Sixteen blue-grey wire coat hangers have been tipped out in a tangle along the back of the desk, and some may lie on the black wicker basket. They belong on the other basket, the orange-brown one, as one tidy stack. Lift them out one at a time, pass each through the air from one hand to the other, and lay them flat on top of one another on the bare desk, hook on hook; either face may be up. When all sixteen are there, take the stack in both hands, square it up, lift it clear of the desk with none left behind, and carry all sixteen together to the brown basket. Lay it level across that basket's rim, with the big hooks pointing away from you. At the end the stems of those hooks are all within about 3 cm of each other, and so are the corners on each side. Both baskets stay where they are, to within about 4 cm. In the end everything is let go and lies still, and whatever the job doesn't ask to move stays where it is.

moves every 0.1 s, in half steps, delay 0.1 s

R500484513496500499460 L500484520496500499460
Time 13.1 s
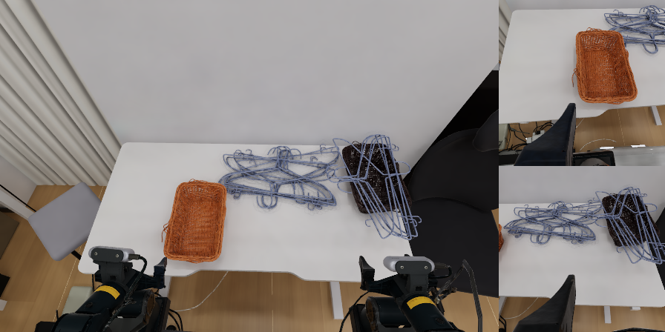C556 R583677299497558581600499504100 L438682302509567573599498490100

R501468528492500501460 L501468541493498499460
R501454544490500500460 L502454565491498498460
R501446557492502501460 L500446581496498499460
R502446562493500499462 L502448585496498499461
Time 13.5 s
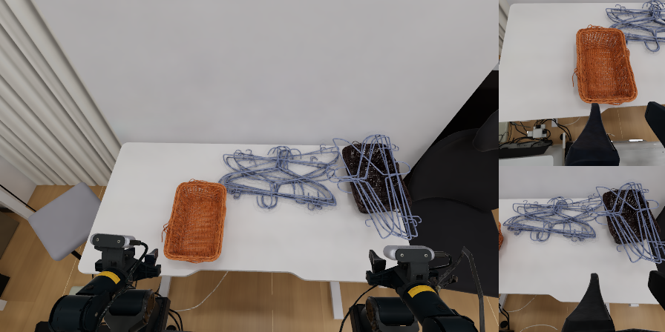C556 R583672304497564577600500504036 L438679309509573568599497490037

R501452567493500499478 L502458591496498499478
R501456572493502499493 L503468594496498499493
R501462572493502502500 L503474594496498499500
R502468575494500501500 L504480595496498499500
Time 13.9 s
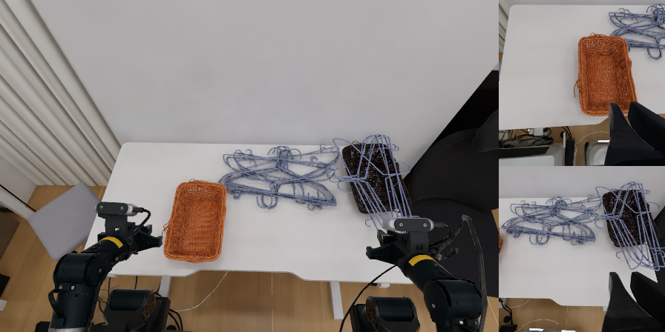C556 R583666314497569572600500503015 L437675323507577563600497492015

R502474578494500501500 L504488598496498499500
R502476578493500499500 L504494598496498499500
R502482581494502501500 L511502596496502502500
R505488581496502499500 L518508593496504502500
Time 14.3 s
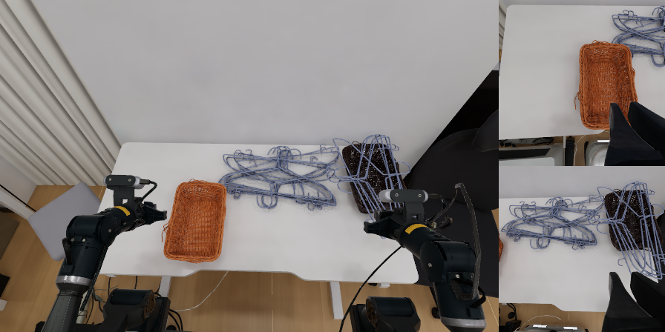C556 R583664325496574567600502504015 L438675337507581559600497492015

R508492580496502499500 L523512590496504505500
R511496580496504499500 L530516585496506505500
R514500580496506499500 L538522581498508506500
R518504578496506499500 L542526579498510506500
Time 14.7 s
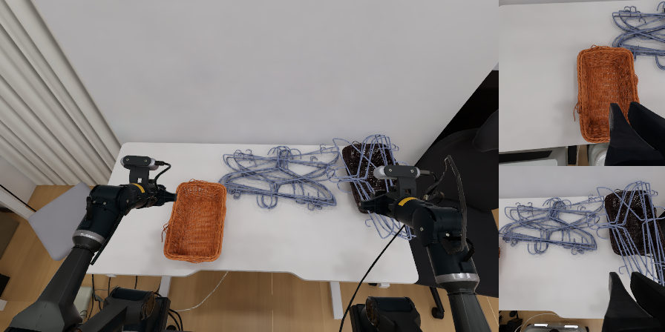C556 R584664337497577563600502503015 L442681350506585553599500488015

R523508577496508499500 L551526574501512506500
R529512576496510499500 L557528570502512504500
R529512574496510499500 L560530565502512504500
R531518573497510500500 L564530558502512504500
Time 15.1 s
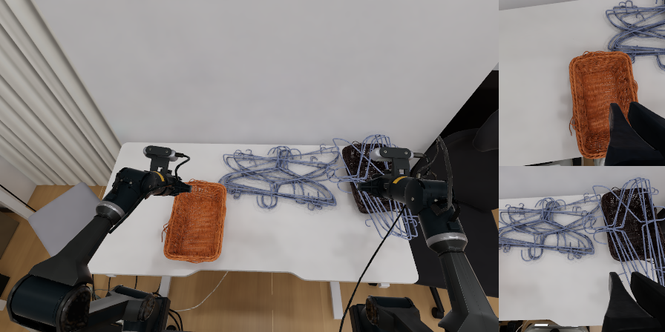C556 R587668348499581558600502498015 L451687359507586550598503481015

R534518570497510500500 L569532552502514504500
R537522570497510500500 L571534549502514504500
R538524565497510500500 L572536544503514502500
R539528564497510500500 L576536539503514502500
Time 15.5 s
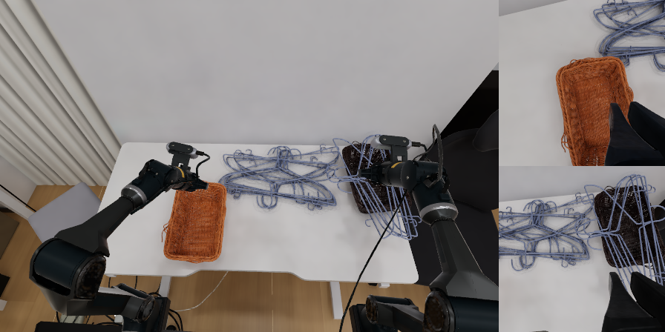C556 R592673358502584554600502493015 L461695366508588547596506472015

R539528561497510500500 L576536537503516502500
R540532559499510502500 L578538531503516502500
R541532558499510502500 L579540526503516502500
R539532554499510502500 L575538524503514500500
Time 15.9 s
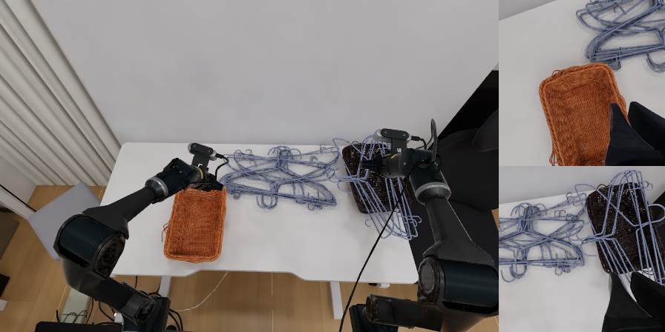C556 R598680367504586551599503487015 L472703369509588546593509464015

R529520541500506500500 L555524521504510498500
R526518535500504500500 L546520516504508498500
R524516531502504501500 L543518513504506498500
R523516529 L543518511503506500500
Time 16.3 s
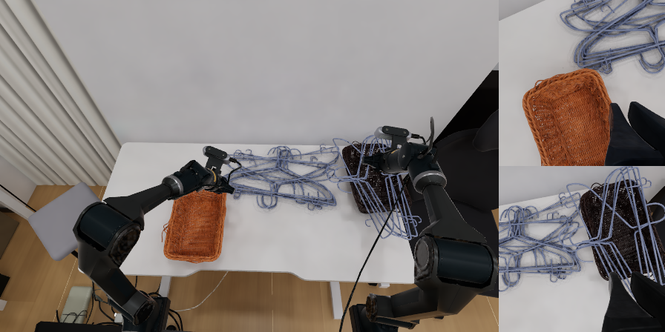C556 R602684371505587548599503484015 L479708371511589545591510459015

R520514526503504500500 L538516510502506497500
R517508524 L533510510502506497500
R515506522501504498500 L528508509502504497500
R517504521 L528506509
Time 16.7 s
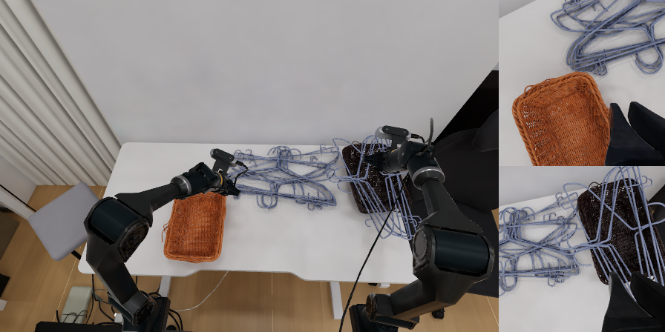C556 R603687374505588547599503483015 L483712371511589544589510456015

R516504518 L527506508504504498500
R518506516 L525504510
R518506516503504500500 L525504510502504497500
R514502514 L521500509
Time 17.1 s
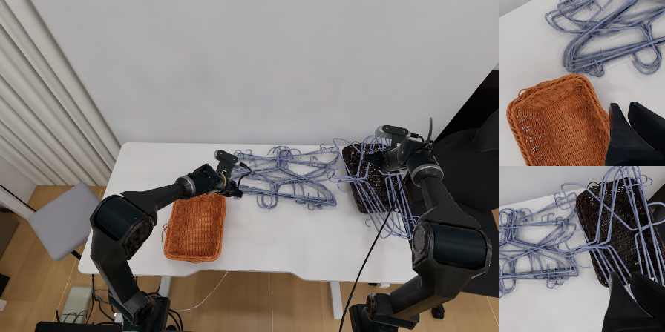C556 R604689375505588547598504482015 L485714371512589544589511455015

R511498511 L517496508
R510494510 L515494507
R510494510 L513494506
R510494510 L513494506
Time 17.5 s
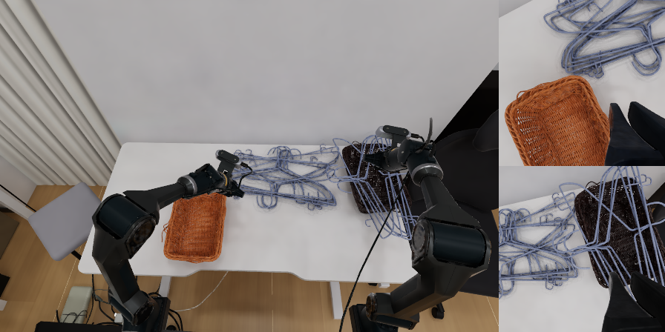C556 R605689376506588547598503482015 L486714372512589544589511455015

R507496508 L513496506
R503498505 L512496504
L508498503
hold
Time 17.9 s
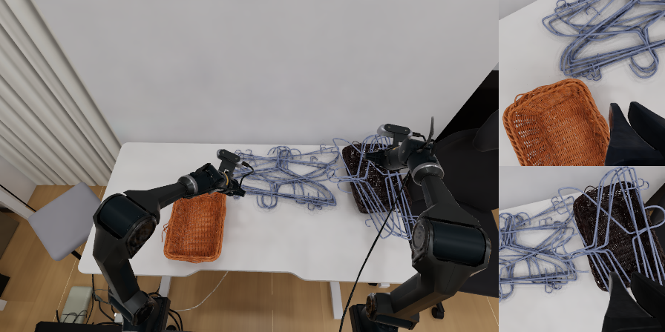C556 R606689377506588548598503481015 L487713372513588545588510454015

hold
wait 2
R511516483494498498500
R523530467488498499500
R532546449483496499500
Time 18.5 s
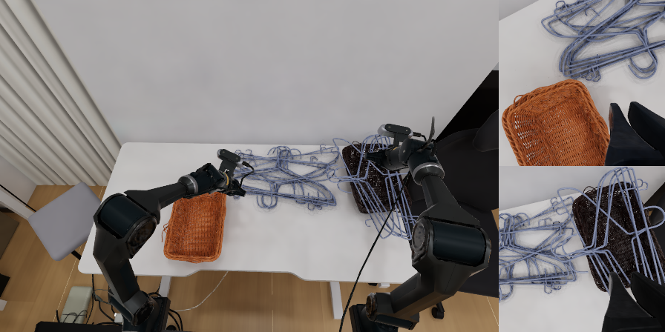C556 R608689376507588547598502481015 L487713372513588545588510454015

R535560436477496500500
R530560437479494501500
R528562435477494500500
R528564433476494501500
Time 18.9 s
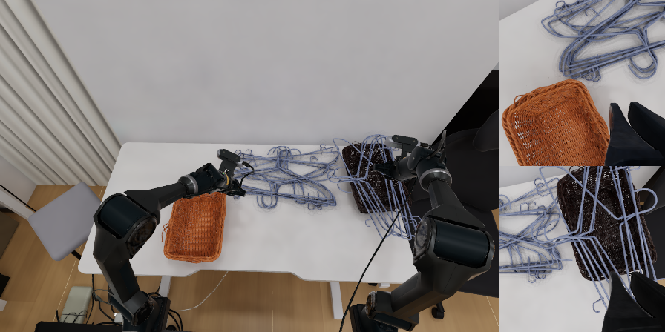C556 R615697368507592539598500482015 L487713372513588545588510454015

R526562434476494501500
R526562434476494501500
R528564433476494501500
R525562436478494503500
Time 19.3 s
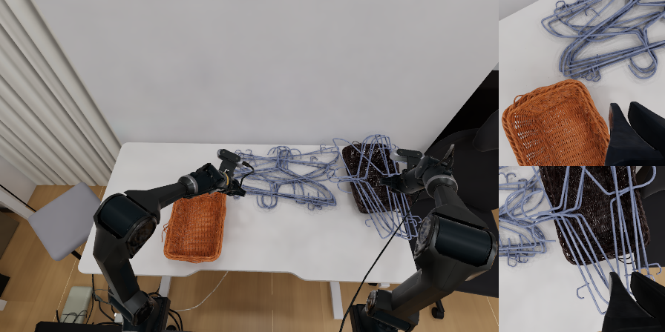C556 R621705359507595530599497484015 L487713372513588545588510454015

R526564434478494503500
R527564437478494503500
R525560443480494502500
R513544457486496502500
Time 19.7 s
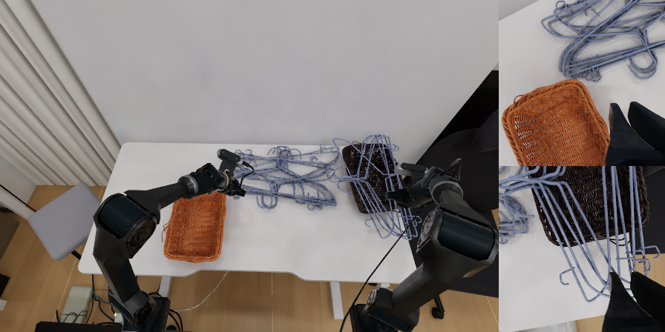C556 R626714350505598520599497486015 L487713372513588545588510454015

R509540466487496500500
R506538469489496501500
R508540471489496501500
R505536471489496501500
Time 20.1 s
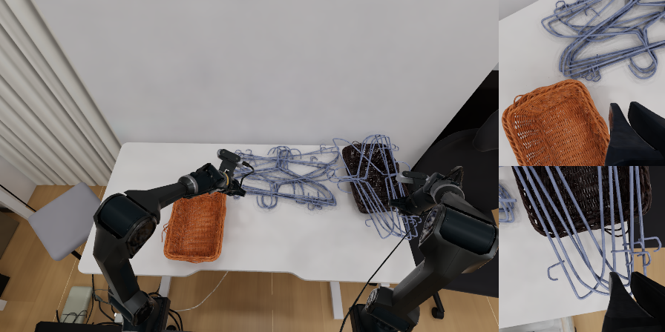C556 R628719347505599516599497487015 L487713372513588545588510454015

R503530474492496501500
R500526477492496501500
R500524477492496501500
R499524476492496501500
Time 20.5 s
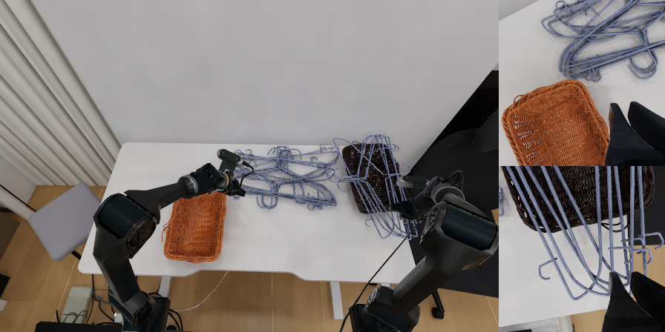C556 R630723345506599514599496488015 L487713372513588545588510454015

R499524476493496502500
R497522478493496502500
R495516481493498502500
R492512484495498503500
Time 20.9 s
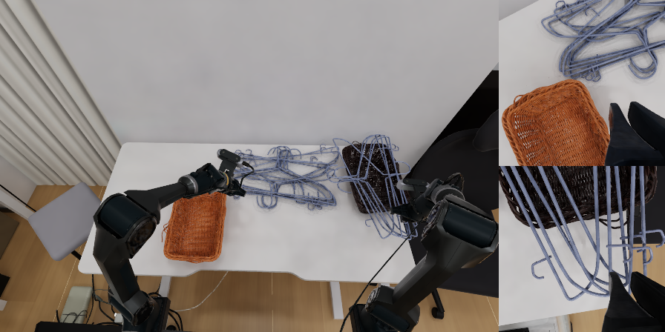C556 R631725344506599512599496489015 L487713372513588545588510454015

R491510485
R491510485
R491510485
R491508488
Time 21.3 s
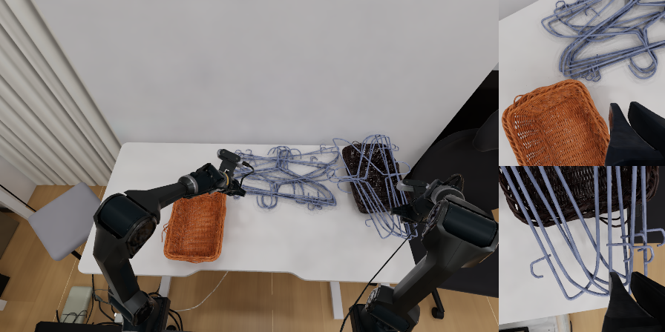C556 R631725343505599512599496489015 L487713372513588545588510454015

R495504493
R498502496
hold
hold
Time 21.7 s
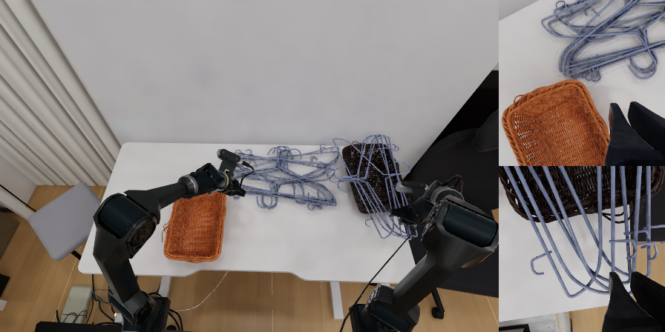C556 R630726343505599511599496490015 L487713372513588545588510454015

R497524498
R497546498
R500550500
R502544507
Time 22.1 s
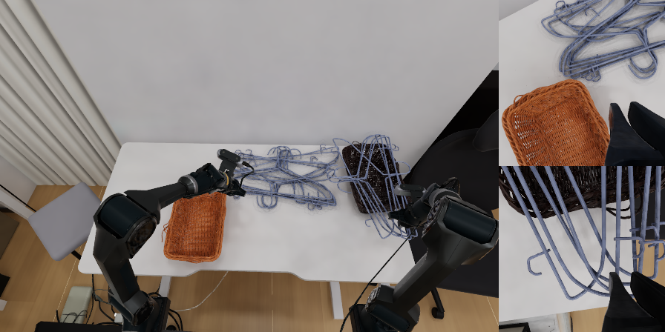C556 R630732341504600509599497490015 L487713372513588545588510454015

R503526510
R503514510
R501506508
R499502507
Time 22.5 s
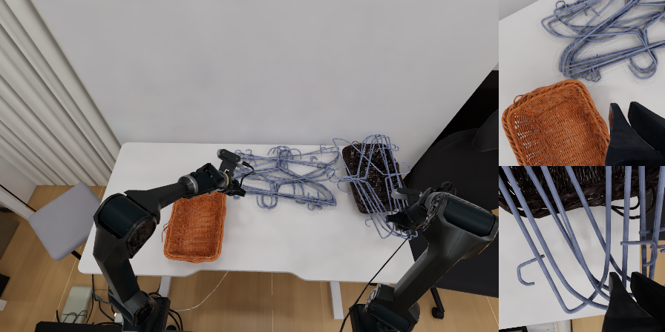C556 R630735341504600509599497490015 L487713372513588545588510454015

R499500507
R499500507
R499500507
R498500506
R499498504
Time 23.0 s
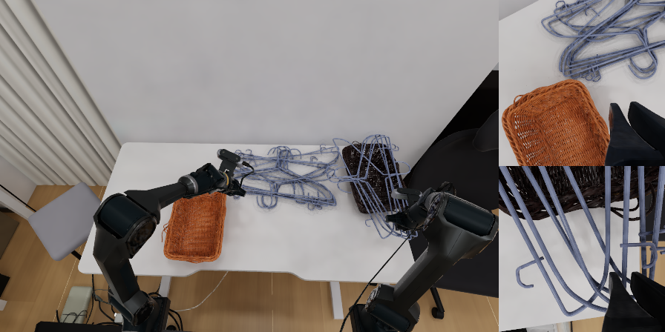C556 R630735342504599510599497490015 L487713372513588545588510454015

hold
R499500502498498499485
R499500502498498499485
hold
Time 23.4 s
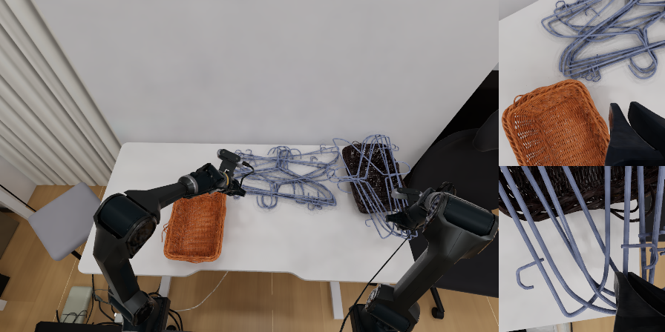C556 R630735342504599510599497490004 L487713372513588545588510454015

hold
hold
R501486498
R501474498
R500448500
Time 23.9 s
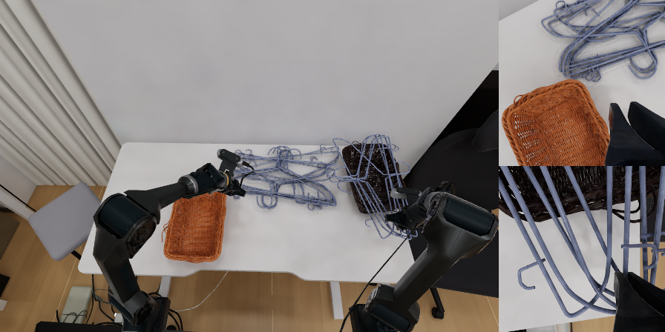C556 R630735342505599510599496490004 L487713372513588545588510454015

R500422503
R503406505
R503400505
R503430502
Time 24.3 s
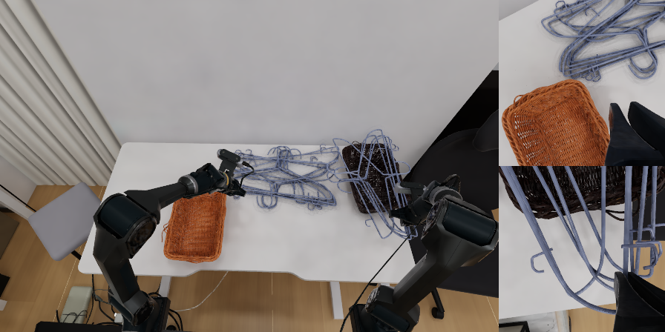C556 R630723342505599509600496491004 L487713372513588545588510454015

R503460502
R504482501
R506486502
R505486504
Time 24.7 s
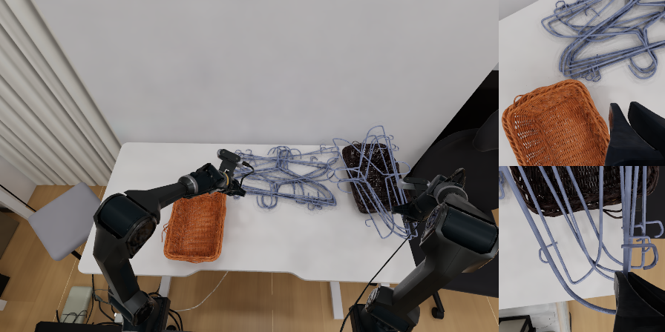C556 R629720342504600509600497492004 L487713372513588545588510454015

R506486505
R506488505
R506492502
R503496500
hold
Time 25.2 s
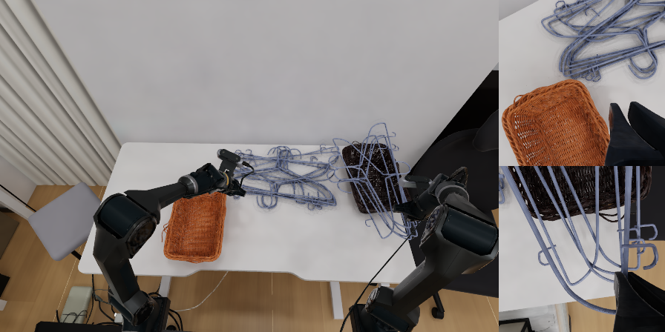C556 R630718343505599510599496491004 L487713372513588545588510454015

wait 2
R476494491503504500497 L519498495497496498507
R451486482504506498497 L537496488492490494507
R427494473504506498497 L552496482486486492500
R414508470502504497497 L554498477482480491500
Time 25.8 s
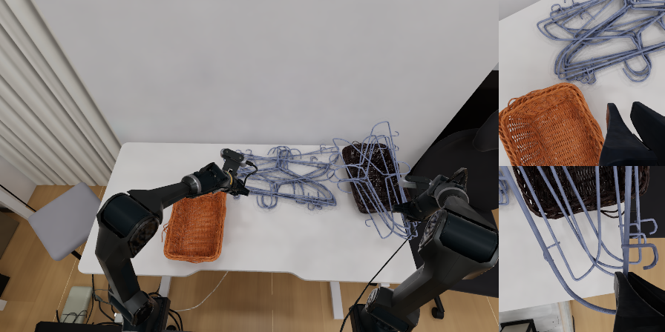C556 R625715340506599511599496487004 L493712372515589544590507456021

R413514472505504497497 L554500477479480491500
R439512480505504497497 L536502480484484495500
R441512481505504497497 L536504480484484495500
R432514480505504497497 L540504478484482495500
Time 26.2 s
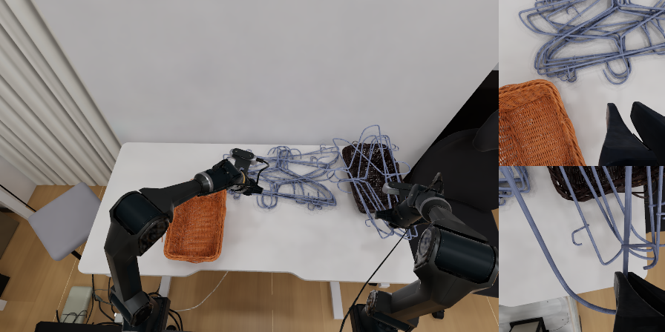C556 R613716335508599512599494484004 L502712370516591538593499463021

R420518475505504497497 L549502477482480494500
R439516480505502497497 L536502480485484496500
R439516480505504497497 L536502480485484496500
R432516480505504497497 L540502478484484495500
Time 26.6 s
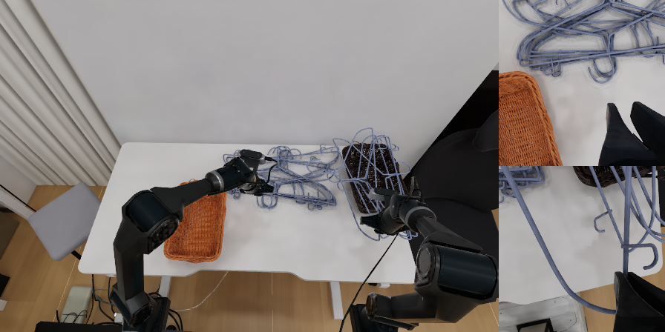C556 R602718332510598514598493481004 L510712367516593533596493471021

R420520475505504497497 L549502477481482495500
R441516481505504497497 L536502480485486496500
R439516480505504497497 L535502479484484498500
R432518477507504498497 L540504478484482498500
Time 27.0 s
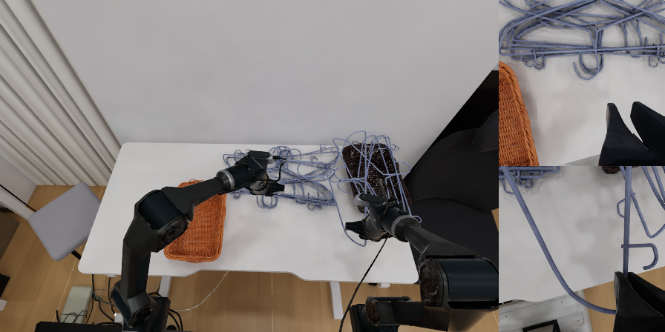C556 R591720328513598516597490478004 L518712365518594528597488479021

R420520472507504498497 L549504477481480495500
R441516479506504499497 L535504479484484498500
R439516477506504499497 L535508479484484498500
R433518472504504498497 L537514478483484499500
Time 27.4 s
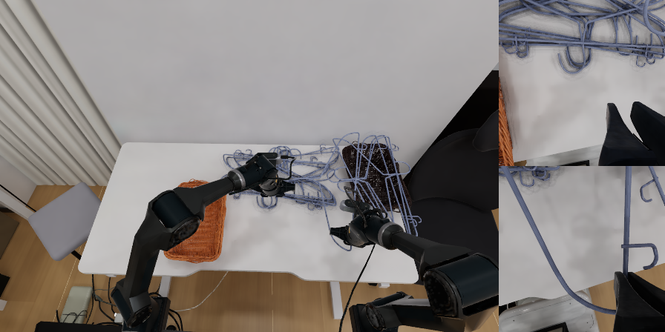C556 R580721326515597519596490475004 L525712363518596522598484489021

R422522467502504497497 L543518478481482498500
R448522469499504494497 L532514479486486499500
R449522468499504494497 L512508484490490500500
R442522467501504493497 L500502490493494502500
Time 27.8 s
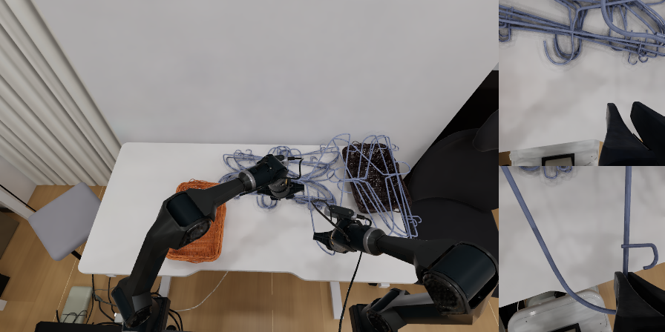C556 R568723322515596522596492472004 L532715361519597517598482497021

R432522467501504493497 L495500493
R447516476502504494497 L494500495
R456512481502504494497 L494502495
R464512482501502493497 L494502495
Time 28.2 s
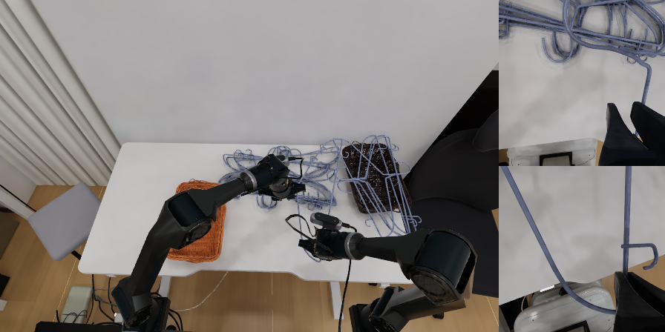C556 R558725318516596523595492469004 L532715361518597517598482498021

R466512481501502493497 L495502496
R472510483501500493497 L497500498
R480510487501500493497
R486510489501498493497
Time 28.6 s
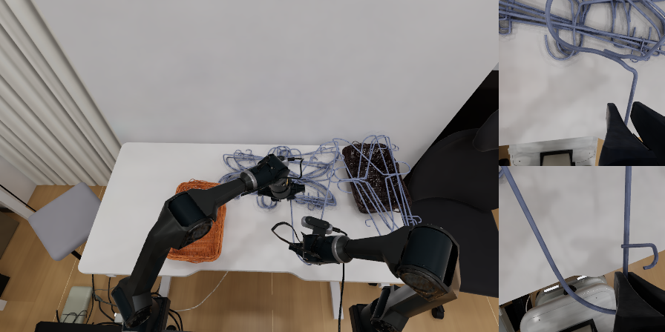C556 R551726316517596524594491467004 L531715360517597516599483499021

R489508489501498493497
R490508490499498492497
R492508491499498492497
R492508491501498493497
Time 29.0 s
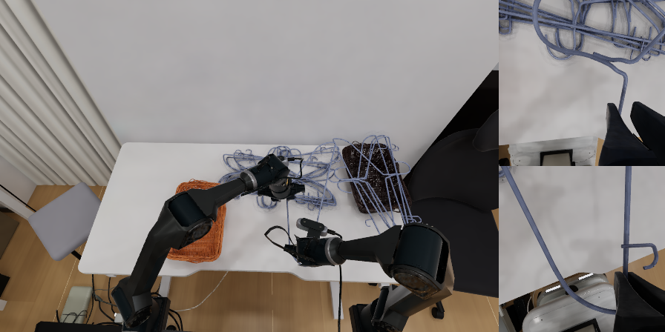C556 R548727316518595525594491466004 L531715360517597516599483499021

R496508489501500493497
R502508491499498494496
R507506495498498493497
R508506496498498493497
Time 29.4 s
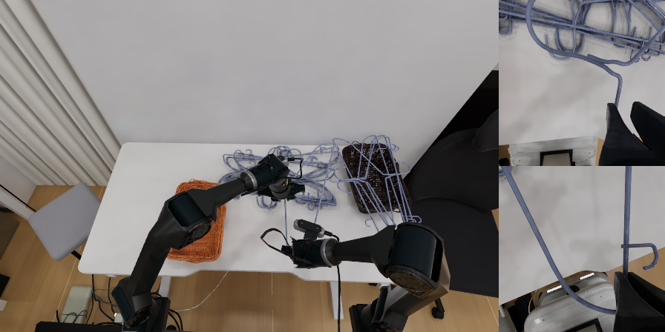C556 R547727315518595525593491465004 L531715360517597516599483499021

R508506496498496493497
R508506493498496493497
R507506495499498494497
R505504497
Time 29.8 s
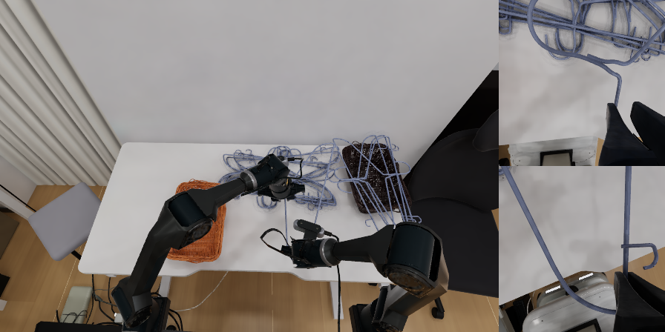C556 R547727315520595525593489466004 L531715360517597516599483499021

R504502498
hold
hold
L508516509500502500500
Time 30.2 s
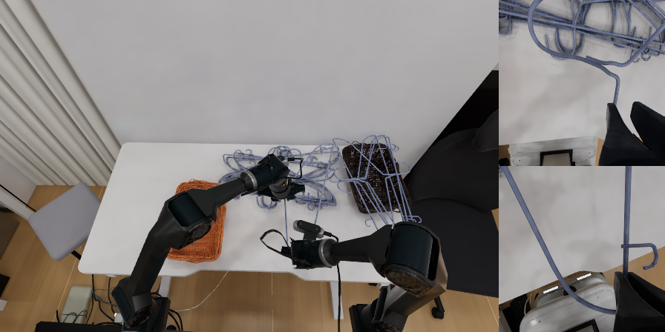C556 R547727315520595525594489466004 L531715360517597516599483499021

L515532520500504500500
L515542520
L509544515
L506530512
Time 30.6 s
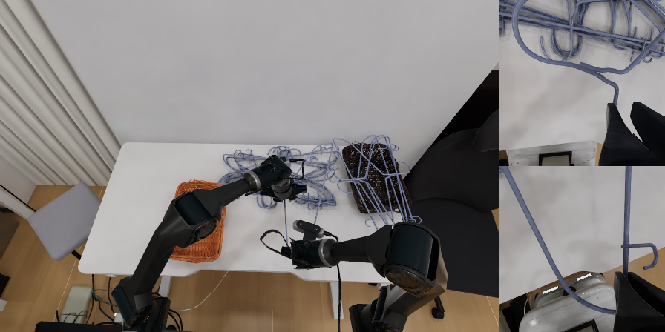C556 R547727315520595525594489467004 L533721361516598514599484499021

L506516512
L504506511
L504502511
L503500510
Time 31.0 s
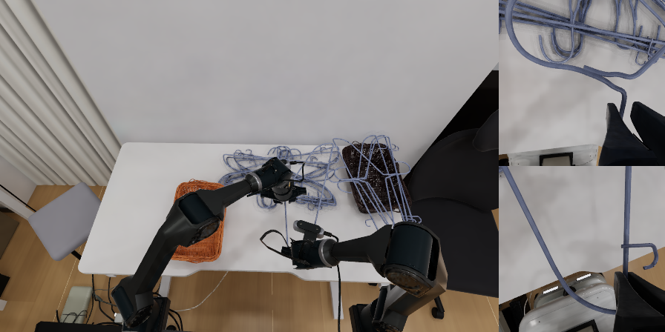C556 R548728315521595525594488466004 L534722362516598514599484499021

L501500508
L501500508
L502502507
L502502507503502500478
L500502503500500500478
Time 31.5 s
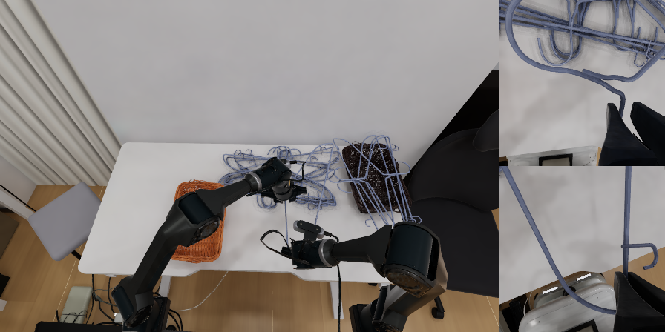C556 R548728315521595525593488466004 L534722363517597515599483498009

L499502502500500500492
hold
hold
hold
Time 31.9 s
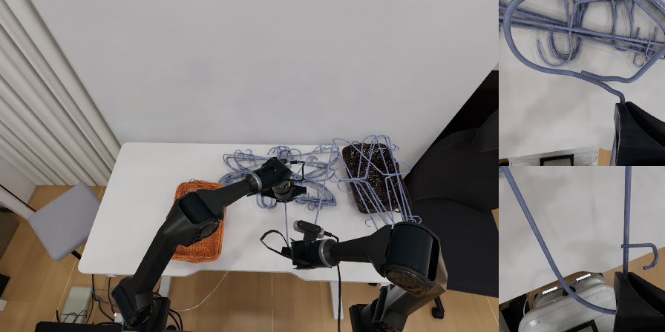C556 R548728315521595525593488467004 L534723363517597515599483497004

R498500499500500500516
R498500499500500500516
R500500500500500500512
hold
hold
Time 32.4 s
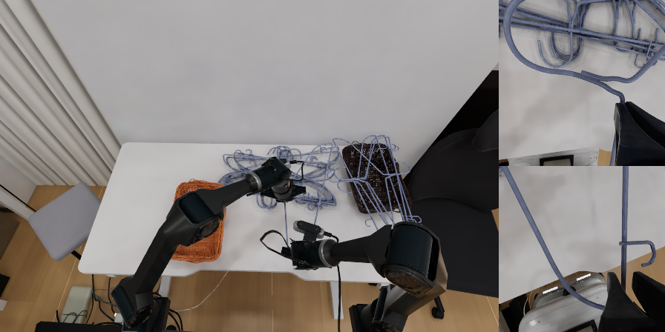C556 R548728315521595525594488467019 L534723363517597515599483498004

hold
R494478495 L501500498
R490458490 L501504498
R500442503497496500500 L501504498
R510436520493492502500 L501504498
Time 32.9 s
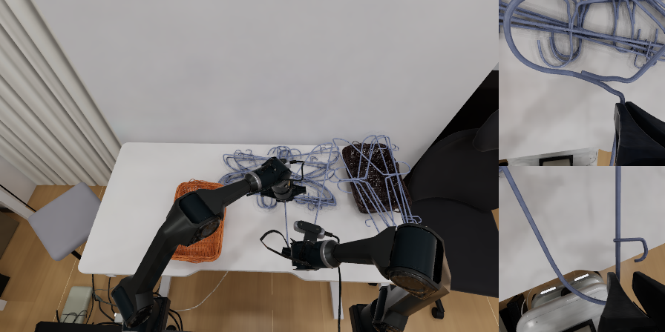C556 R548723314522594525594487467019 L534723363517597515598483498004

R527446539493488502495 L500504497
R542458553492488501495 L500504497
R547466560493488502500 L500504497
R548472566492488504500 L499502492500506503497
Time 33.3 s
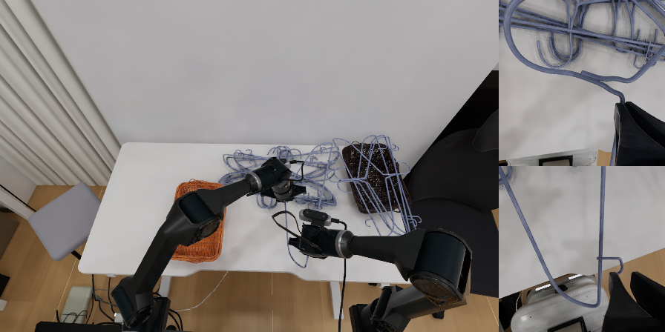C556 R555716321522595521595484474015 L534723363517597515598483498004

R548474568492486504500 L498500486501514506497
R548478568493486505500 L499500482502518507497
R547480570496486505500 L499498476501526508497
R547484573496486505500 L497496472503532510497
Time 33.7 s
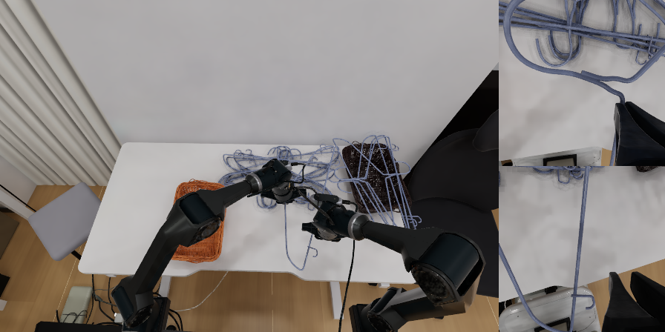C556 R566714330522596516596481481015 L534724361516598514598485492004

R545484576498484506500 L494494469501534511497
R546490577496484505500 L492494468501536511497
R548494578496484505500 L492492468501536511497
R548494578498486506500 L492492471501536511497
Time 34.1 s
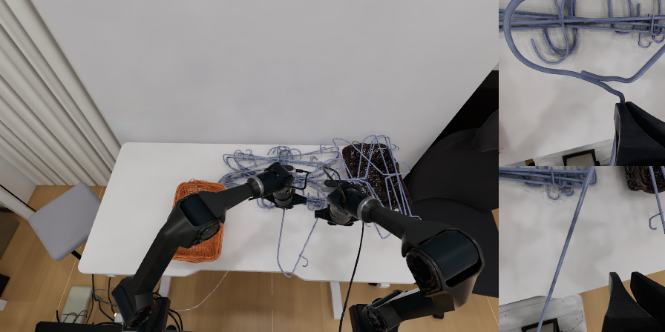C556 R575713340521597512597480489015 L534725357514598512596490474004

R549496580498484506500 L494494469501536511497
R549498580498484506500 L494496469501536511497
R551498581498486506500 L494498469500536510497
R552500579499486504500 L494500469500536510497
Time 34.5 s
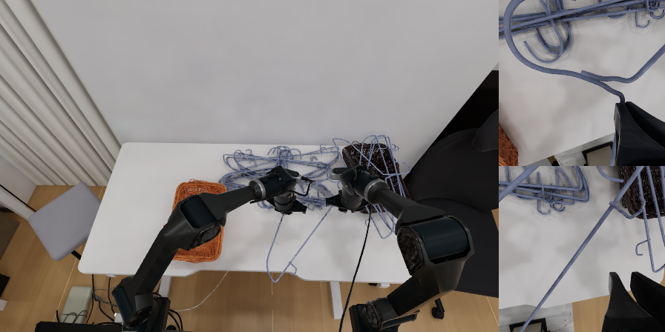C556 R584713351519598509598481498015 L533726352511599509590494457004

R553500578499486504500 L495502471500536510497
R556502575498486503500 L496502469500534510497
R557504573498486503500 L498506470500536510497
R558508571496486502500 L495512471498536509497
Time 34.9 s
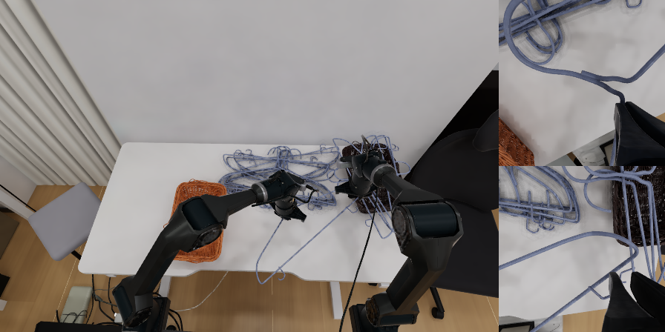C556 R593715363517598508598483506015 L533728348509599508581497441004

R557508570496488502500 L495516473498536509497
R557512570495488503500 L495524473497536510497
R558516569496488505500 L500528474497536510497
R556520567498486503500 L501530476497536510497
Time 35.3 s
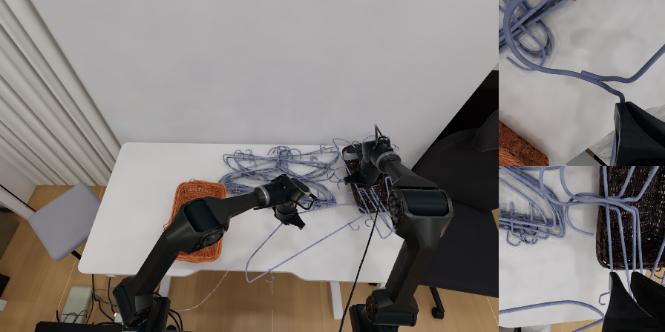C556 R603719373516599504598484514015 L533731345506600506568500427004

R551534561498488503500 L503532480495536509497
R546546554500490503500 L505532484497536508497
R541548548500492503500 L509530489497534508497
R528530535 L512536491497540508497
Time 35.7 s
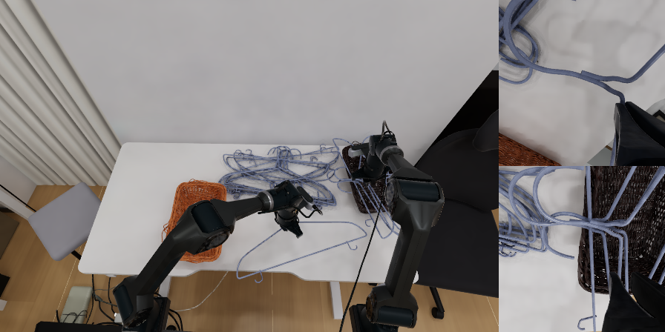C556 R611727380515599500597485521015 L534737343503600504554501416004

R516508525506498502500 L514544496495546509497
R505492519509500502500 L511530496495534506497
R504488518509502502500 L504528498496522505497
R504488518509502502500 L503526500496512502497
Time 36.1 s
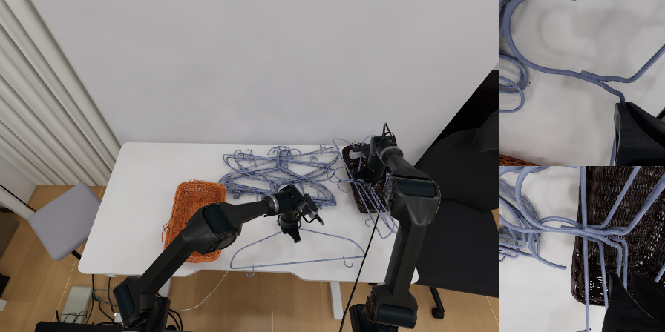C556 R612730381515599499597486522015 L535745343500600501537501407004

R504488518507502501500 L505526504497508500497
R504490514507500501500 L503524505497508500497
R504492508 L502518507
R502496504 L503514510
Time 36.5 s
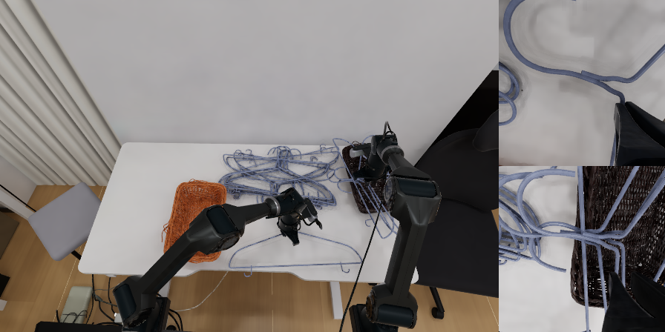C556 R612729382514599501597486521015 L535750343499600500534500406004

R501496506 L505510509501504498497
R499496504 L505510509
L505512509
L505508509500504500497
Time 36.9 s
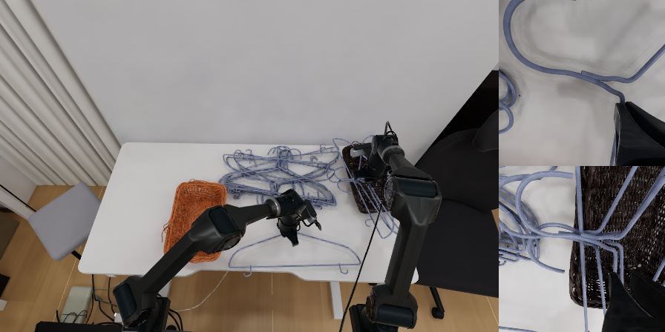C556 R612728383514599502597486521015 L535752343499600500533500406004

L504502508
L501496508
L499494507
L501494506
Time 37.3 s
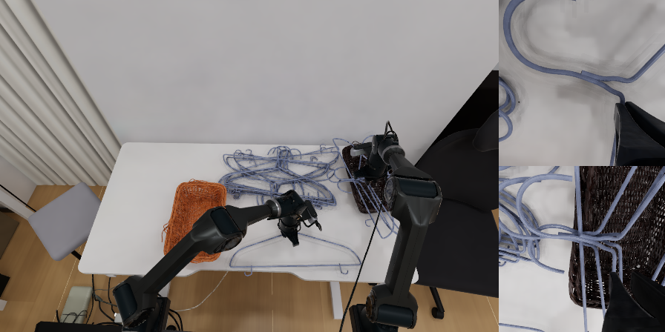C556 R613728383514599502597486521015 L536754344499600500532500405004

L499494504
L498496503
L496498502
hold
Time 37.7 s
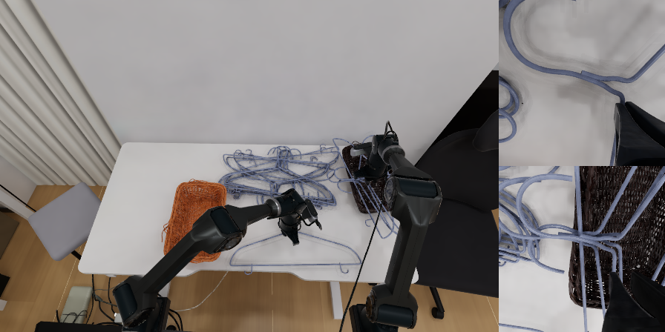C556 R613728383514599502597486521015 L536753345500600500531500405004

hold
hold
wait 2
R502522501497500500500 L501518498
R503542502 L502538497500500497497
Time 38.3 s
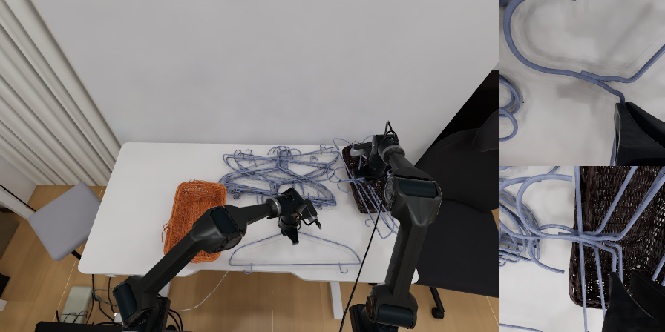C556 R613728383514599502597486521015 L536753345499600500531500405004

R506550502 L504544498
R506550502 L503546500
R506538499 L503534500
R505528497 L502522501
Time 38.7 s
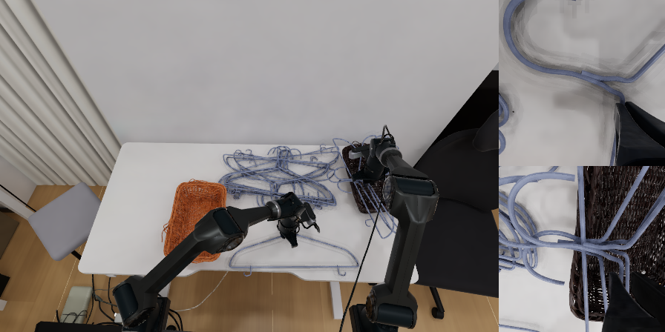C556 R613734384514599503597486522015 L535760344499600499531500405004

R505520494 L503512500
R506516492 L504506501
R505514491 L504502501
R505514491 L504502501
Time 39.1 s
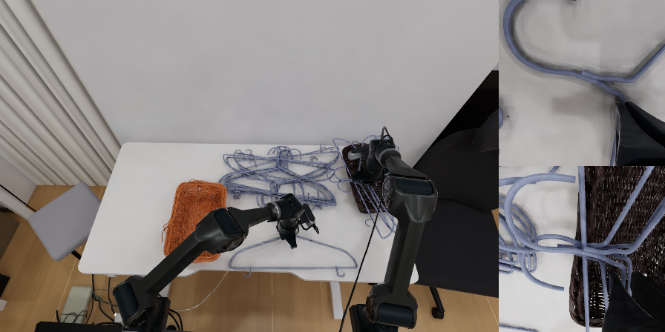C556 R613735384514599503597486522015 L535761344499600499531500405004

R503512492 L504502501
R504508495 L504502501
hold
hold
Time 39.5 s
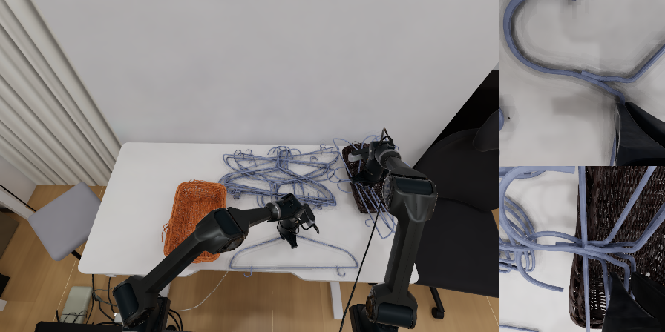C556 R613737383513599502597487521015 L536761344500600500531500405004

R500500500500500500485 L498502499500500500519
R500498500500500500485 L497502498499500502519
L498500499499500502512
hold
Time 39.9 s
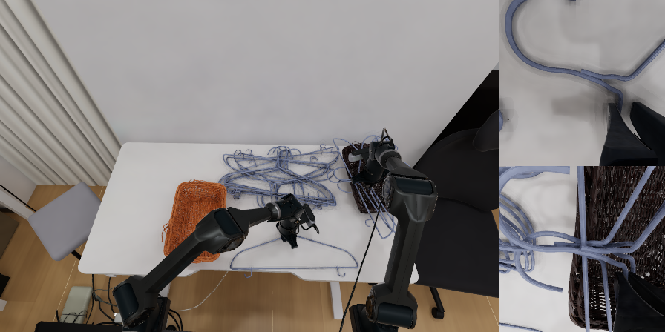C556 R613737383513599502597487521004 L536761344500600500531500405021

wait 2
R500488500 L499488502
R500476500 L500476500
R500448500 L497446500
R500420500 L497414500
R500400503 L498392499
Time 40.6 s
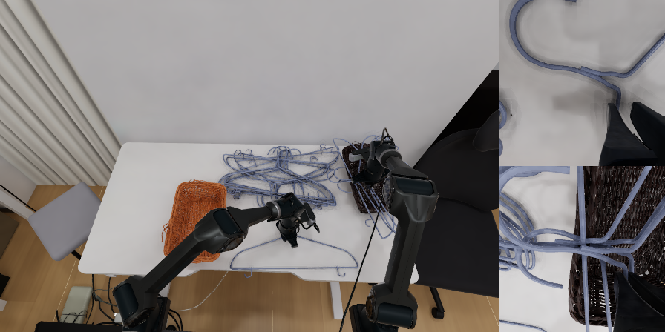C556 R613733383514599500597487521004 L536756345500600500531500405021

R499394504 L497388498
R499424504 L495424493
R498454503 L498458493
R498476503 L502482494
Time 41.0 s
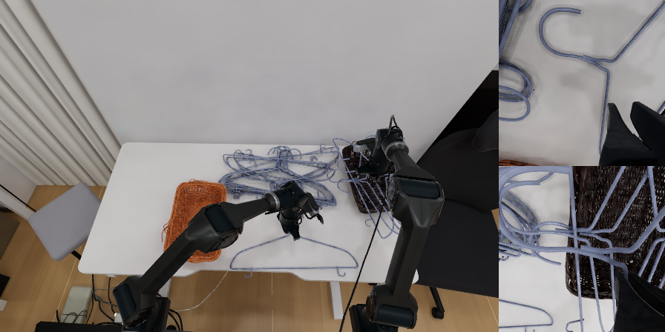C556 R614722383514599501597486521004 L535743345500600500532500405021

R498482503 L502492494
R498482506 L504492495
R498482506 L504492495
R499486504 L502492497
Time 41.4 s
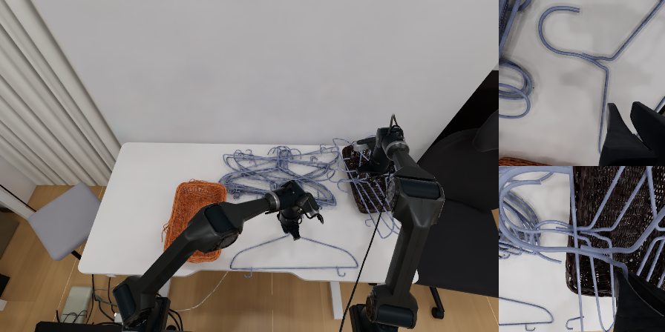C556 R613721383514599501597486521004 L535742345499600499531500405021

R499490502 L503494500
R499494502
hold
hold
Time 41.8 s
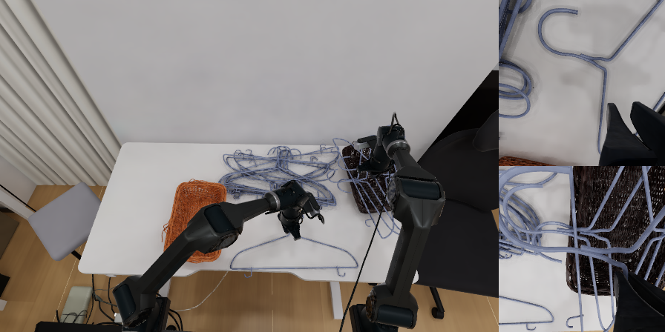C556 R613720384513599502597486521004 L536741344500600499531500405021

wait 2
R481492495502508501497 L498482499503498500500
R462482493503518502496 L498462496506496499500
R436484485505528504496 L493444489508492499500
R415496479505534504497 L486436482510490500500
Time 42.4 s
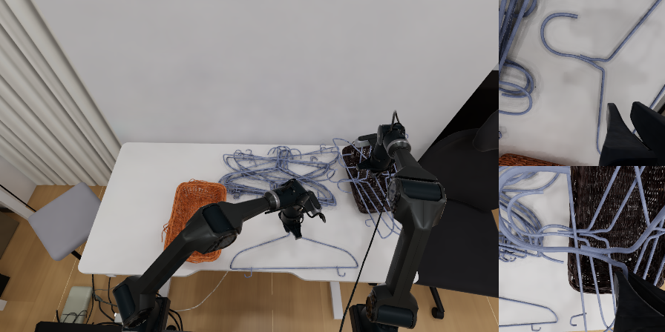C556 R610716383513599504598486513004 L537736344502600501533501406021

R421506478502530504496 L484450482509490502500
R421510478503530505496 L479454475510490503500
R418510481506532505496 L475456467510490503500
R430510486508530503497 L478464470509490502500
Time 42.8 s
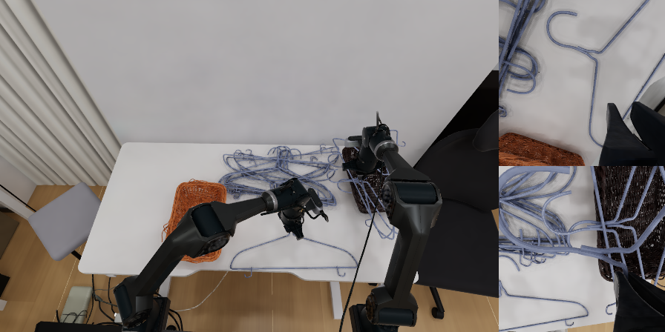C556 R597716379512599502599488496004 L534726339501600506538505407021

R424512486508532503496 L477466464510490500500
R418512484509534505497 L477466459511490499500
R430512486508530503497 L480476464511492499500
R428512484508530503496 L479490458511490499500
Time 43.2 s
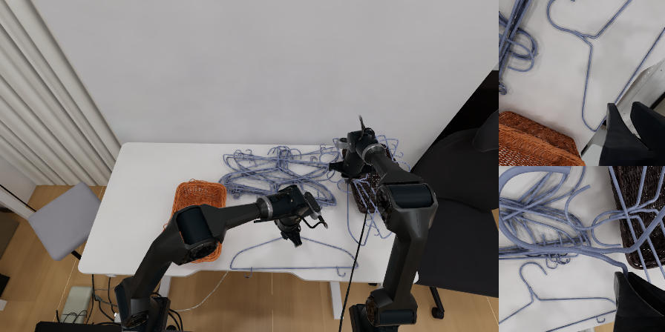C556 R585716377511599504597491477004 L530719332500599511542510410021

R424514483508534503496 L477502451511490499500
R437512486506530502496 L478508460510490497500
R430512486506530505497 L489508479507494498500
R426512485506532505496 L497506498505496497500
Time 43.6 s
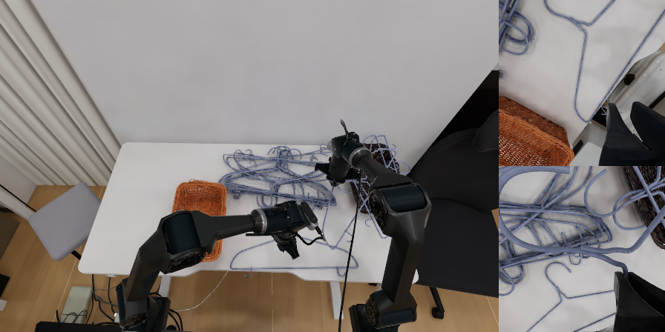C556 R574717375509599505592494461004 L527718324499599515546513412021

R438512485506528502496 L501506506
R436512485506528502497 L499506507
R438512485506528502496 L499506504
R441512487506528502496 L499506504
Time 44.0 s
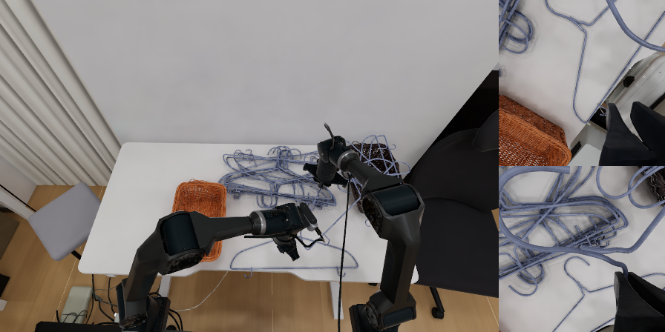C556 R563717373508599507584497445004 L527718325500599516547514413021

R460512489503518502497 L499504504
R467512490502514501497
R471512492503512500497
R471512492503514500496
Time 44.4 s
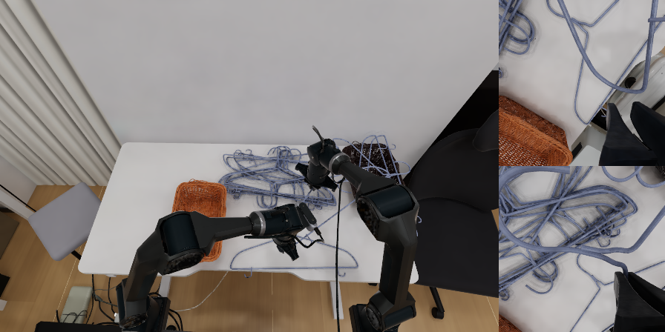C556 R557717371508599508577499436004 L527719325500599517547514413021

R471512492503510500497
R475512496502508501496
R480512497502508501497
R480512497501508498496
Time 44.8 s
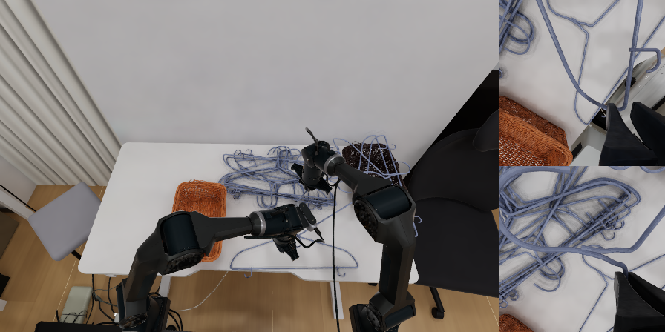C556 R553717370507599509573501432004 L527719325500599517547514413021

R477512497503508500496
R478512498
R487512500
R493512502
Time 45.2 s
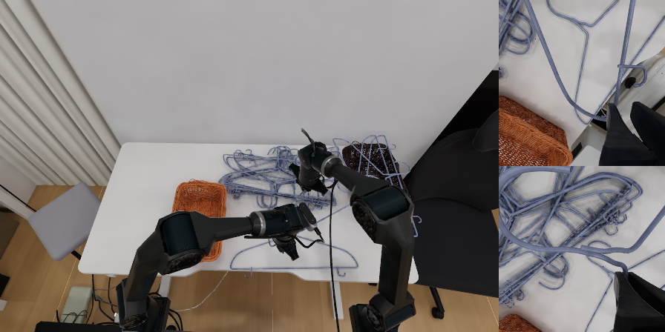C556 R551717370507599509570502429004 L527719325500599517547514413021

R495512503
R495512503
R496510502
R497506500
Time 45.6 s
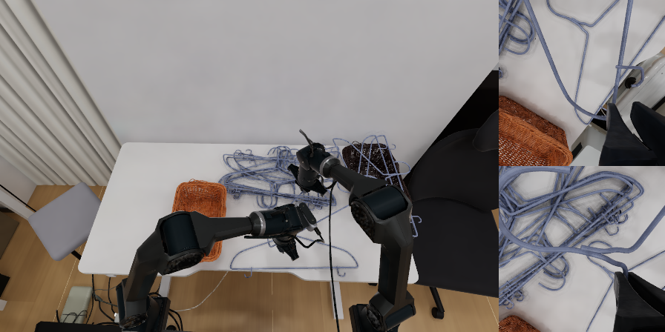C556 R550719370508599509570501429004 L527719325500599517547514413021

hold
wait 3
L505518504502502501500
L507536508
L507544511
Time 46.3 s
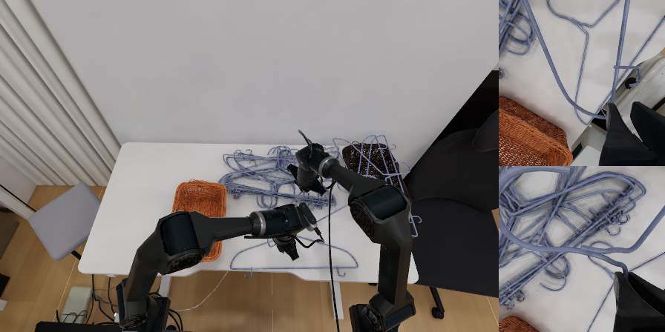C556 R550719370508599510571502429004 L528720325501598517546515413021

L504550508
L499538507
L498528506
L498518503
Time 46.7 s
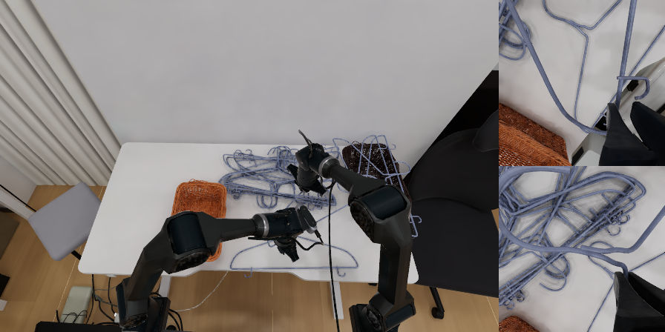C556 R550719370508599510571502429004 L528725326501598517546515412021

L498512503
L498510503
L498510503
L498510503
L496510502
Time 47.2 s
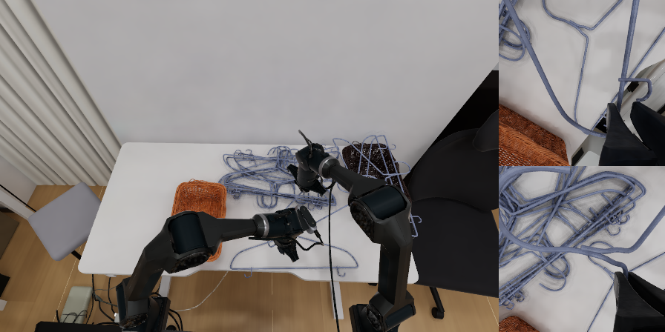C556 R550719370508599510571502429004 L528726326501598517546515412021

L498508503500500500479
L499504502501500498479
L499502502500500500492
hold
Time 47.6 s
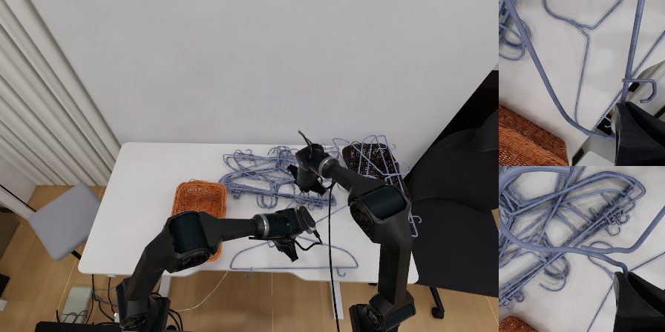C556 R550719370508599510571502429004 L528727327501598518546515413004

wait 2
R500498500500500500516
R500498500500500500516
R500500500500500500512
hold
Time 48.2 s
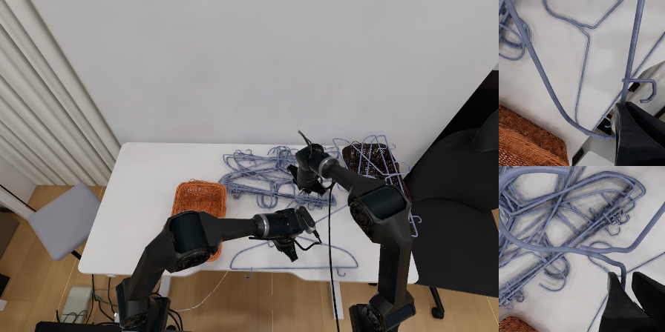C556 R550719370508599510571502429019 L528727327501598517546515413004

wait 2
R498478499 L501502498
R497456495 L501504498
R514450488500492500500 L481504495500506500497
R533450480500482500500 L461504492498510503497
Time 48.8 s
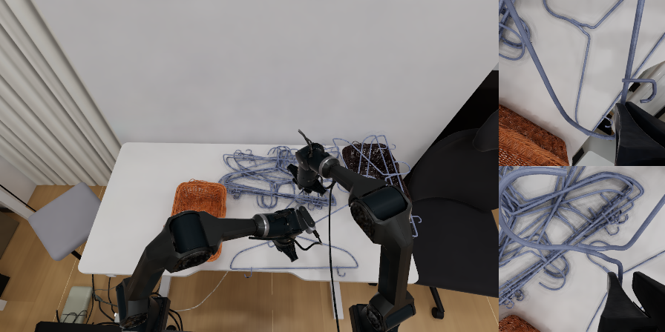C556 R550715369508599510571501430019 L527727326500599517546515413004

R556468471498472499496 L443506485496516502497
R575488460494468498500 L440504483494520501497
R573500463496470499500 L449504480494520498497
R572502467497470500500 L453510476494522498497
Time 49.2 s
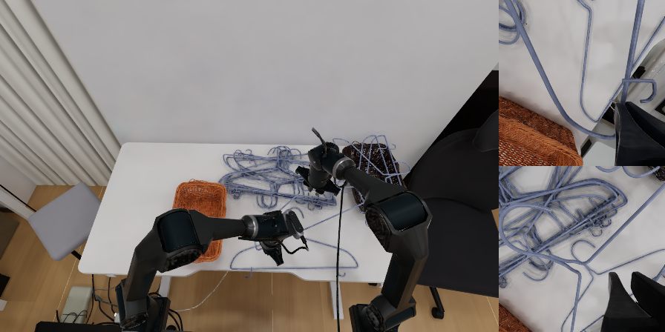C556 R560712363508599508582498443016 L515729324497599514537514408004

R570504469502468501500 L451518472492522497497
R566504471502470501500 L454518474492522497497
R569508470502468501500 L456526475492522497497
R572510470502466501500 L459532478492524497497
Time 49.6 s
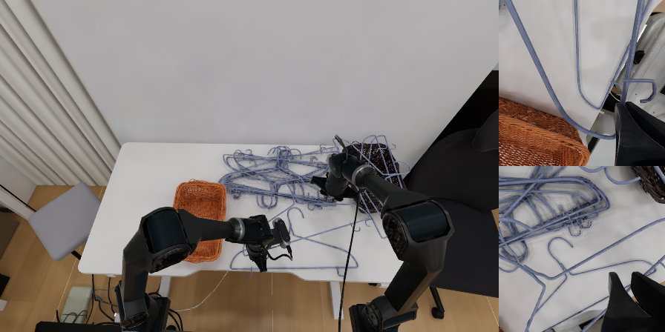C556 R572713357507599508591497458016 L506733319497600509525509404004

R567508474503468500500 L465532480494522498497
R568510472503468500500 L467540484492524497497
R569512470503468500500 L470546489492524497497
R565512472503470500500 L473548492494524495497
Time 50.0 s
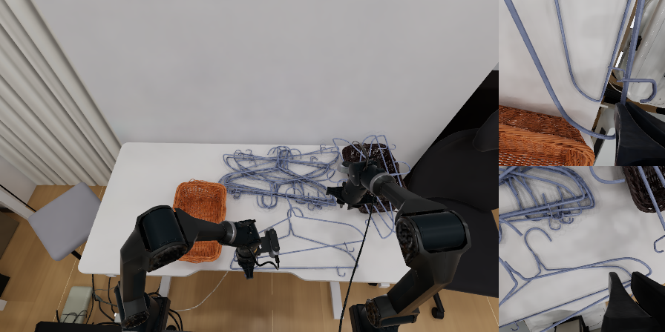C556 R584715351506600508597497476016 L499739316497600504512504401004

R568516472503470500500 L480560497494520498497
R571518472503468500500 L483568502494518498497
R567518474503470500500 L488566503494516498497
R567520474503468500500 L493542502497510498497
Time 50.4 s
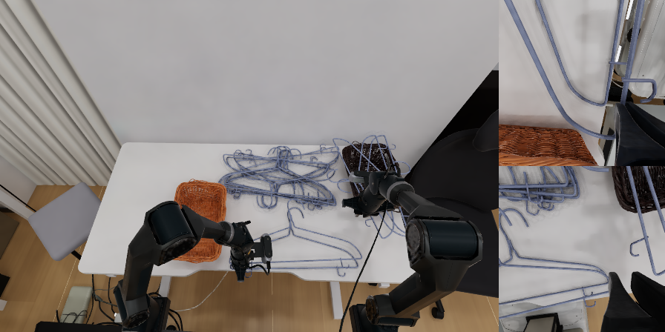C556 R595718345504600508600496493016 L495749316498600500502500400004

R567522474503468500500 L499520502
R563524476503470500500 L503506500
R542516485503480500500 L501504498
R533520490503486500500 L501504498
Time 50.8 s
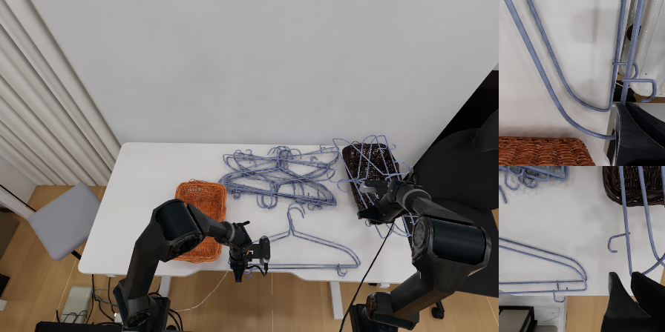C556 R605721340503600509599496510016 L495751316498600499499499400004

R527526491503490500500 L501504498
R526528493503492500500
R523526493502492501500
R519522495
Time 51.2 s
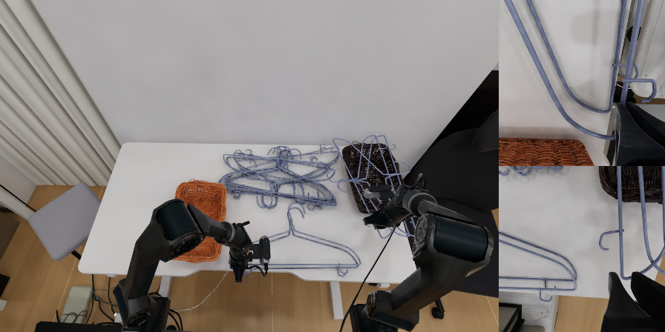C556 R608725339502600509599496516016 L495752316499600500500500400004

R517520495502496501500
R514518496
R515516497500498500500
R517516495500498500500
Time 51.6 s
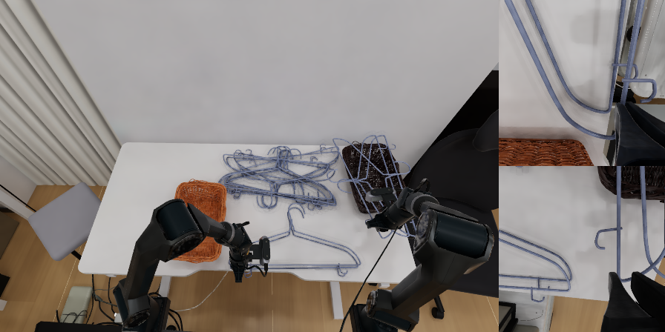C556 R610727338502600509598497519016 L495752316499600499500499400004

R514514496
R510510497
R506508499
R503506500
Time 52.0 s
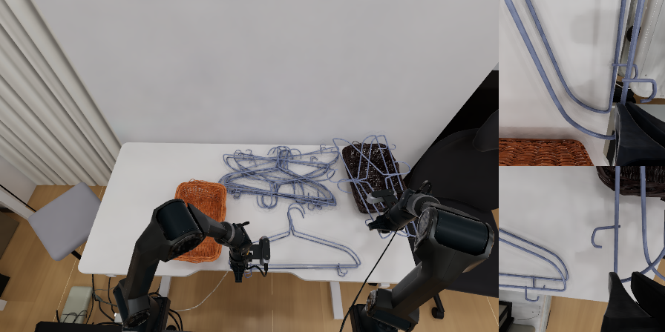C556 R612729338502600509598496521016 L495752316499600499500499400004

R503504500
R503504500
hold
hold
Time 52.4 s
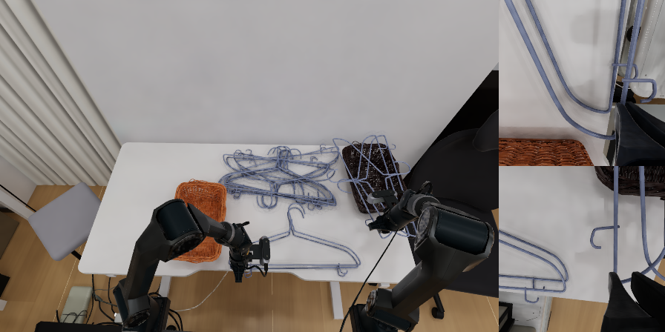C556 R612729338502600510598497520016 L495752316499600499500499400004

hold
hold
R502520501 L499518502
R503540502 L499538502
R503544502 L499544502
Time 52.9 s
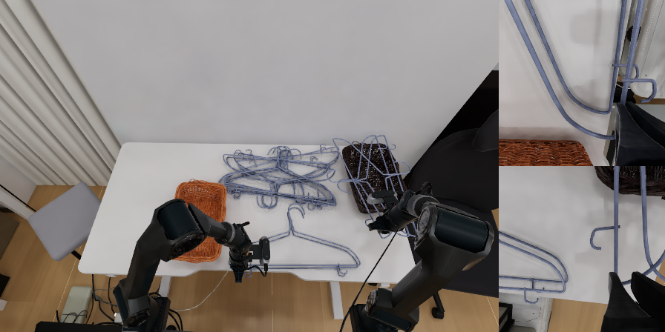C556 R612732338501600509598497520016 L494754316499600499500499400004

R502540504 L502542501
R502526504 L502526504
R502516504 L503516505
R500508503 L503506505
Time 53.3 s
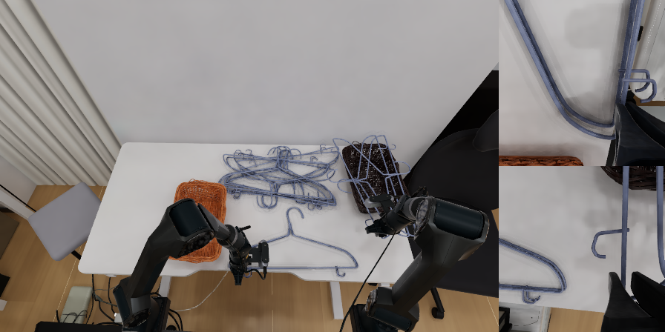C556 R613738338501600509598497520016 L494760315499600499500499400004

L502502504
hold
hold
hold
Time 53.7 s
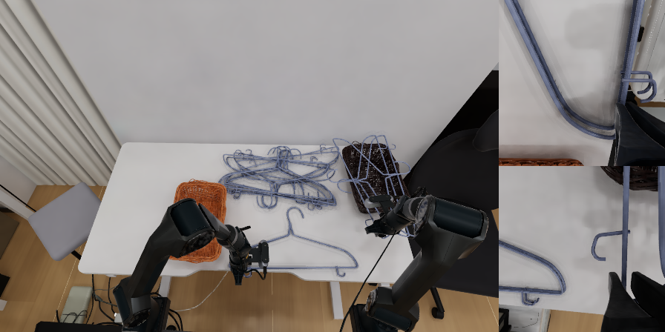C556 R613738338501600510598497520016 L494760316499600499500499400004

hold
hold
hold
R500500500500498500484 L502500501500500500519
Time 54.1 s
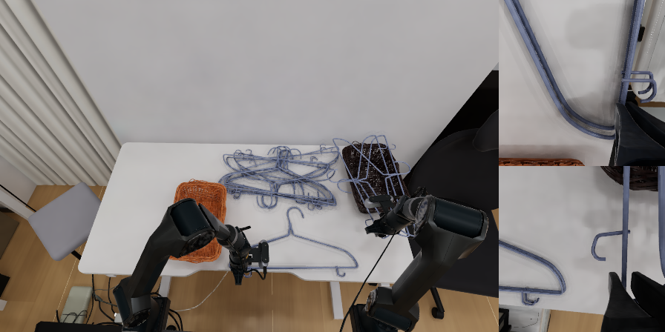C556 R613738338501600510598497520016 L494760316499600499500499400004

R500500500500498500484 L502500501500500500519
L502500501500500500512
hold
hold
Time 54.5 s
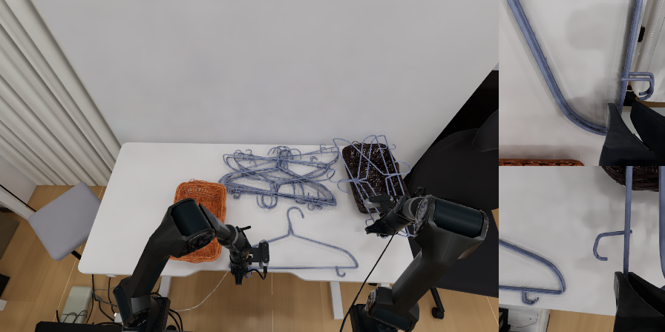C556 R613738338501600510598497520004 L495760316499600499500499400021

hold
R500488500 L500488500
R500476500 L500476500
R498448499 L500444500
R500422500 L498416499
R503408502 L497398495
R505402507 L495394491
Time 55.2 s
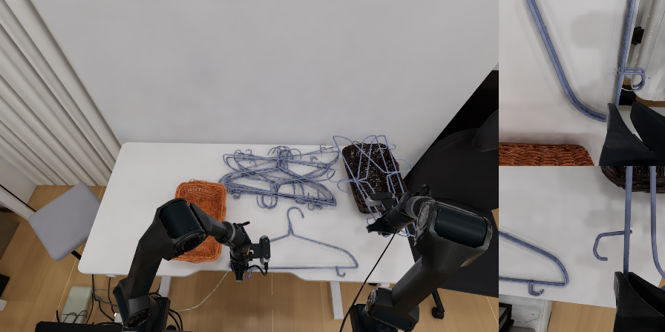C556 R612729338500600509598498521004 L495749318500600501500501400021

R507430508 L494428488
R506458505 L497462490
R508480503 L500486490
R508484506 L502492491
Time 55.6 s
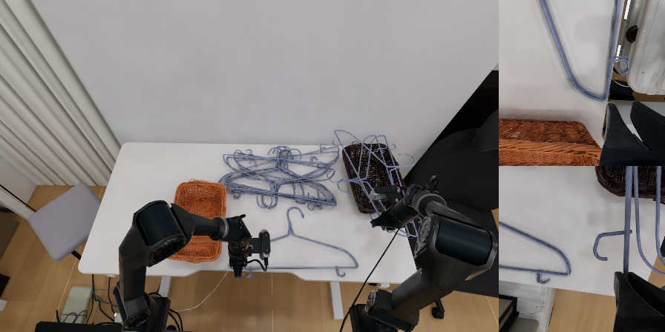C556 R611723337500600508598499521004 L494741317499600500500500400021

R508484509 L503492492
R508484509 L503492492
R507488508 L502494494
R505492504 L502496497
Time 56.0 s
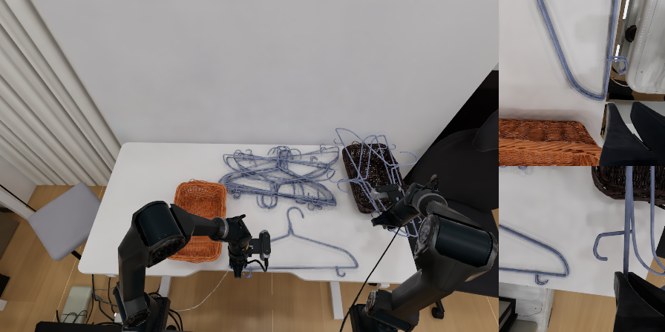C556 R612721338501600510598497520004 L495741316499600500500500400021

R502496501
hold
hold
hold
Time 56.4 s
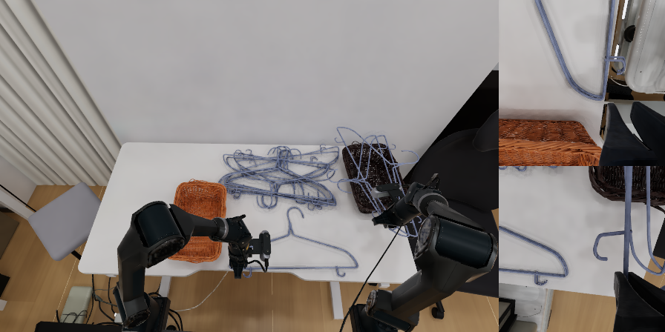C556 R612721338501599510598497520004 L495740316499600500500500400021

hold
R496482489500492497497 L505478504500506497500
R490464480500484497497 L507456508501514496500
R474466462498476496497 L518438516501520493500
R458478447494468495497 L527430524501524493500
R455492444492470497497 L526440525499522494500
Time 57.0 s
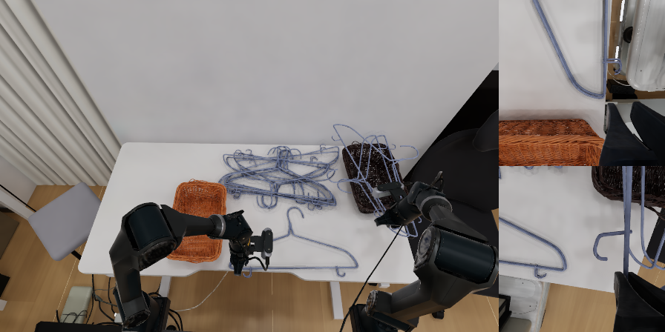C556 R610714335503599511596494528004 L498732318503600500489500401021

R448500444491468495497 L534446532501522496500
R445504444492466497497 L539448538502522494500
R450506450492470497497 L537456537501520496500
R450508450492468497497 L540464539499522494500
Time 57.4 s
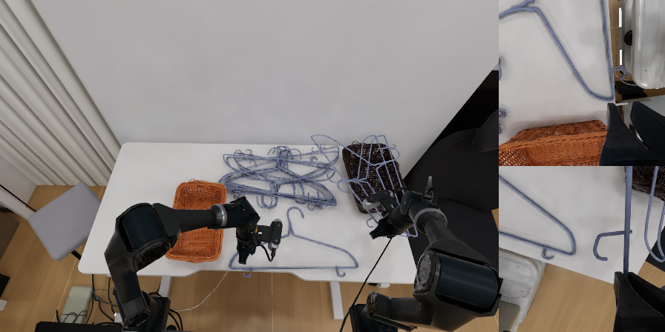C556 R603713327504599510589492544004 L506722324508600501476503403021

R447510451491468495497 L545468543499524494500
R452510454492470497497 L540476539500522497500
R452510454492470497497 L545480543501522496500
R448510454491470495497 L550482547501522496500
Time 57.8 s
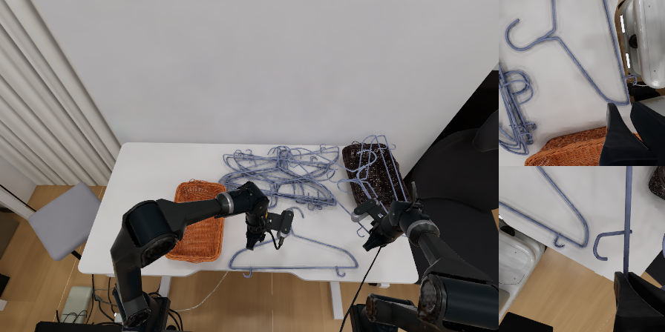C556 R595713321506599509580490559004 L514716330512599500464505407021

R451512459491472495497 L545488543501520496500
R453512460491474495497 L545498543502520497500
R456512463492474497497 L542506541502520497500
R459510465492476497497 L539512538501518498500
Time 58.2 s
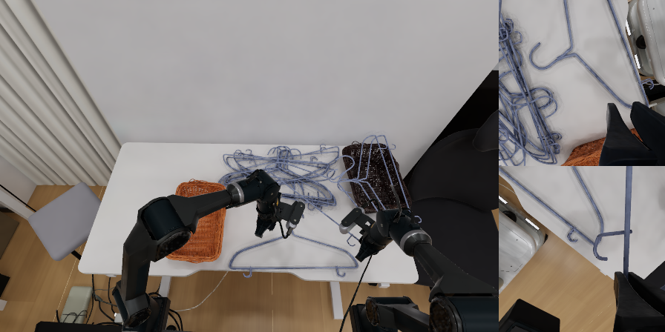C556 R587713317507599508570489571004 L523713338516599501452508412021

R469510468492482497497 L528512529498514499500
R472510471492484497497 L514512518498506499500
R475510473492486497497 L503510510
R477508474494486498497 L498510506
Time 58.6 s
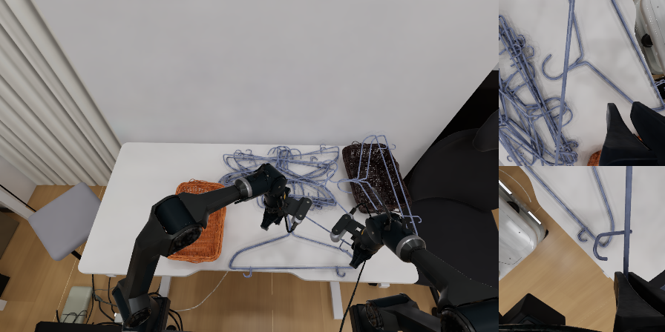C556 R582713314507599507562490578004 L527714341518598500447509416021

R481508475494488498497 L498510506
R485508478494488498497 L496510505
R486508479494490498497 L496510505
R486508479494490498497 L496508505
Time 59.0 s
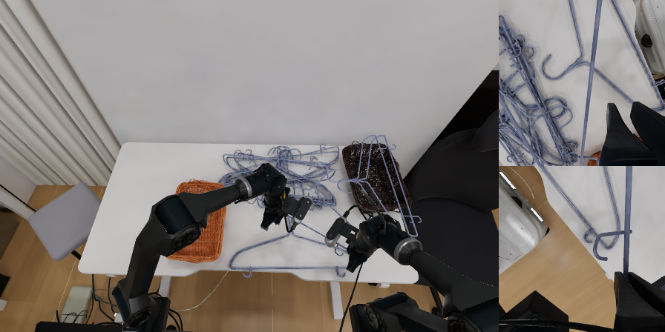C556 R579713312507599507557490581004 L527714341518598499447509415021

R486508479494490498497 L498506503
R492510481494492498497
R498510483494496498497
R501508486
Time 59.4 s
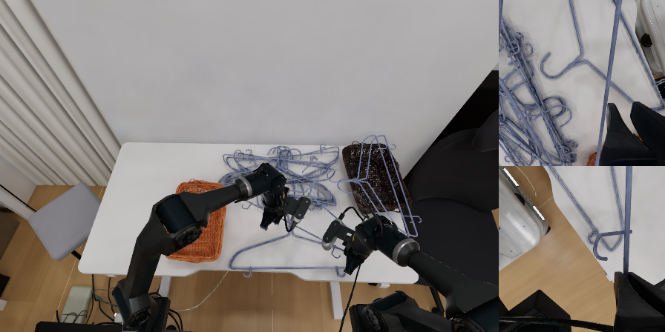C556 R577713311507600507554490583004 L526715341517599499448508415021

R503508487
R503508487
R501508488
R501508488
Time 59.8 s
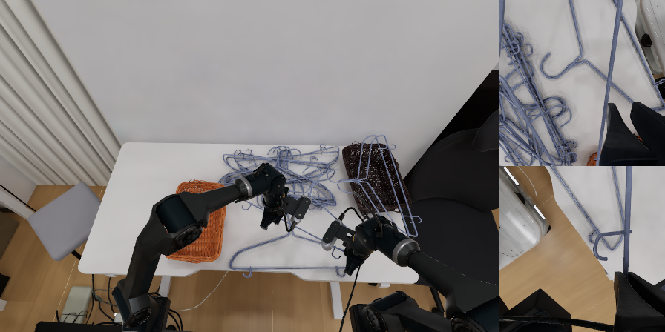C556 R577713311508600506554491584004 L526715341517598499448508415021

R501506493
R501504496
hold
hold
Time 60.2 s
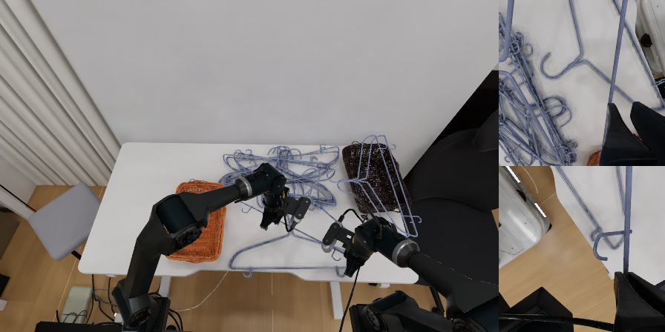C556 R577714310508600505554492584004 L526715341517598499448508415021

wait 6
L506514502500502500500
L512530504500504500500
L512538504
L516536505
L513524506
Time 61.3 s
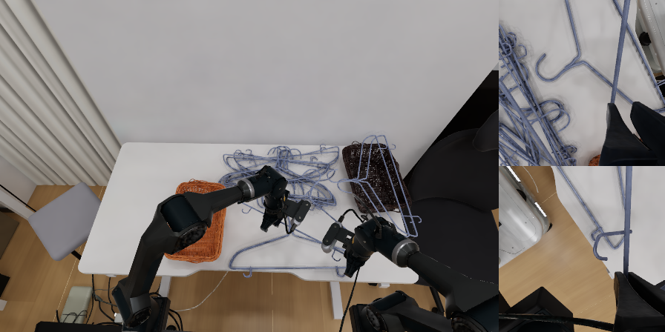C556 R577714310508600504554492584004 L527720341516599498446507416021

L510514503
L507508501
L507502501
L506502499
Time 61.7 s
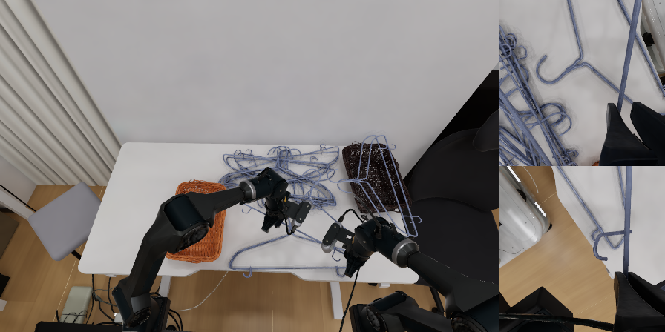C556 R577714310508600504554492584004 L528722342516599498446507416021

L504502501
L504500501
L506500499
L503500500501500498479
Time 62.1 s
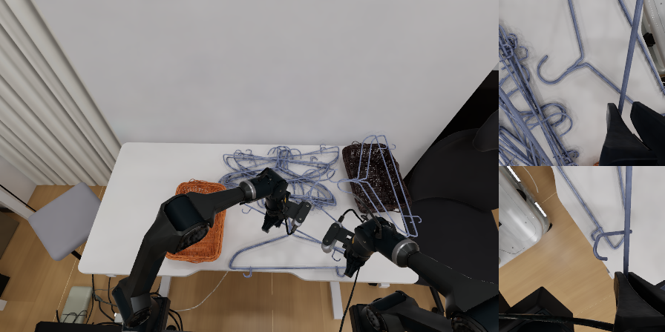C556 R577714310508600504554492584004 L528722342517599498446508416021

L503500500500500500479
L501500498500500500492
hold
hold
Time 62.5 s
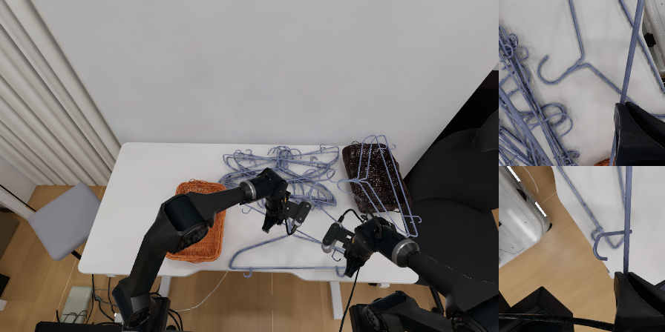C556 R577714310508600504554492584004 L528722342517599499447508416004

hold
R500500500500500500516
R500500500500500500516
R500500500500500500512
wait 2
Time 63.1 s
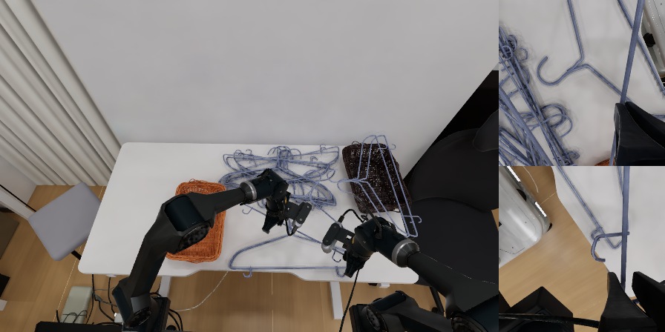C556 R577714310508600504554492584019 L528722342517599498446508416004

hold
R498478499 L499502502
R496456499 L499504502
R504452524506508499500 L502506481499494502497
R513458548510518500500 L505508461498486503497
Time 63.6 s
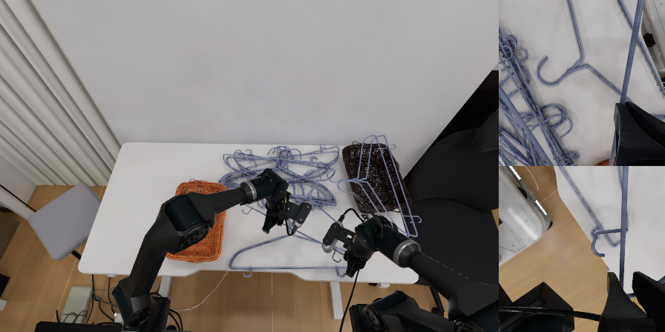C556 R577710310509600504554492584019 L528723341517599498446507416004

R523474571512526501496 L508514445498480506497
R528486584512530501500 L506516444498476506497
R532494589512530501500 L505516448499474504497
R521496567512520501500 L504508470500480503497
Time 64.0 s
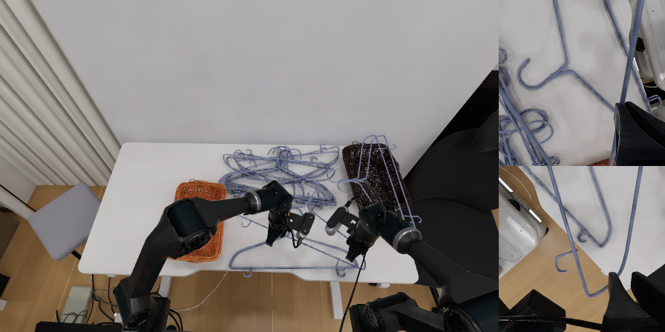C556 R581708320510599506566489574016 L529727331512599497456502410004

R521496570514520501500 L504512475500480503497
R525498578514522501500 L504520472502480504497
R530500595516528502500 L504530465501476506497
R521498573514520501500 L503524474502482504497
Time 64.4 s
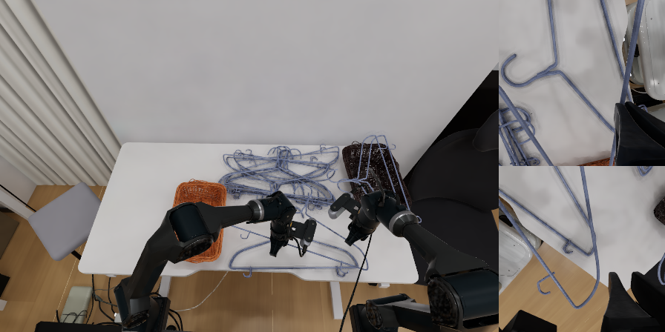C556 R585709331511599509574486565016 L529730325509600498466501406004

R523498571516520502500 L502530478502482504497
R528500578516524502500 L502538478501480506497
R531502593518528504500 L504546475499476507497
R523498571513522503500 L501534483499482504497
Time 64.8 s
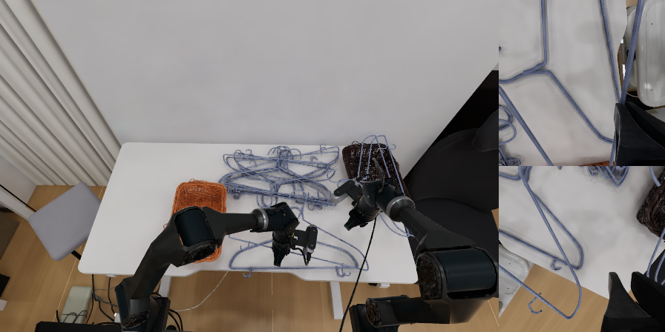C556 R588710341511599513582484555016 L530735321506600498476500403004

R523498571513522503500 L503536487501482506497
R528500578515524504500 L506540487501480506497
R532502592518528504500 L508548483501476506497
R525500571516520502500 L510532490503484502497
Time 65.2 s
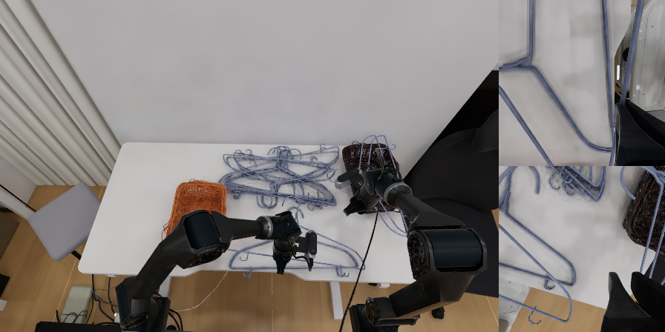C556 R592712352511598516588483543016 L529742317501600498487498401004

R525500571516522502500 L515532497503484502497
R529500579515524504500 L518538499503484502497
R535502591518528504500 L520548498503480502497
R527498569515520504500 L513534500503486500497
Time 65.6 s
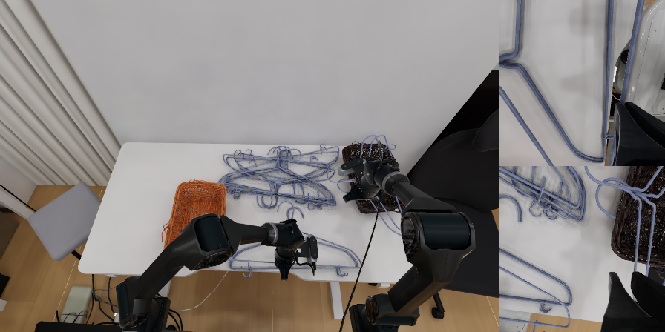C556 R596714363512597520593482531016 L530749315498600498496498400004

R525498568515520504500 L510514503504492498497
R529500576516524505500 L511500506
R534502593518530506500 L509496507
R527498569516522505500 L508496506
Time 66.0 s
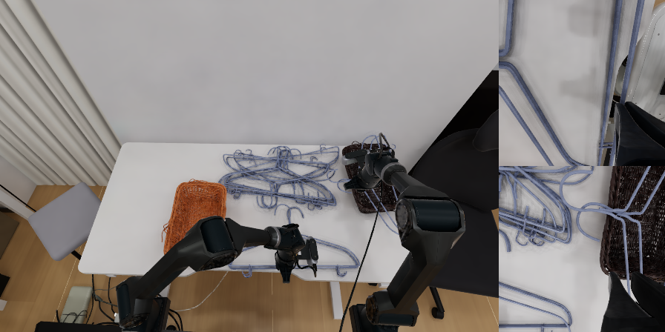C556 R599717373513596523597482519016 L531751315498600498500498400004

R527498569516522505500 L508496506
R529500576518524506500 L508498506
R533502590519528508500 L506498505
R525498568515522507500 L503498502
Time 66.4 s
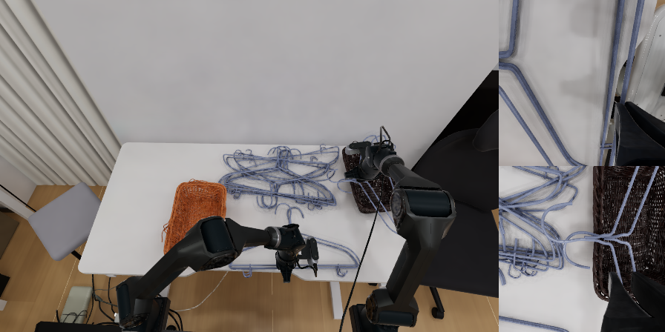C556 R603719384514595527598484506016 L531751315499600500500500400004

R527498569515522507500
R529500576517524508500
R535504588518528509500
R537508588518530509500
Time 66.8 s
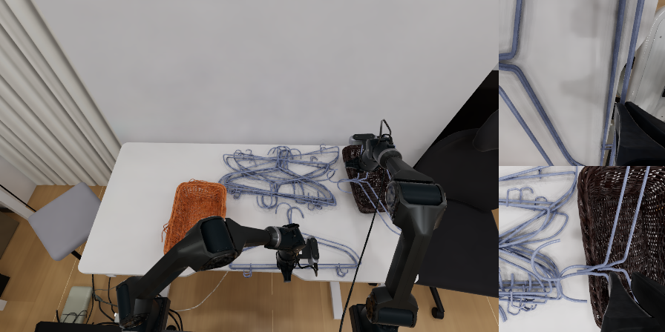C556 R606722395514594531599487494016 L532751316499600500500500400004

R536510587517532511500
R535510578515530510500
R528504555511522509500
R524504544508516506500
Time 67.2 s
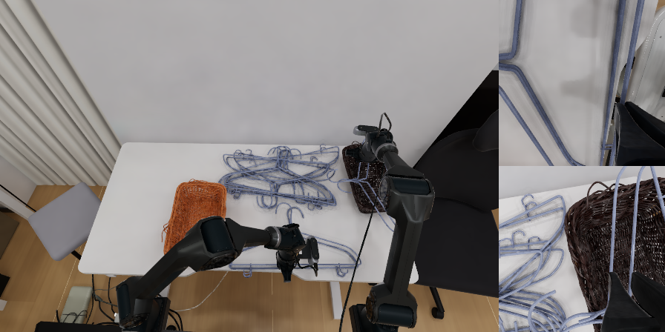C556 R611726408515592536597492478016 L532751316499600500500500400004

R522504540508512503500
R522502537508510503500
R520502533506508505500
R519498528505508504500
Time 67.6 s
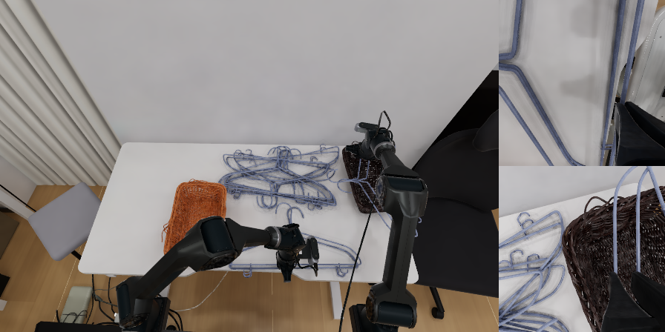C556 R612729413516592537596494474016 L532751316499600500500500400004

R517496524506506502500
R515494520504506501500
R515494520504506501500
R515492520506506502500
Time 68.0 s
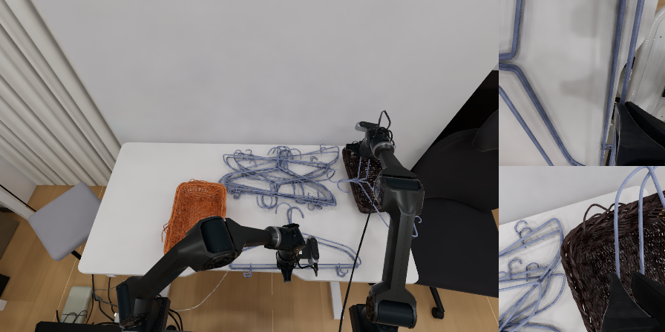C556 R613731416515592537596495472016 L532751316499600500500500400004

R516492518506504502500
R514488514
R513486510
R512484507
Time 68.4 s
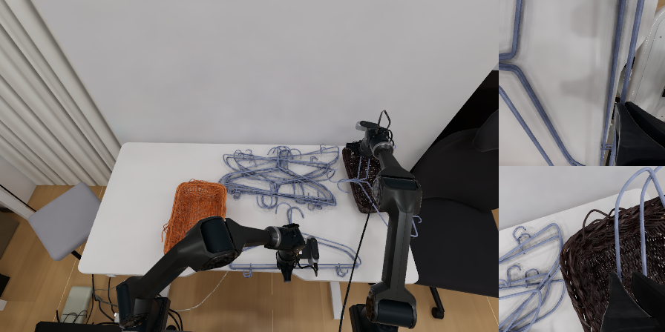C556 R614732418515591538596496471016 L532751316499600500500500400004

R511484506
R511484506
R511484506
R509486505
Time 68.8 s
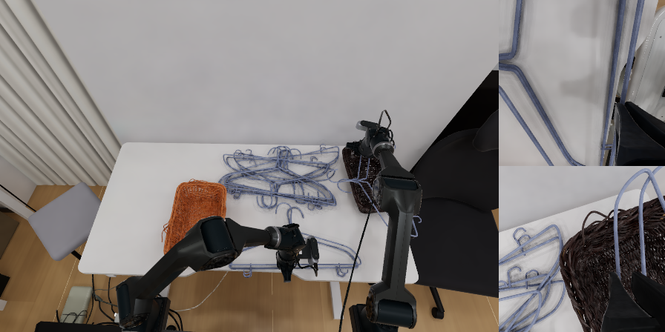C556 R615732418515591538595497470016 L532751316499600500500500400004

R506490502
R502492501
R499494502
R499494502
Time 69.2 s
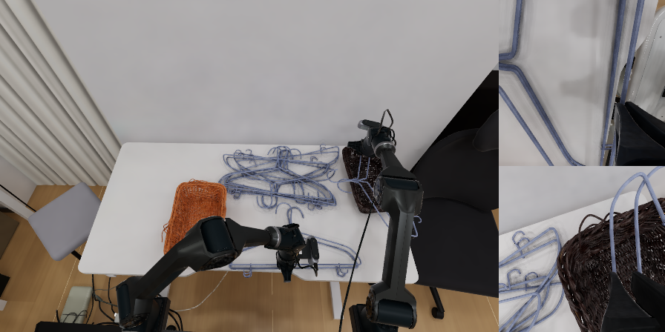C556 R615731418515591539595497470016 L532751316499600500500500400004

R499494502
R499494502
R499496502
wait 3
R503518510498500499500 L499520502
R505536519500500497500 L497538500
R505548519 L497548500
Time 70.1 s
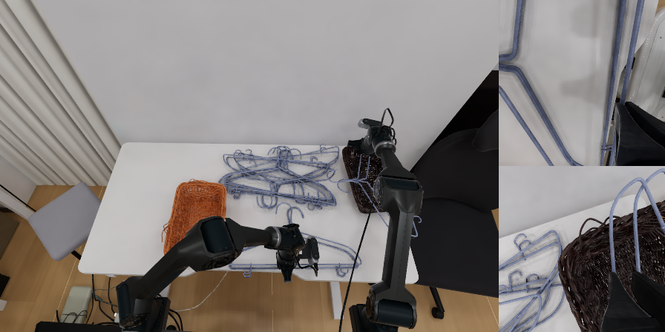C556 R616731421516590541595497469016 L532752316500600500500500400004

R506556512 L494550501
R503546505 L493536502
R503532502 L495524503
R503520500 L495514503
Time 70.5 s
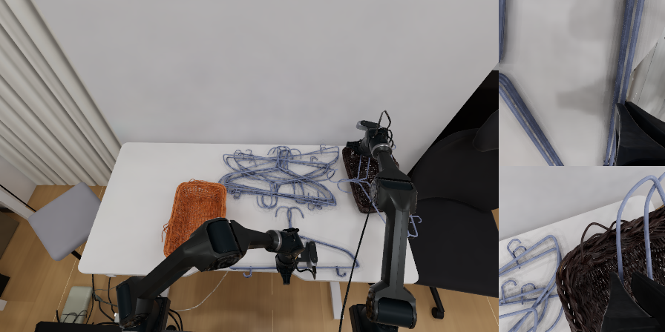C556 R616737423516590540595497469016 L532758315500600500499500400004

R501516498 L496510505
R501516496 L495508503
R502516494 L495508503
R501516496 L495506503
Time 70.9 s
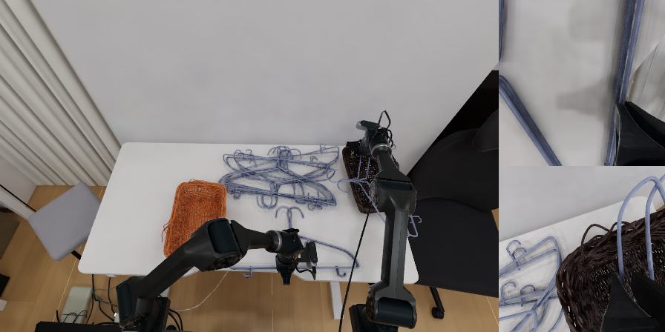C556 R616737423516590540595497469016 L532759315500600500499500400004

R501516496 L495506503
R501514496 L495506503
R500510497 L498504503
R501504498498500499484 L499502502499500502519
R500500500498500499484 L500500500499500502519
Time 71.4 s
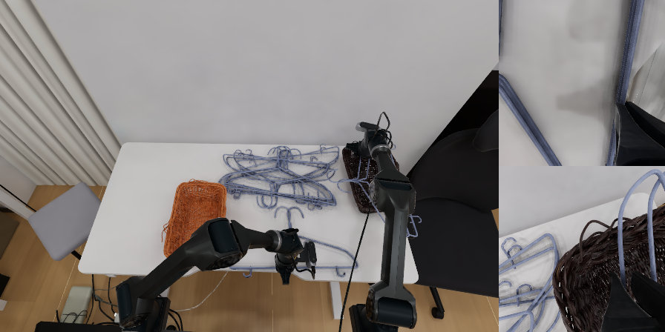C556 R617739422516591539595496470004 L531760315499600500500500400009

L500498500500500500512
hold
hold
hold
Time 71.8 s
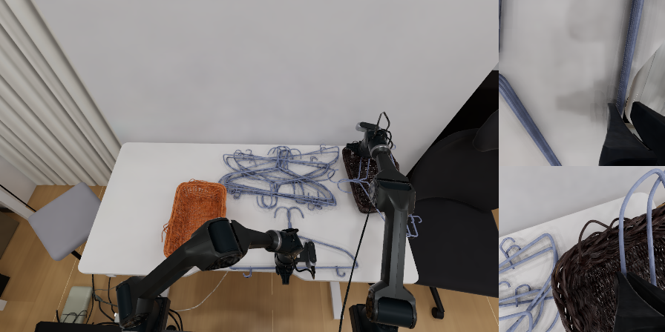C556 R617739422517591539595495470004 L531760316499600500500500400021

R497488500 L500486500
R498476499 L500476500
R498448499 L500444500
R497422500 L500416500
R498402503 L497396498
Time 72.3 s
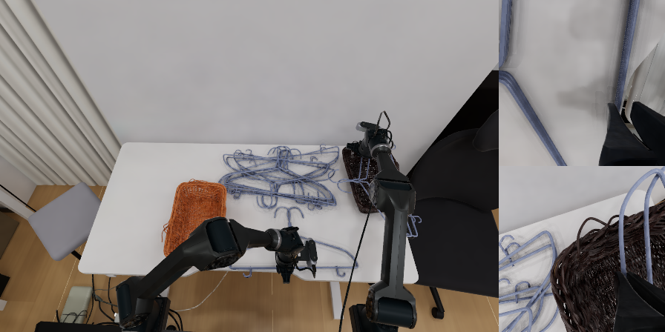C556 R617735421517592536595495469004 L532753316500600500500500400021

R496392505 L494392495
R495420503 L495424493
R496454502 L499458492
R493478502 L502484491
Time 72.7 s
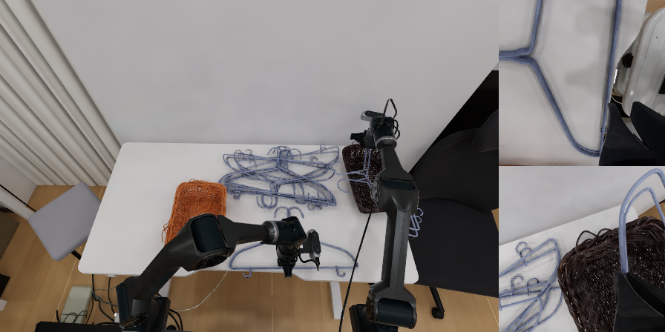C556 R617723422518591537595494469004 L531740317500600501501501400021

R493488502 L502494491
R495488503 L502492491
R495488503 L503492492
R496488505 L502494494
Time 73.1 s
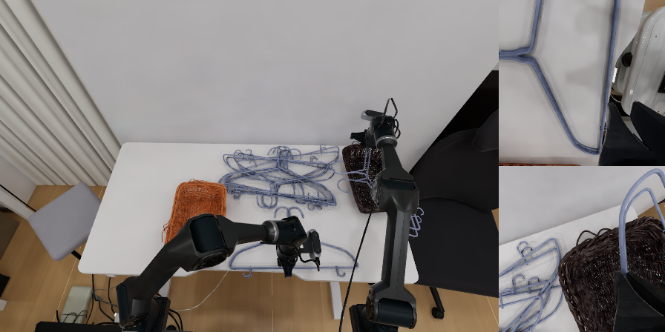C556 R617723422517591537595495469004 L531740316499600500500500400021

R498490503 L502494497
R499492502 L501496498
R500496500
hold
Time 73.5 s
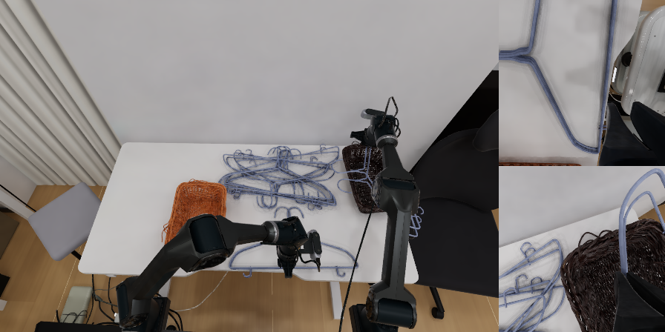C556 R617721422517591538595495469004 L531740316499600500500500400021

hold
R500506500
R500506500
R500504500
R500504500
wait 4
R489484494502508501496 L500488500503492500500
R479468488502516504496 L500476500504486498500
R457464477503528505496 L501462506508476496500
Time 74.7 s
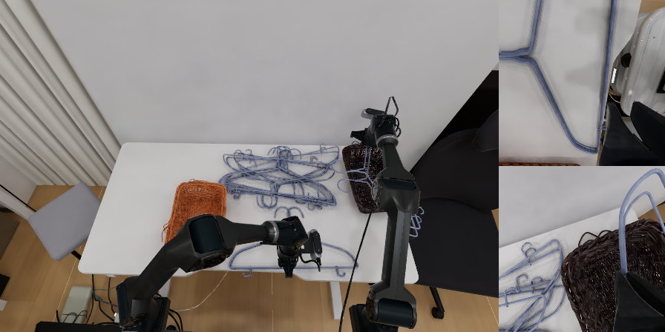C556 R616720421517591538594496467004 L532738316501600501503501400021

R438464469506534505496 L498454509510470497500
R443474473506530502496 L494464511508474499500
R440482473509530502496 L494464513510474497500
R438488469509534502496 L498462519510472497500
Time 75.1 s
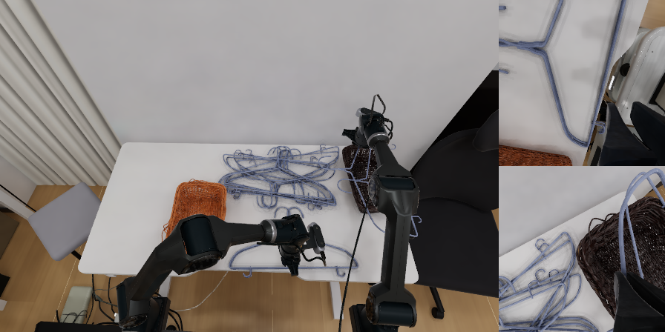C556 R605716416521591535588499452004 L534730317504600505518505402021

R450490470509532502496 L499468517510474497500
R446490468509532502496 L501468521508474496500
R440492463510532503496 L508464529511472493500
R446494465510530503496 L511464529511474493500
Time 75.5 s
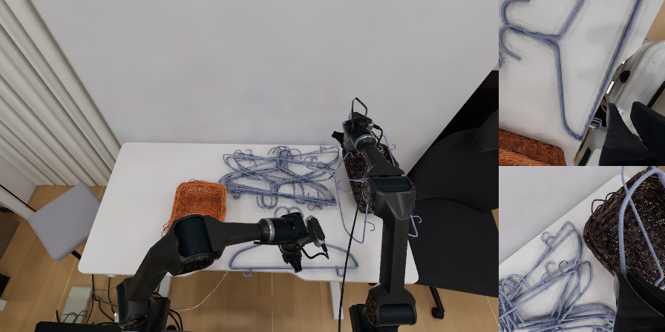C556 R595716410526591533577501437004 L534725319504599510532508406021

R443494463512530501496 L512462533509474492500
R441496459512530501496 L513464536509474492500
R445496459510530500496 L512468537509474492500
R443496455512530501496 L512470543510472490500
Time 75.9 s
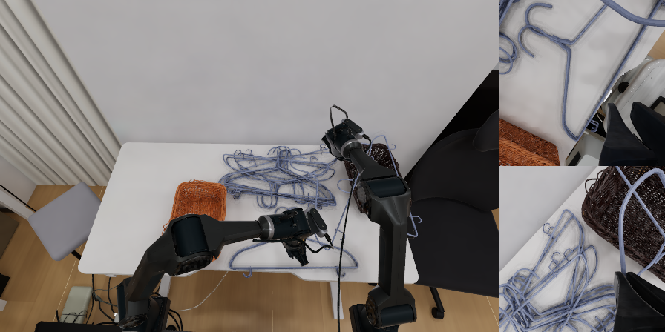C556 R584716403531589533566505425004 L536720323507599515545510411021

R444496451512532501496 L513474546510472490500
R448498449509530502496 L513476546509474492500
R466496463506522499496 L509482537507480495500
R476496466504518498496 L505494532507482495500
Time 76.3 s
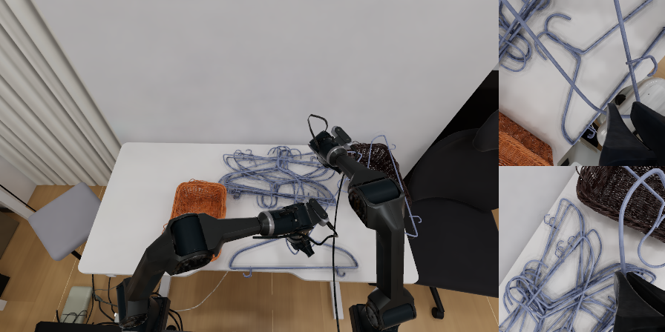C556 R573717397533588534555511417004 L539716328510597520557511418021

R483494466502516497496 L502504530505484497500
R486494466502516497496 L503510528505486497500
R489496469502514497496 L505510527505488497500
R491496473502512497496 L507510526505490497500
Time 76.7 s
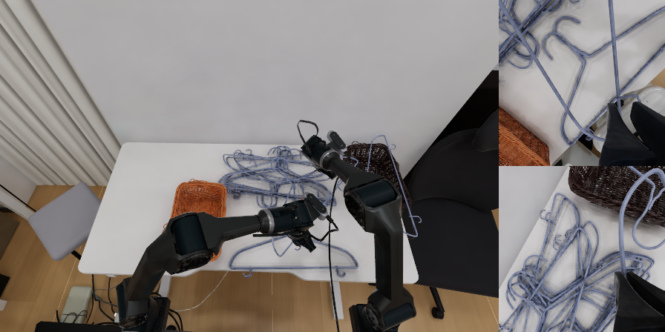C556 R569716392535588533549513414004 L538716330509597522563512423021

R496496476502510497496 L510508523505492497500
R498494480502510497496 L510506523505492497500
R498494480501510496496 L508506522505492497500
R498494480501508496496 L508506522505492497500
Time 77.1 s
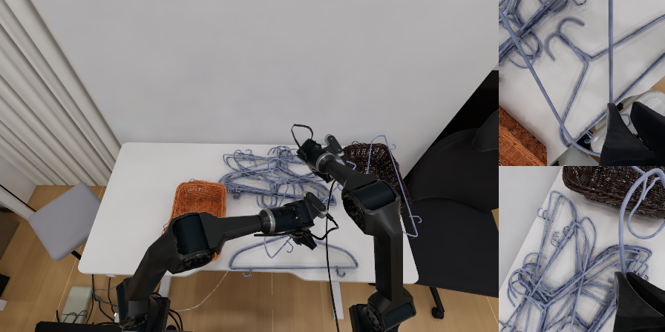C556 R567717390536587533545515412004 L539716331509597523566512425021

R500494480501508496496 L508506522504494495500
R504496485500506497496 L507506521504496495500
R509494489500504497496 L506506518
R511494493 L506506515
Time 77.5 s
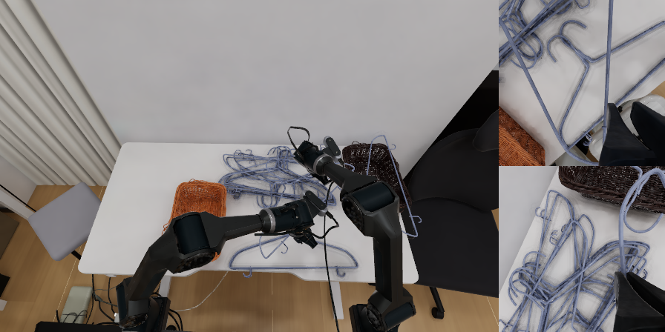C556 R565716388537587533543515411004 L540716332510596524567511427021

R511496493 L503506512
R511496493 L503506512
R511496493 L501506511
R509496495 L501506508
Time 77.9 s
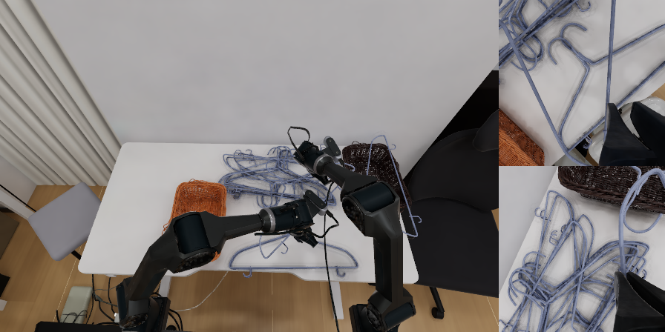C556 R566716388537587532542515411004 L540717333511596525568512427021

R508498496 L502502504
R504498498 L502500501
hold
hold
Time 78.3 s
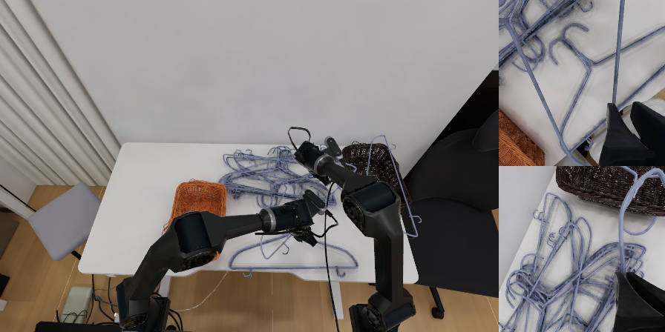C556 R567716387538587532542514410004 L540717334511596526568512427021

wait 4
L508516506
L514534514503500500500
L513542516
L509542515
L504528511
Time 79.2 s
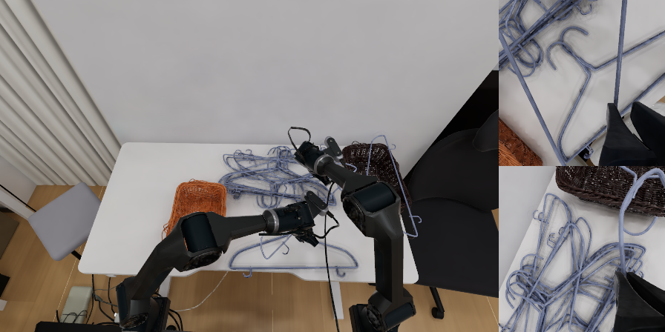C556 R567716387538587532542514410004 L542723336511596527568513427021

L504516508
L502506504
hold
hold
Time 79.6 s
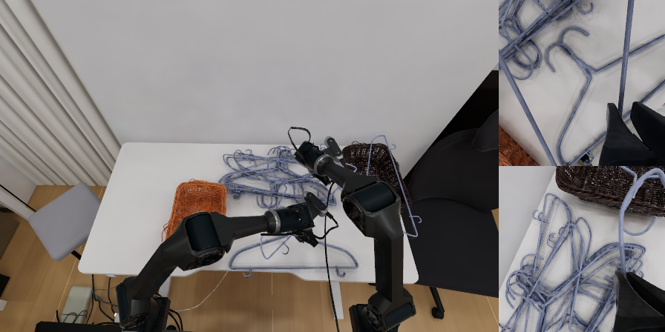C556 R567716387538587532542514410004 L542725336511596527568513427021

hold
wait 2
L499500502500500500479
L499500502500500500479
L499500502500500500492
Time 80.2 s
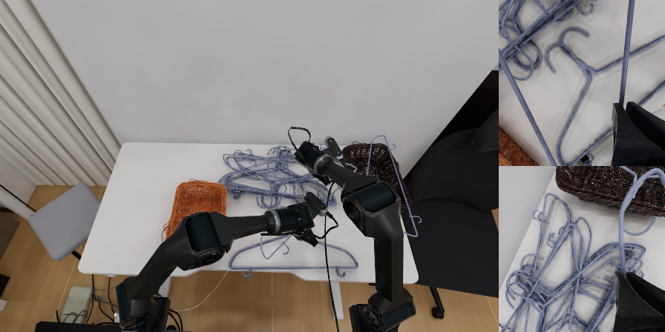C556 R567716387539587532542514410004 L542725337511596527568513428004

hold
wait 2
R500500500500500500516
R500500500500500500516
R500500500500500500512
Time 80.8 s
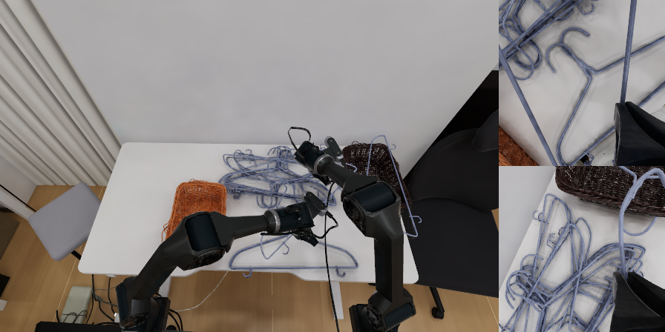C556 R567716387539587532542514410018 L542725337511596527568512428004

hold
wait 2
R491482493 L500504500
R481464485 L498506499
R505460497497492500500 L483508486498508503497
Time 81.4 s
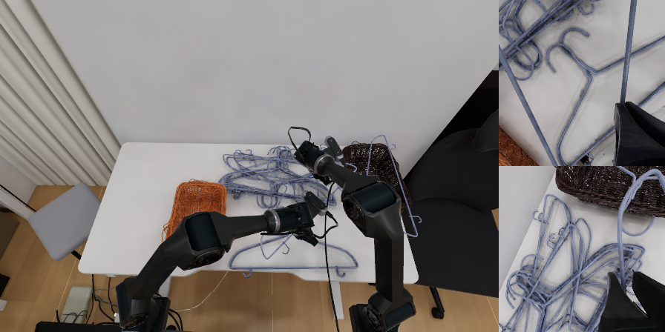C556 R566714387539586532542514410019 L542725337511596527568512428004

R531466512494484501500 L465508473496516505497
R556482529493476502496 L456508463495522506497
R575496541495472503500 L461504459495524503497
R577504548496470505500 L465504457493526502497
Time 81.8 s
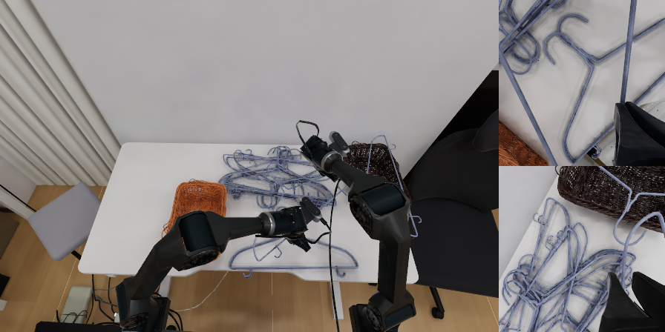C556 R574710388537588531551509414016 L536728332510597524560513421004

R548506536499476504500 L479500468494518501497
R546510532498476503500 L482504468494520501497
R554516535498474503500 L482506465494522501497
R566520542498470503500 L477512459493526502497
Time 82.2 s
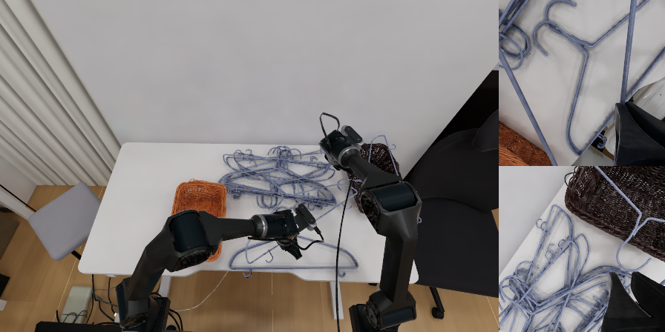C556 R583710393531589533562508422016 L531729328511598519550511414004

R552516534499478502500 L483508466496518502497
R550518537499478502500 L486510469494518501497
R553520542500474503500 L486512466494522501497
R563522550500468503500 L483516464494526501497
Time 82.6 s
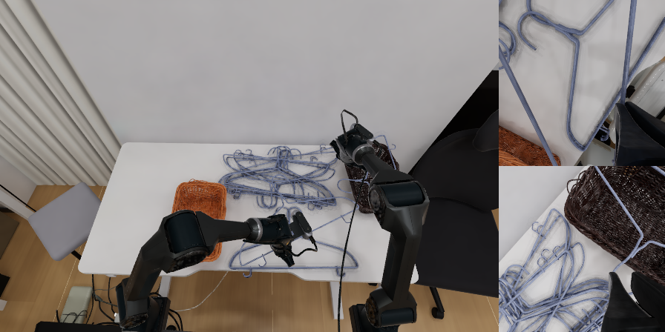C556 R593714397526590534571506430016 L528732323511598515540510409004

R550516540503478502500 L487512472494520501497
R550518540503478502500 L488514473494520501497
R555520546503476502500 L488518473493522499497
R566524552504470501500 L484526472493526499497
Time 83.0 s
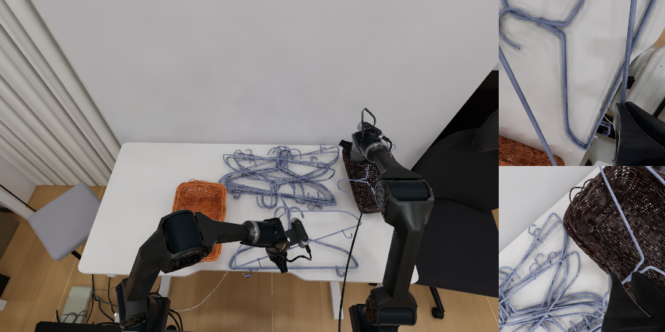C556 R603717402521591535580505440016 L525735319511599510528507404004

R552518541504478501500 L488518480496518499497
R552520541504478501500 L488522486496518499497
R554524548504476501500 L487530487494520501497
R560526550506472499500 L484536488494522501497
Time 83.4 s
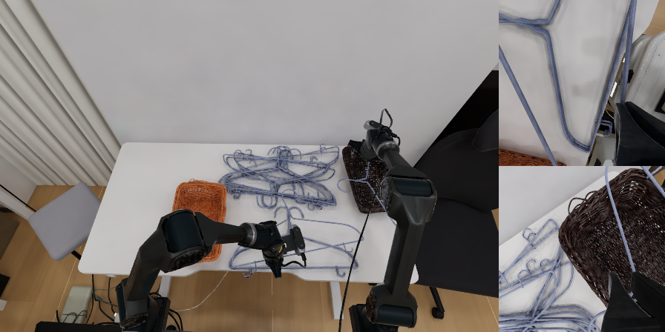C556 R612721408515591537587505451016 L523739317513599507516505401004

R550522537504480501500 L486532489494518501497
R539524531503484500500 L488532493494514501497
R531524529503488500500 L491530495494510501497
R526524525503490500500 L491530495496510502497
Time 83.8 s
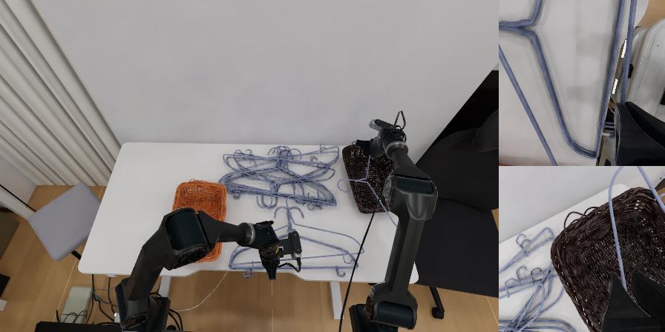C556 R619725413511591539592506461016 L521744316513599503507502400004

R524522521502492501500 L489528494496508502497
R521518519503494502500 L492524494496506502497
R519514518 L492520494497504500497
R518512516504496501500 L494516495497504500497
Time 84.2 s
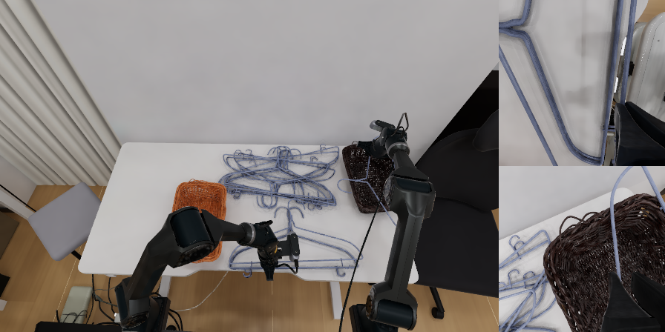C556 R622729415509591540593506465016 L521747316513599501502501400004

R516512515 L494516495
R516512515503496500500 L494516495496504502497
R516510515 L492516494
R511506511 L492512494
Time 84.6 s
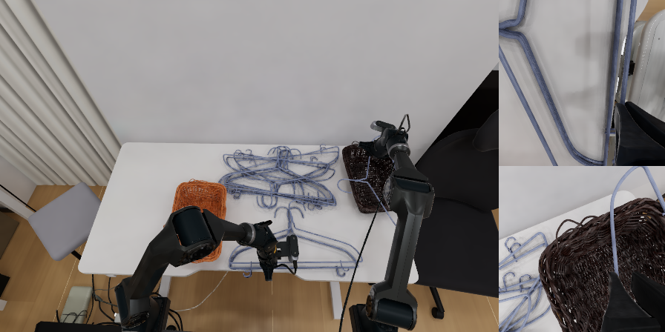C556 R623731416509591540594505467016 L520749316513599500500500400004

R509502507 L497508495
R508500506 L497504495
R507500508 L497504495
R507500508 L497504495
R505500507 L497504495
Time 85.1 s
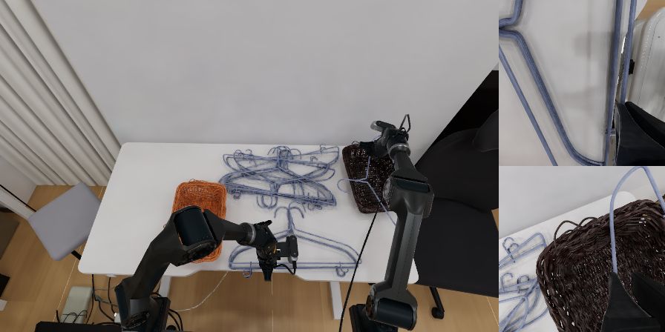C556 R624731417509591540594505467016 L520750316513599500500500400004

R505500504 L497504495
R503500502 L495504496
R502500504 L497502498
hold
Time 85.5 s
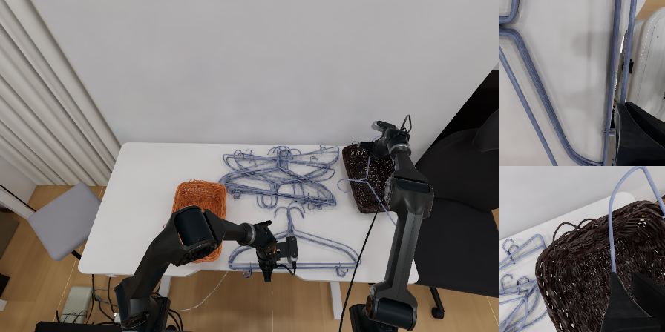C556 R624732417508591540594506467016 L520750316513599499500499400004

hold
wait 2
R501518511 L500518500
R503536522501498498500 L502536501
R504542524 L502542501
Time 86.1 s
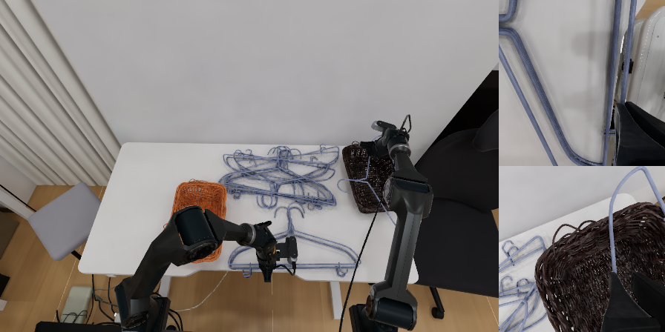C556 R625734419509591541594506467016 L519752315512599499500499400004

R501542518 L502540501
R500528510 L503526502
R496516505 L505516504
R494506501 L505506504
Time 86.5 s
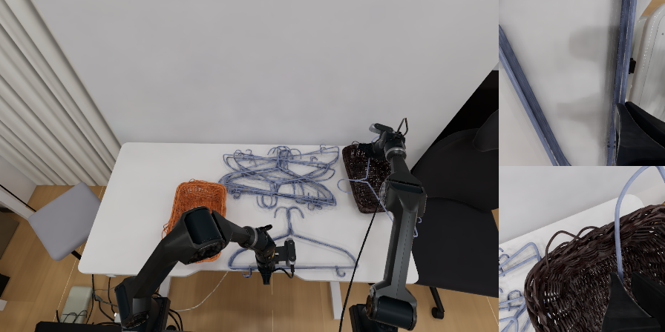C556 R626740422509590542594506467016 L519758315512599499500499400004

R494502498 L503502502
R494502498
R494502495
R494502495
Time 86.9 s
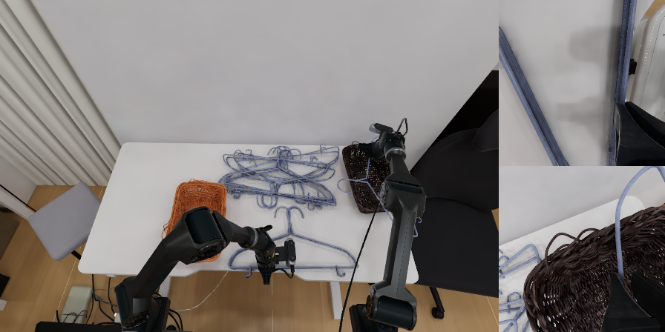C556 R626739422509590542594506467016 L519758315513599499500499400004

R494504495
R494502498
R494502498
R496500499498500499484 L502498501500500500519
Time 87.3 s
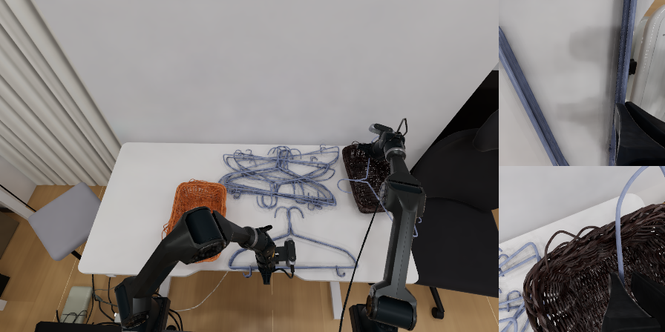C556 R626740421508591541594506467016 L519758315513599499500499400004

R497500500500500500484 L502498501500500500519
L502498501500500500512
hold
hold
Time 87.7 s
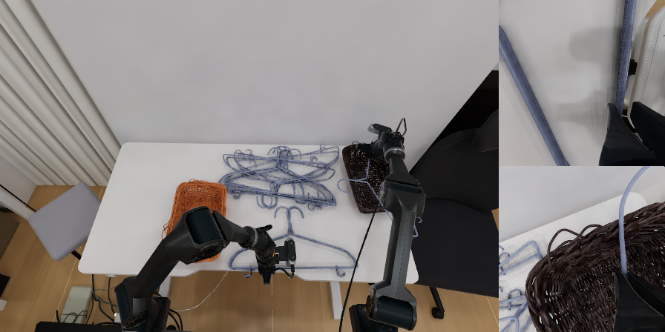C556 R625740421508591541594506468004 L520758316513599499500499400021

hold
R503488500 L498488499
R501476498 L496476499
R501448498 L496444499
R501422498 L496416499
R502402501 L492400497
R505392504 L488394496
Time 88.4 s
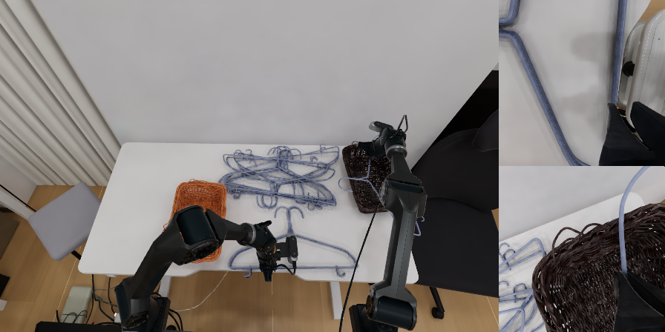C556 R624732421507591540594506468004 L521747316515599499500499400021

R505422504 L489428494
R504456501 L494462495
R506480499 L498486496
R506490499 L500492497
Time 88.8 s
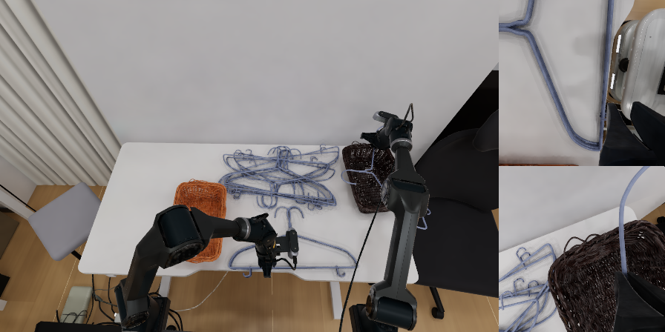C556 R624724421508591541595506468004 L519739316513599499500499400021

R506490499 L501492498
R506488499 L502492497
R504490501 L501494498
R504492501 L501496498
R504496501
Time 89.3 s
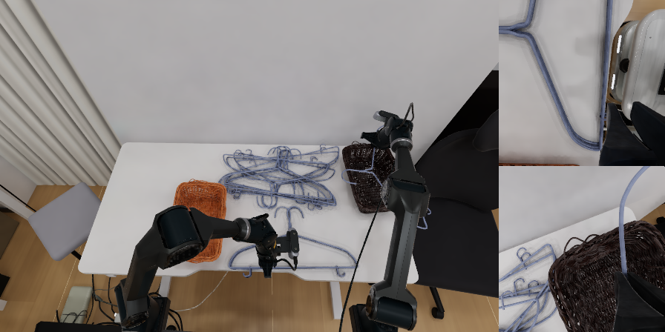C556 R624723421508591541594506468004 L519738316513599499500499400021

R504496501
R504496501
hold
hold
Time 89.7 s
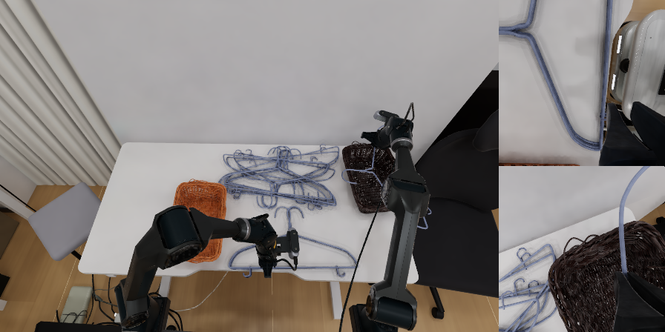C556 R625723421508591541594506468004 L519738316513599500500500400021

hold
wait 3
R491486493498508499496 L502482501498492499500
R481470488498516499496 L503464502500484497500
R454470474497528498496 L514444508499474494500
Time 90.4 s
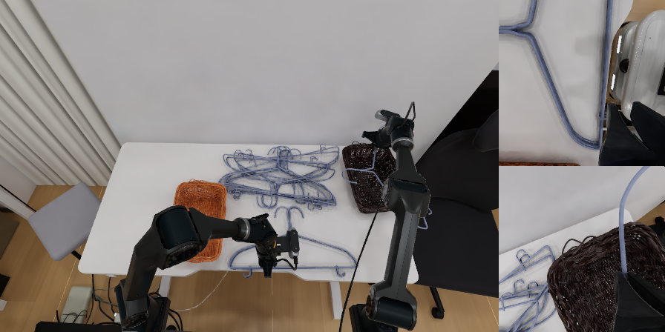C556 R626720421511591541593505463004 L519736316513599500503499400021

R429480464497532498496 L527432514499468492500
R431496471498526499496 L526446513498474493500
R430504473501526498496 L535448517498474493500
R431508468502528497496 L540450521498472493500
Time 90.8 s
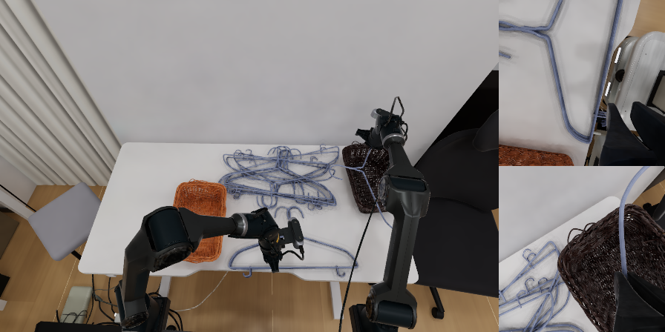C556 R616716415519591536586503448004 L523727318517599502518499402021

R444508471502526497496 L536458518498476496500
R439508467504526495496 L541462522497474495500
R430510463504528495496 L547464524497472495500
R437510463505526497496 L541472522497476495500
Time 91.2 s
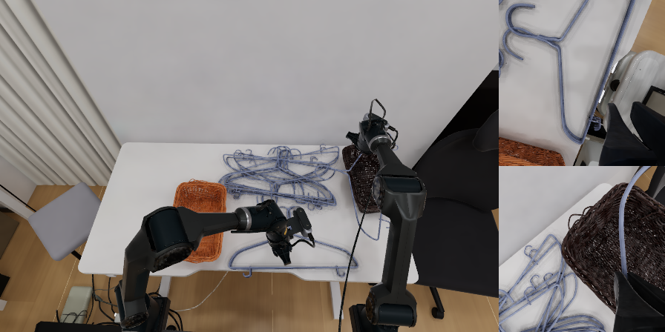C556 R608716408528590532575500434004 L531719322520598503533497406021

R434510461505526497496 L545478523497474495500
R431510456505526497496 L549480526497474495500
R437510458505524497496 L545482523497474495500
R436512449504526495496 L547484524497474495500
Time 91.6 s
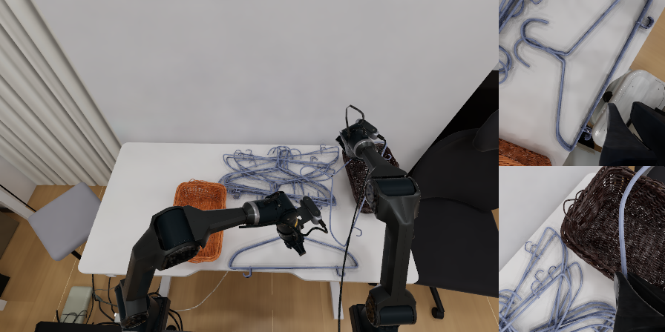C556 R597716402535588531564502423004 L538714326523597506546494412021

R437512445502526494496 L549488526495474496500
R441512443502526494496 L549490526495476496500
R458510457499518494496 L532496518495484496500
R468508460499514494496 L526502513497486498500
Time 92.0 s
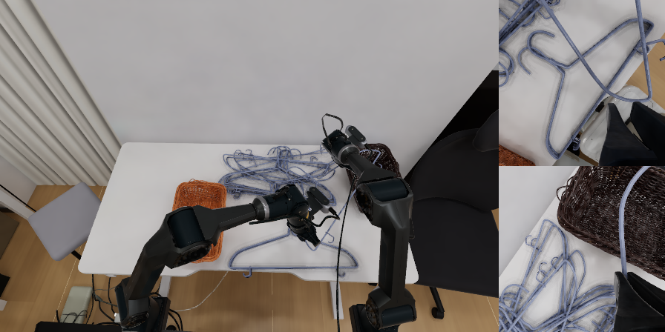C556 R587717396541586530553504415004 L546711330525597507557491418021

R473508461498510496496 L523508513497488498500
R475508460498512496496 L524508514497488498500
R477510464498510496496 L521508512497490498500
R479510468497508495496 L517508511498492499500
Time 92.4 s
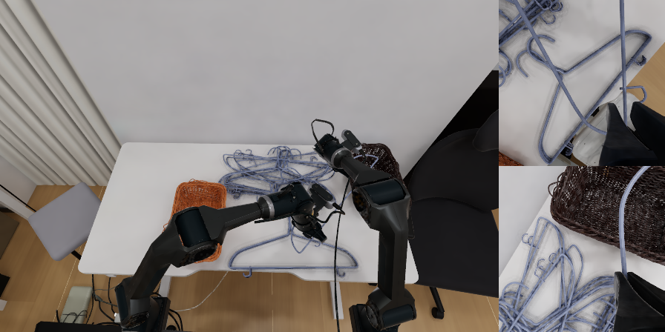C556 R584716392544585528547505412004 L549712331526596507562489422021

R484508469497506495496 L515508510498492499500
R485508470497504495496 L515508510498492499500
R487508472495504496496 L514508508498494499500
R485508473495504496496 L513506510500494497500
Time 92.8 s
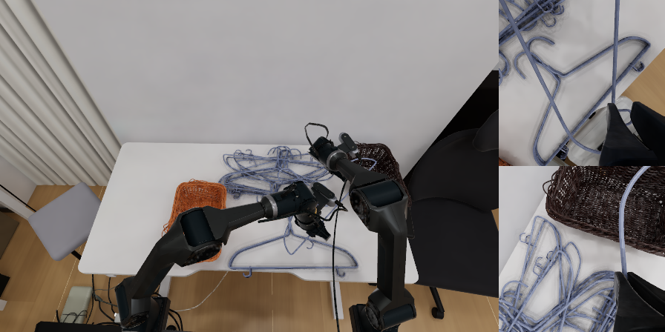C556 R582716390546585527544505410004 L551712332526596508565488425021

R487510474495504496496 L511506509
R492510478495502496496 L509506507
R495510483495500496496 L508506506
R498510483495500496496 L505506507
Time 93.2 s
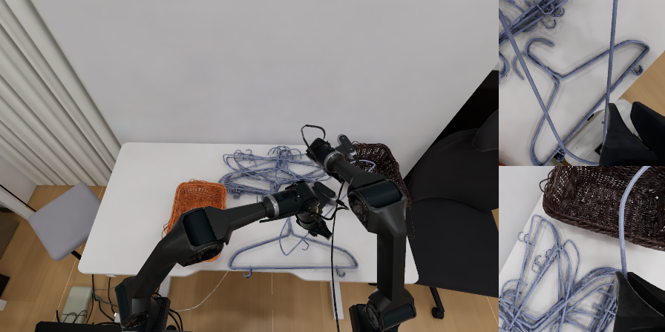C556 R580716388546584527542505409004 L552712333527596508566488426021

R498510486495498496496 L503506505
R498510486495498496496 L503506505
R499508489 L503504505
R499504492 L502502504
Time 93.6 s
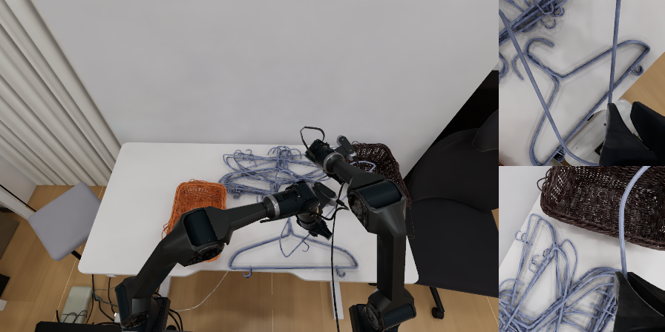C556 R580717387547584526543504410004 L553713333526596508566488426021

R500502497 L502500504
hold
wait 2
L512514507
L521530512504498498500
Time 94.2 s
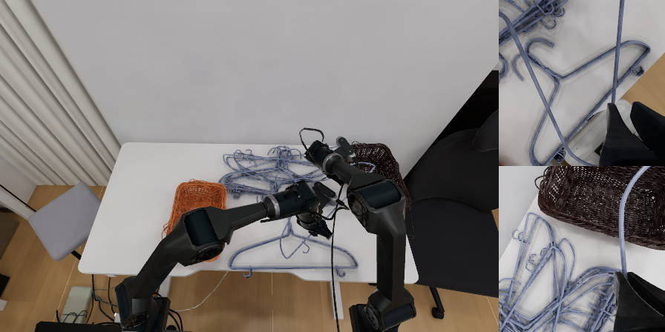C556 R580717386548584525543503410004 L553713333527596508566488426021

L521538512
L517540508
L512526501
L508514499
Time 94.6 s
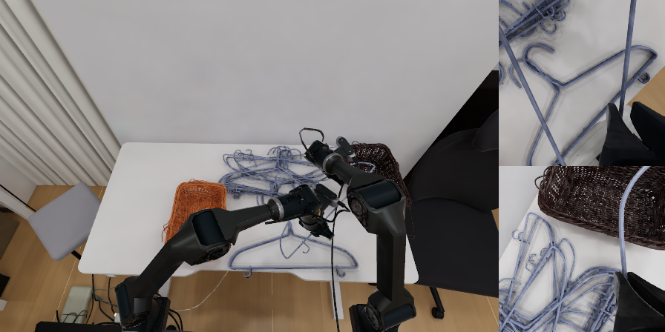C556 R580717386548584525543503410004 L555720335526596510567489426021

L506504499
L504500498
L504498498
L502498497
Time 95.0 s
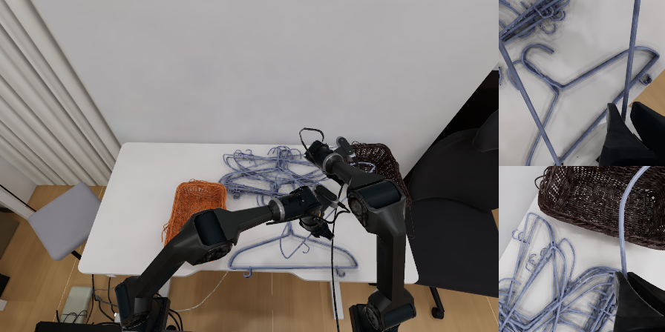C556 R580717386548584525543503410004 L556721335527596510567489427021

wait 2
L502500497500500500479
L502500497500502500479
L502500497500502500492
hold
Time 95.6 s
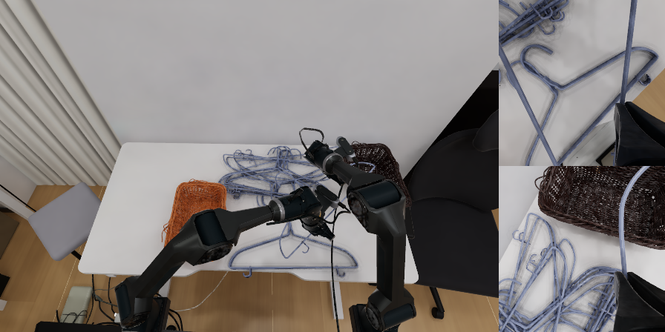C556 R580717386548584525542503409004 L556721335527596510567489426004

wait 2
R500500500500500500516
R500500500500500500516
R500500500500500500512
hold
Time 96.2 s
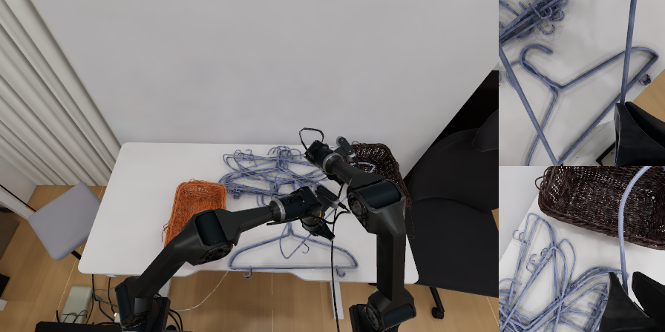C556 R580717386548584525543503410019 L556721335527596510567489426004

L499496502
hold
R489482494 L500500500
R479464488 L500504500
R478468485499506507500 L476506491502508501497
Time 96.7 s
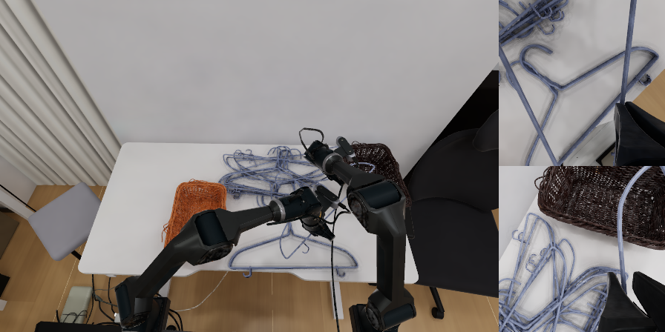C556 R580715386548584525543502410019 L556721335527596510567489426004

R483480489499512514500 L454510484502514504497
R488508493497518523495 L435514472504524508497
R491530493496522528495 L429512467505528507497
R497534495497520526500 L440510470505526504497
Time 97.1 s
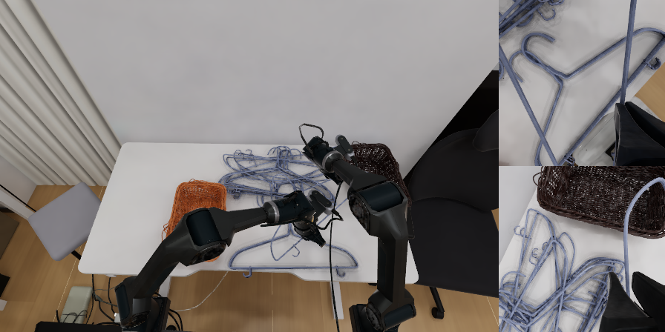C556 R576714384542588521536505407015 L547724331523597508559493419004

R498546496497522526500 L440516466505528504497
R494552498496524528500 L439522462503530505497
R494548501497520523500 L450520466502524504497
R493550502497524526500 L450526463502526504497
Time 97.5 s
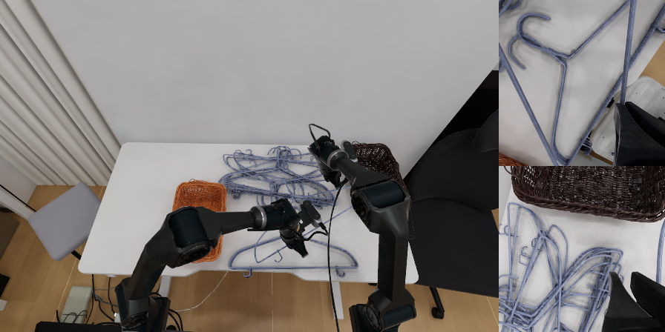C556 R576720382533593513525505403015 L536727325520598506545496411004

R492552504498528529500 L448530459502530504497
R493544505499524524500 L459524465502526504497
R495548503497526523500 L459534465502530504497
R493552505495528526500 L456542465502532504497
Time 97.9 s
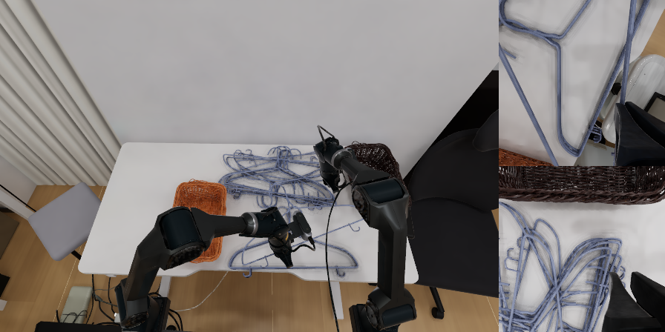C556 R576727381524597506512503401015 L528731320517598504531498405004

R493542505497522520500 L468534472500526503497
R493542505497524520500 L469540478500526503497
R495542506497524520500 L472542483500526503497
R495540506497524520500 L471546485500526503497
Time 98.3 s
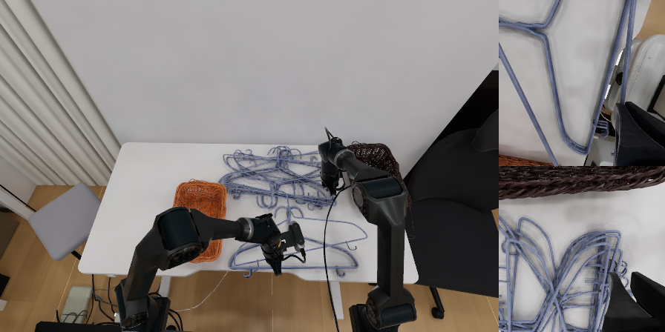C556 R575734380514599499500499400015 L523737317516599502515500401004

R498538506496520518500 L473548489499520504497
R498534506497516513500 L478544495499512504497
R498528509499514512500 L483538499499508504497
R498524509500512510500 L486534499498506503497
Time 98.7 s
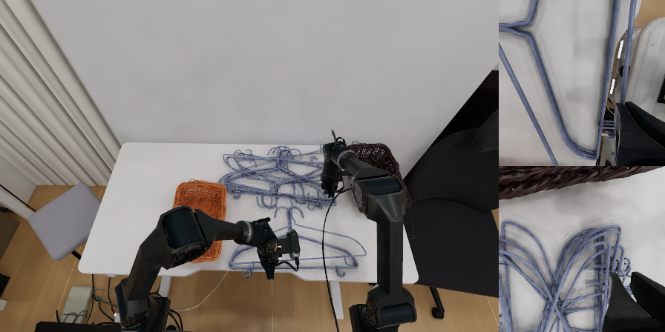C556 R575739379507600495491495400015 L521743316515599501505500400004

R498520509501510508500 L484530498498506503497
R499520507501508508500 L484528498
R499520507502508507500 L484528498499504502497
R501520508501508506500 L484528498498504503497
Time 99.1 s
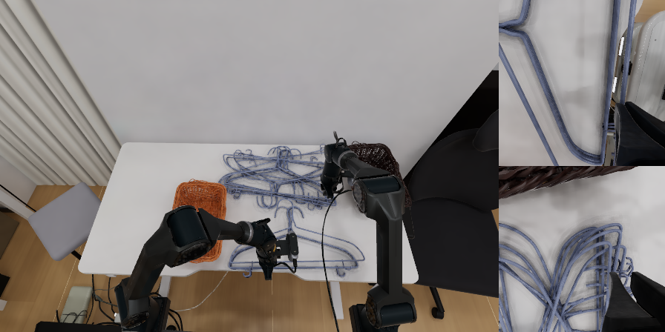C556 R575741379504600493488494401015 L520746316514599500501500400004

R501518508501508506500 L485524496
R501512508501508506500 L488518496
R499508507502506504500 L490512497
R501506506503504502500 L491510495
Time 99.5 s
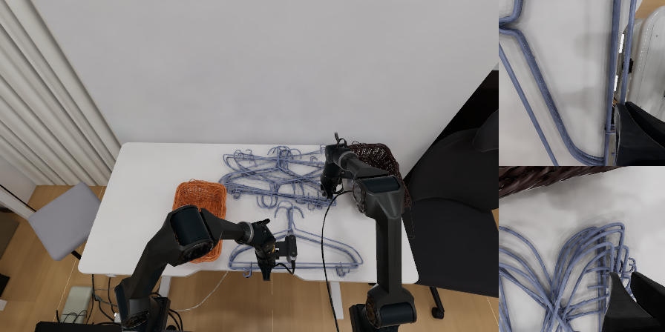C556 R575742380502600493487493401015 L519748316513599499499500400004

R501506506 L492508497
R501506506 L492508497
R502506504 L491508495
R500506503 L492506497
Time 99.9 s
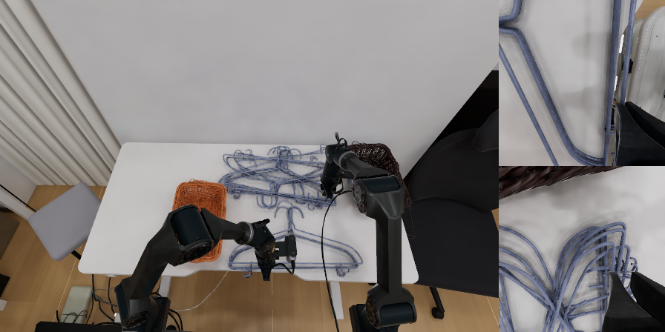C556 R575743380502600494486494401015 L519749316513599499500499400004

R500504500 L496504499
hold
hold
hold
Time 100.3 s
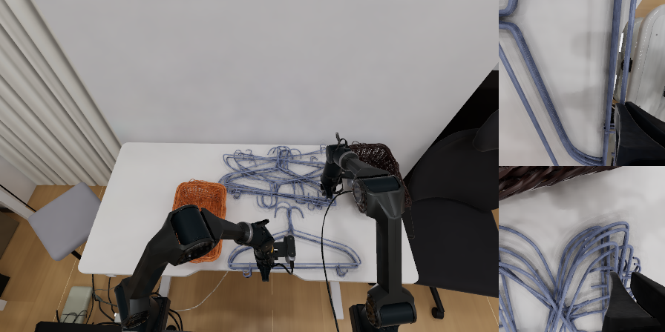C556 R575743381501600494486495401015 L518749316513599499500499400004

hold
R499524494497502500500 L500518500
R496548492494502501500 L503536500
R496554492 L503542500
R498548493 L502540501
R498528499 L503524502
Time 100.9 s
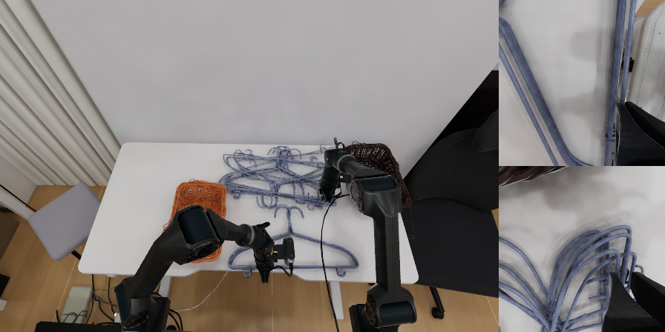C556 R574751379501600491485492401015 L518755315512599498500498400004

R497516500 L505514504
R500508497 L503506502
R500506497 L503502502
hold
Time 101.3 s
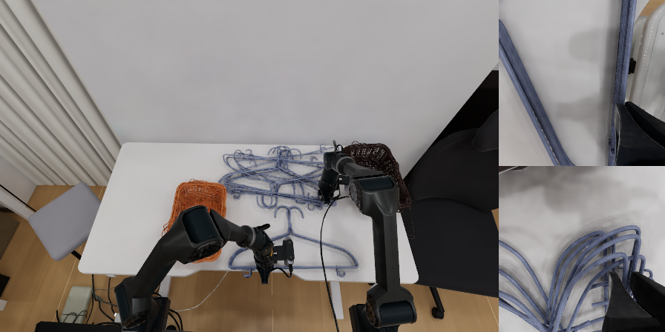C556 R574752380501600492485493401015 L518757316513599499499499400004

hold
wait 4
R498500499500500500485 L500500500500500500519
R498500499500500500485 L500500500500500500519
L500500500500500500513
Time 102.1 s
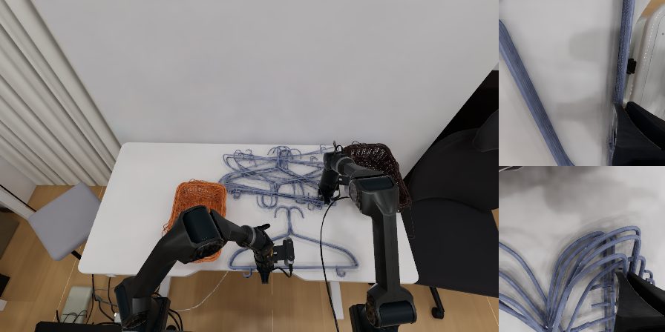C556 R574753379501600492485492401004 L518757316513599499500499400020

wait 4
R500488503 L498488499
R501476506 L497476498
R500438513 L496444499
R501400521 L494416498
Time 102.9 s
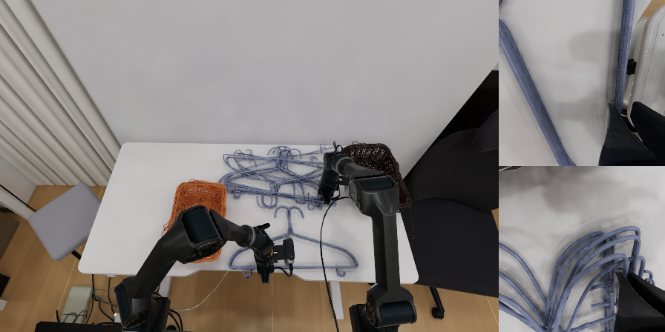C556 R574752379501600491484491402004 L519754316514599499500499400021

R500372523 L491400495
R501362518 L488396493
R501404508 L488430493
R502444504 L494462495
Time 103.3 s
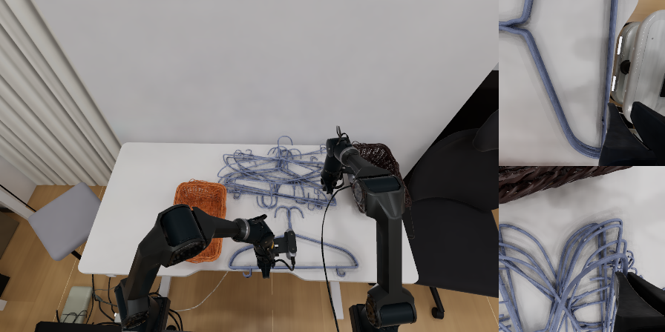C556 R574734382501600492484492402004 L518739316514599499500499400021

R502474504 L498484496
R502484504 L501490498
R502484507 L503490500
R502482507 L503492500
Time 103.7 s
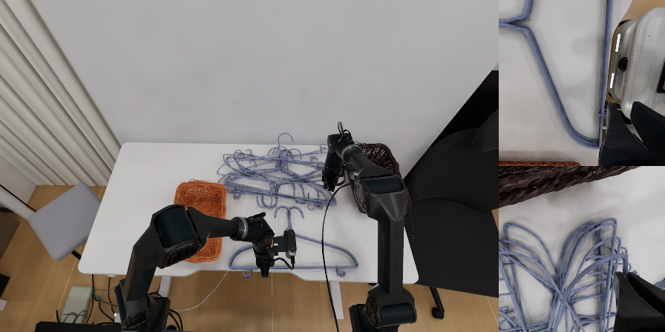C556 R574733381501600491484491402004 L517738316513599498500498400021

R502484507 L503492500
R501488506 L501494498
R502494504
hold
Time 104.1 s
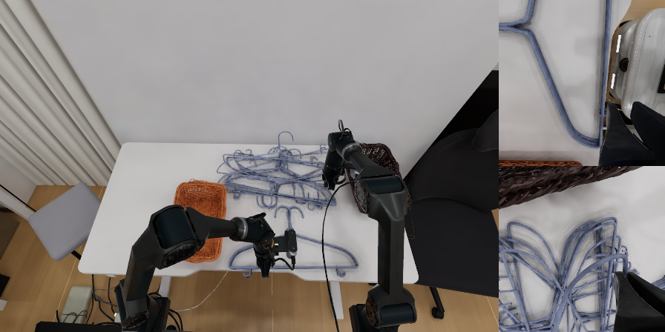C556 R574731382501600492484492402004 L518737316514599499499499400021

hold
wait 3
R504478495503492500497 L499474504503496502500
R509458492506486499497 L498448509506490505500
R514458470507480501497 L501430524508486506500
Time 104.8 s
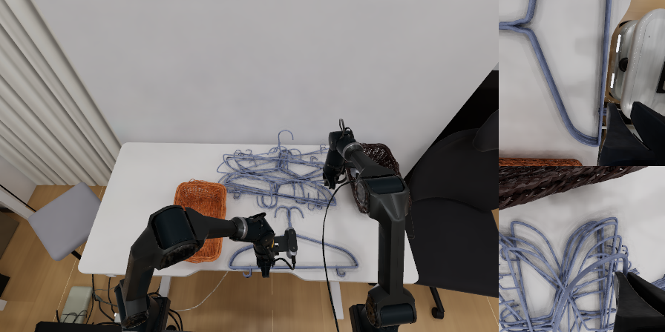C556 R574727383501600494487495401004 L518734316512599500502500400021

R517468450506478499497 L500424538509486507500
R519480441507476498497 L498426547509484507500
R517490442510474497497 L497436559511484509500
R516496444512474497497 L497448569511482509500
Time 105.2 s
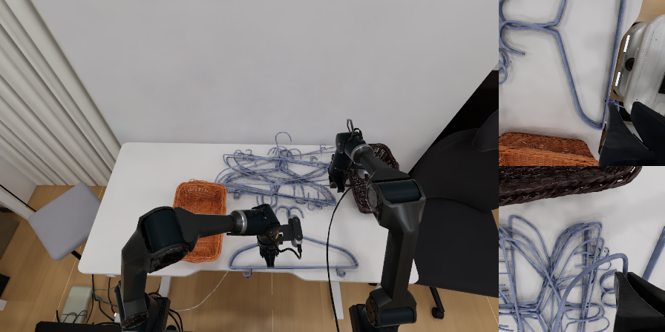C556 R577721373501600497500497400004 L519721323509599507509506401021

R518500448511476496497 L497458569508484509500
R514504463508482496497 L495474555505488507500
R512506469508484496497 L493494548504490508500
R512508471507486498497 L494506543504490508500
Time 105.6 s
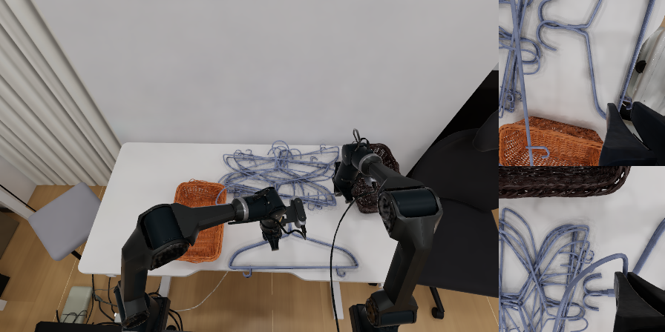C556 R579720365502600501510501401004 L520714332506599513516512402021

R511508473507488498497 L496510540503492505500
R510508477505490497497 L494510536503492505500
R509508482505490497497 L496510530502494504500
R508508483504492498497 L496510525502494504500
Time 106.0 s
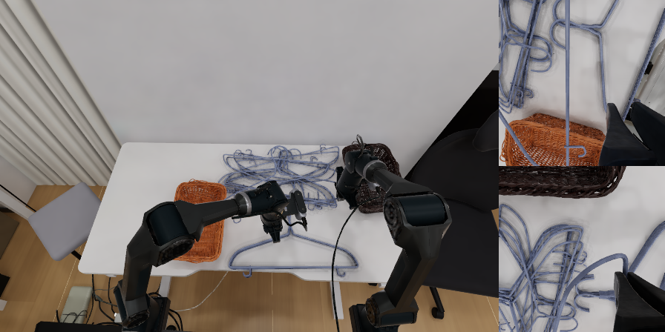C556 R580719361502600504516504401004 L520714338504599515519514403021

R507508485504492498497 L496510525502494504500
R507508485504492498497 L497510523502494504500
R507508485504492498497 L496510525502494504500
R507508488502494497497 L495510519
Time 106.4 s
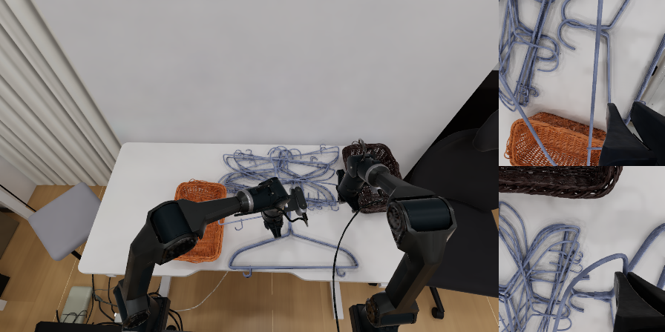C556 R581719359502600506520505402004 L521714341502599517521516404021

R505508494 L494510513
R504508498 L495510509
R504508498 L495510506
R502508497 L495512506
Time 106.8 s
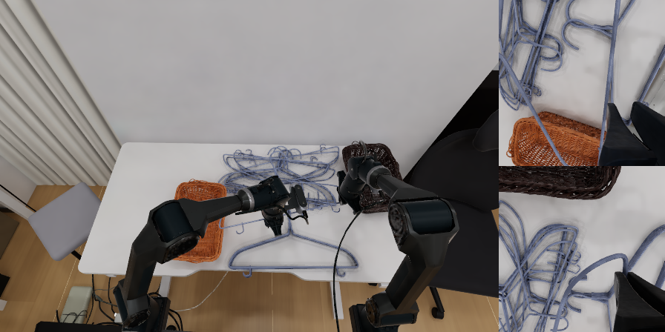C556 R581719358502600506521505402004 L520714342502598517522517404021

R501508498 L496510505
R501506498 L498506503
R500504500
hold
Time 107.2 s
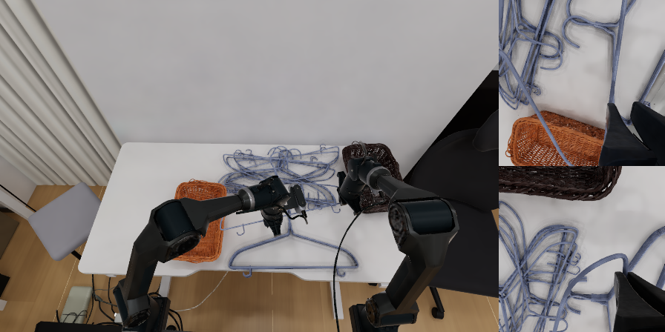C556 R581720358503600507521506402004 L520716343501599517522516404021

hold
hold
L503514505
L507528511500502497500
L506538512
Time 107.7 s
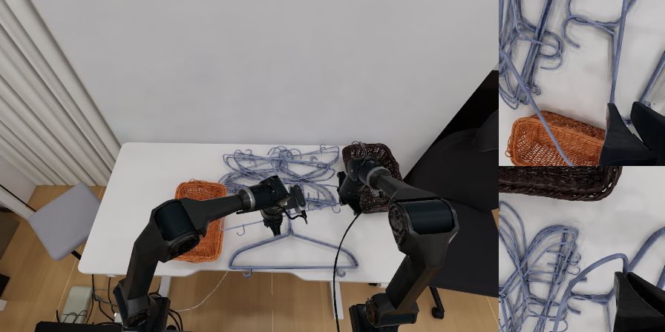C556 R581720358503600507521506402004 L520717343500599516522516404021

L507538511
L503530505
L502524501
L500514497
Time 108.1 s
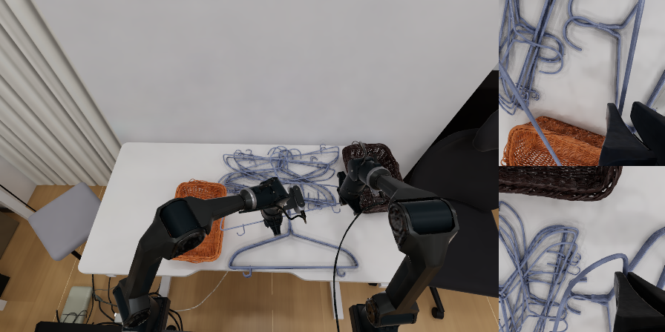C556 R581720358503600507521506402004 L520722345501599517523516404021

L500510497
L500508497
L500506497
L500506497
L500506497
L500506497500502500478
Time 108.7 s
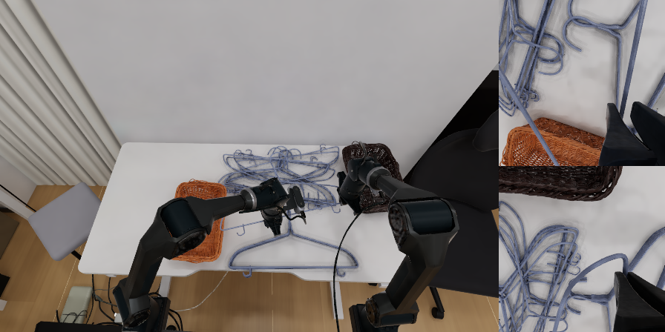C556 R581720358503600507521506402004 L520722345501599517523516404021

L500504497500502500478
L500502497500500500492
hold
hold
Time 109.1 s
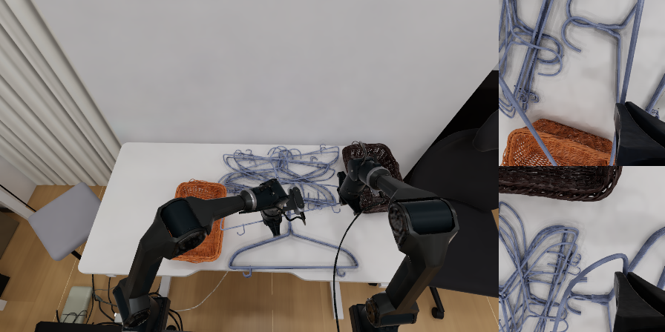C556 R581720358503600507521506402004 L520723345502599517522516404004

hold
R501500498500500500517
R501500498500500500517
R500500500500500500511
hold
L502496501
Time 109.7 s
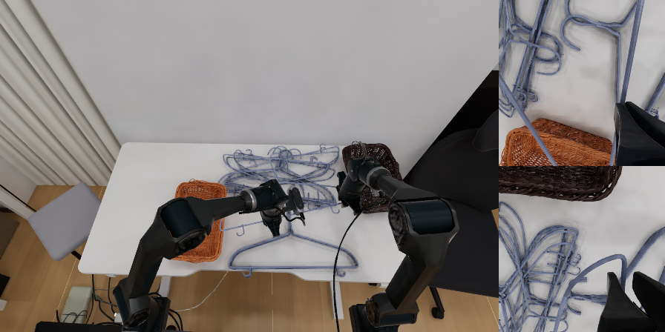C556 R581720358503600507521506402019 L520723345501599516522516404004

L502498501
R500478497 L502500501
R498456496 L502504501
R492456519 L506504482499504502497
R487464543503500500500 L508506463496506502497
R481488566504500498495 L512510449493510502497
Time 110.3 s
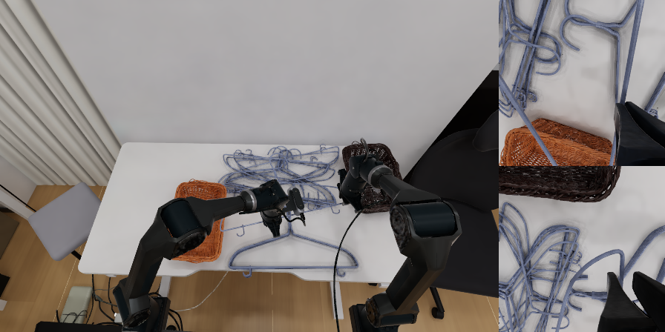C556 R581715361503600508521508403019 L521724343501599516521515403004

R477512574502500497495 L513514439493510502497
R477524574502500497500 L513514441492510501497
R480530574504500495500 L516518441492510501497
R480532574504500495500 L519522444491508498497
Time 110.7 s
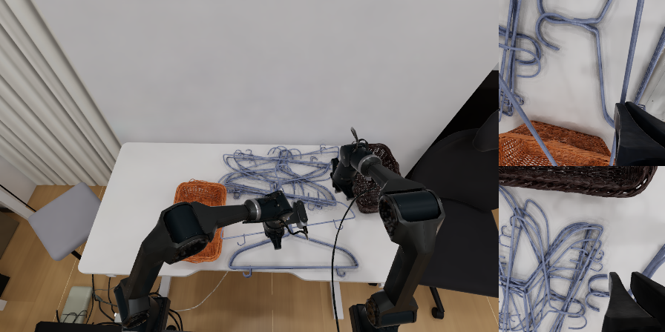C556 R577719373504599510522509403015 L522726334499599512515512402004

R480532574504500495500 L519524444491510498497
R482534575504500495500 L518534445490510500497
R482536575504498495500 L516540447490510500497
R484536569504498495500 L516540451490510500497
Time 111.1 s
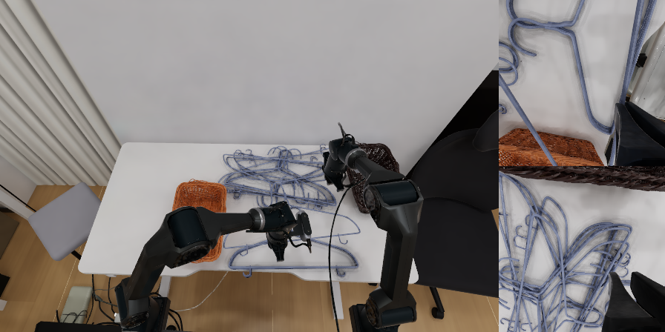C556 R574726385506599513522511403015 L524731325499600508510508401004

R485540567504500495500 L515546456490512500497
R486542566504500495500 L514548460491512498497
R487540561 L512548466491512498497
R491528541 L510536475494508498497
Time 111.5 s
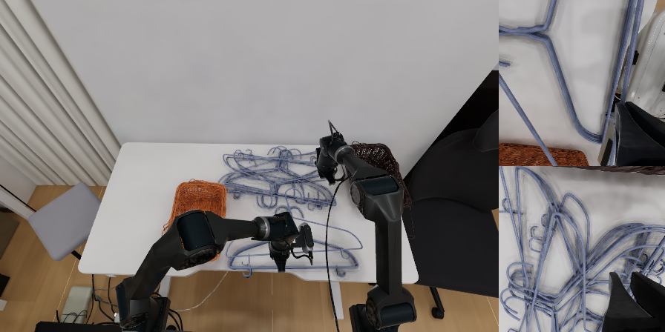C556 R571735396508599515523513403015 L525738319499600504505504400004

R494524531502500497500 L508532483496506499497
R497522526 L506528489496506499497
R497522526 L505528491496506499497
R497520523 L505524491497504498497
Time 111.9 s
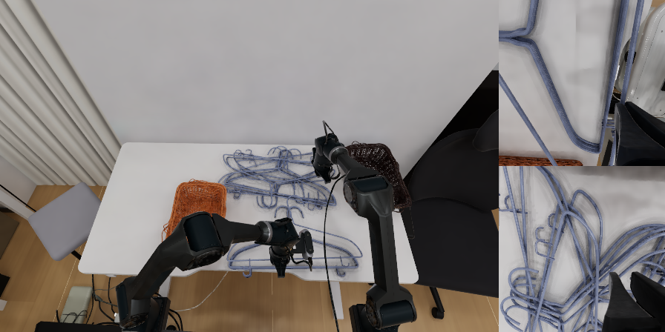C556 R570740400509598515523513403015 L526743317498600502502502400004

R498514519 L505520494
R499510517 L504518495497504498497
R499508517502500497500 L504516495
R499506514 L502516494
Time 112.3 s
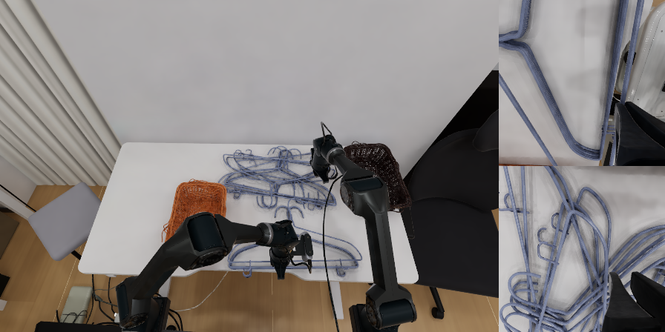C556 R570743403509598516523514404015 L526746316499600501501501400004

R500508513 L502516497
R499504512 L502514497
R498500509 L502510497
R501496506 L502506497
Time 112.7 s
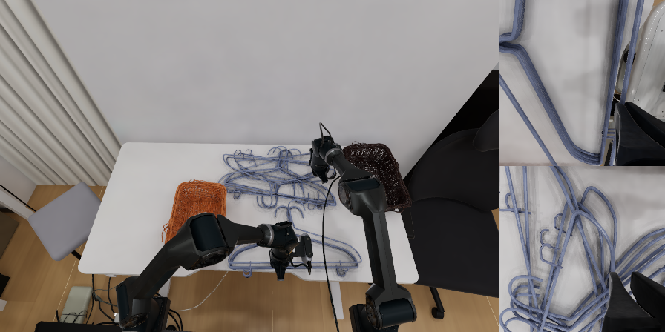C556 R570746404509598516523514404015 L526748316499600501501501400004

R500494503 L501504498
R500492503 L501502498
R500492503 L502502497
R500492503
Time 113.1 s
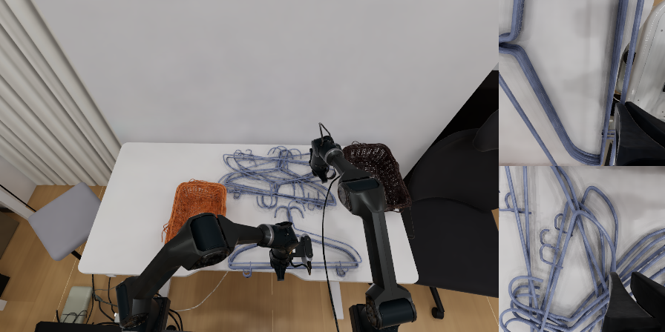C556 R570745404509598516523514404015 L526748316499600500500500400004

R499494502
hold
hold
hold
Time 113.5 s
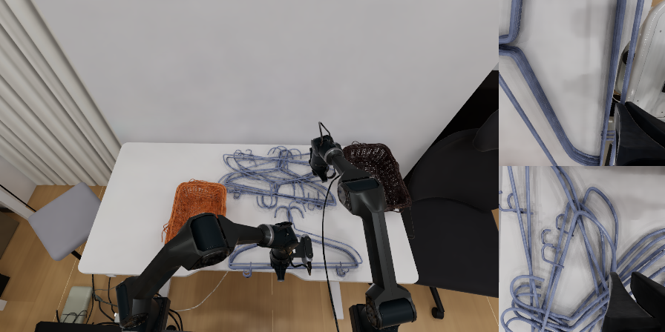C556 R570745404510598516523514404015 L527748316499600500500500400004

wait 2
R502522504 L497520500
R499542507498498499500 L497538500499500502497
R501548508 L499546502
R502546507 L498542503
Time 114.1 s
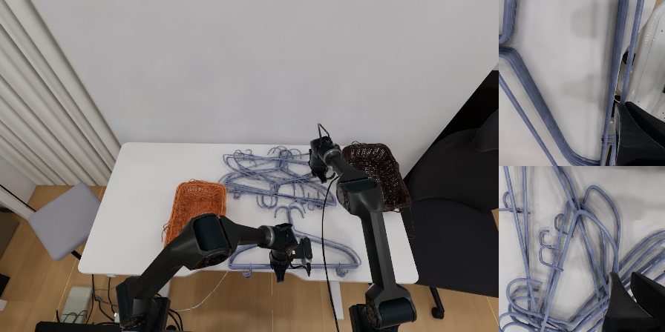C556 R570750405511598515523512404015 L526753315498600499500499400004

R502528507 L502526504
R501516508 L506514505
R501506508 L505506504
R501500508 L502502504
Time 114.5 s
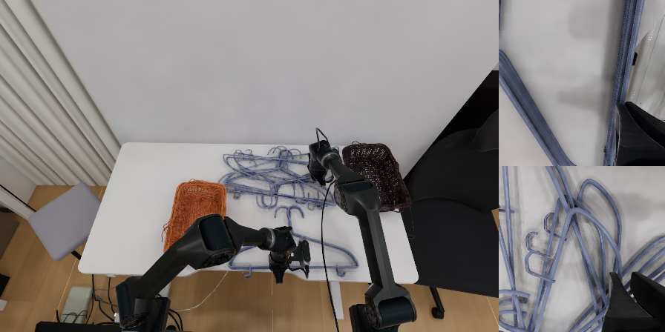C556 R570754404511598513523510403015 L526756315499600499500499400004

R501500508
R501500508
R501500508
R501500506
R501500506
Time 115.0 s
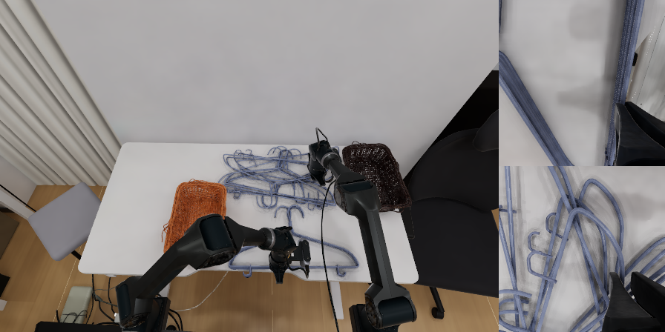C556 R570754405511598514524512404015 L526757316499600499500499400004

hold
R500500500500500500485 L500500500500500500519
R500500500500500500485 L500500500500500500519
L500498500500500500512
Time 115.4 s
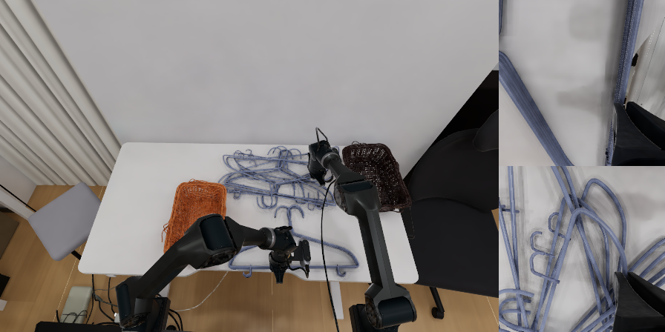C556 R570754405511598515524512404004 L526757316499600499500499400020

hold
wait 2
R500488500 L500486500
R501476498 L500474500
R501438498 L500444500
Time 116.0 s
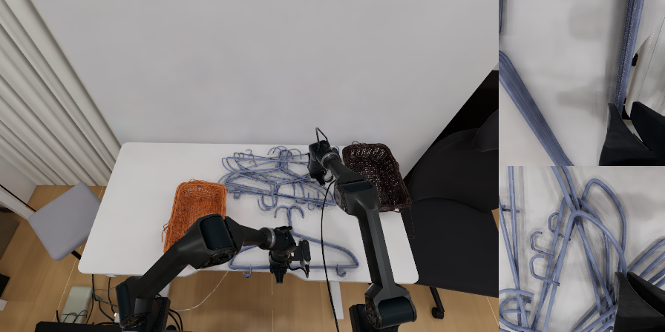C556 R570754405511598515524512404004 L526756316499600499500499400021

R500400497 L501416498
R501374496 L500396497
R501366493 L500388497
R498408493 L499422494
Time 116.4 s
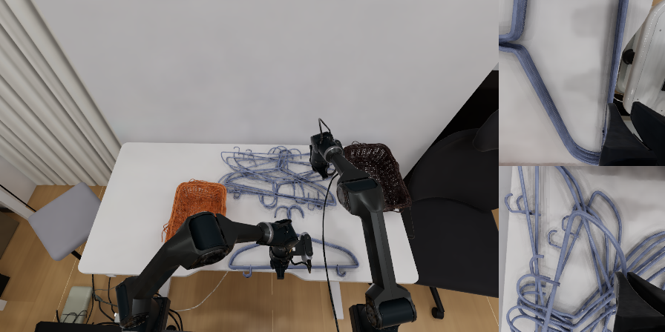C556 R570737406511598516525513404004 L526742317499600500500500400021

R496450492 L499458492
R496480492 L499486492
R496492492 L499494492
R496492492 L501494493
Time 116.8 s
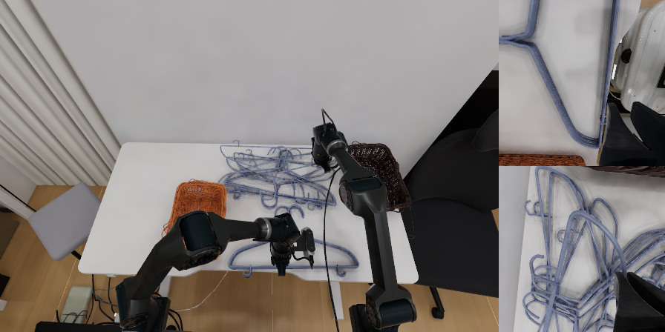C556 R570732406511598517525514404004 L526737317499600500500500400021

R498492493 L501494493
R497492495 L501494493
R498494496 L501496496
R498496499
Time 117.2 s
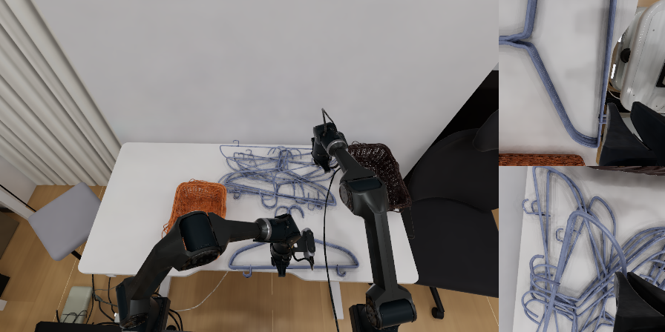C556 R570731406511598516524513404004 L527737316499600500500500400021

hold
hold
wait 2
R501490508499490502497 L497490500502510501500
R502480520499482502497 L497482500503518502500
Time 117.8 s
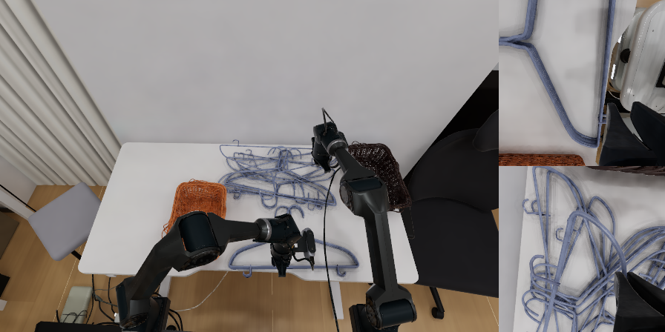C556 R570730406510598516525513404004 L527736316499600500499499400021

R500474523499470502497 L495468503505530504500
R504476521499462502497 L493460509506540505500
R502484514499456502497 L489454517506546505500
R499490512499454502497 L487454520508548506500
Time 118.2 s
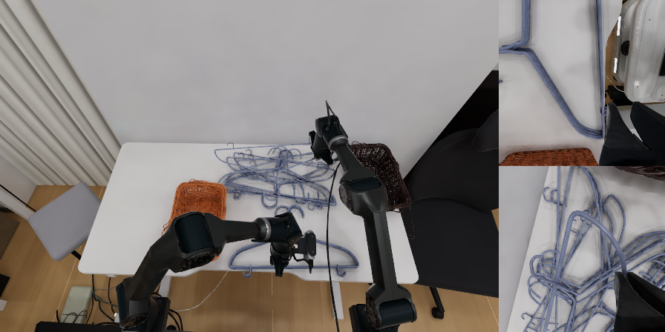C556 R568725410505598518544514411004 L525731316497600500481500402021

R491496508499454502497 L484456523508546506500
R487498507500456503497 L479460527508546506500
R479498504500456503497 L476462530507546508500
R476498504503456502497 L474464533507546508500
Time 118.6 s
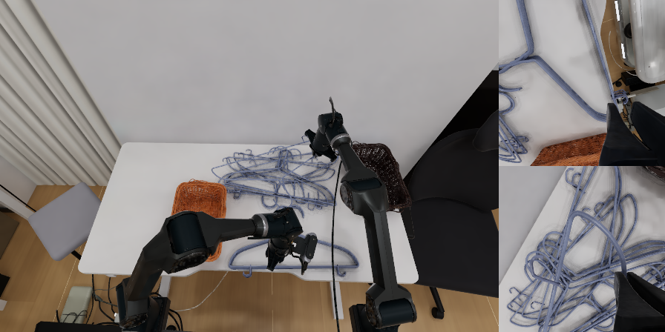C556 R566723411499598518565515425004 L523724318495600504457501410021

R470498502504454501497 L472466536505546509500
R464498500506454502497 L470468538505546509500
R457494497506454502497 L469470539505546509500
R448492498510454503497 L468472541505544509500
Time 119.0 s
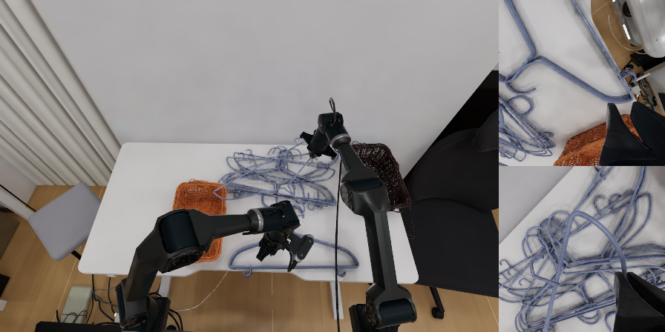C556 R562722409493598517581516444004 L518719322492599506435500424021

R440490496510454503497 L466474540505544509500
R437490493512454504497 L463476540504544511500
R432488490513454503497 L462480539504546511500
R432488487513454503497 L457484538503546512500
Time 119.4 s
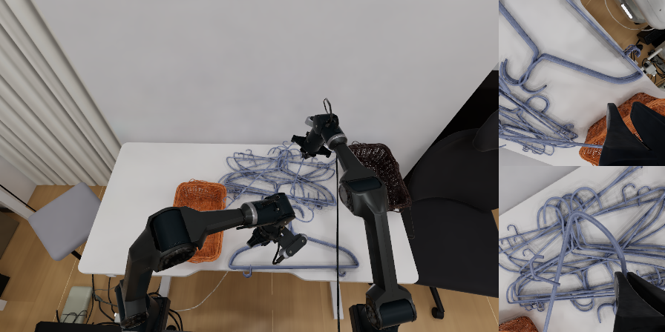C556 R552720407486597519593519467004 L514714328491599510419498442021

R427486483514454501497 L457486538502546514500
R425484479516454502497 L455488538502544514500
R420484475516456502497 L455488538500544516500
R417482473516456502497 L455490538502544517500
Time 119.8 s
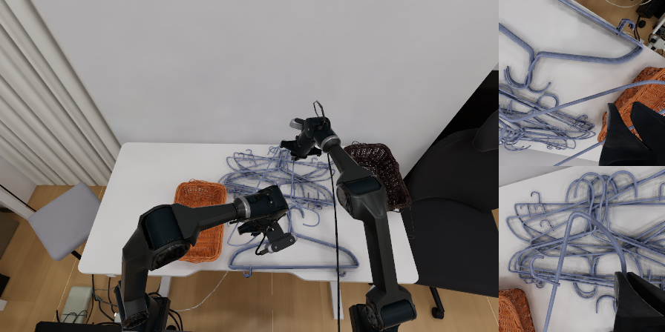C556 R541718403480596520597522494004 L509711333489599512407494464021

R442488483513472503497 L465496528502530514500
R441488481513472503497 L466498527501530511500
R441488481513474503497 L466500527501528511500
R442488483512474501497 L467500525501528511500
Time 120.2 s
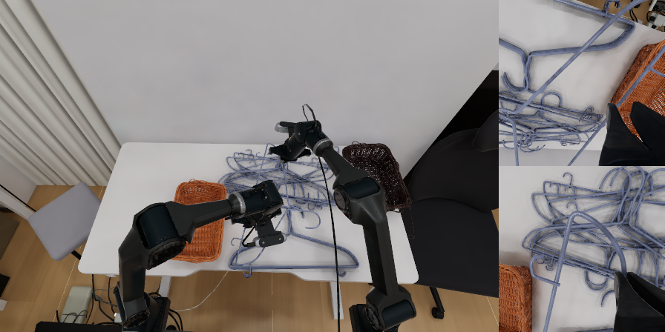C556 R531716399475595522597522513004 L505710337487598514402490481021

R443488485512478501497 L473504525501524511500
R450490489509482502497 L477506520501520508500
R459492493509486502497 L481508518499516507500
R467494497508490503497 L483508515501514506500
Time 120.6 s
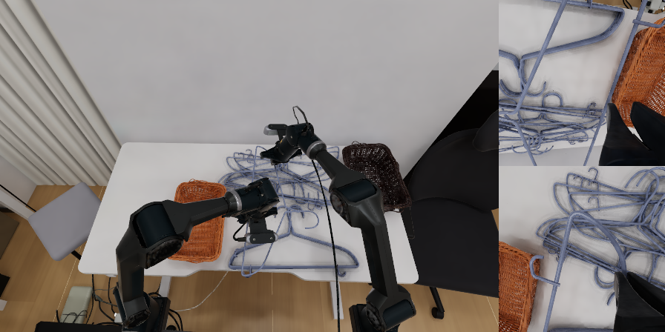C556 R523714396473594522594522525004 L501710339485598515401486492021

R472494501508492503497 L486508514502512504500
R474494500506494502497 L489508514502510504500
R477496500506494502497 L490506515502508504500
R477494500506494502497 L490506515502508504500
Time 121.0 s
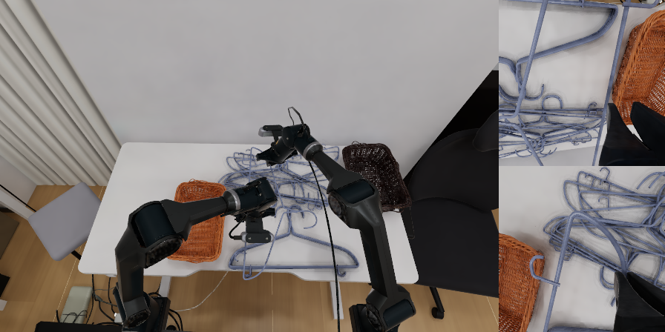C556 R520713395471593522593522530004 L500710340484597516401484497021

R478494503506494502497 L490506515502508504500
R482494504506496502497 L492508514503506502500
R485494506506496502497 L491508511
R488494509506498502497 L493506509
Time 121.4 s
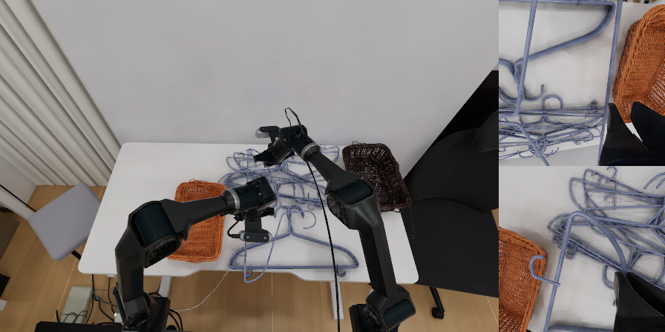C556 R518713394471593522592521533004 L500710340484597516401484500021

R491494508 L495504509
R491494508 L495504509
R493494509 L495504509
R494494508 L497504508
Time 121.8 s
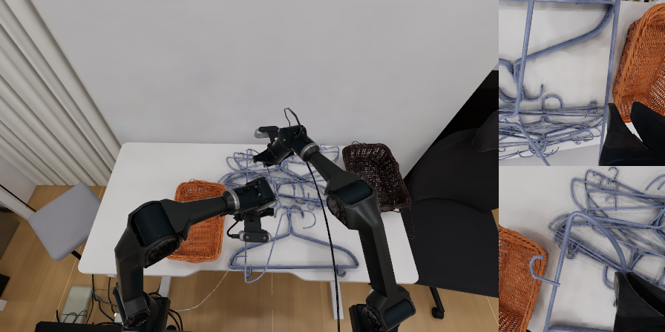C556 R517713394470593522592521533004 L499710341484597517401483500021

R495496506 L496504505
R498498503
hold
hold
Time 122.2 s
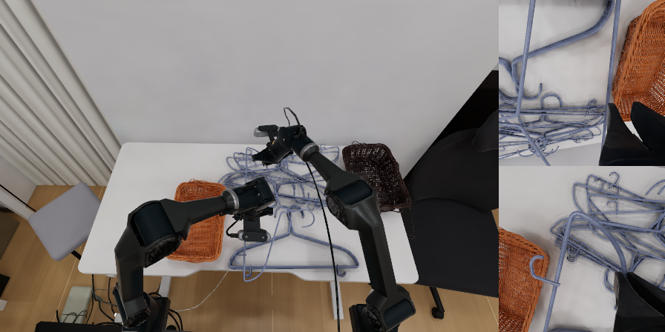C556 R516712395470592524592521534004 L499711342483597518401483500021

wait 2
L505516504
L509534505498498499500
L505542507
L499544507
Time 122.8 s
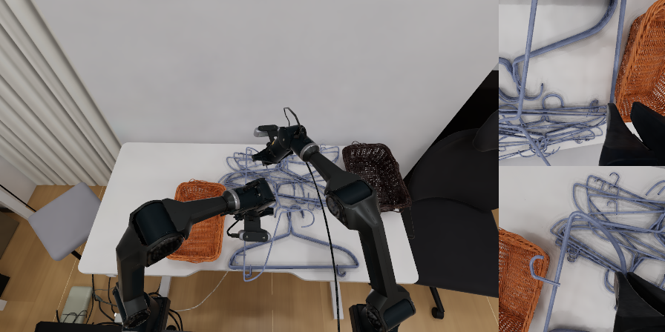C556 R516712395470592524592521534004 L500714342484597518401484501021

L498534503
L499524502
L500514500
L500508500
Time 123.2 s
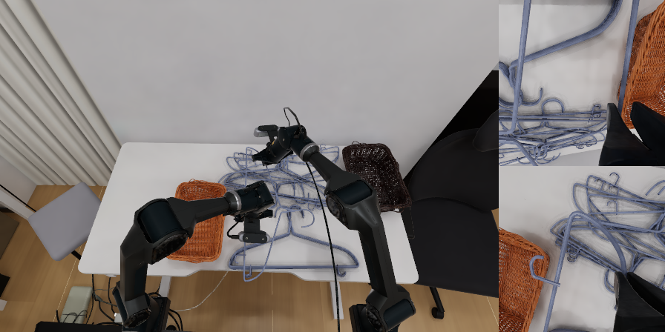C556 R516712395470592524592521534004 L500718343485597517401484501021

L498506499
L498506499
L498506499
hold
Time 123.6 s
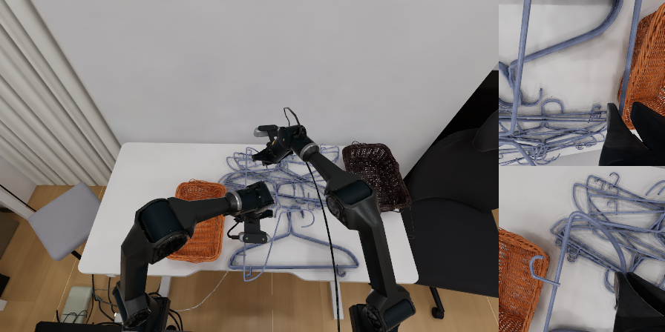C556 R516712395470592524592521534004 L499718343484597517401484500021

L500502500500500500479
L500500500500500500479
L500500500500500500492
hold
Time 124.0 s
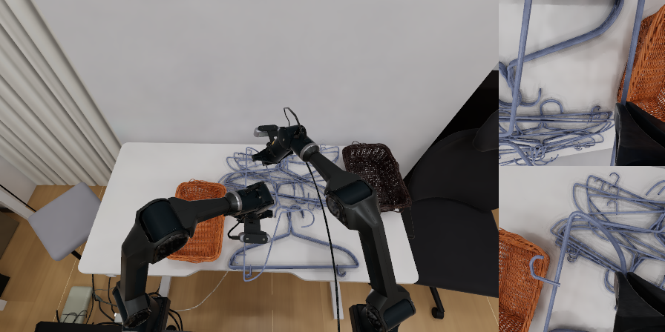C556 R516712395470592524592522533004 L499719343484597517401484499004

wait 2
R500500500500500500517
R500500500500500500517
R500500500500500500511
hold
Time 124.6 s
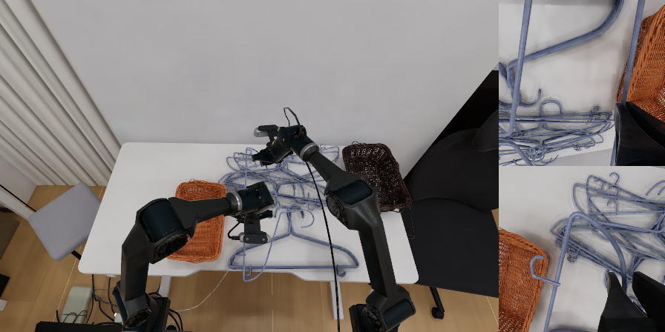C556 R516712395470592524592522533019 L499719343484597517401484499004

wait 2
R507480495 L502500501
R514460488 L502504501
R527454478 L512506491500490497497
R540460468498502496500 L523506480501482493497
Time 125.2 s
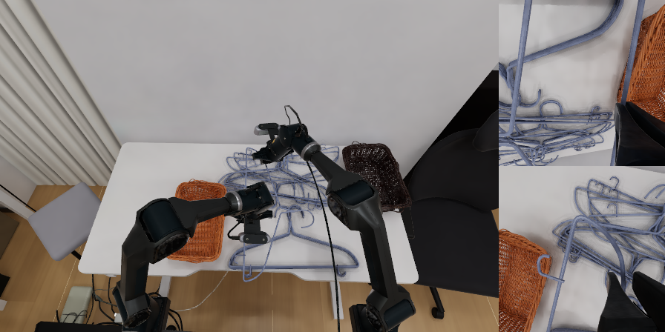C556 R517707394469591526591522534019 L499719343483597517401483499004

R557476456495502493495 L540506468500470490497
R574484451496504492495 L554506461501462488497
R570492463498504493500 L551504464501466488497
R570492466501504493500 L548504462499464489497
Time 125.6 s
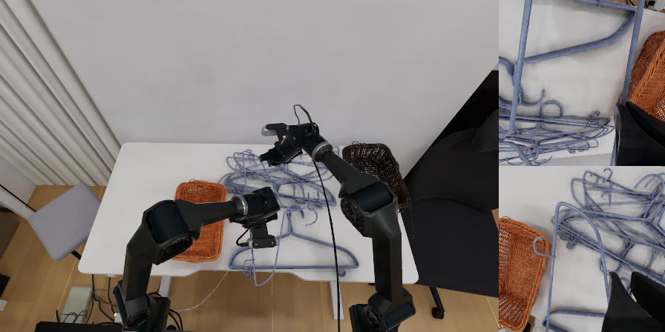C556 R525702386471593524592521533015 L505721338485598516402488484004

R573490463502504491500 L549504460499462489497
R564492467501504493500 L544502463497466490497
R570494466502504491500 L547502460497464490497
R577494461502504491500 L551504458497462490497
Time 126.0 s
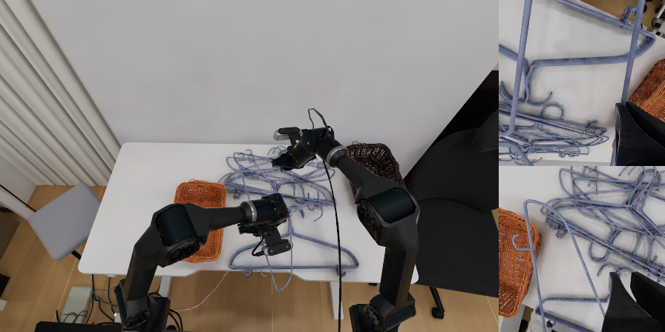C556 R534700380474593524593518531015 L512723333487598514406492467004

R568496465502504491500 L544502463499466492497
R570496463501504493500 L548506462499464492497
R574496461502502491500 L551506461497462490497
R568498465502502494500 L546506465496464492497
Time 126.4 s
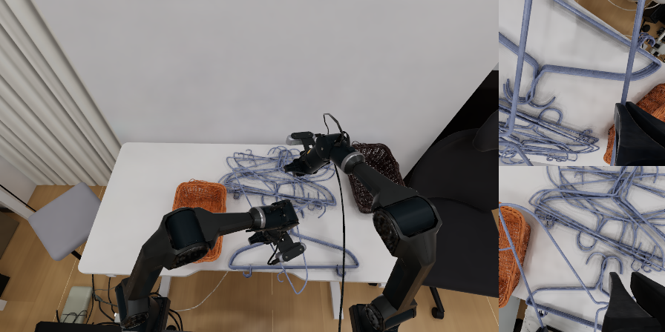C556 R544698373477594525594515529015 L519725328489599512413497450004

R570500463502502494500 L547506463496464492497
R573500459501504493500 L550508463496462492497
R564500464501504493500 L544506466496466492497
R567500461501504493500 L546510468496464492497
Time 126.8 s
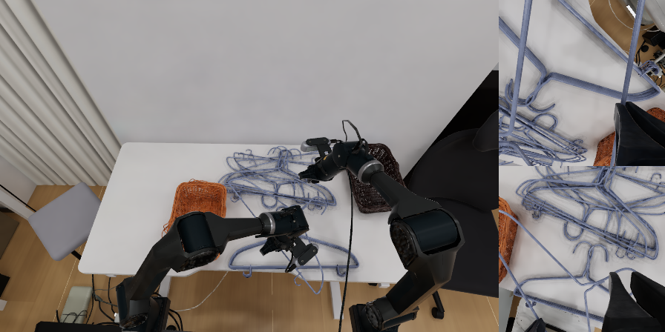C556 R555697366480594526595513528015 L526727324491599510424500435004

R572500457501504493500 L549512467496462492497
R567502461501502493500 L544510471496466492497
R569502460501502493500 L544512471496464492497
R573502456501502493500 L548514472496462492497
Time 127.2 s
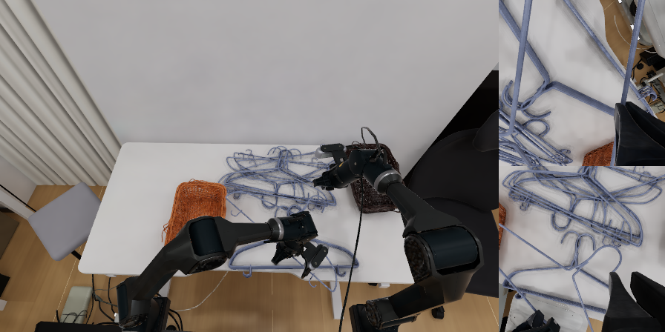C556 R565696360483595528596510527015 L532730320493599508436502423004

R564502461501504493500 L543512475495466493497
R565504460501504493500 L541514477495464493497
R569504455499504494500 L541516477495462493497
R563506458499502494500 L539514480495464493497
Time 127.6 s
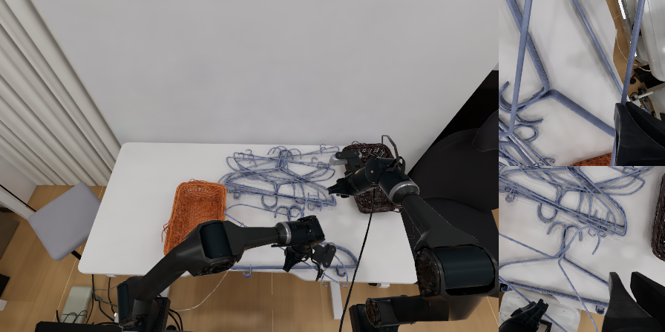C556 R575695353487595529597506525015 L539734318494600506452503412004

R565506457498502493500 L538516481495464493497
R568508452497504495500 L539516483493462492497
R562510454497504495500 L535514484495466493497
R560512450495502496500 L534516486495466493497
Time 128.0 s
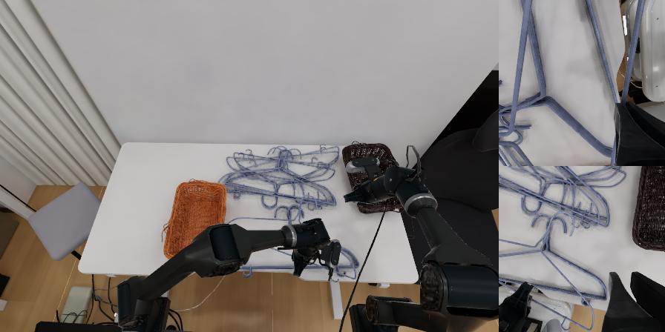C556 R586694348490594531597502524015 L544739317496600504470503405004

R557514451495502496500 L534514489495466493497
R553514452495502496500 L533514490495468493497
R537514463 L525506491494476495497
R529518469 L519506492495480496497
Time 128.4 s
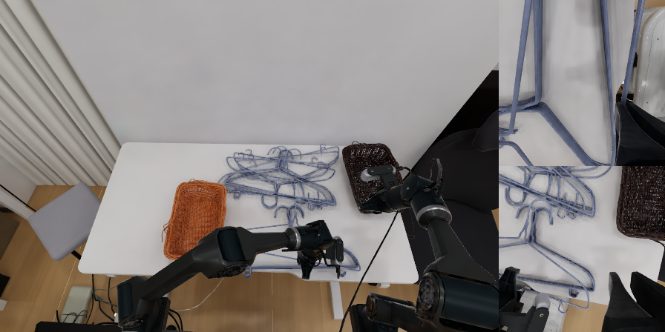C556 R595695342493594532597499523015 L548743316498600503485502401004

R525522474494500501500 L517508495495484496497
R524524476 L515508497495484496497
R520522480 L515506497495486496497
R518520484 L514504498498486496497
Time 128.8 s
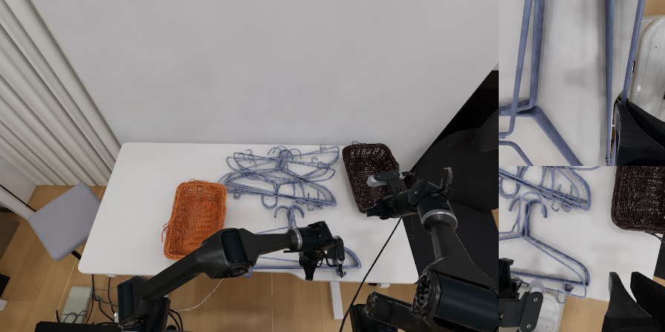C556 R598697339493595531597499523015 L549746316498600501491501400004

R516518487 L514502498498486496497
R517518488 L516500500498488496497
R517518488497504500500 L516500500498488496497
R514518488 L514498501498490496497
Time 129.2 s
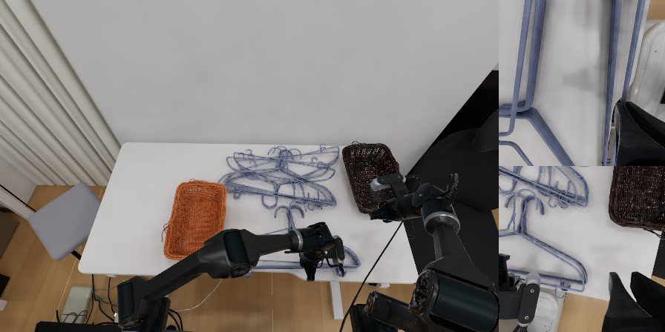C556 R601699338493595531597499523015 L550748316498600501495501400004

R510516490 L513496500498492496497
R506514492 L511492499498494496497
R503512492 L510492497498494496497
R503512492 L510490497498494496497
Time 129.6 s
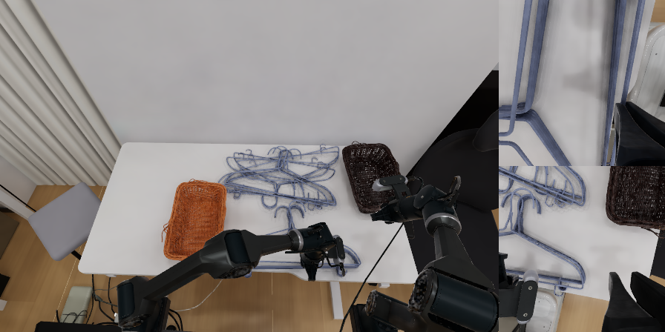C556 R601699337494595531597499523015 L550748316498600501497501400004

R502512494 L510490497498494496497
R502512494 L508490499498496496497
R502510494 L506492499
R502506497 L504494501
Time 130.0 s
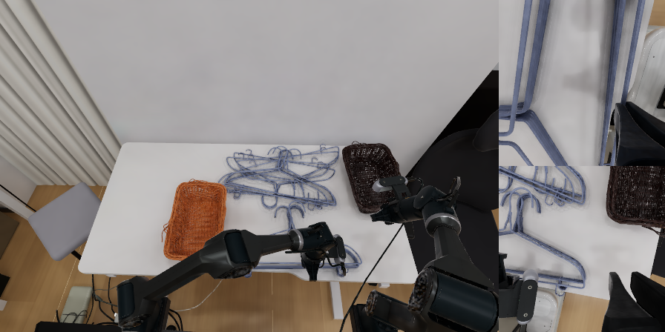C556 R602700337494595531598499522015 L551748315499600500499500400004

L503494502
L502496501
hold
hold
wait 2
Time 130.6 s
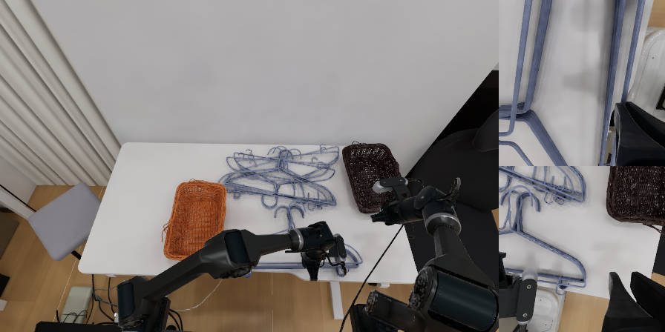C556 R602701337494595530598500522015 L551747316499600500499500400004

hold
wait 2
R489506514500494497500 L497520500
R478512528499490494500 L499538502
R463520550500484490500 L500546500
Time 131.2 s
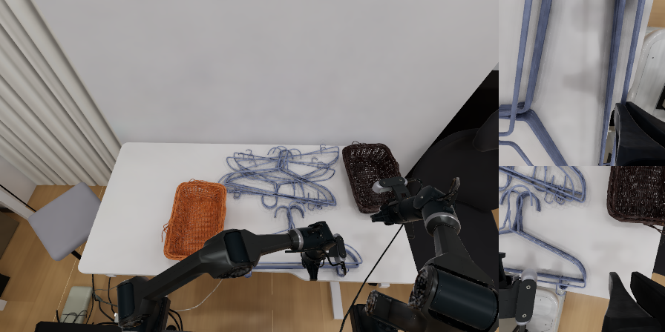C556 R600702338493595529597500524015 L551748316500600500499500400004

R459522565501482486500 L500552500
R469514555501486488500 L498542499
R470512558504486488500 L498530499
R463516563503484487500 L500520500
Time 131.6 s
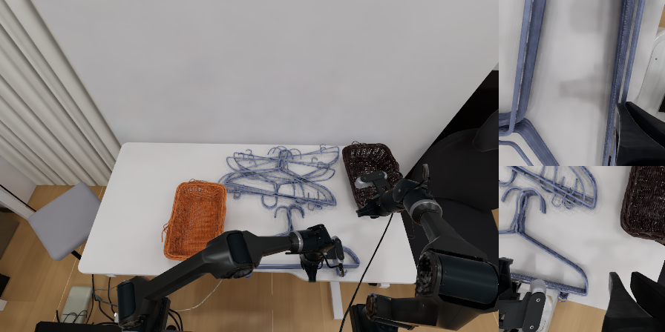C556 R594707345495596527595495532015 L551754316499600500499500400004

R471512553503486490500 L500516500
R467514558503484490500 L500516500
R463516563501482488500 L498514499
R468512554503486490500 L498514499
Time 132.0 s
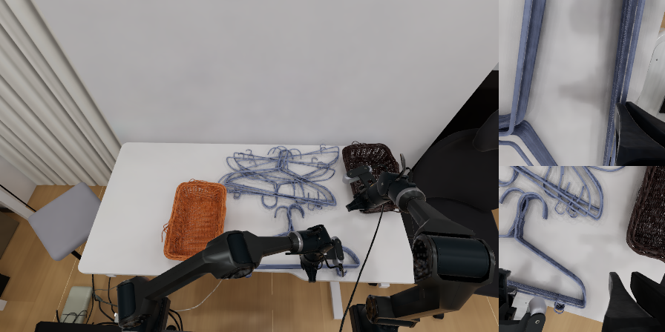C556 R589711354498597525591491541015 L551754316499600500499500400004

R464514556503484490500 L498514499
R459518562503482487500 L498512499
R467512555503484490500 L498510499
R463514557503484490500 L498508499
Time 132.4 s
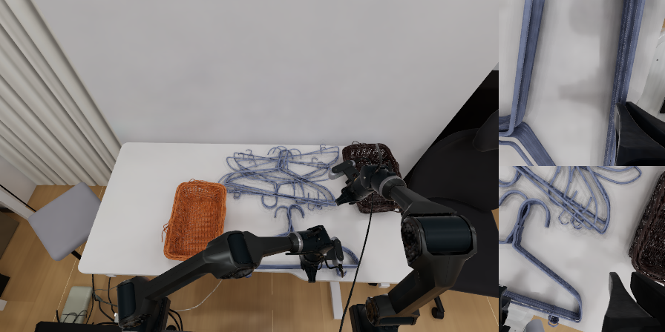C556 R583715362501597524586486549015 L551755316499600500499500400004

R460518563503482490500
R466512552502486491500
R462514554502484491500
R459518559501482488500
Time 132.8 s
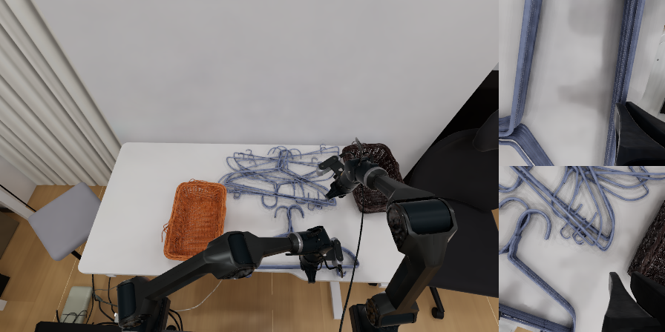C556 R578719370503597525581483556015 L551756316499600500499500400004

R466516547500484490500
R466520547499484489500 L500500500500500500519
R462522551497482488500 L499500502500500500519
R468516544497486490500 L500498500500500500512
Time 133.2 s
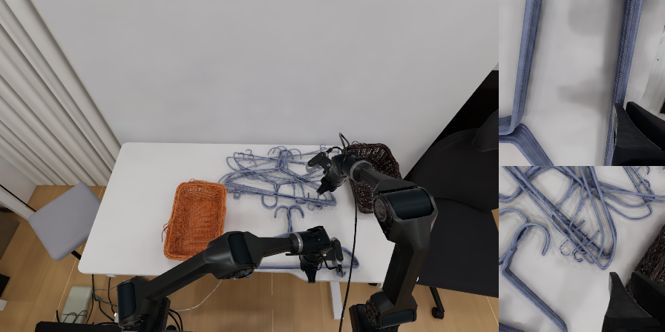C556 R572724379506597524574479563015 L551756316499600500499500400020

R464518546497484490500 L500488500
R462524551496480489500 L499476502
R469518542497484490500 L499476502
R467522542497482488500 L500448500
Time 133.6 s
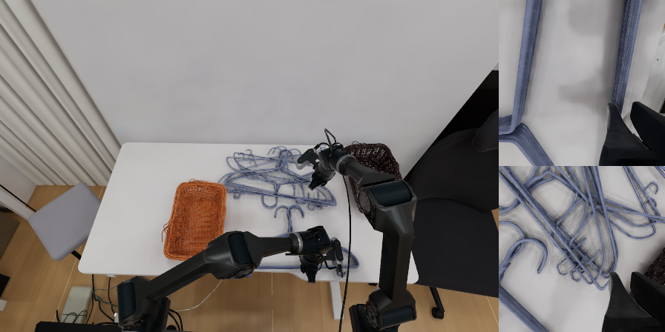C556 R567730387508597523568478570015 L551755316500600500499500400021

R466526547497480488500 L498426499
R471518541499482489500 L496432499
R470522538496482489500 L482442504
R473524537496484489500 L469456506
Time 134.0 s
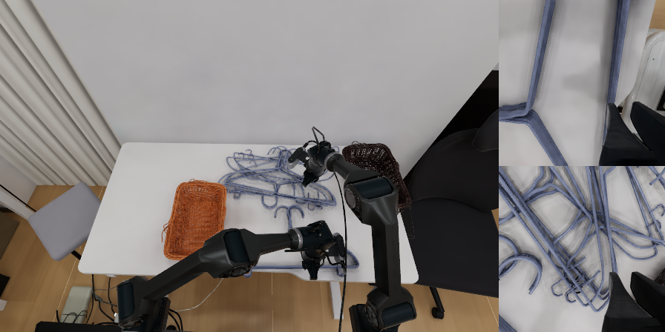C556 R562735394510597523561476575015 L551745316500600500500500400021

R473522537496484489500 L463464509
R481512524497488490500 L474476510
R486510517498490493500 L484478510
R489510514499492494500 L485478509
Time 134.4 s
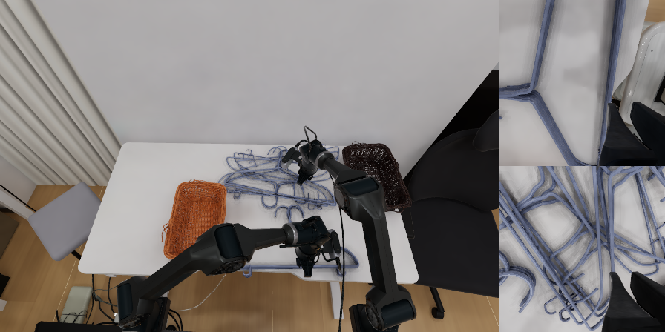C556 R559740399512597521555476580015 L545742317498600499500499400021

R490510515501494496500 L487478507
R490510513501494496500 L488480509
R491506511501496496500 L491482508
R490502510501496496500 L491484505
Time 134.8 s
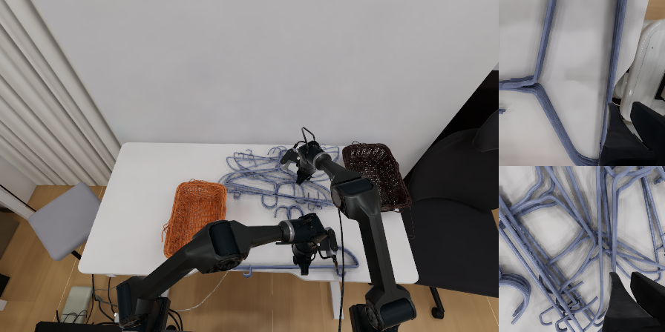C556 R559744401512597521554476581015 L543740318498600499500499400021

R490502510501496496500 L491482505
R490502510501494496500 L491484505
R491498508501496496500 L495484506
R492494507 L499488504
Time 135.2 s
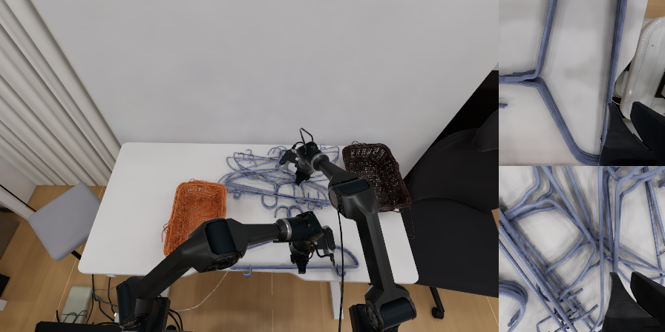C556 R558747402513597521553475581015 L541738319498600499500499400021

R495490503 L500490503
R495486503 L502492501
R493486502 L502492501
R493488502 L503492502
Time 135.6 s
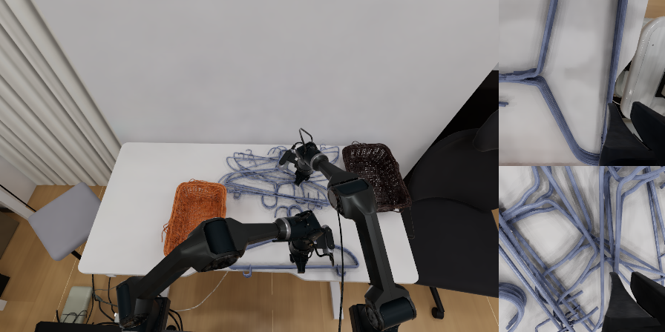C556 R558747402513597521552475582015 L541738319498600499500499400021

R496490502 L503492502
R497492500 L502496501
R499494502
R499494502
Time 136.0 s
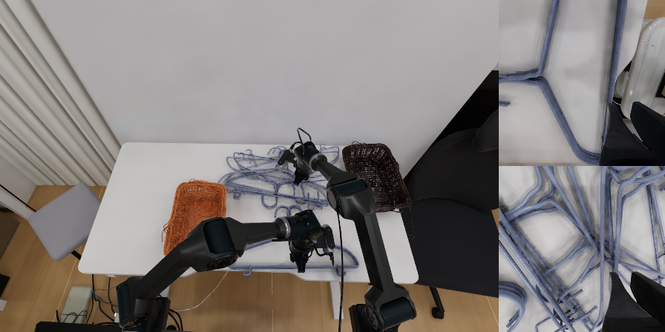C556 R557746402514597521551474582015 L541737319499600500500500400021

R499494502
R500496503
R500496503
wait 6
R503516505499498502500
R506534512
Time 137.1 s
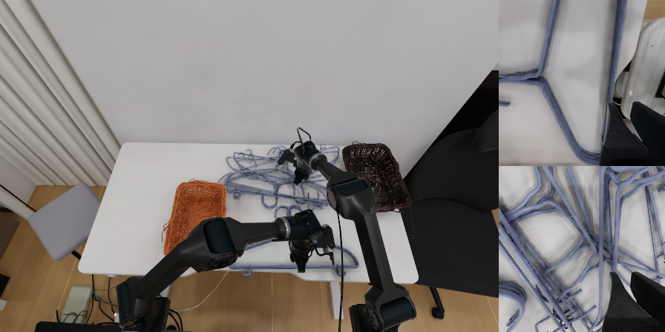C556 R557746403514597522551474582015 L541737319499600499500499400021

R506544512
R509554505
R511546499
R509532502
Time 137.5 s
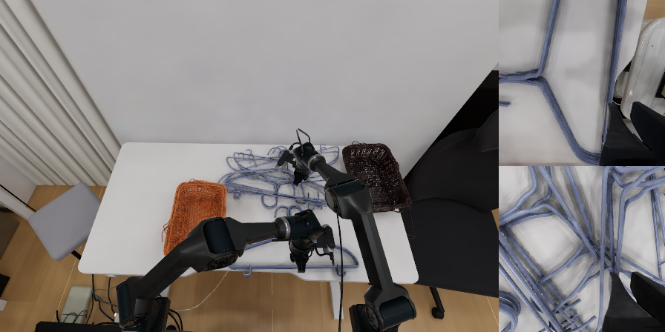C556 R558751404515597521550475583015 L541737319499600499500499400021

R505520504
R503514502
R503512502
R504514501
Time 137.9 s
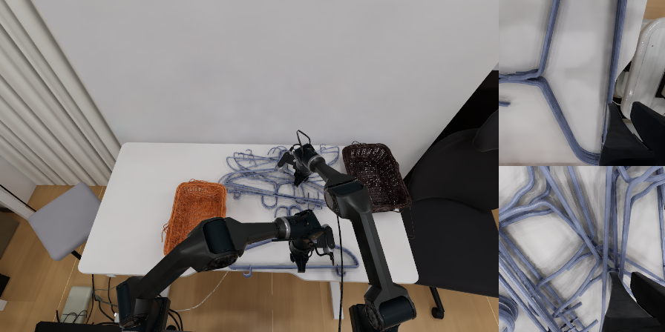C556 R558752404515597521550475583015 L541737319499600499500499400021

R503512500
R502508501
R500504500
hold
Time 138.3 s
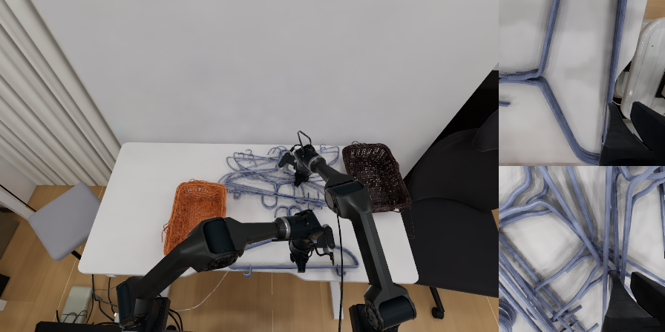C556 R558753404514597521550475583015 L541737319499600499500499400021

R500500500500498500485
R500500500500500500485
hold
hold
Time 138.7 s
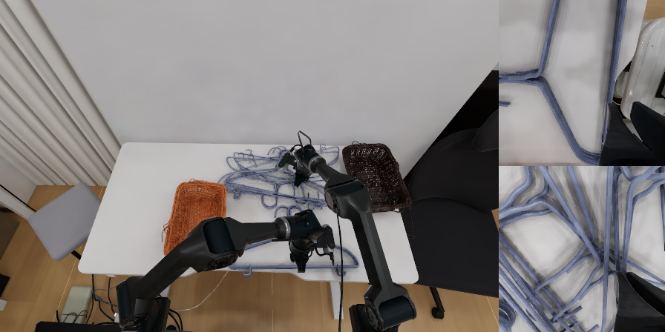C556 R558753404514597521550475583004 L541737319499600499500499400021

hold
R500488497
R500476497
R501438496
R501398496
R502372494
R502364491
R501402496
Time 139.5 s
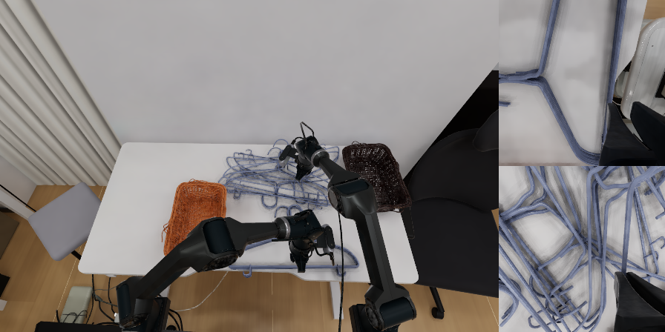C556 R558737404514597521550475583004 L541737319499600499500499400021

R500444497
R499476494
R498488496
R500490497
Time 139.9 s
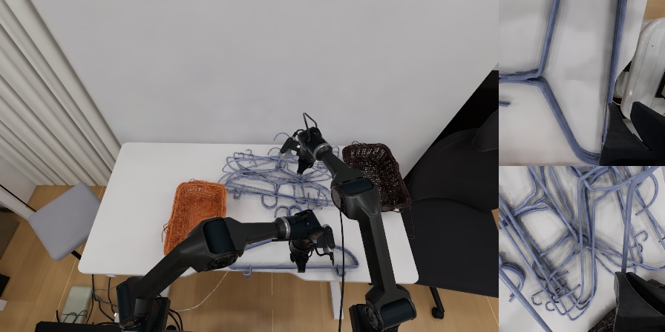C556 R559731404514597521550475583004 L541737319499600499500499400021

R498490499
R498490499
R497492500
R498494503
hold
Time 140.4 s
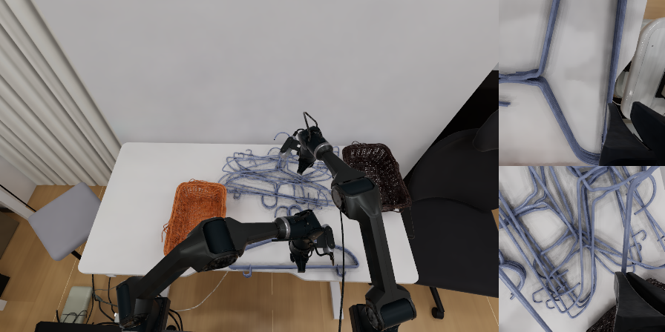C556 R559730404514597521550475583004 L541737319499600499500499400021

hold
hold
hold
R501484496500494500497 L496476502500498500500
R503466492499488502497 L490454503500494500500
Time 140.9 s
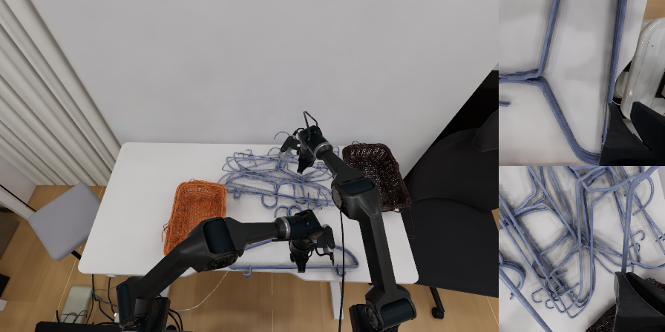C556 R558729405514597522550475583004 L541737319500600500500500400021

R509456472497480500497 L473434509499492502500
R517458452496476499497 L456428514499490504500
R522472449496478499497 L449440513498488506500
R524484447498478499497 L438452517498488506500
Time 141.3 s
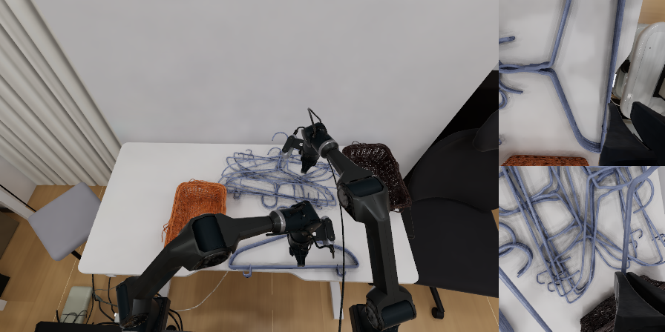C556 R560721398511597520539477589004 L538725322502600501503501400021

R523490445500478500497 L430458521498488506500
R520494449500478500497 L431464520498488506500
R519498446502478501497 L430468521499488504500
R520500442502476501497 L424470522499490504500
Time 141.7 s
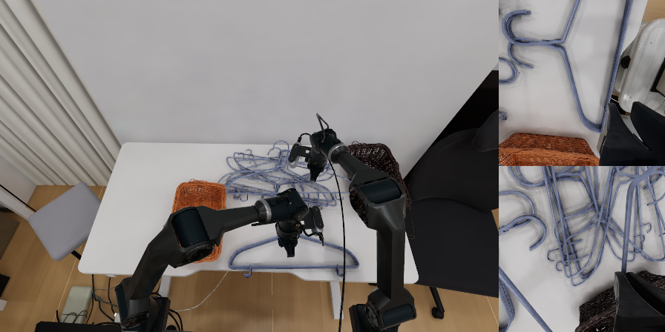C556 R563719389508598520528478594004 L528717326501600501510500401021

R518502445502478501497 L430474521499492504500
R518504445500478500497 L426478526498492503500
R516506444502478501497 L429482525498492503500
R516508447502480501497 L431486522498492503500
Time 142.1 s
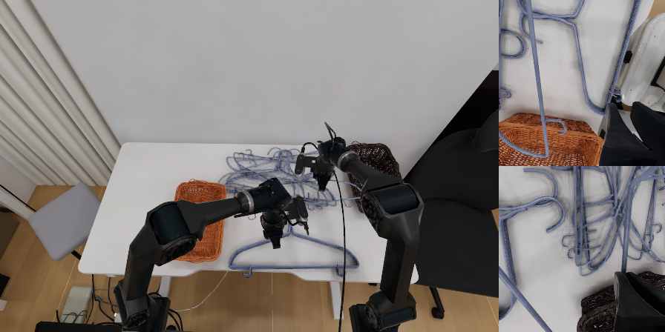C556 R565718379505598520515479597004 L517713330500600500516500401021

R513506464502486501497 L453492514498494503500
R508506483502494501497 L461498510
R504506495 L465502508499498502500
R504506498 L465506508499496502500
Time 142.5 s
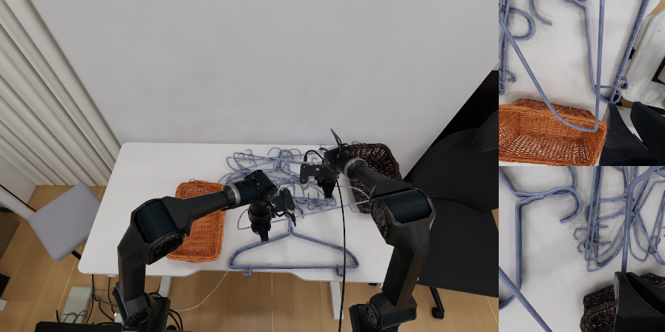C556 R566718374504598521509479597004 L509711333499600499519499402021

R504506498 L471506508
R504506498 L477506507
R504506498 L481504505
R504506498 L481504505499498502500
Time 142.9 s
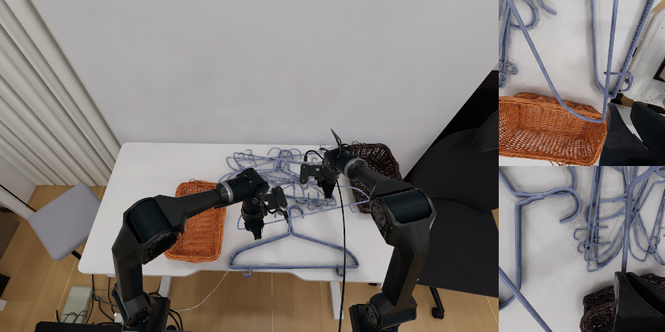C556 R566718374503598521509479597004 L505711335500600499521500402021

R503504500 L481504505
L481506505
L486504502
L493504499
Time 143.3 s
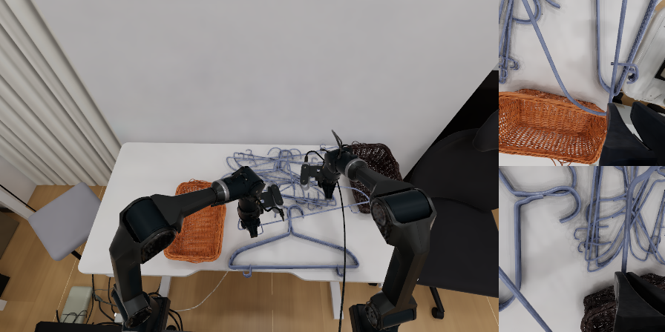C556 R567719374503598521509478597004 L503711336499600499522499402021

L497504498
L498504496
L498504496
L498504496
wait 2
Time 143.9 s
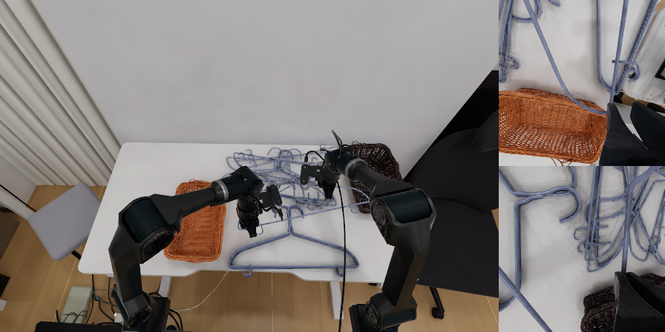C556 R567719374503598521509478597004 L502712336499600499522499402021

hold
L503520500501500498500
L508538503
L508546503
L506546502
L502536501
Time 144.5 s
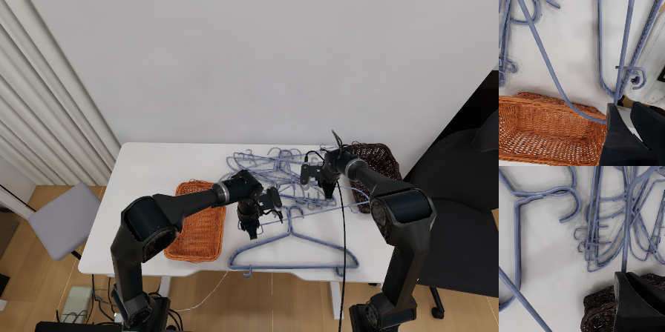C556 R567719374503598521509478597004 L503717336501600500522500402021

L500526500
L500516500
L498512499
L498510499
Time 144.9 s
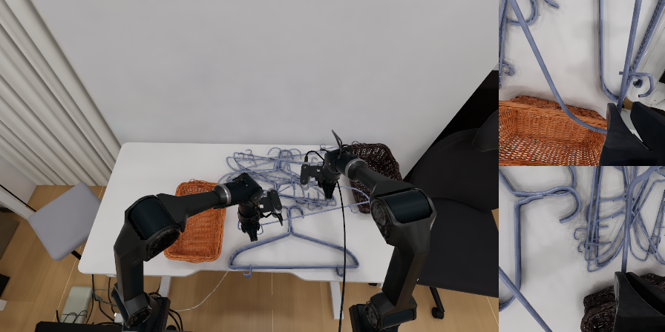C556 R567719374503598521509478597004 L503719336501600500522500402021

L498510499
L497508500
L497508500
L498506499500500500479
L500504500500500500479
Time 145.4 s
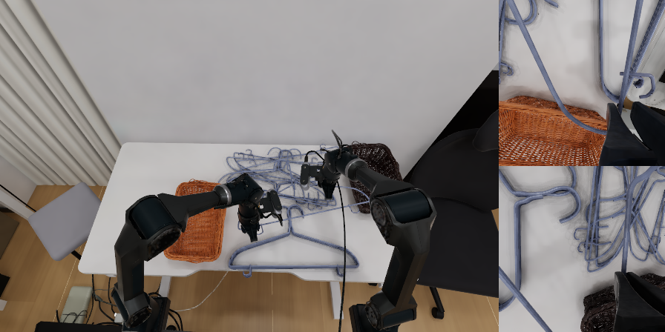C556 R567719374503598521509478597004 L503720336500600500521500402008

L499502502500500500492
hold
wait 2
R500500500500500500517
R500500500500500500517
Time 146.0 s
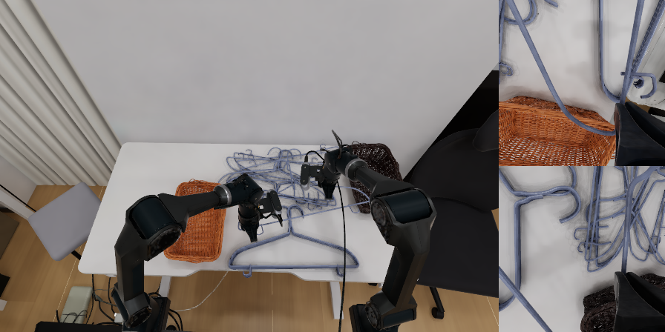C556 R567719374503598521509478597007 L503720336500600500521500402004

R500500500500500500512
hold
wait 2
R499478494 L501500498
R499456489 L501504498
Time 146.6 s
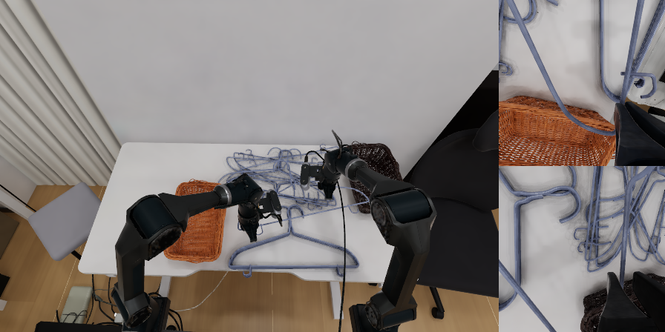C556 R567718374503598522509478597019 L503721336500600500522500402004

R499466504497506500500 L492508484500504500497
R498486522493514502500 L483510466500508500497
R499520540489522504495 L478518450501512498497
R501552547486528504495 L481520440502514497497
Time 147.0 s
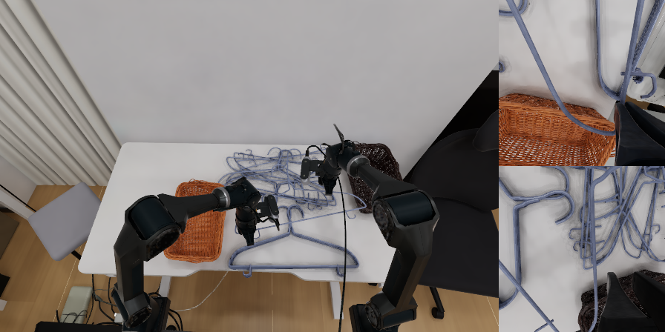C556 R566714378503598521515478596018 L499723332498600498519498402004

R503558538486526504500 L488518450502514497497
R503562535486528504500 L492526453502514497497
R502566537486528504500 L492536453502514497497
R501558534489526504500 L494534459505512497497
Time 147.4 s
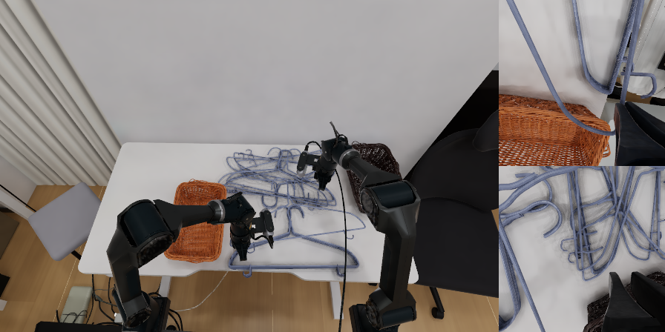C556 R566725385503599515530485594015 L496729322498600497512498401004

R501564531489526504500 L496542466504514498497
R502564527489526501500 L497546475505514497497
R502562527489526501500 L496548479502512497497
R502542514492518501500 L497536488501510498497
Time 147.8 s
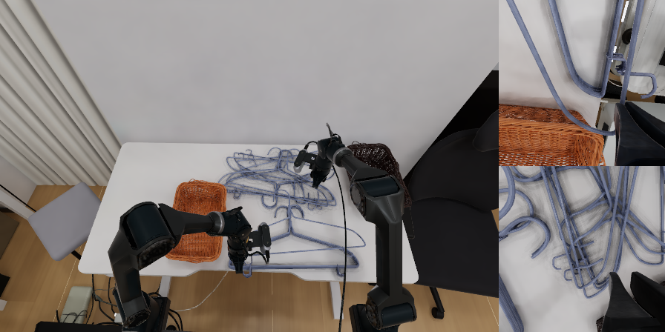C556 R566735390503599510544490589015 L494736317499600498506498400004

R503534510492512501500 L499532494503508500497
R502532507494510501500 L501530498503506500497
R502532507494510501500 L501530498503506500497
R502530504494510501500 L501526498503506500497
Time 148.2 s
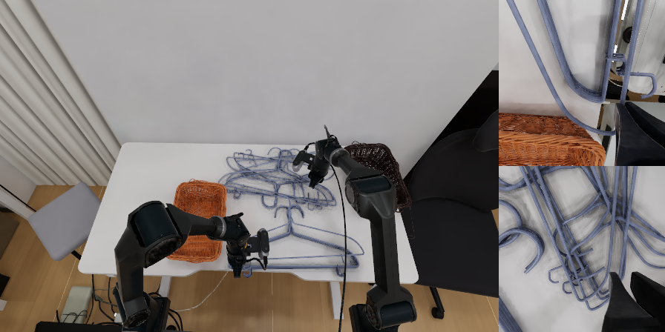C556 R566741392503600507550492587015 L493741316499600499504499400004

R501524506496508499500 L501522498
R502520504496506499500 L501520498
R500518503496506499500 L501520498500506500497
R502520501496506499500 L498518499
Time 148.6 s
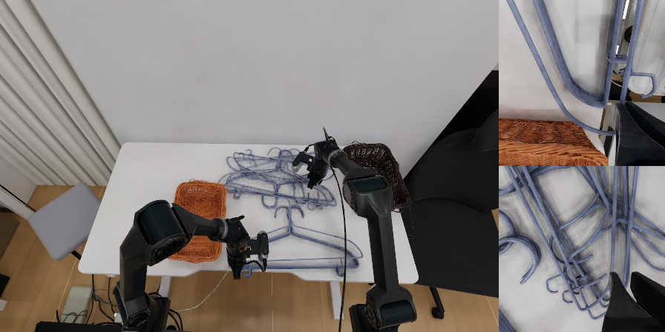C556 R566744393503600506553493585015 L493744316499600499502499400004

R503520502496506499500 L498518499
R503514500 L500514500
R503508500 L500508500
R501504498 L499504502
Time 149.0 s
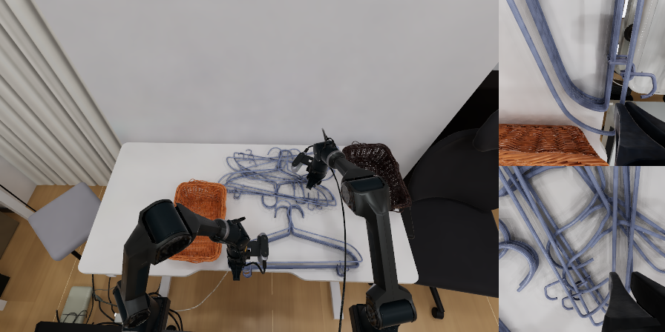C556 R566747393503600506555494583015 L493746316499600499501499400004

hold
R502502497
R502502497
R502502497
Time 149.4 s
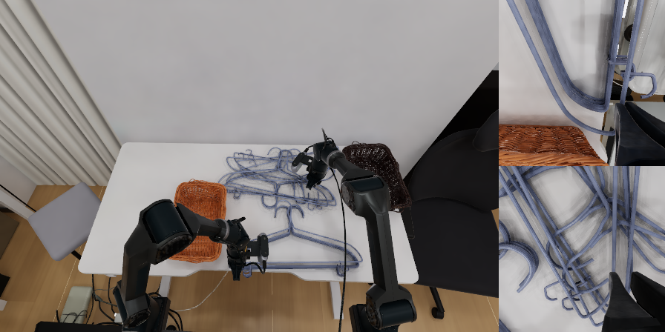C556 R566747393503600505555494583015 L493746316499600499500499400004

hold
hold
hold
hold
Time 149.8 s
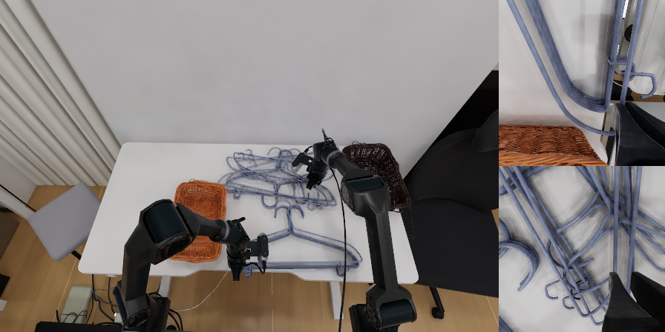C556 R567747393503600504555495583015 L493746316499600499500499400004

R502522501499500502500 L500520500
R503542502 L500540500
R503550502 L500546500
R500546503 L500540500
R497528508 L502526501
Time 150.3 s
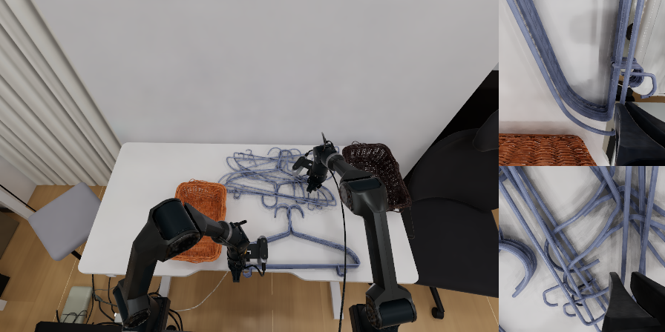C556 R568754391504600500556498583015 L493753316499600499500499400004

R496514512 L502516501
R496504512505498504500 L502508501
R496500512
R497500510
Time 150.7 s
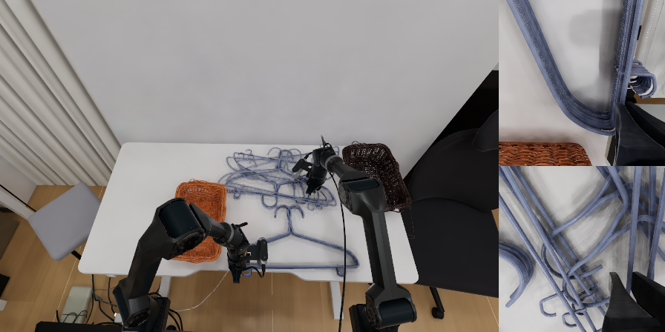C556 R568756392503600501556498583015 L493755316499600499499499400004

R497500508
R497500508
R496502505
R498500503
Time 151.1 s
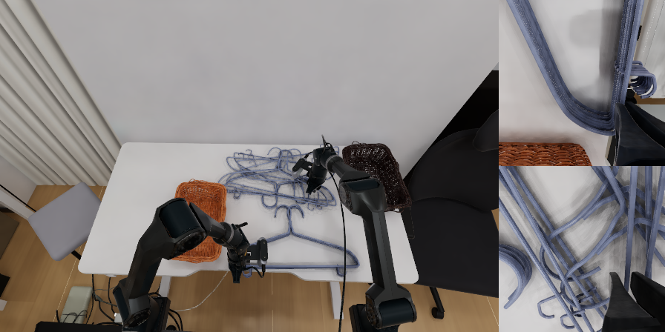C556 R567756393502600502556497583015 L493755316499600499499499400004

hold
R500502500500500500485 L498500499499500502519
R501500498500500500485 L500500500500500500519
R500500500 L500500500500500500512
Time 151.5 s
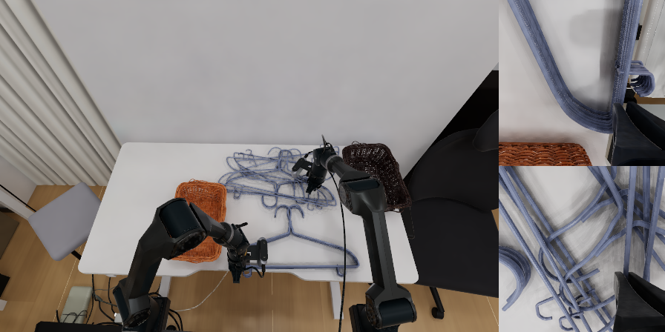C556 R567756393502600503555497583004 L493755316499600499499499400020

R500502500
R501500498
R501500498
R502490501 L500488500
R500478503 L500476500
R500448510 L501444498
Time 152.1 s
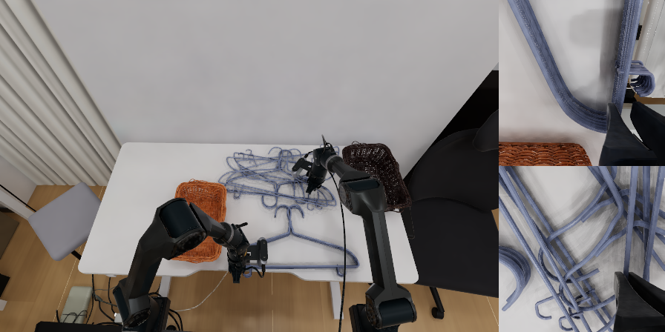C556 R567756393502600503555497583004 L493754316500600499499499400021

R500420516 L501416498
R502398517 L500416497
R502392514 L499426494
R501394506 L504436495
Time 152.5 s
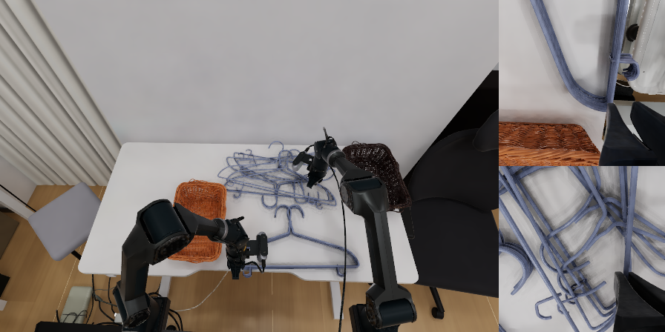C556 R567744396502600504555496583004 L493742316499600500501500400021

R500396500 L507438495
R500426497 L508456496
R500454497 L508474496
R500476497 L507486498
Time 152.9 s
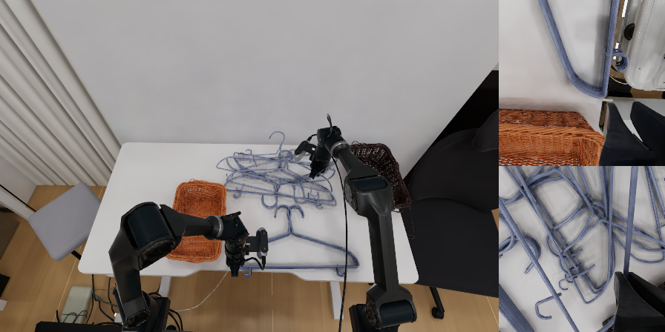C556 R567733396502600504555496583004 L492736316498600500501500400021

R500484497 L507488498
R500484497 L510490497
R500486500 L510490497
R499488502 L507492498
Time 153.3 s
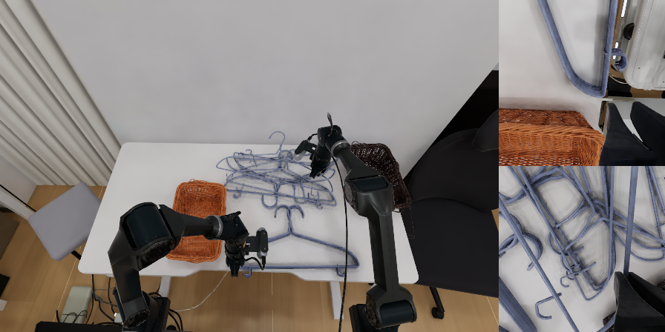C556 R567732396502600503555497583004 L493736316499600499500499400021

R499492502 L506494499
L503496500
hold
hold
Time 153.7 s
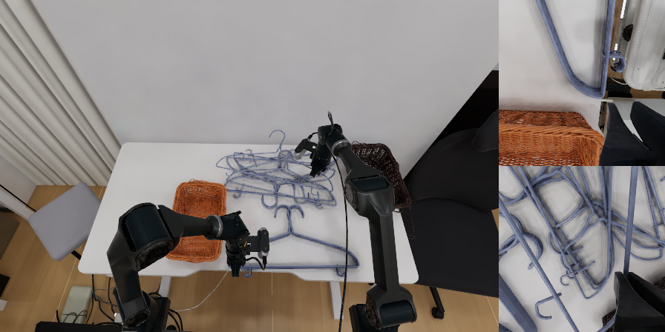C556 R567731396502600503555496583004 L493735316499600499499499400021

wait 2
R503478490498492499496 L502476501501496498500
R505452481498484499496 L503452502501490496500
R507450455496476499496 L513436510501486493500
R509462428494470498496 L518430516502484491500
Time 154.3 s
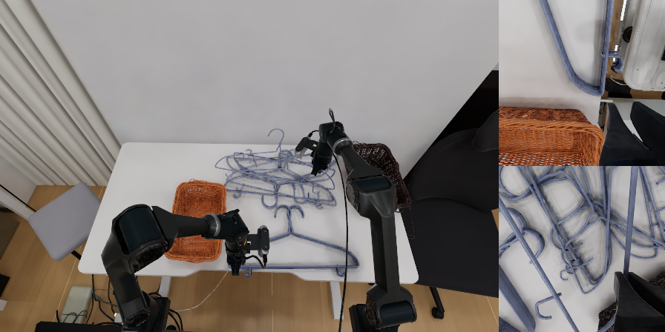C556 R568724394502600504550495587004 L495729317502600500501500400021

R510478413493468499496 L521430519502482491500
R507494439496478499496 L512454514499486494500
R502500446500478500496 L517458521499486494500
R501504434500474500496 L526458528499484494500
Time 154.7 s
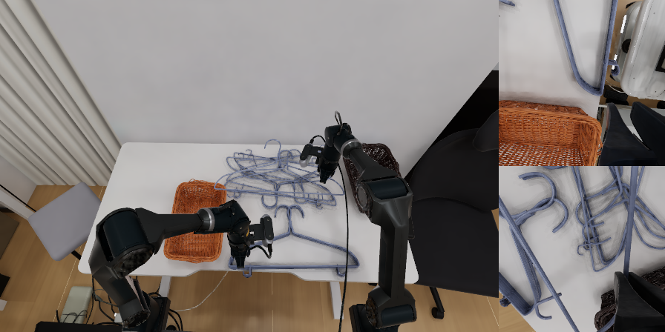C556 R569720382502600500537499593004 L498719319506600501507501400021

R498506425497470500496 L534452534501482493500
R496506443497476500496 L525464527499484494500
R494508452499480502496 L521484525498486496500
R492510458500482500496 L518498522497488498500
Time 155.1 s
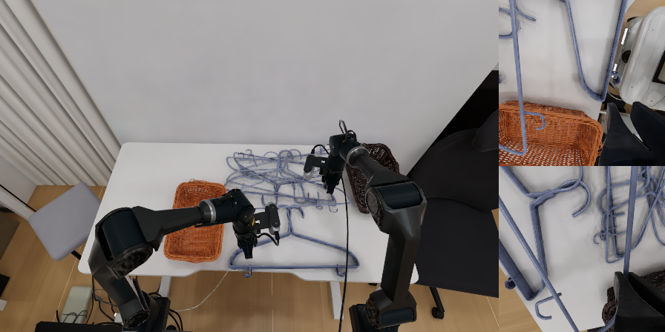C556 R570719372502600499525501597004 L504712324511599503514501401021

R491512457500482500496 L520502523497488498500
R491512463498484499496 L517506521498490499500
R492512468498486499496 L512506517498490499500
R493512474500488500496 L509506515498492499500
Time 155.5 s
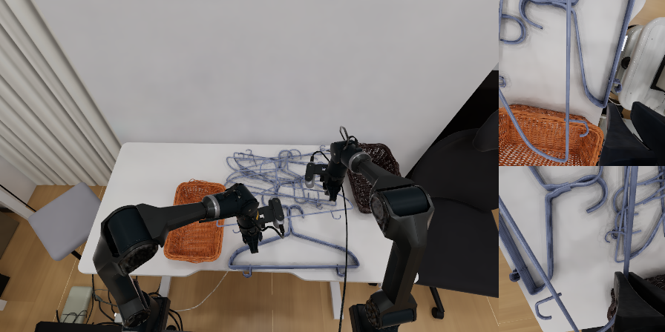C556 R570719366502600498517502599004 L507711327513599503517501401021

R493510477500490500496 L509506515497492500500
R495510478500490500496 L509506515497492500500
R495510478498492499496 L509508512497492500500
R495512478497492500496 L506508512498492499500
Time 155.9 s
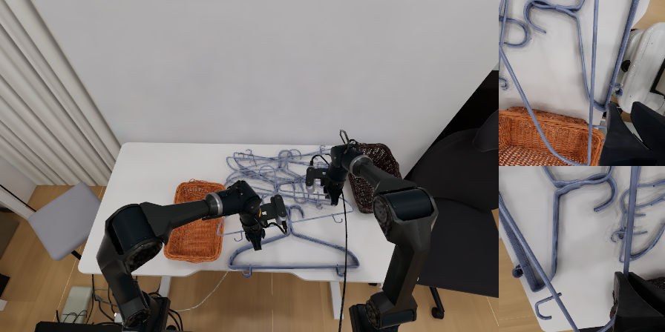C556 R570719363502600498513501599004 L509711328514599503519500402021

R494512482497494500496 L503508510500492500500
R494512488 L501508508499494502500
R495510493 L499508507
R495510493 L498508506
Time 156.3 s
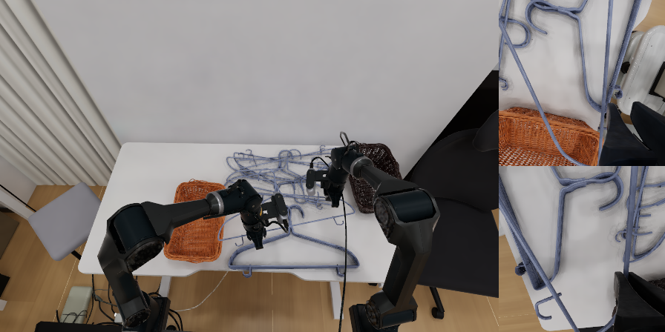C556 R570719362502600498512502599004 L510711329514599503520500402021

R495510493 L498510506
R495508493 L496510505
R497506498 L498508503
L499504504
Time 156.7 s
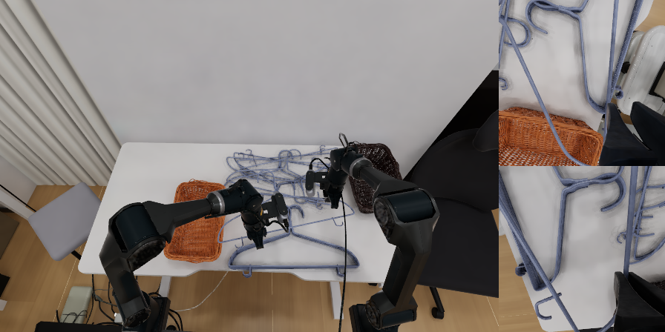C556 R569720361501600497510502599004 L510712329513599502521500402021

hold
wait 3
L505518504502502497500
L508538509502502494500
L508546509
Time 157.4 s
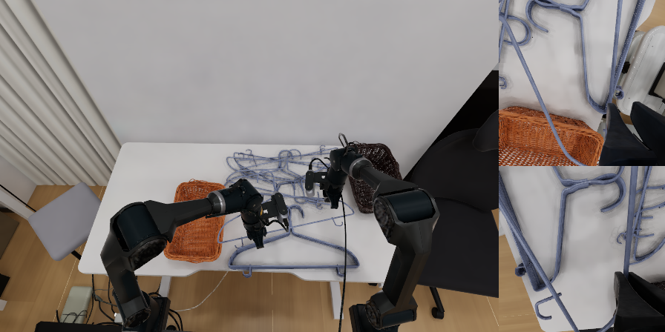C556 R569720361501600498510502599004 L510714330514599503522500402021

L508546503
L506534499
L502522497
L502512497
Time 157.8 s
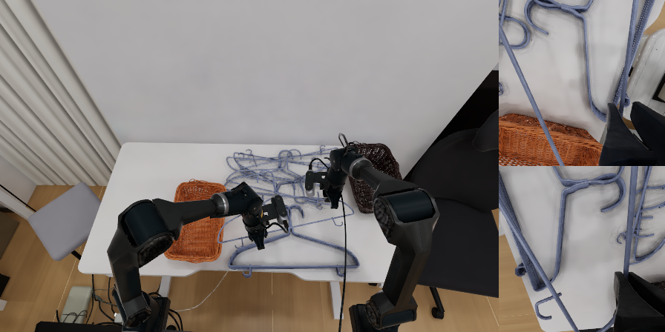C556 R569720361501600498510502599004 L511719331515599503522500403021

L501508496
L501508496
L501506496
L499506494
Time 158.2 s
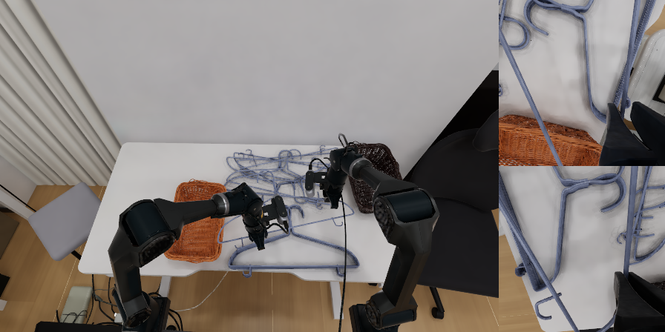C556 R569720361501600498510502599004 L511720331515599503522500402021

L498504496
L500504497500502500479
L501500498500502500479
L500500500500500500492
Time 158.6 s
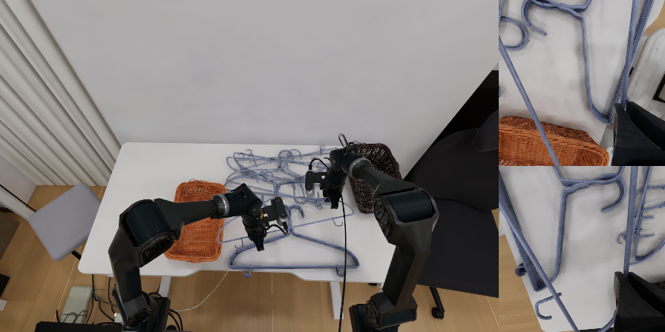C556 R569720361501600498510502599004 L511720330515599503521500402004

hold
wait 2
R501500498500500500516
R501500498500500500516
R500500500500500500512
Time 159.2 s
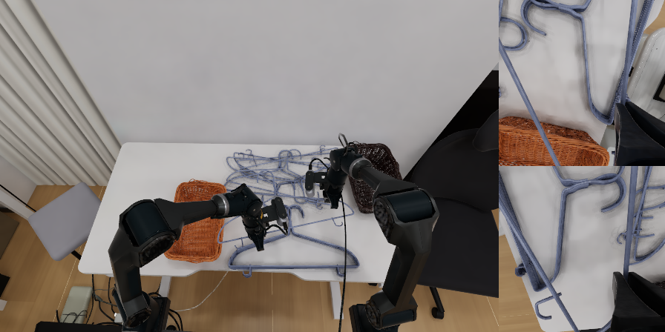C556 R569720361501600498510502599018 L511721330515599503521500402004

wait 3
R500478500 L502502501
R500456500 L502504501
R514468514504502501500 L509510482500506500497
R529484525506506502500 L518516464500510500497
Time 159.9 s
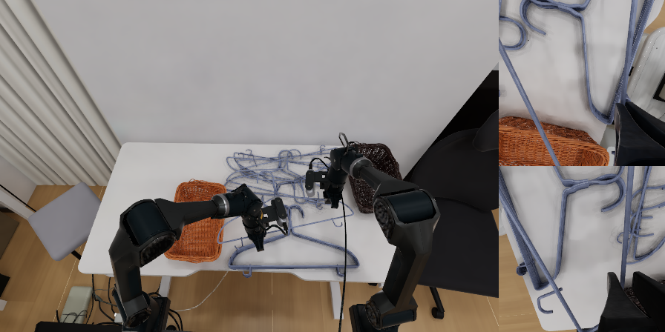C556 R569717361501600498510502599019 L511721330515599503520499402004

R538520533506510505496 L527526450502514501497
R546546539508512506500 L528536448502514501497
R545564543509512505500 L528542451502514501497
R534548532508508503500 L518530471502510501497
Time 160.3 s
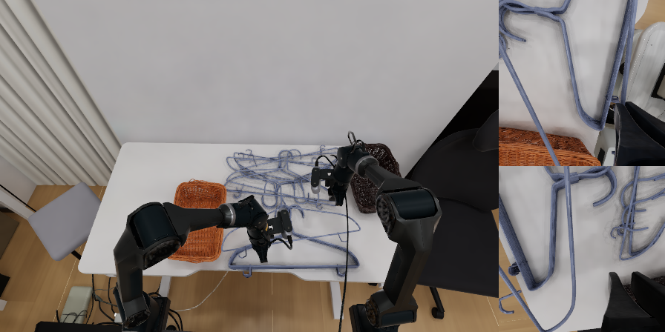C556 R575723366499600500515500599016 L515726321514599501513499401004

R529554525505510504500 L515536478502510501497
R530562524505510504500 L515544481502512501497
R533572526506512505500 L515552478502514501497
R528556519505510504500 L512542481502512501497
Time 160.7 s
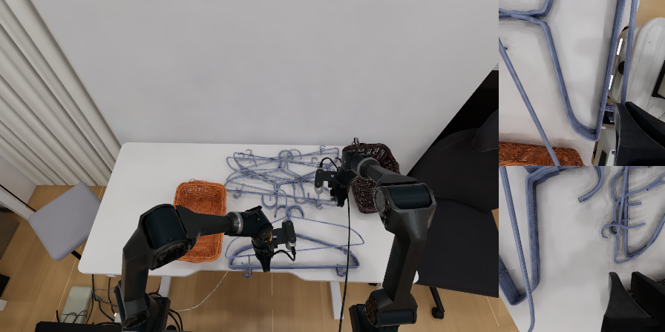C556 R579733369496600503520498598016 L517734317513599500508499400004

R520548516505508504500 L509536489503510500497
R516544512503506502500 L505532497501510498497
R514542511503506502500 L504530498501508498497
R514536508502506501500 L501528498501508498497
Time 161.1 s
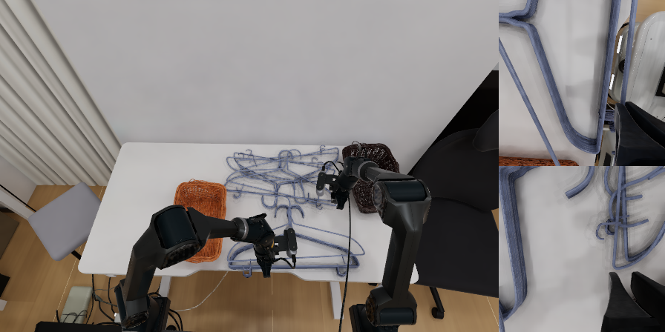C556 R581741371495600505523497597016 L518739316513599499503499400004

R512530507 L501522498
R512524507 L502518501
R511520509502504501500 L502516501500504500497
R511516509 L502514501
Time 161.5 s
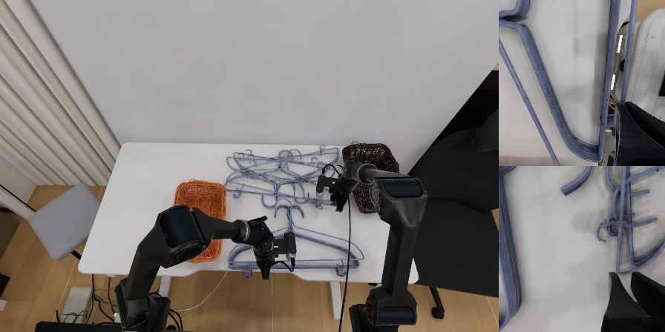C556 R581746371494600504524497597016 L518743316513599499502499400004

R511514511504504501500 L502514501
R510514513504504501500 L503512502501504498497
R509510512 L502508504
R508506509 L502504504
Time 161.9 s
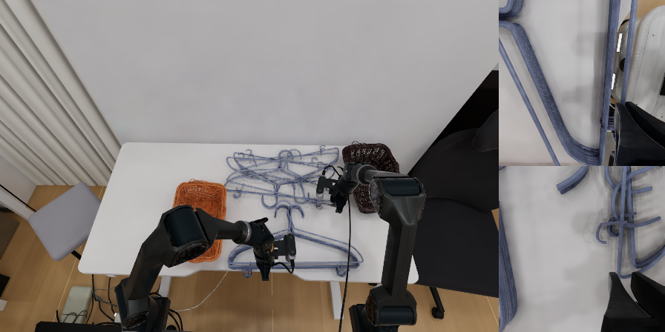C556 R582748372494600505525497597016 L518745315513599499500499400004

R509500507
R509498507
R507498508
R503498505
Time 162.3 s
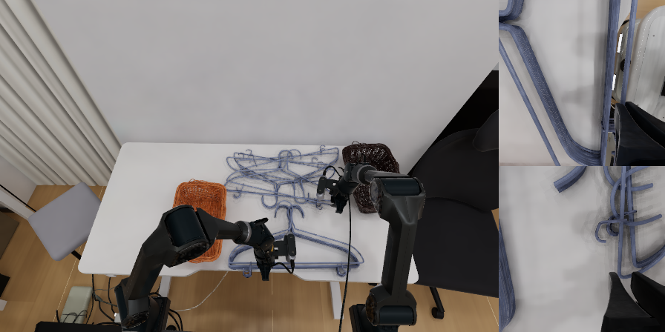C556 R583749372494600505526496597016 L518745315513599499500499400004

R501498506
R502498504
hold
hold
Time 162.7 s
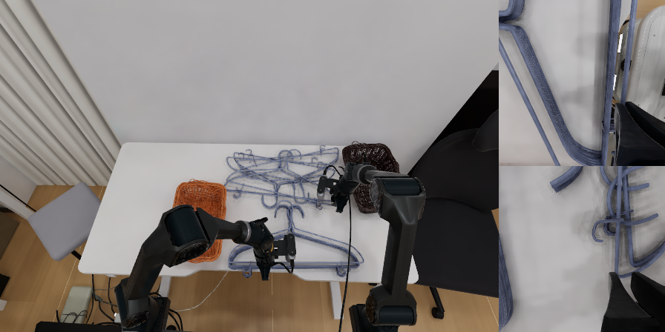C556 R583748373494600506526496596016 L518745316513599499499499400004

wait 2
R491522505500502500500 L500518500
R480542512500502503500 L499536502
R481548511 L499542502
R484542508 L500540500502500501497
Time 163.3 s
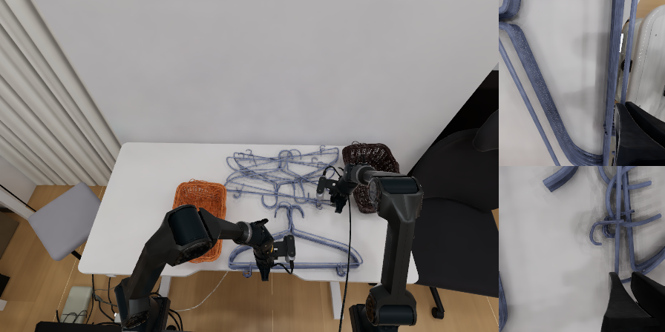C556 R582754374493600506528496596016 L518750316513599499499499400004

R486526504 L500526500
R489516504 L503516500
R490506503 L504506501
R490502503
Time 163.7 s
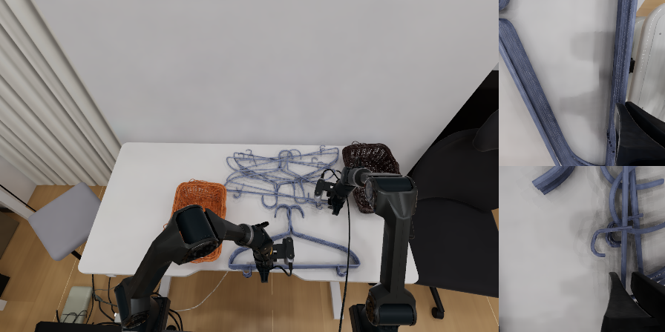C556 R582757374493600506529496596016 L518753316513599499499499400004

R492500501
R492500501
R490500500
R492500501
R493500499
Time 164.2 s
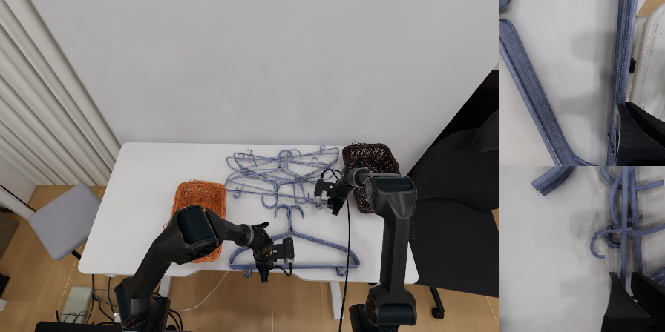C556 R581757375493600506528496596016 L518753316513599500499500400004

R496500499
R498500499500500500484 L501500498499498502519
R500500500500500500484 L501500498499500502519
L500498500499500502513
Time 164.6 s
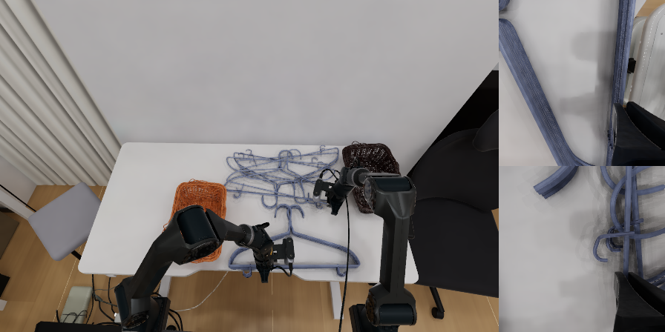C556 R581757375493600506527496596004 L518754316513599500500500400020

L500498500
hold
hold
hold
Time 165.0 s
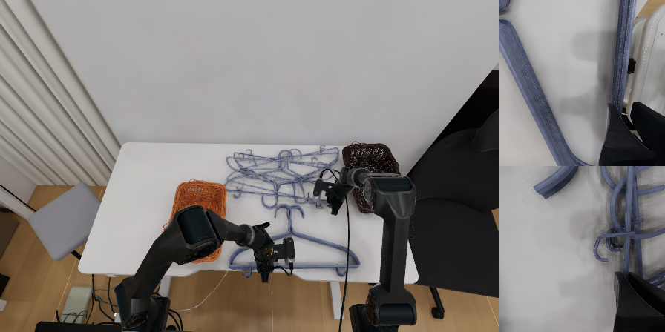C556 R581757375493600506527496596004 L518754316513599500500500400021

R500488500 L497486500
R500476500 L497476500
R500448497 L497444500
R500420497 L496418502
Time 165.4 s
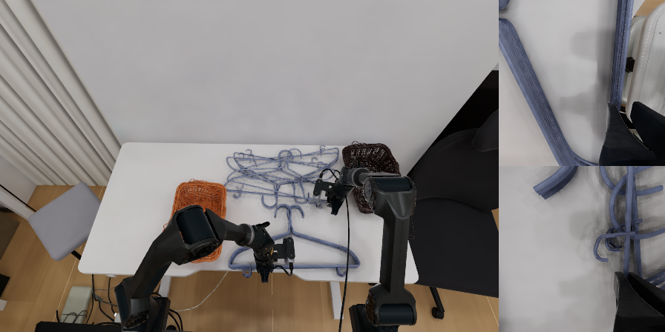C556 R581755375493599508527495596004 L518751316512599499500499400021

R501404496 L494416501
R501402488 L496428499
R503404487 L498440499
R503404490 L500442500
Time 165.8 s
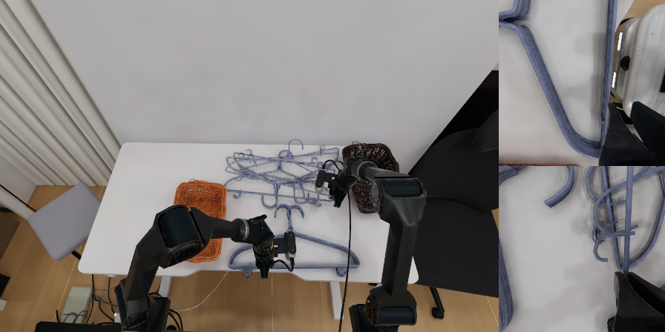C556 R580740376492599508528495596004 L517739316512599499499499400021

R502432494 L502458501
R502460497 L502476501
R504482495 L502488501
R504488495 L502492501
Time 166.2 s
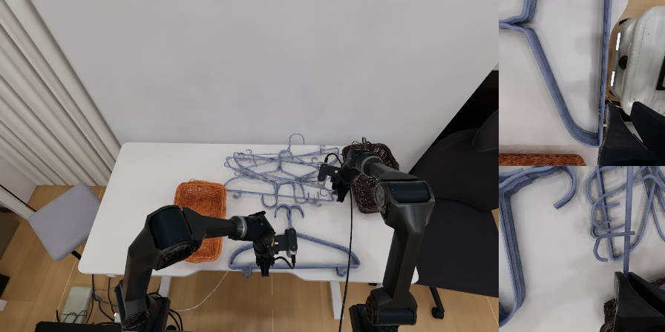C556 R580733375492599507527495596004 L517735316512599499499499400021

R504488498 L502494501
R504490498 L502492501
R501494498 L502494501
R500496500
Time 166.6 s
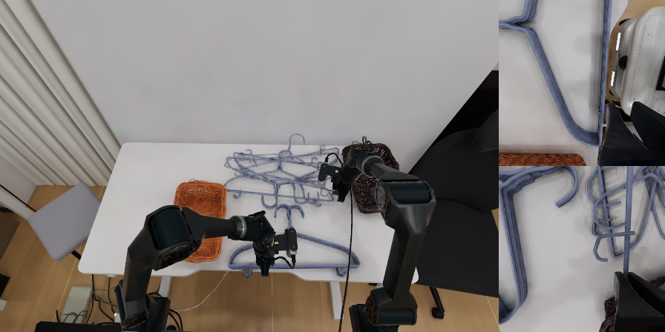C556 R581732375492599507527496596004 L517734316513599499499499400021

hold
hold
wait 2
R501476493500492500497 L497478500499496502500
R500450484498484499497 L496454502499492504500
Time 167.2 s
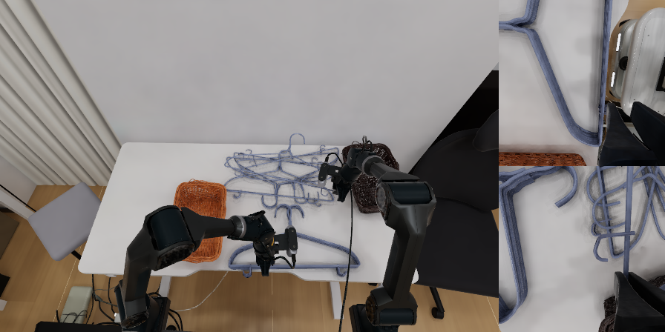C556 R580731375492599507527495596004 L517733316513599500500500400021

R491446460498474499497 L491434511499488507500
R481456437497466498497 L488426521498484509500
R477470429496466499497 L483430525498484509500
R469486417493464499497 L476436537498484509500
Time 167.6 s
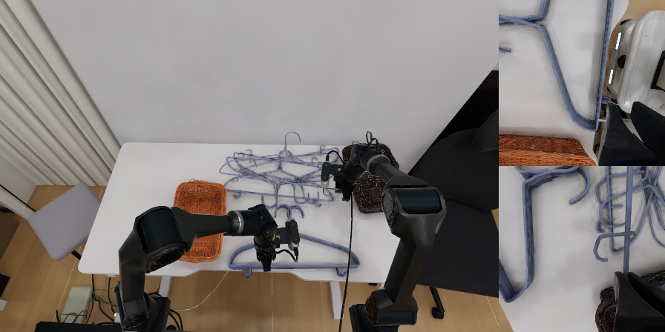C556 R579721368492599507513494599004 L516722318509600500507499400021

R466496417493464499497 L470442545498484509500
R468500421494466498497 L470448548498484509500
R478504447496476499497 L478466534499490507500
R479506458497480500497 L481482531499492507500
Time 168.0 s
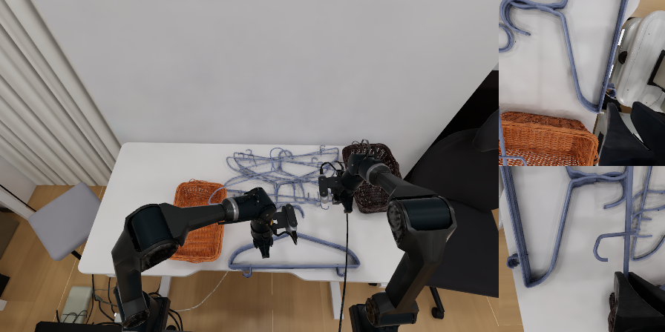C556 R574719356492600502495497600004 L513713325505600500515499401021

R481508462499482502497 L482494529499492504500
R481508462499482502497 L481496531499492504500
R482508468500484500497 L483500528499492504500
R481508475500488500497 L486502524499494504500
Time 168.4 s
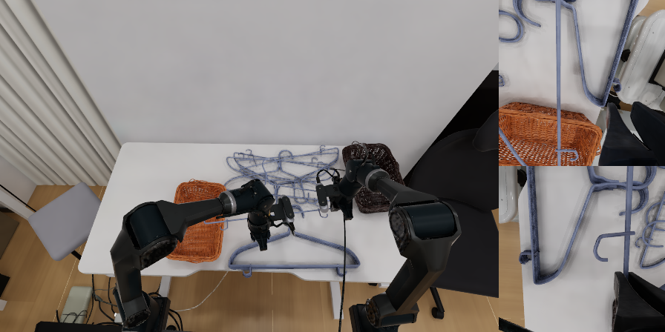C556 R571719351492600500486499599004 L510712329503600500518500402021

R483508479500490500497 L490504520499496504500
R488508480499490502497 L491506518499496504500
R489508481499490502497 L489506517499496504500
R489508481500490500497 L489506517499496504500
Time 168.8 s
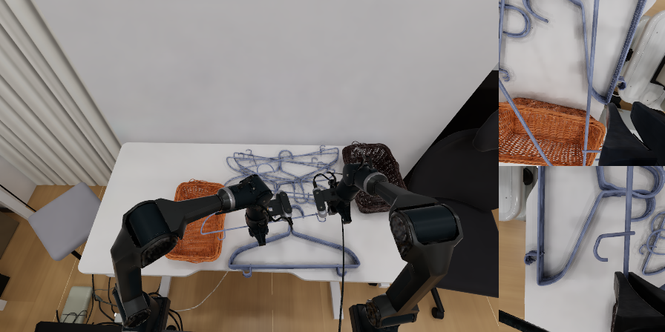C556 R569719348492600500482499598004 L509711331502600500520500402021

R489508481500492500497 L490506515
R491508488 L493506512
R498508493 L494506508
R498508496 L496508505
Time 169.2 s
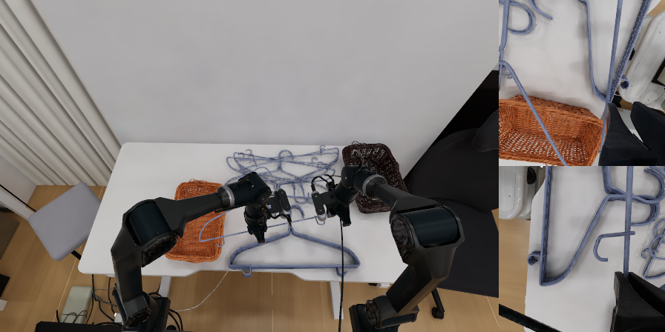C556 R568719347492600499479499598004 L508711332501600501521500402021

R498508496 L496508505
R498508496 L496508505
R500508497 L496508505
R500506497 L498506503
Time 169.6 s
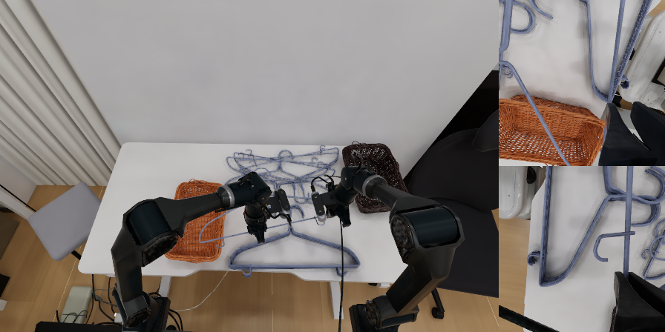C556 R568719346492600500478499598004 L508711332501600500522500402021

L499504502
hold
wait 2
L504512501
L506524499
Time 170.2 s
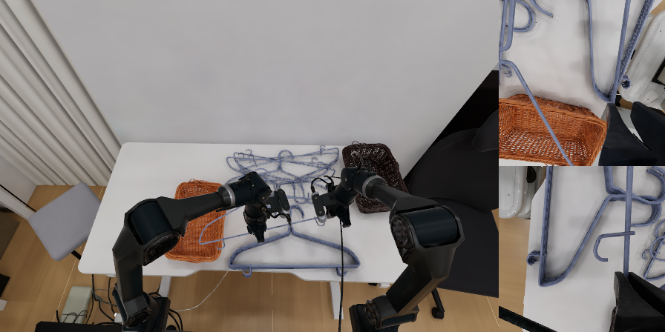C556 R568720346492600500478498598004 L508712333500600500522500402021

L507528501500500497500
L507526501
L506524499
L504524498
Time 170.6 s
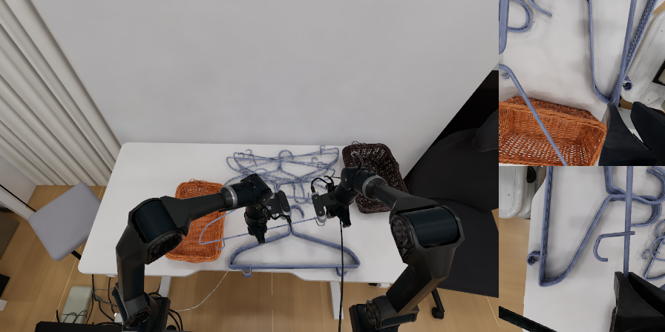C556 R568720346492600500478498598004 L508716333500600500522500402021

L502524497
L502524497
L502520497
L501516496
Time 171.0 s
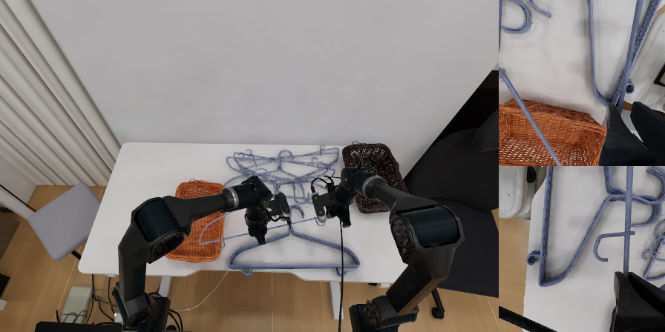C556 R568720346492600500478498598004 L508718333500600500522500402021

L501514496
L501512496
L501510496
L501508496
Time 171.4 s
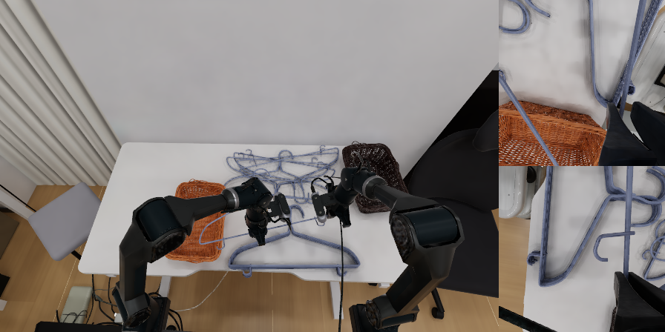C556 R568720346492600500478499598004 L508719333500600500522500402021

L501508496
L500506497
L501504498
L501502498498500499478
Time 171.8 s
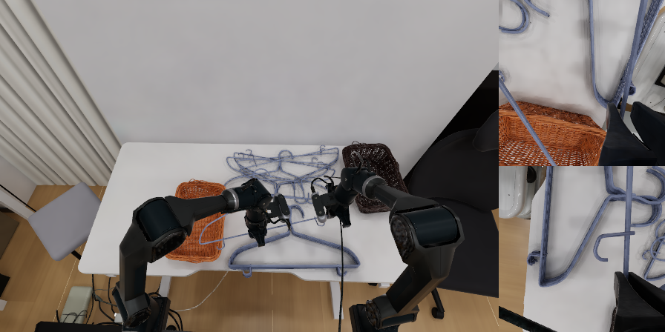C556 R568720346492600500478499598004 L508720333500600500522500402021

L501500498500500500478
L501500498500500500492
hold
hold
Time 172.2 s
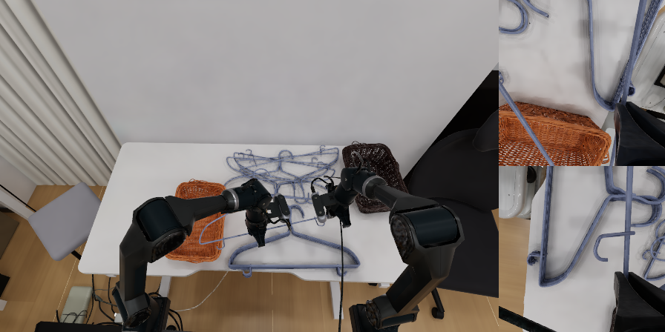C556 R568720346492600500478499598004 L508720333500600500522499402004

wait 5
R500498500500500500516
R500498500500500500516
R500500500500500500512
hold
hold
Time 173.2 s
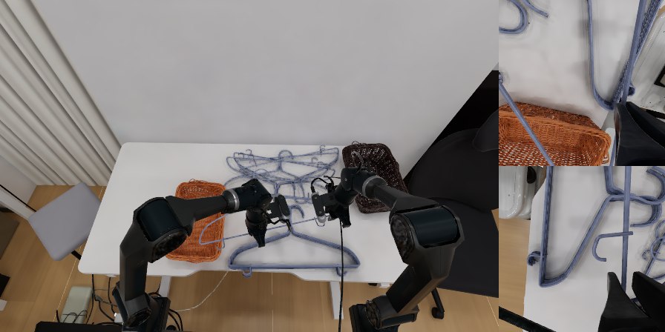C556 R568720346492600500478499598019 L508720332500600499522499402004

hold
R503478500 L499502502
R504456501 L499504502
R504454508502510501500 L516506487500504500497
R504460514500520500500 L533508475500508500497
R504476524500532500496 L551514461500512500497
R505484532499540502500 L565518457501512498497
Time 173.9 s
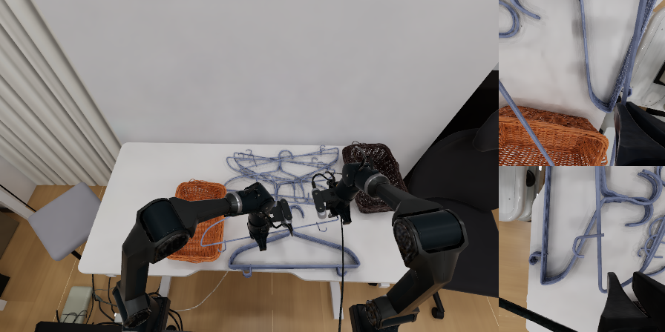C556 R567714348491600501485498599018 L512723328499600498517499401004

R508490529500534500500 L556512468502508497497
R508498529497536500500 L556520471502510497497
R509504530497538500500 L559528470502510497497
R509502527497534500500 L551526477501508498497
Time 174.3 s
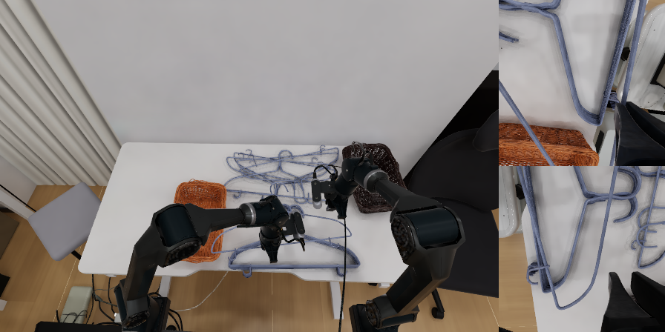C556 R567714352490600503504498600016 L520727321499600498510498401004

R509504530497536500500 L549536477503510500497
R508504535499538502500 L547548479504510498497
R509502530499534502500 L541542484504510498497
R508504532499536502500 L533552490502508497497
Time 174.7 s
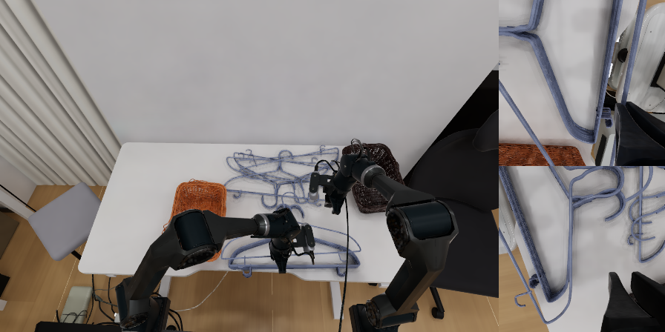C556 R567716356490600503522499598016 L527736316498600498504498400004

R508504535499540502500 L527562498502508497497
R508504532500534500500 L520552503502508497497
R508504535502538501500 L516530505502506497497
R509506540502542501500 L512506507502504497497
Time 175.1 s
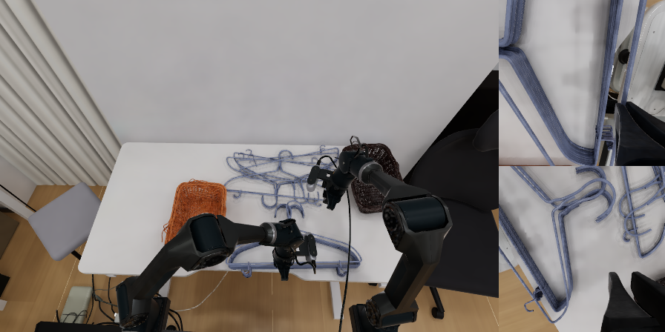C556 R567717360490600503539501592016 L528745314497600498501498400004

R510508546500550503500 L514494508
R510510549500552503500 L511492509
R509510550502552504500 L509492507
R509510550502552504500 L509492507
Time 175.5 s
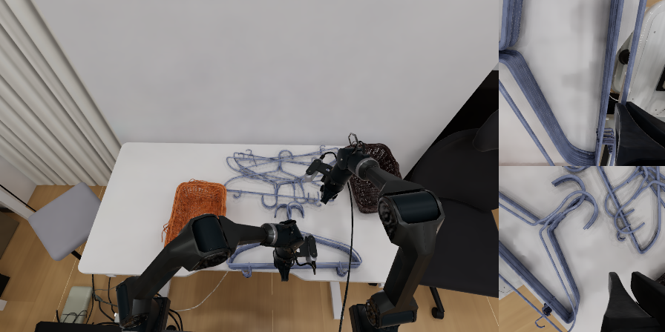C556 R567720365490599503561503579016 L529745315498600498501498400004

R509510550502552504500 L508494506
R509510550502554504500 L506494505
R508510552503554505500 L503498502
R508512552503554505500
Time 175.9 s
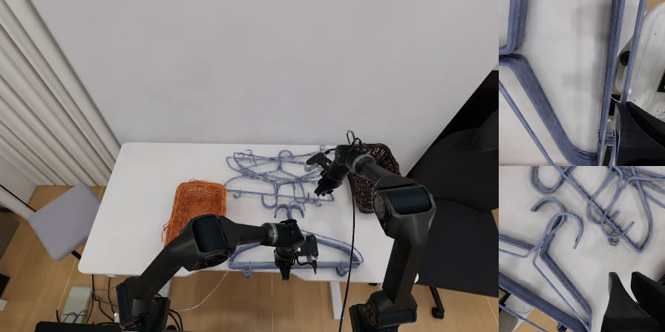C556 R567723371490599505580505559016 L530745315499600499500499400004

R510512551503552505500
R510510551503552505500
R509510550502552507500
R509510550502552507500
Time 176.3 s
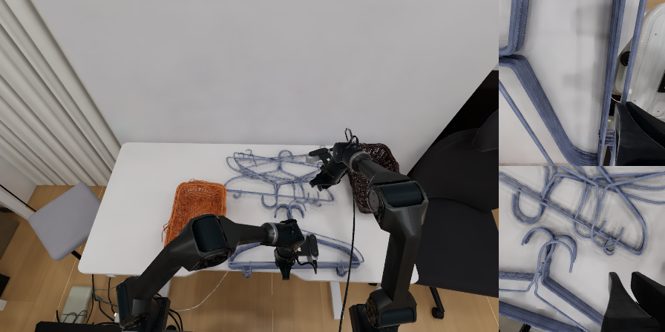C556 R567726378490599507593507535016 L530744315499600499500499400004

R509510550502552507500
R509512550502554507500
R509512550502554507500
R509512550502554507500
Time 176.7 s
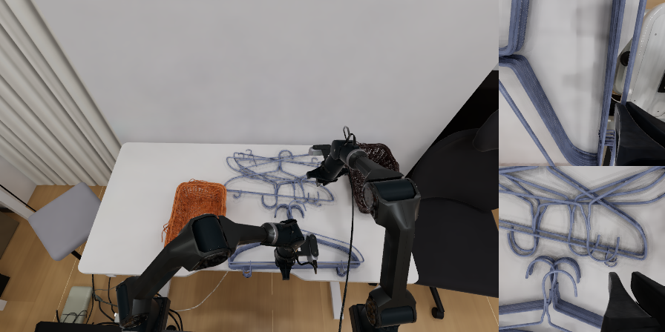C556 R567730384489599509599510508016 L530744315499600499500499400004

R510512549502552507500
R510512549502552507500
R510512549502552507500
R510512549502552507500
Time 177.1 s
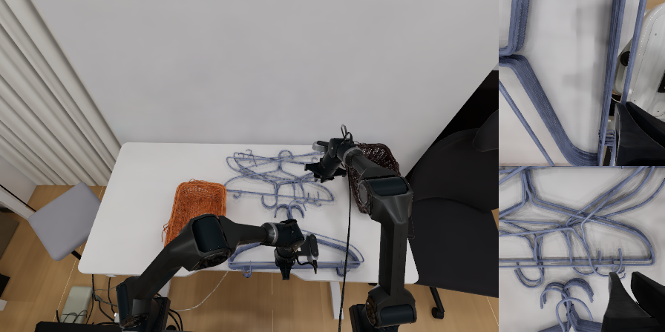C556 R567733390489599511597513481016 L530744315499600499500499400004

R511512547501552508500
R513512546501552508500
R514514544501552508500
R511514541498552509500
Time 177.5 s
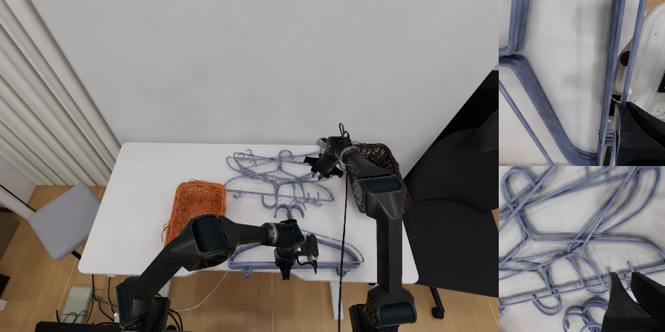C556 R567737396489598514588516456016 L530744315499600499500499400004

R511516541498552509500
R510516539498552509500
R511518534498550509500
R512518533498550509500
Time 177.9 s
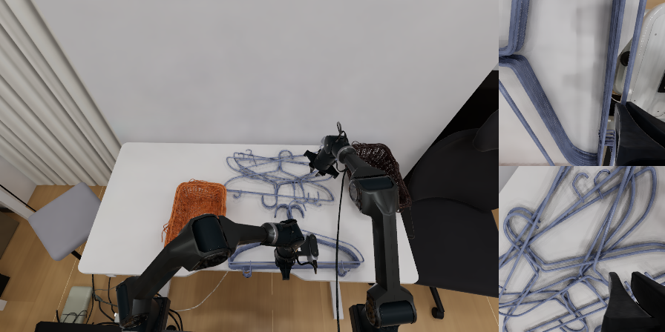C556 R566741403488598517572520434016 L530744315499600499500499400004

R513510523499536507500
R512508520499526504500
R512508520500516503500
R511508519500514503500
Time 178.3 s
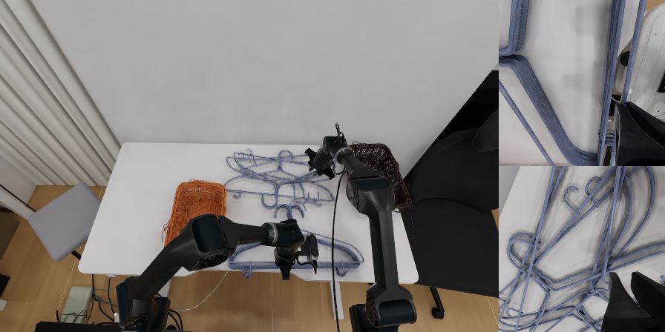C556 R566745406488598518560522423016 L530744315499600499500499400004

R512508514499512502500
R512508514499512502500
R512506514499512502500
R512506514499512502500
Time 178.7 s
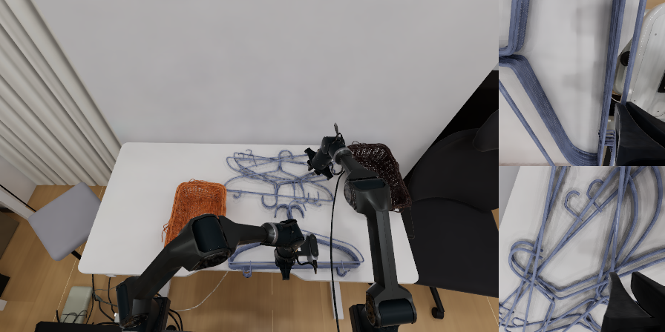C556 R566748408488598518556522420016 L530744315499600499500499400004

R513502510499510502500
R512496507500508500500
R512494504
R513492506
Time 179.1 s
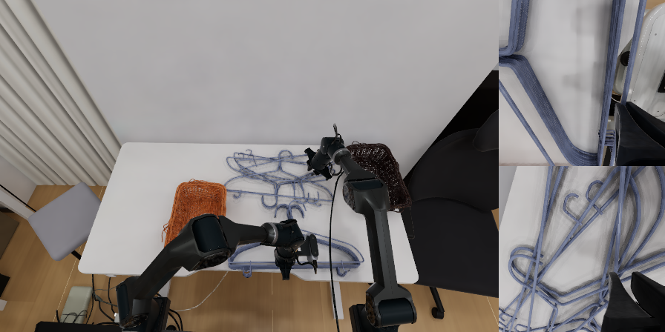C556 R566749408488598518553522418016 L530744315499600499500499400004

R512492504
R512492504
R509492505
R508494503
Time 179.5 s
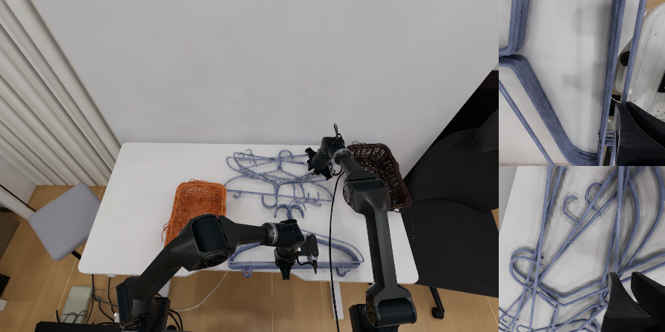C556 R567748409488598518552522418016 L530744315499600499500499400004

R504496501
R503496502
hold
hold
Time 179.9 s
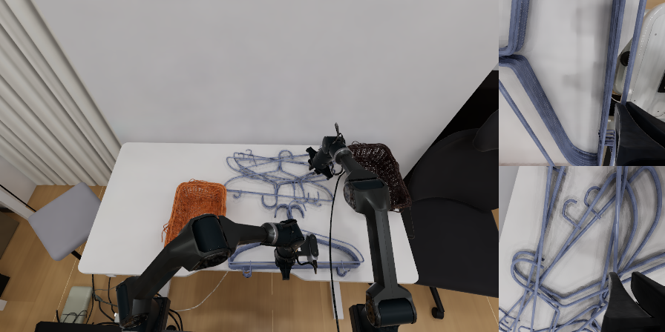C556 R567748409488598519552522417016 L530744315499600499500499400004

hold
hold
R499522502 L497518500
R496544505498500496500 L496536502
R495552506 L496546502
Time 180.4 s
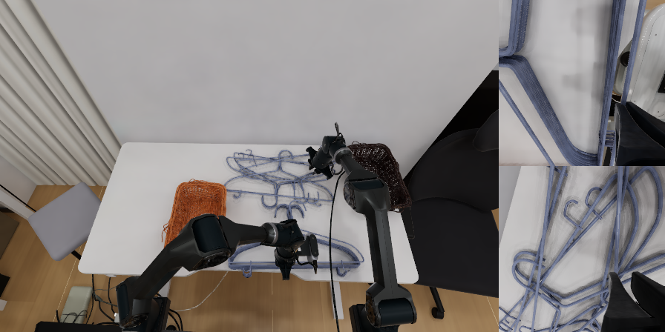C556 R567750410489598519552522417016 L530746316500600499500499400004

R493554502 L493548502
R490538500 L490536500
R490522503 L490526500
R492512501 L490516500
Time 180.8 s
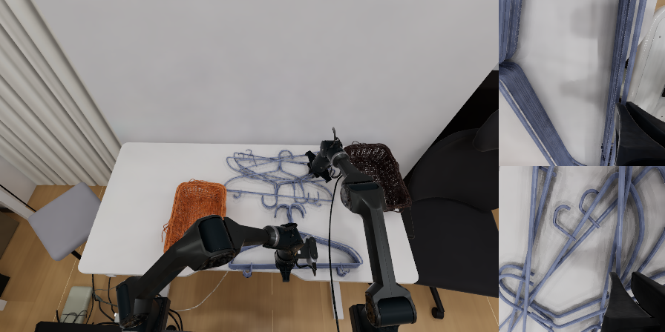C556 R568756410490598517551520416016 L531751316500600499500499400004

R490506500 L489512501
R491506498 L489508501
R491506498 L489508501
R491506498 L489508501
R491504498 L487508500
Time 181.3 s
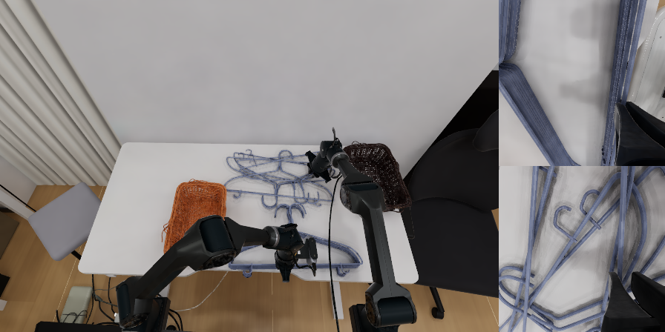C556 R568757410490598517551520416016 L531752316500600499500499400004

R491504498 L490508500
R496502499 L493506499
R500500500502500501484 L496504499500500503519
R502500501503500500484 L497502498500500503519
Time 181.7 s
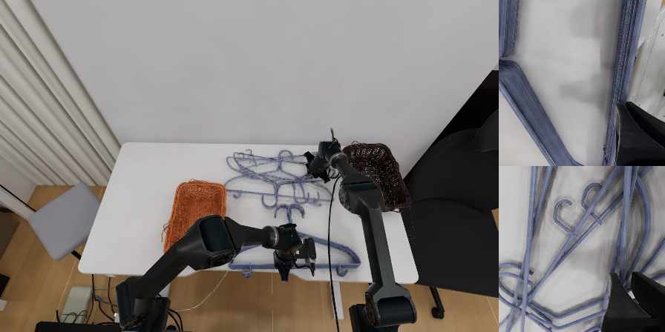C556 R567757410490598517552520417004 L530752316499600500499500400009

L497502498500500503512
hold
hold
hold
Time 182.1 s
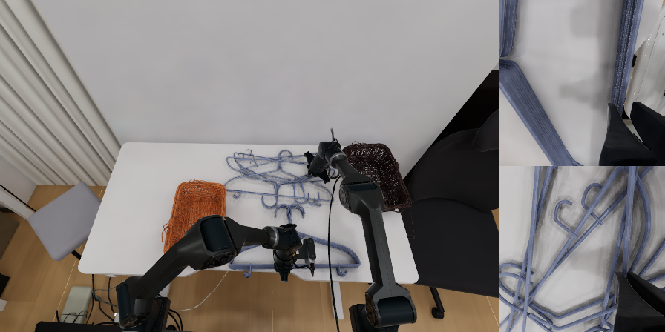C556 R567757410490598518552520417004 L530753316499600500499500400021

R497488500 L501486498
R493478499 L501474498
R486450499 L501444498
R476424501 L504412498
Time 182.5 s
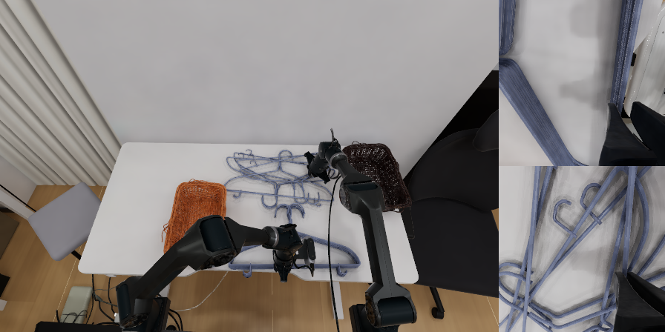C556 R567756410490598518552521417004 L529751316498600499499499400021

R477406500 L506408499
R481400498 L506418499
R490398497 L504430501
R496396499 L503436500
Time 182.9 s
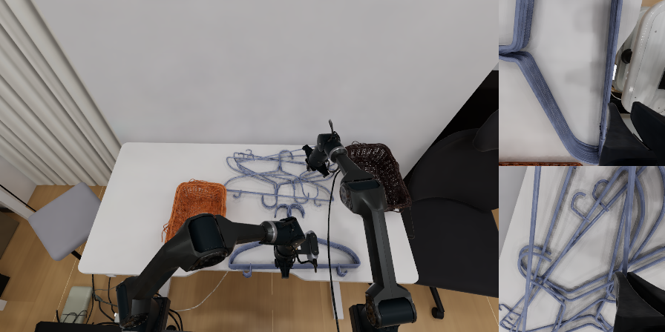C556 R564742410490598518552521417004 L529739316498600500499500400021

R497424500 L506452499
R499454502 L506468499
R497476500 L506480499
R497484500 L506486499
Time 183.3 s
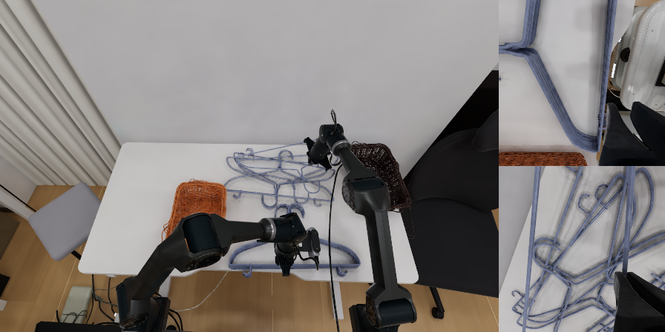C556 R564735410490598518552520417004 L529735316497600500499500400021

R499486502 L506486499
R498486503 L506486499
R498486503 L506486499
R497490500 L506490499
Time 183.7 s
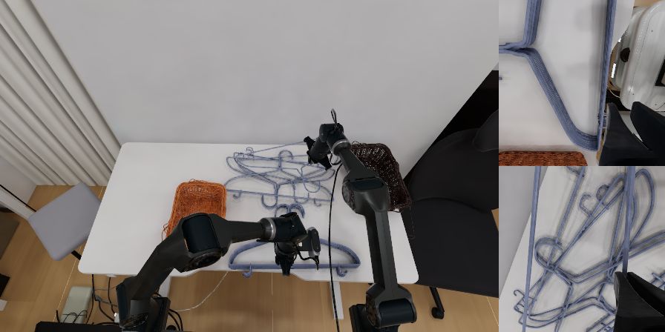C556 R564733410490598519552521417004 L529734316498600500499500400021

R498496499 L504496498
hold
hold
hold
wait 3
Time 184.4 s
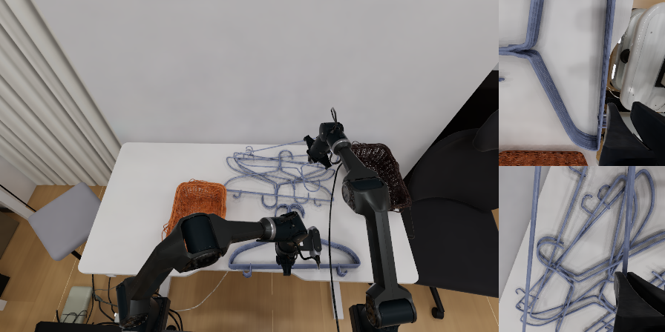C556 R563733410490598519552521417004 L530733316498600500499500400021

hold
R500490500498490499497 L500492500498508499500
R502478501500482497497 L500484500501516498500
R500466497499468494497 L498474503501528498500
R497464490499460494497 L496466505501536498500
R494464482502454494497 L494462508503542500500
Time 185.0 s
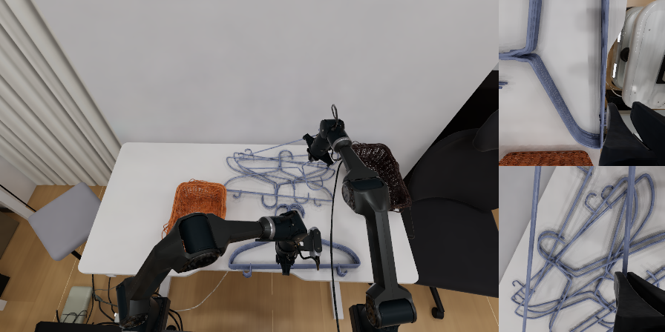C556 R563728409490598517563519425004 L530730316499600500488500401021

R490466480502452494497 L493462512503542500500
R486472476504452495497 L492462517503544500500
R480480474502452497497 L488464521503544500500
R474488469501452496497 L485466526503542500500
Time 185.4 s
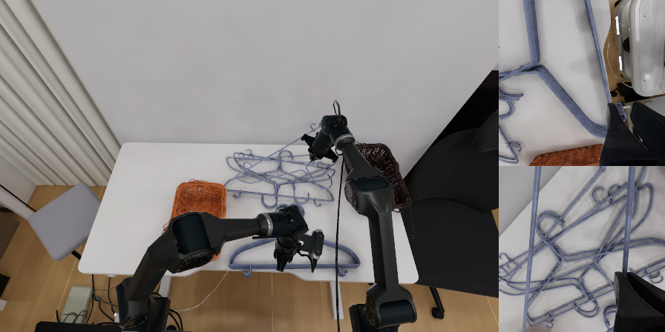C556 R563723405490598514581517444004 L529724317500600501465501406021

R471488472502452497497 L485470529503542500500
R470488474505452497497 L482472532504542501500
R469488475507452498497 L482474532504542501500
R467490474507452498497 L480476535504544501500
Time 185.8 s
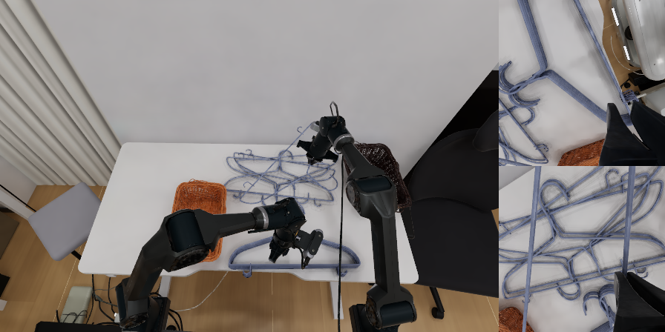C556 R559720400489599511594514468004 L527719321501600501445502416021

R464492474506452499497 L480478538504544501500
R463494473506452499497 L478482541504544501500
R461494472506454499497 L478484541504544501500
R458494469506454499497 L478488541504542501500
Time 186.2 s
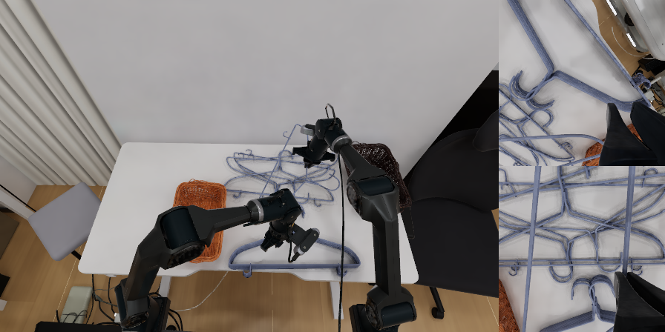C556 R554718394488599509599513494004 L525716326502600502427503431021

R456496468507452501497 L478488541506542502500
R454496468507452501497 L477492543506542502500
R452498467507452501497 L477494543505544504500
R454498468507456501497 L477498543505542504500
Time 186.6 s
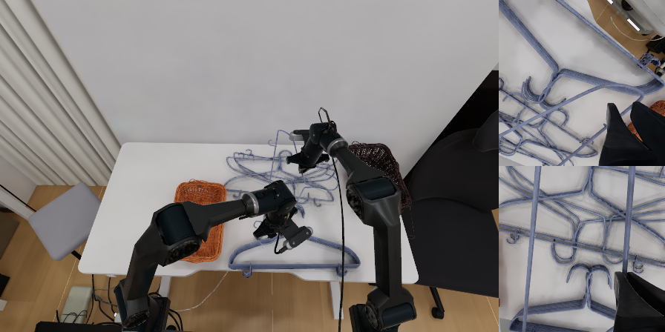C556 R547717388486599508597512521004 L522714331503600502414504449021

R455498473507460501497 L477500538505538504500
R462500477506468502497 L480502532503532502500
R467500484506474502497 L485506526503526502500
R471502488503480502497 L487508520504520501500
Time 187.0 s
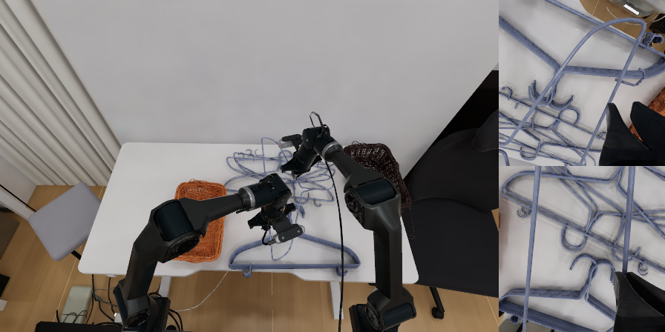C556 R542716383485599507591511540004 L520714336503600502406504466021

R476502491503484502497 L490508515504516501500
R478502493503486502497 L490512515503514502500
R479502491503488502497 L490512515503514502500
R478502493503488502497 L489514517503512502500
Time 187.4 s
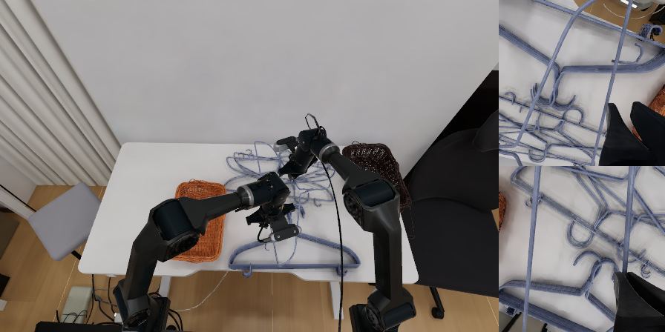C556 R539716381485599506587510547004 L519714337503600502404504473021

R478502493503488502497 L489516517503512502500
R484502498503492502497 L490514513502510501500
R490502500 L490514510502506501500
R493502502 L489514507
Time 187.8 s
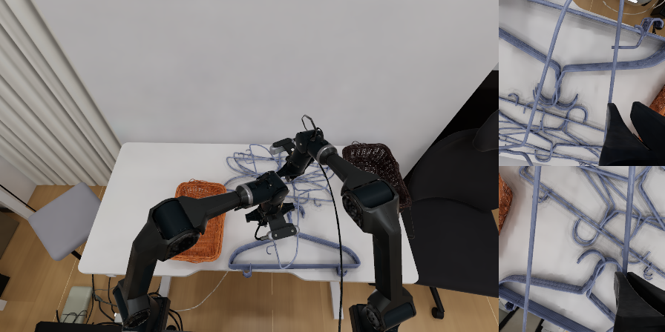C556 R537716380485599506585510552004 L519715338504600503403505477021

R495502503 L491512505
R495504503 L492510507
R495504503 L492508507
R495502503 L496506505
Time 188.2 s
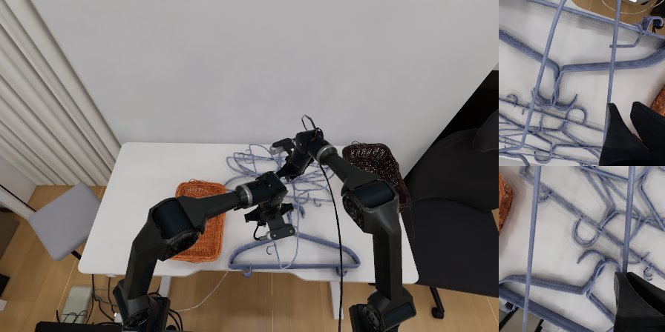C556 R537716380485599507585510552004 L518716338504600503403504477021

R496502502 L498504503
hold
hold
hold
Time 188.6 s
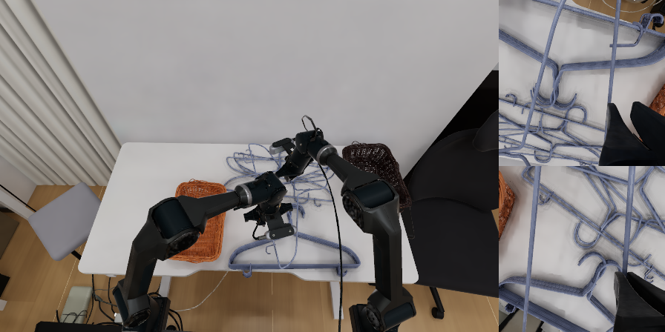C556 R536716380484598507585510552004 L518716339504600503403504478021

hold
L506518499500502500500
L510534500501504498500
L510542500
L508544499
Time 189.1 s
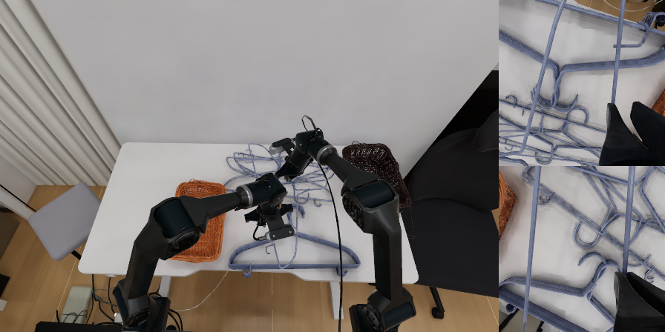C556 R536716380484598507585510552004 L519720339504600504402505479021

L504530498
L504520498
L501508498
L501504498
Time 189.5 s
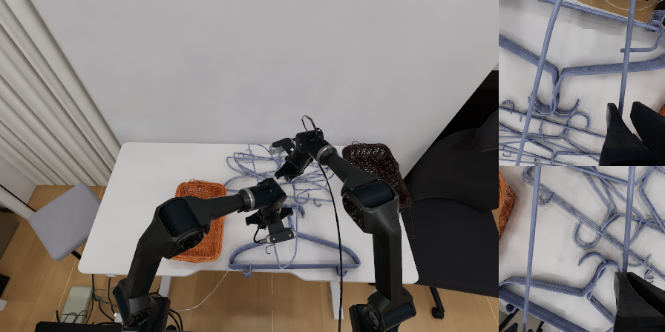C556 R536716380484598507585510552004 L519724339504600504402505479021

hold
hold
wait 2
L501502498500500500479
L500502497500500500479
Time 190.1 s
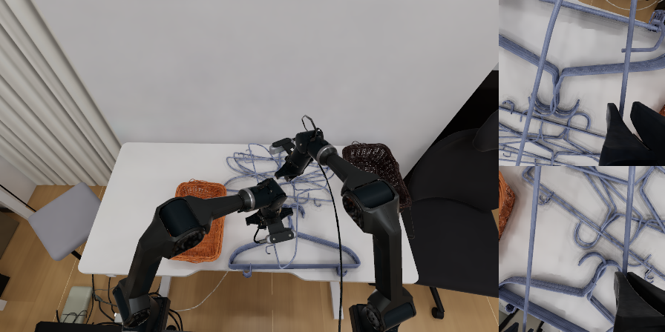C556 R536716380484598507585510552004 L519724339504600504402505479008

L501502498500500500492
hold
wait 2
R500500500500500500517
R500500500500500500517
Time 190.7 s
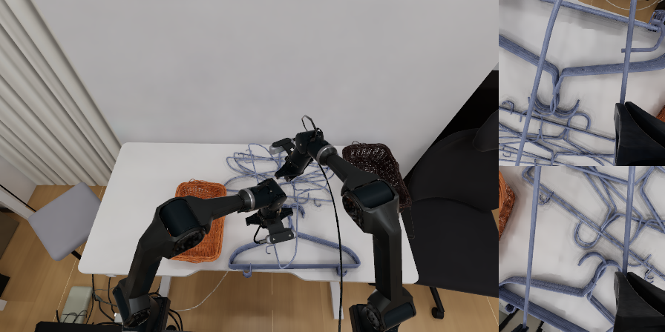C556 R536716380484598507585510552008 L519724339504600504402505479004

R500500500500500500511
hold
L502496501
L502496501
R504478498 L502498501
R508456496 L500502500
R519460502501494498500 L517506485498496499497
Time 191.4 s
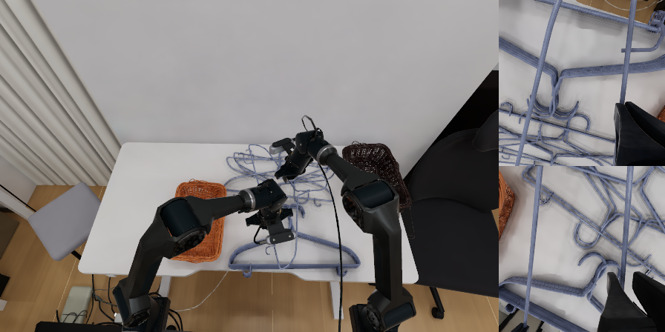C556 R536715380483598508585510552019 L519725339504600504402505479004

R531466512502488497500 L532510469498492499497
R549494526507482495495 L549514454497478498497
R564518535507478491495 L561512449497464495497
R569538539509474489500 L566510452496454492497
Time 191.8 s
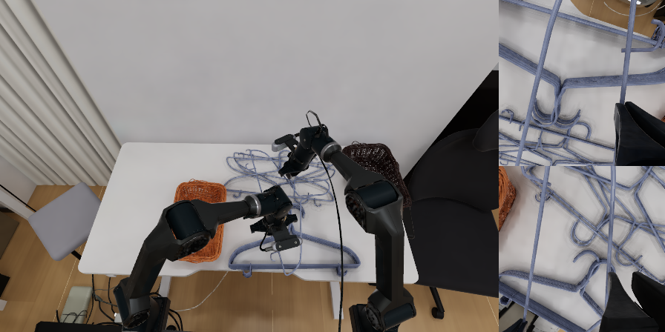C556 R541713382484598508580508560015 L525727332503600503404504472004

R567552540509472489500 L566508455495452491497
R565558544510472487500 L565510460495450491497
R565560544510472487500 L565510460493450492497
R563562542510472487500 L564510461492448491497
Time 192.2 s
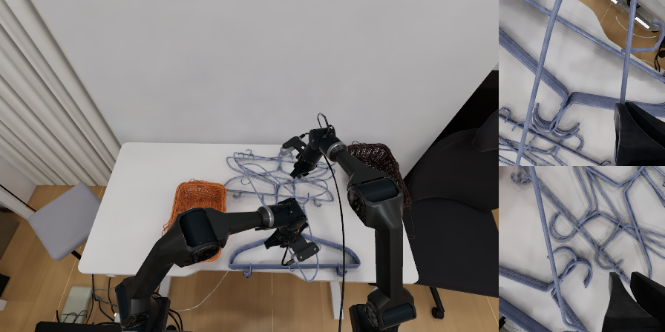C556 R550722387488599509570502572015 L535730325505600503415506448004

R563562542510470487500 L563512463491450493497
R559560544510470487500 L560512466491450493497
R559560544510472487500 L558512469491450493497
R555562543510472487500 L554512471491450495497
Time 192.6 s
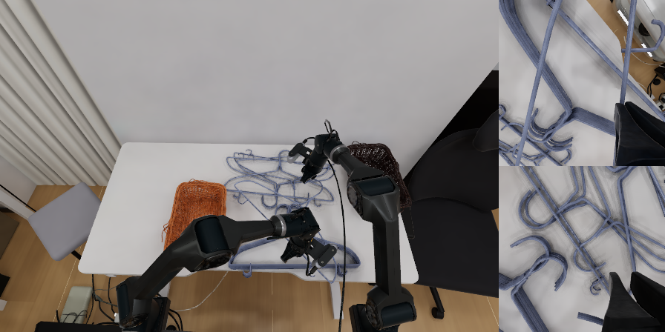C556 R559734392491599510557497582015 L545733320509600503431508428004

R553564542510472487500 L551512474491448495497
R546570539509474489500 L547514479488448496497
R537568537507480491500 L543514481488452496497
R526548528507486495500 L531508486491466498497
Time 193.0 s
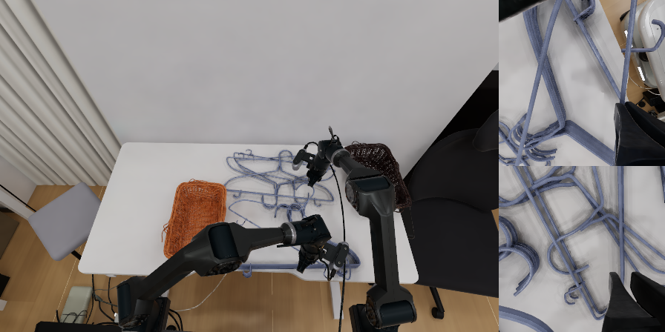C556 R565746397494599512544492589015 L553737317511599502453507412004

R518522519505494497500 L531508489491466498497
R513502516505498497500 L533510490492462497497
R512494514 L526506493492468497497
R510494513 L523508493492468497497
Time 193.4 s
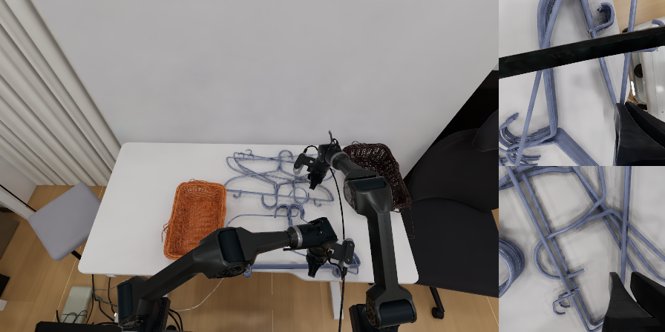C556 R566750398495599512541491591015 L558739316512599502470505405004

R509494512 L522508495491470498497
R510494510 L524508496491470498497
R508494509 L517504495493478499497
R508496506 L512502497494480498497
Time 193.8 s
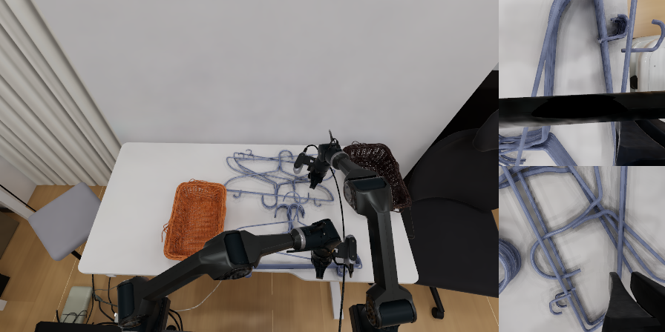C556 R567749399495599514541489591015 L561742316512599501484503401004

R505498504 L512502497494480498497
L515502497492478497497
L517504498492478497497
L512504497494480498497
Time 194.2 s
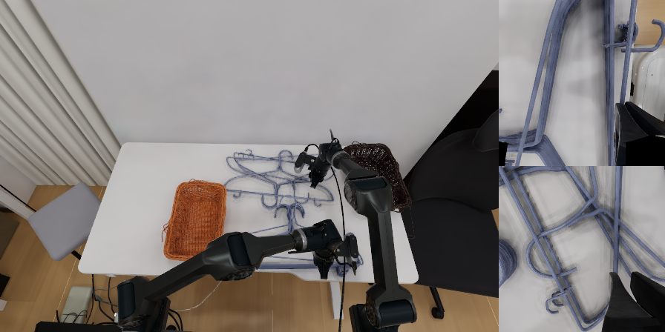C556 R567749399496599514541489590015 L563743316513599501493502400004

L508500499496486499497
L504496498496492499497
L501494498
L501492498
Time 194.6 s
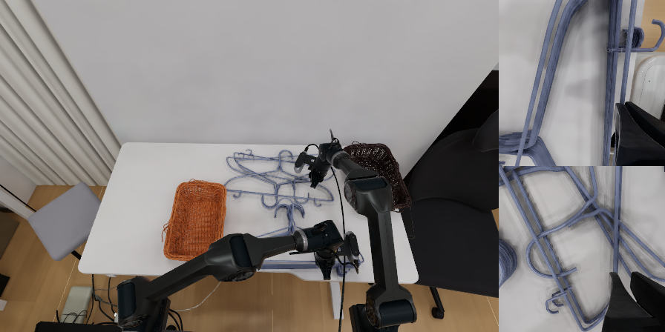C556 R567749399496599514541489590015 L564744316513599501498501400004

L501492498
L501492498
L501492498
L502492501
L500496503
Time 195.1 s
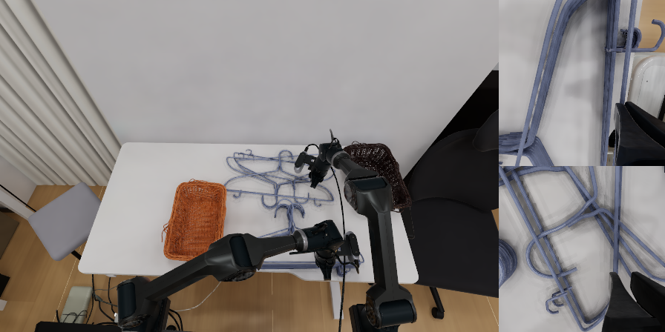C556 R567749399496599514541489590015 L564744315513599500499500400004

L502496504
L502496504
L500496503
hold
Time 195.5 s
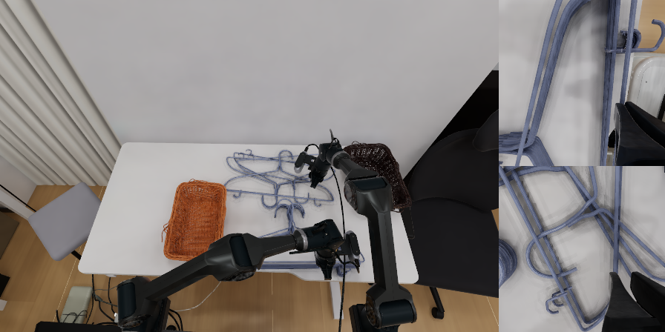C556 R567749399496599514541489590015 L564744315514599500499500400004

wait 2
R501524506 L497518500
R501546511500500503500 L497536500
R500552510 L497544500
R499548507 L502548501
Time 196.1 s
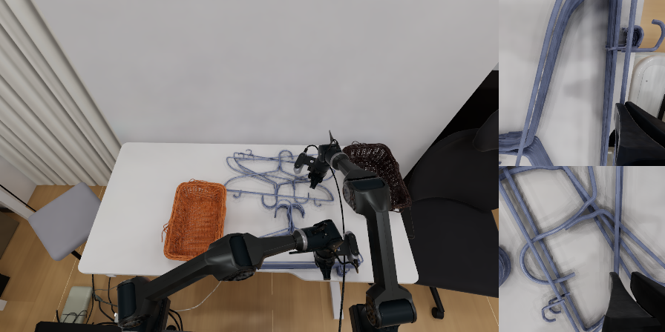C556 R568754400496599514542489590015 L563746316513599500500500400004

R499530504 L500544500
R498516506 L498534499
R498504506 L498524499
R498500503 L501516498
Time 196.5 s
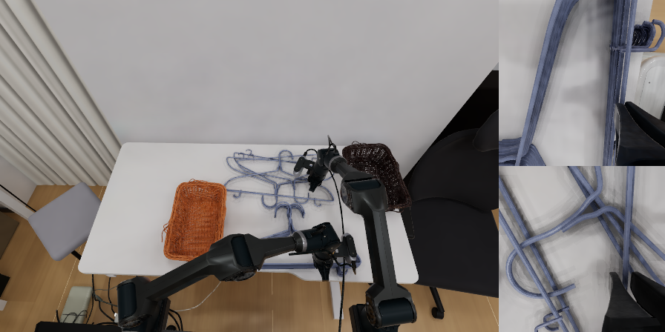C556 R568759401496599514542489590015 L563750316513599500500500400004

L501516498
L500516500
L501514498
L501510498
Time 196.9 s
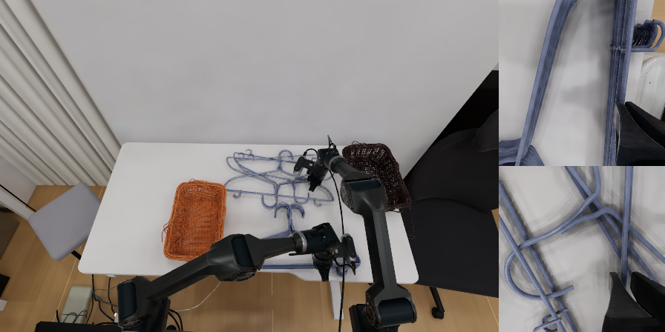C556 R567758401495599514542489590015 L563751316513599500500500400004

L500506500
hold
R500500500500500500485 L498502499502500501519
R500502500500500500485 L498502499500500503519
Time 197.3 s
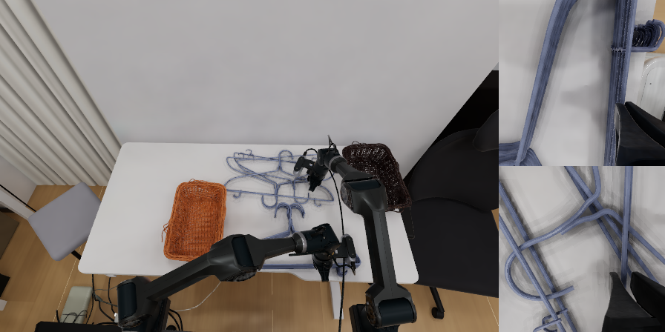C556 R567758401495599514542489590004 L563751316514599500500500400008

L498502499500500503512
hold
hold
L500496500
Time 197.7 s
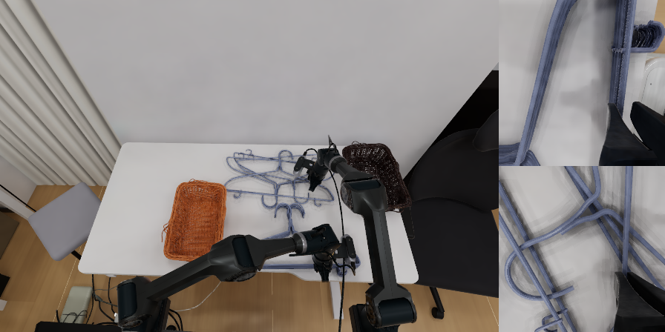C556 R567758401495599515541489590004 L563752316513599500500500400021

R503488502 L498484499
R505478504 L496474499
R509448512 L496444499
R514418518 L494416498
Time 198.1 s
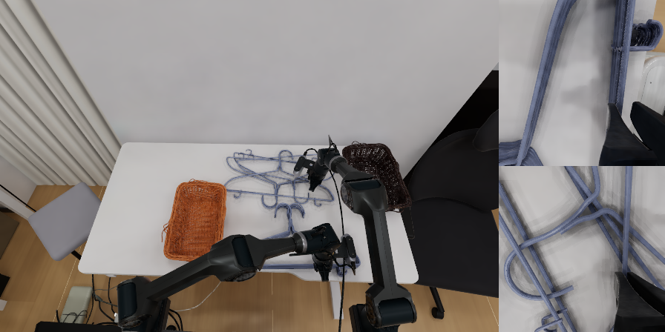C556 R568758402495599515542489590004 L563749316513599500500500400021

R514396518 L484414500
R509388515 L476426504
R503390505 L469440506
R501394498 L466448511
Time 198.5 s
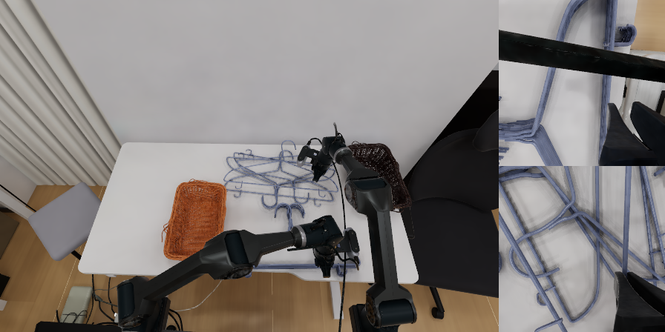C556 R570742405495599516542488590004 L561736316513599500500500400021

R501426496 L476466511
R500456497 L485480509
R500478497 L492492507
R501486496 L495498503
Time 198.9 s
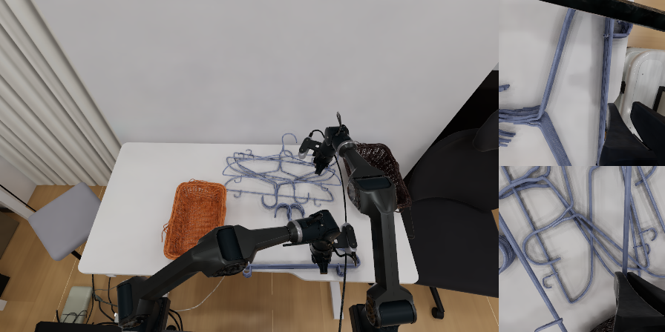C556 R569735405495599515542489590004 L558732317513599500500500400021

R500486497 L495498503
R501486498 L495498503
R500488500 L498496503
R500490500 L500496503
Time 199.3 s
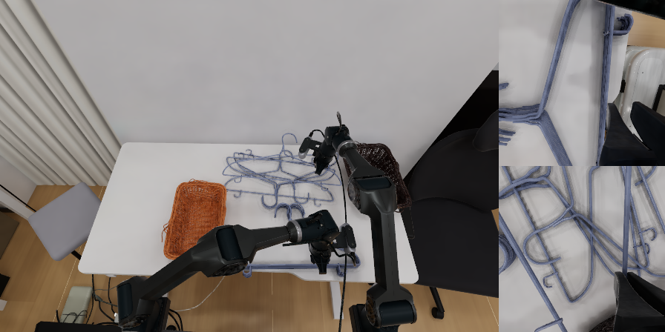C556 R569734405495599515541489590004 L557732317512599500500500400021

R500494500 L502496501
hold
hold
hold
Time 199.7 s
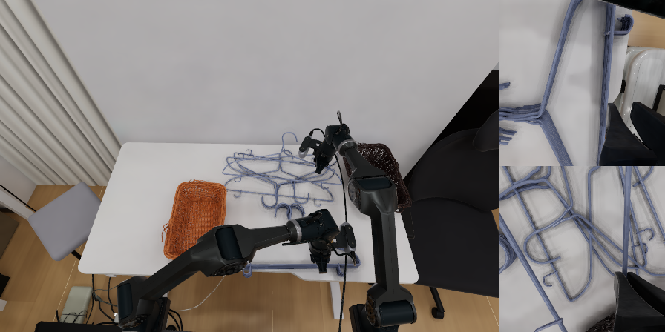C556 R569733405495599515541488590004 L558732317512599500500500400021

hold
R501482496500494500497 L495476503500496500500
R503462492500490500497 L489450507500494500500
R510454475500486500497 L472434519500490500500
R516456457500484497497 L456430529499488502500
R519468446498484499497 L452436536499486502500
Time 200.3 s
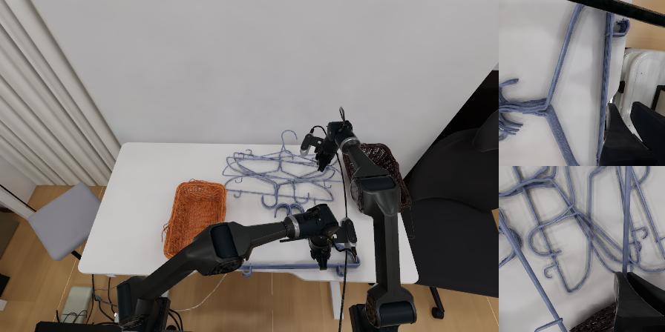C556 R571725402495599515536488593004 L555722319514599501502500400021

R517482442498484499497 L443452539499486502500
R517488442500482500497 L435462543498486503500
R517492442502482501497 L435470543498486503500
R516494441502482501497 L436476546499486502500
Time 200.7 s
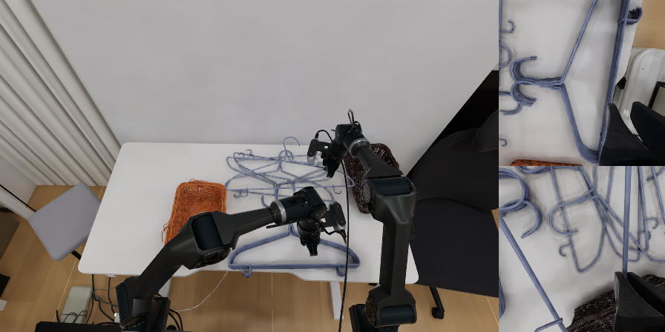C556 R574721391494599512526490596004 L545714327513599502511500401021

R516498441502484501497 L436480546499488502500
R513500444502484501497 L443484544500490500500
R510504462502488501497 L461490533500494497500
R508506468502490501497 L470498525500494497500
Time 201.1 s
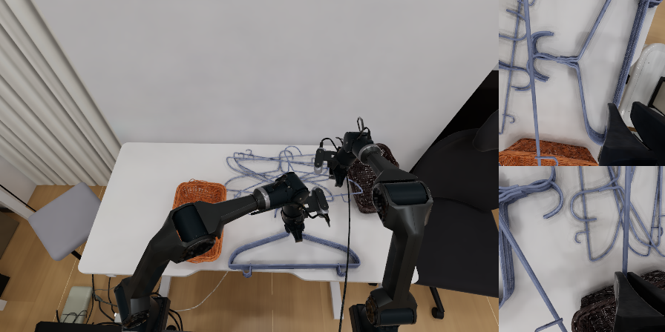C556 R577719382493599512517490598004 L535711335512599502517500401021

R508506471502492501497 L475504521
R508508471502492501497 L477508520498494499500
R505508474502494501497 L481508518
R505508478 L486506514
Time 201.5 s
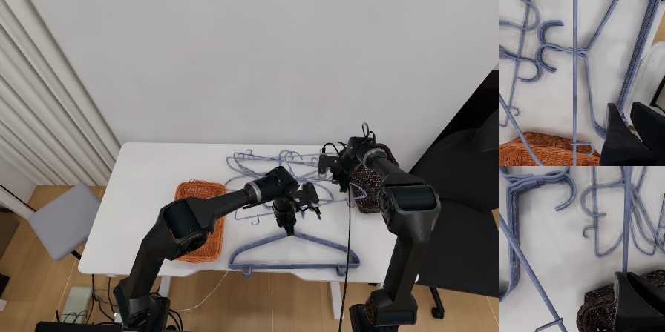C556 R578719377492599512512489599004 L530711338511599502520500402021

R504508482502496501497 L489504511
R504508485 L490502510500496497500
R504508485500496500497 L491502508
R502508484 L493504509
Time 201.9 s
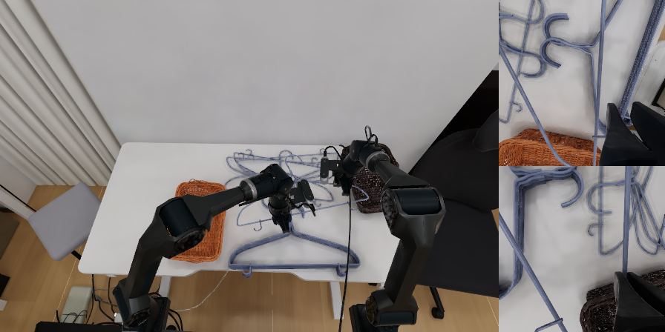C556 R579719375492599512510489599004 L527712340512599503521500402021

R504508485 L494504508
R503508490 L498502506
R502508494 L502502501
R500508497
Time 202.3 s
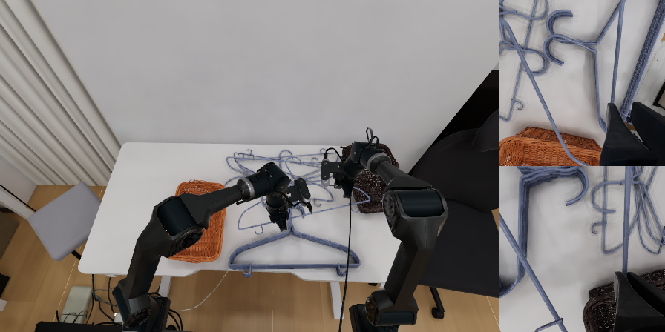C556 R579719373492599512509489599004 L526712342512599503521500402021

R500508497 L504500498
R500508497 L504500498
R500506500 L504500498
hold
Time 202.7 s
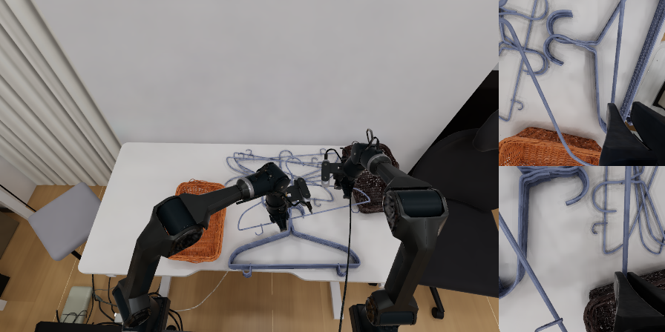C556 R579719373492599512510488599004 L526712341512599503522500402021

hold
hold
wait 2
L504514501500500497500
L508526503501500496500
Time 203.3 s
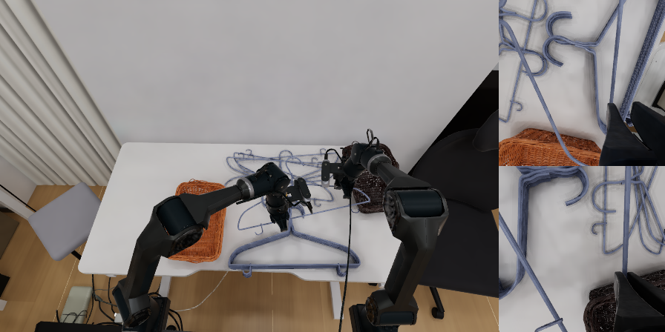C556 R579719373492599512510488599004 L527712341513599502522500402021

L510530503502500494500
L509530505
L506528502
L504528501
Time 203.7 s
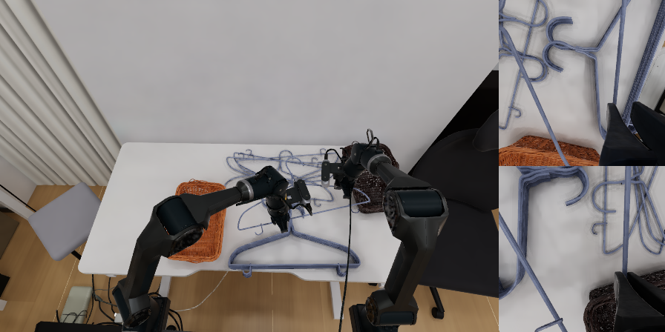C556 R579720373492599512510488599004 L528715342517599504522500402021

L503528500
L503530500
L501524498
L500522500
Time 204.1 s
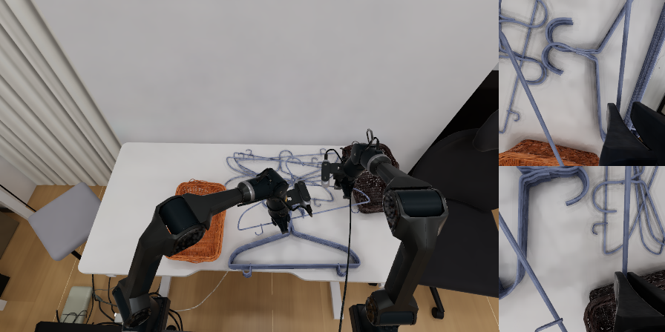C556 R579720373492599512510489599004 L529718342517599504522500402021

L501518498
L500516500
L498514499
L498512499
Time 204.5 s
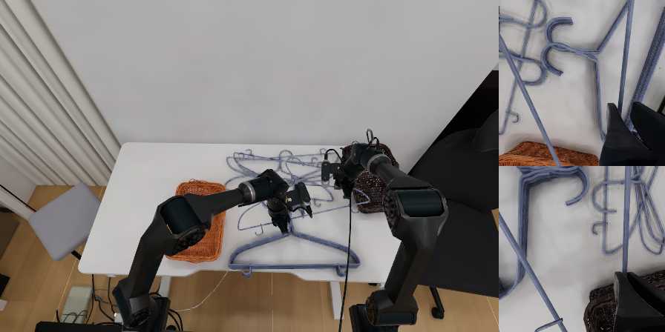C556 R579720373492599512510489599004 L529719342517599504522500402021

L498512499
L498512499
L498510499
L500506500500500500479
L500502500500500500479
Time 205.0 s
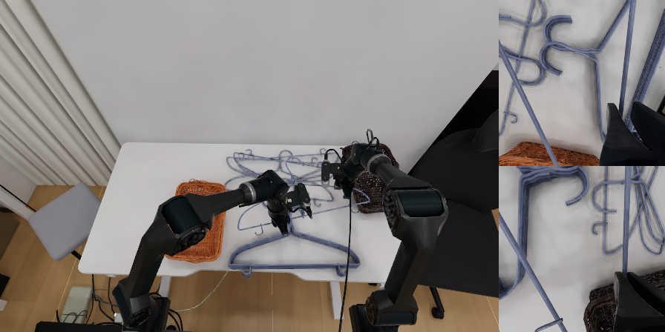C556 R579720373492599512510489599004 L529720342516599504522500402008

L500502500500500500492
hold
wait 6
R500500500500498500517
R500500500500498500517
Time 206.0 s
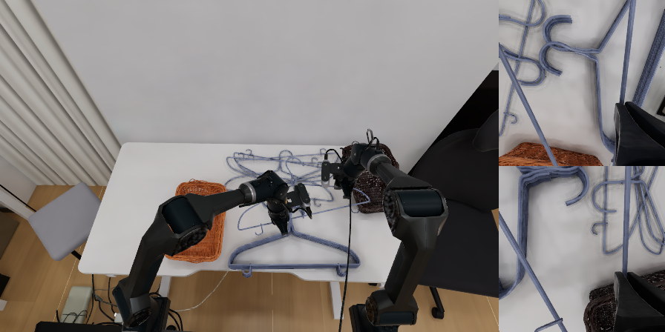C556 R579720373492599512510489599008 L529721342516599504521500402004

R498500499500498500511
R500500500 L502496501
L502494501
L502494501
R502478497 L502498501
R503456492 L502500501
R502454497499510502500 L494504482501504498497
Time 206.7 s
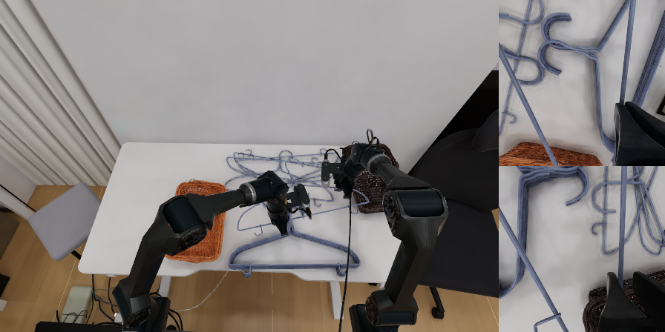C556 R579718373492599513509488599019 L529721342516599503521500402004

R500462503499520502500 L486506463500508500497
R499482512499532502495 L481512440500512500497
R496494518499538502495 L483512425502516501497
R494498513499532502500 L491508437501514498497
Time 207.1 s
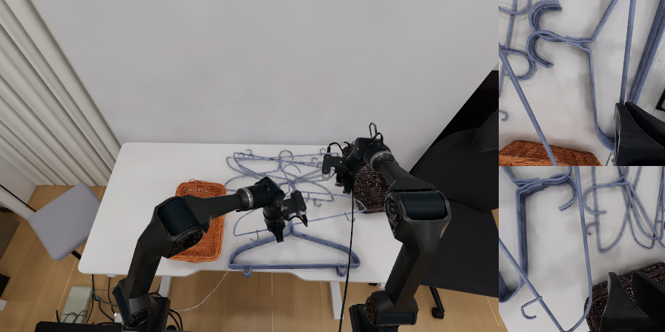C556 R579713376492599515524487596015 L524724334514599502518499402004

R493508515496532502500 L491516440501514498497
R490512515496534502500 L490524439503516500497
R490512513497528500500 L492520448503514500497
R492512514497530500500 L492532448502514501497
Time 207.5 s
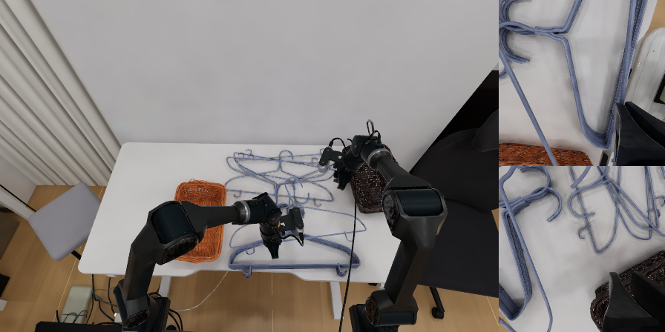C556 R579715379493599515542489590015 L522729324513599500511499401004

R491514518499534502500 L493542451503516500497
R493510515499530502500 L494536462501514498497
R490512515499532502500 L495550471501514498497
R491514521500534503500 L496566479502514501497
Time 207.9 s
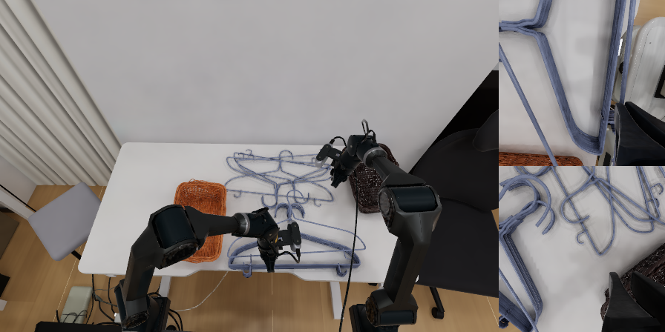C556 R578717381494599515557491582015 L520735318514599500504499400004

R491512518502528501500 L496560482502510501497
R491514521502532501500 L497538488499508502497
R490514525503538502500 L501514493
R489516530503544502500 L502504494
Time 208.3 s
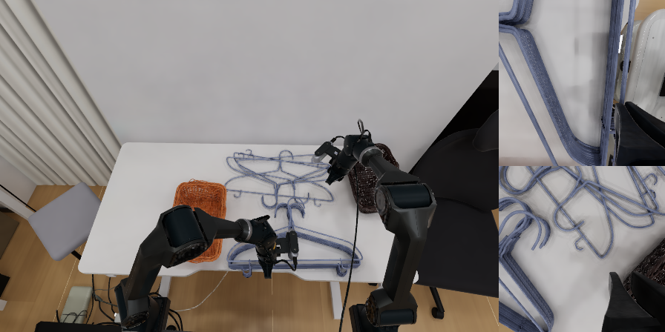C556 R577720383496599515572493569015 L519742316513599499501499400004

R491518531505546504500 L502502497
R491518531505548504500
R489518530505548504500
R488518531505548504500
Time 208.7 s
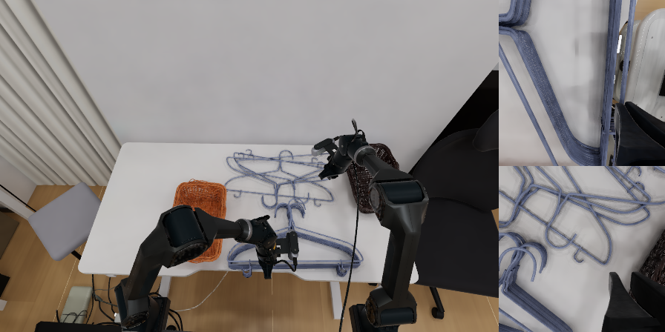C556 R576723388498599516588494547015 L519742316513599499500499400004

R488520531505546504500
R490520533506546505500
R489520530506546505500
R489518530506546505500
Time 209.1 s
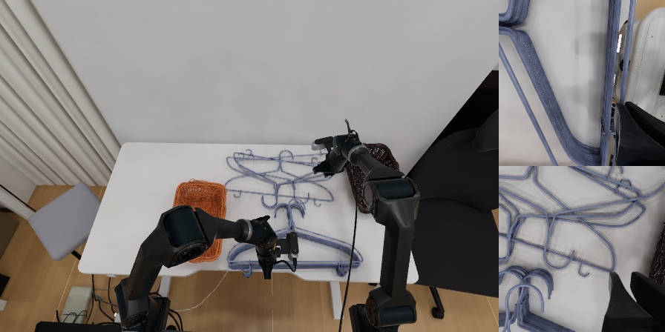C556 R575727392500598518598496521015 L519743316513599499500499400004

R489518530506546505500
R489518530506546505500
R489520530506548505500
R489520530508548506500
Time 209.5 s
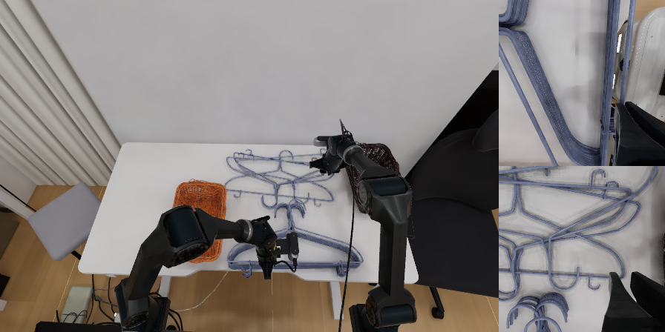C556 R574731396503598519600499494015 L519743316513599499499499400004

R489520530508546506500
R489520530508546506500
R489520530508546506500
R489518530508546506500
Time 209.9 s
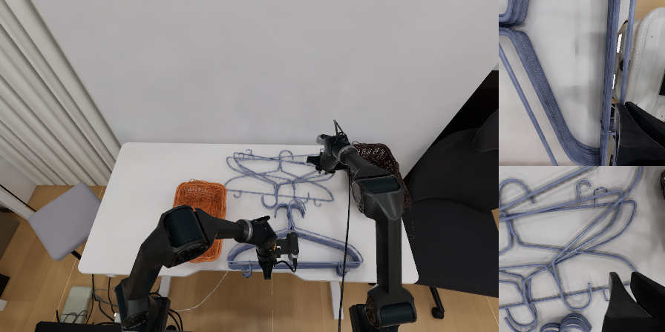C556 R573735400504598520594503467015 L519743316513599499499499400004

R489518530508546506500
R491520528509546507500
R490522525508546506500
R491522524508544506500
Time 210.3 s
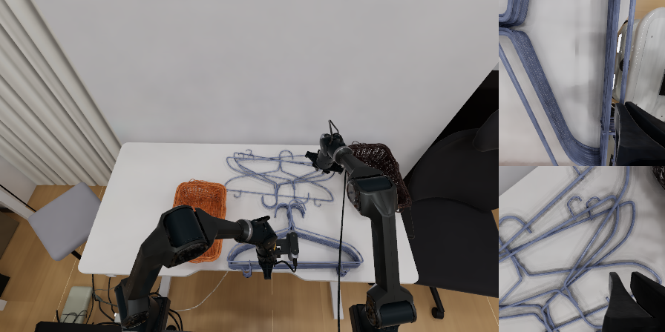C556 R572739404506597522582508443015 L519743316513599499499499400004

R490522525509544507500
R491522524509544507500
R490522525509546507500
R490522525509546507500
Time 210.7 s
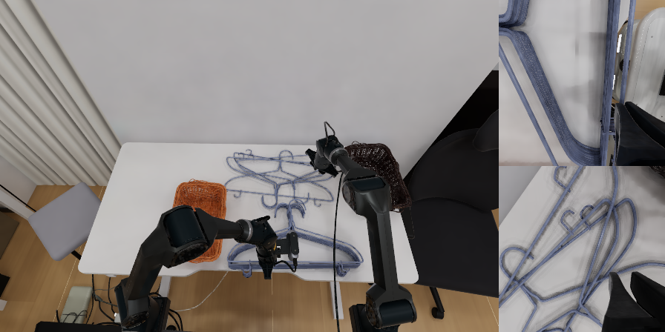C556 R572744407508597524563513424015 L519742316513599499499499400004

R491520524509544507500
R493514515508530503500
R494514511504520501500
R495512509503512500500
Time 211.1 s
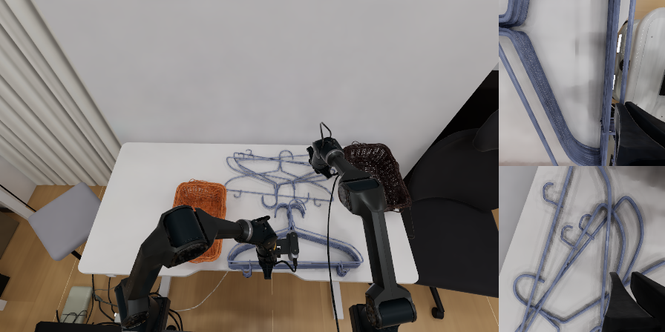C556 R571747410510596526545518413015 L520742316513599499499499400004

R494512511503510500500
R497512508503508500500
R495514506503508500500
R495514506503510500500
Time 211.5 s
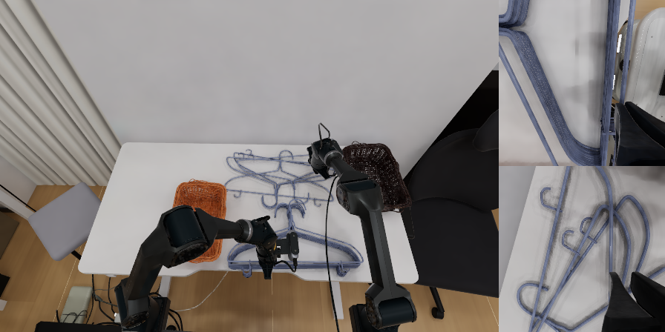C556 R571750412511596526540520410015 L520742316513599499499499400004

R495508509503506500500
R495502506
R495498503
R496496502
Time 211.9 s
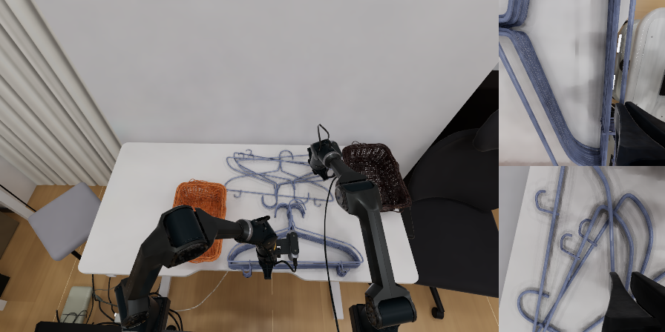C556 R571752412511596526536521409015 L520742316513599499499499400004

R496496502
R496498502
R496498502
R496498502
hold
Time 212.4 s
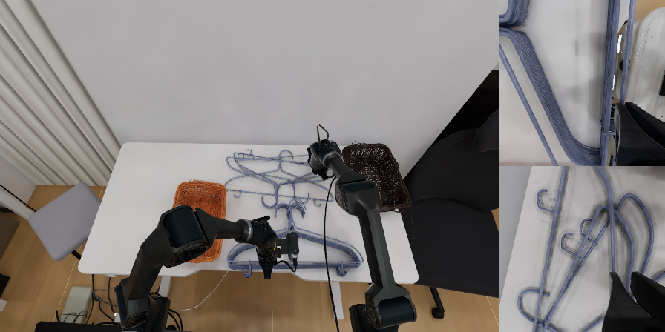C556 R571751413511596527537521410015 L520742316513599499499499400004

hold
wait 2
R499520504 L500518500
R500540510 L503536500
R500546510 L502544501
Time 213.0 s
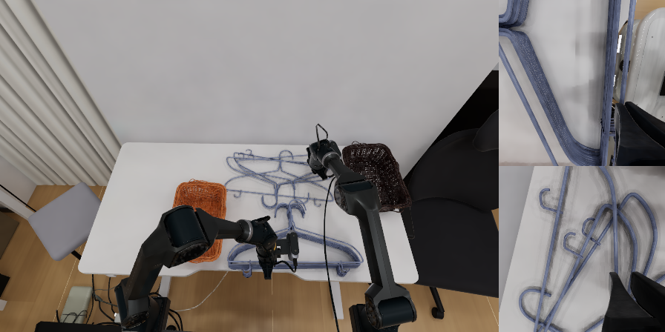C556 R571753414511595528537522410015 L520745316513599499499499400004

R504544508 L500542500
R503528505 L500528500
R503514505 L499516502
R503506502 L497508500
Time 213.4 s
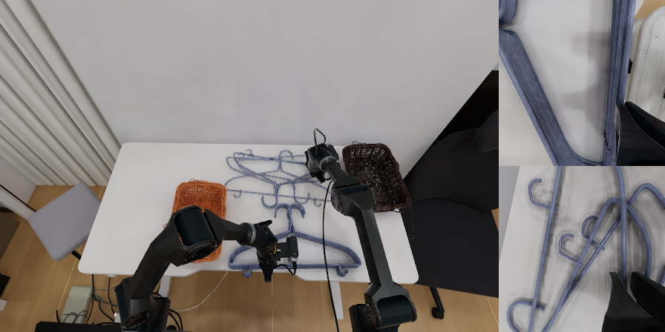C556 R570760415511595527537521410015 L520750316513599499499499400004

L494506501
R502500497 L494504501
R502500497 L494504501
R502500497 L493504499
R502500497 L493502499
L494502501
L494502501
R501500498498500499485 L494502501502498501519
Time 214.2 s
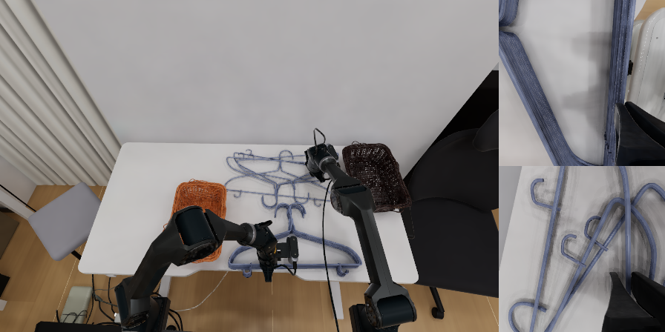C556 R570760415511595528538522410015 L520750316514599499499499400004

R501500498498500499485 L496502499502498501519
L496502499502500501512
L496502499
hold
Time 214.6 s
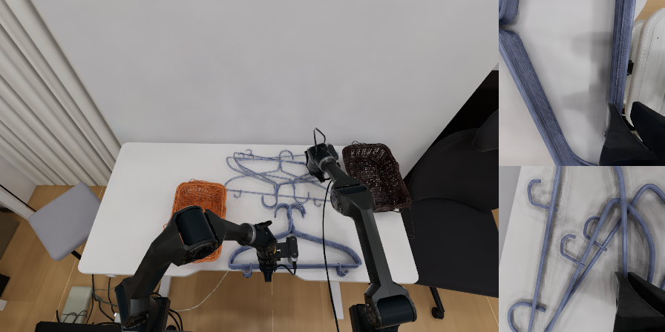C556 R570760415512595527538521410004 L520751316513599499499500400021

hold
R497488500 L498488499
R493478499 L497476498
R486448499 L497444498
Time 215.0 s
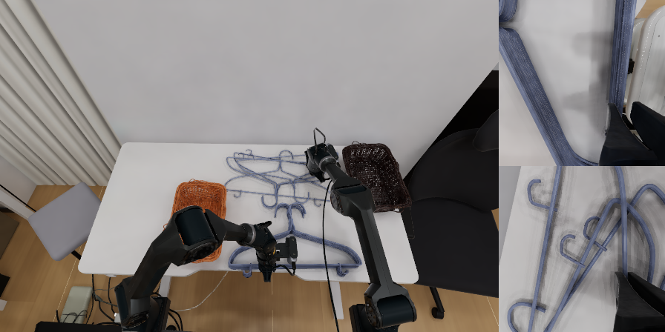C556 R571760415512596527538521410004 L520750316513599500499500400021

R479418501 L497416498
R478396503 L495416496
R479388504 L495428496
R485388503 L500436497
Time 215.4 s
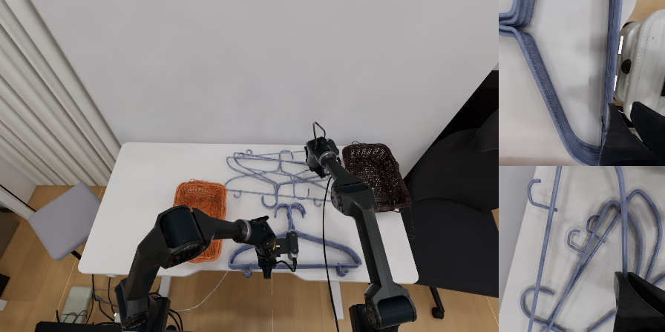C556 R569747415513596526538519409004 L519739316513599500499500400021

R490390503 L501436498
R493422502 L506454499
R493454502 L506472499
R493478502 L506484499
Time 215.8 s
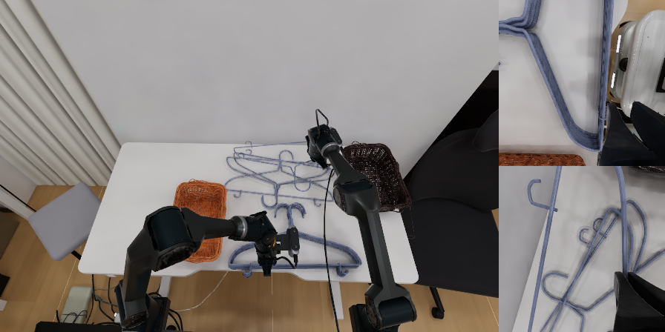C556 R568735415513596526538519409004 L519732316513599500499500400021

R493488502 L506486499
R492488504 L504486501
R492488504 L504490501
R493488502 L504494501
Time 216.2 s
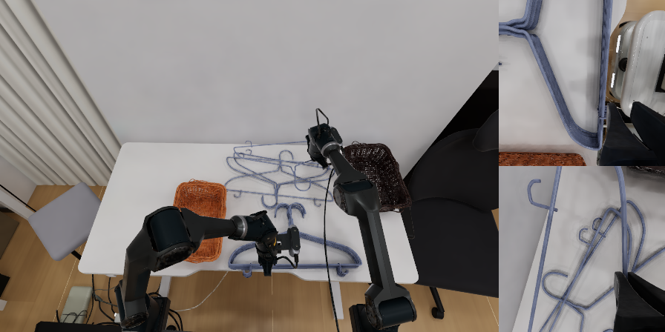C556 R568735415513596525538519409004 L519731316513599500499500400021

R495490503
R497494500
hold
hold
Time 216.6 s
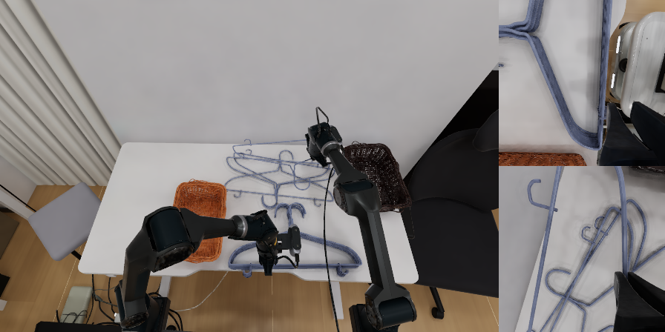C556 R567733415512596527538520410004 L520731316513599500499500400021

hold
R501504498
hold
hold
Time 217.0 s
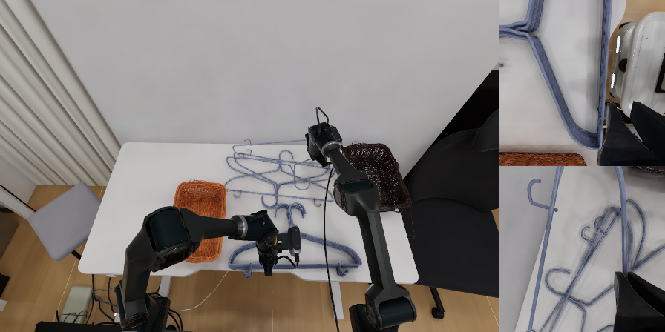C556 R568733415512596526538520410004 L520731316513599500499500400021

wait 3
R499488504500490500497 L499494502500506500500
R499474507498482499497 L498490499502514501500
R499464502497468498497 L499482502503524502500
R498456493495458496497 L499476502506532502500
R499464482494454495497 L499472502508538503500
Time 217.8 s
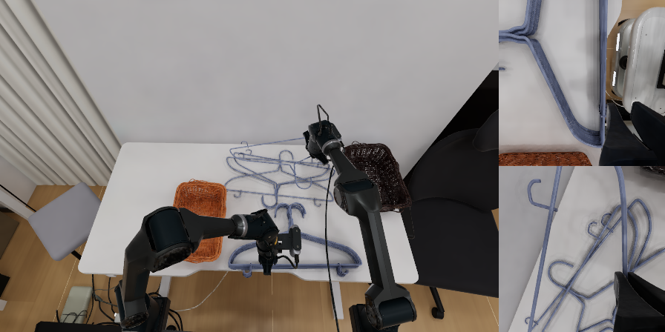C556 R565729416508596528551520416004 L520729316513599500490501401021

R503472474494454495497 L499472502508540503500
R499480472495454496497 L498472503508540503500
R496484476497452498497 L496472505506540505500
R490484477500452497497 L498472506505540504500
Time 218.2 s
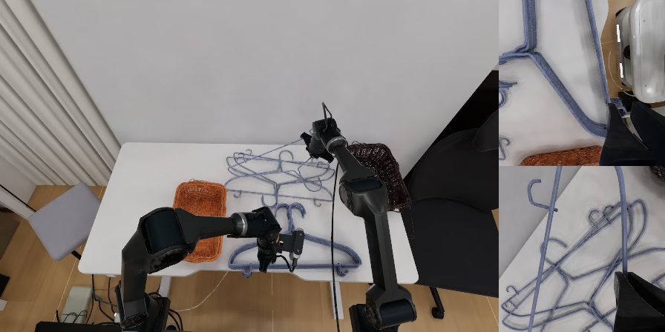C556 R564725410502597525572516432004 L520724317511599501469504405021

R486486476500452497497 L498474506505540504500
R481488475501452498497 L497474508505540504500
R477488474501452498497 L494474511506540505500
R472488471504452498497 L493476512506540505500
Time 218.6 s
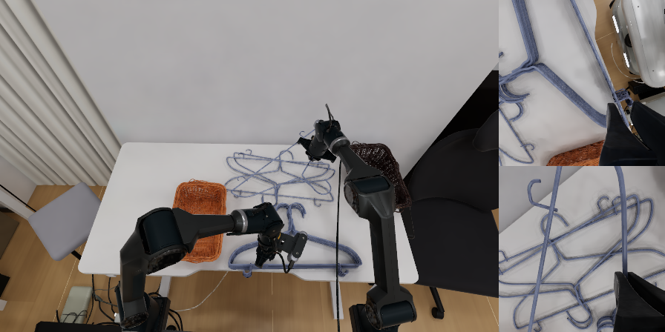C556 R561722406496597524587515453004 L520720318509600501449505414021

R468490470504452498497 L493476515506538505500
R462490467504450498497 L494478518505538504500
R456490465506450499497 L492478519505538504500
R454490461507450498497 L491480521505538504500
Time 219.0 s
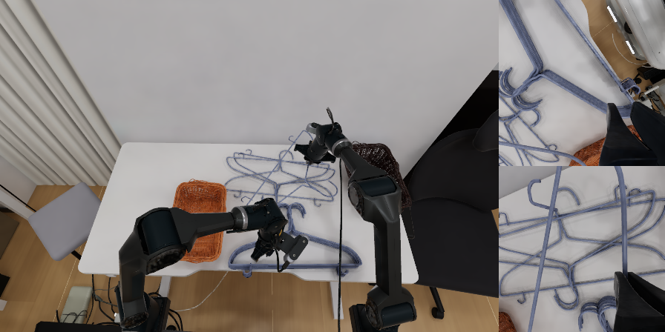C556 R556721400490597524596515478004 L519716320508600502432507427021

R453490460508450499497 L491482524505538504500
R449492458508450499497 L490486525506538505500
R448492456508450499497 L491488528506540505500
R445490454508452499497 L489492530505540507500
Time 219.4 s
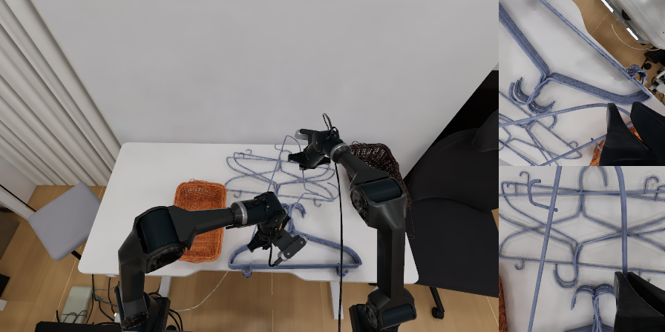C556 R549719392484596524599515506004 L519713323507600503418507443021

R442490451510452500497 L489498530503538505500
R443490453510454500497 L489506527502536507500
R447492458510460500497 L490514523502532507500
R456492465508466499497 L491516518501528508500
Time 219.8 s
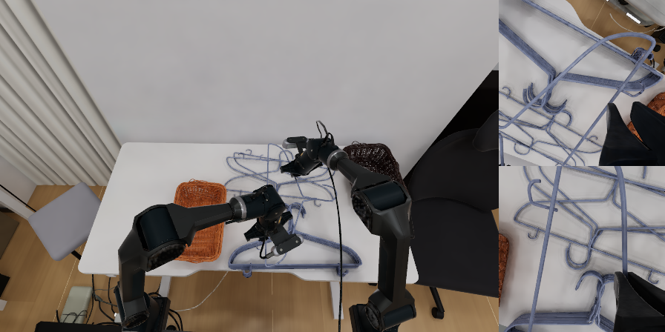C556 R540718384478595523594515531004 L518712327507600504408508461021

R463494473508474499497 L492516514499522507500
R469496478507480501497 L493516509501518506500
R474496482504484501497 L492516507499514504500
R478498485504486501497 L492516507499512504500
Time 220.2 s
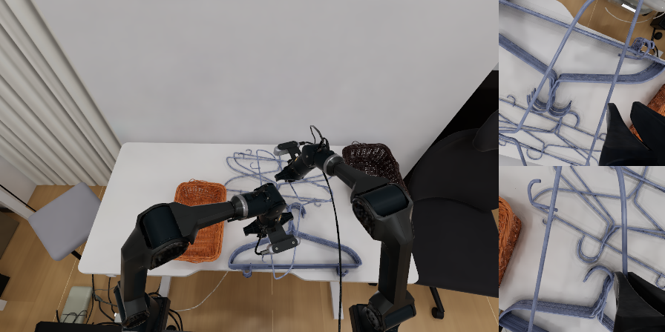C556 R534717380475594523589513544004 L518713329505600504405506471021

R481498488503488500497 L493516505499510504500
R482498491503488500497 L493516505499508504500
R482498491503490500497 L493516505500508503500
R483498489504490501497 L493516505500508503500
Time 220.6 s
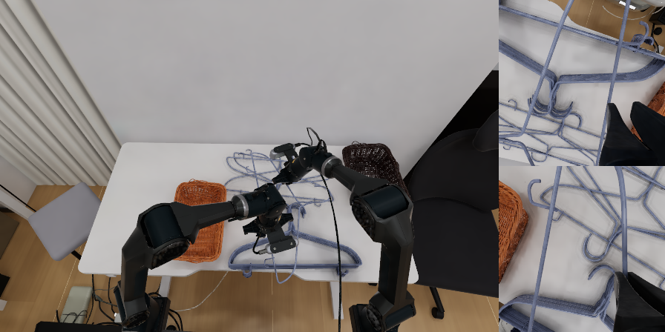C556 R532716378474594523586512549004 L518714329505600504403505475021

R486498492503492500497 L495516506500506503500
R491498495 L495516503
R496498499 L493516502
L495514503
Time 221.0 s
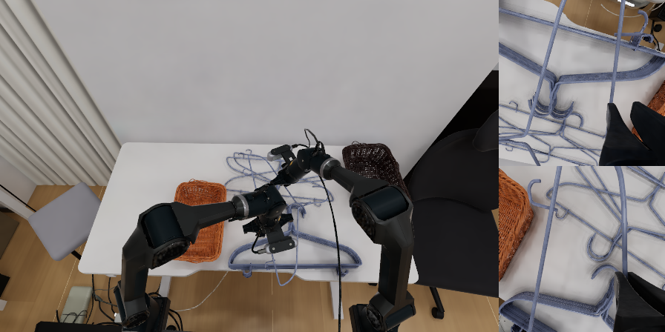C556 R530716377473593523585512551004 L517714329504600504403505477021

L493514502
L494512501
L496508502
L497504500
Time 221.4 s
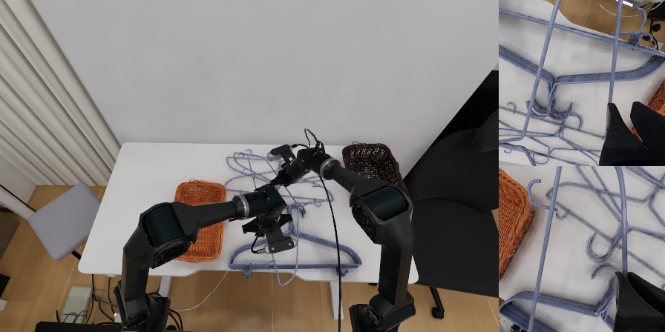C556 R530716377473593523585512552004 L517715330503600504403504478021

hold
hold
hold
hold
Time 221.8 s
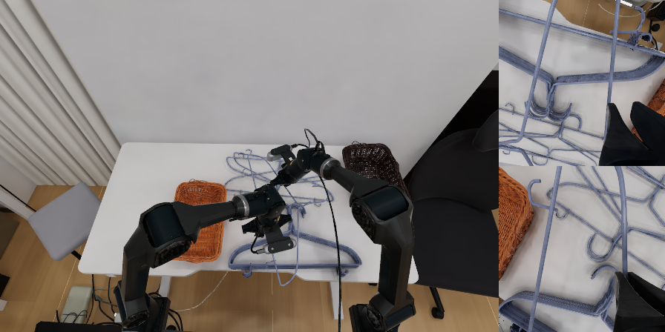C556 R530716377473593523585512552004 L517716330503600504403504478021

L507516501498502499500
L512534501498502496500
L512544501
L508542499
L505528497
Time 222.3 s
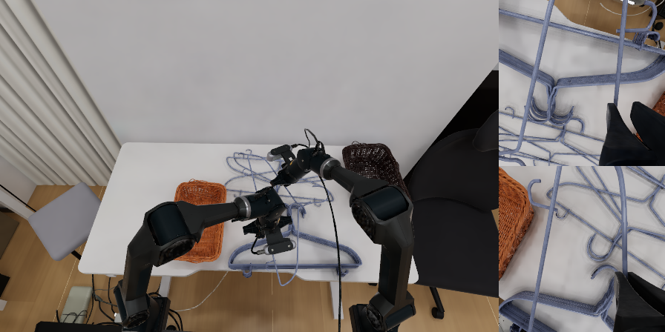C556 R530716377473593523585512552004 L518722330504600504402504479021

L505518497
L505508497
L502504497
L501502496
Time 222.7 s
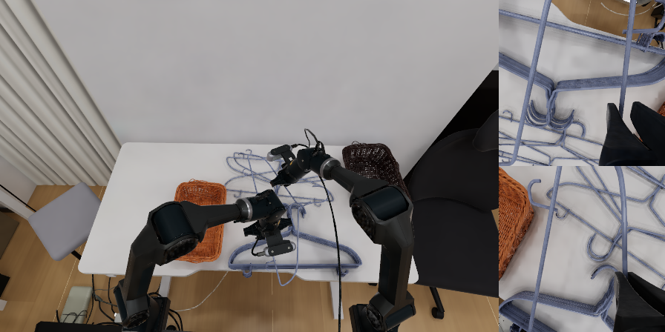C556 R530716377473593523585512552004 L518724331504600504402505479021

L501500496
L502500497
L504500495
L502500497498500499479
L501500498498500499479
L501500498498500499492
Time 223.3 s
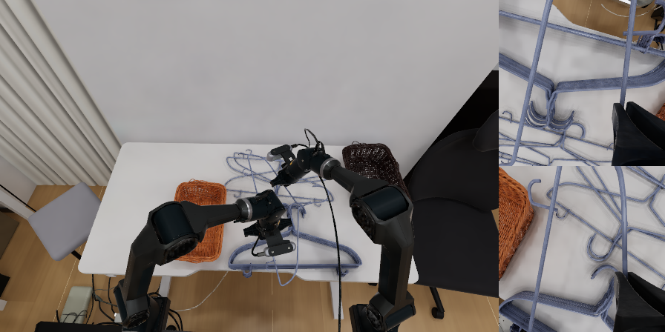C556 R530716377473593523584512552004 L518724330504600503402505479004

hold
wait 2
R500500500499500502517
R500500500500500500517
R500502500500500500511
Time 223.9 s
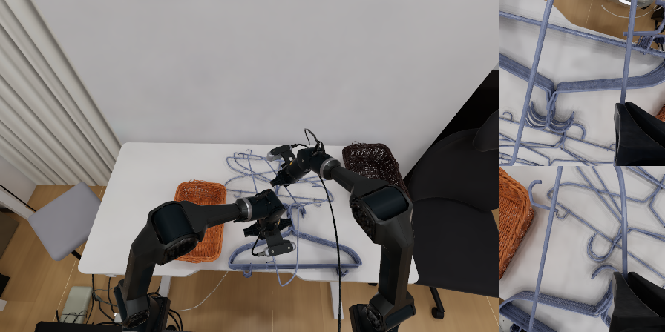C556 R530716377472593523584512552019 L518724330505600502402505479004

hold
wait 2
R508482493 L499502502
R514462488 L499506502
R521462493497510500500 L511504496500492500497
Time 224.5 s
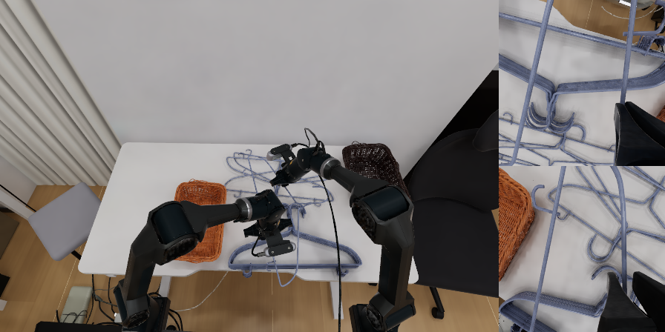C556 R530713376472593524584512553019 L518724330505600502402505479004

R524476501493518499500 L522502492500486500497
R535500517487532500495 L538498484500476497497
R548512530486542499495 L553494478499470494497
R552526534484548498500 L558494475498466496497
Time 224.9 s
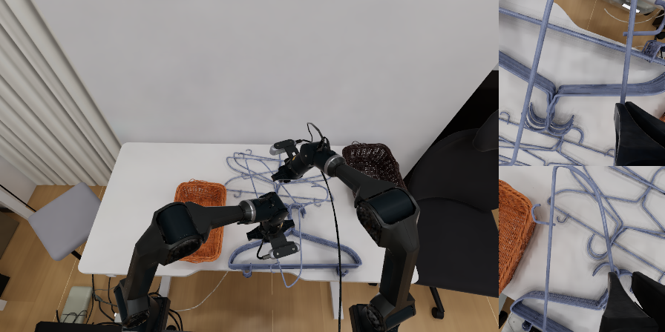C556 R533710378474594524590515541015 L522726328506600502405506469004

R555536533482550496500 L558494472497464495497
R552540531484550498500 L555496469495464496497
R551540532485548496500 L552496467494464498497
R551540532487548497500 L552498467494464498497
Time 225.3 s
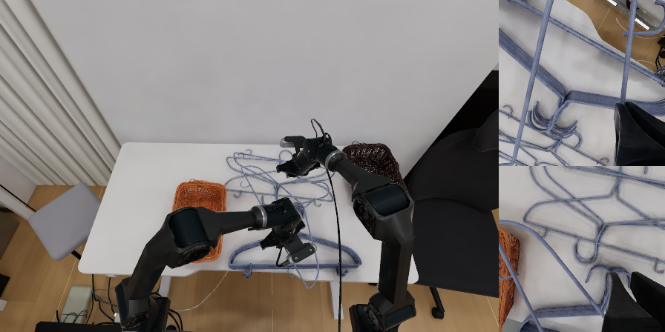C556 R540715384481596523598516514015 L532726324508600503413508451004

R549540531487550497500 L549498467494462498497
R550542530487550497500 L548500469494462498497
R550542530488550496500 L545502469492462497497
R550542530490550497500 L544502471492464497497
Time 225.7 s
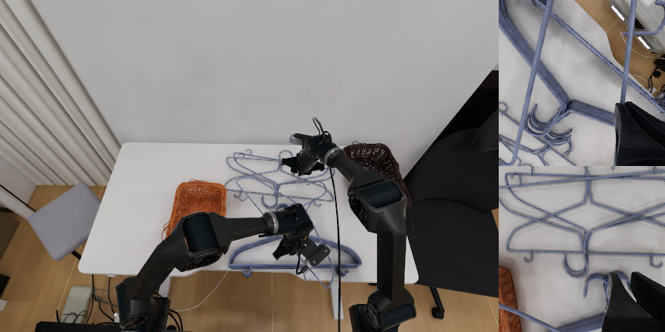C556 R546720389487597521598516486015 L539728320508600502425508435004

R552542528491550495500 L542504472494464495497
R550544527492552497500 L541504474494464495497
R550544527492552497500 L540504475492462497497
R550544527492552497500 L542504479492462497497
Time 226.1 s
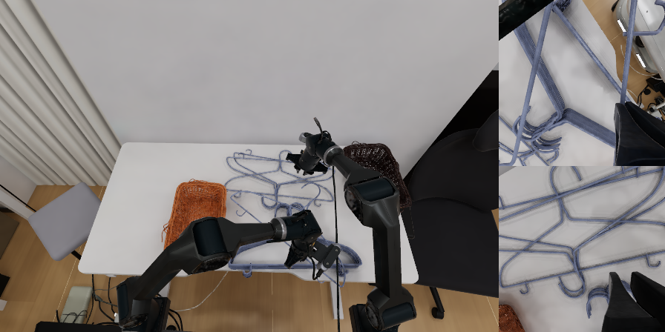C556 R552726394494598521590514460015 L545731317510600502439507421004

R550544527494550495500 L539504480492462497497
R550544527494550495500 L536506483494464498497
R551546525494552495500 L535506484494464498497
R550546524497552495500 L533506488492464497497
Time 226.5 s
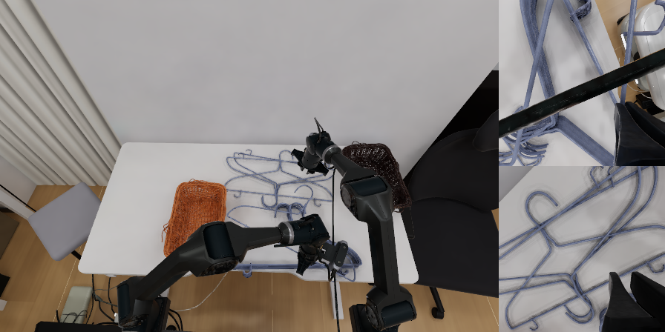C556 R558732400501598520576512437015 L551733315511599501457506410004

R551546522497552495500 L531508489492464497497
R550548524499552494500 L532508492492464497497
R550548521499552494500 L531508494492464497497
R548550520499550494500 L528510497492464497497
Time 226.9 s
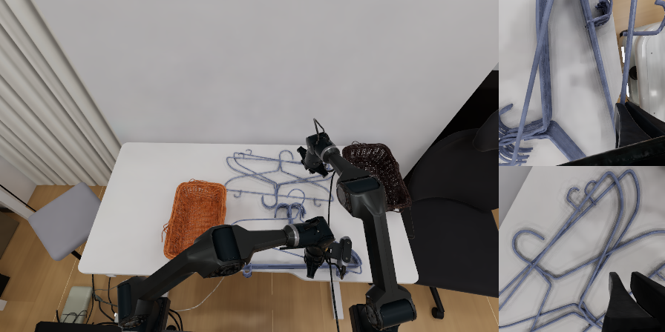C556 R563739404508598519556512418015 L555737315512599501476504403004

R545546517499546494500 L526508500492466497497
R537536511498536496500 L521502499494476498497
R533532506498526496500 L516500500496482499497
R529528505498518496500 L510500500498486499497
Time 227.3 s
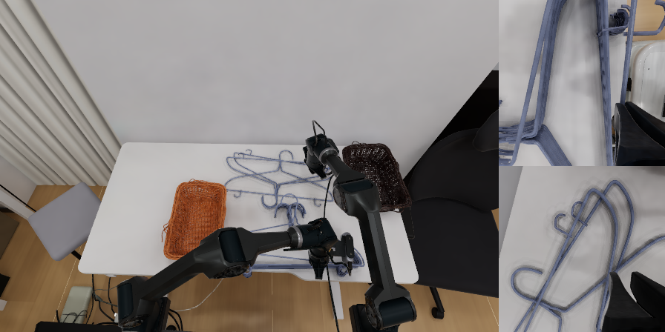C556 R567745407512598518538512408015 L559740315513599500490501401004

R528528504498516496500 L509500502498488499497
R526526503498514496500 L509500502498490499497
R526524500497512495500 L508498503498492499497
R526524500497510495500 L508498503498492499497
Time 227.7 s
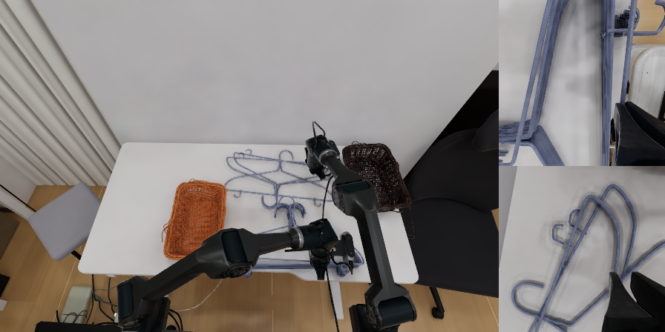C556 R569748409514597518532513406015 L559742315512599500495500400004

R524522499497510495500 L508496503498492499497
R524522499498510496500 L508496503498492499497
R522518497497508498500 L506494502498492499497
R521512496497506498500 L506490502
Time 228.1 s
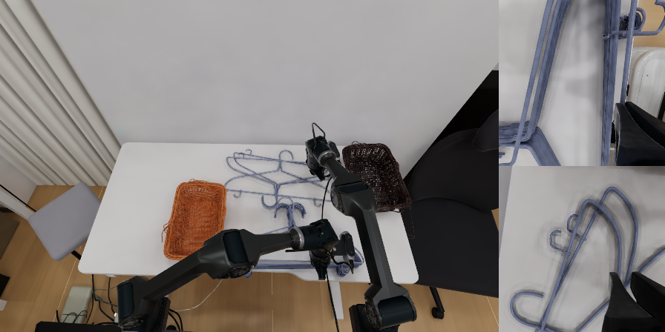C556 R570751409515597518529513405015 L560743315512599500498500400004

R518508496498504496500 L506488502
R515508494497504498500 L506488502
R515508494 L504488501
R515508494 L502490501
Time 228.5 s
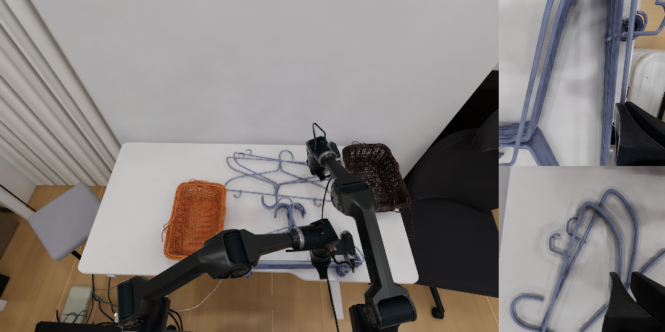C556 R570751410515597518528513405015 L560742316513599500499500400004

R512506494 L500494500
R509504495 L502494501
R505502497 L502496501
hold
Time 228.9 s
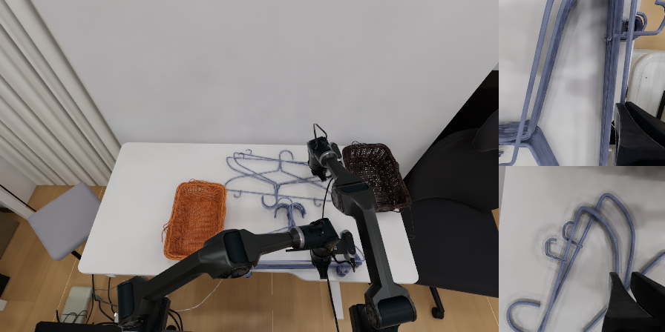C556 R572752409516597516527512404015 L560742316513599500500500400004

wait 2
R507522501498500499500 L501516498
R513542503 L501534498
R515548504 L498544499
R512542507 L498552499
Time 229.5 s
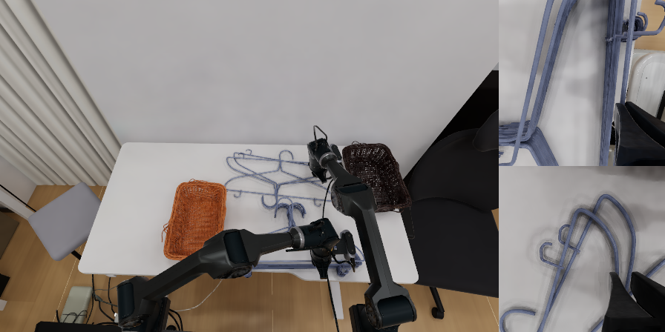C556 R574757408518597514526509404015 L560744316513599500500500400004

R504524511 L498544499
R500512513 L498532499
R499510507 L498520499
R499506507 L500514500
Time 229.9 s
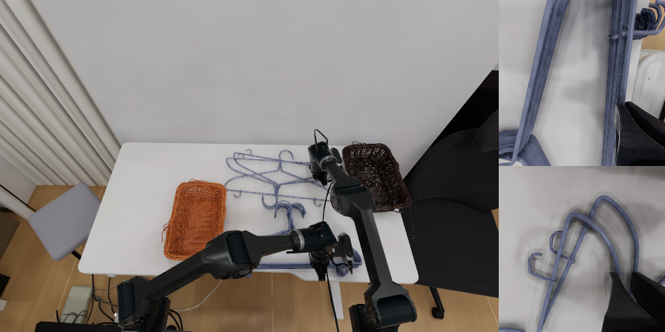C556 R575760408518597514526509404015 L560748315513599500500500400004

R498502509 L498512499
R498502506 L498512499
R498502506 L498510499
R498500506 L498508499
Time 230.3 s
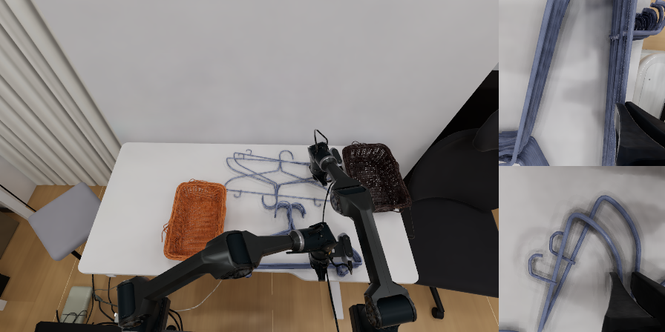C556 R575760409518597514526509404015 L560749315513599500500500400004

R498500506 L500504500
R498500506
R499500504501500498485 L500500500500502500519
R499498504501500498485 L500498500500502500519
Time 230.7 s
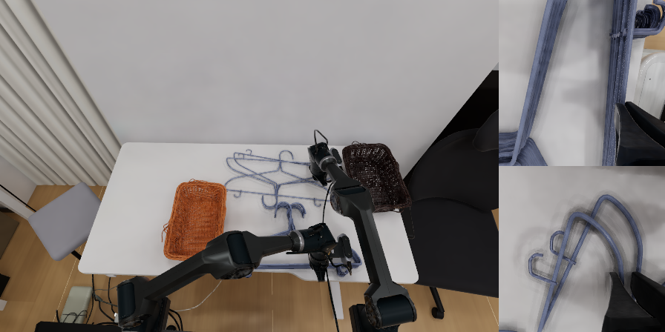C556 R575761409518597514526509404005 L560750315513599500500500400009

L502498501500500500512
hold
hold
hold
R498488499 L497486500
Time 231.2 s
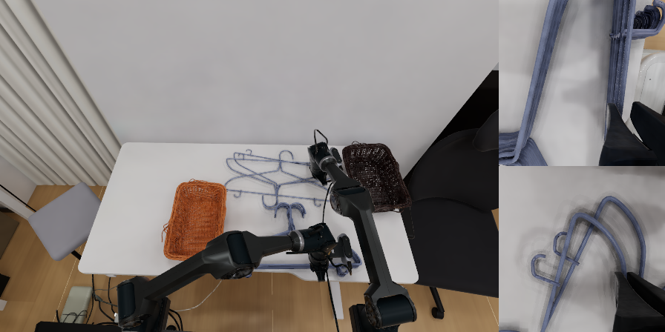C556 R575761410518597515527510404005 L560750315513599500500500400021

R497476498 L496476499
R497444498 L493446499
R498414496 L491416498
R497396495 L482414501
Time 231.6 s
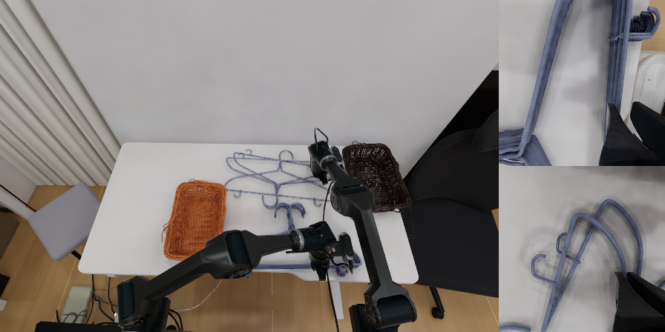C556 R575755410518597516526511404005 L560744316514599500500500400021

R497390495 L473424505
R496394489 L467440507
R494396488 L461448507
R493426492 L471466505
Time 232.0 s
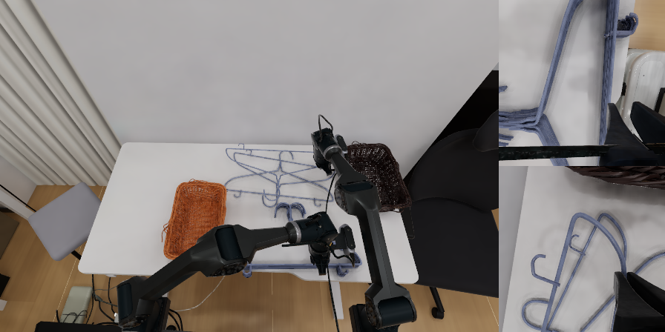C556 R576739410520597515527510404005 L557732317514599500500500400021

R492456497 L484482500
R492480497 L490494497
R491490495 L491498495
R491492495 L491498495
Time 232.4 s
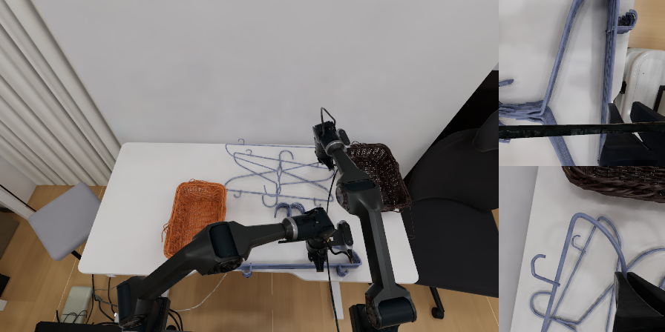C556 R576734410520597516527510404005 L556730318514599500500500400021

R490490497 L494496495
R492492497 L495496496
R495494496 L497498498
R498496499
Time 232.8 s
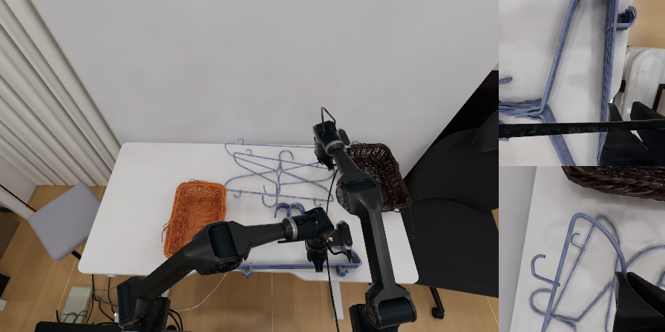C556 R575733410518597515526510404005 L555730318513599500500500400021

R500498500
hold
R500504497
R498504499
R501504498
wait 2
R500494474 L500486500502508501500
R498484450 L498474499504514501500
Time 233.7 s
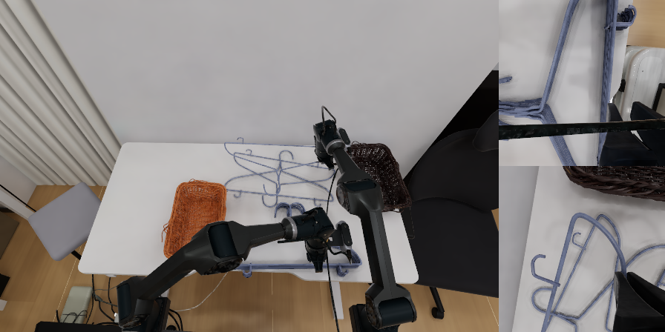C556 R575733407519597513527508404005 L554730317513599500499500400021

R497474449502492501496 L495456503506522502500
R496464463504482501496 L495440506510528500500
R496466492504468501496 L487434513512530501500
R496472515502458501496 L479436517513532503500
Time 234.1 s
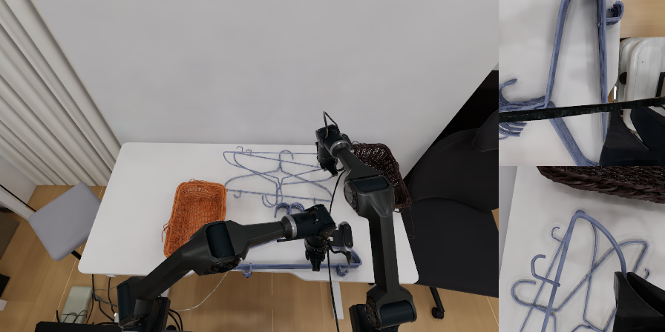C556 R575728399517598512534506406005 L553723317511599500486502401021

R492478527500452503496 L471442521515532504500
R489480530499452502496 L464450523515532504500
R491484528500452500496 L456460527513532506500
R490488523497454500496 L449470529512532507500
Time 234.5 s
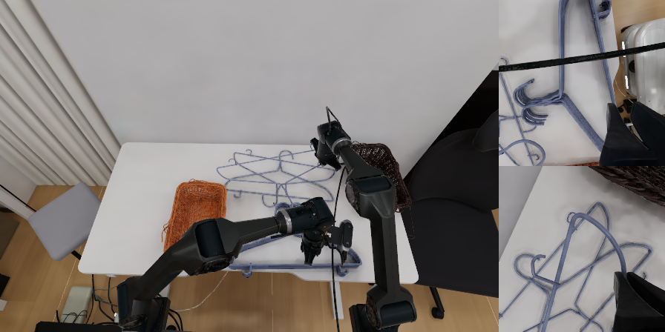C556 R572725403511598517559507419005 L548713319511599504468507406021

R485492519497454500496 L443478534511532509500
R481490518497454500496 L440482537511532509500
R478490515498452499496 L442486538511532509500
R472490513498452499496 L443488537512532507500
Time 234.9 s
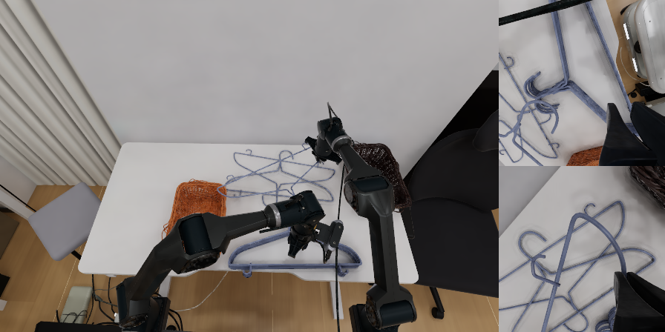C556 R569723406506598518578506437005 L538709323507600506450509414021

R465490508500452500496 L442492538512532507500
R459490506500452500496 L445496538512532507500
R452490503500450500496 L446500539512532507500
R447490499503450500496 L446502539512532507500
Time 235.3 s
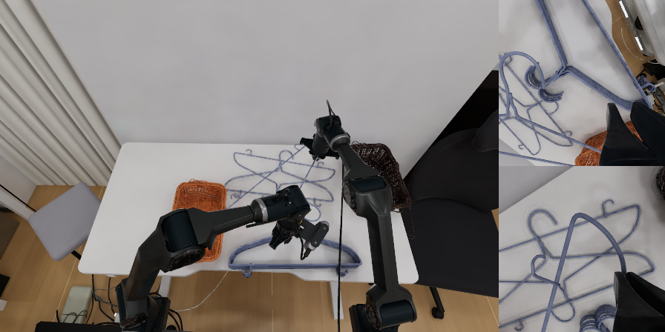C556 R564722406502598518592505460005 L528708327503600508435509424021

R444490494503450500496 L446506539511532506500
R443490491503452500496 L448508540511532506500
R441486487506452499496 L448510540511532506500
R440484483507452501496 L448514540512532507500
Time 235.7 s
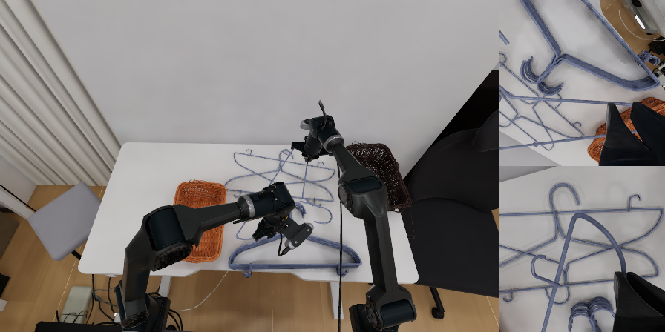C556 R555721404497599517599505487004 L519708331501599511422508438021

R436482480509450502496 L450522537512532507500
R433484478510450500496 L454528535512532507500
R431484474510452500496 L472522526509522505500
R430484470512452501496 L490512520506512502500
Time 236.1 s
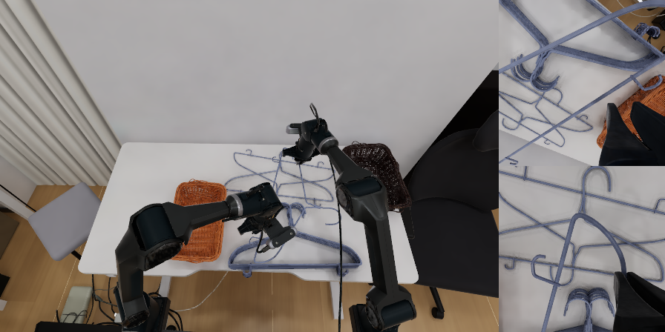C556 R545719399493598517599505515004 L510712335499599515413506452021

R426484465512452501496 L499502514504506498500
R424484461512452501496 L500500513
R446488475512468501496 L501500511
R444490474512470501496 L501502511
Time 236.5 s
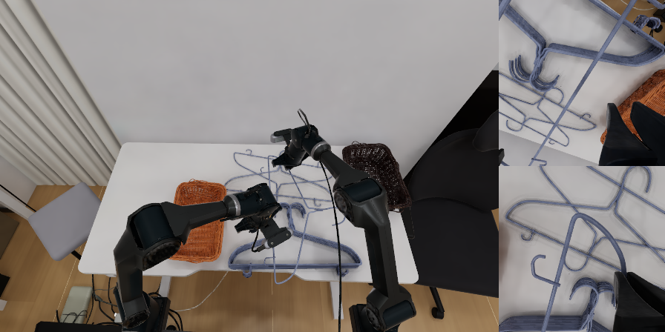C556 R534718391488598518592504540004 L510712336500599515412507454021

R441488469512468501496 L501502508
R447490474510472500496 L501502506
R438488469512470501496 L499502504
R434488468510470503496
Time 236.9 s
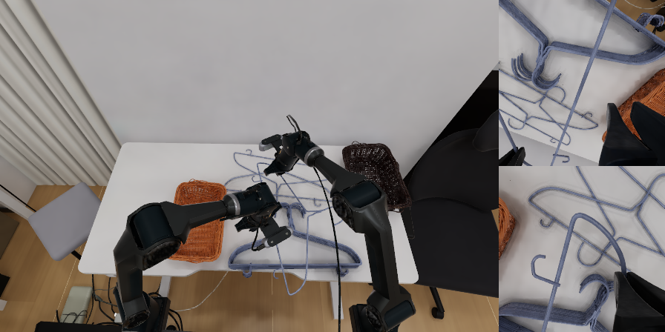C556 R526717386485597519584502554004 L510712337501599516412508454021

R435488469510472503496
R455488483509480502496
R461490487509484502496
R465490490509486502496
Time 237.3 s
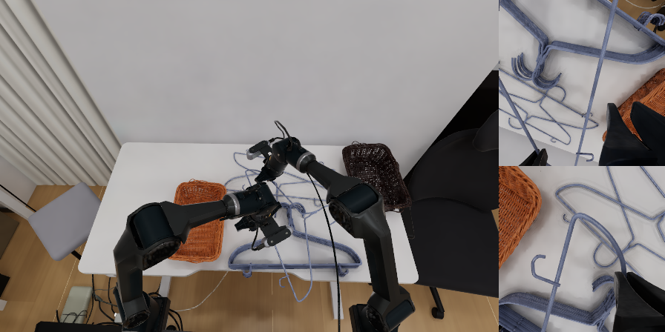C556 R518716381482596520576501565004 L510712337501599517412508454021

R465490490507486501496
R467490490506488502496
R472490493506490502496
R477490497506492502496
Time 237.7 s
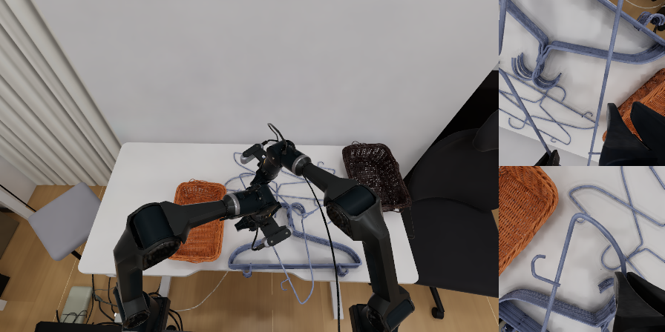C556 R513716378481596519571500570004 L510712337501599517412508454021

R480490500506492502496
R480490500508492503496
R478490498508492503496
R482490501506494502496
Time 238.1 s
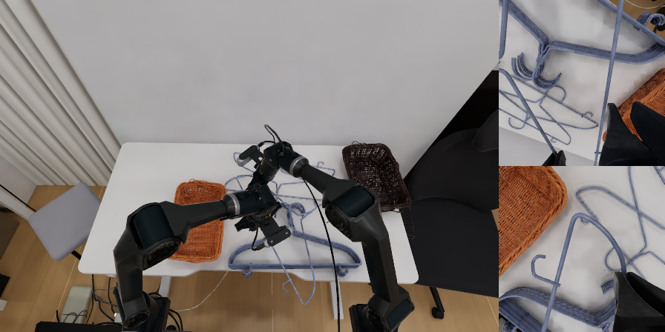C556 R511715377480596520569500573004 L510712337501599517412508454021

R485492503506496502496
R491492505506498502496
R494492508
R494492508
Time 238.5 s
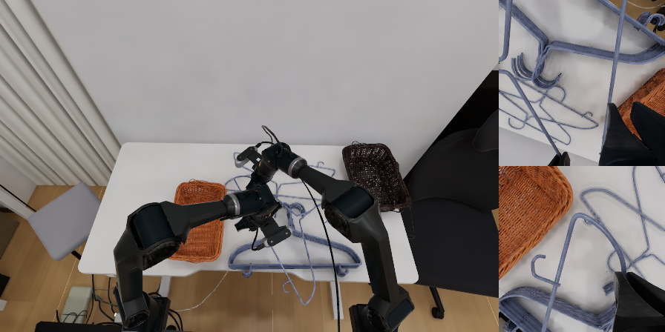C556 R510715376479596520568499574004 L510712337501599516412508454021

R494492508
R495494506
R498496503
hold
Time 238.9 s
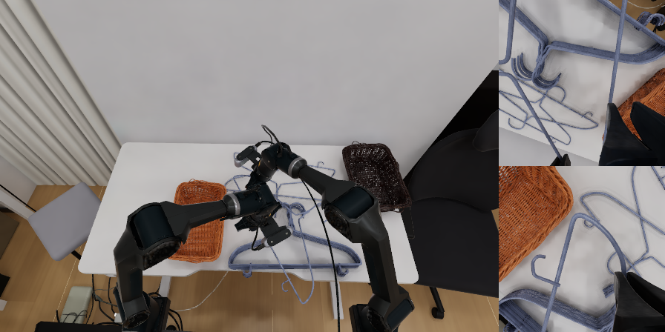C556 R509714377478595521567499574004 L510712337501599516412508454021

hold
hold
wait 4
L503516502
L508534506
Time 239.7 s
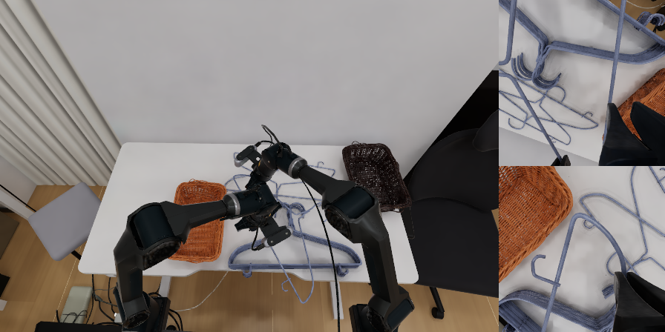C556 R509714377478595522567499574004 L510713337501599516412508454021

L507542508
L504540508
L502526507
L502516504
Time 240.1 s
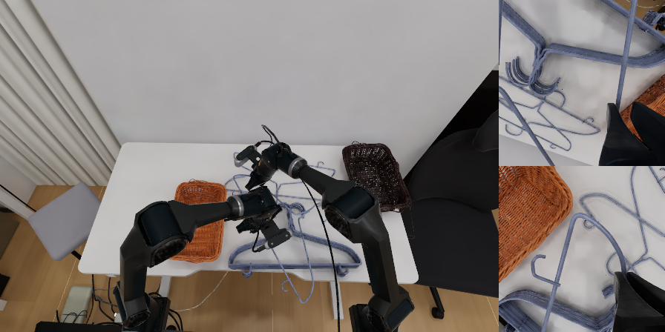C556 R509714377478595522567499574004 L511719338500599516411507455021

L503506502
hold
hold
hold
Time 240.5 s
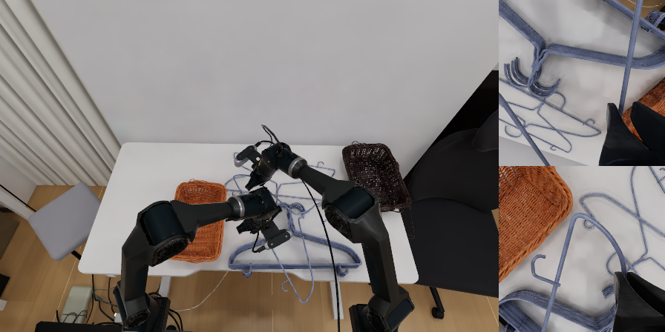C556 R509714377478595522567499574004 L511720338500599516411508455021

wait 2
L502498501500500500479
L500500500500500500479
L500498500500500500492
hold
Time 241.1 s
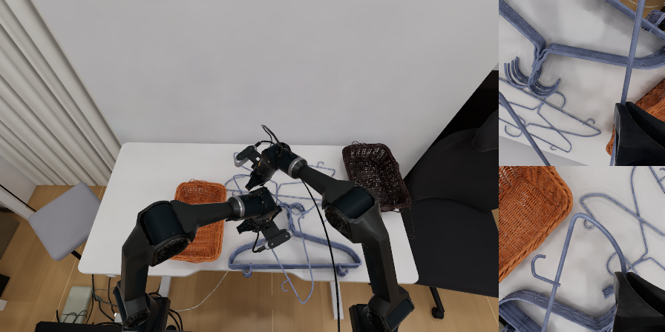C556 R509714377478595522567499574004 L511720338500599516411508455004

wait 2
R499500502500500500516
R500500500500500500516
R500500500500500500511
hold
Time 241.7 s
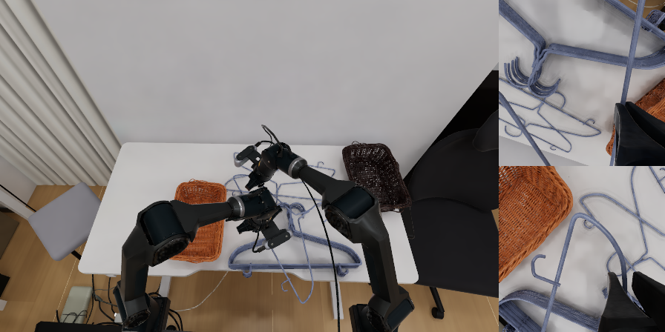C556 R509714377478595522567499574019 L511720338500599516411508455004

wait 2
R505480497 L502502501
R510458490 L502506501
R532464492498494496500 L507506491498492499497
R552480495496490492500 L512506479495482496497
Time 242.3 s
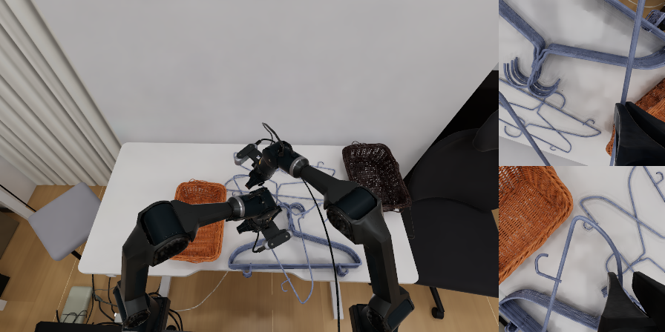C556 R509709376477595523566498575019 L511721338500599516411507454004

R572510499494486488496 L521506470494474495497
R588530501493486487500 L528506464494470495497
R586536501493486487500 L530506462494470495497
R583538502493486489500 L530506462492468494497
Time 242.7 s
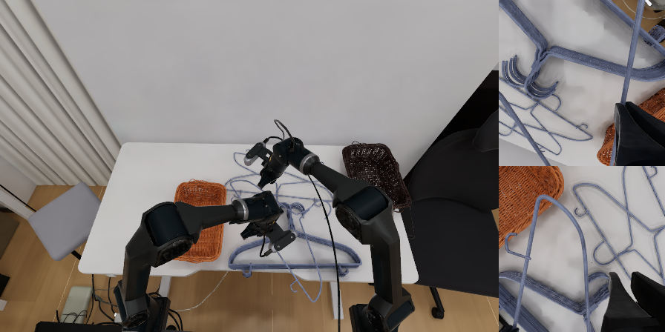C556 R522711377482596519559494581016 L514722334500599515419509442004

R580538505495486491500 L530510465492468494497
R575536505495486493500 L528510468494470495497
R573538507496486492500 L528512471492468497497
R575540508496486492500 L529514472492468497497
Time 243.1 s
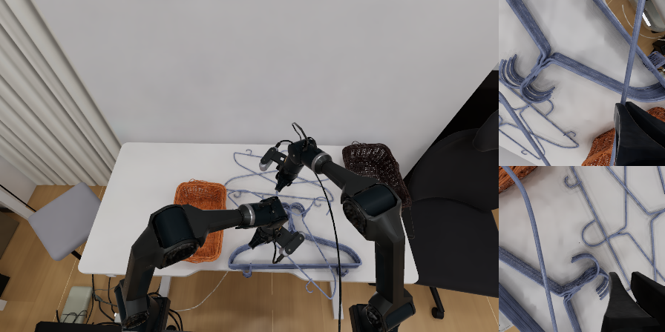C556 R534717377486598515551494586016 L518724330500599512430509429004

R571540507495486493500 L528514474492470497497
R575544505493486492500 L527514473492468497497
R577552505493484492500 L527516473492468497497
R572554503492486491500 L525516474492468497497
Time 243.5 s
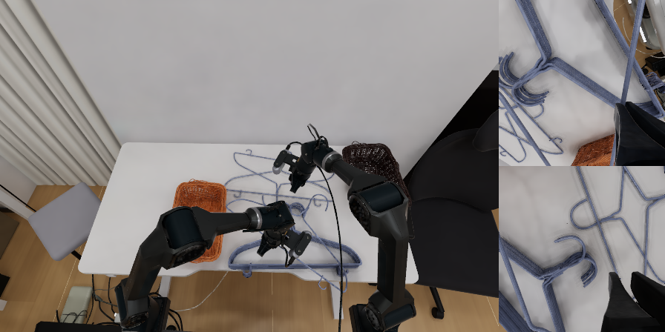C556 R546722379489599513542493591016 L522727327500600510444508418004

R573556501492486491500 L525518474492468497497
R574558503492486491500 L525518474492468497497
R573556501493486492500 L526516477492470497497
R576558501491486493500 L526516477494470495497
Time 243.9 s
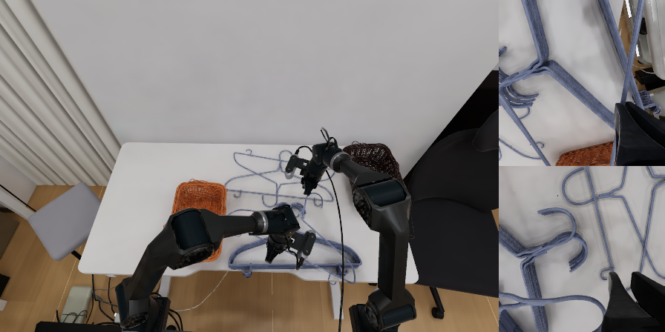C556 R557729380493599509533494594016 L526731324499600507458506409004

R578560501492484491500 L527518475494468495497
R573558501492484491500 L527516475494468495497
R573560501492484491500 L527516475492468497497
R570562502491484493500 L529516477494470495497
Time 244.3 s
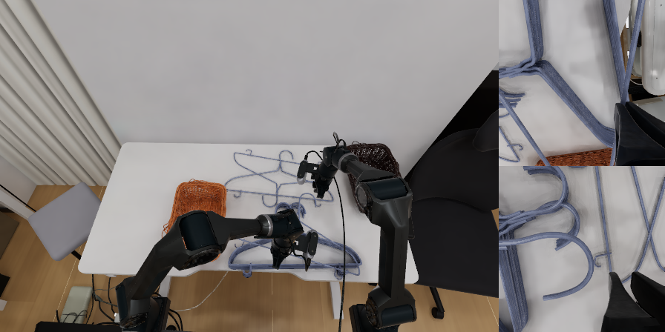C556 R568737380496600505524496597016 L528735321498600504475503403004

R566558504492486494500 L527514478494472495497
R548540507497490495500 L521510483495480496497
R535534507498494496500 L521508486495482496497
R528534507 L521508486498484496497
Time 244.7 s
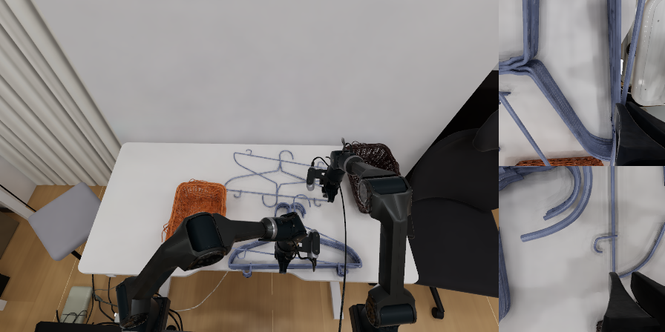C556 R576744380499600502517499599016 L530738319497600501487501401004

R528536507498498499500 L520508485498486496497
R526534505498498499500 L518506486498488496497
R523528506 L519504489498490496497
R520524503498498499500 L517502491498492496497
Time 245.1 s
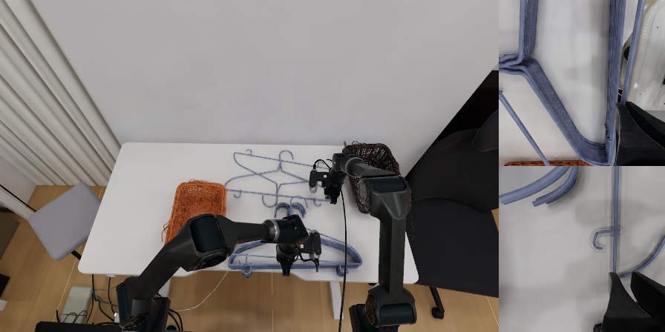C556 R579749380499600501514499599016 L531740317497600501494501400004

R519522505 L516502490498492496497
R518522504 L516502490498492496497
R519522505498500499500 L516502490498492496497
R518518504 L516500490499494494497
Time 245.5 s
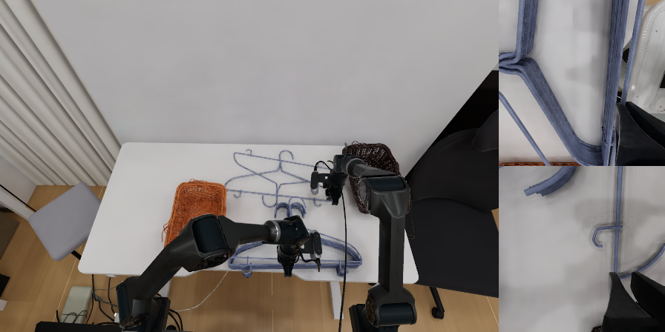C556 R580751380500600501513499599016 L531741317497600500498500400004

R513512503 L515498491499496494497
R512510501 L513498493
R509508502 L511498493
R509508502 L511498493
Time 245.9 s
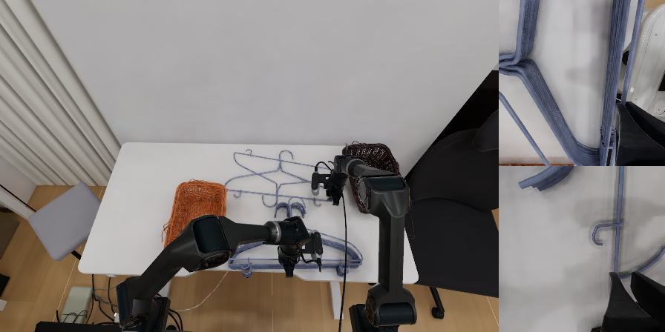C556 R581752381500600501513499599016 L532741316498600500499500400004

R509508502 L511498493
R507506501 L508498493
R506504499 L505498497
L503498500
hold
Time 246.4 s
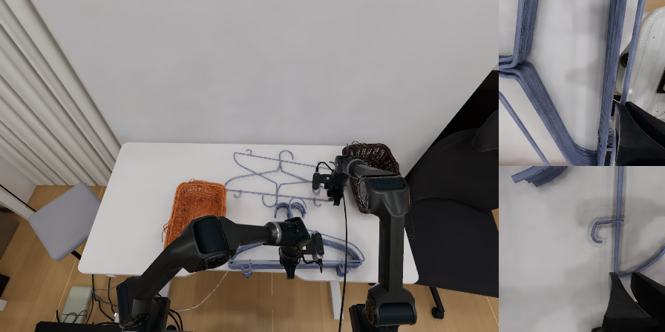C556 R582753381500600500513500599016 L533741316499600500499500400004

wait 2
R493518502 L502518501
R486536504 L502536501
R488544503 L499544502
R490542503 L497544500
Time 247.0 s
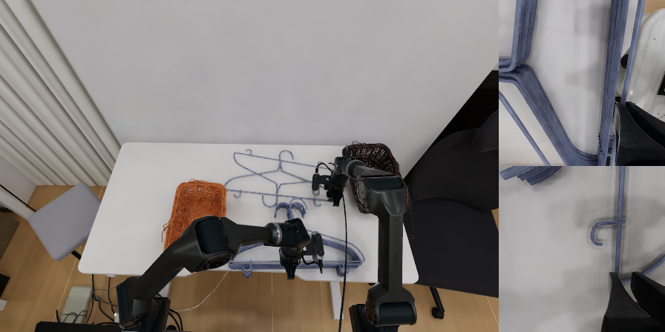C556 R582758381500600500513500599016 L534744316500600500499500400004

R490528503 L494534501
R490516503 L492524501
R490506503 L489516501
R490502503 L489510501
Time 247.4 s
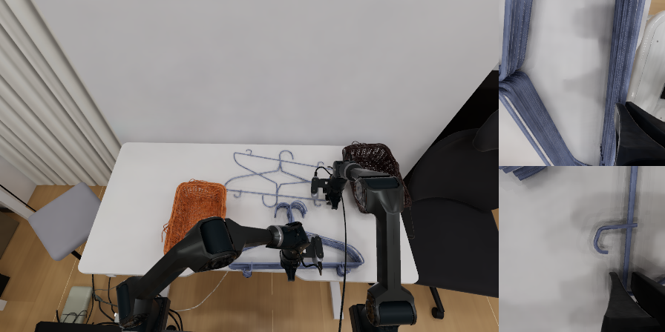C556 R582761381500600500513500599016 L535748316501600500499500400004

R490500503 L489508501
R492500501 L489508501
R493500499 L489508501
R496500499 L489508501
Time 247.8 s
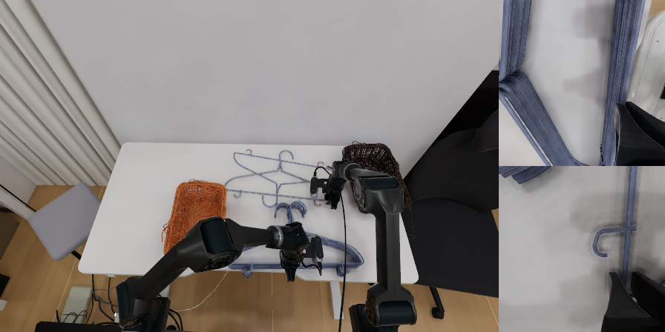C556 R581761381500600500513500599016 L534748315500600500499500400004

L493504502
L496502502
R501500498500500500484 L499500502499502502519
R501500498500500500484 L500500500499502502519
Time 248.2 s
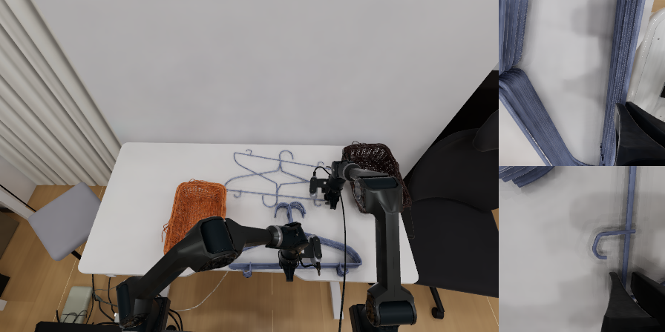C556 R581762381500600500513500599004 L533749316499600500500500400008

L500500500500502500512
hold
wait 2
R500488500 L500486500
R499476502 L500474500
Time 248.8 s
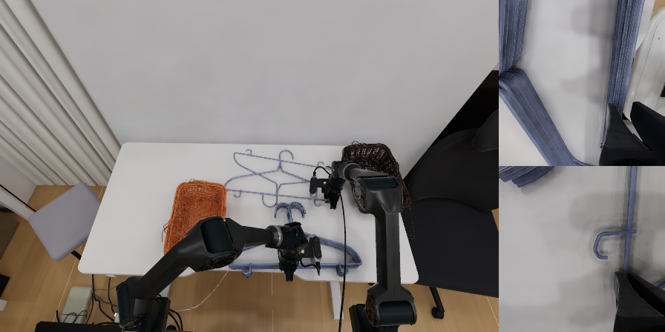C556 R581761381500600500513500599004 L533749316499600500499500400021

R501444506 L500444500
R501414508 L501414498
R501392506 L501410498
R501386506 L502420497
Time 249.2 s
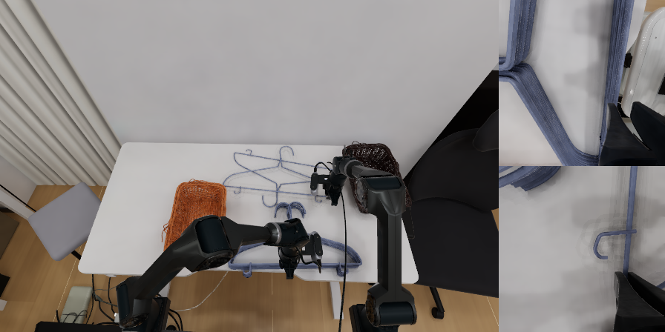C556 R581752382500600501513499599004 L533740316499600500500500400021

R501384506 L502432494
R500386503 L501438493
R499420502 L501456493
R500454500 L502472494
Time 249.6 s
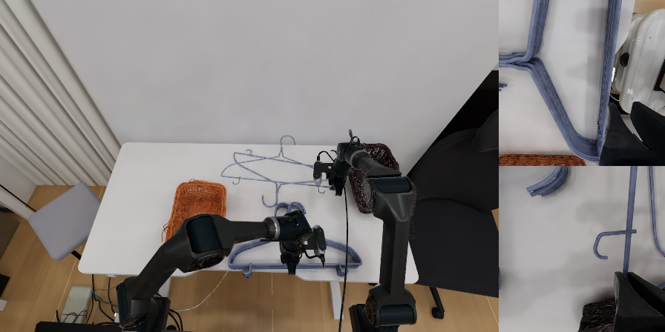C556 R581735383500600501513499599004 L533731317499600500500500400021

R500480500 L502484494
R500488500 L502488494
R499488502 L502488494
R500488500 L504488495
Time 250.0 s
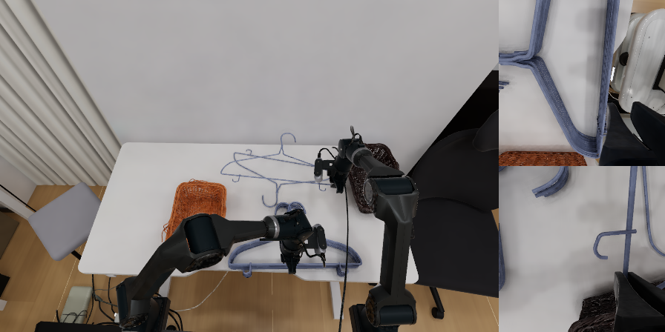C556 R581734383500600501513499599004 L533730317499600500500500400021

R499488502 L504490495
R500490503 L502492497
R498494503 L501496498
hold
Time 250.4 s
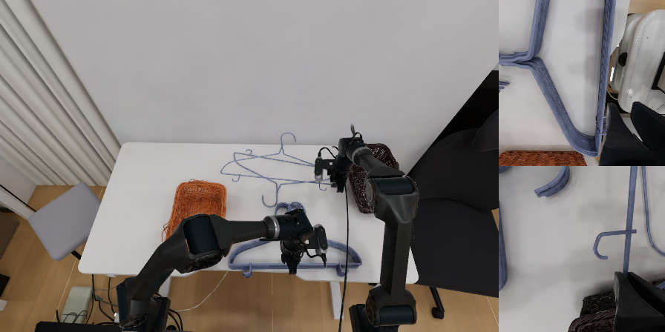C556 R581733383500600501513499599004 L534729316500600500499500400021

hold
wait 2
R504480495503494500497 L499474504504494501500
R508458493506490499497 L495450509507490501500
R509454472507482498497 L488434529510486500500
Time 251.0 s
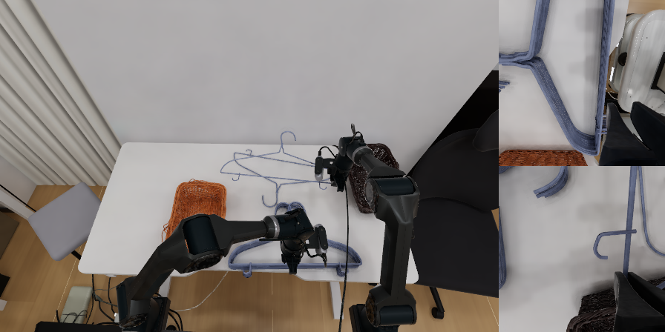C556 R581730384500600503511497599004 L534726316500600500501500400021

R510464449507478498497 L480432548513484500500
R511476437507476498497 L475438561513484500500
R512486436510476497497 L468454576513482500500
R513490439512478497497 L464468584513480500500
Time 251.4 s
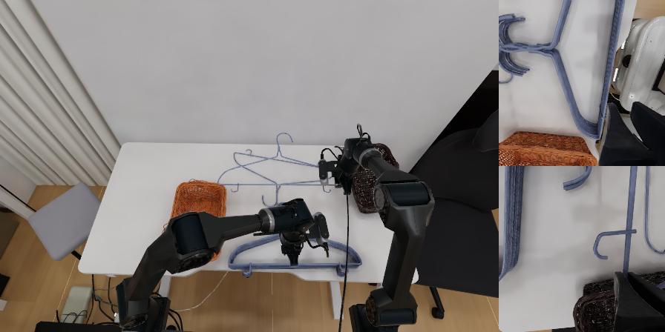C556 R581722374500600506498494600004 L532715323501600506507506400021

R512494443511480496497 L466480582513482500500
R509500459508484496497 L472488565510486500500
R509502466508486496497 L478500554508488499500
R506504469508488496497 L483506548508490499500
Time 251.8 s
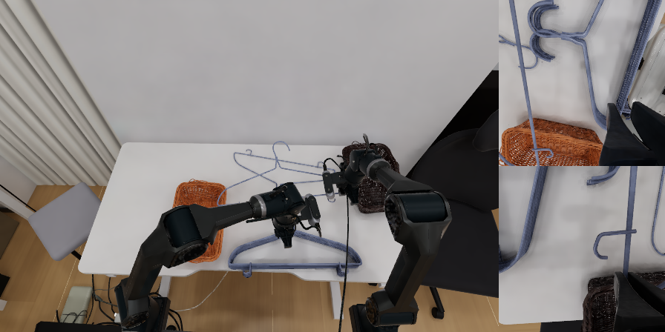C556 R582720366501599511489489599004 L527713333500599510514510402021

R506504469507490498497 L484510546508490499500
R505506474507490498497 L485512542508490499500
R505506478504492498497 L487514536507492498500
R505506481504494498497 L489516530506492499500
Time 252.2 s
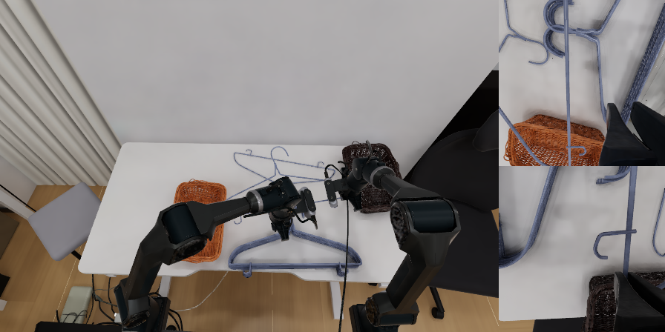C556 R583720362501599515483486598004 L525713338500599513518513403021

R505506484504494498497 L489514527506494499500
R505508484504494498497 L489514527506494499500
R505508484502494497497 L489516527504494501500
R504508485 L489516524504494501500
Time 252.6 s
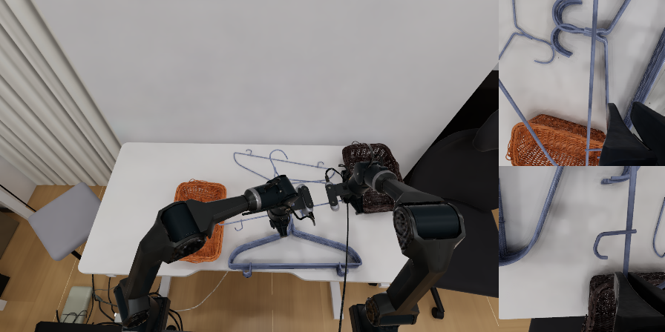C556 R583719359501599516480484597004 L524714341501599515520515403021

R503508490 L491514518503494500500
R502508494 L493514515
R501508496 L494514511
R501508496 L495514509
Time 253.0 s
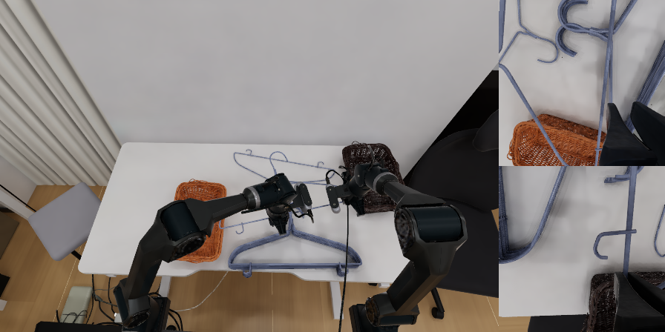C556 R583719359502599516480484597004 L524714342501599516521515403021

R501506496 L494514508
R501504498 L494512508
L495512506
L496508505
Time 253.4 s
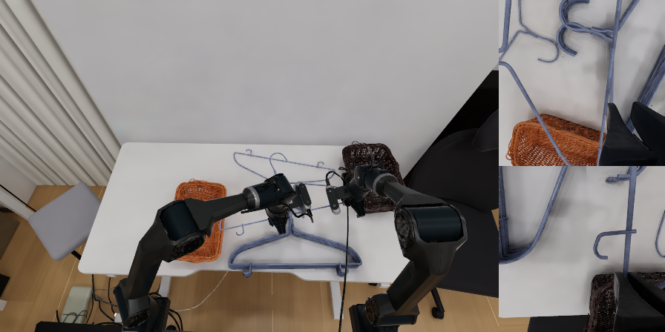C556 R583720358502599517479484597004 L523715343501599516522515404021

L498506503
L499504502
hold
hold
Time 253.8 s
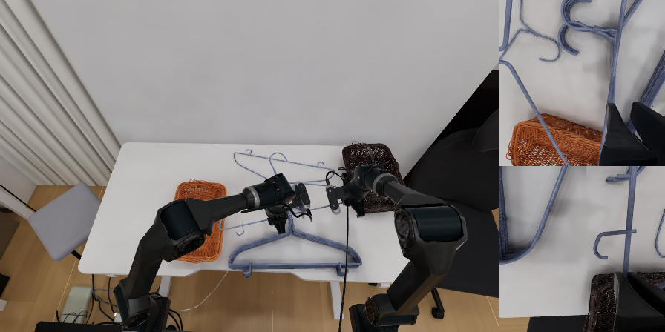C556 R583720358502599517479484597004 L523715343501599516522516404021

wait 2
L502512504501502498500
L503522510
L503528512502504497500
L503526510
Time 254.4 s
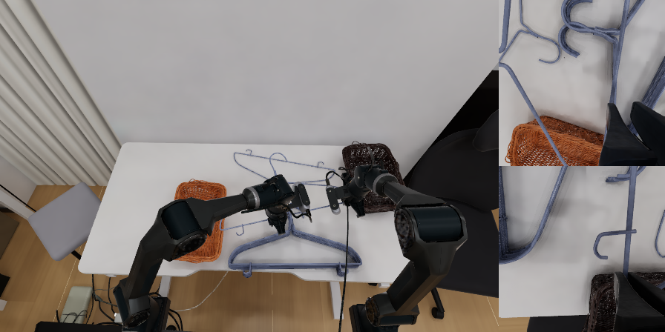C556 R583720358502599517479484596004 L523718344501599517523516404021

L502522507
L503518505
L502516504
L502516504
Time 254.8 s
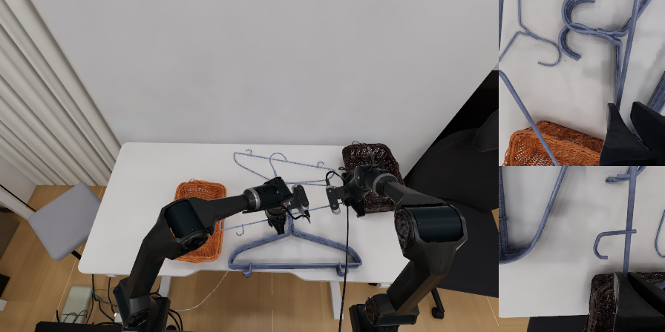C556 R583720358502599517479484596004 L524721345502598517523516404021

L500512503
L500510503
L499508502
L500506500
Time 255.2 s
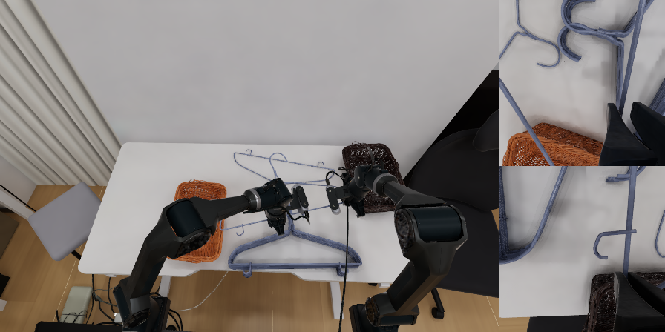C556 R583720358502599517479484596004 L524723346502598517522516404021

L500502500
hold
hold
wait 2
L500500500500502500479
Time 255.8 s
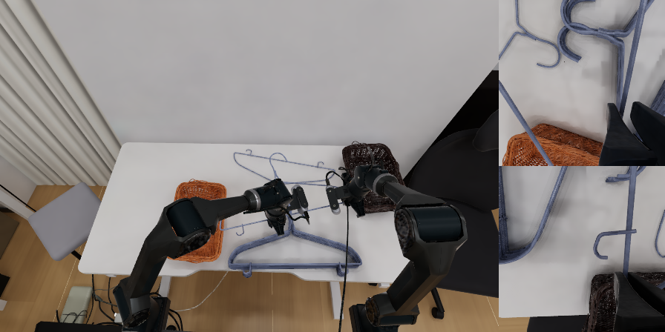C556 R583720358502599517479484596004 L523724346502598517522516404021

L500500500500502500479
L500500500500500500492
hold
hold
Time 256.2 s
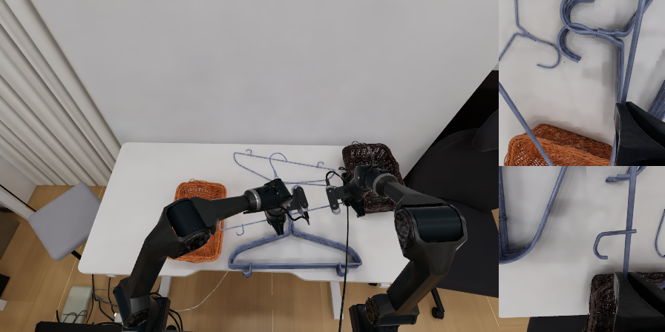C556 R583720358502599517479484596004 L523724346502598517521516404004

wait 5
R500500500500498500516
R500500500502498501517
R500500500500498500512
hold
hold
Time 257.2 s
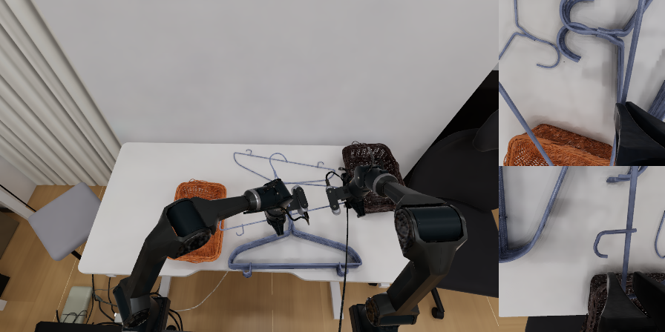C556 R583720358502599517478484596019 L523724346502598517521516404004

hold
R501478496 L502502501
R499456492 L502504501
R498458496500510503500 L505504481497504500497
R498468503499520504500 L507504462494506501497
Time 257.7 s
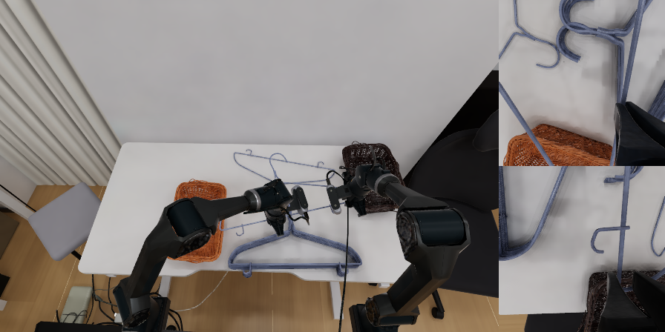C556 R583716358502598518478483596019 L523724346502599517521516404004

R495482516499532507495 L512506436490512503497
R493490522498542509495 L522508418489516501497
R491496518499534507500 L522502431490512500497
R489506517497534508500 L521506428490512500497
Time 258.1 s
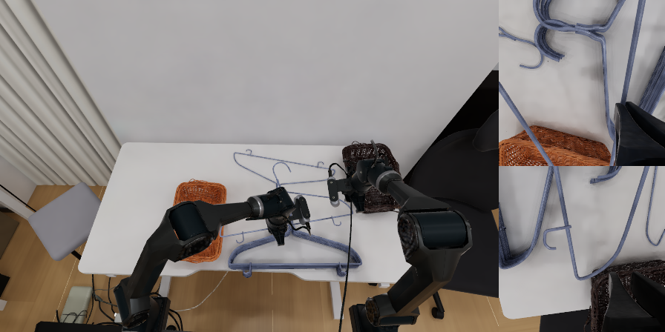C556 R583714361502598519497481598015 L525727336500599512515512402004

R490510520497536508500 L523510426489514501497
R488508519497530508500 L518508438490512500497
R488508519497532508500 L518518435489514501497
R487510520497536508500 L517534430488514503497
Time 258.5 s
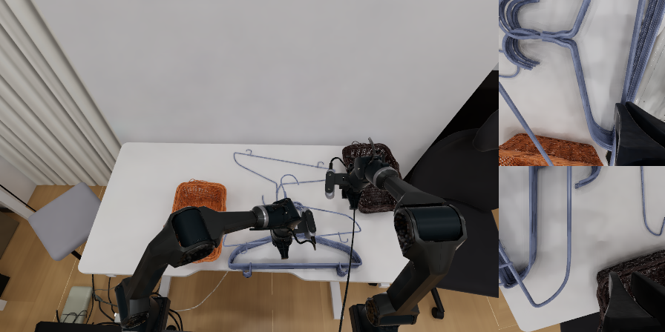C556 R583715364502598518514482597015 L527728327500600508509508401004

R488508516497532508500 L516532441489512501497
R488510519497534508500 L514546447489512501497
R487512520497538508500 L513560454489512501497
R486508517498530506500 L512550466492510501497
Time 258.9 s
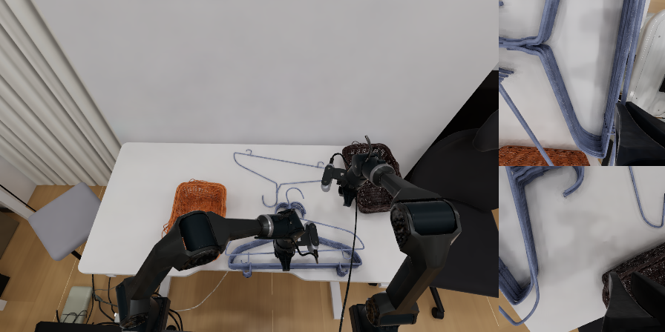C556 R582717367502598517534483592015 L529736319499600502503502400004

R488510519498534506500 L507530475494506501497
R488512521497538508500 L506508487
R487514526497546508500 L505500491
R485516526495548509500 L505498491
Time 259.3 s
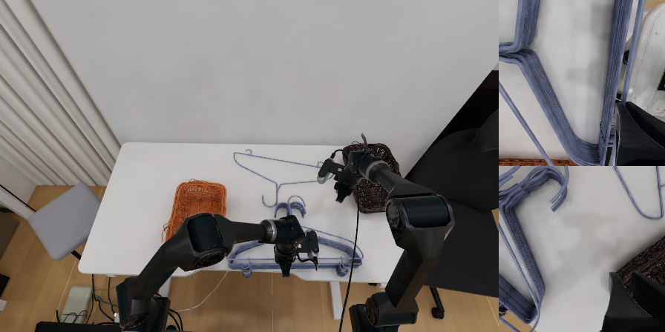C556 R580719370501599516554485583015 L529740317498600500501500400004

R485516526497548508500 L505498491
R486516524497548508500 L503498492
R486516524498548509500 L502498494
R487518526498548509500
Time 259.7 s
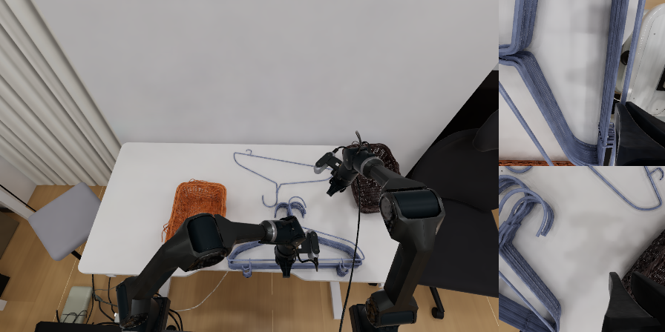C556 R578722374501599515575489565015 L530740316499600500500500400004

R491512518498532506500
R489510517496530505500
R490510515496528505500
R488510516498530506500
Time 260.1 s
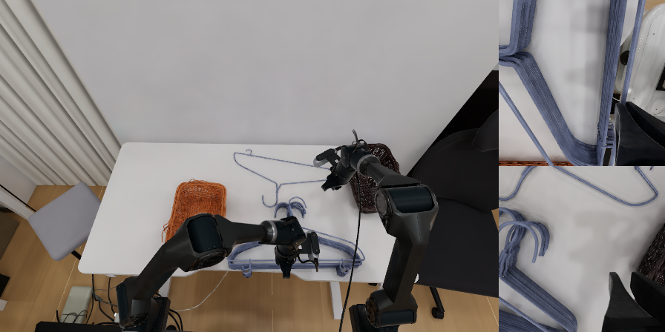C556 R578724377501599514586492550015 L530740316499600499500499400004

R489510514499530504500
R489510514499528504500
R489510517498528503500
R490508515498524503500
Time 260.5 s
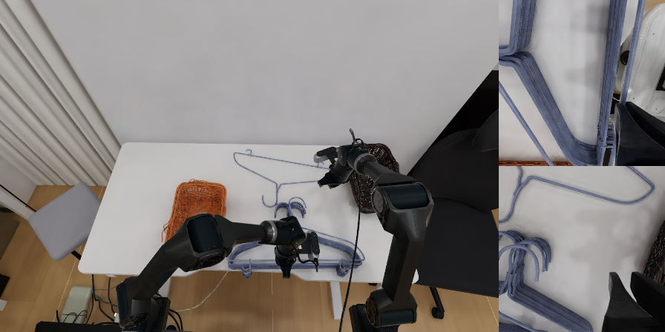C556 R577726379501599514593494535015 L530740316499600499500499400004

R491504508498514503500
R493502502497506500500
R494500501
R494500501
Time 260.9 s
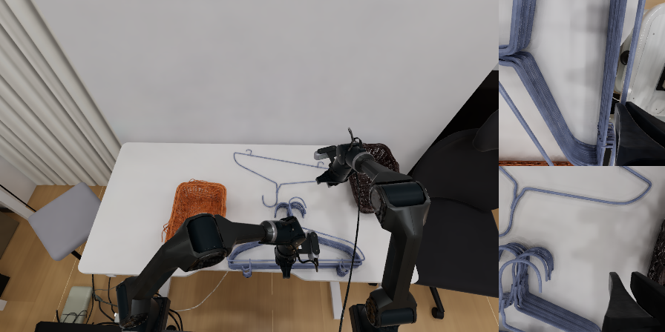C556 R576726380501599514596495529015 L530740316499600499500499400004

R494500501
R496500502
hold
hold
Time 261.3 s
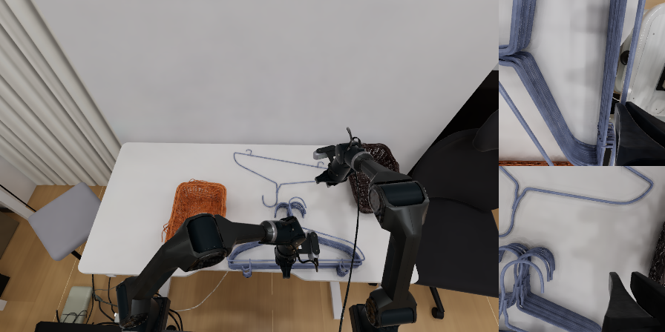C556 R576726380501599513596496529015 L530740316499600499500499400004

hold
R498506509500516503500
R495512516501532506500
R494516521499542507500
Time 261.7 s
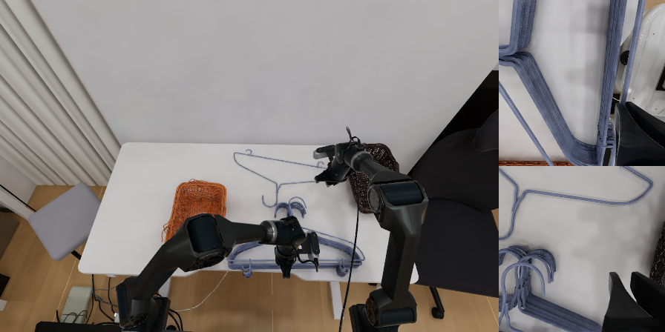C556 R575727382501599513597496522015 L530740316499600499500499400004

R493518522499546507500
R491518524499548507500
R490518523499550507500
R491518524499550507500
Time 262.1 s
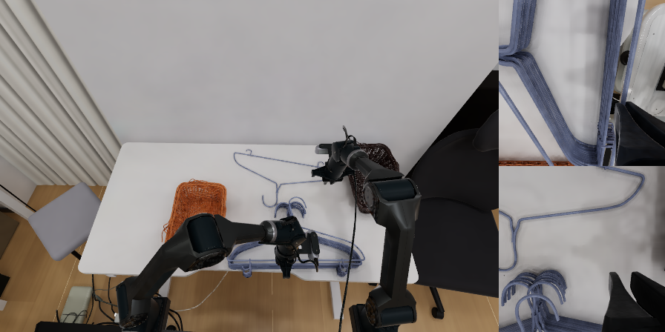C556 R574730386501599512600500496015 L530740316499600499500499400004

R493518522499550507500
R493518522498548506500
R493520522497548508500
R493520522498548506500
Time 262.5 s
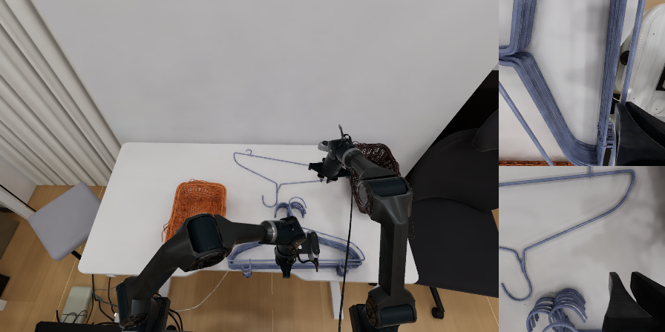C556 R573734390501599511595503468015 L530740316499600499500499400004

R494520521499548507500
R492520519499550507500
R491518521499550507500
R491518521499550507500
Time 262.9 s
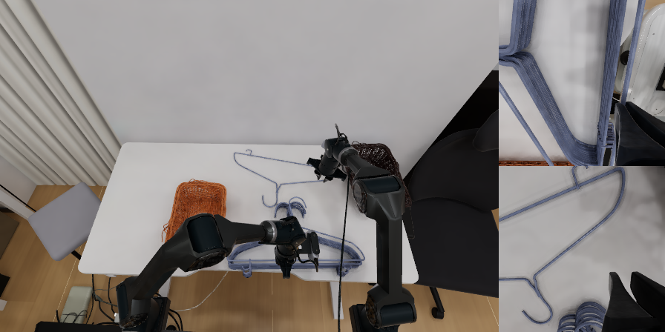C556 R572738393501599511582506443015 L530740316499600499500499400004

R491520521497550508500
R492520519497548508500
R492522519497550508500
R492522517498550509500
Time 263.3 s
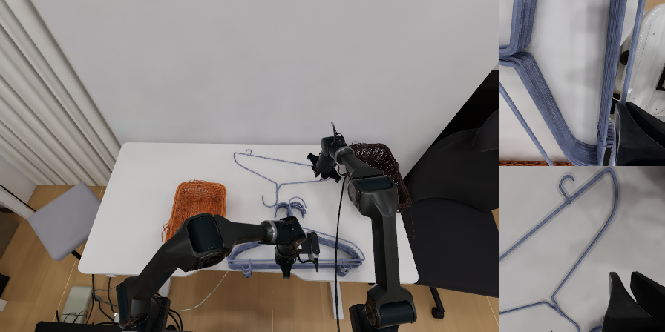C556 R571741397501600510564507423015 L530740316499600499500499400004

R491522518499550507500
R489522517498550506500
R489522517497550508500
R492522514497548508500
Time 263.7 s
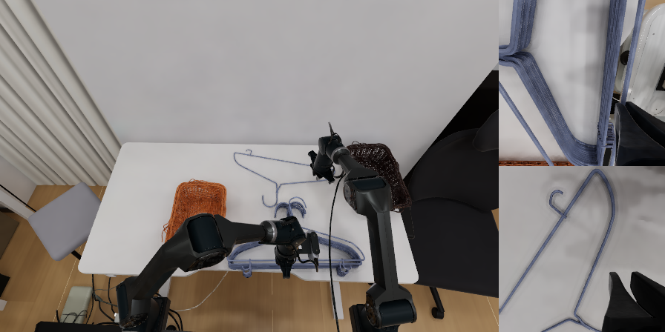C556 R569745401500600509539508408015 L530740316499600499500499400004

R494524513498548506500
R495516509498534506500
R495514506499524504500
R496514505498514503500
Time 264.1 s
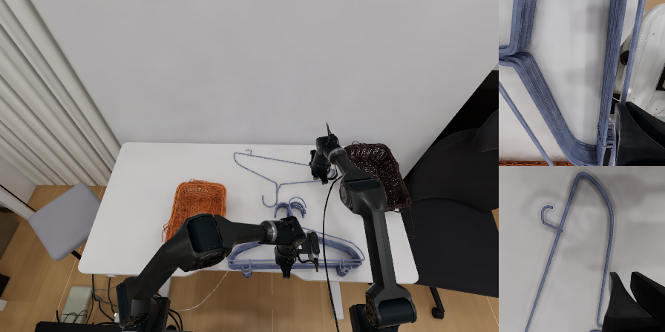C556 R569749403500600508519508402015 L530740316499600499500499400004

R496516505499514502500
R496516505498512503500
R495516503498512503500
R496516505499512502500
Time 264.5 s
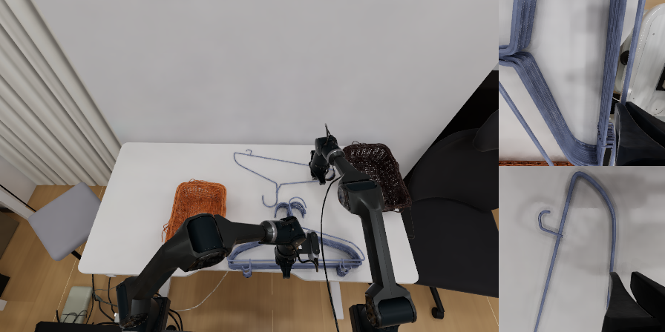C556 R568752404500600508513508401015 L530740316499600499500499400004

R496512502500510503500
R497506500500506503500
hold
hold
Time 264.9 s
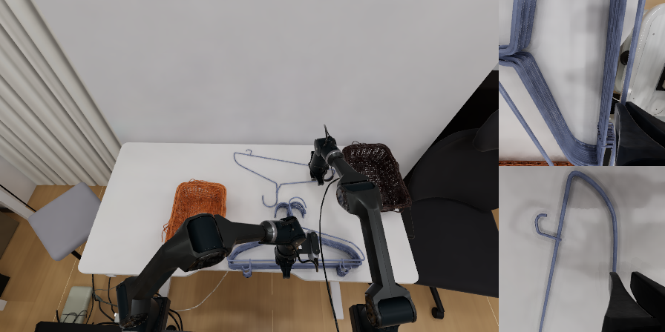C556 R568753404500600508509508401015 L530740316499600499500499400004

hold
R494522501 L502520501
R493544499 L502538501
R494552501 L502548501
R496548505 L497552500
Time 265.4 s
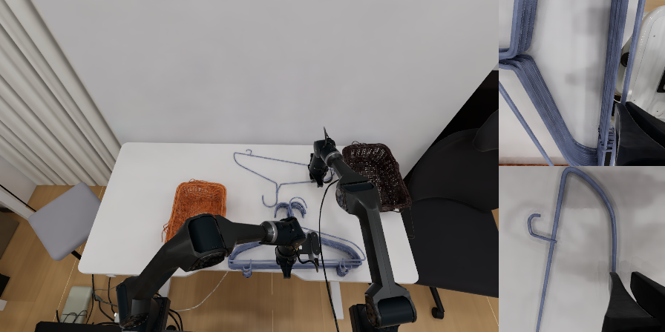C556 R568758403500600506508506401015 L531742316500600500500500400004

R495528509 L494540501
R496512512 L496528502
R498510506 L498518503
R498504506 L495514503
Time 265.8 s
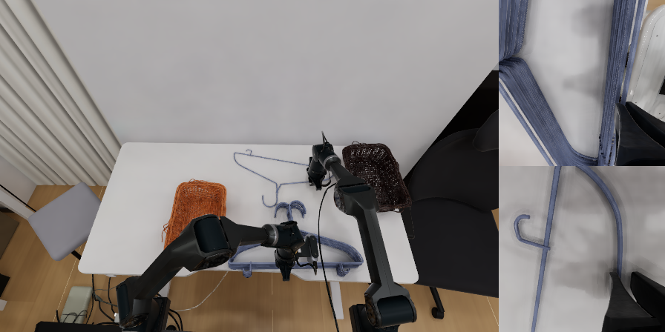C556 R568762403500600507508506401015 L530746315500600500500500400004

R498506503 L495512503
R498504503 L495512503
R498504503 L495510503
R498506503 L495510503
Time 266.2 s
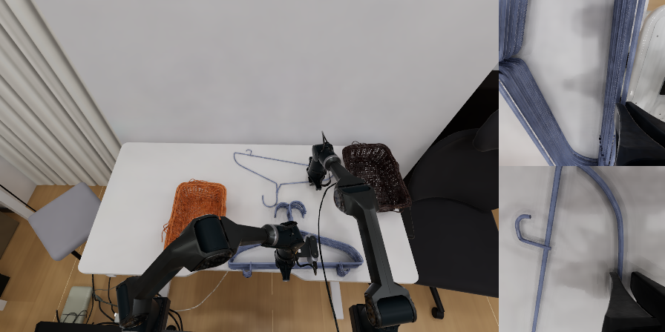C556 R568762404500600507508507401015 L530747315500600500500500400004

R498504503 L496508505
R499504502 L498506503
R498504499498500499485 L499504502500500500519
R500504497498500499485 L499502502500502500519
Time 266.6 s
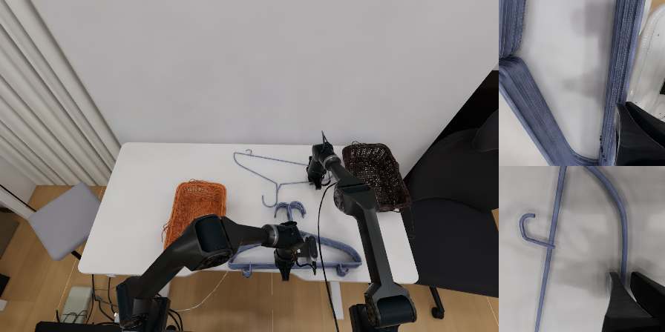C556 R567762404499600508508508401004 L530748316499600499500499400009

R501504496 L499502502500502500512
R501504496
R501504496
R501502496
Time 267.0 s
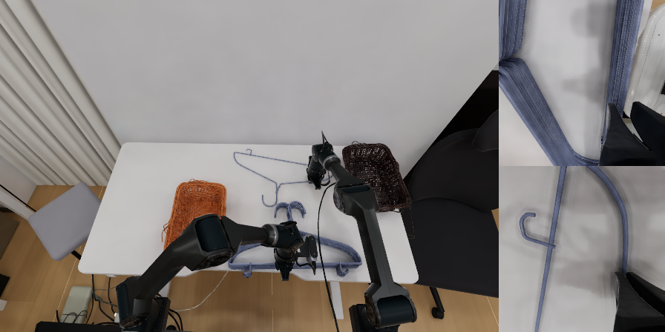C556 R567762405499600508508508401004 L530748316499600500499500400021

R501490496 L498488499
R501478496 L498476499
R501450496 L498444499
R501424496 L501414498
R501400498 L500410497
R502384504 L502418497
R505382504 L504428495
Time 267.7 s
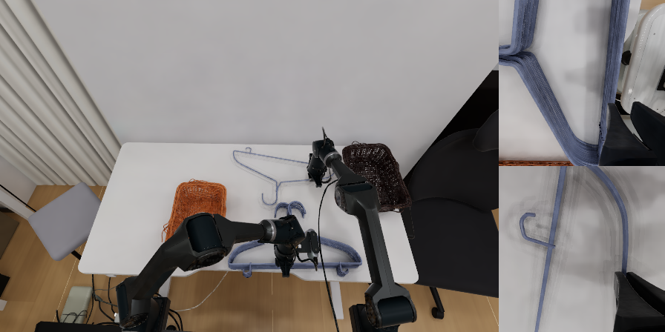C556 R567752404500600507508507401004 L530737317499600500500500400021

R504386501 L502432494
R504416501 L505450494
R503442502 L505466494
R502460507 L507478495
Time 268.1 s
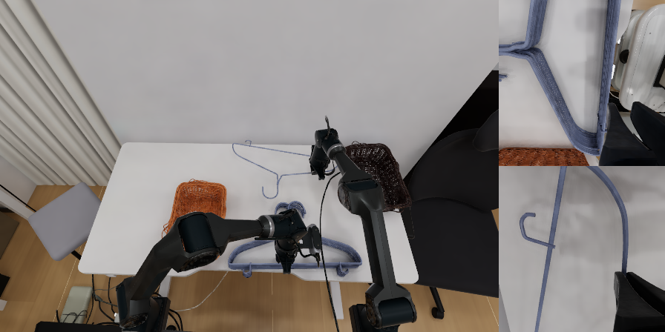C556 R567742403500600506508506400004 L529730317499600500500500400021

R502468507 L505482494
R502468507 L507482495
R502468507 L508482493
R502472507 L507486495
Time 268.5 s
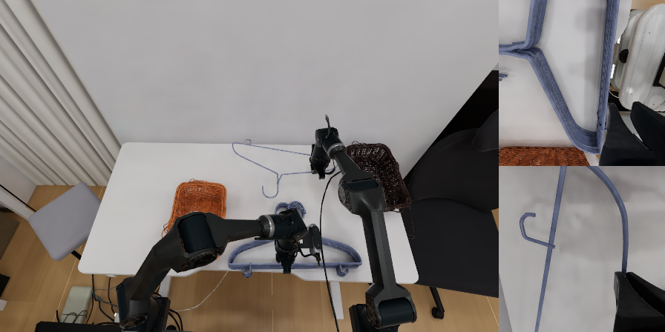C556 R567740403500600506508506401004 L530729316499600500499500400021

R503482505 L504490495
R502492504 L501496498
R503498502
R502500501
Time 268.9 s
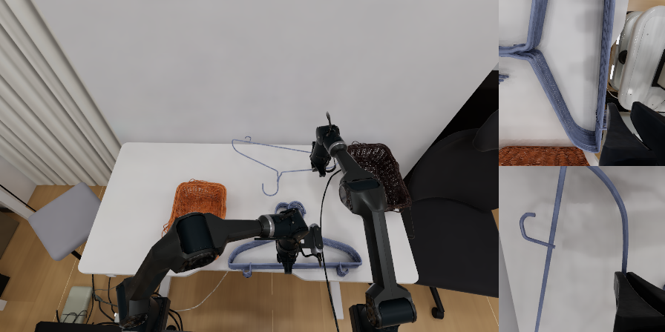C556 R567738404500600507508507401004 L530728316500600500499500400021

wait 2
R501492488500494500497 L500492500502506501500
R503484477500488500497 L499484502503514500500
R506480482501474498497 L496472505504524501500
R507482495504462498497 L495462509507532501500
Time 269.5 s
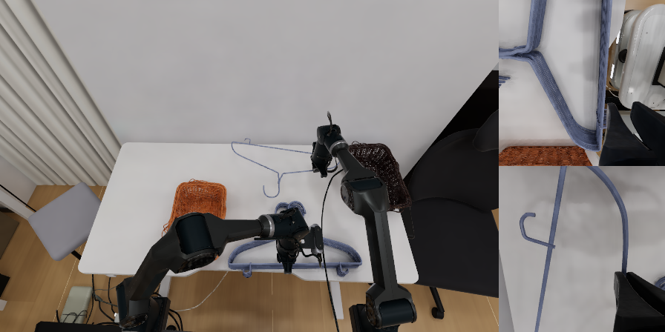C556 R567735401500600506514506401004 L530726316500600500494500400021

R506484505504454498497 L490460515507536501500
R508484506502450497497 L488462521509538502500
R505484507502450497497 L485466526508540503500
R502480507504452498497 L482468532508538503500
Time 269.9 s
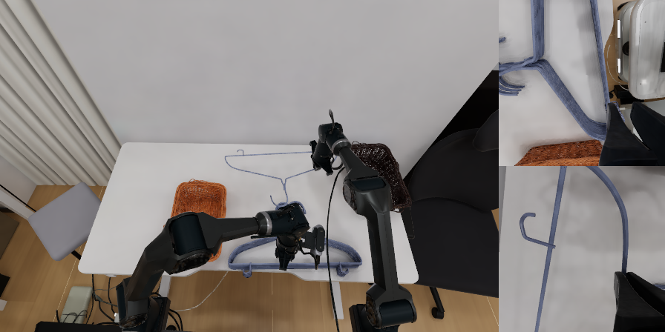C556 R568732402499600508540508409004 L530719317500600502473502404021

R498478506504452498497 L479472537508538503500
R495476503502452497497 L476474540508538503500
R490476503502452497497 L477476543509538505500
R484478500502452497497 L477478543509538505500
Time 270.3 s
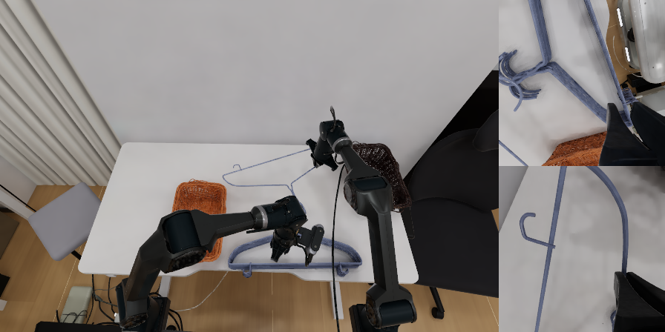C556 R567728403499600510563508423004 L527715322501600504453504412021

R476478499502450497497 L475482544509536505500
R471478498502450497497 L474484546509536505500
R464478494502450497497 L473488547509536505500
R461478492502450497497 L473490547508538506500
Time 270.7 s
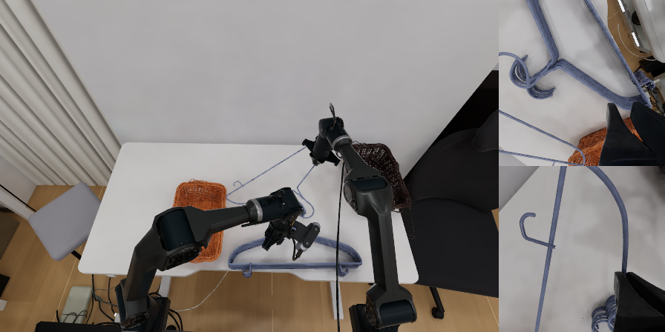C556 R565725403499599511582507443004 L524711328501600508436507424021

R457478489502450497497 L471494546508538506500
R457480487502450497497 L470496545508538506500
R454484481502450497497 L470496545509536507500
R451486474501450496497 L470500545508536509500
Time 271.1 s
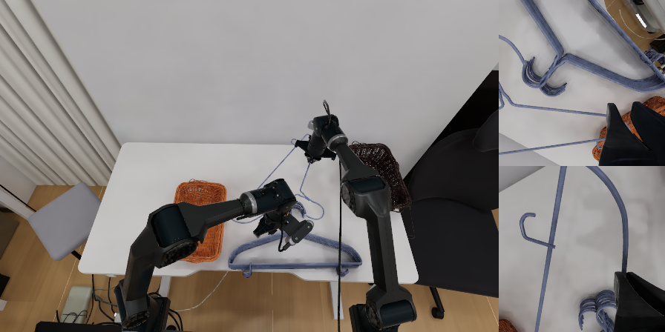C556 R558720402497599513595507468004 L521709334502599510421508439021

R448490472501450496497 L470506545508538509500
R445492469501450496497 L468508546508538509500
R444490468504450495497 L470510545507538508500
R441492469504450495497 L471512546508538506500
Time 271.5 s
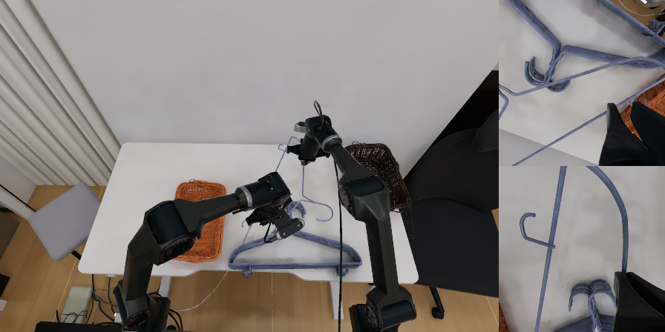C556 R550717397496599512600504495004 L517709341500599513410506457021

R438492466505450497497 L474518543509538507500
R434492464507450495497 L476524540509538507500
R433494462507452495497 L483522528506524505500
R436496465507458495497 L488516519505512504500
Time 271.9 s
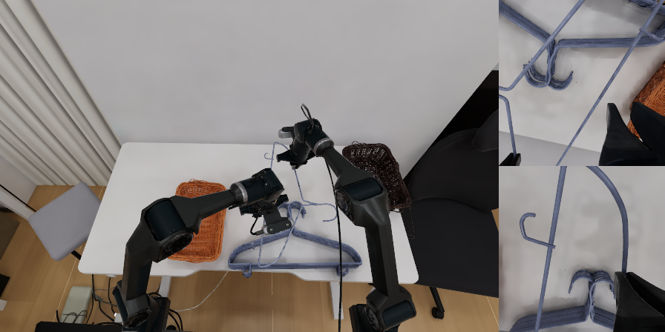C556 R540714390495599513597502523004 L514711346501599515403505476021

R448498472504466495497 L491512511
R458500479502472497497 L492510507
R464504484502478497497 L492510507
R470504486502482497497 L492510507
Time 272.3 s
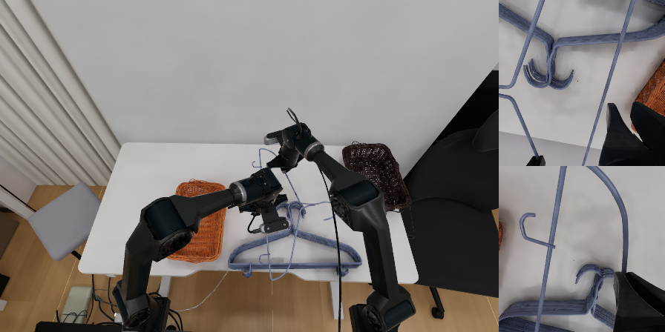C556 R532713386495599514592500539004 L514712347501599516403505478021

R474504487503486500497 L493508505
R477504490503488500497 L495506503
R481504492503488500497 L499504502
R481504492501490498497
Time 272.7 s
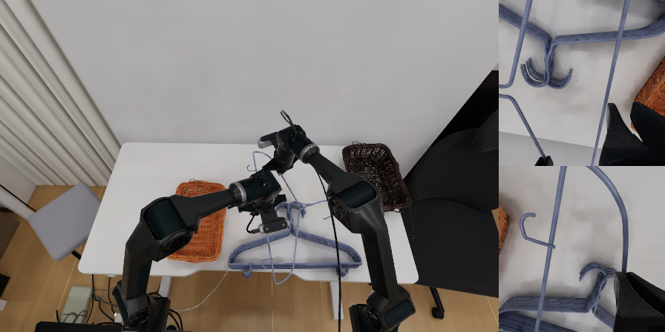C556 R529713385495599514589498545004 L513712347500599517403504478021

R481504492501490498497
R482504494501490498497
R487504497502494501497
R493504499
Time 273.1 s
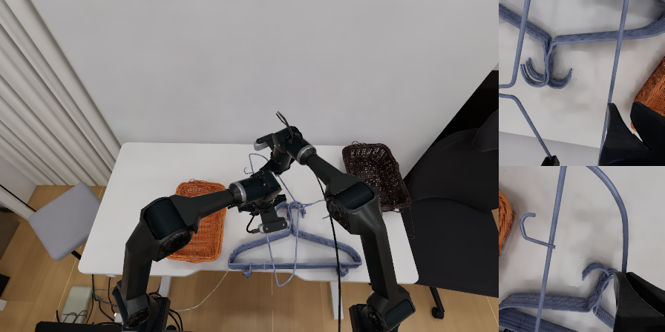C556 R526713384495599514587498549004 L513712347500599517403504478021

R494506501
R494506501
R494506501
R494506501
R497504500
R497506498
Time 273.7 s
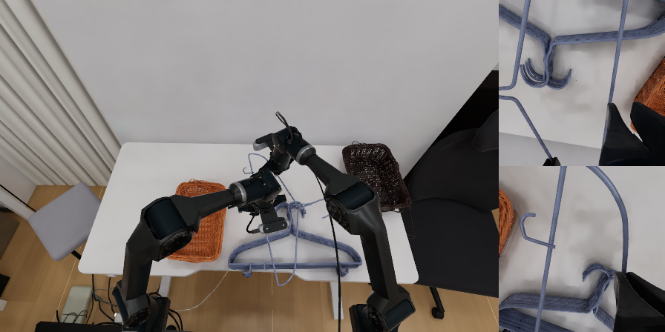C556 R526713384494599515587498549004 L513713347500599517403504478021

R497504498
hold
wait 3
L503518505500502500500
L506538512503504500500
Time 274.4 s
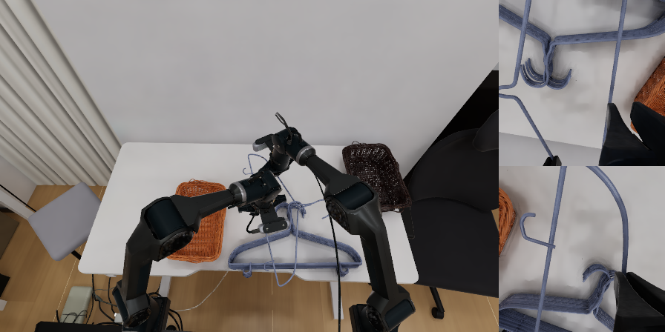C556 R526713384494599515587498549004 L513713347500599517403504478021

L506544512
L501544511
L498532506
L496522502
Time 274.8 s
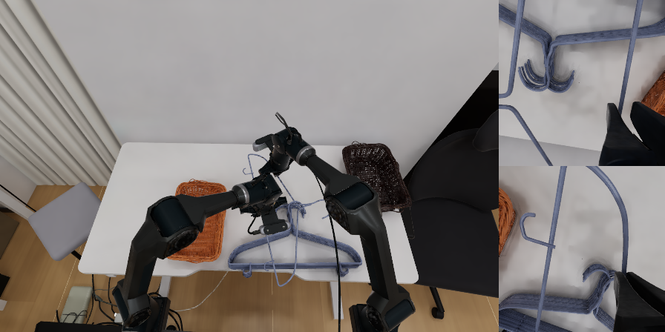C556 R526713384494599515587498549004 L514719349501598518402505480021

L494514501
L496508499
L494506498
L494506498
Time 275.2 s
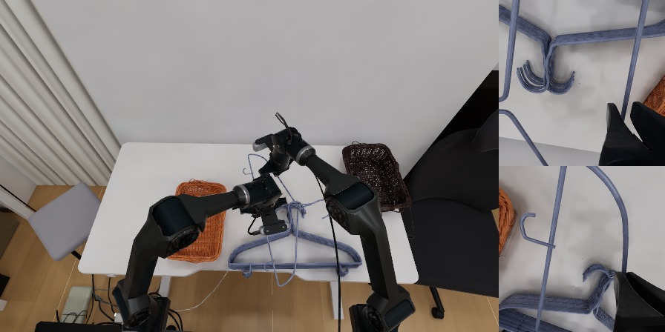C556 R526713384494599515587498549004 L514720349501598518402505480021

L494506498
L494506498
L496504499499500502479
L497502500499500502479
L498500499500500500492
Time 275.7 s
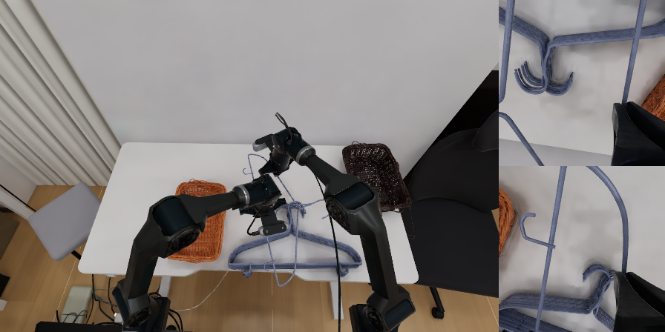C556 R526713384494599515587497550004 L513721349500598518402504480004

hold
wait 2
R500500500498500499517
R500500500500500500517
R501500498500500500511
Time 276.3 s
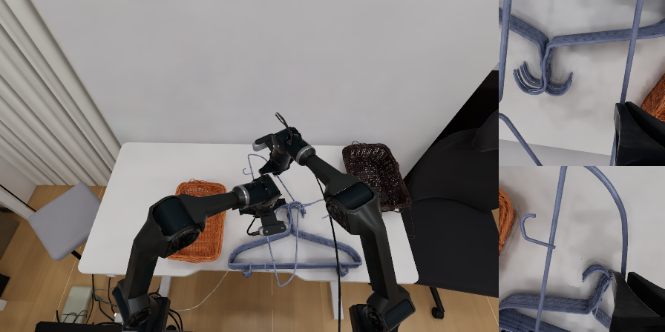C556 R526713384494599516587497550019 L513721349500598518402504480004

R502504497
R502504497 L503498502
R502504497 L503498502
R503482492 L502500501
R505460491 L502504501
R519454482500494497500 L507504491497492498497
R533454475498490496500 L512506479495482496497
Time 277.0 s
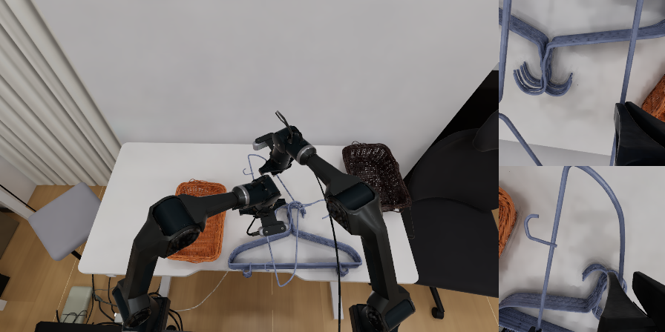C556 R527710383494599515587497550019 L514721349501598518402504479004

R551468464498484496525 L517506465494472495497
R567482456497480495525 L524508453492466494497
R563492466497484495514 L522508456492470497497
R564496471500484497500 L522508453491470495497
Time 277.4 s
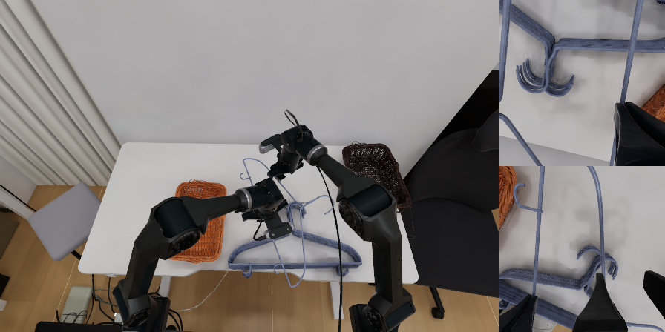C556 R535705375496599511581497559044 L517722345501599517407507464004

R568496469502484497500 L523508452491466495497
R558496475501486498500 L521506458492470497497
R562498473501484498500 L523506455492468497497
R566500468501482498500 L524506453490466497497
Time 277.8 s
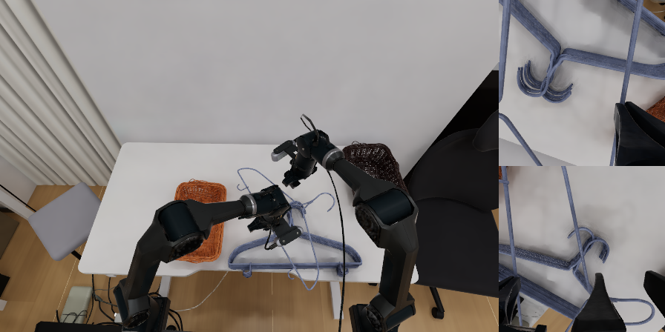C556 R544705369497600509576496565044 L520723339501599515414509449004

R558500472501484498500 L522504459492470497497
R561502471500484497500 L526506457492468497497
R566502468501482496500 L527508455492466497497
R558502472501484498500 L524506460492470497497
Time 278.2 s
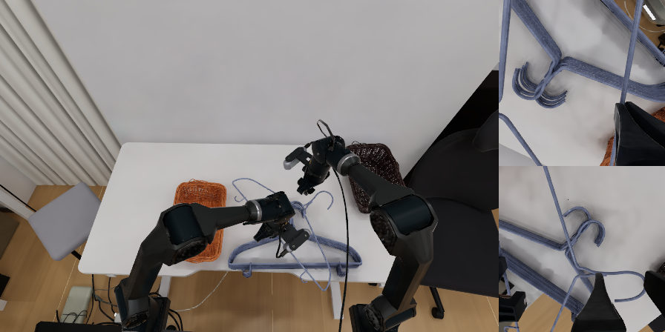C556 R554705362497600507569497573044 L523725333501599513425509435004

R562504470501484498500 L525506459491468498497
R567506466500482497500 L528508458491466498497
R559506470500484497500 L524506463491470498497
R562508470500484497500 L527508463492470497497
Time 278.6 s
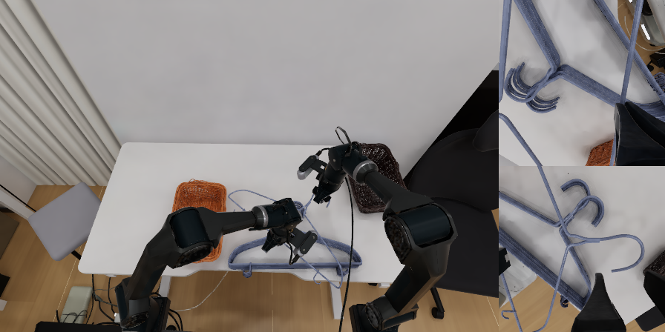C556 R564705356498600505561497579044 L527726328500600510437508423004

R566508465501482498500 L528510461492466497497
R559508470501484498500 L524510466492470497497
R562508467500484497500 L527512465491468498497
R566510465500482497500 L529514467491466498497
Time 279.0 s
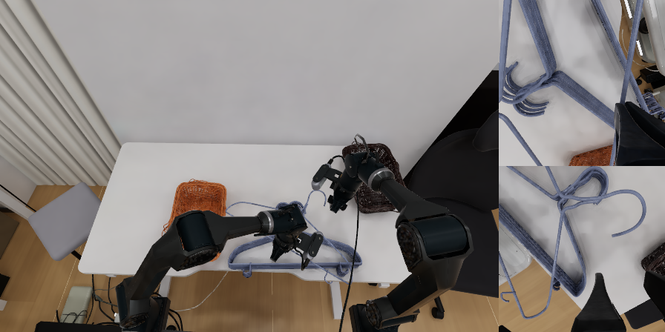C556 R574707350499600504554497584044 L530729324500600508451507413004

R558510469500484497500 L525510471493470499497
R562514467500484497500 L524512470493468499497
R564516464498482499500 L525516471493466499497
R558514469498484499500 L523514475493470499497
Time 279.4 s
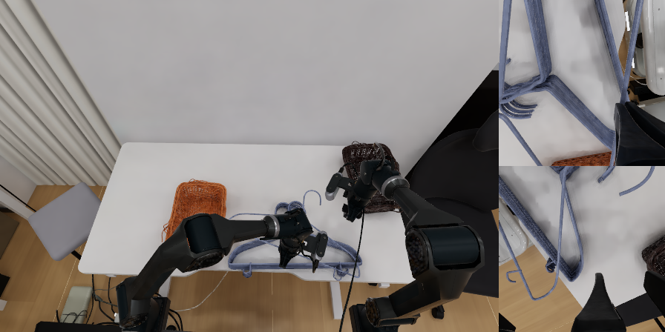C556 R584709343500600502546498589044 L534731320500600506468505405004

R559516467498484499500 L524514476493470499497
R556518468500484497500 L523514477493472499497
R555520469500484497500 L520512480493472499497
R539514480501488498500 L515508484493480499497
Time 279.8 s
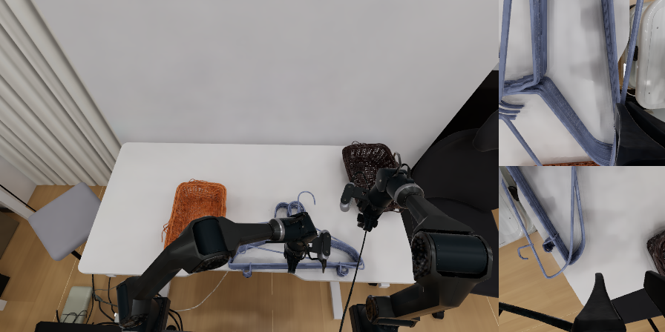C556 R592711337500600500537500593044 L538735318500600503483503401004

R531516486501492498500 L514508486494484501497
R526518490 L513508487494486501497
R524520489500496500500 L511508489494486501497
R523520490 L510508487496488499497
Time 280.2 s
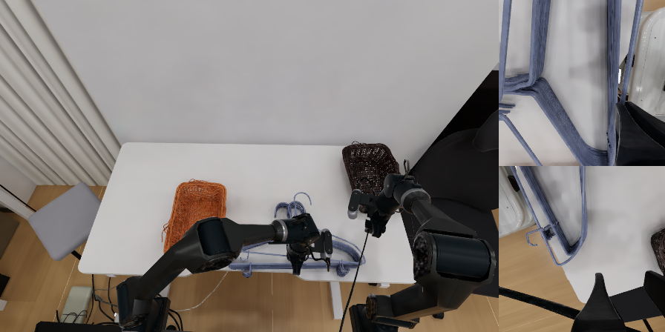C556 R597713335500600500534500594044 L539737318500600502492502400004

R520518490 L507506488497490500497
R517518491 L509504489497492500497
R515520491500498500500 L509506489497492500497
R515520491 L511504489496494499497
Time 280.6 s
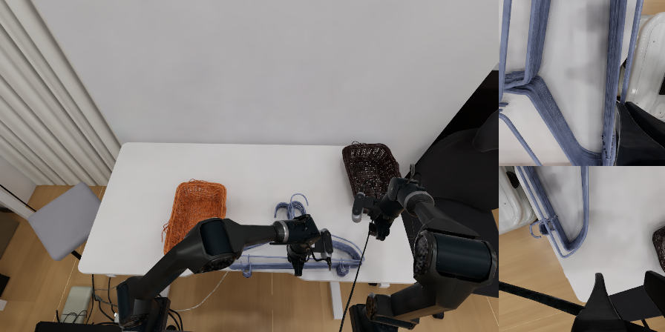C556 R599715334500600501532499595044 L539738317499600501497501400004

R515518491 L513502490497494498497
R511514493 L510500490
R507512495 L509498492
R505510497 L507498491
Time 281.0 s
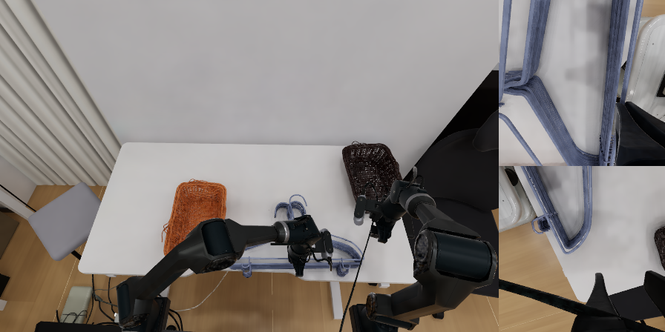C556 R600716333500600501531499595044 L540739317499600500499500400004

R504508498 L506498492
R504508498 L506498492
R504508498 L506498492
R504506498 L505498494
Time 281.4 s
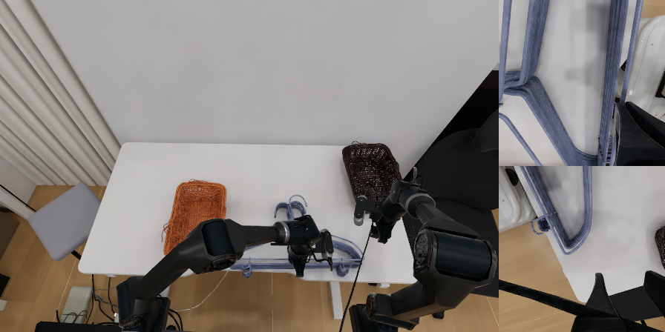C556 R600717333500600501532499595044 L540739316499600500499500400004

R502504497 L502498497
hold
hold
hold
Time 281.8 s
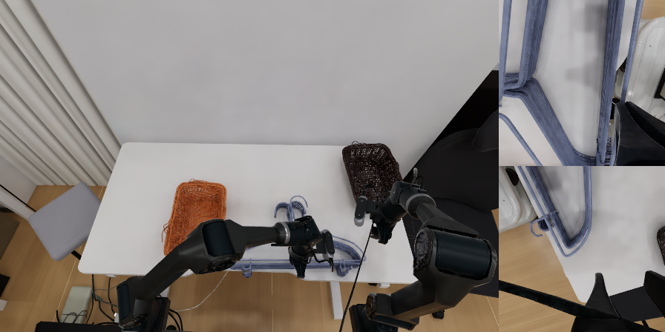C556 R601717333500600501532499595044 L541739316500600500499500400004

hold
L502518501
L500538500
L500546500
L502544501
L497534500
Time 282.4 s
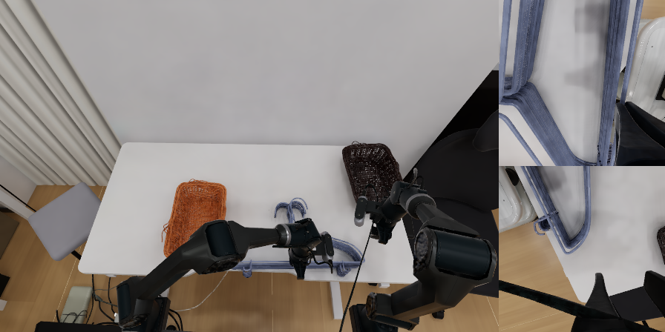C556 R601717333500600501532499595044 L541744315500600500499500400004

L494524501
L494514501
L494508501
L493506502
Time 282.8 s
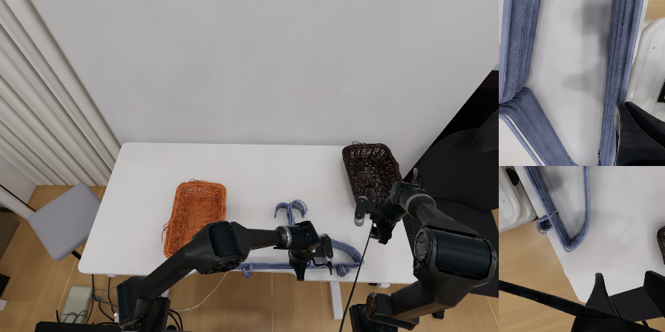C556 R601717333500600501532499595044 L541746315500600500499500400004

L493506502
L493506502
L494506501
L496504502
L496502502
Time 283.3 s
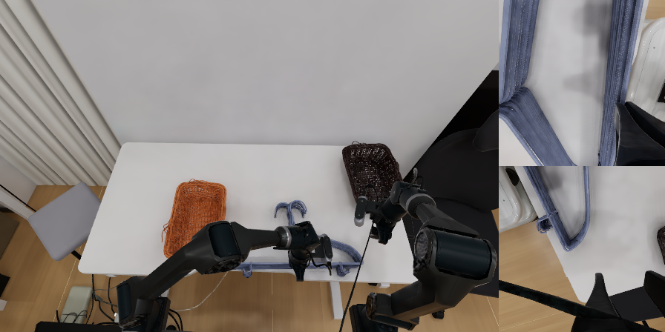C556 R601717333500600501532499595044 L541747315500600500499500400004

L496502502499500502519
L496502502499500502519
L496500502500500503513
hold
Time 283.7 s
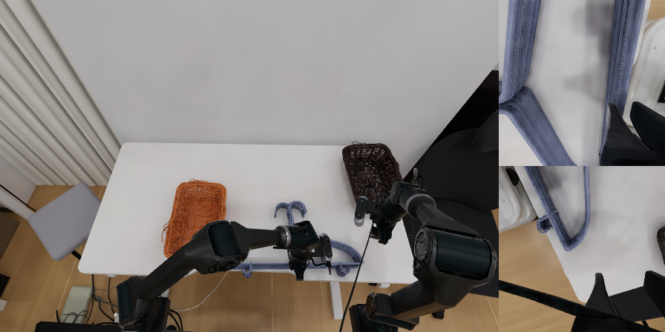C556 R601717333500600501532499595044 L541747316500600500500500400021

hold
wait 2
L501486498
L501474498
L503442500
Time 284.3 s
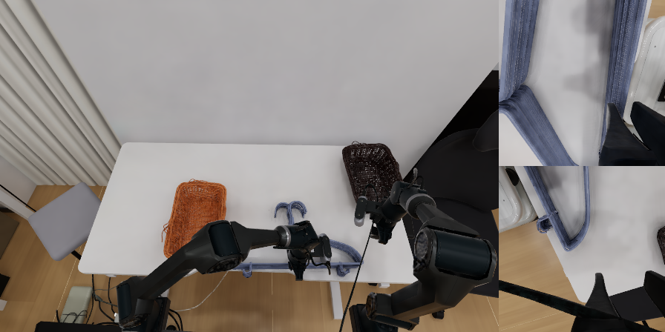C556 R601717333500600501532499595044 L540747315498600499499499400021

L506412499
L507388501
L507380501
L506416499
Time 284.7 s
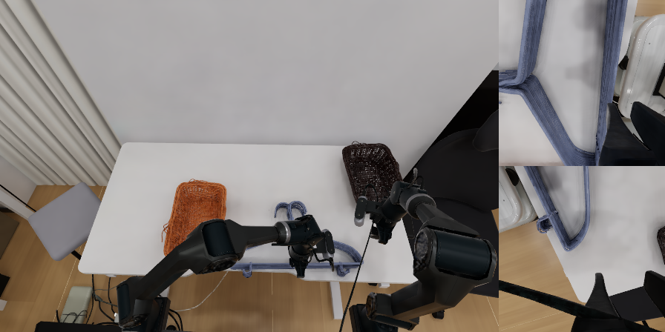C556 R601717333500600501532499595044 L540733316498600499499499400021

L503452500
L503480500
L504490498
L506490499
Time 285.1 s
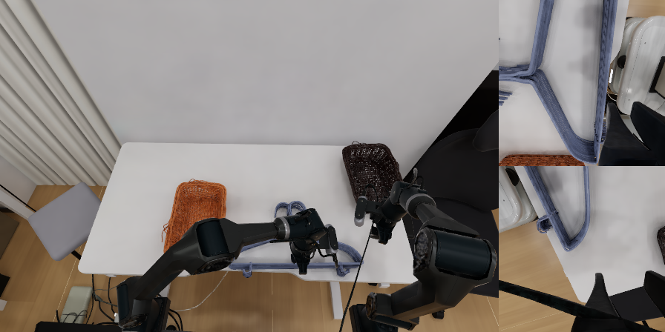C556 R601717333500600501532499595044 L540728316498600499499499400021

L506488499
L504490501
L503492500
L503494500
hold
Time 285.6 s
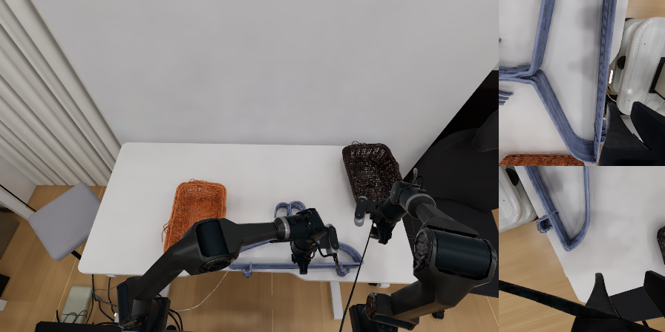C556 R601717333500600501532499595044 L541727316499600500499500400021

hold
hold
hold
R486502502 L481492511498494499523
R473502502 L462484519500490500523
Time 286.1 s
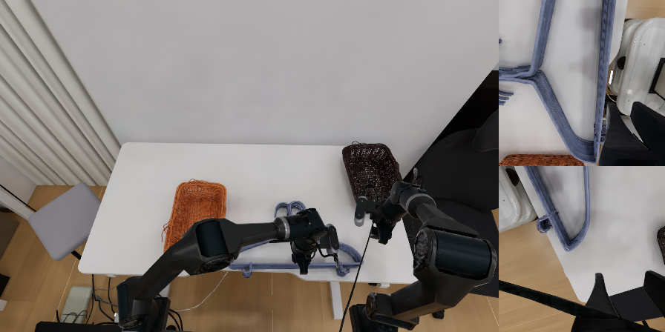C556 R601717333500600501532499595044 L541727315499600500499500400032

R462516503 L441494533500484500512
R455528503 L428510540500482500500
R456534504 L428522543500482500500
R459538503 L428530543500482500500
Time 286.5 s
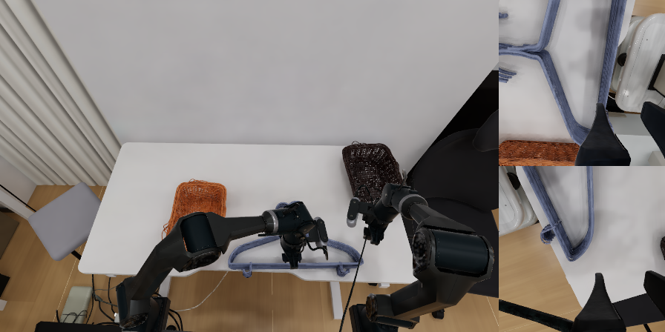C556 R594721333500600501532500595044 L530725320498600499508499400044

R459542503 L428532543501482498500
R462542503 L431532540501482498500
R463544504 L432536541501482498500
R465544506 L433538539501482498500
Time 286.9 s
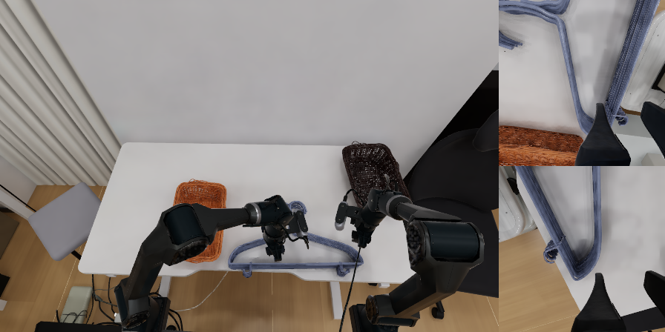C556 R588728333499600500533500594044 L518729326499600499518499402044

R468540505 L437538537501484498500
R478528503 L455530525500488500500
R483526502 L464530520500492500500
R486524502 L470530515
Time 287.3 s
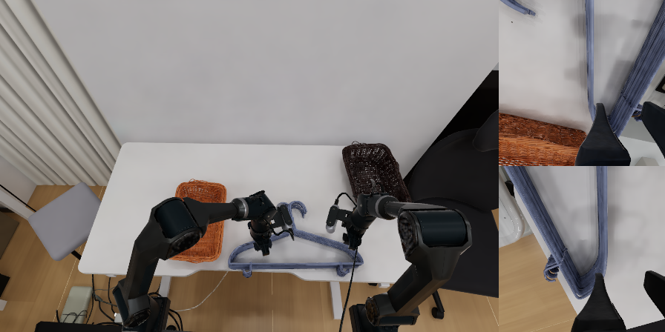C556 R584734334500600501533500594044 L510733331499600499526499403044

R487524500 L472532513501496498500
R489520501 L474530513500496500500
R490518500 L479526511
R492514501 L480524510500498500500
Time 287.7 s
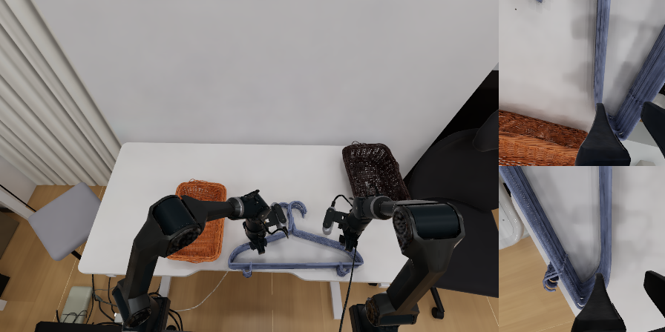C556 R582737334500600501533499594044 L507736333499600500529500404044

R493512499 L479526507
R493512499 L478528505499498502500
R493512499 L479528507
R493510499 L482526504
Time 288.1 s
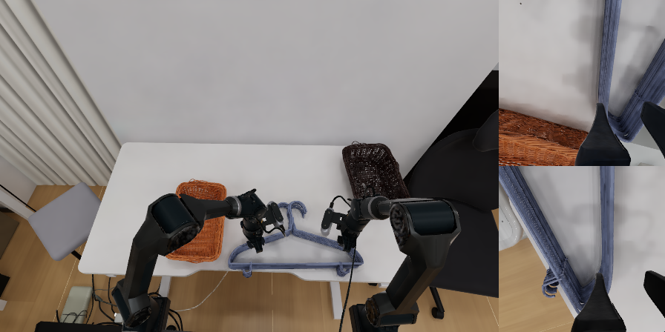C556 R581739334500600501534499594044 L505738334500600500531500405044

R493506499 L484524500
R496504499 L487520497
R496502499 L488518499
L488518499
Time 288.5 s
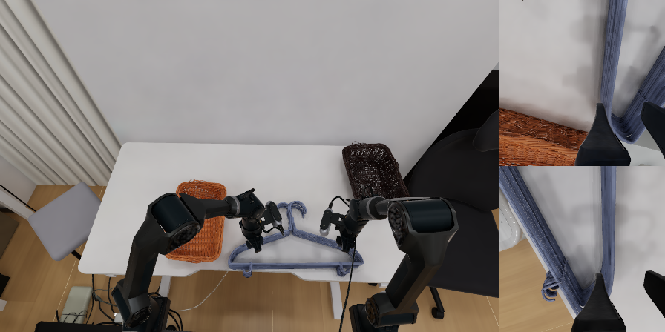C556 R581740334500600501534499594044 L505738334500600500531500405044

L488518499
L491514498
L494508498
hold
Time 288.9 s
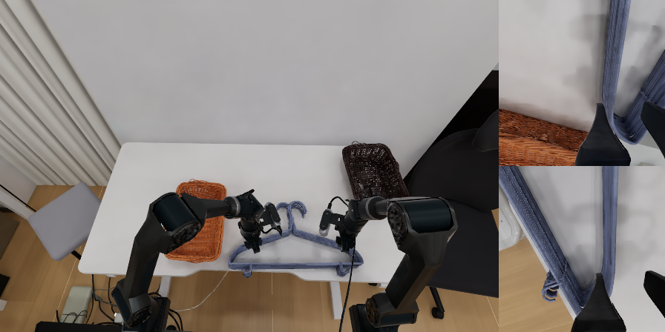C556 R581740334500600501533499595044 L503740334499600499530500405044

hold
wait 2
R500530500 L500528500
R500560500 L502554501
R502552501 L500550500
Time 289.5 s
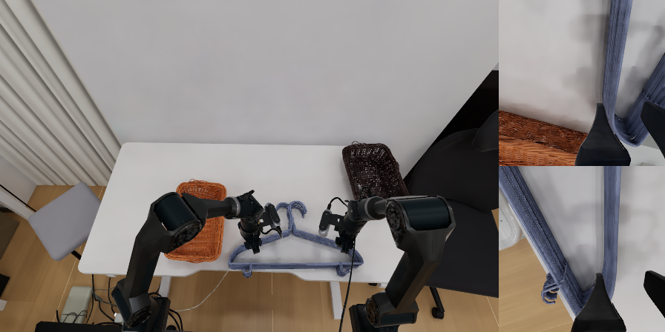C556 R581744333500600500532500595044 L503744334499600499530499405044

R500550503 L500552500
R500548503 L502548501
R500550503 L503550502
R500534503 L502536501
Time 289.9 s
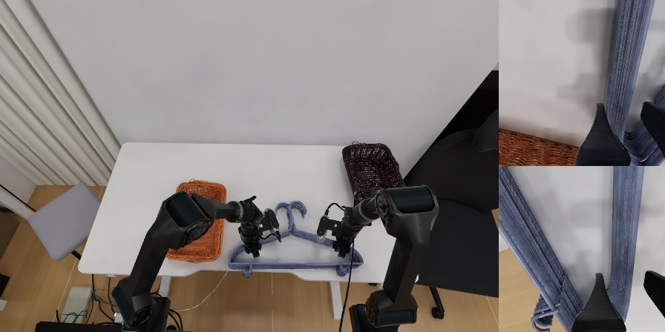C556 R581753333500600500532500595044 L503753334499600499531499405044

R500528503 L500528503
R500524503 L500524503
R501524506 L500524503
R499520507 L500522503
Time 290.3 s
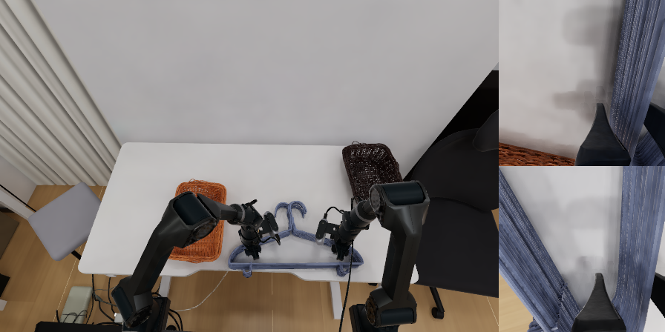C556 R581758332501600500532500595044 L503758333499600499531499405044

R501512508 L503514502
R500510510 L503512502
R500512513 L502512504
R500512513 L503510505
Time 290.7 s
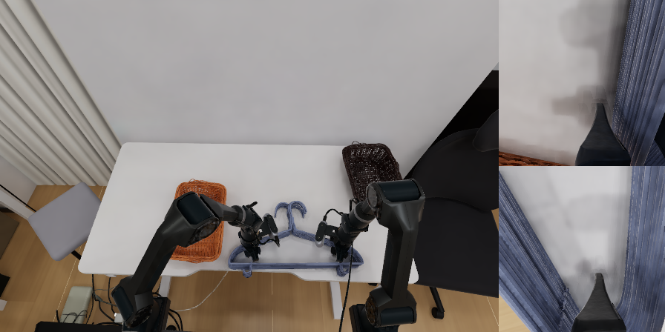C556 R581760332501600499532501595044 L503760333499600498531499405044

R499510514 L503508505
R500508516 L506508505
R499506517 L506504505
R499502517 L506504505
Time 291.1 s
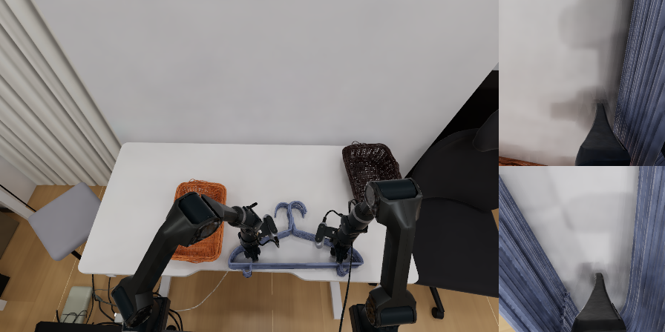C556 R581762331501600499532501595044 L503762333499600498531499405044

R499502517 L506504505
R499502517 L506504505
R499502517 L506504505
R500502516 L506504505
R499502514 L506502505
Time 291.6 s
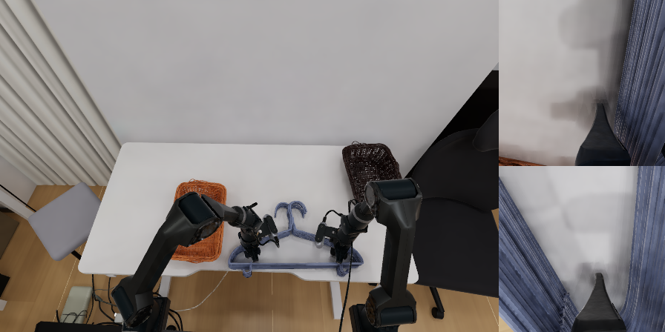C556 R581762332501600499532501595044 L503762333499600499530499405044

R500502513 L505502504
R500502513 L503502502
R500502513
R499502512
R499502512
R500502510
R500500510502500501485 L500502500500498500485
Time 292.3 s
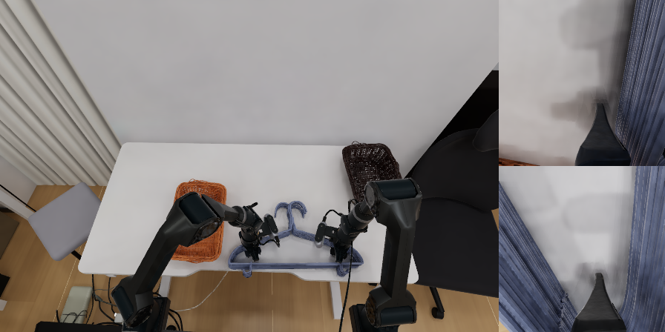C556 R581762332501600499532500595044 L503762334499600499530499405044

R500496510502500501485 L500502500500498500485
R500500500500500500500 L500500500500500500500
R500500500500500500507 L500500500500500500507
R500500500500502500508 L500500500500500500507
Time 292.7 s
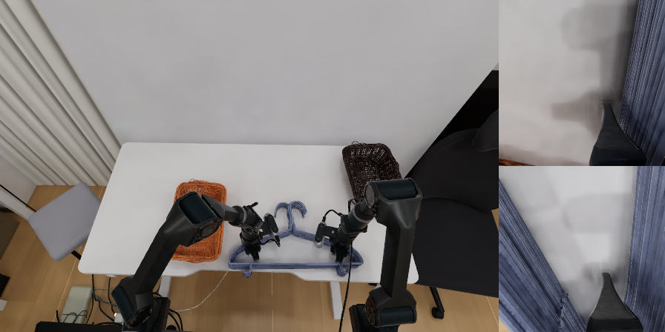C556 R581762332501600499532500595033 L504762335500600500530500405033

R500500500500502500505 L500498500
hold
R501498496498500499492 L500498500500500500493
R501498496498500499492 L498498499500500500493
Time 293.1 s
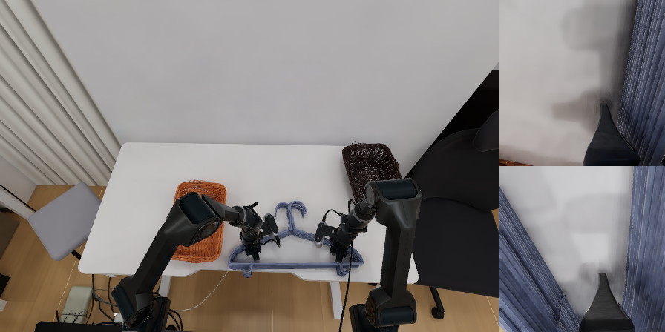C556 R581762332501600500532500595034 L504762335500600500530500405034

R501498498500500500483 L498498499500500500484
R501498498500500500487 L498498499500500500487
R501498498500500500494 L498498499499500502494
L497498498
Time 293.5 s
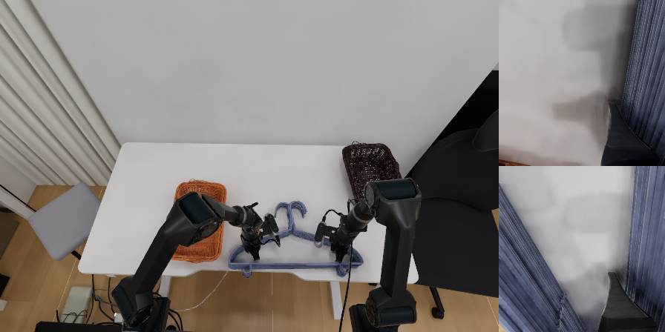C556 R581762332501600500532500595018 L504762335500600501530500405018

L497498498
hold
R500498497500500500491 L498498499500500500491
R498498499500500500491 L500498500500500500491
R500498500500500500495 L500498500500500500495
hold
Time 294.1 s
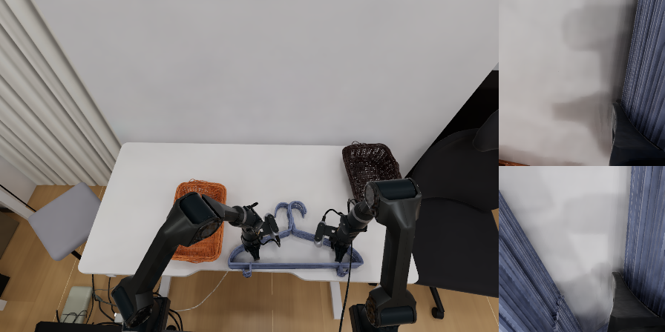C556 R580762333501600501532499595009 L504762335500600500530500405010

hold
hold
R500498500497500500490 L499498502500500500490
R501498498497500500490 L499498502500500500490
R501500496
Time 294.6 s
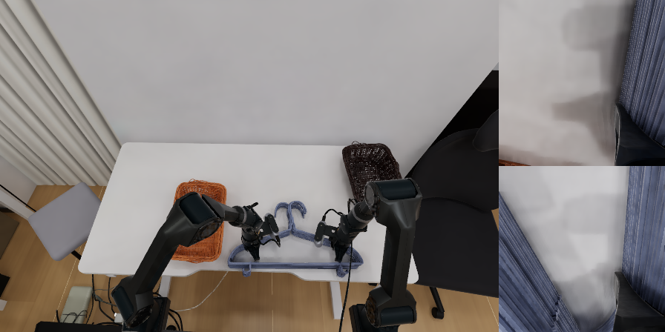C556 R580762333500600501531499595004 L504762335500600500530500405004

R501500496
R501500496
R501500496
hold
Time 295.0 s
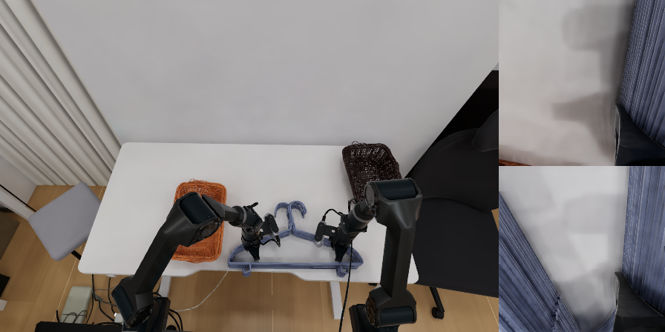C556 R580762333500600501532499595004 L504762335500600500530500405004

R501494496 L500494500
R500488497 L500488500
R500478497 L500476500
R500468500 L498464499
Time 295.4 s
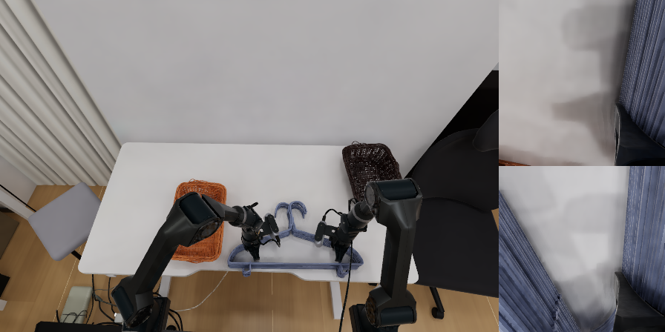C556 R580761332500600499532501595004 L504761335500600500529500404004

R499456502 L498452499
R500452503 L498446499
R500464503 L498458499
R500480503 L500474497
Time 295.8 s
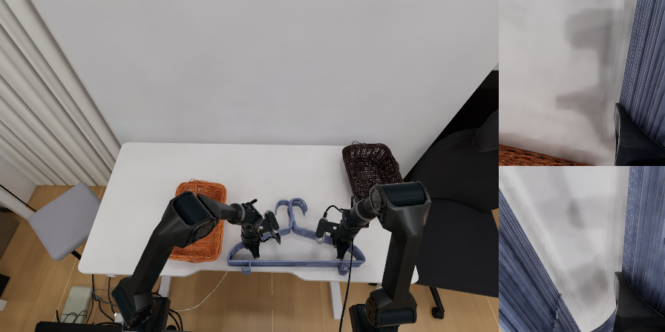C556 R580754333501600499532501595004 L504755335500600501530500404004

R499492502 L500484497
R499496502 L500488497
R500496500 L500488497
R500494500 L500488497
R500496503 L500490497
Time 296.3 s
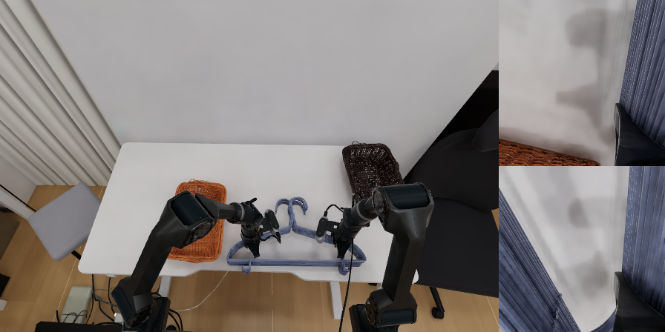C556 R580753333500600498532501595004 L504754335500600501529500404004

R499498504 L500492497
R499500504 L498494499
L500496500
R502500504
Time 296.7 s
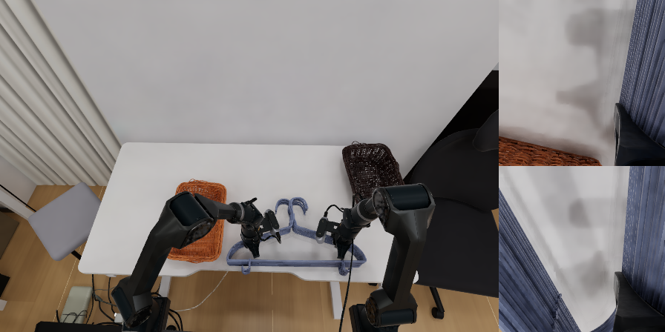C556 R580753332500600499532501595004 L504754335500600500529500404004

R502500504
R502500504
hold
R502484501 L502482501
R502468501 L500466503
R499442502503502500496 L500440503
R498422499 L498424503
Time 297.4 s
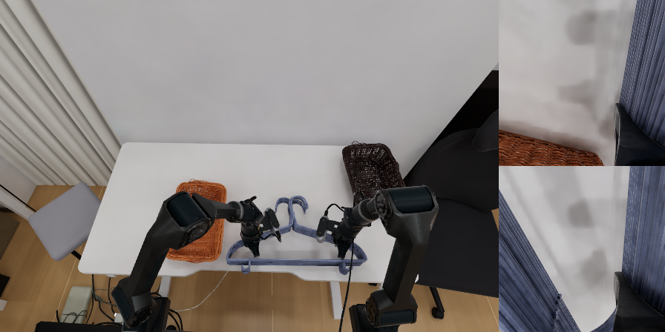C556 R580749333500600500532500595004 L504749335500600500530501404004

R487404500 L487406507
R476394501 L475394509500502500496
R449398510497504500496 L451402517
R427406519 L429412525500504500496
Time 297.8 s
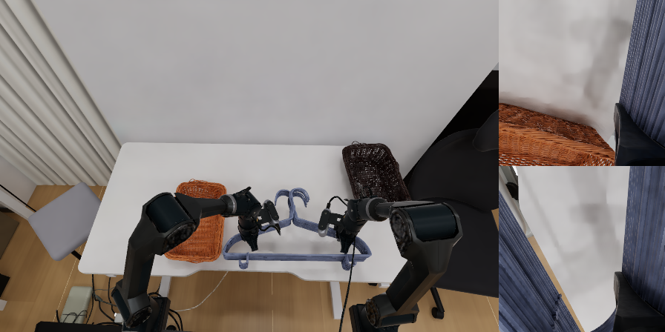C556 R577732333500600501532499595004 L500732335500600500529500404004

R417434521 L418440530
R414452522498506499496 L418460530
R423468521 L428476527
R423478521 L428486527501504498496
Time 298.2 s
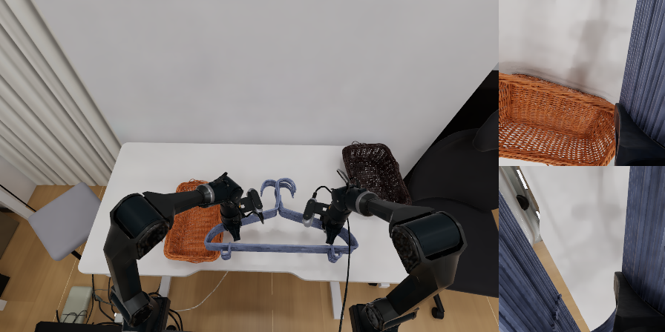C556 R563724336500600500533500594004 L486723339499600499528500404004

R419486522 L425494527
R421490522 L428498527
R420494521500504500496 L426502526
R417498521 L425506527504504498496
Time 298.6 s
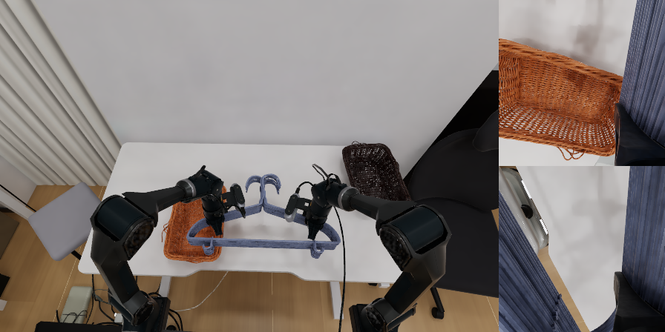C556 R550722338499600499534501594004 L473722342499600498527499404004

R421500522 L428506527
R419502522 L425510530504504498496
R417504521501506498496 L424512532504504498496
R421504522 L428512533504504498496
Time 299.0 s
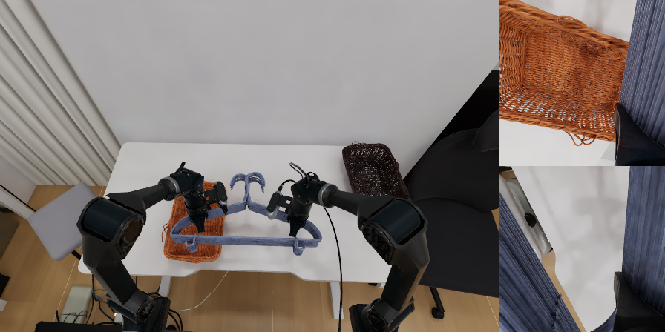C556 R537724341499600499534501594004 L460723345499600498528498404004

R421506519501506498496 L427514531506504499496
R418508520 L425518530506504499496
R422510518500506500496 L429518528504504498496
R421512516500506500496 L426522529504506498496
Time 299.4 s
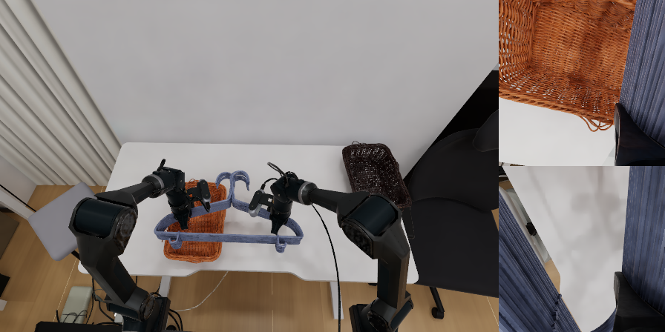C556 R523726344499600500534500594004 L447725348499600498527499404004

R419516515498508499496 L425526530504506498496
R423516513498508499496 L429528528504506498496
R423520513500508497496 L429530528506506499496
R422522512500508497496 L428534530506508499496
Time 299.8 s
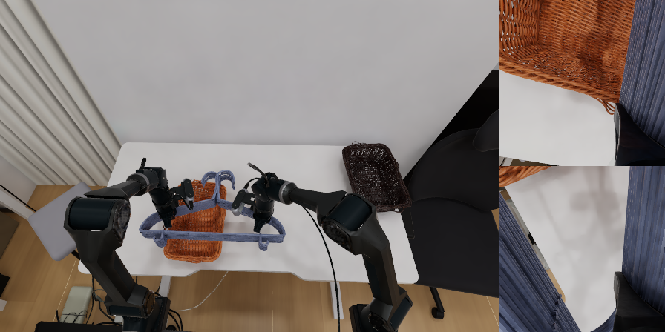C556 R511729346499600500534500594004 L434728350500600498527498404004

R436518510500508497496 L443530527506508499496
R443518508498508499496 L449530526503508500496
R449516506500508500496 L455528525503506500496
R457514507500508500496 L462524526506506499496
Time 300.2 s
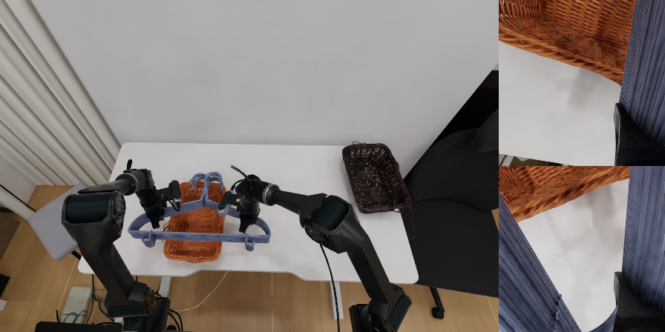C556 R501734348500600499534501594004 L425733352500600498527498404004

R461514505500508500496 L467524522506508499496
R466512504500508500496 L473522522506508499496
R472510503500508500496 L478520521504508501496
R479510504500508500496 L487520520504508501496
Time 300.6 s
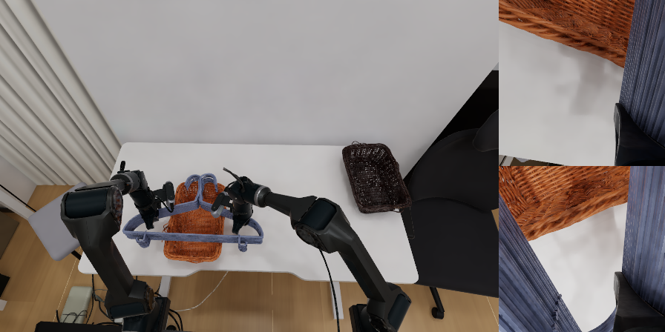C556 R496737348500600499535501594004 L420736352501600498527498404004

R488510503500508500496 L494520521504506501496
R490506503500508500496 L498518519504506501496
R490506503502508501496 L498518519504506501496
R490508503502508501496 L498518519504506501496
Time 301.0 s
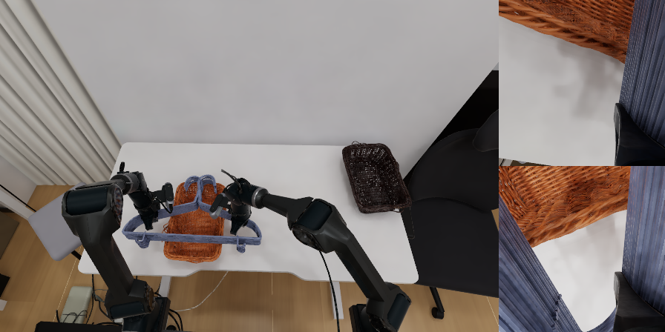C556 R496739348500600499535501594004 L419738352501600498527497404004

R492508504502508501496 L498518519504506501496
R492506504502508501496 L496516518504506501496
R493504502502506501496 L498516516504506501496
R493504502502506501496 L499514514504504501496
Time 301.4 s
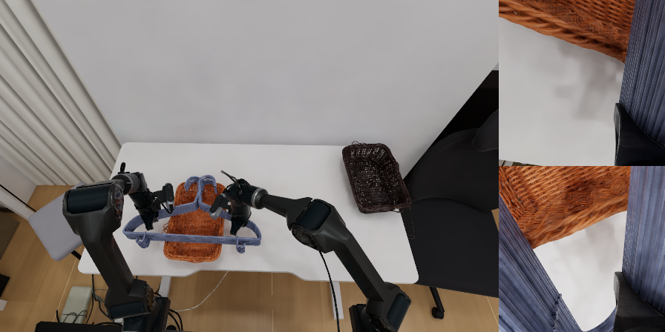C556 R496740348501600499536501593004 L419739353501600499526498403004

R493502502500506500496 L497514513
R494502501 L499512512
R494502501 L499512512
R492500501 L498510509
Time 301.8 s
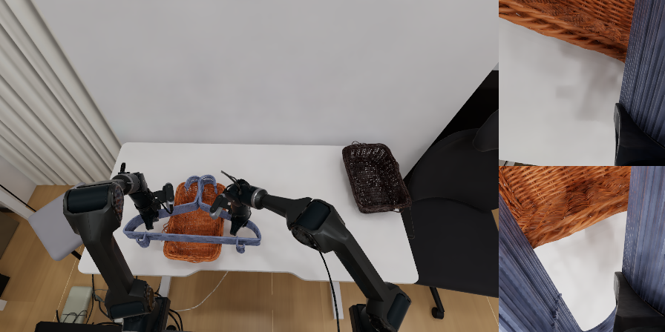C556 R496741348501600499536500593004 L419740354501600499525499403004

R492498501 L499508507
R493500502 L499506504
R494500501 L499504504
L499502502
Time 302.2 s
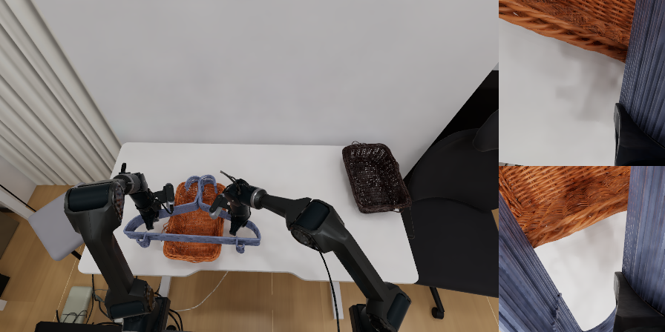C556 R496741348501600499537500593004 L419740354501600499525499403004

hold
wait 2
R499500502502502501514 L499500502500500500514
R499502502502502501508 L500500500500500500508
hold
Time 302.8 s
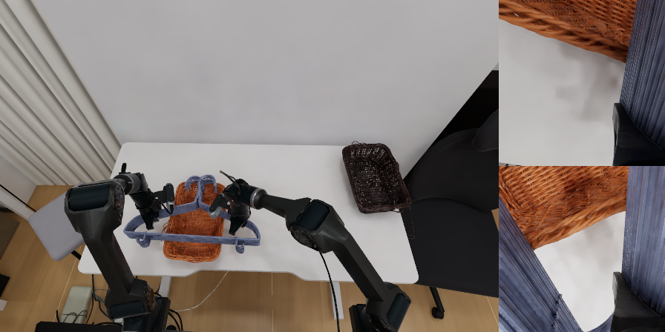C556 R495741348501600500540500592014 L419741355501600500525500403013

hold
R504502495498494499500
R504502495498494499500
R504502495
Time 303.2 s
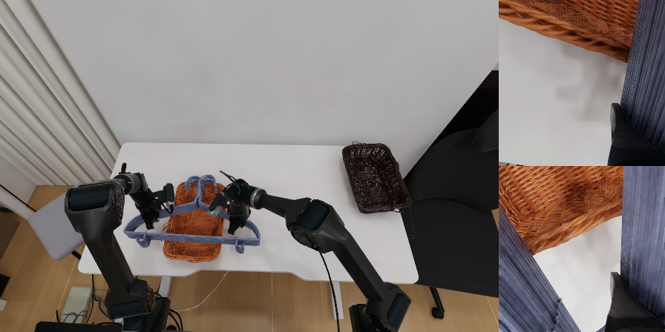C556 R495741349500600500539500592012 L419741355501600500525500403012

R504500498498498499518 L500500500500500500518
R502502497498498499517 L500500500500500500518
R502502497498500499509 L500500500500500500509
R504500498
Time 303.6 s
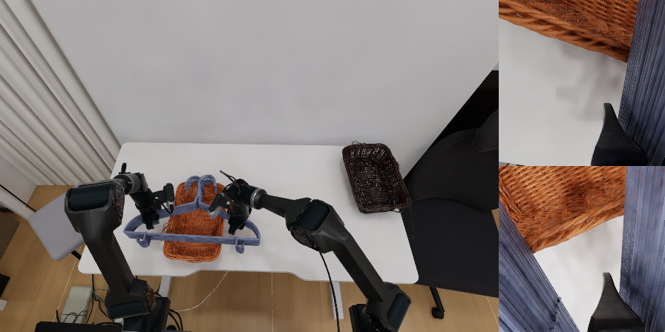C556 R495741349500600500538500593029 L419741355501600500525500403029

R502500497
hold
R501486498 L500484500
R501470498 L500470500
R503438500 L500436500
R500406500 L500408497
R499384502 L501390496
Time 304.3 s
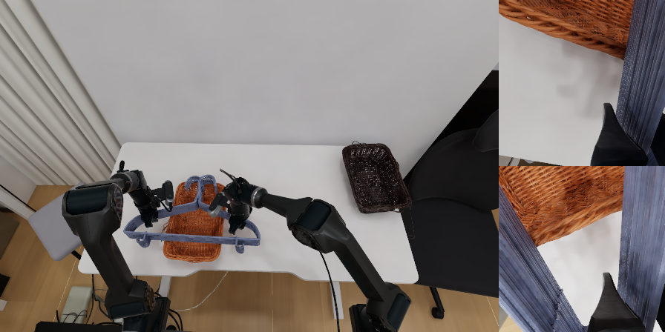C556 R496735348501600499538500592029 L419733356501600501524501403029

R498374503 L502386491
R514384498 L485394490
R531398496 L469404491
R535428497 L463434492
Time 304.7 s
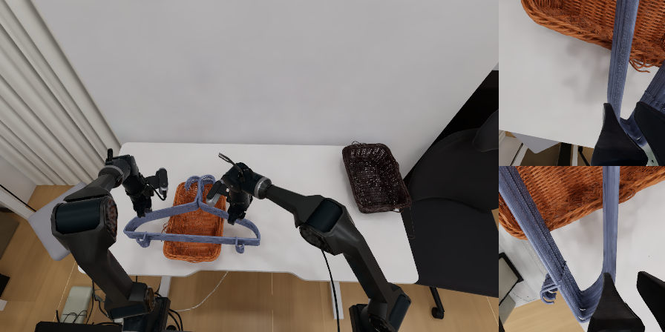C556 R497716348500600500538500592029 L417716356501600501525501403029

R532456498 L469458491
R531478499 L476476491
R527486498 L481482492
R524484499 L484482495
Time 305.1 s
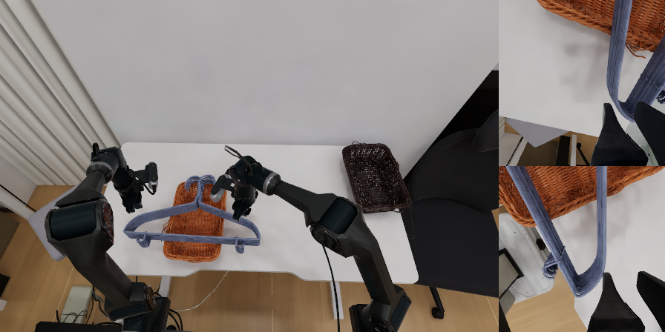C556 R501711348499600501538500593029 L412711356501600501525500403029

R521484499 L485482496
R520484500 L485482496
R520484500 L485484496
R517488501 L491488495
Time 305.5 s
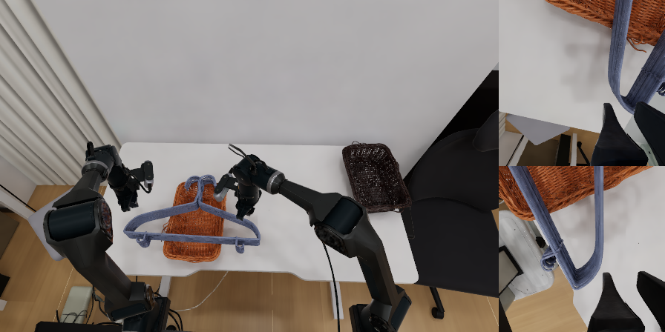C556 R503709348499600500538500593029 L410709356501600501525501403029

R512490501 L497490495
R507492501 L499494494
R506494499 L499494494
R506494499 L499494494
R506494499 L499494494
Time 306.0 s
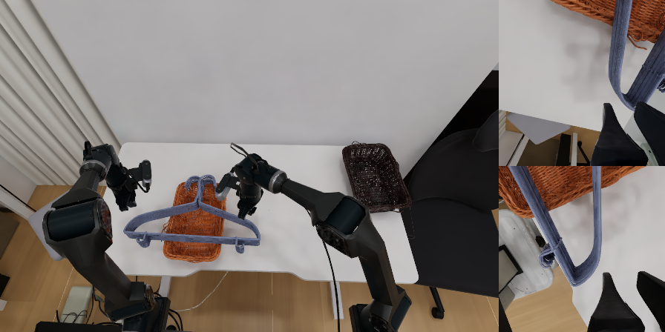C556 R504709348499600500538500593029 L409709356501600500524500403029

R504494501 L501494496
R504496501 L501496498
hold
hold
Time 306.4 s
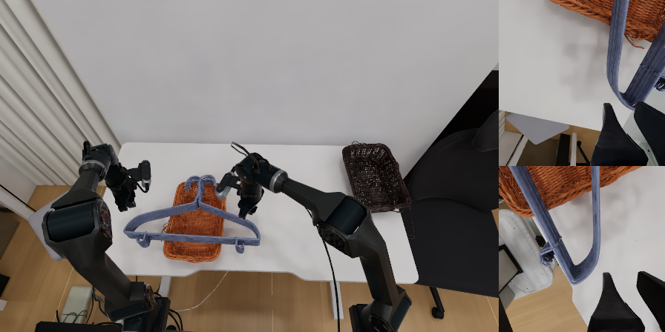C556 R504708348499600500538500592029 L409708356501600500524500403029

hold
hold
hold
hold
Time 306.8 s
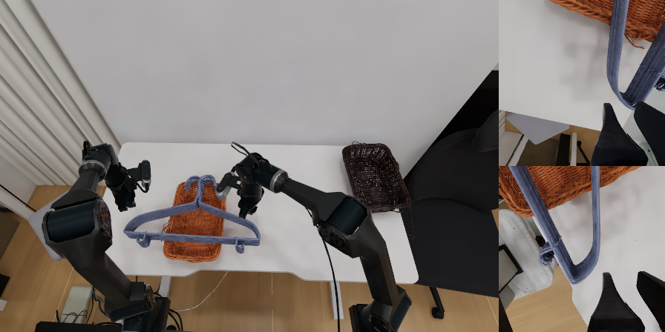C556 R504708348499600500538500592029 L409708356501600500524500403029

hold
hold
hold
hold
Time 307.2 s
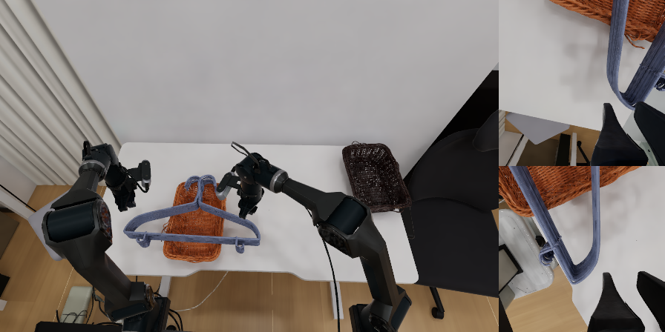C556 R504708348499600500538500592029 L409708356501600500524500403029

hold
hold
hold
hold
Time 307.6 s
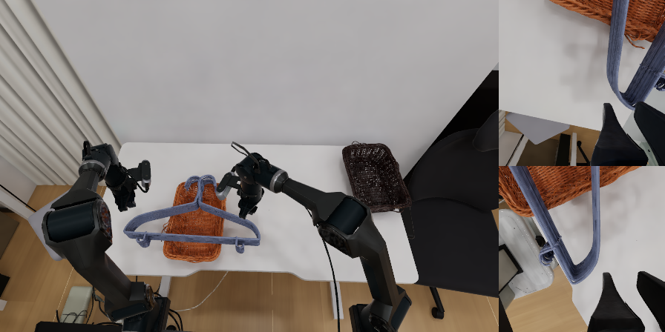C556 R504708348499600500538500592029 L409708356501600500524500403029

done
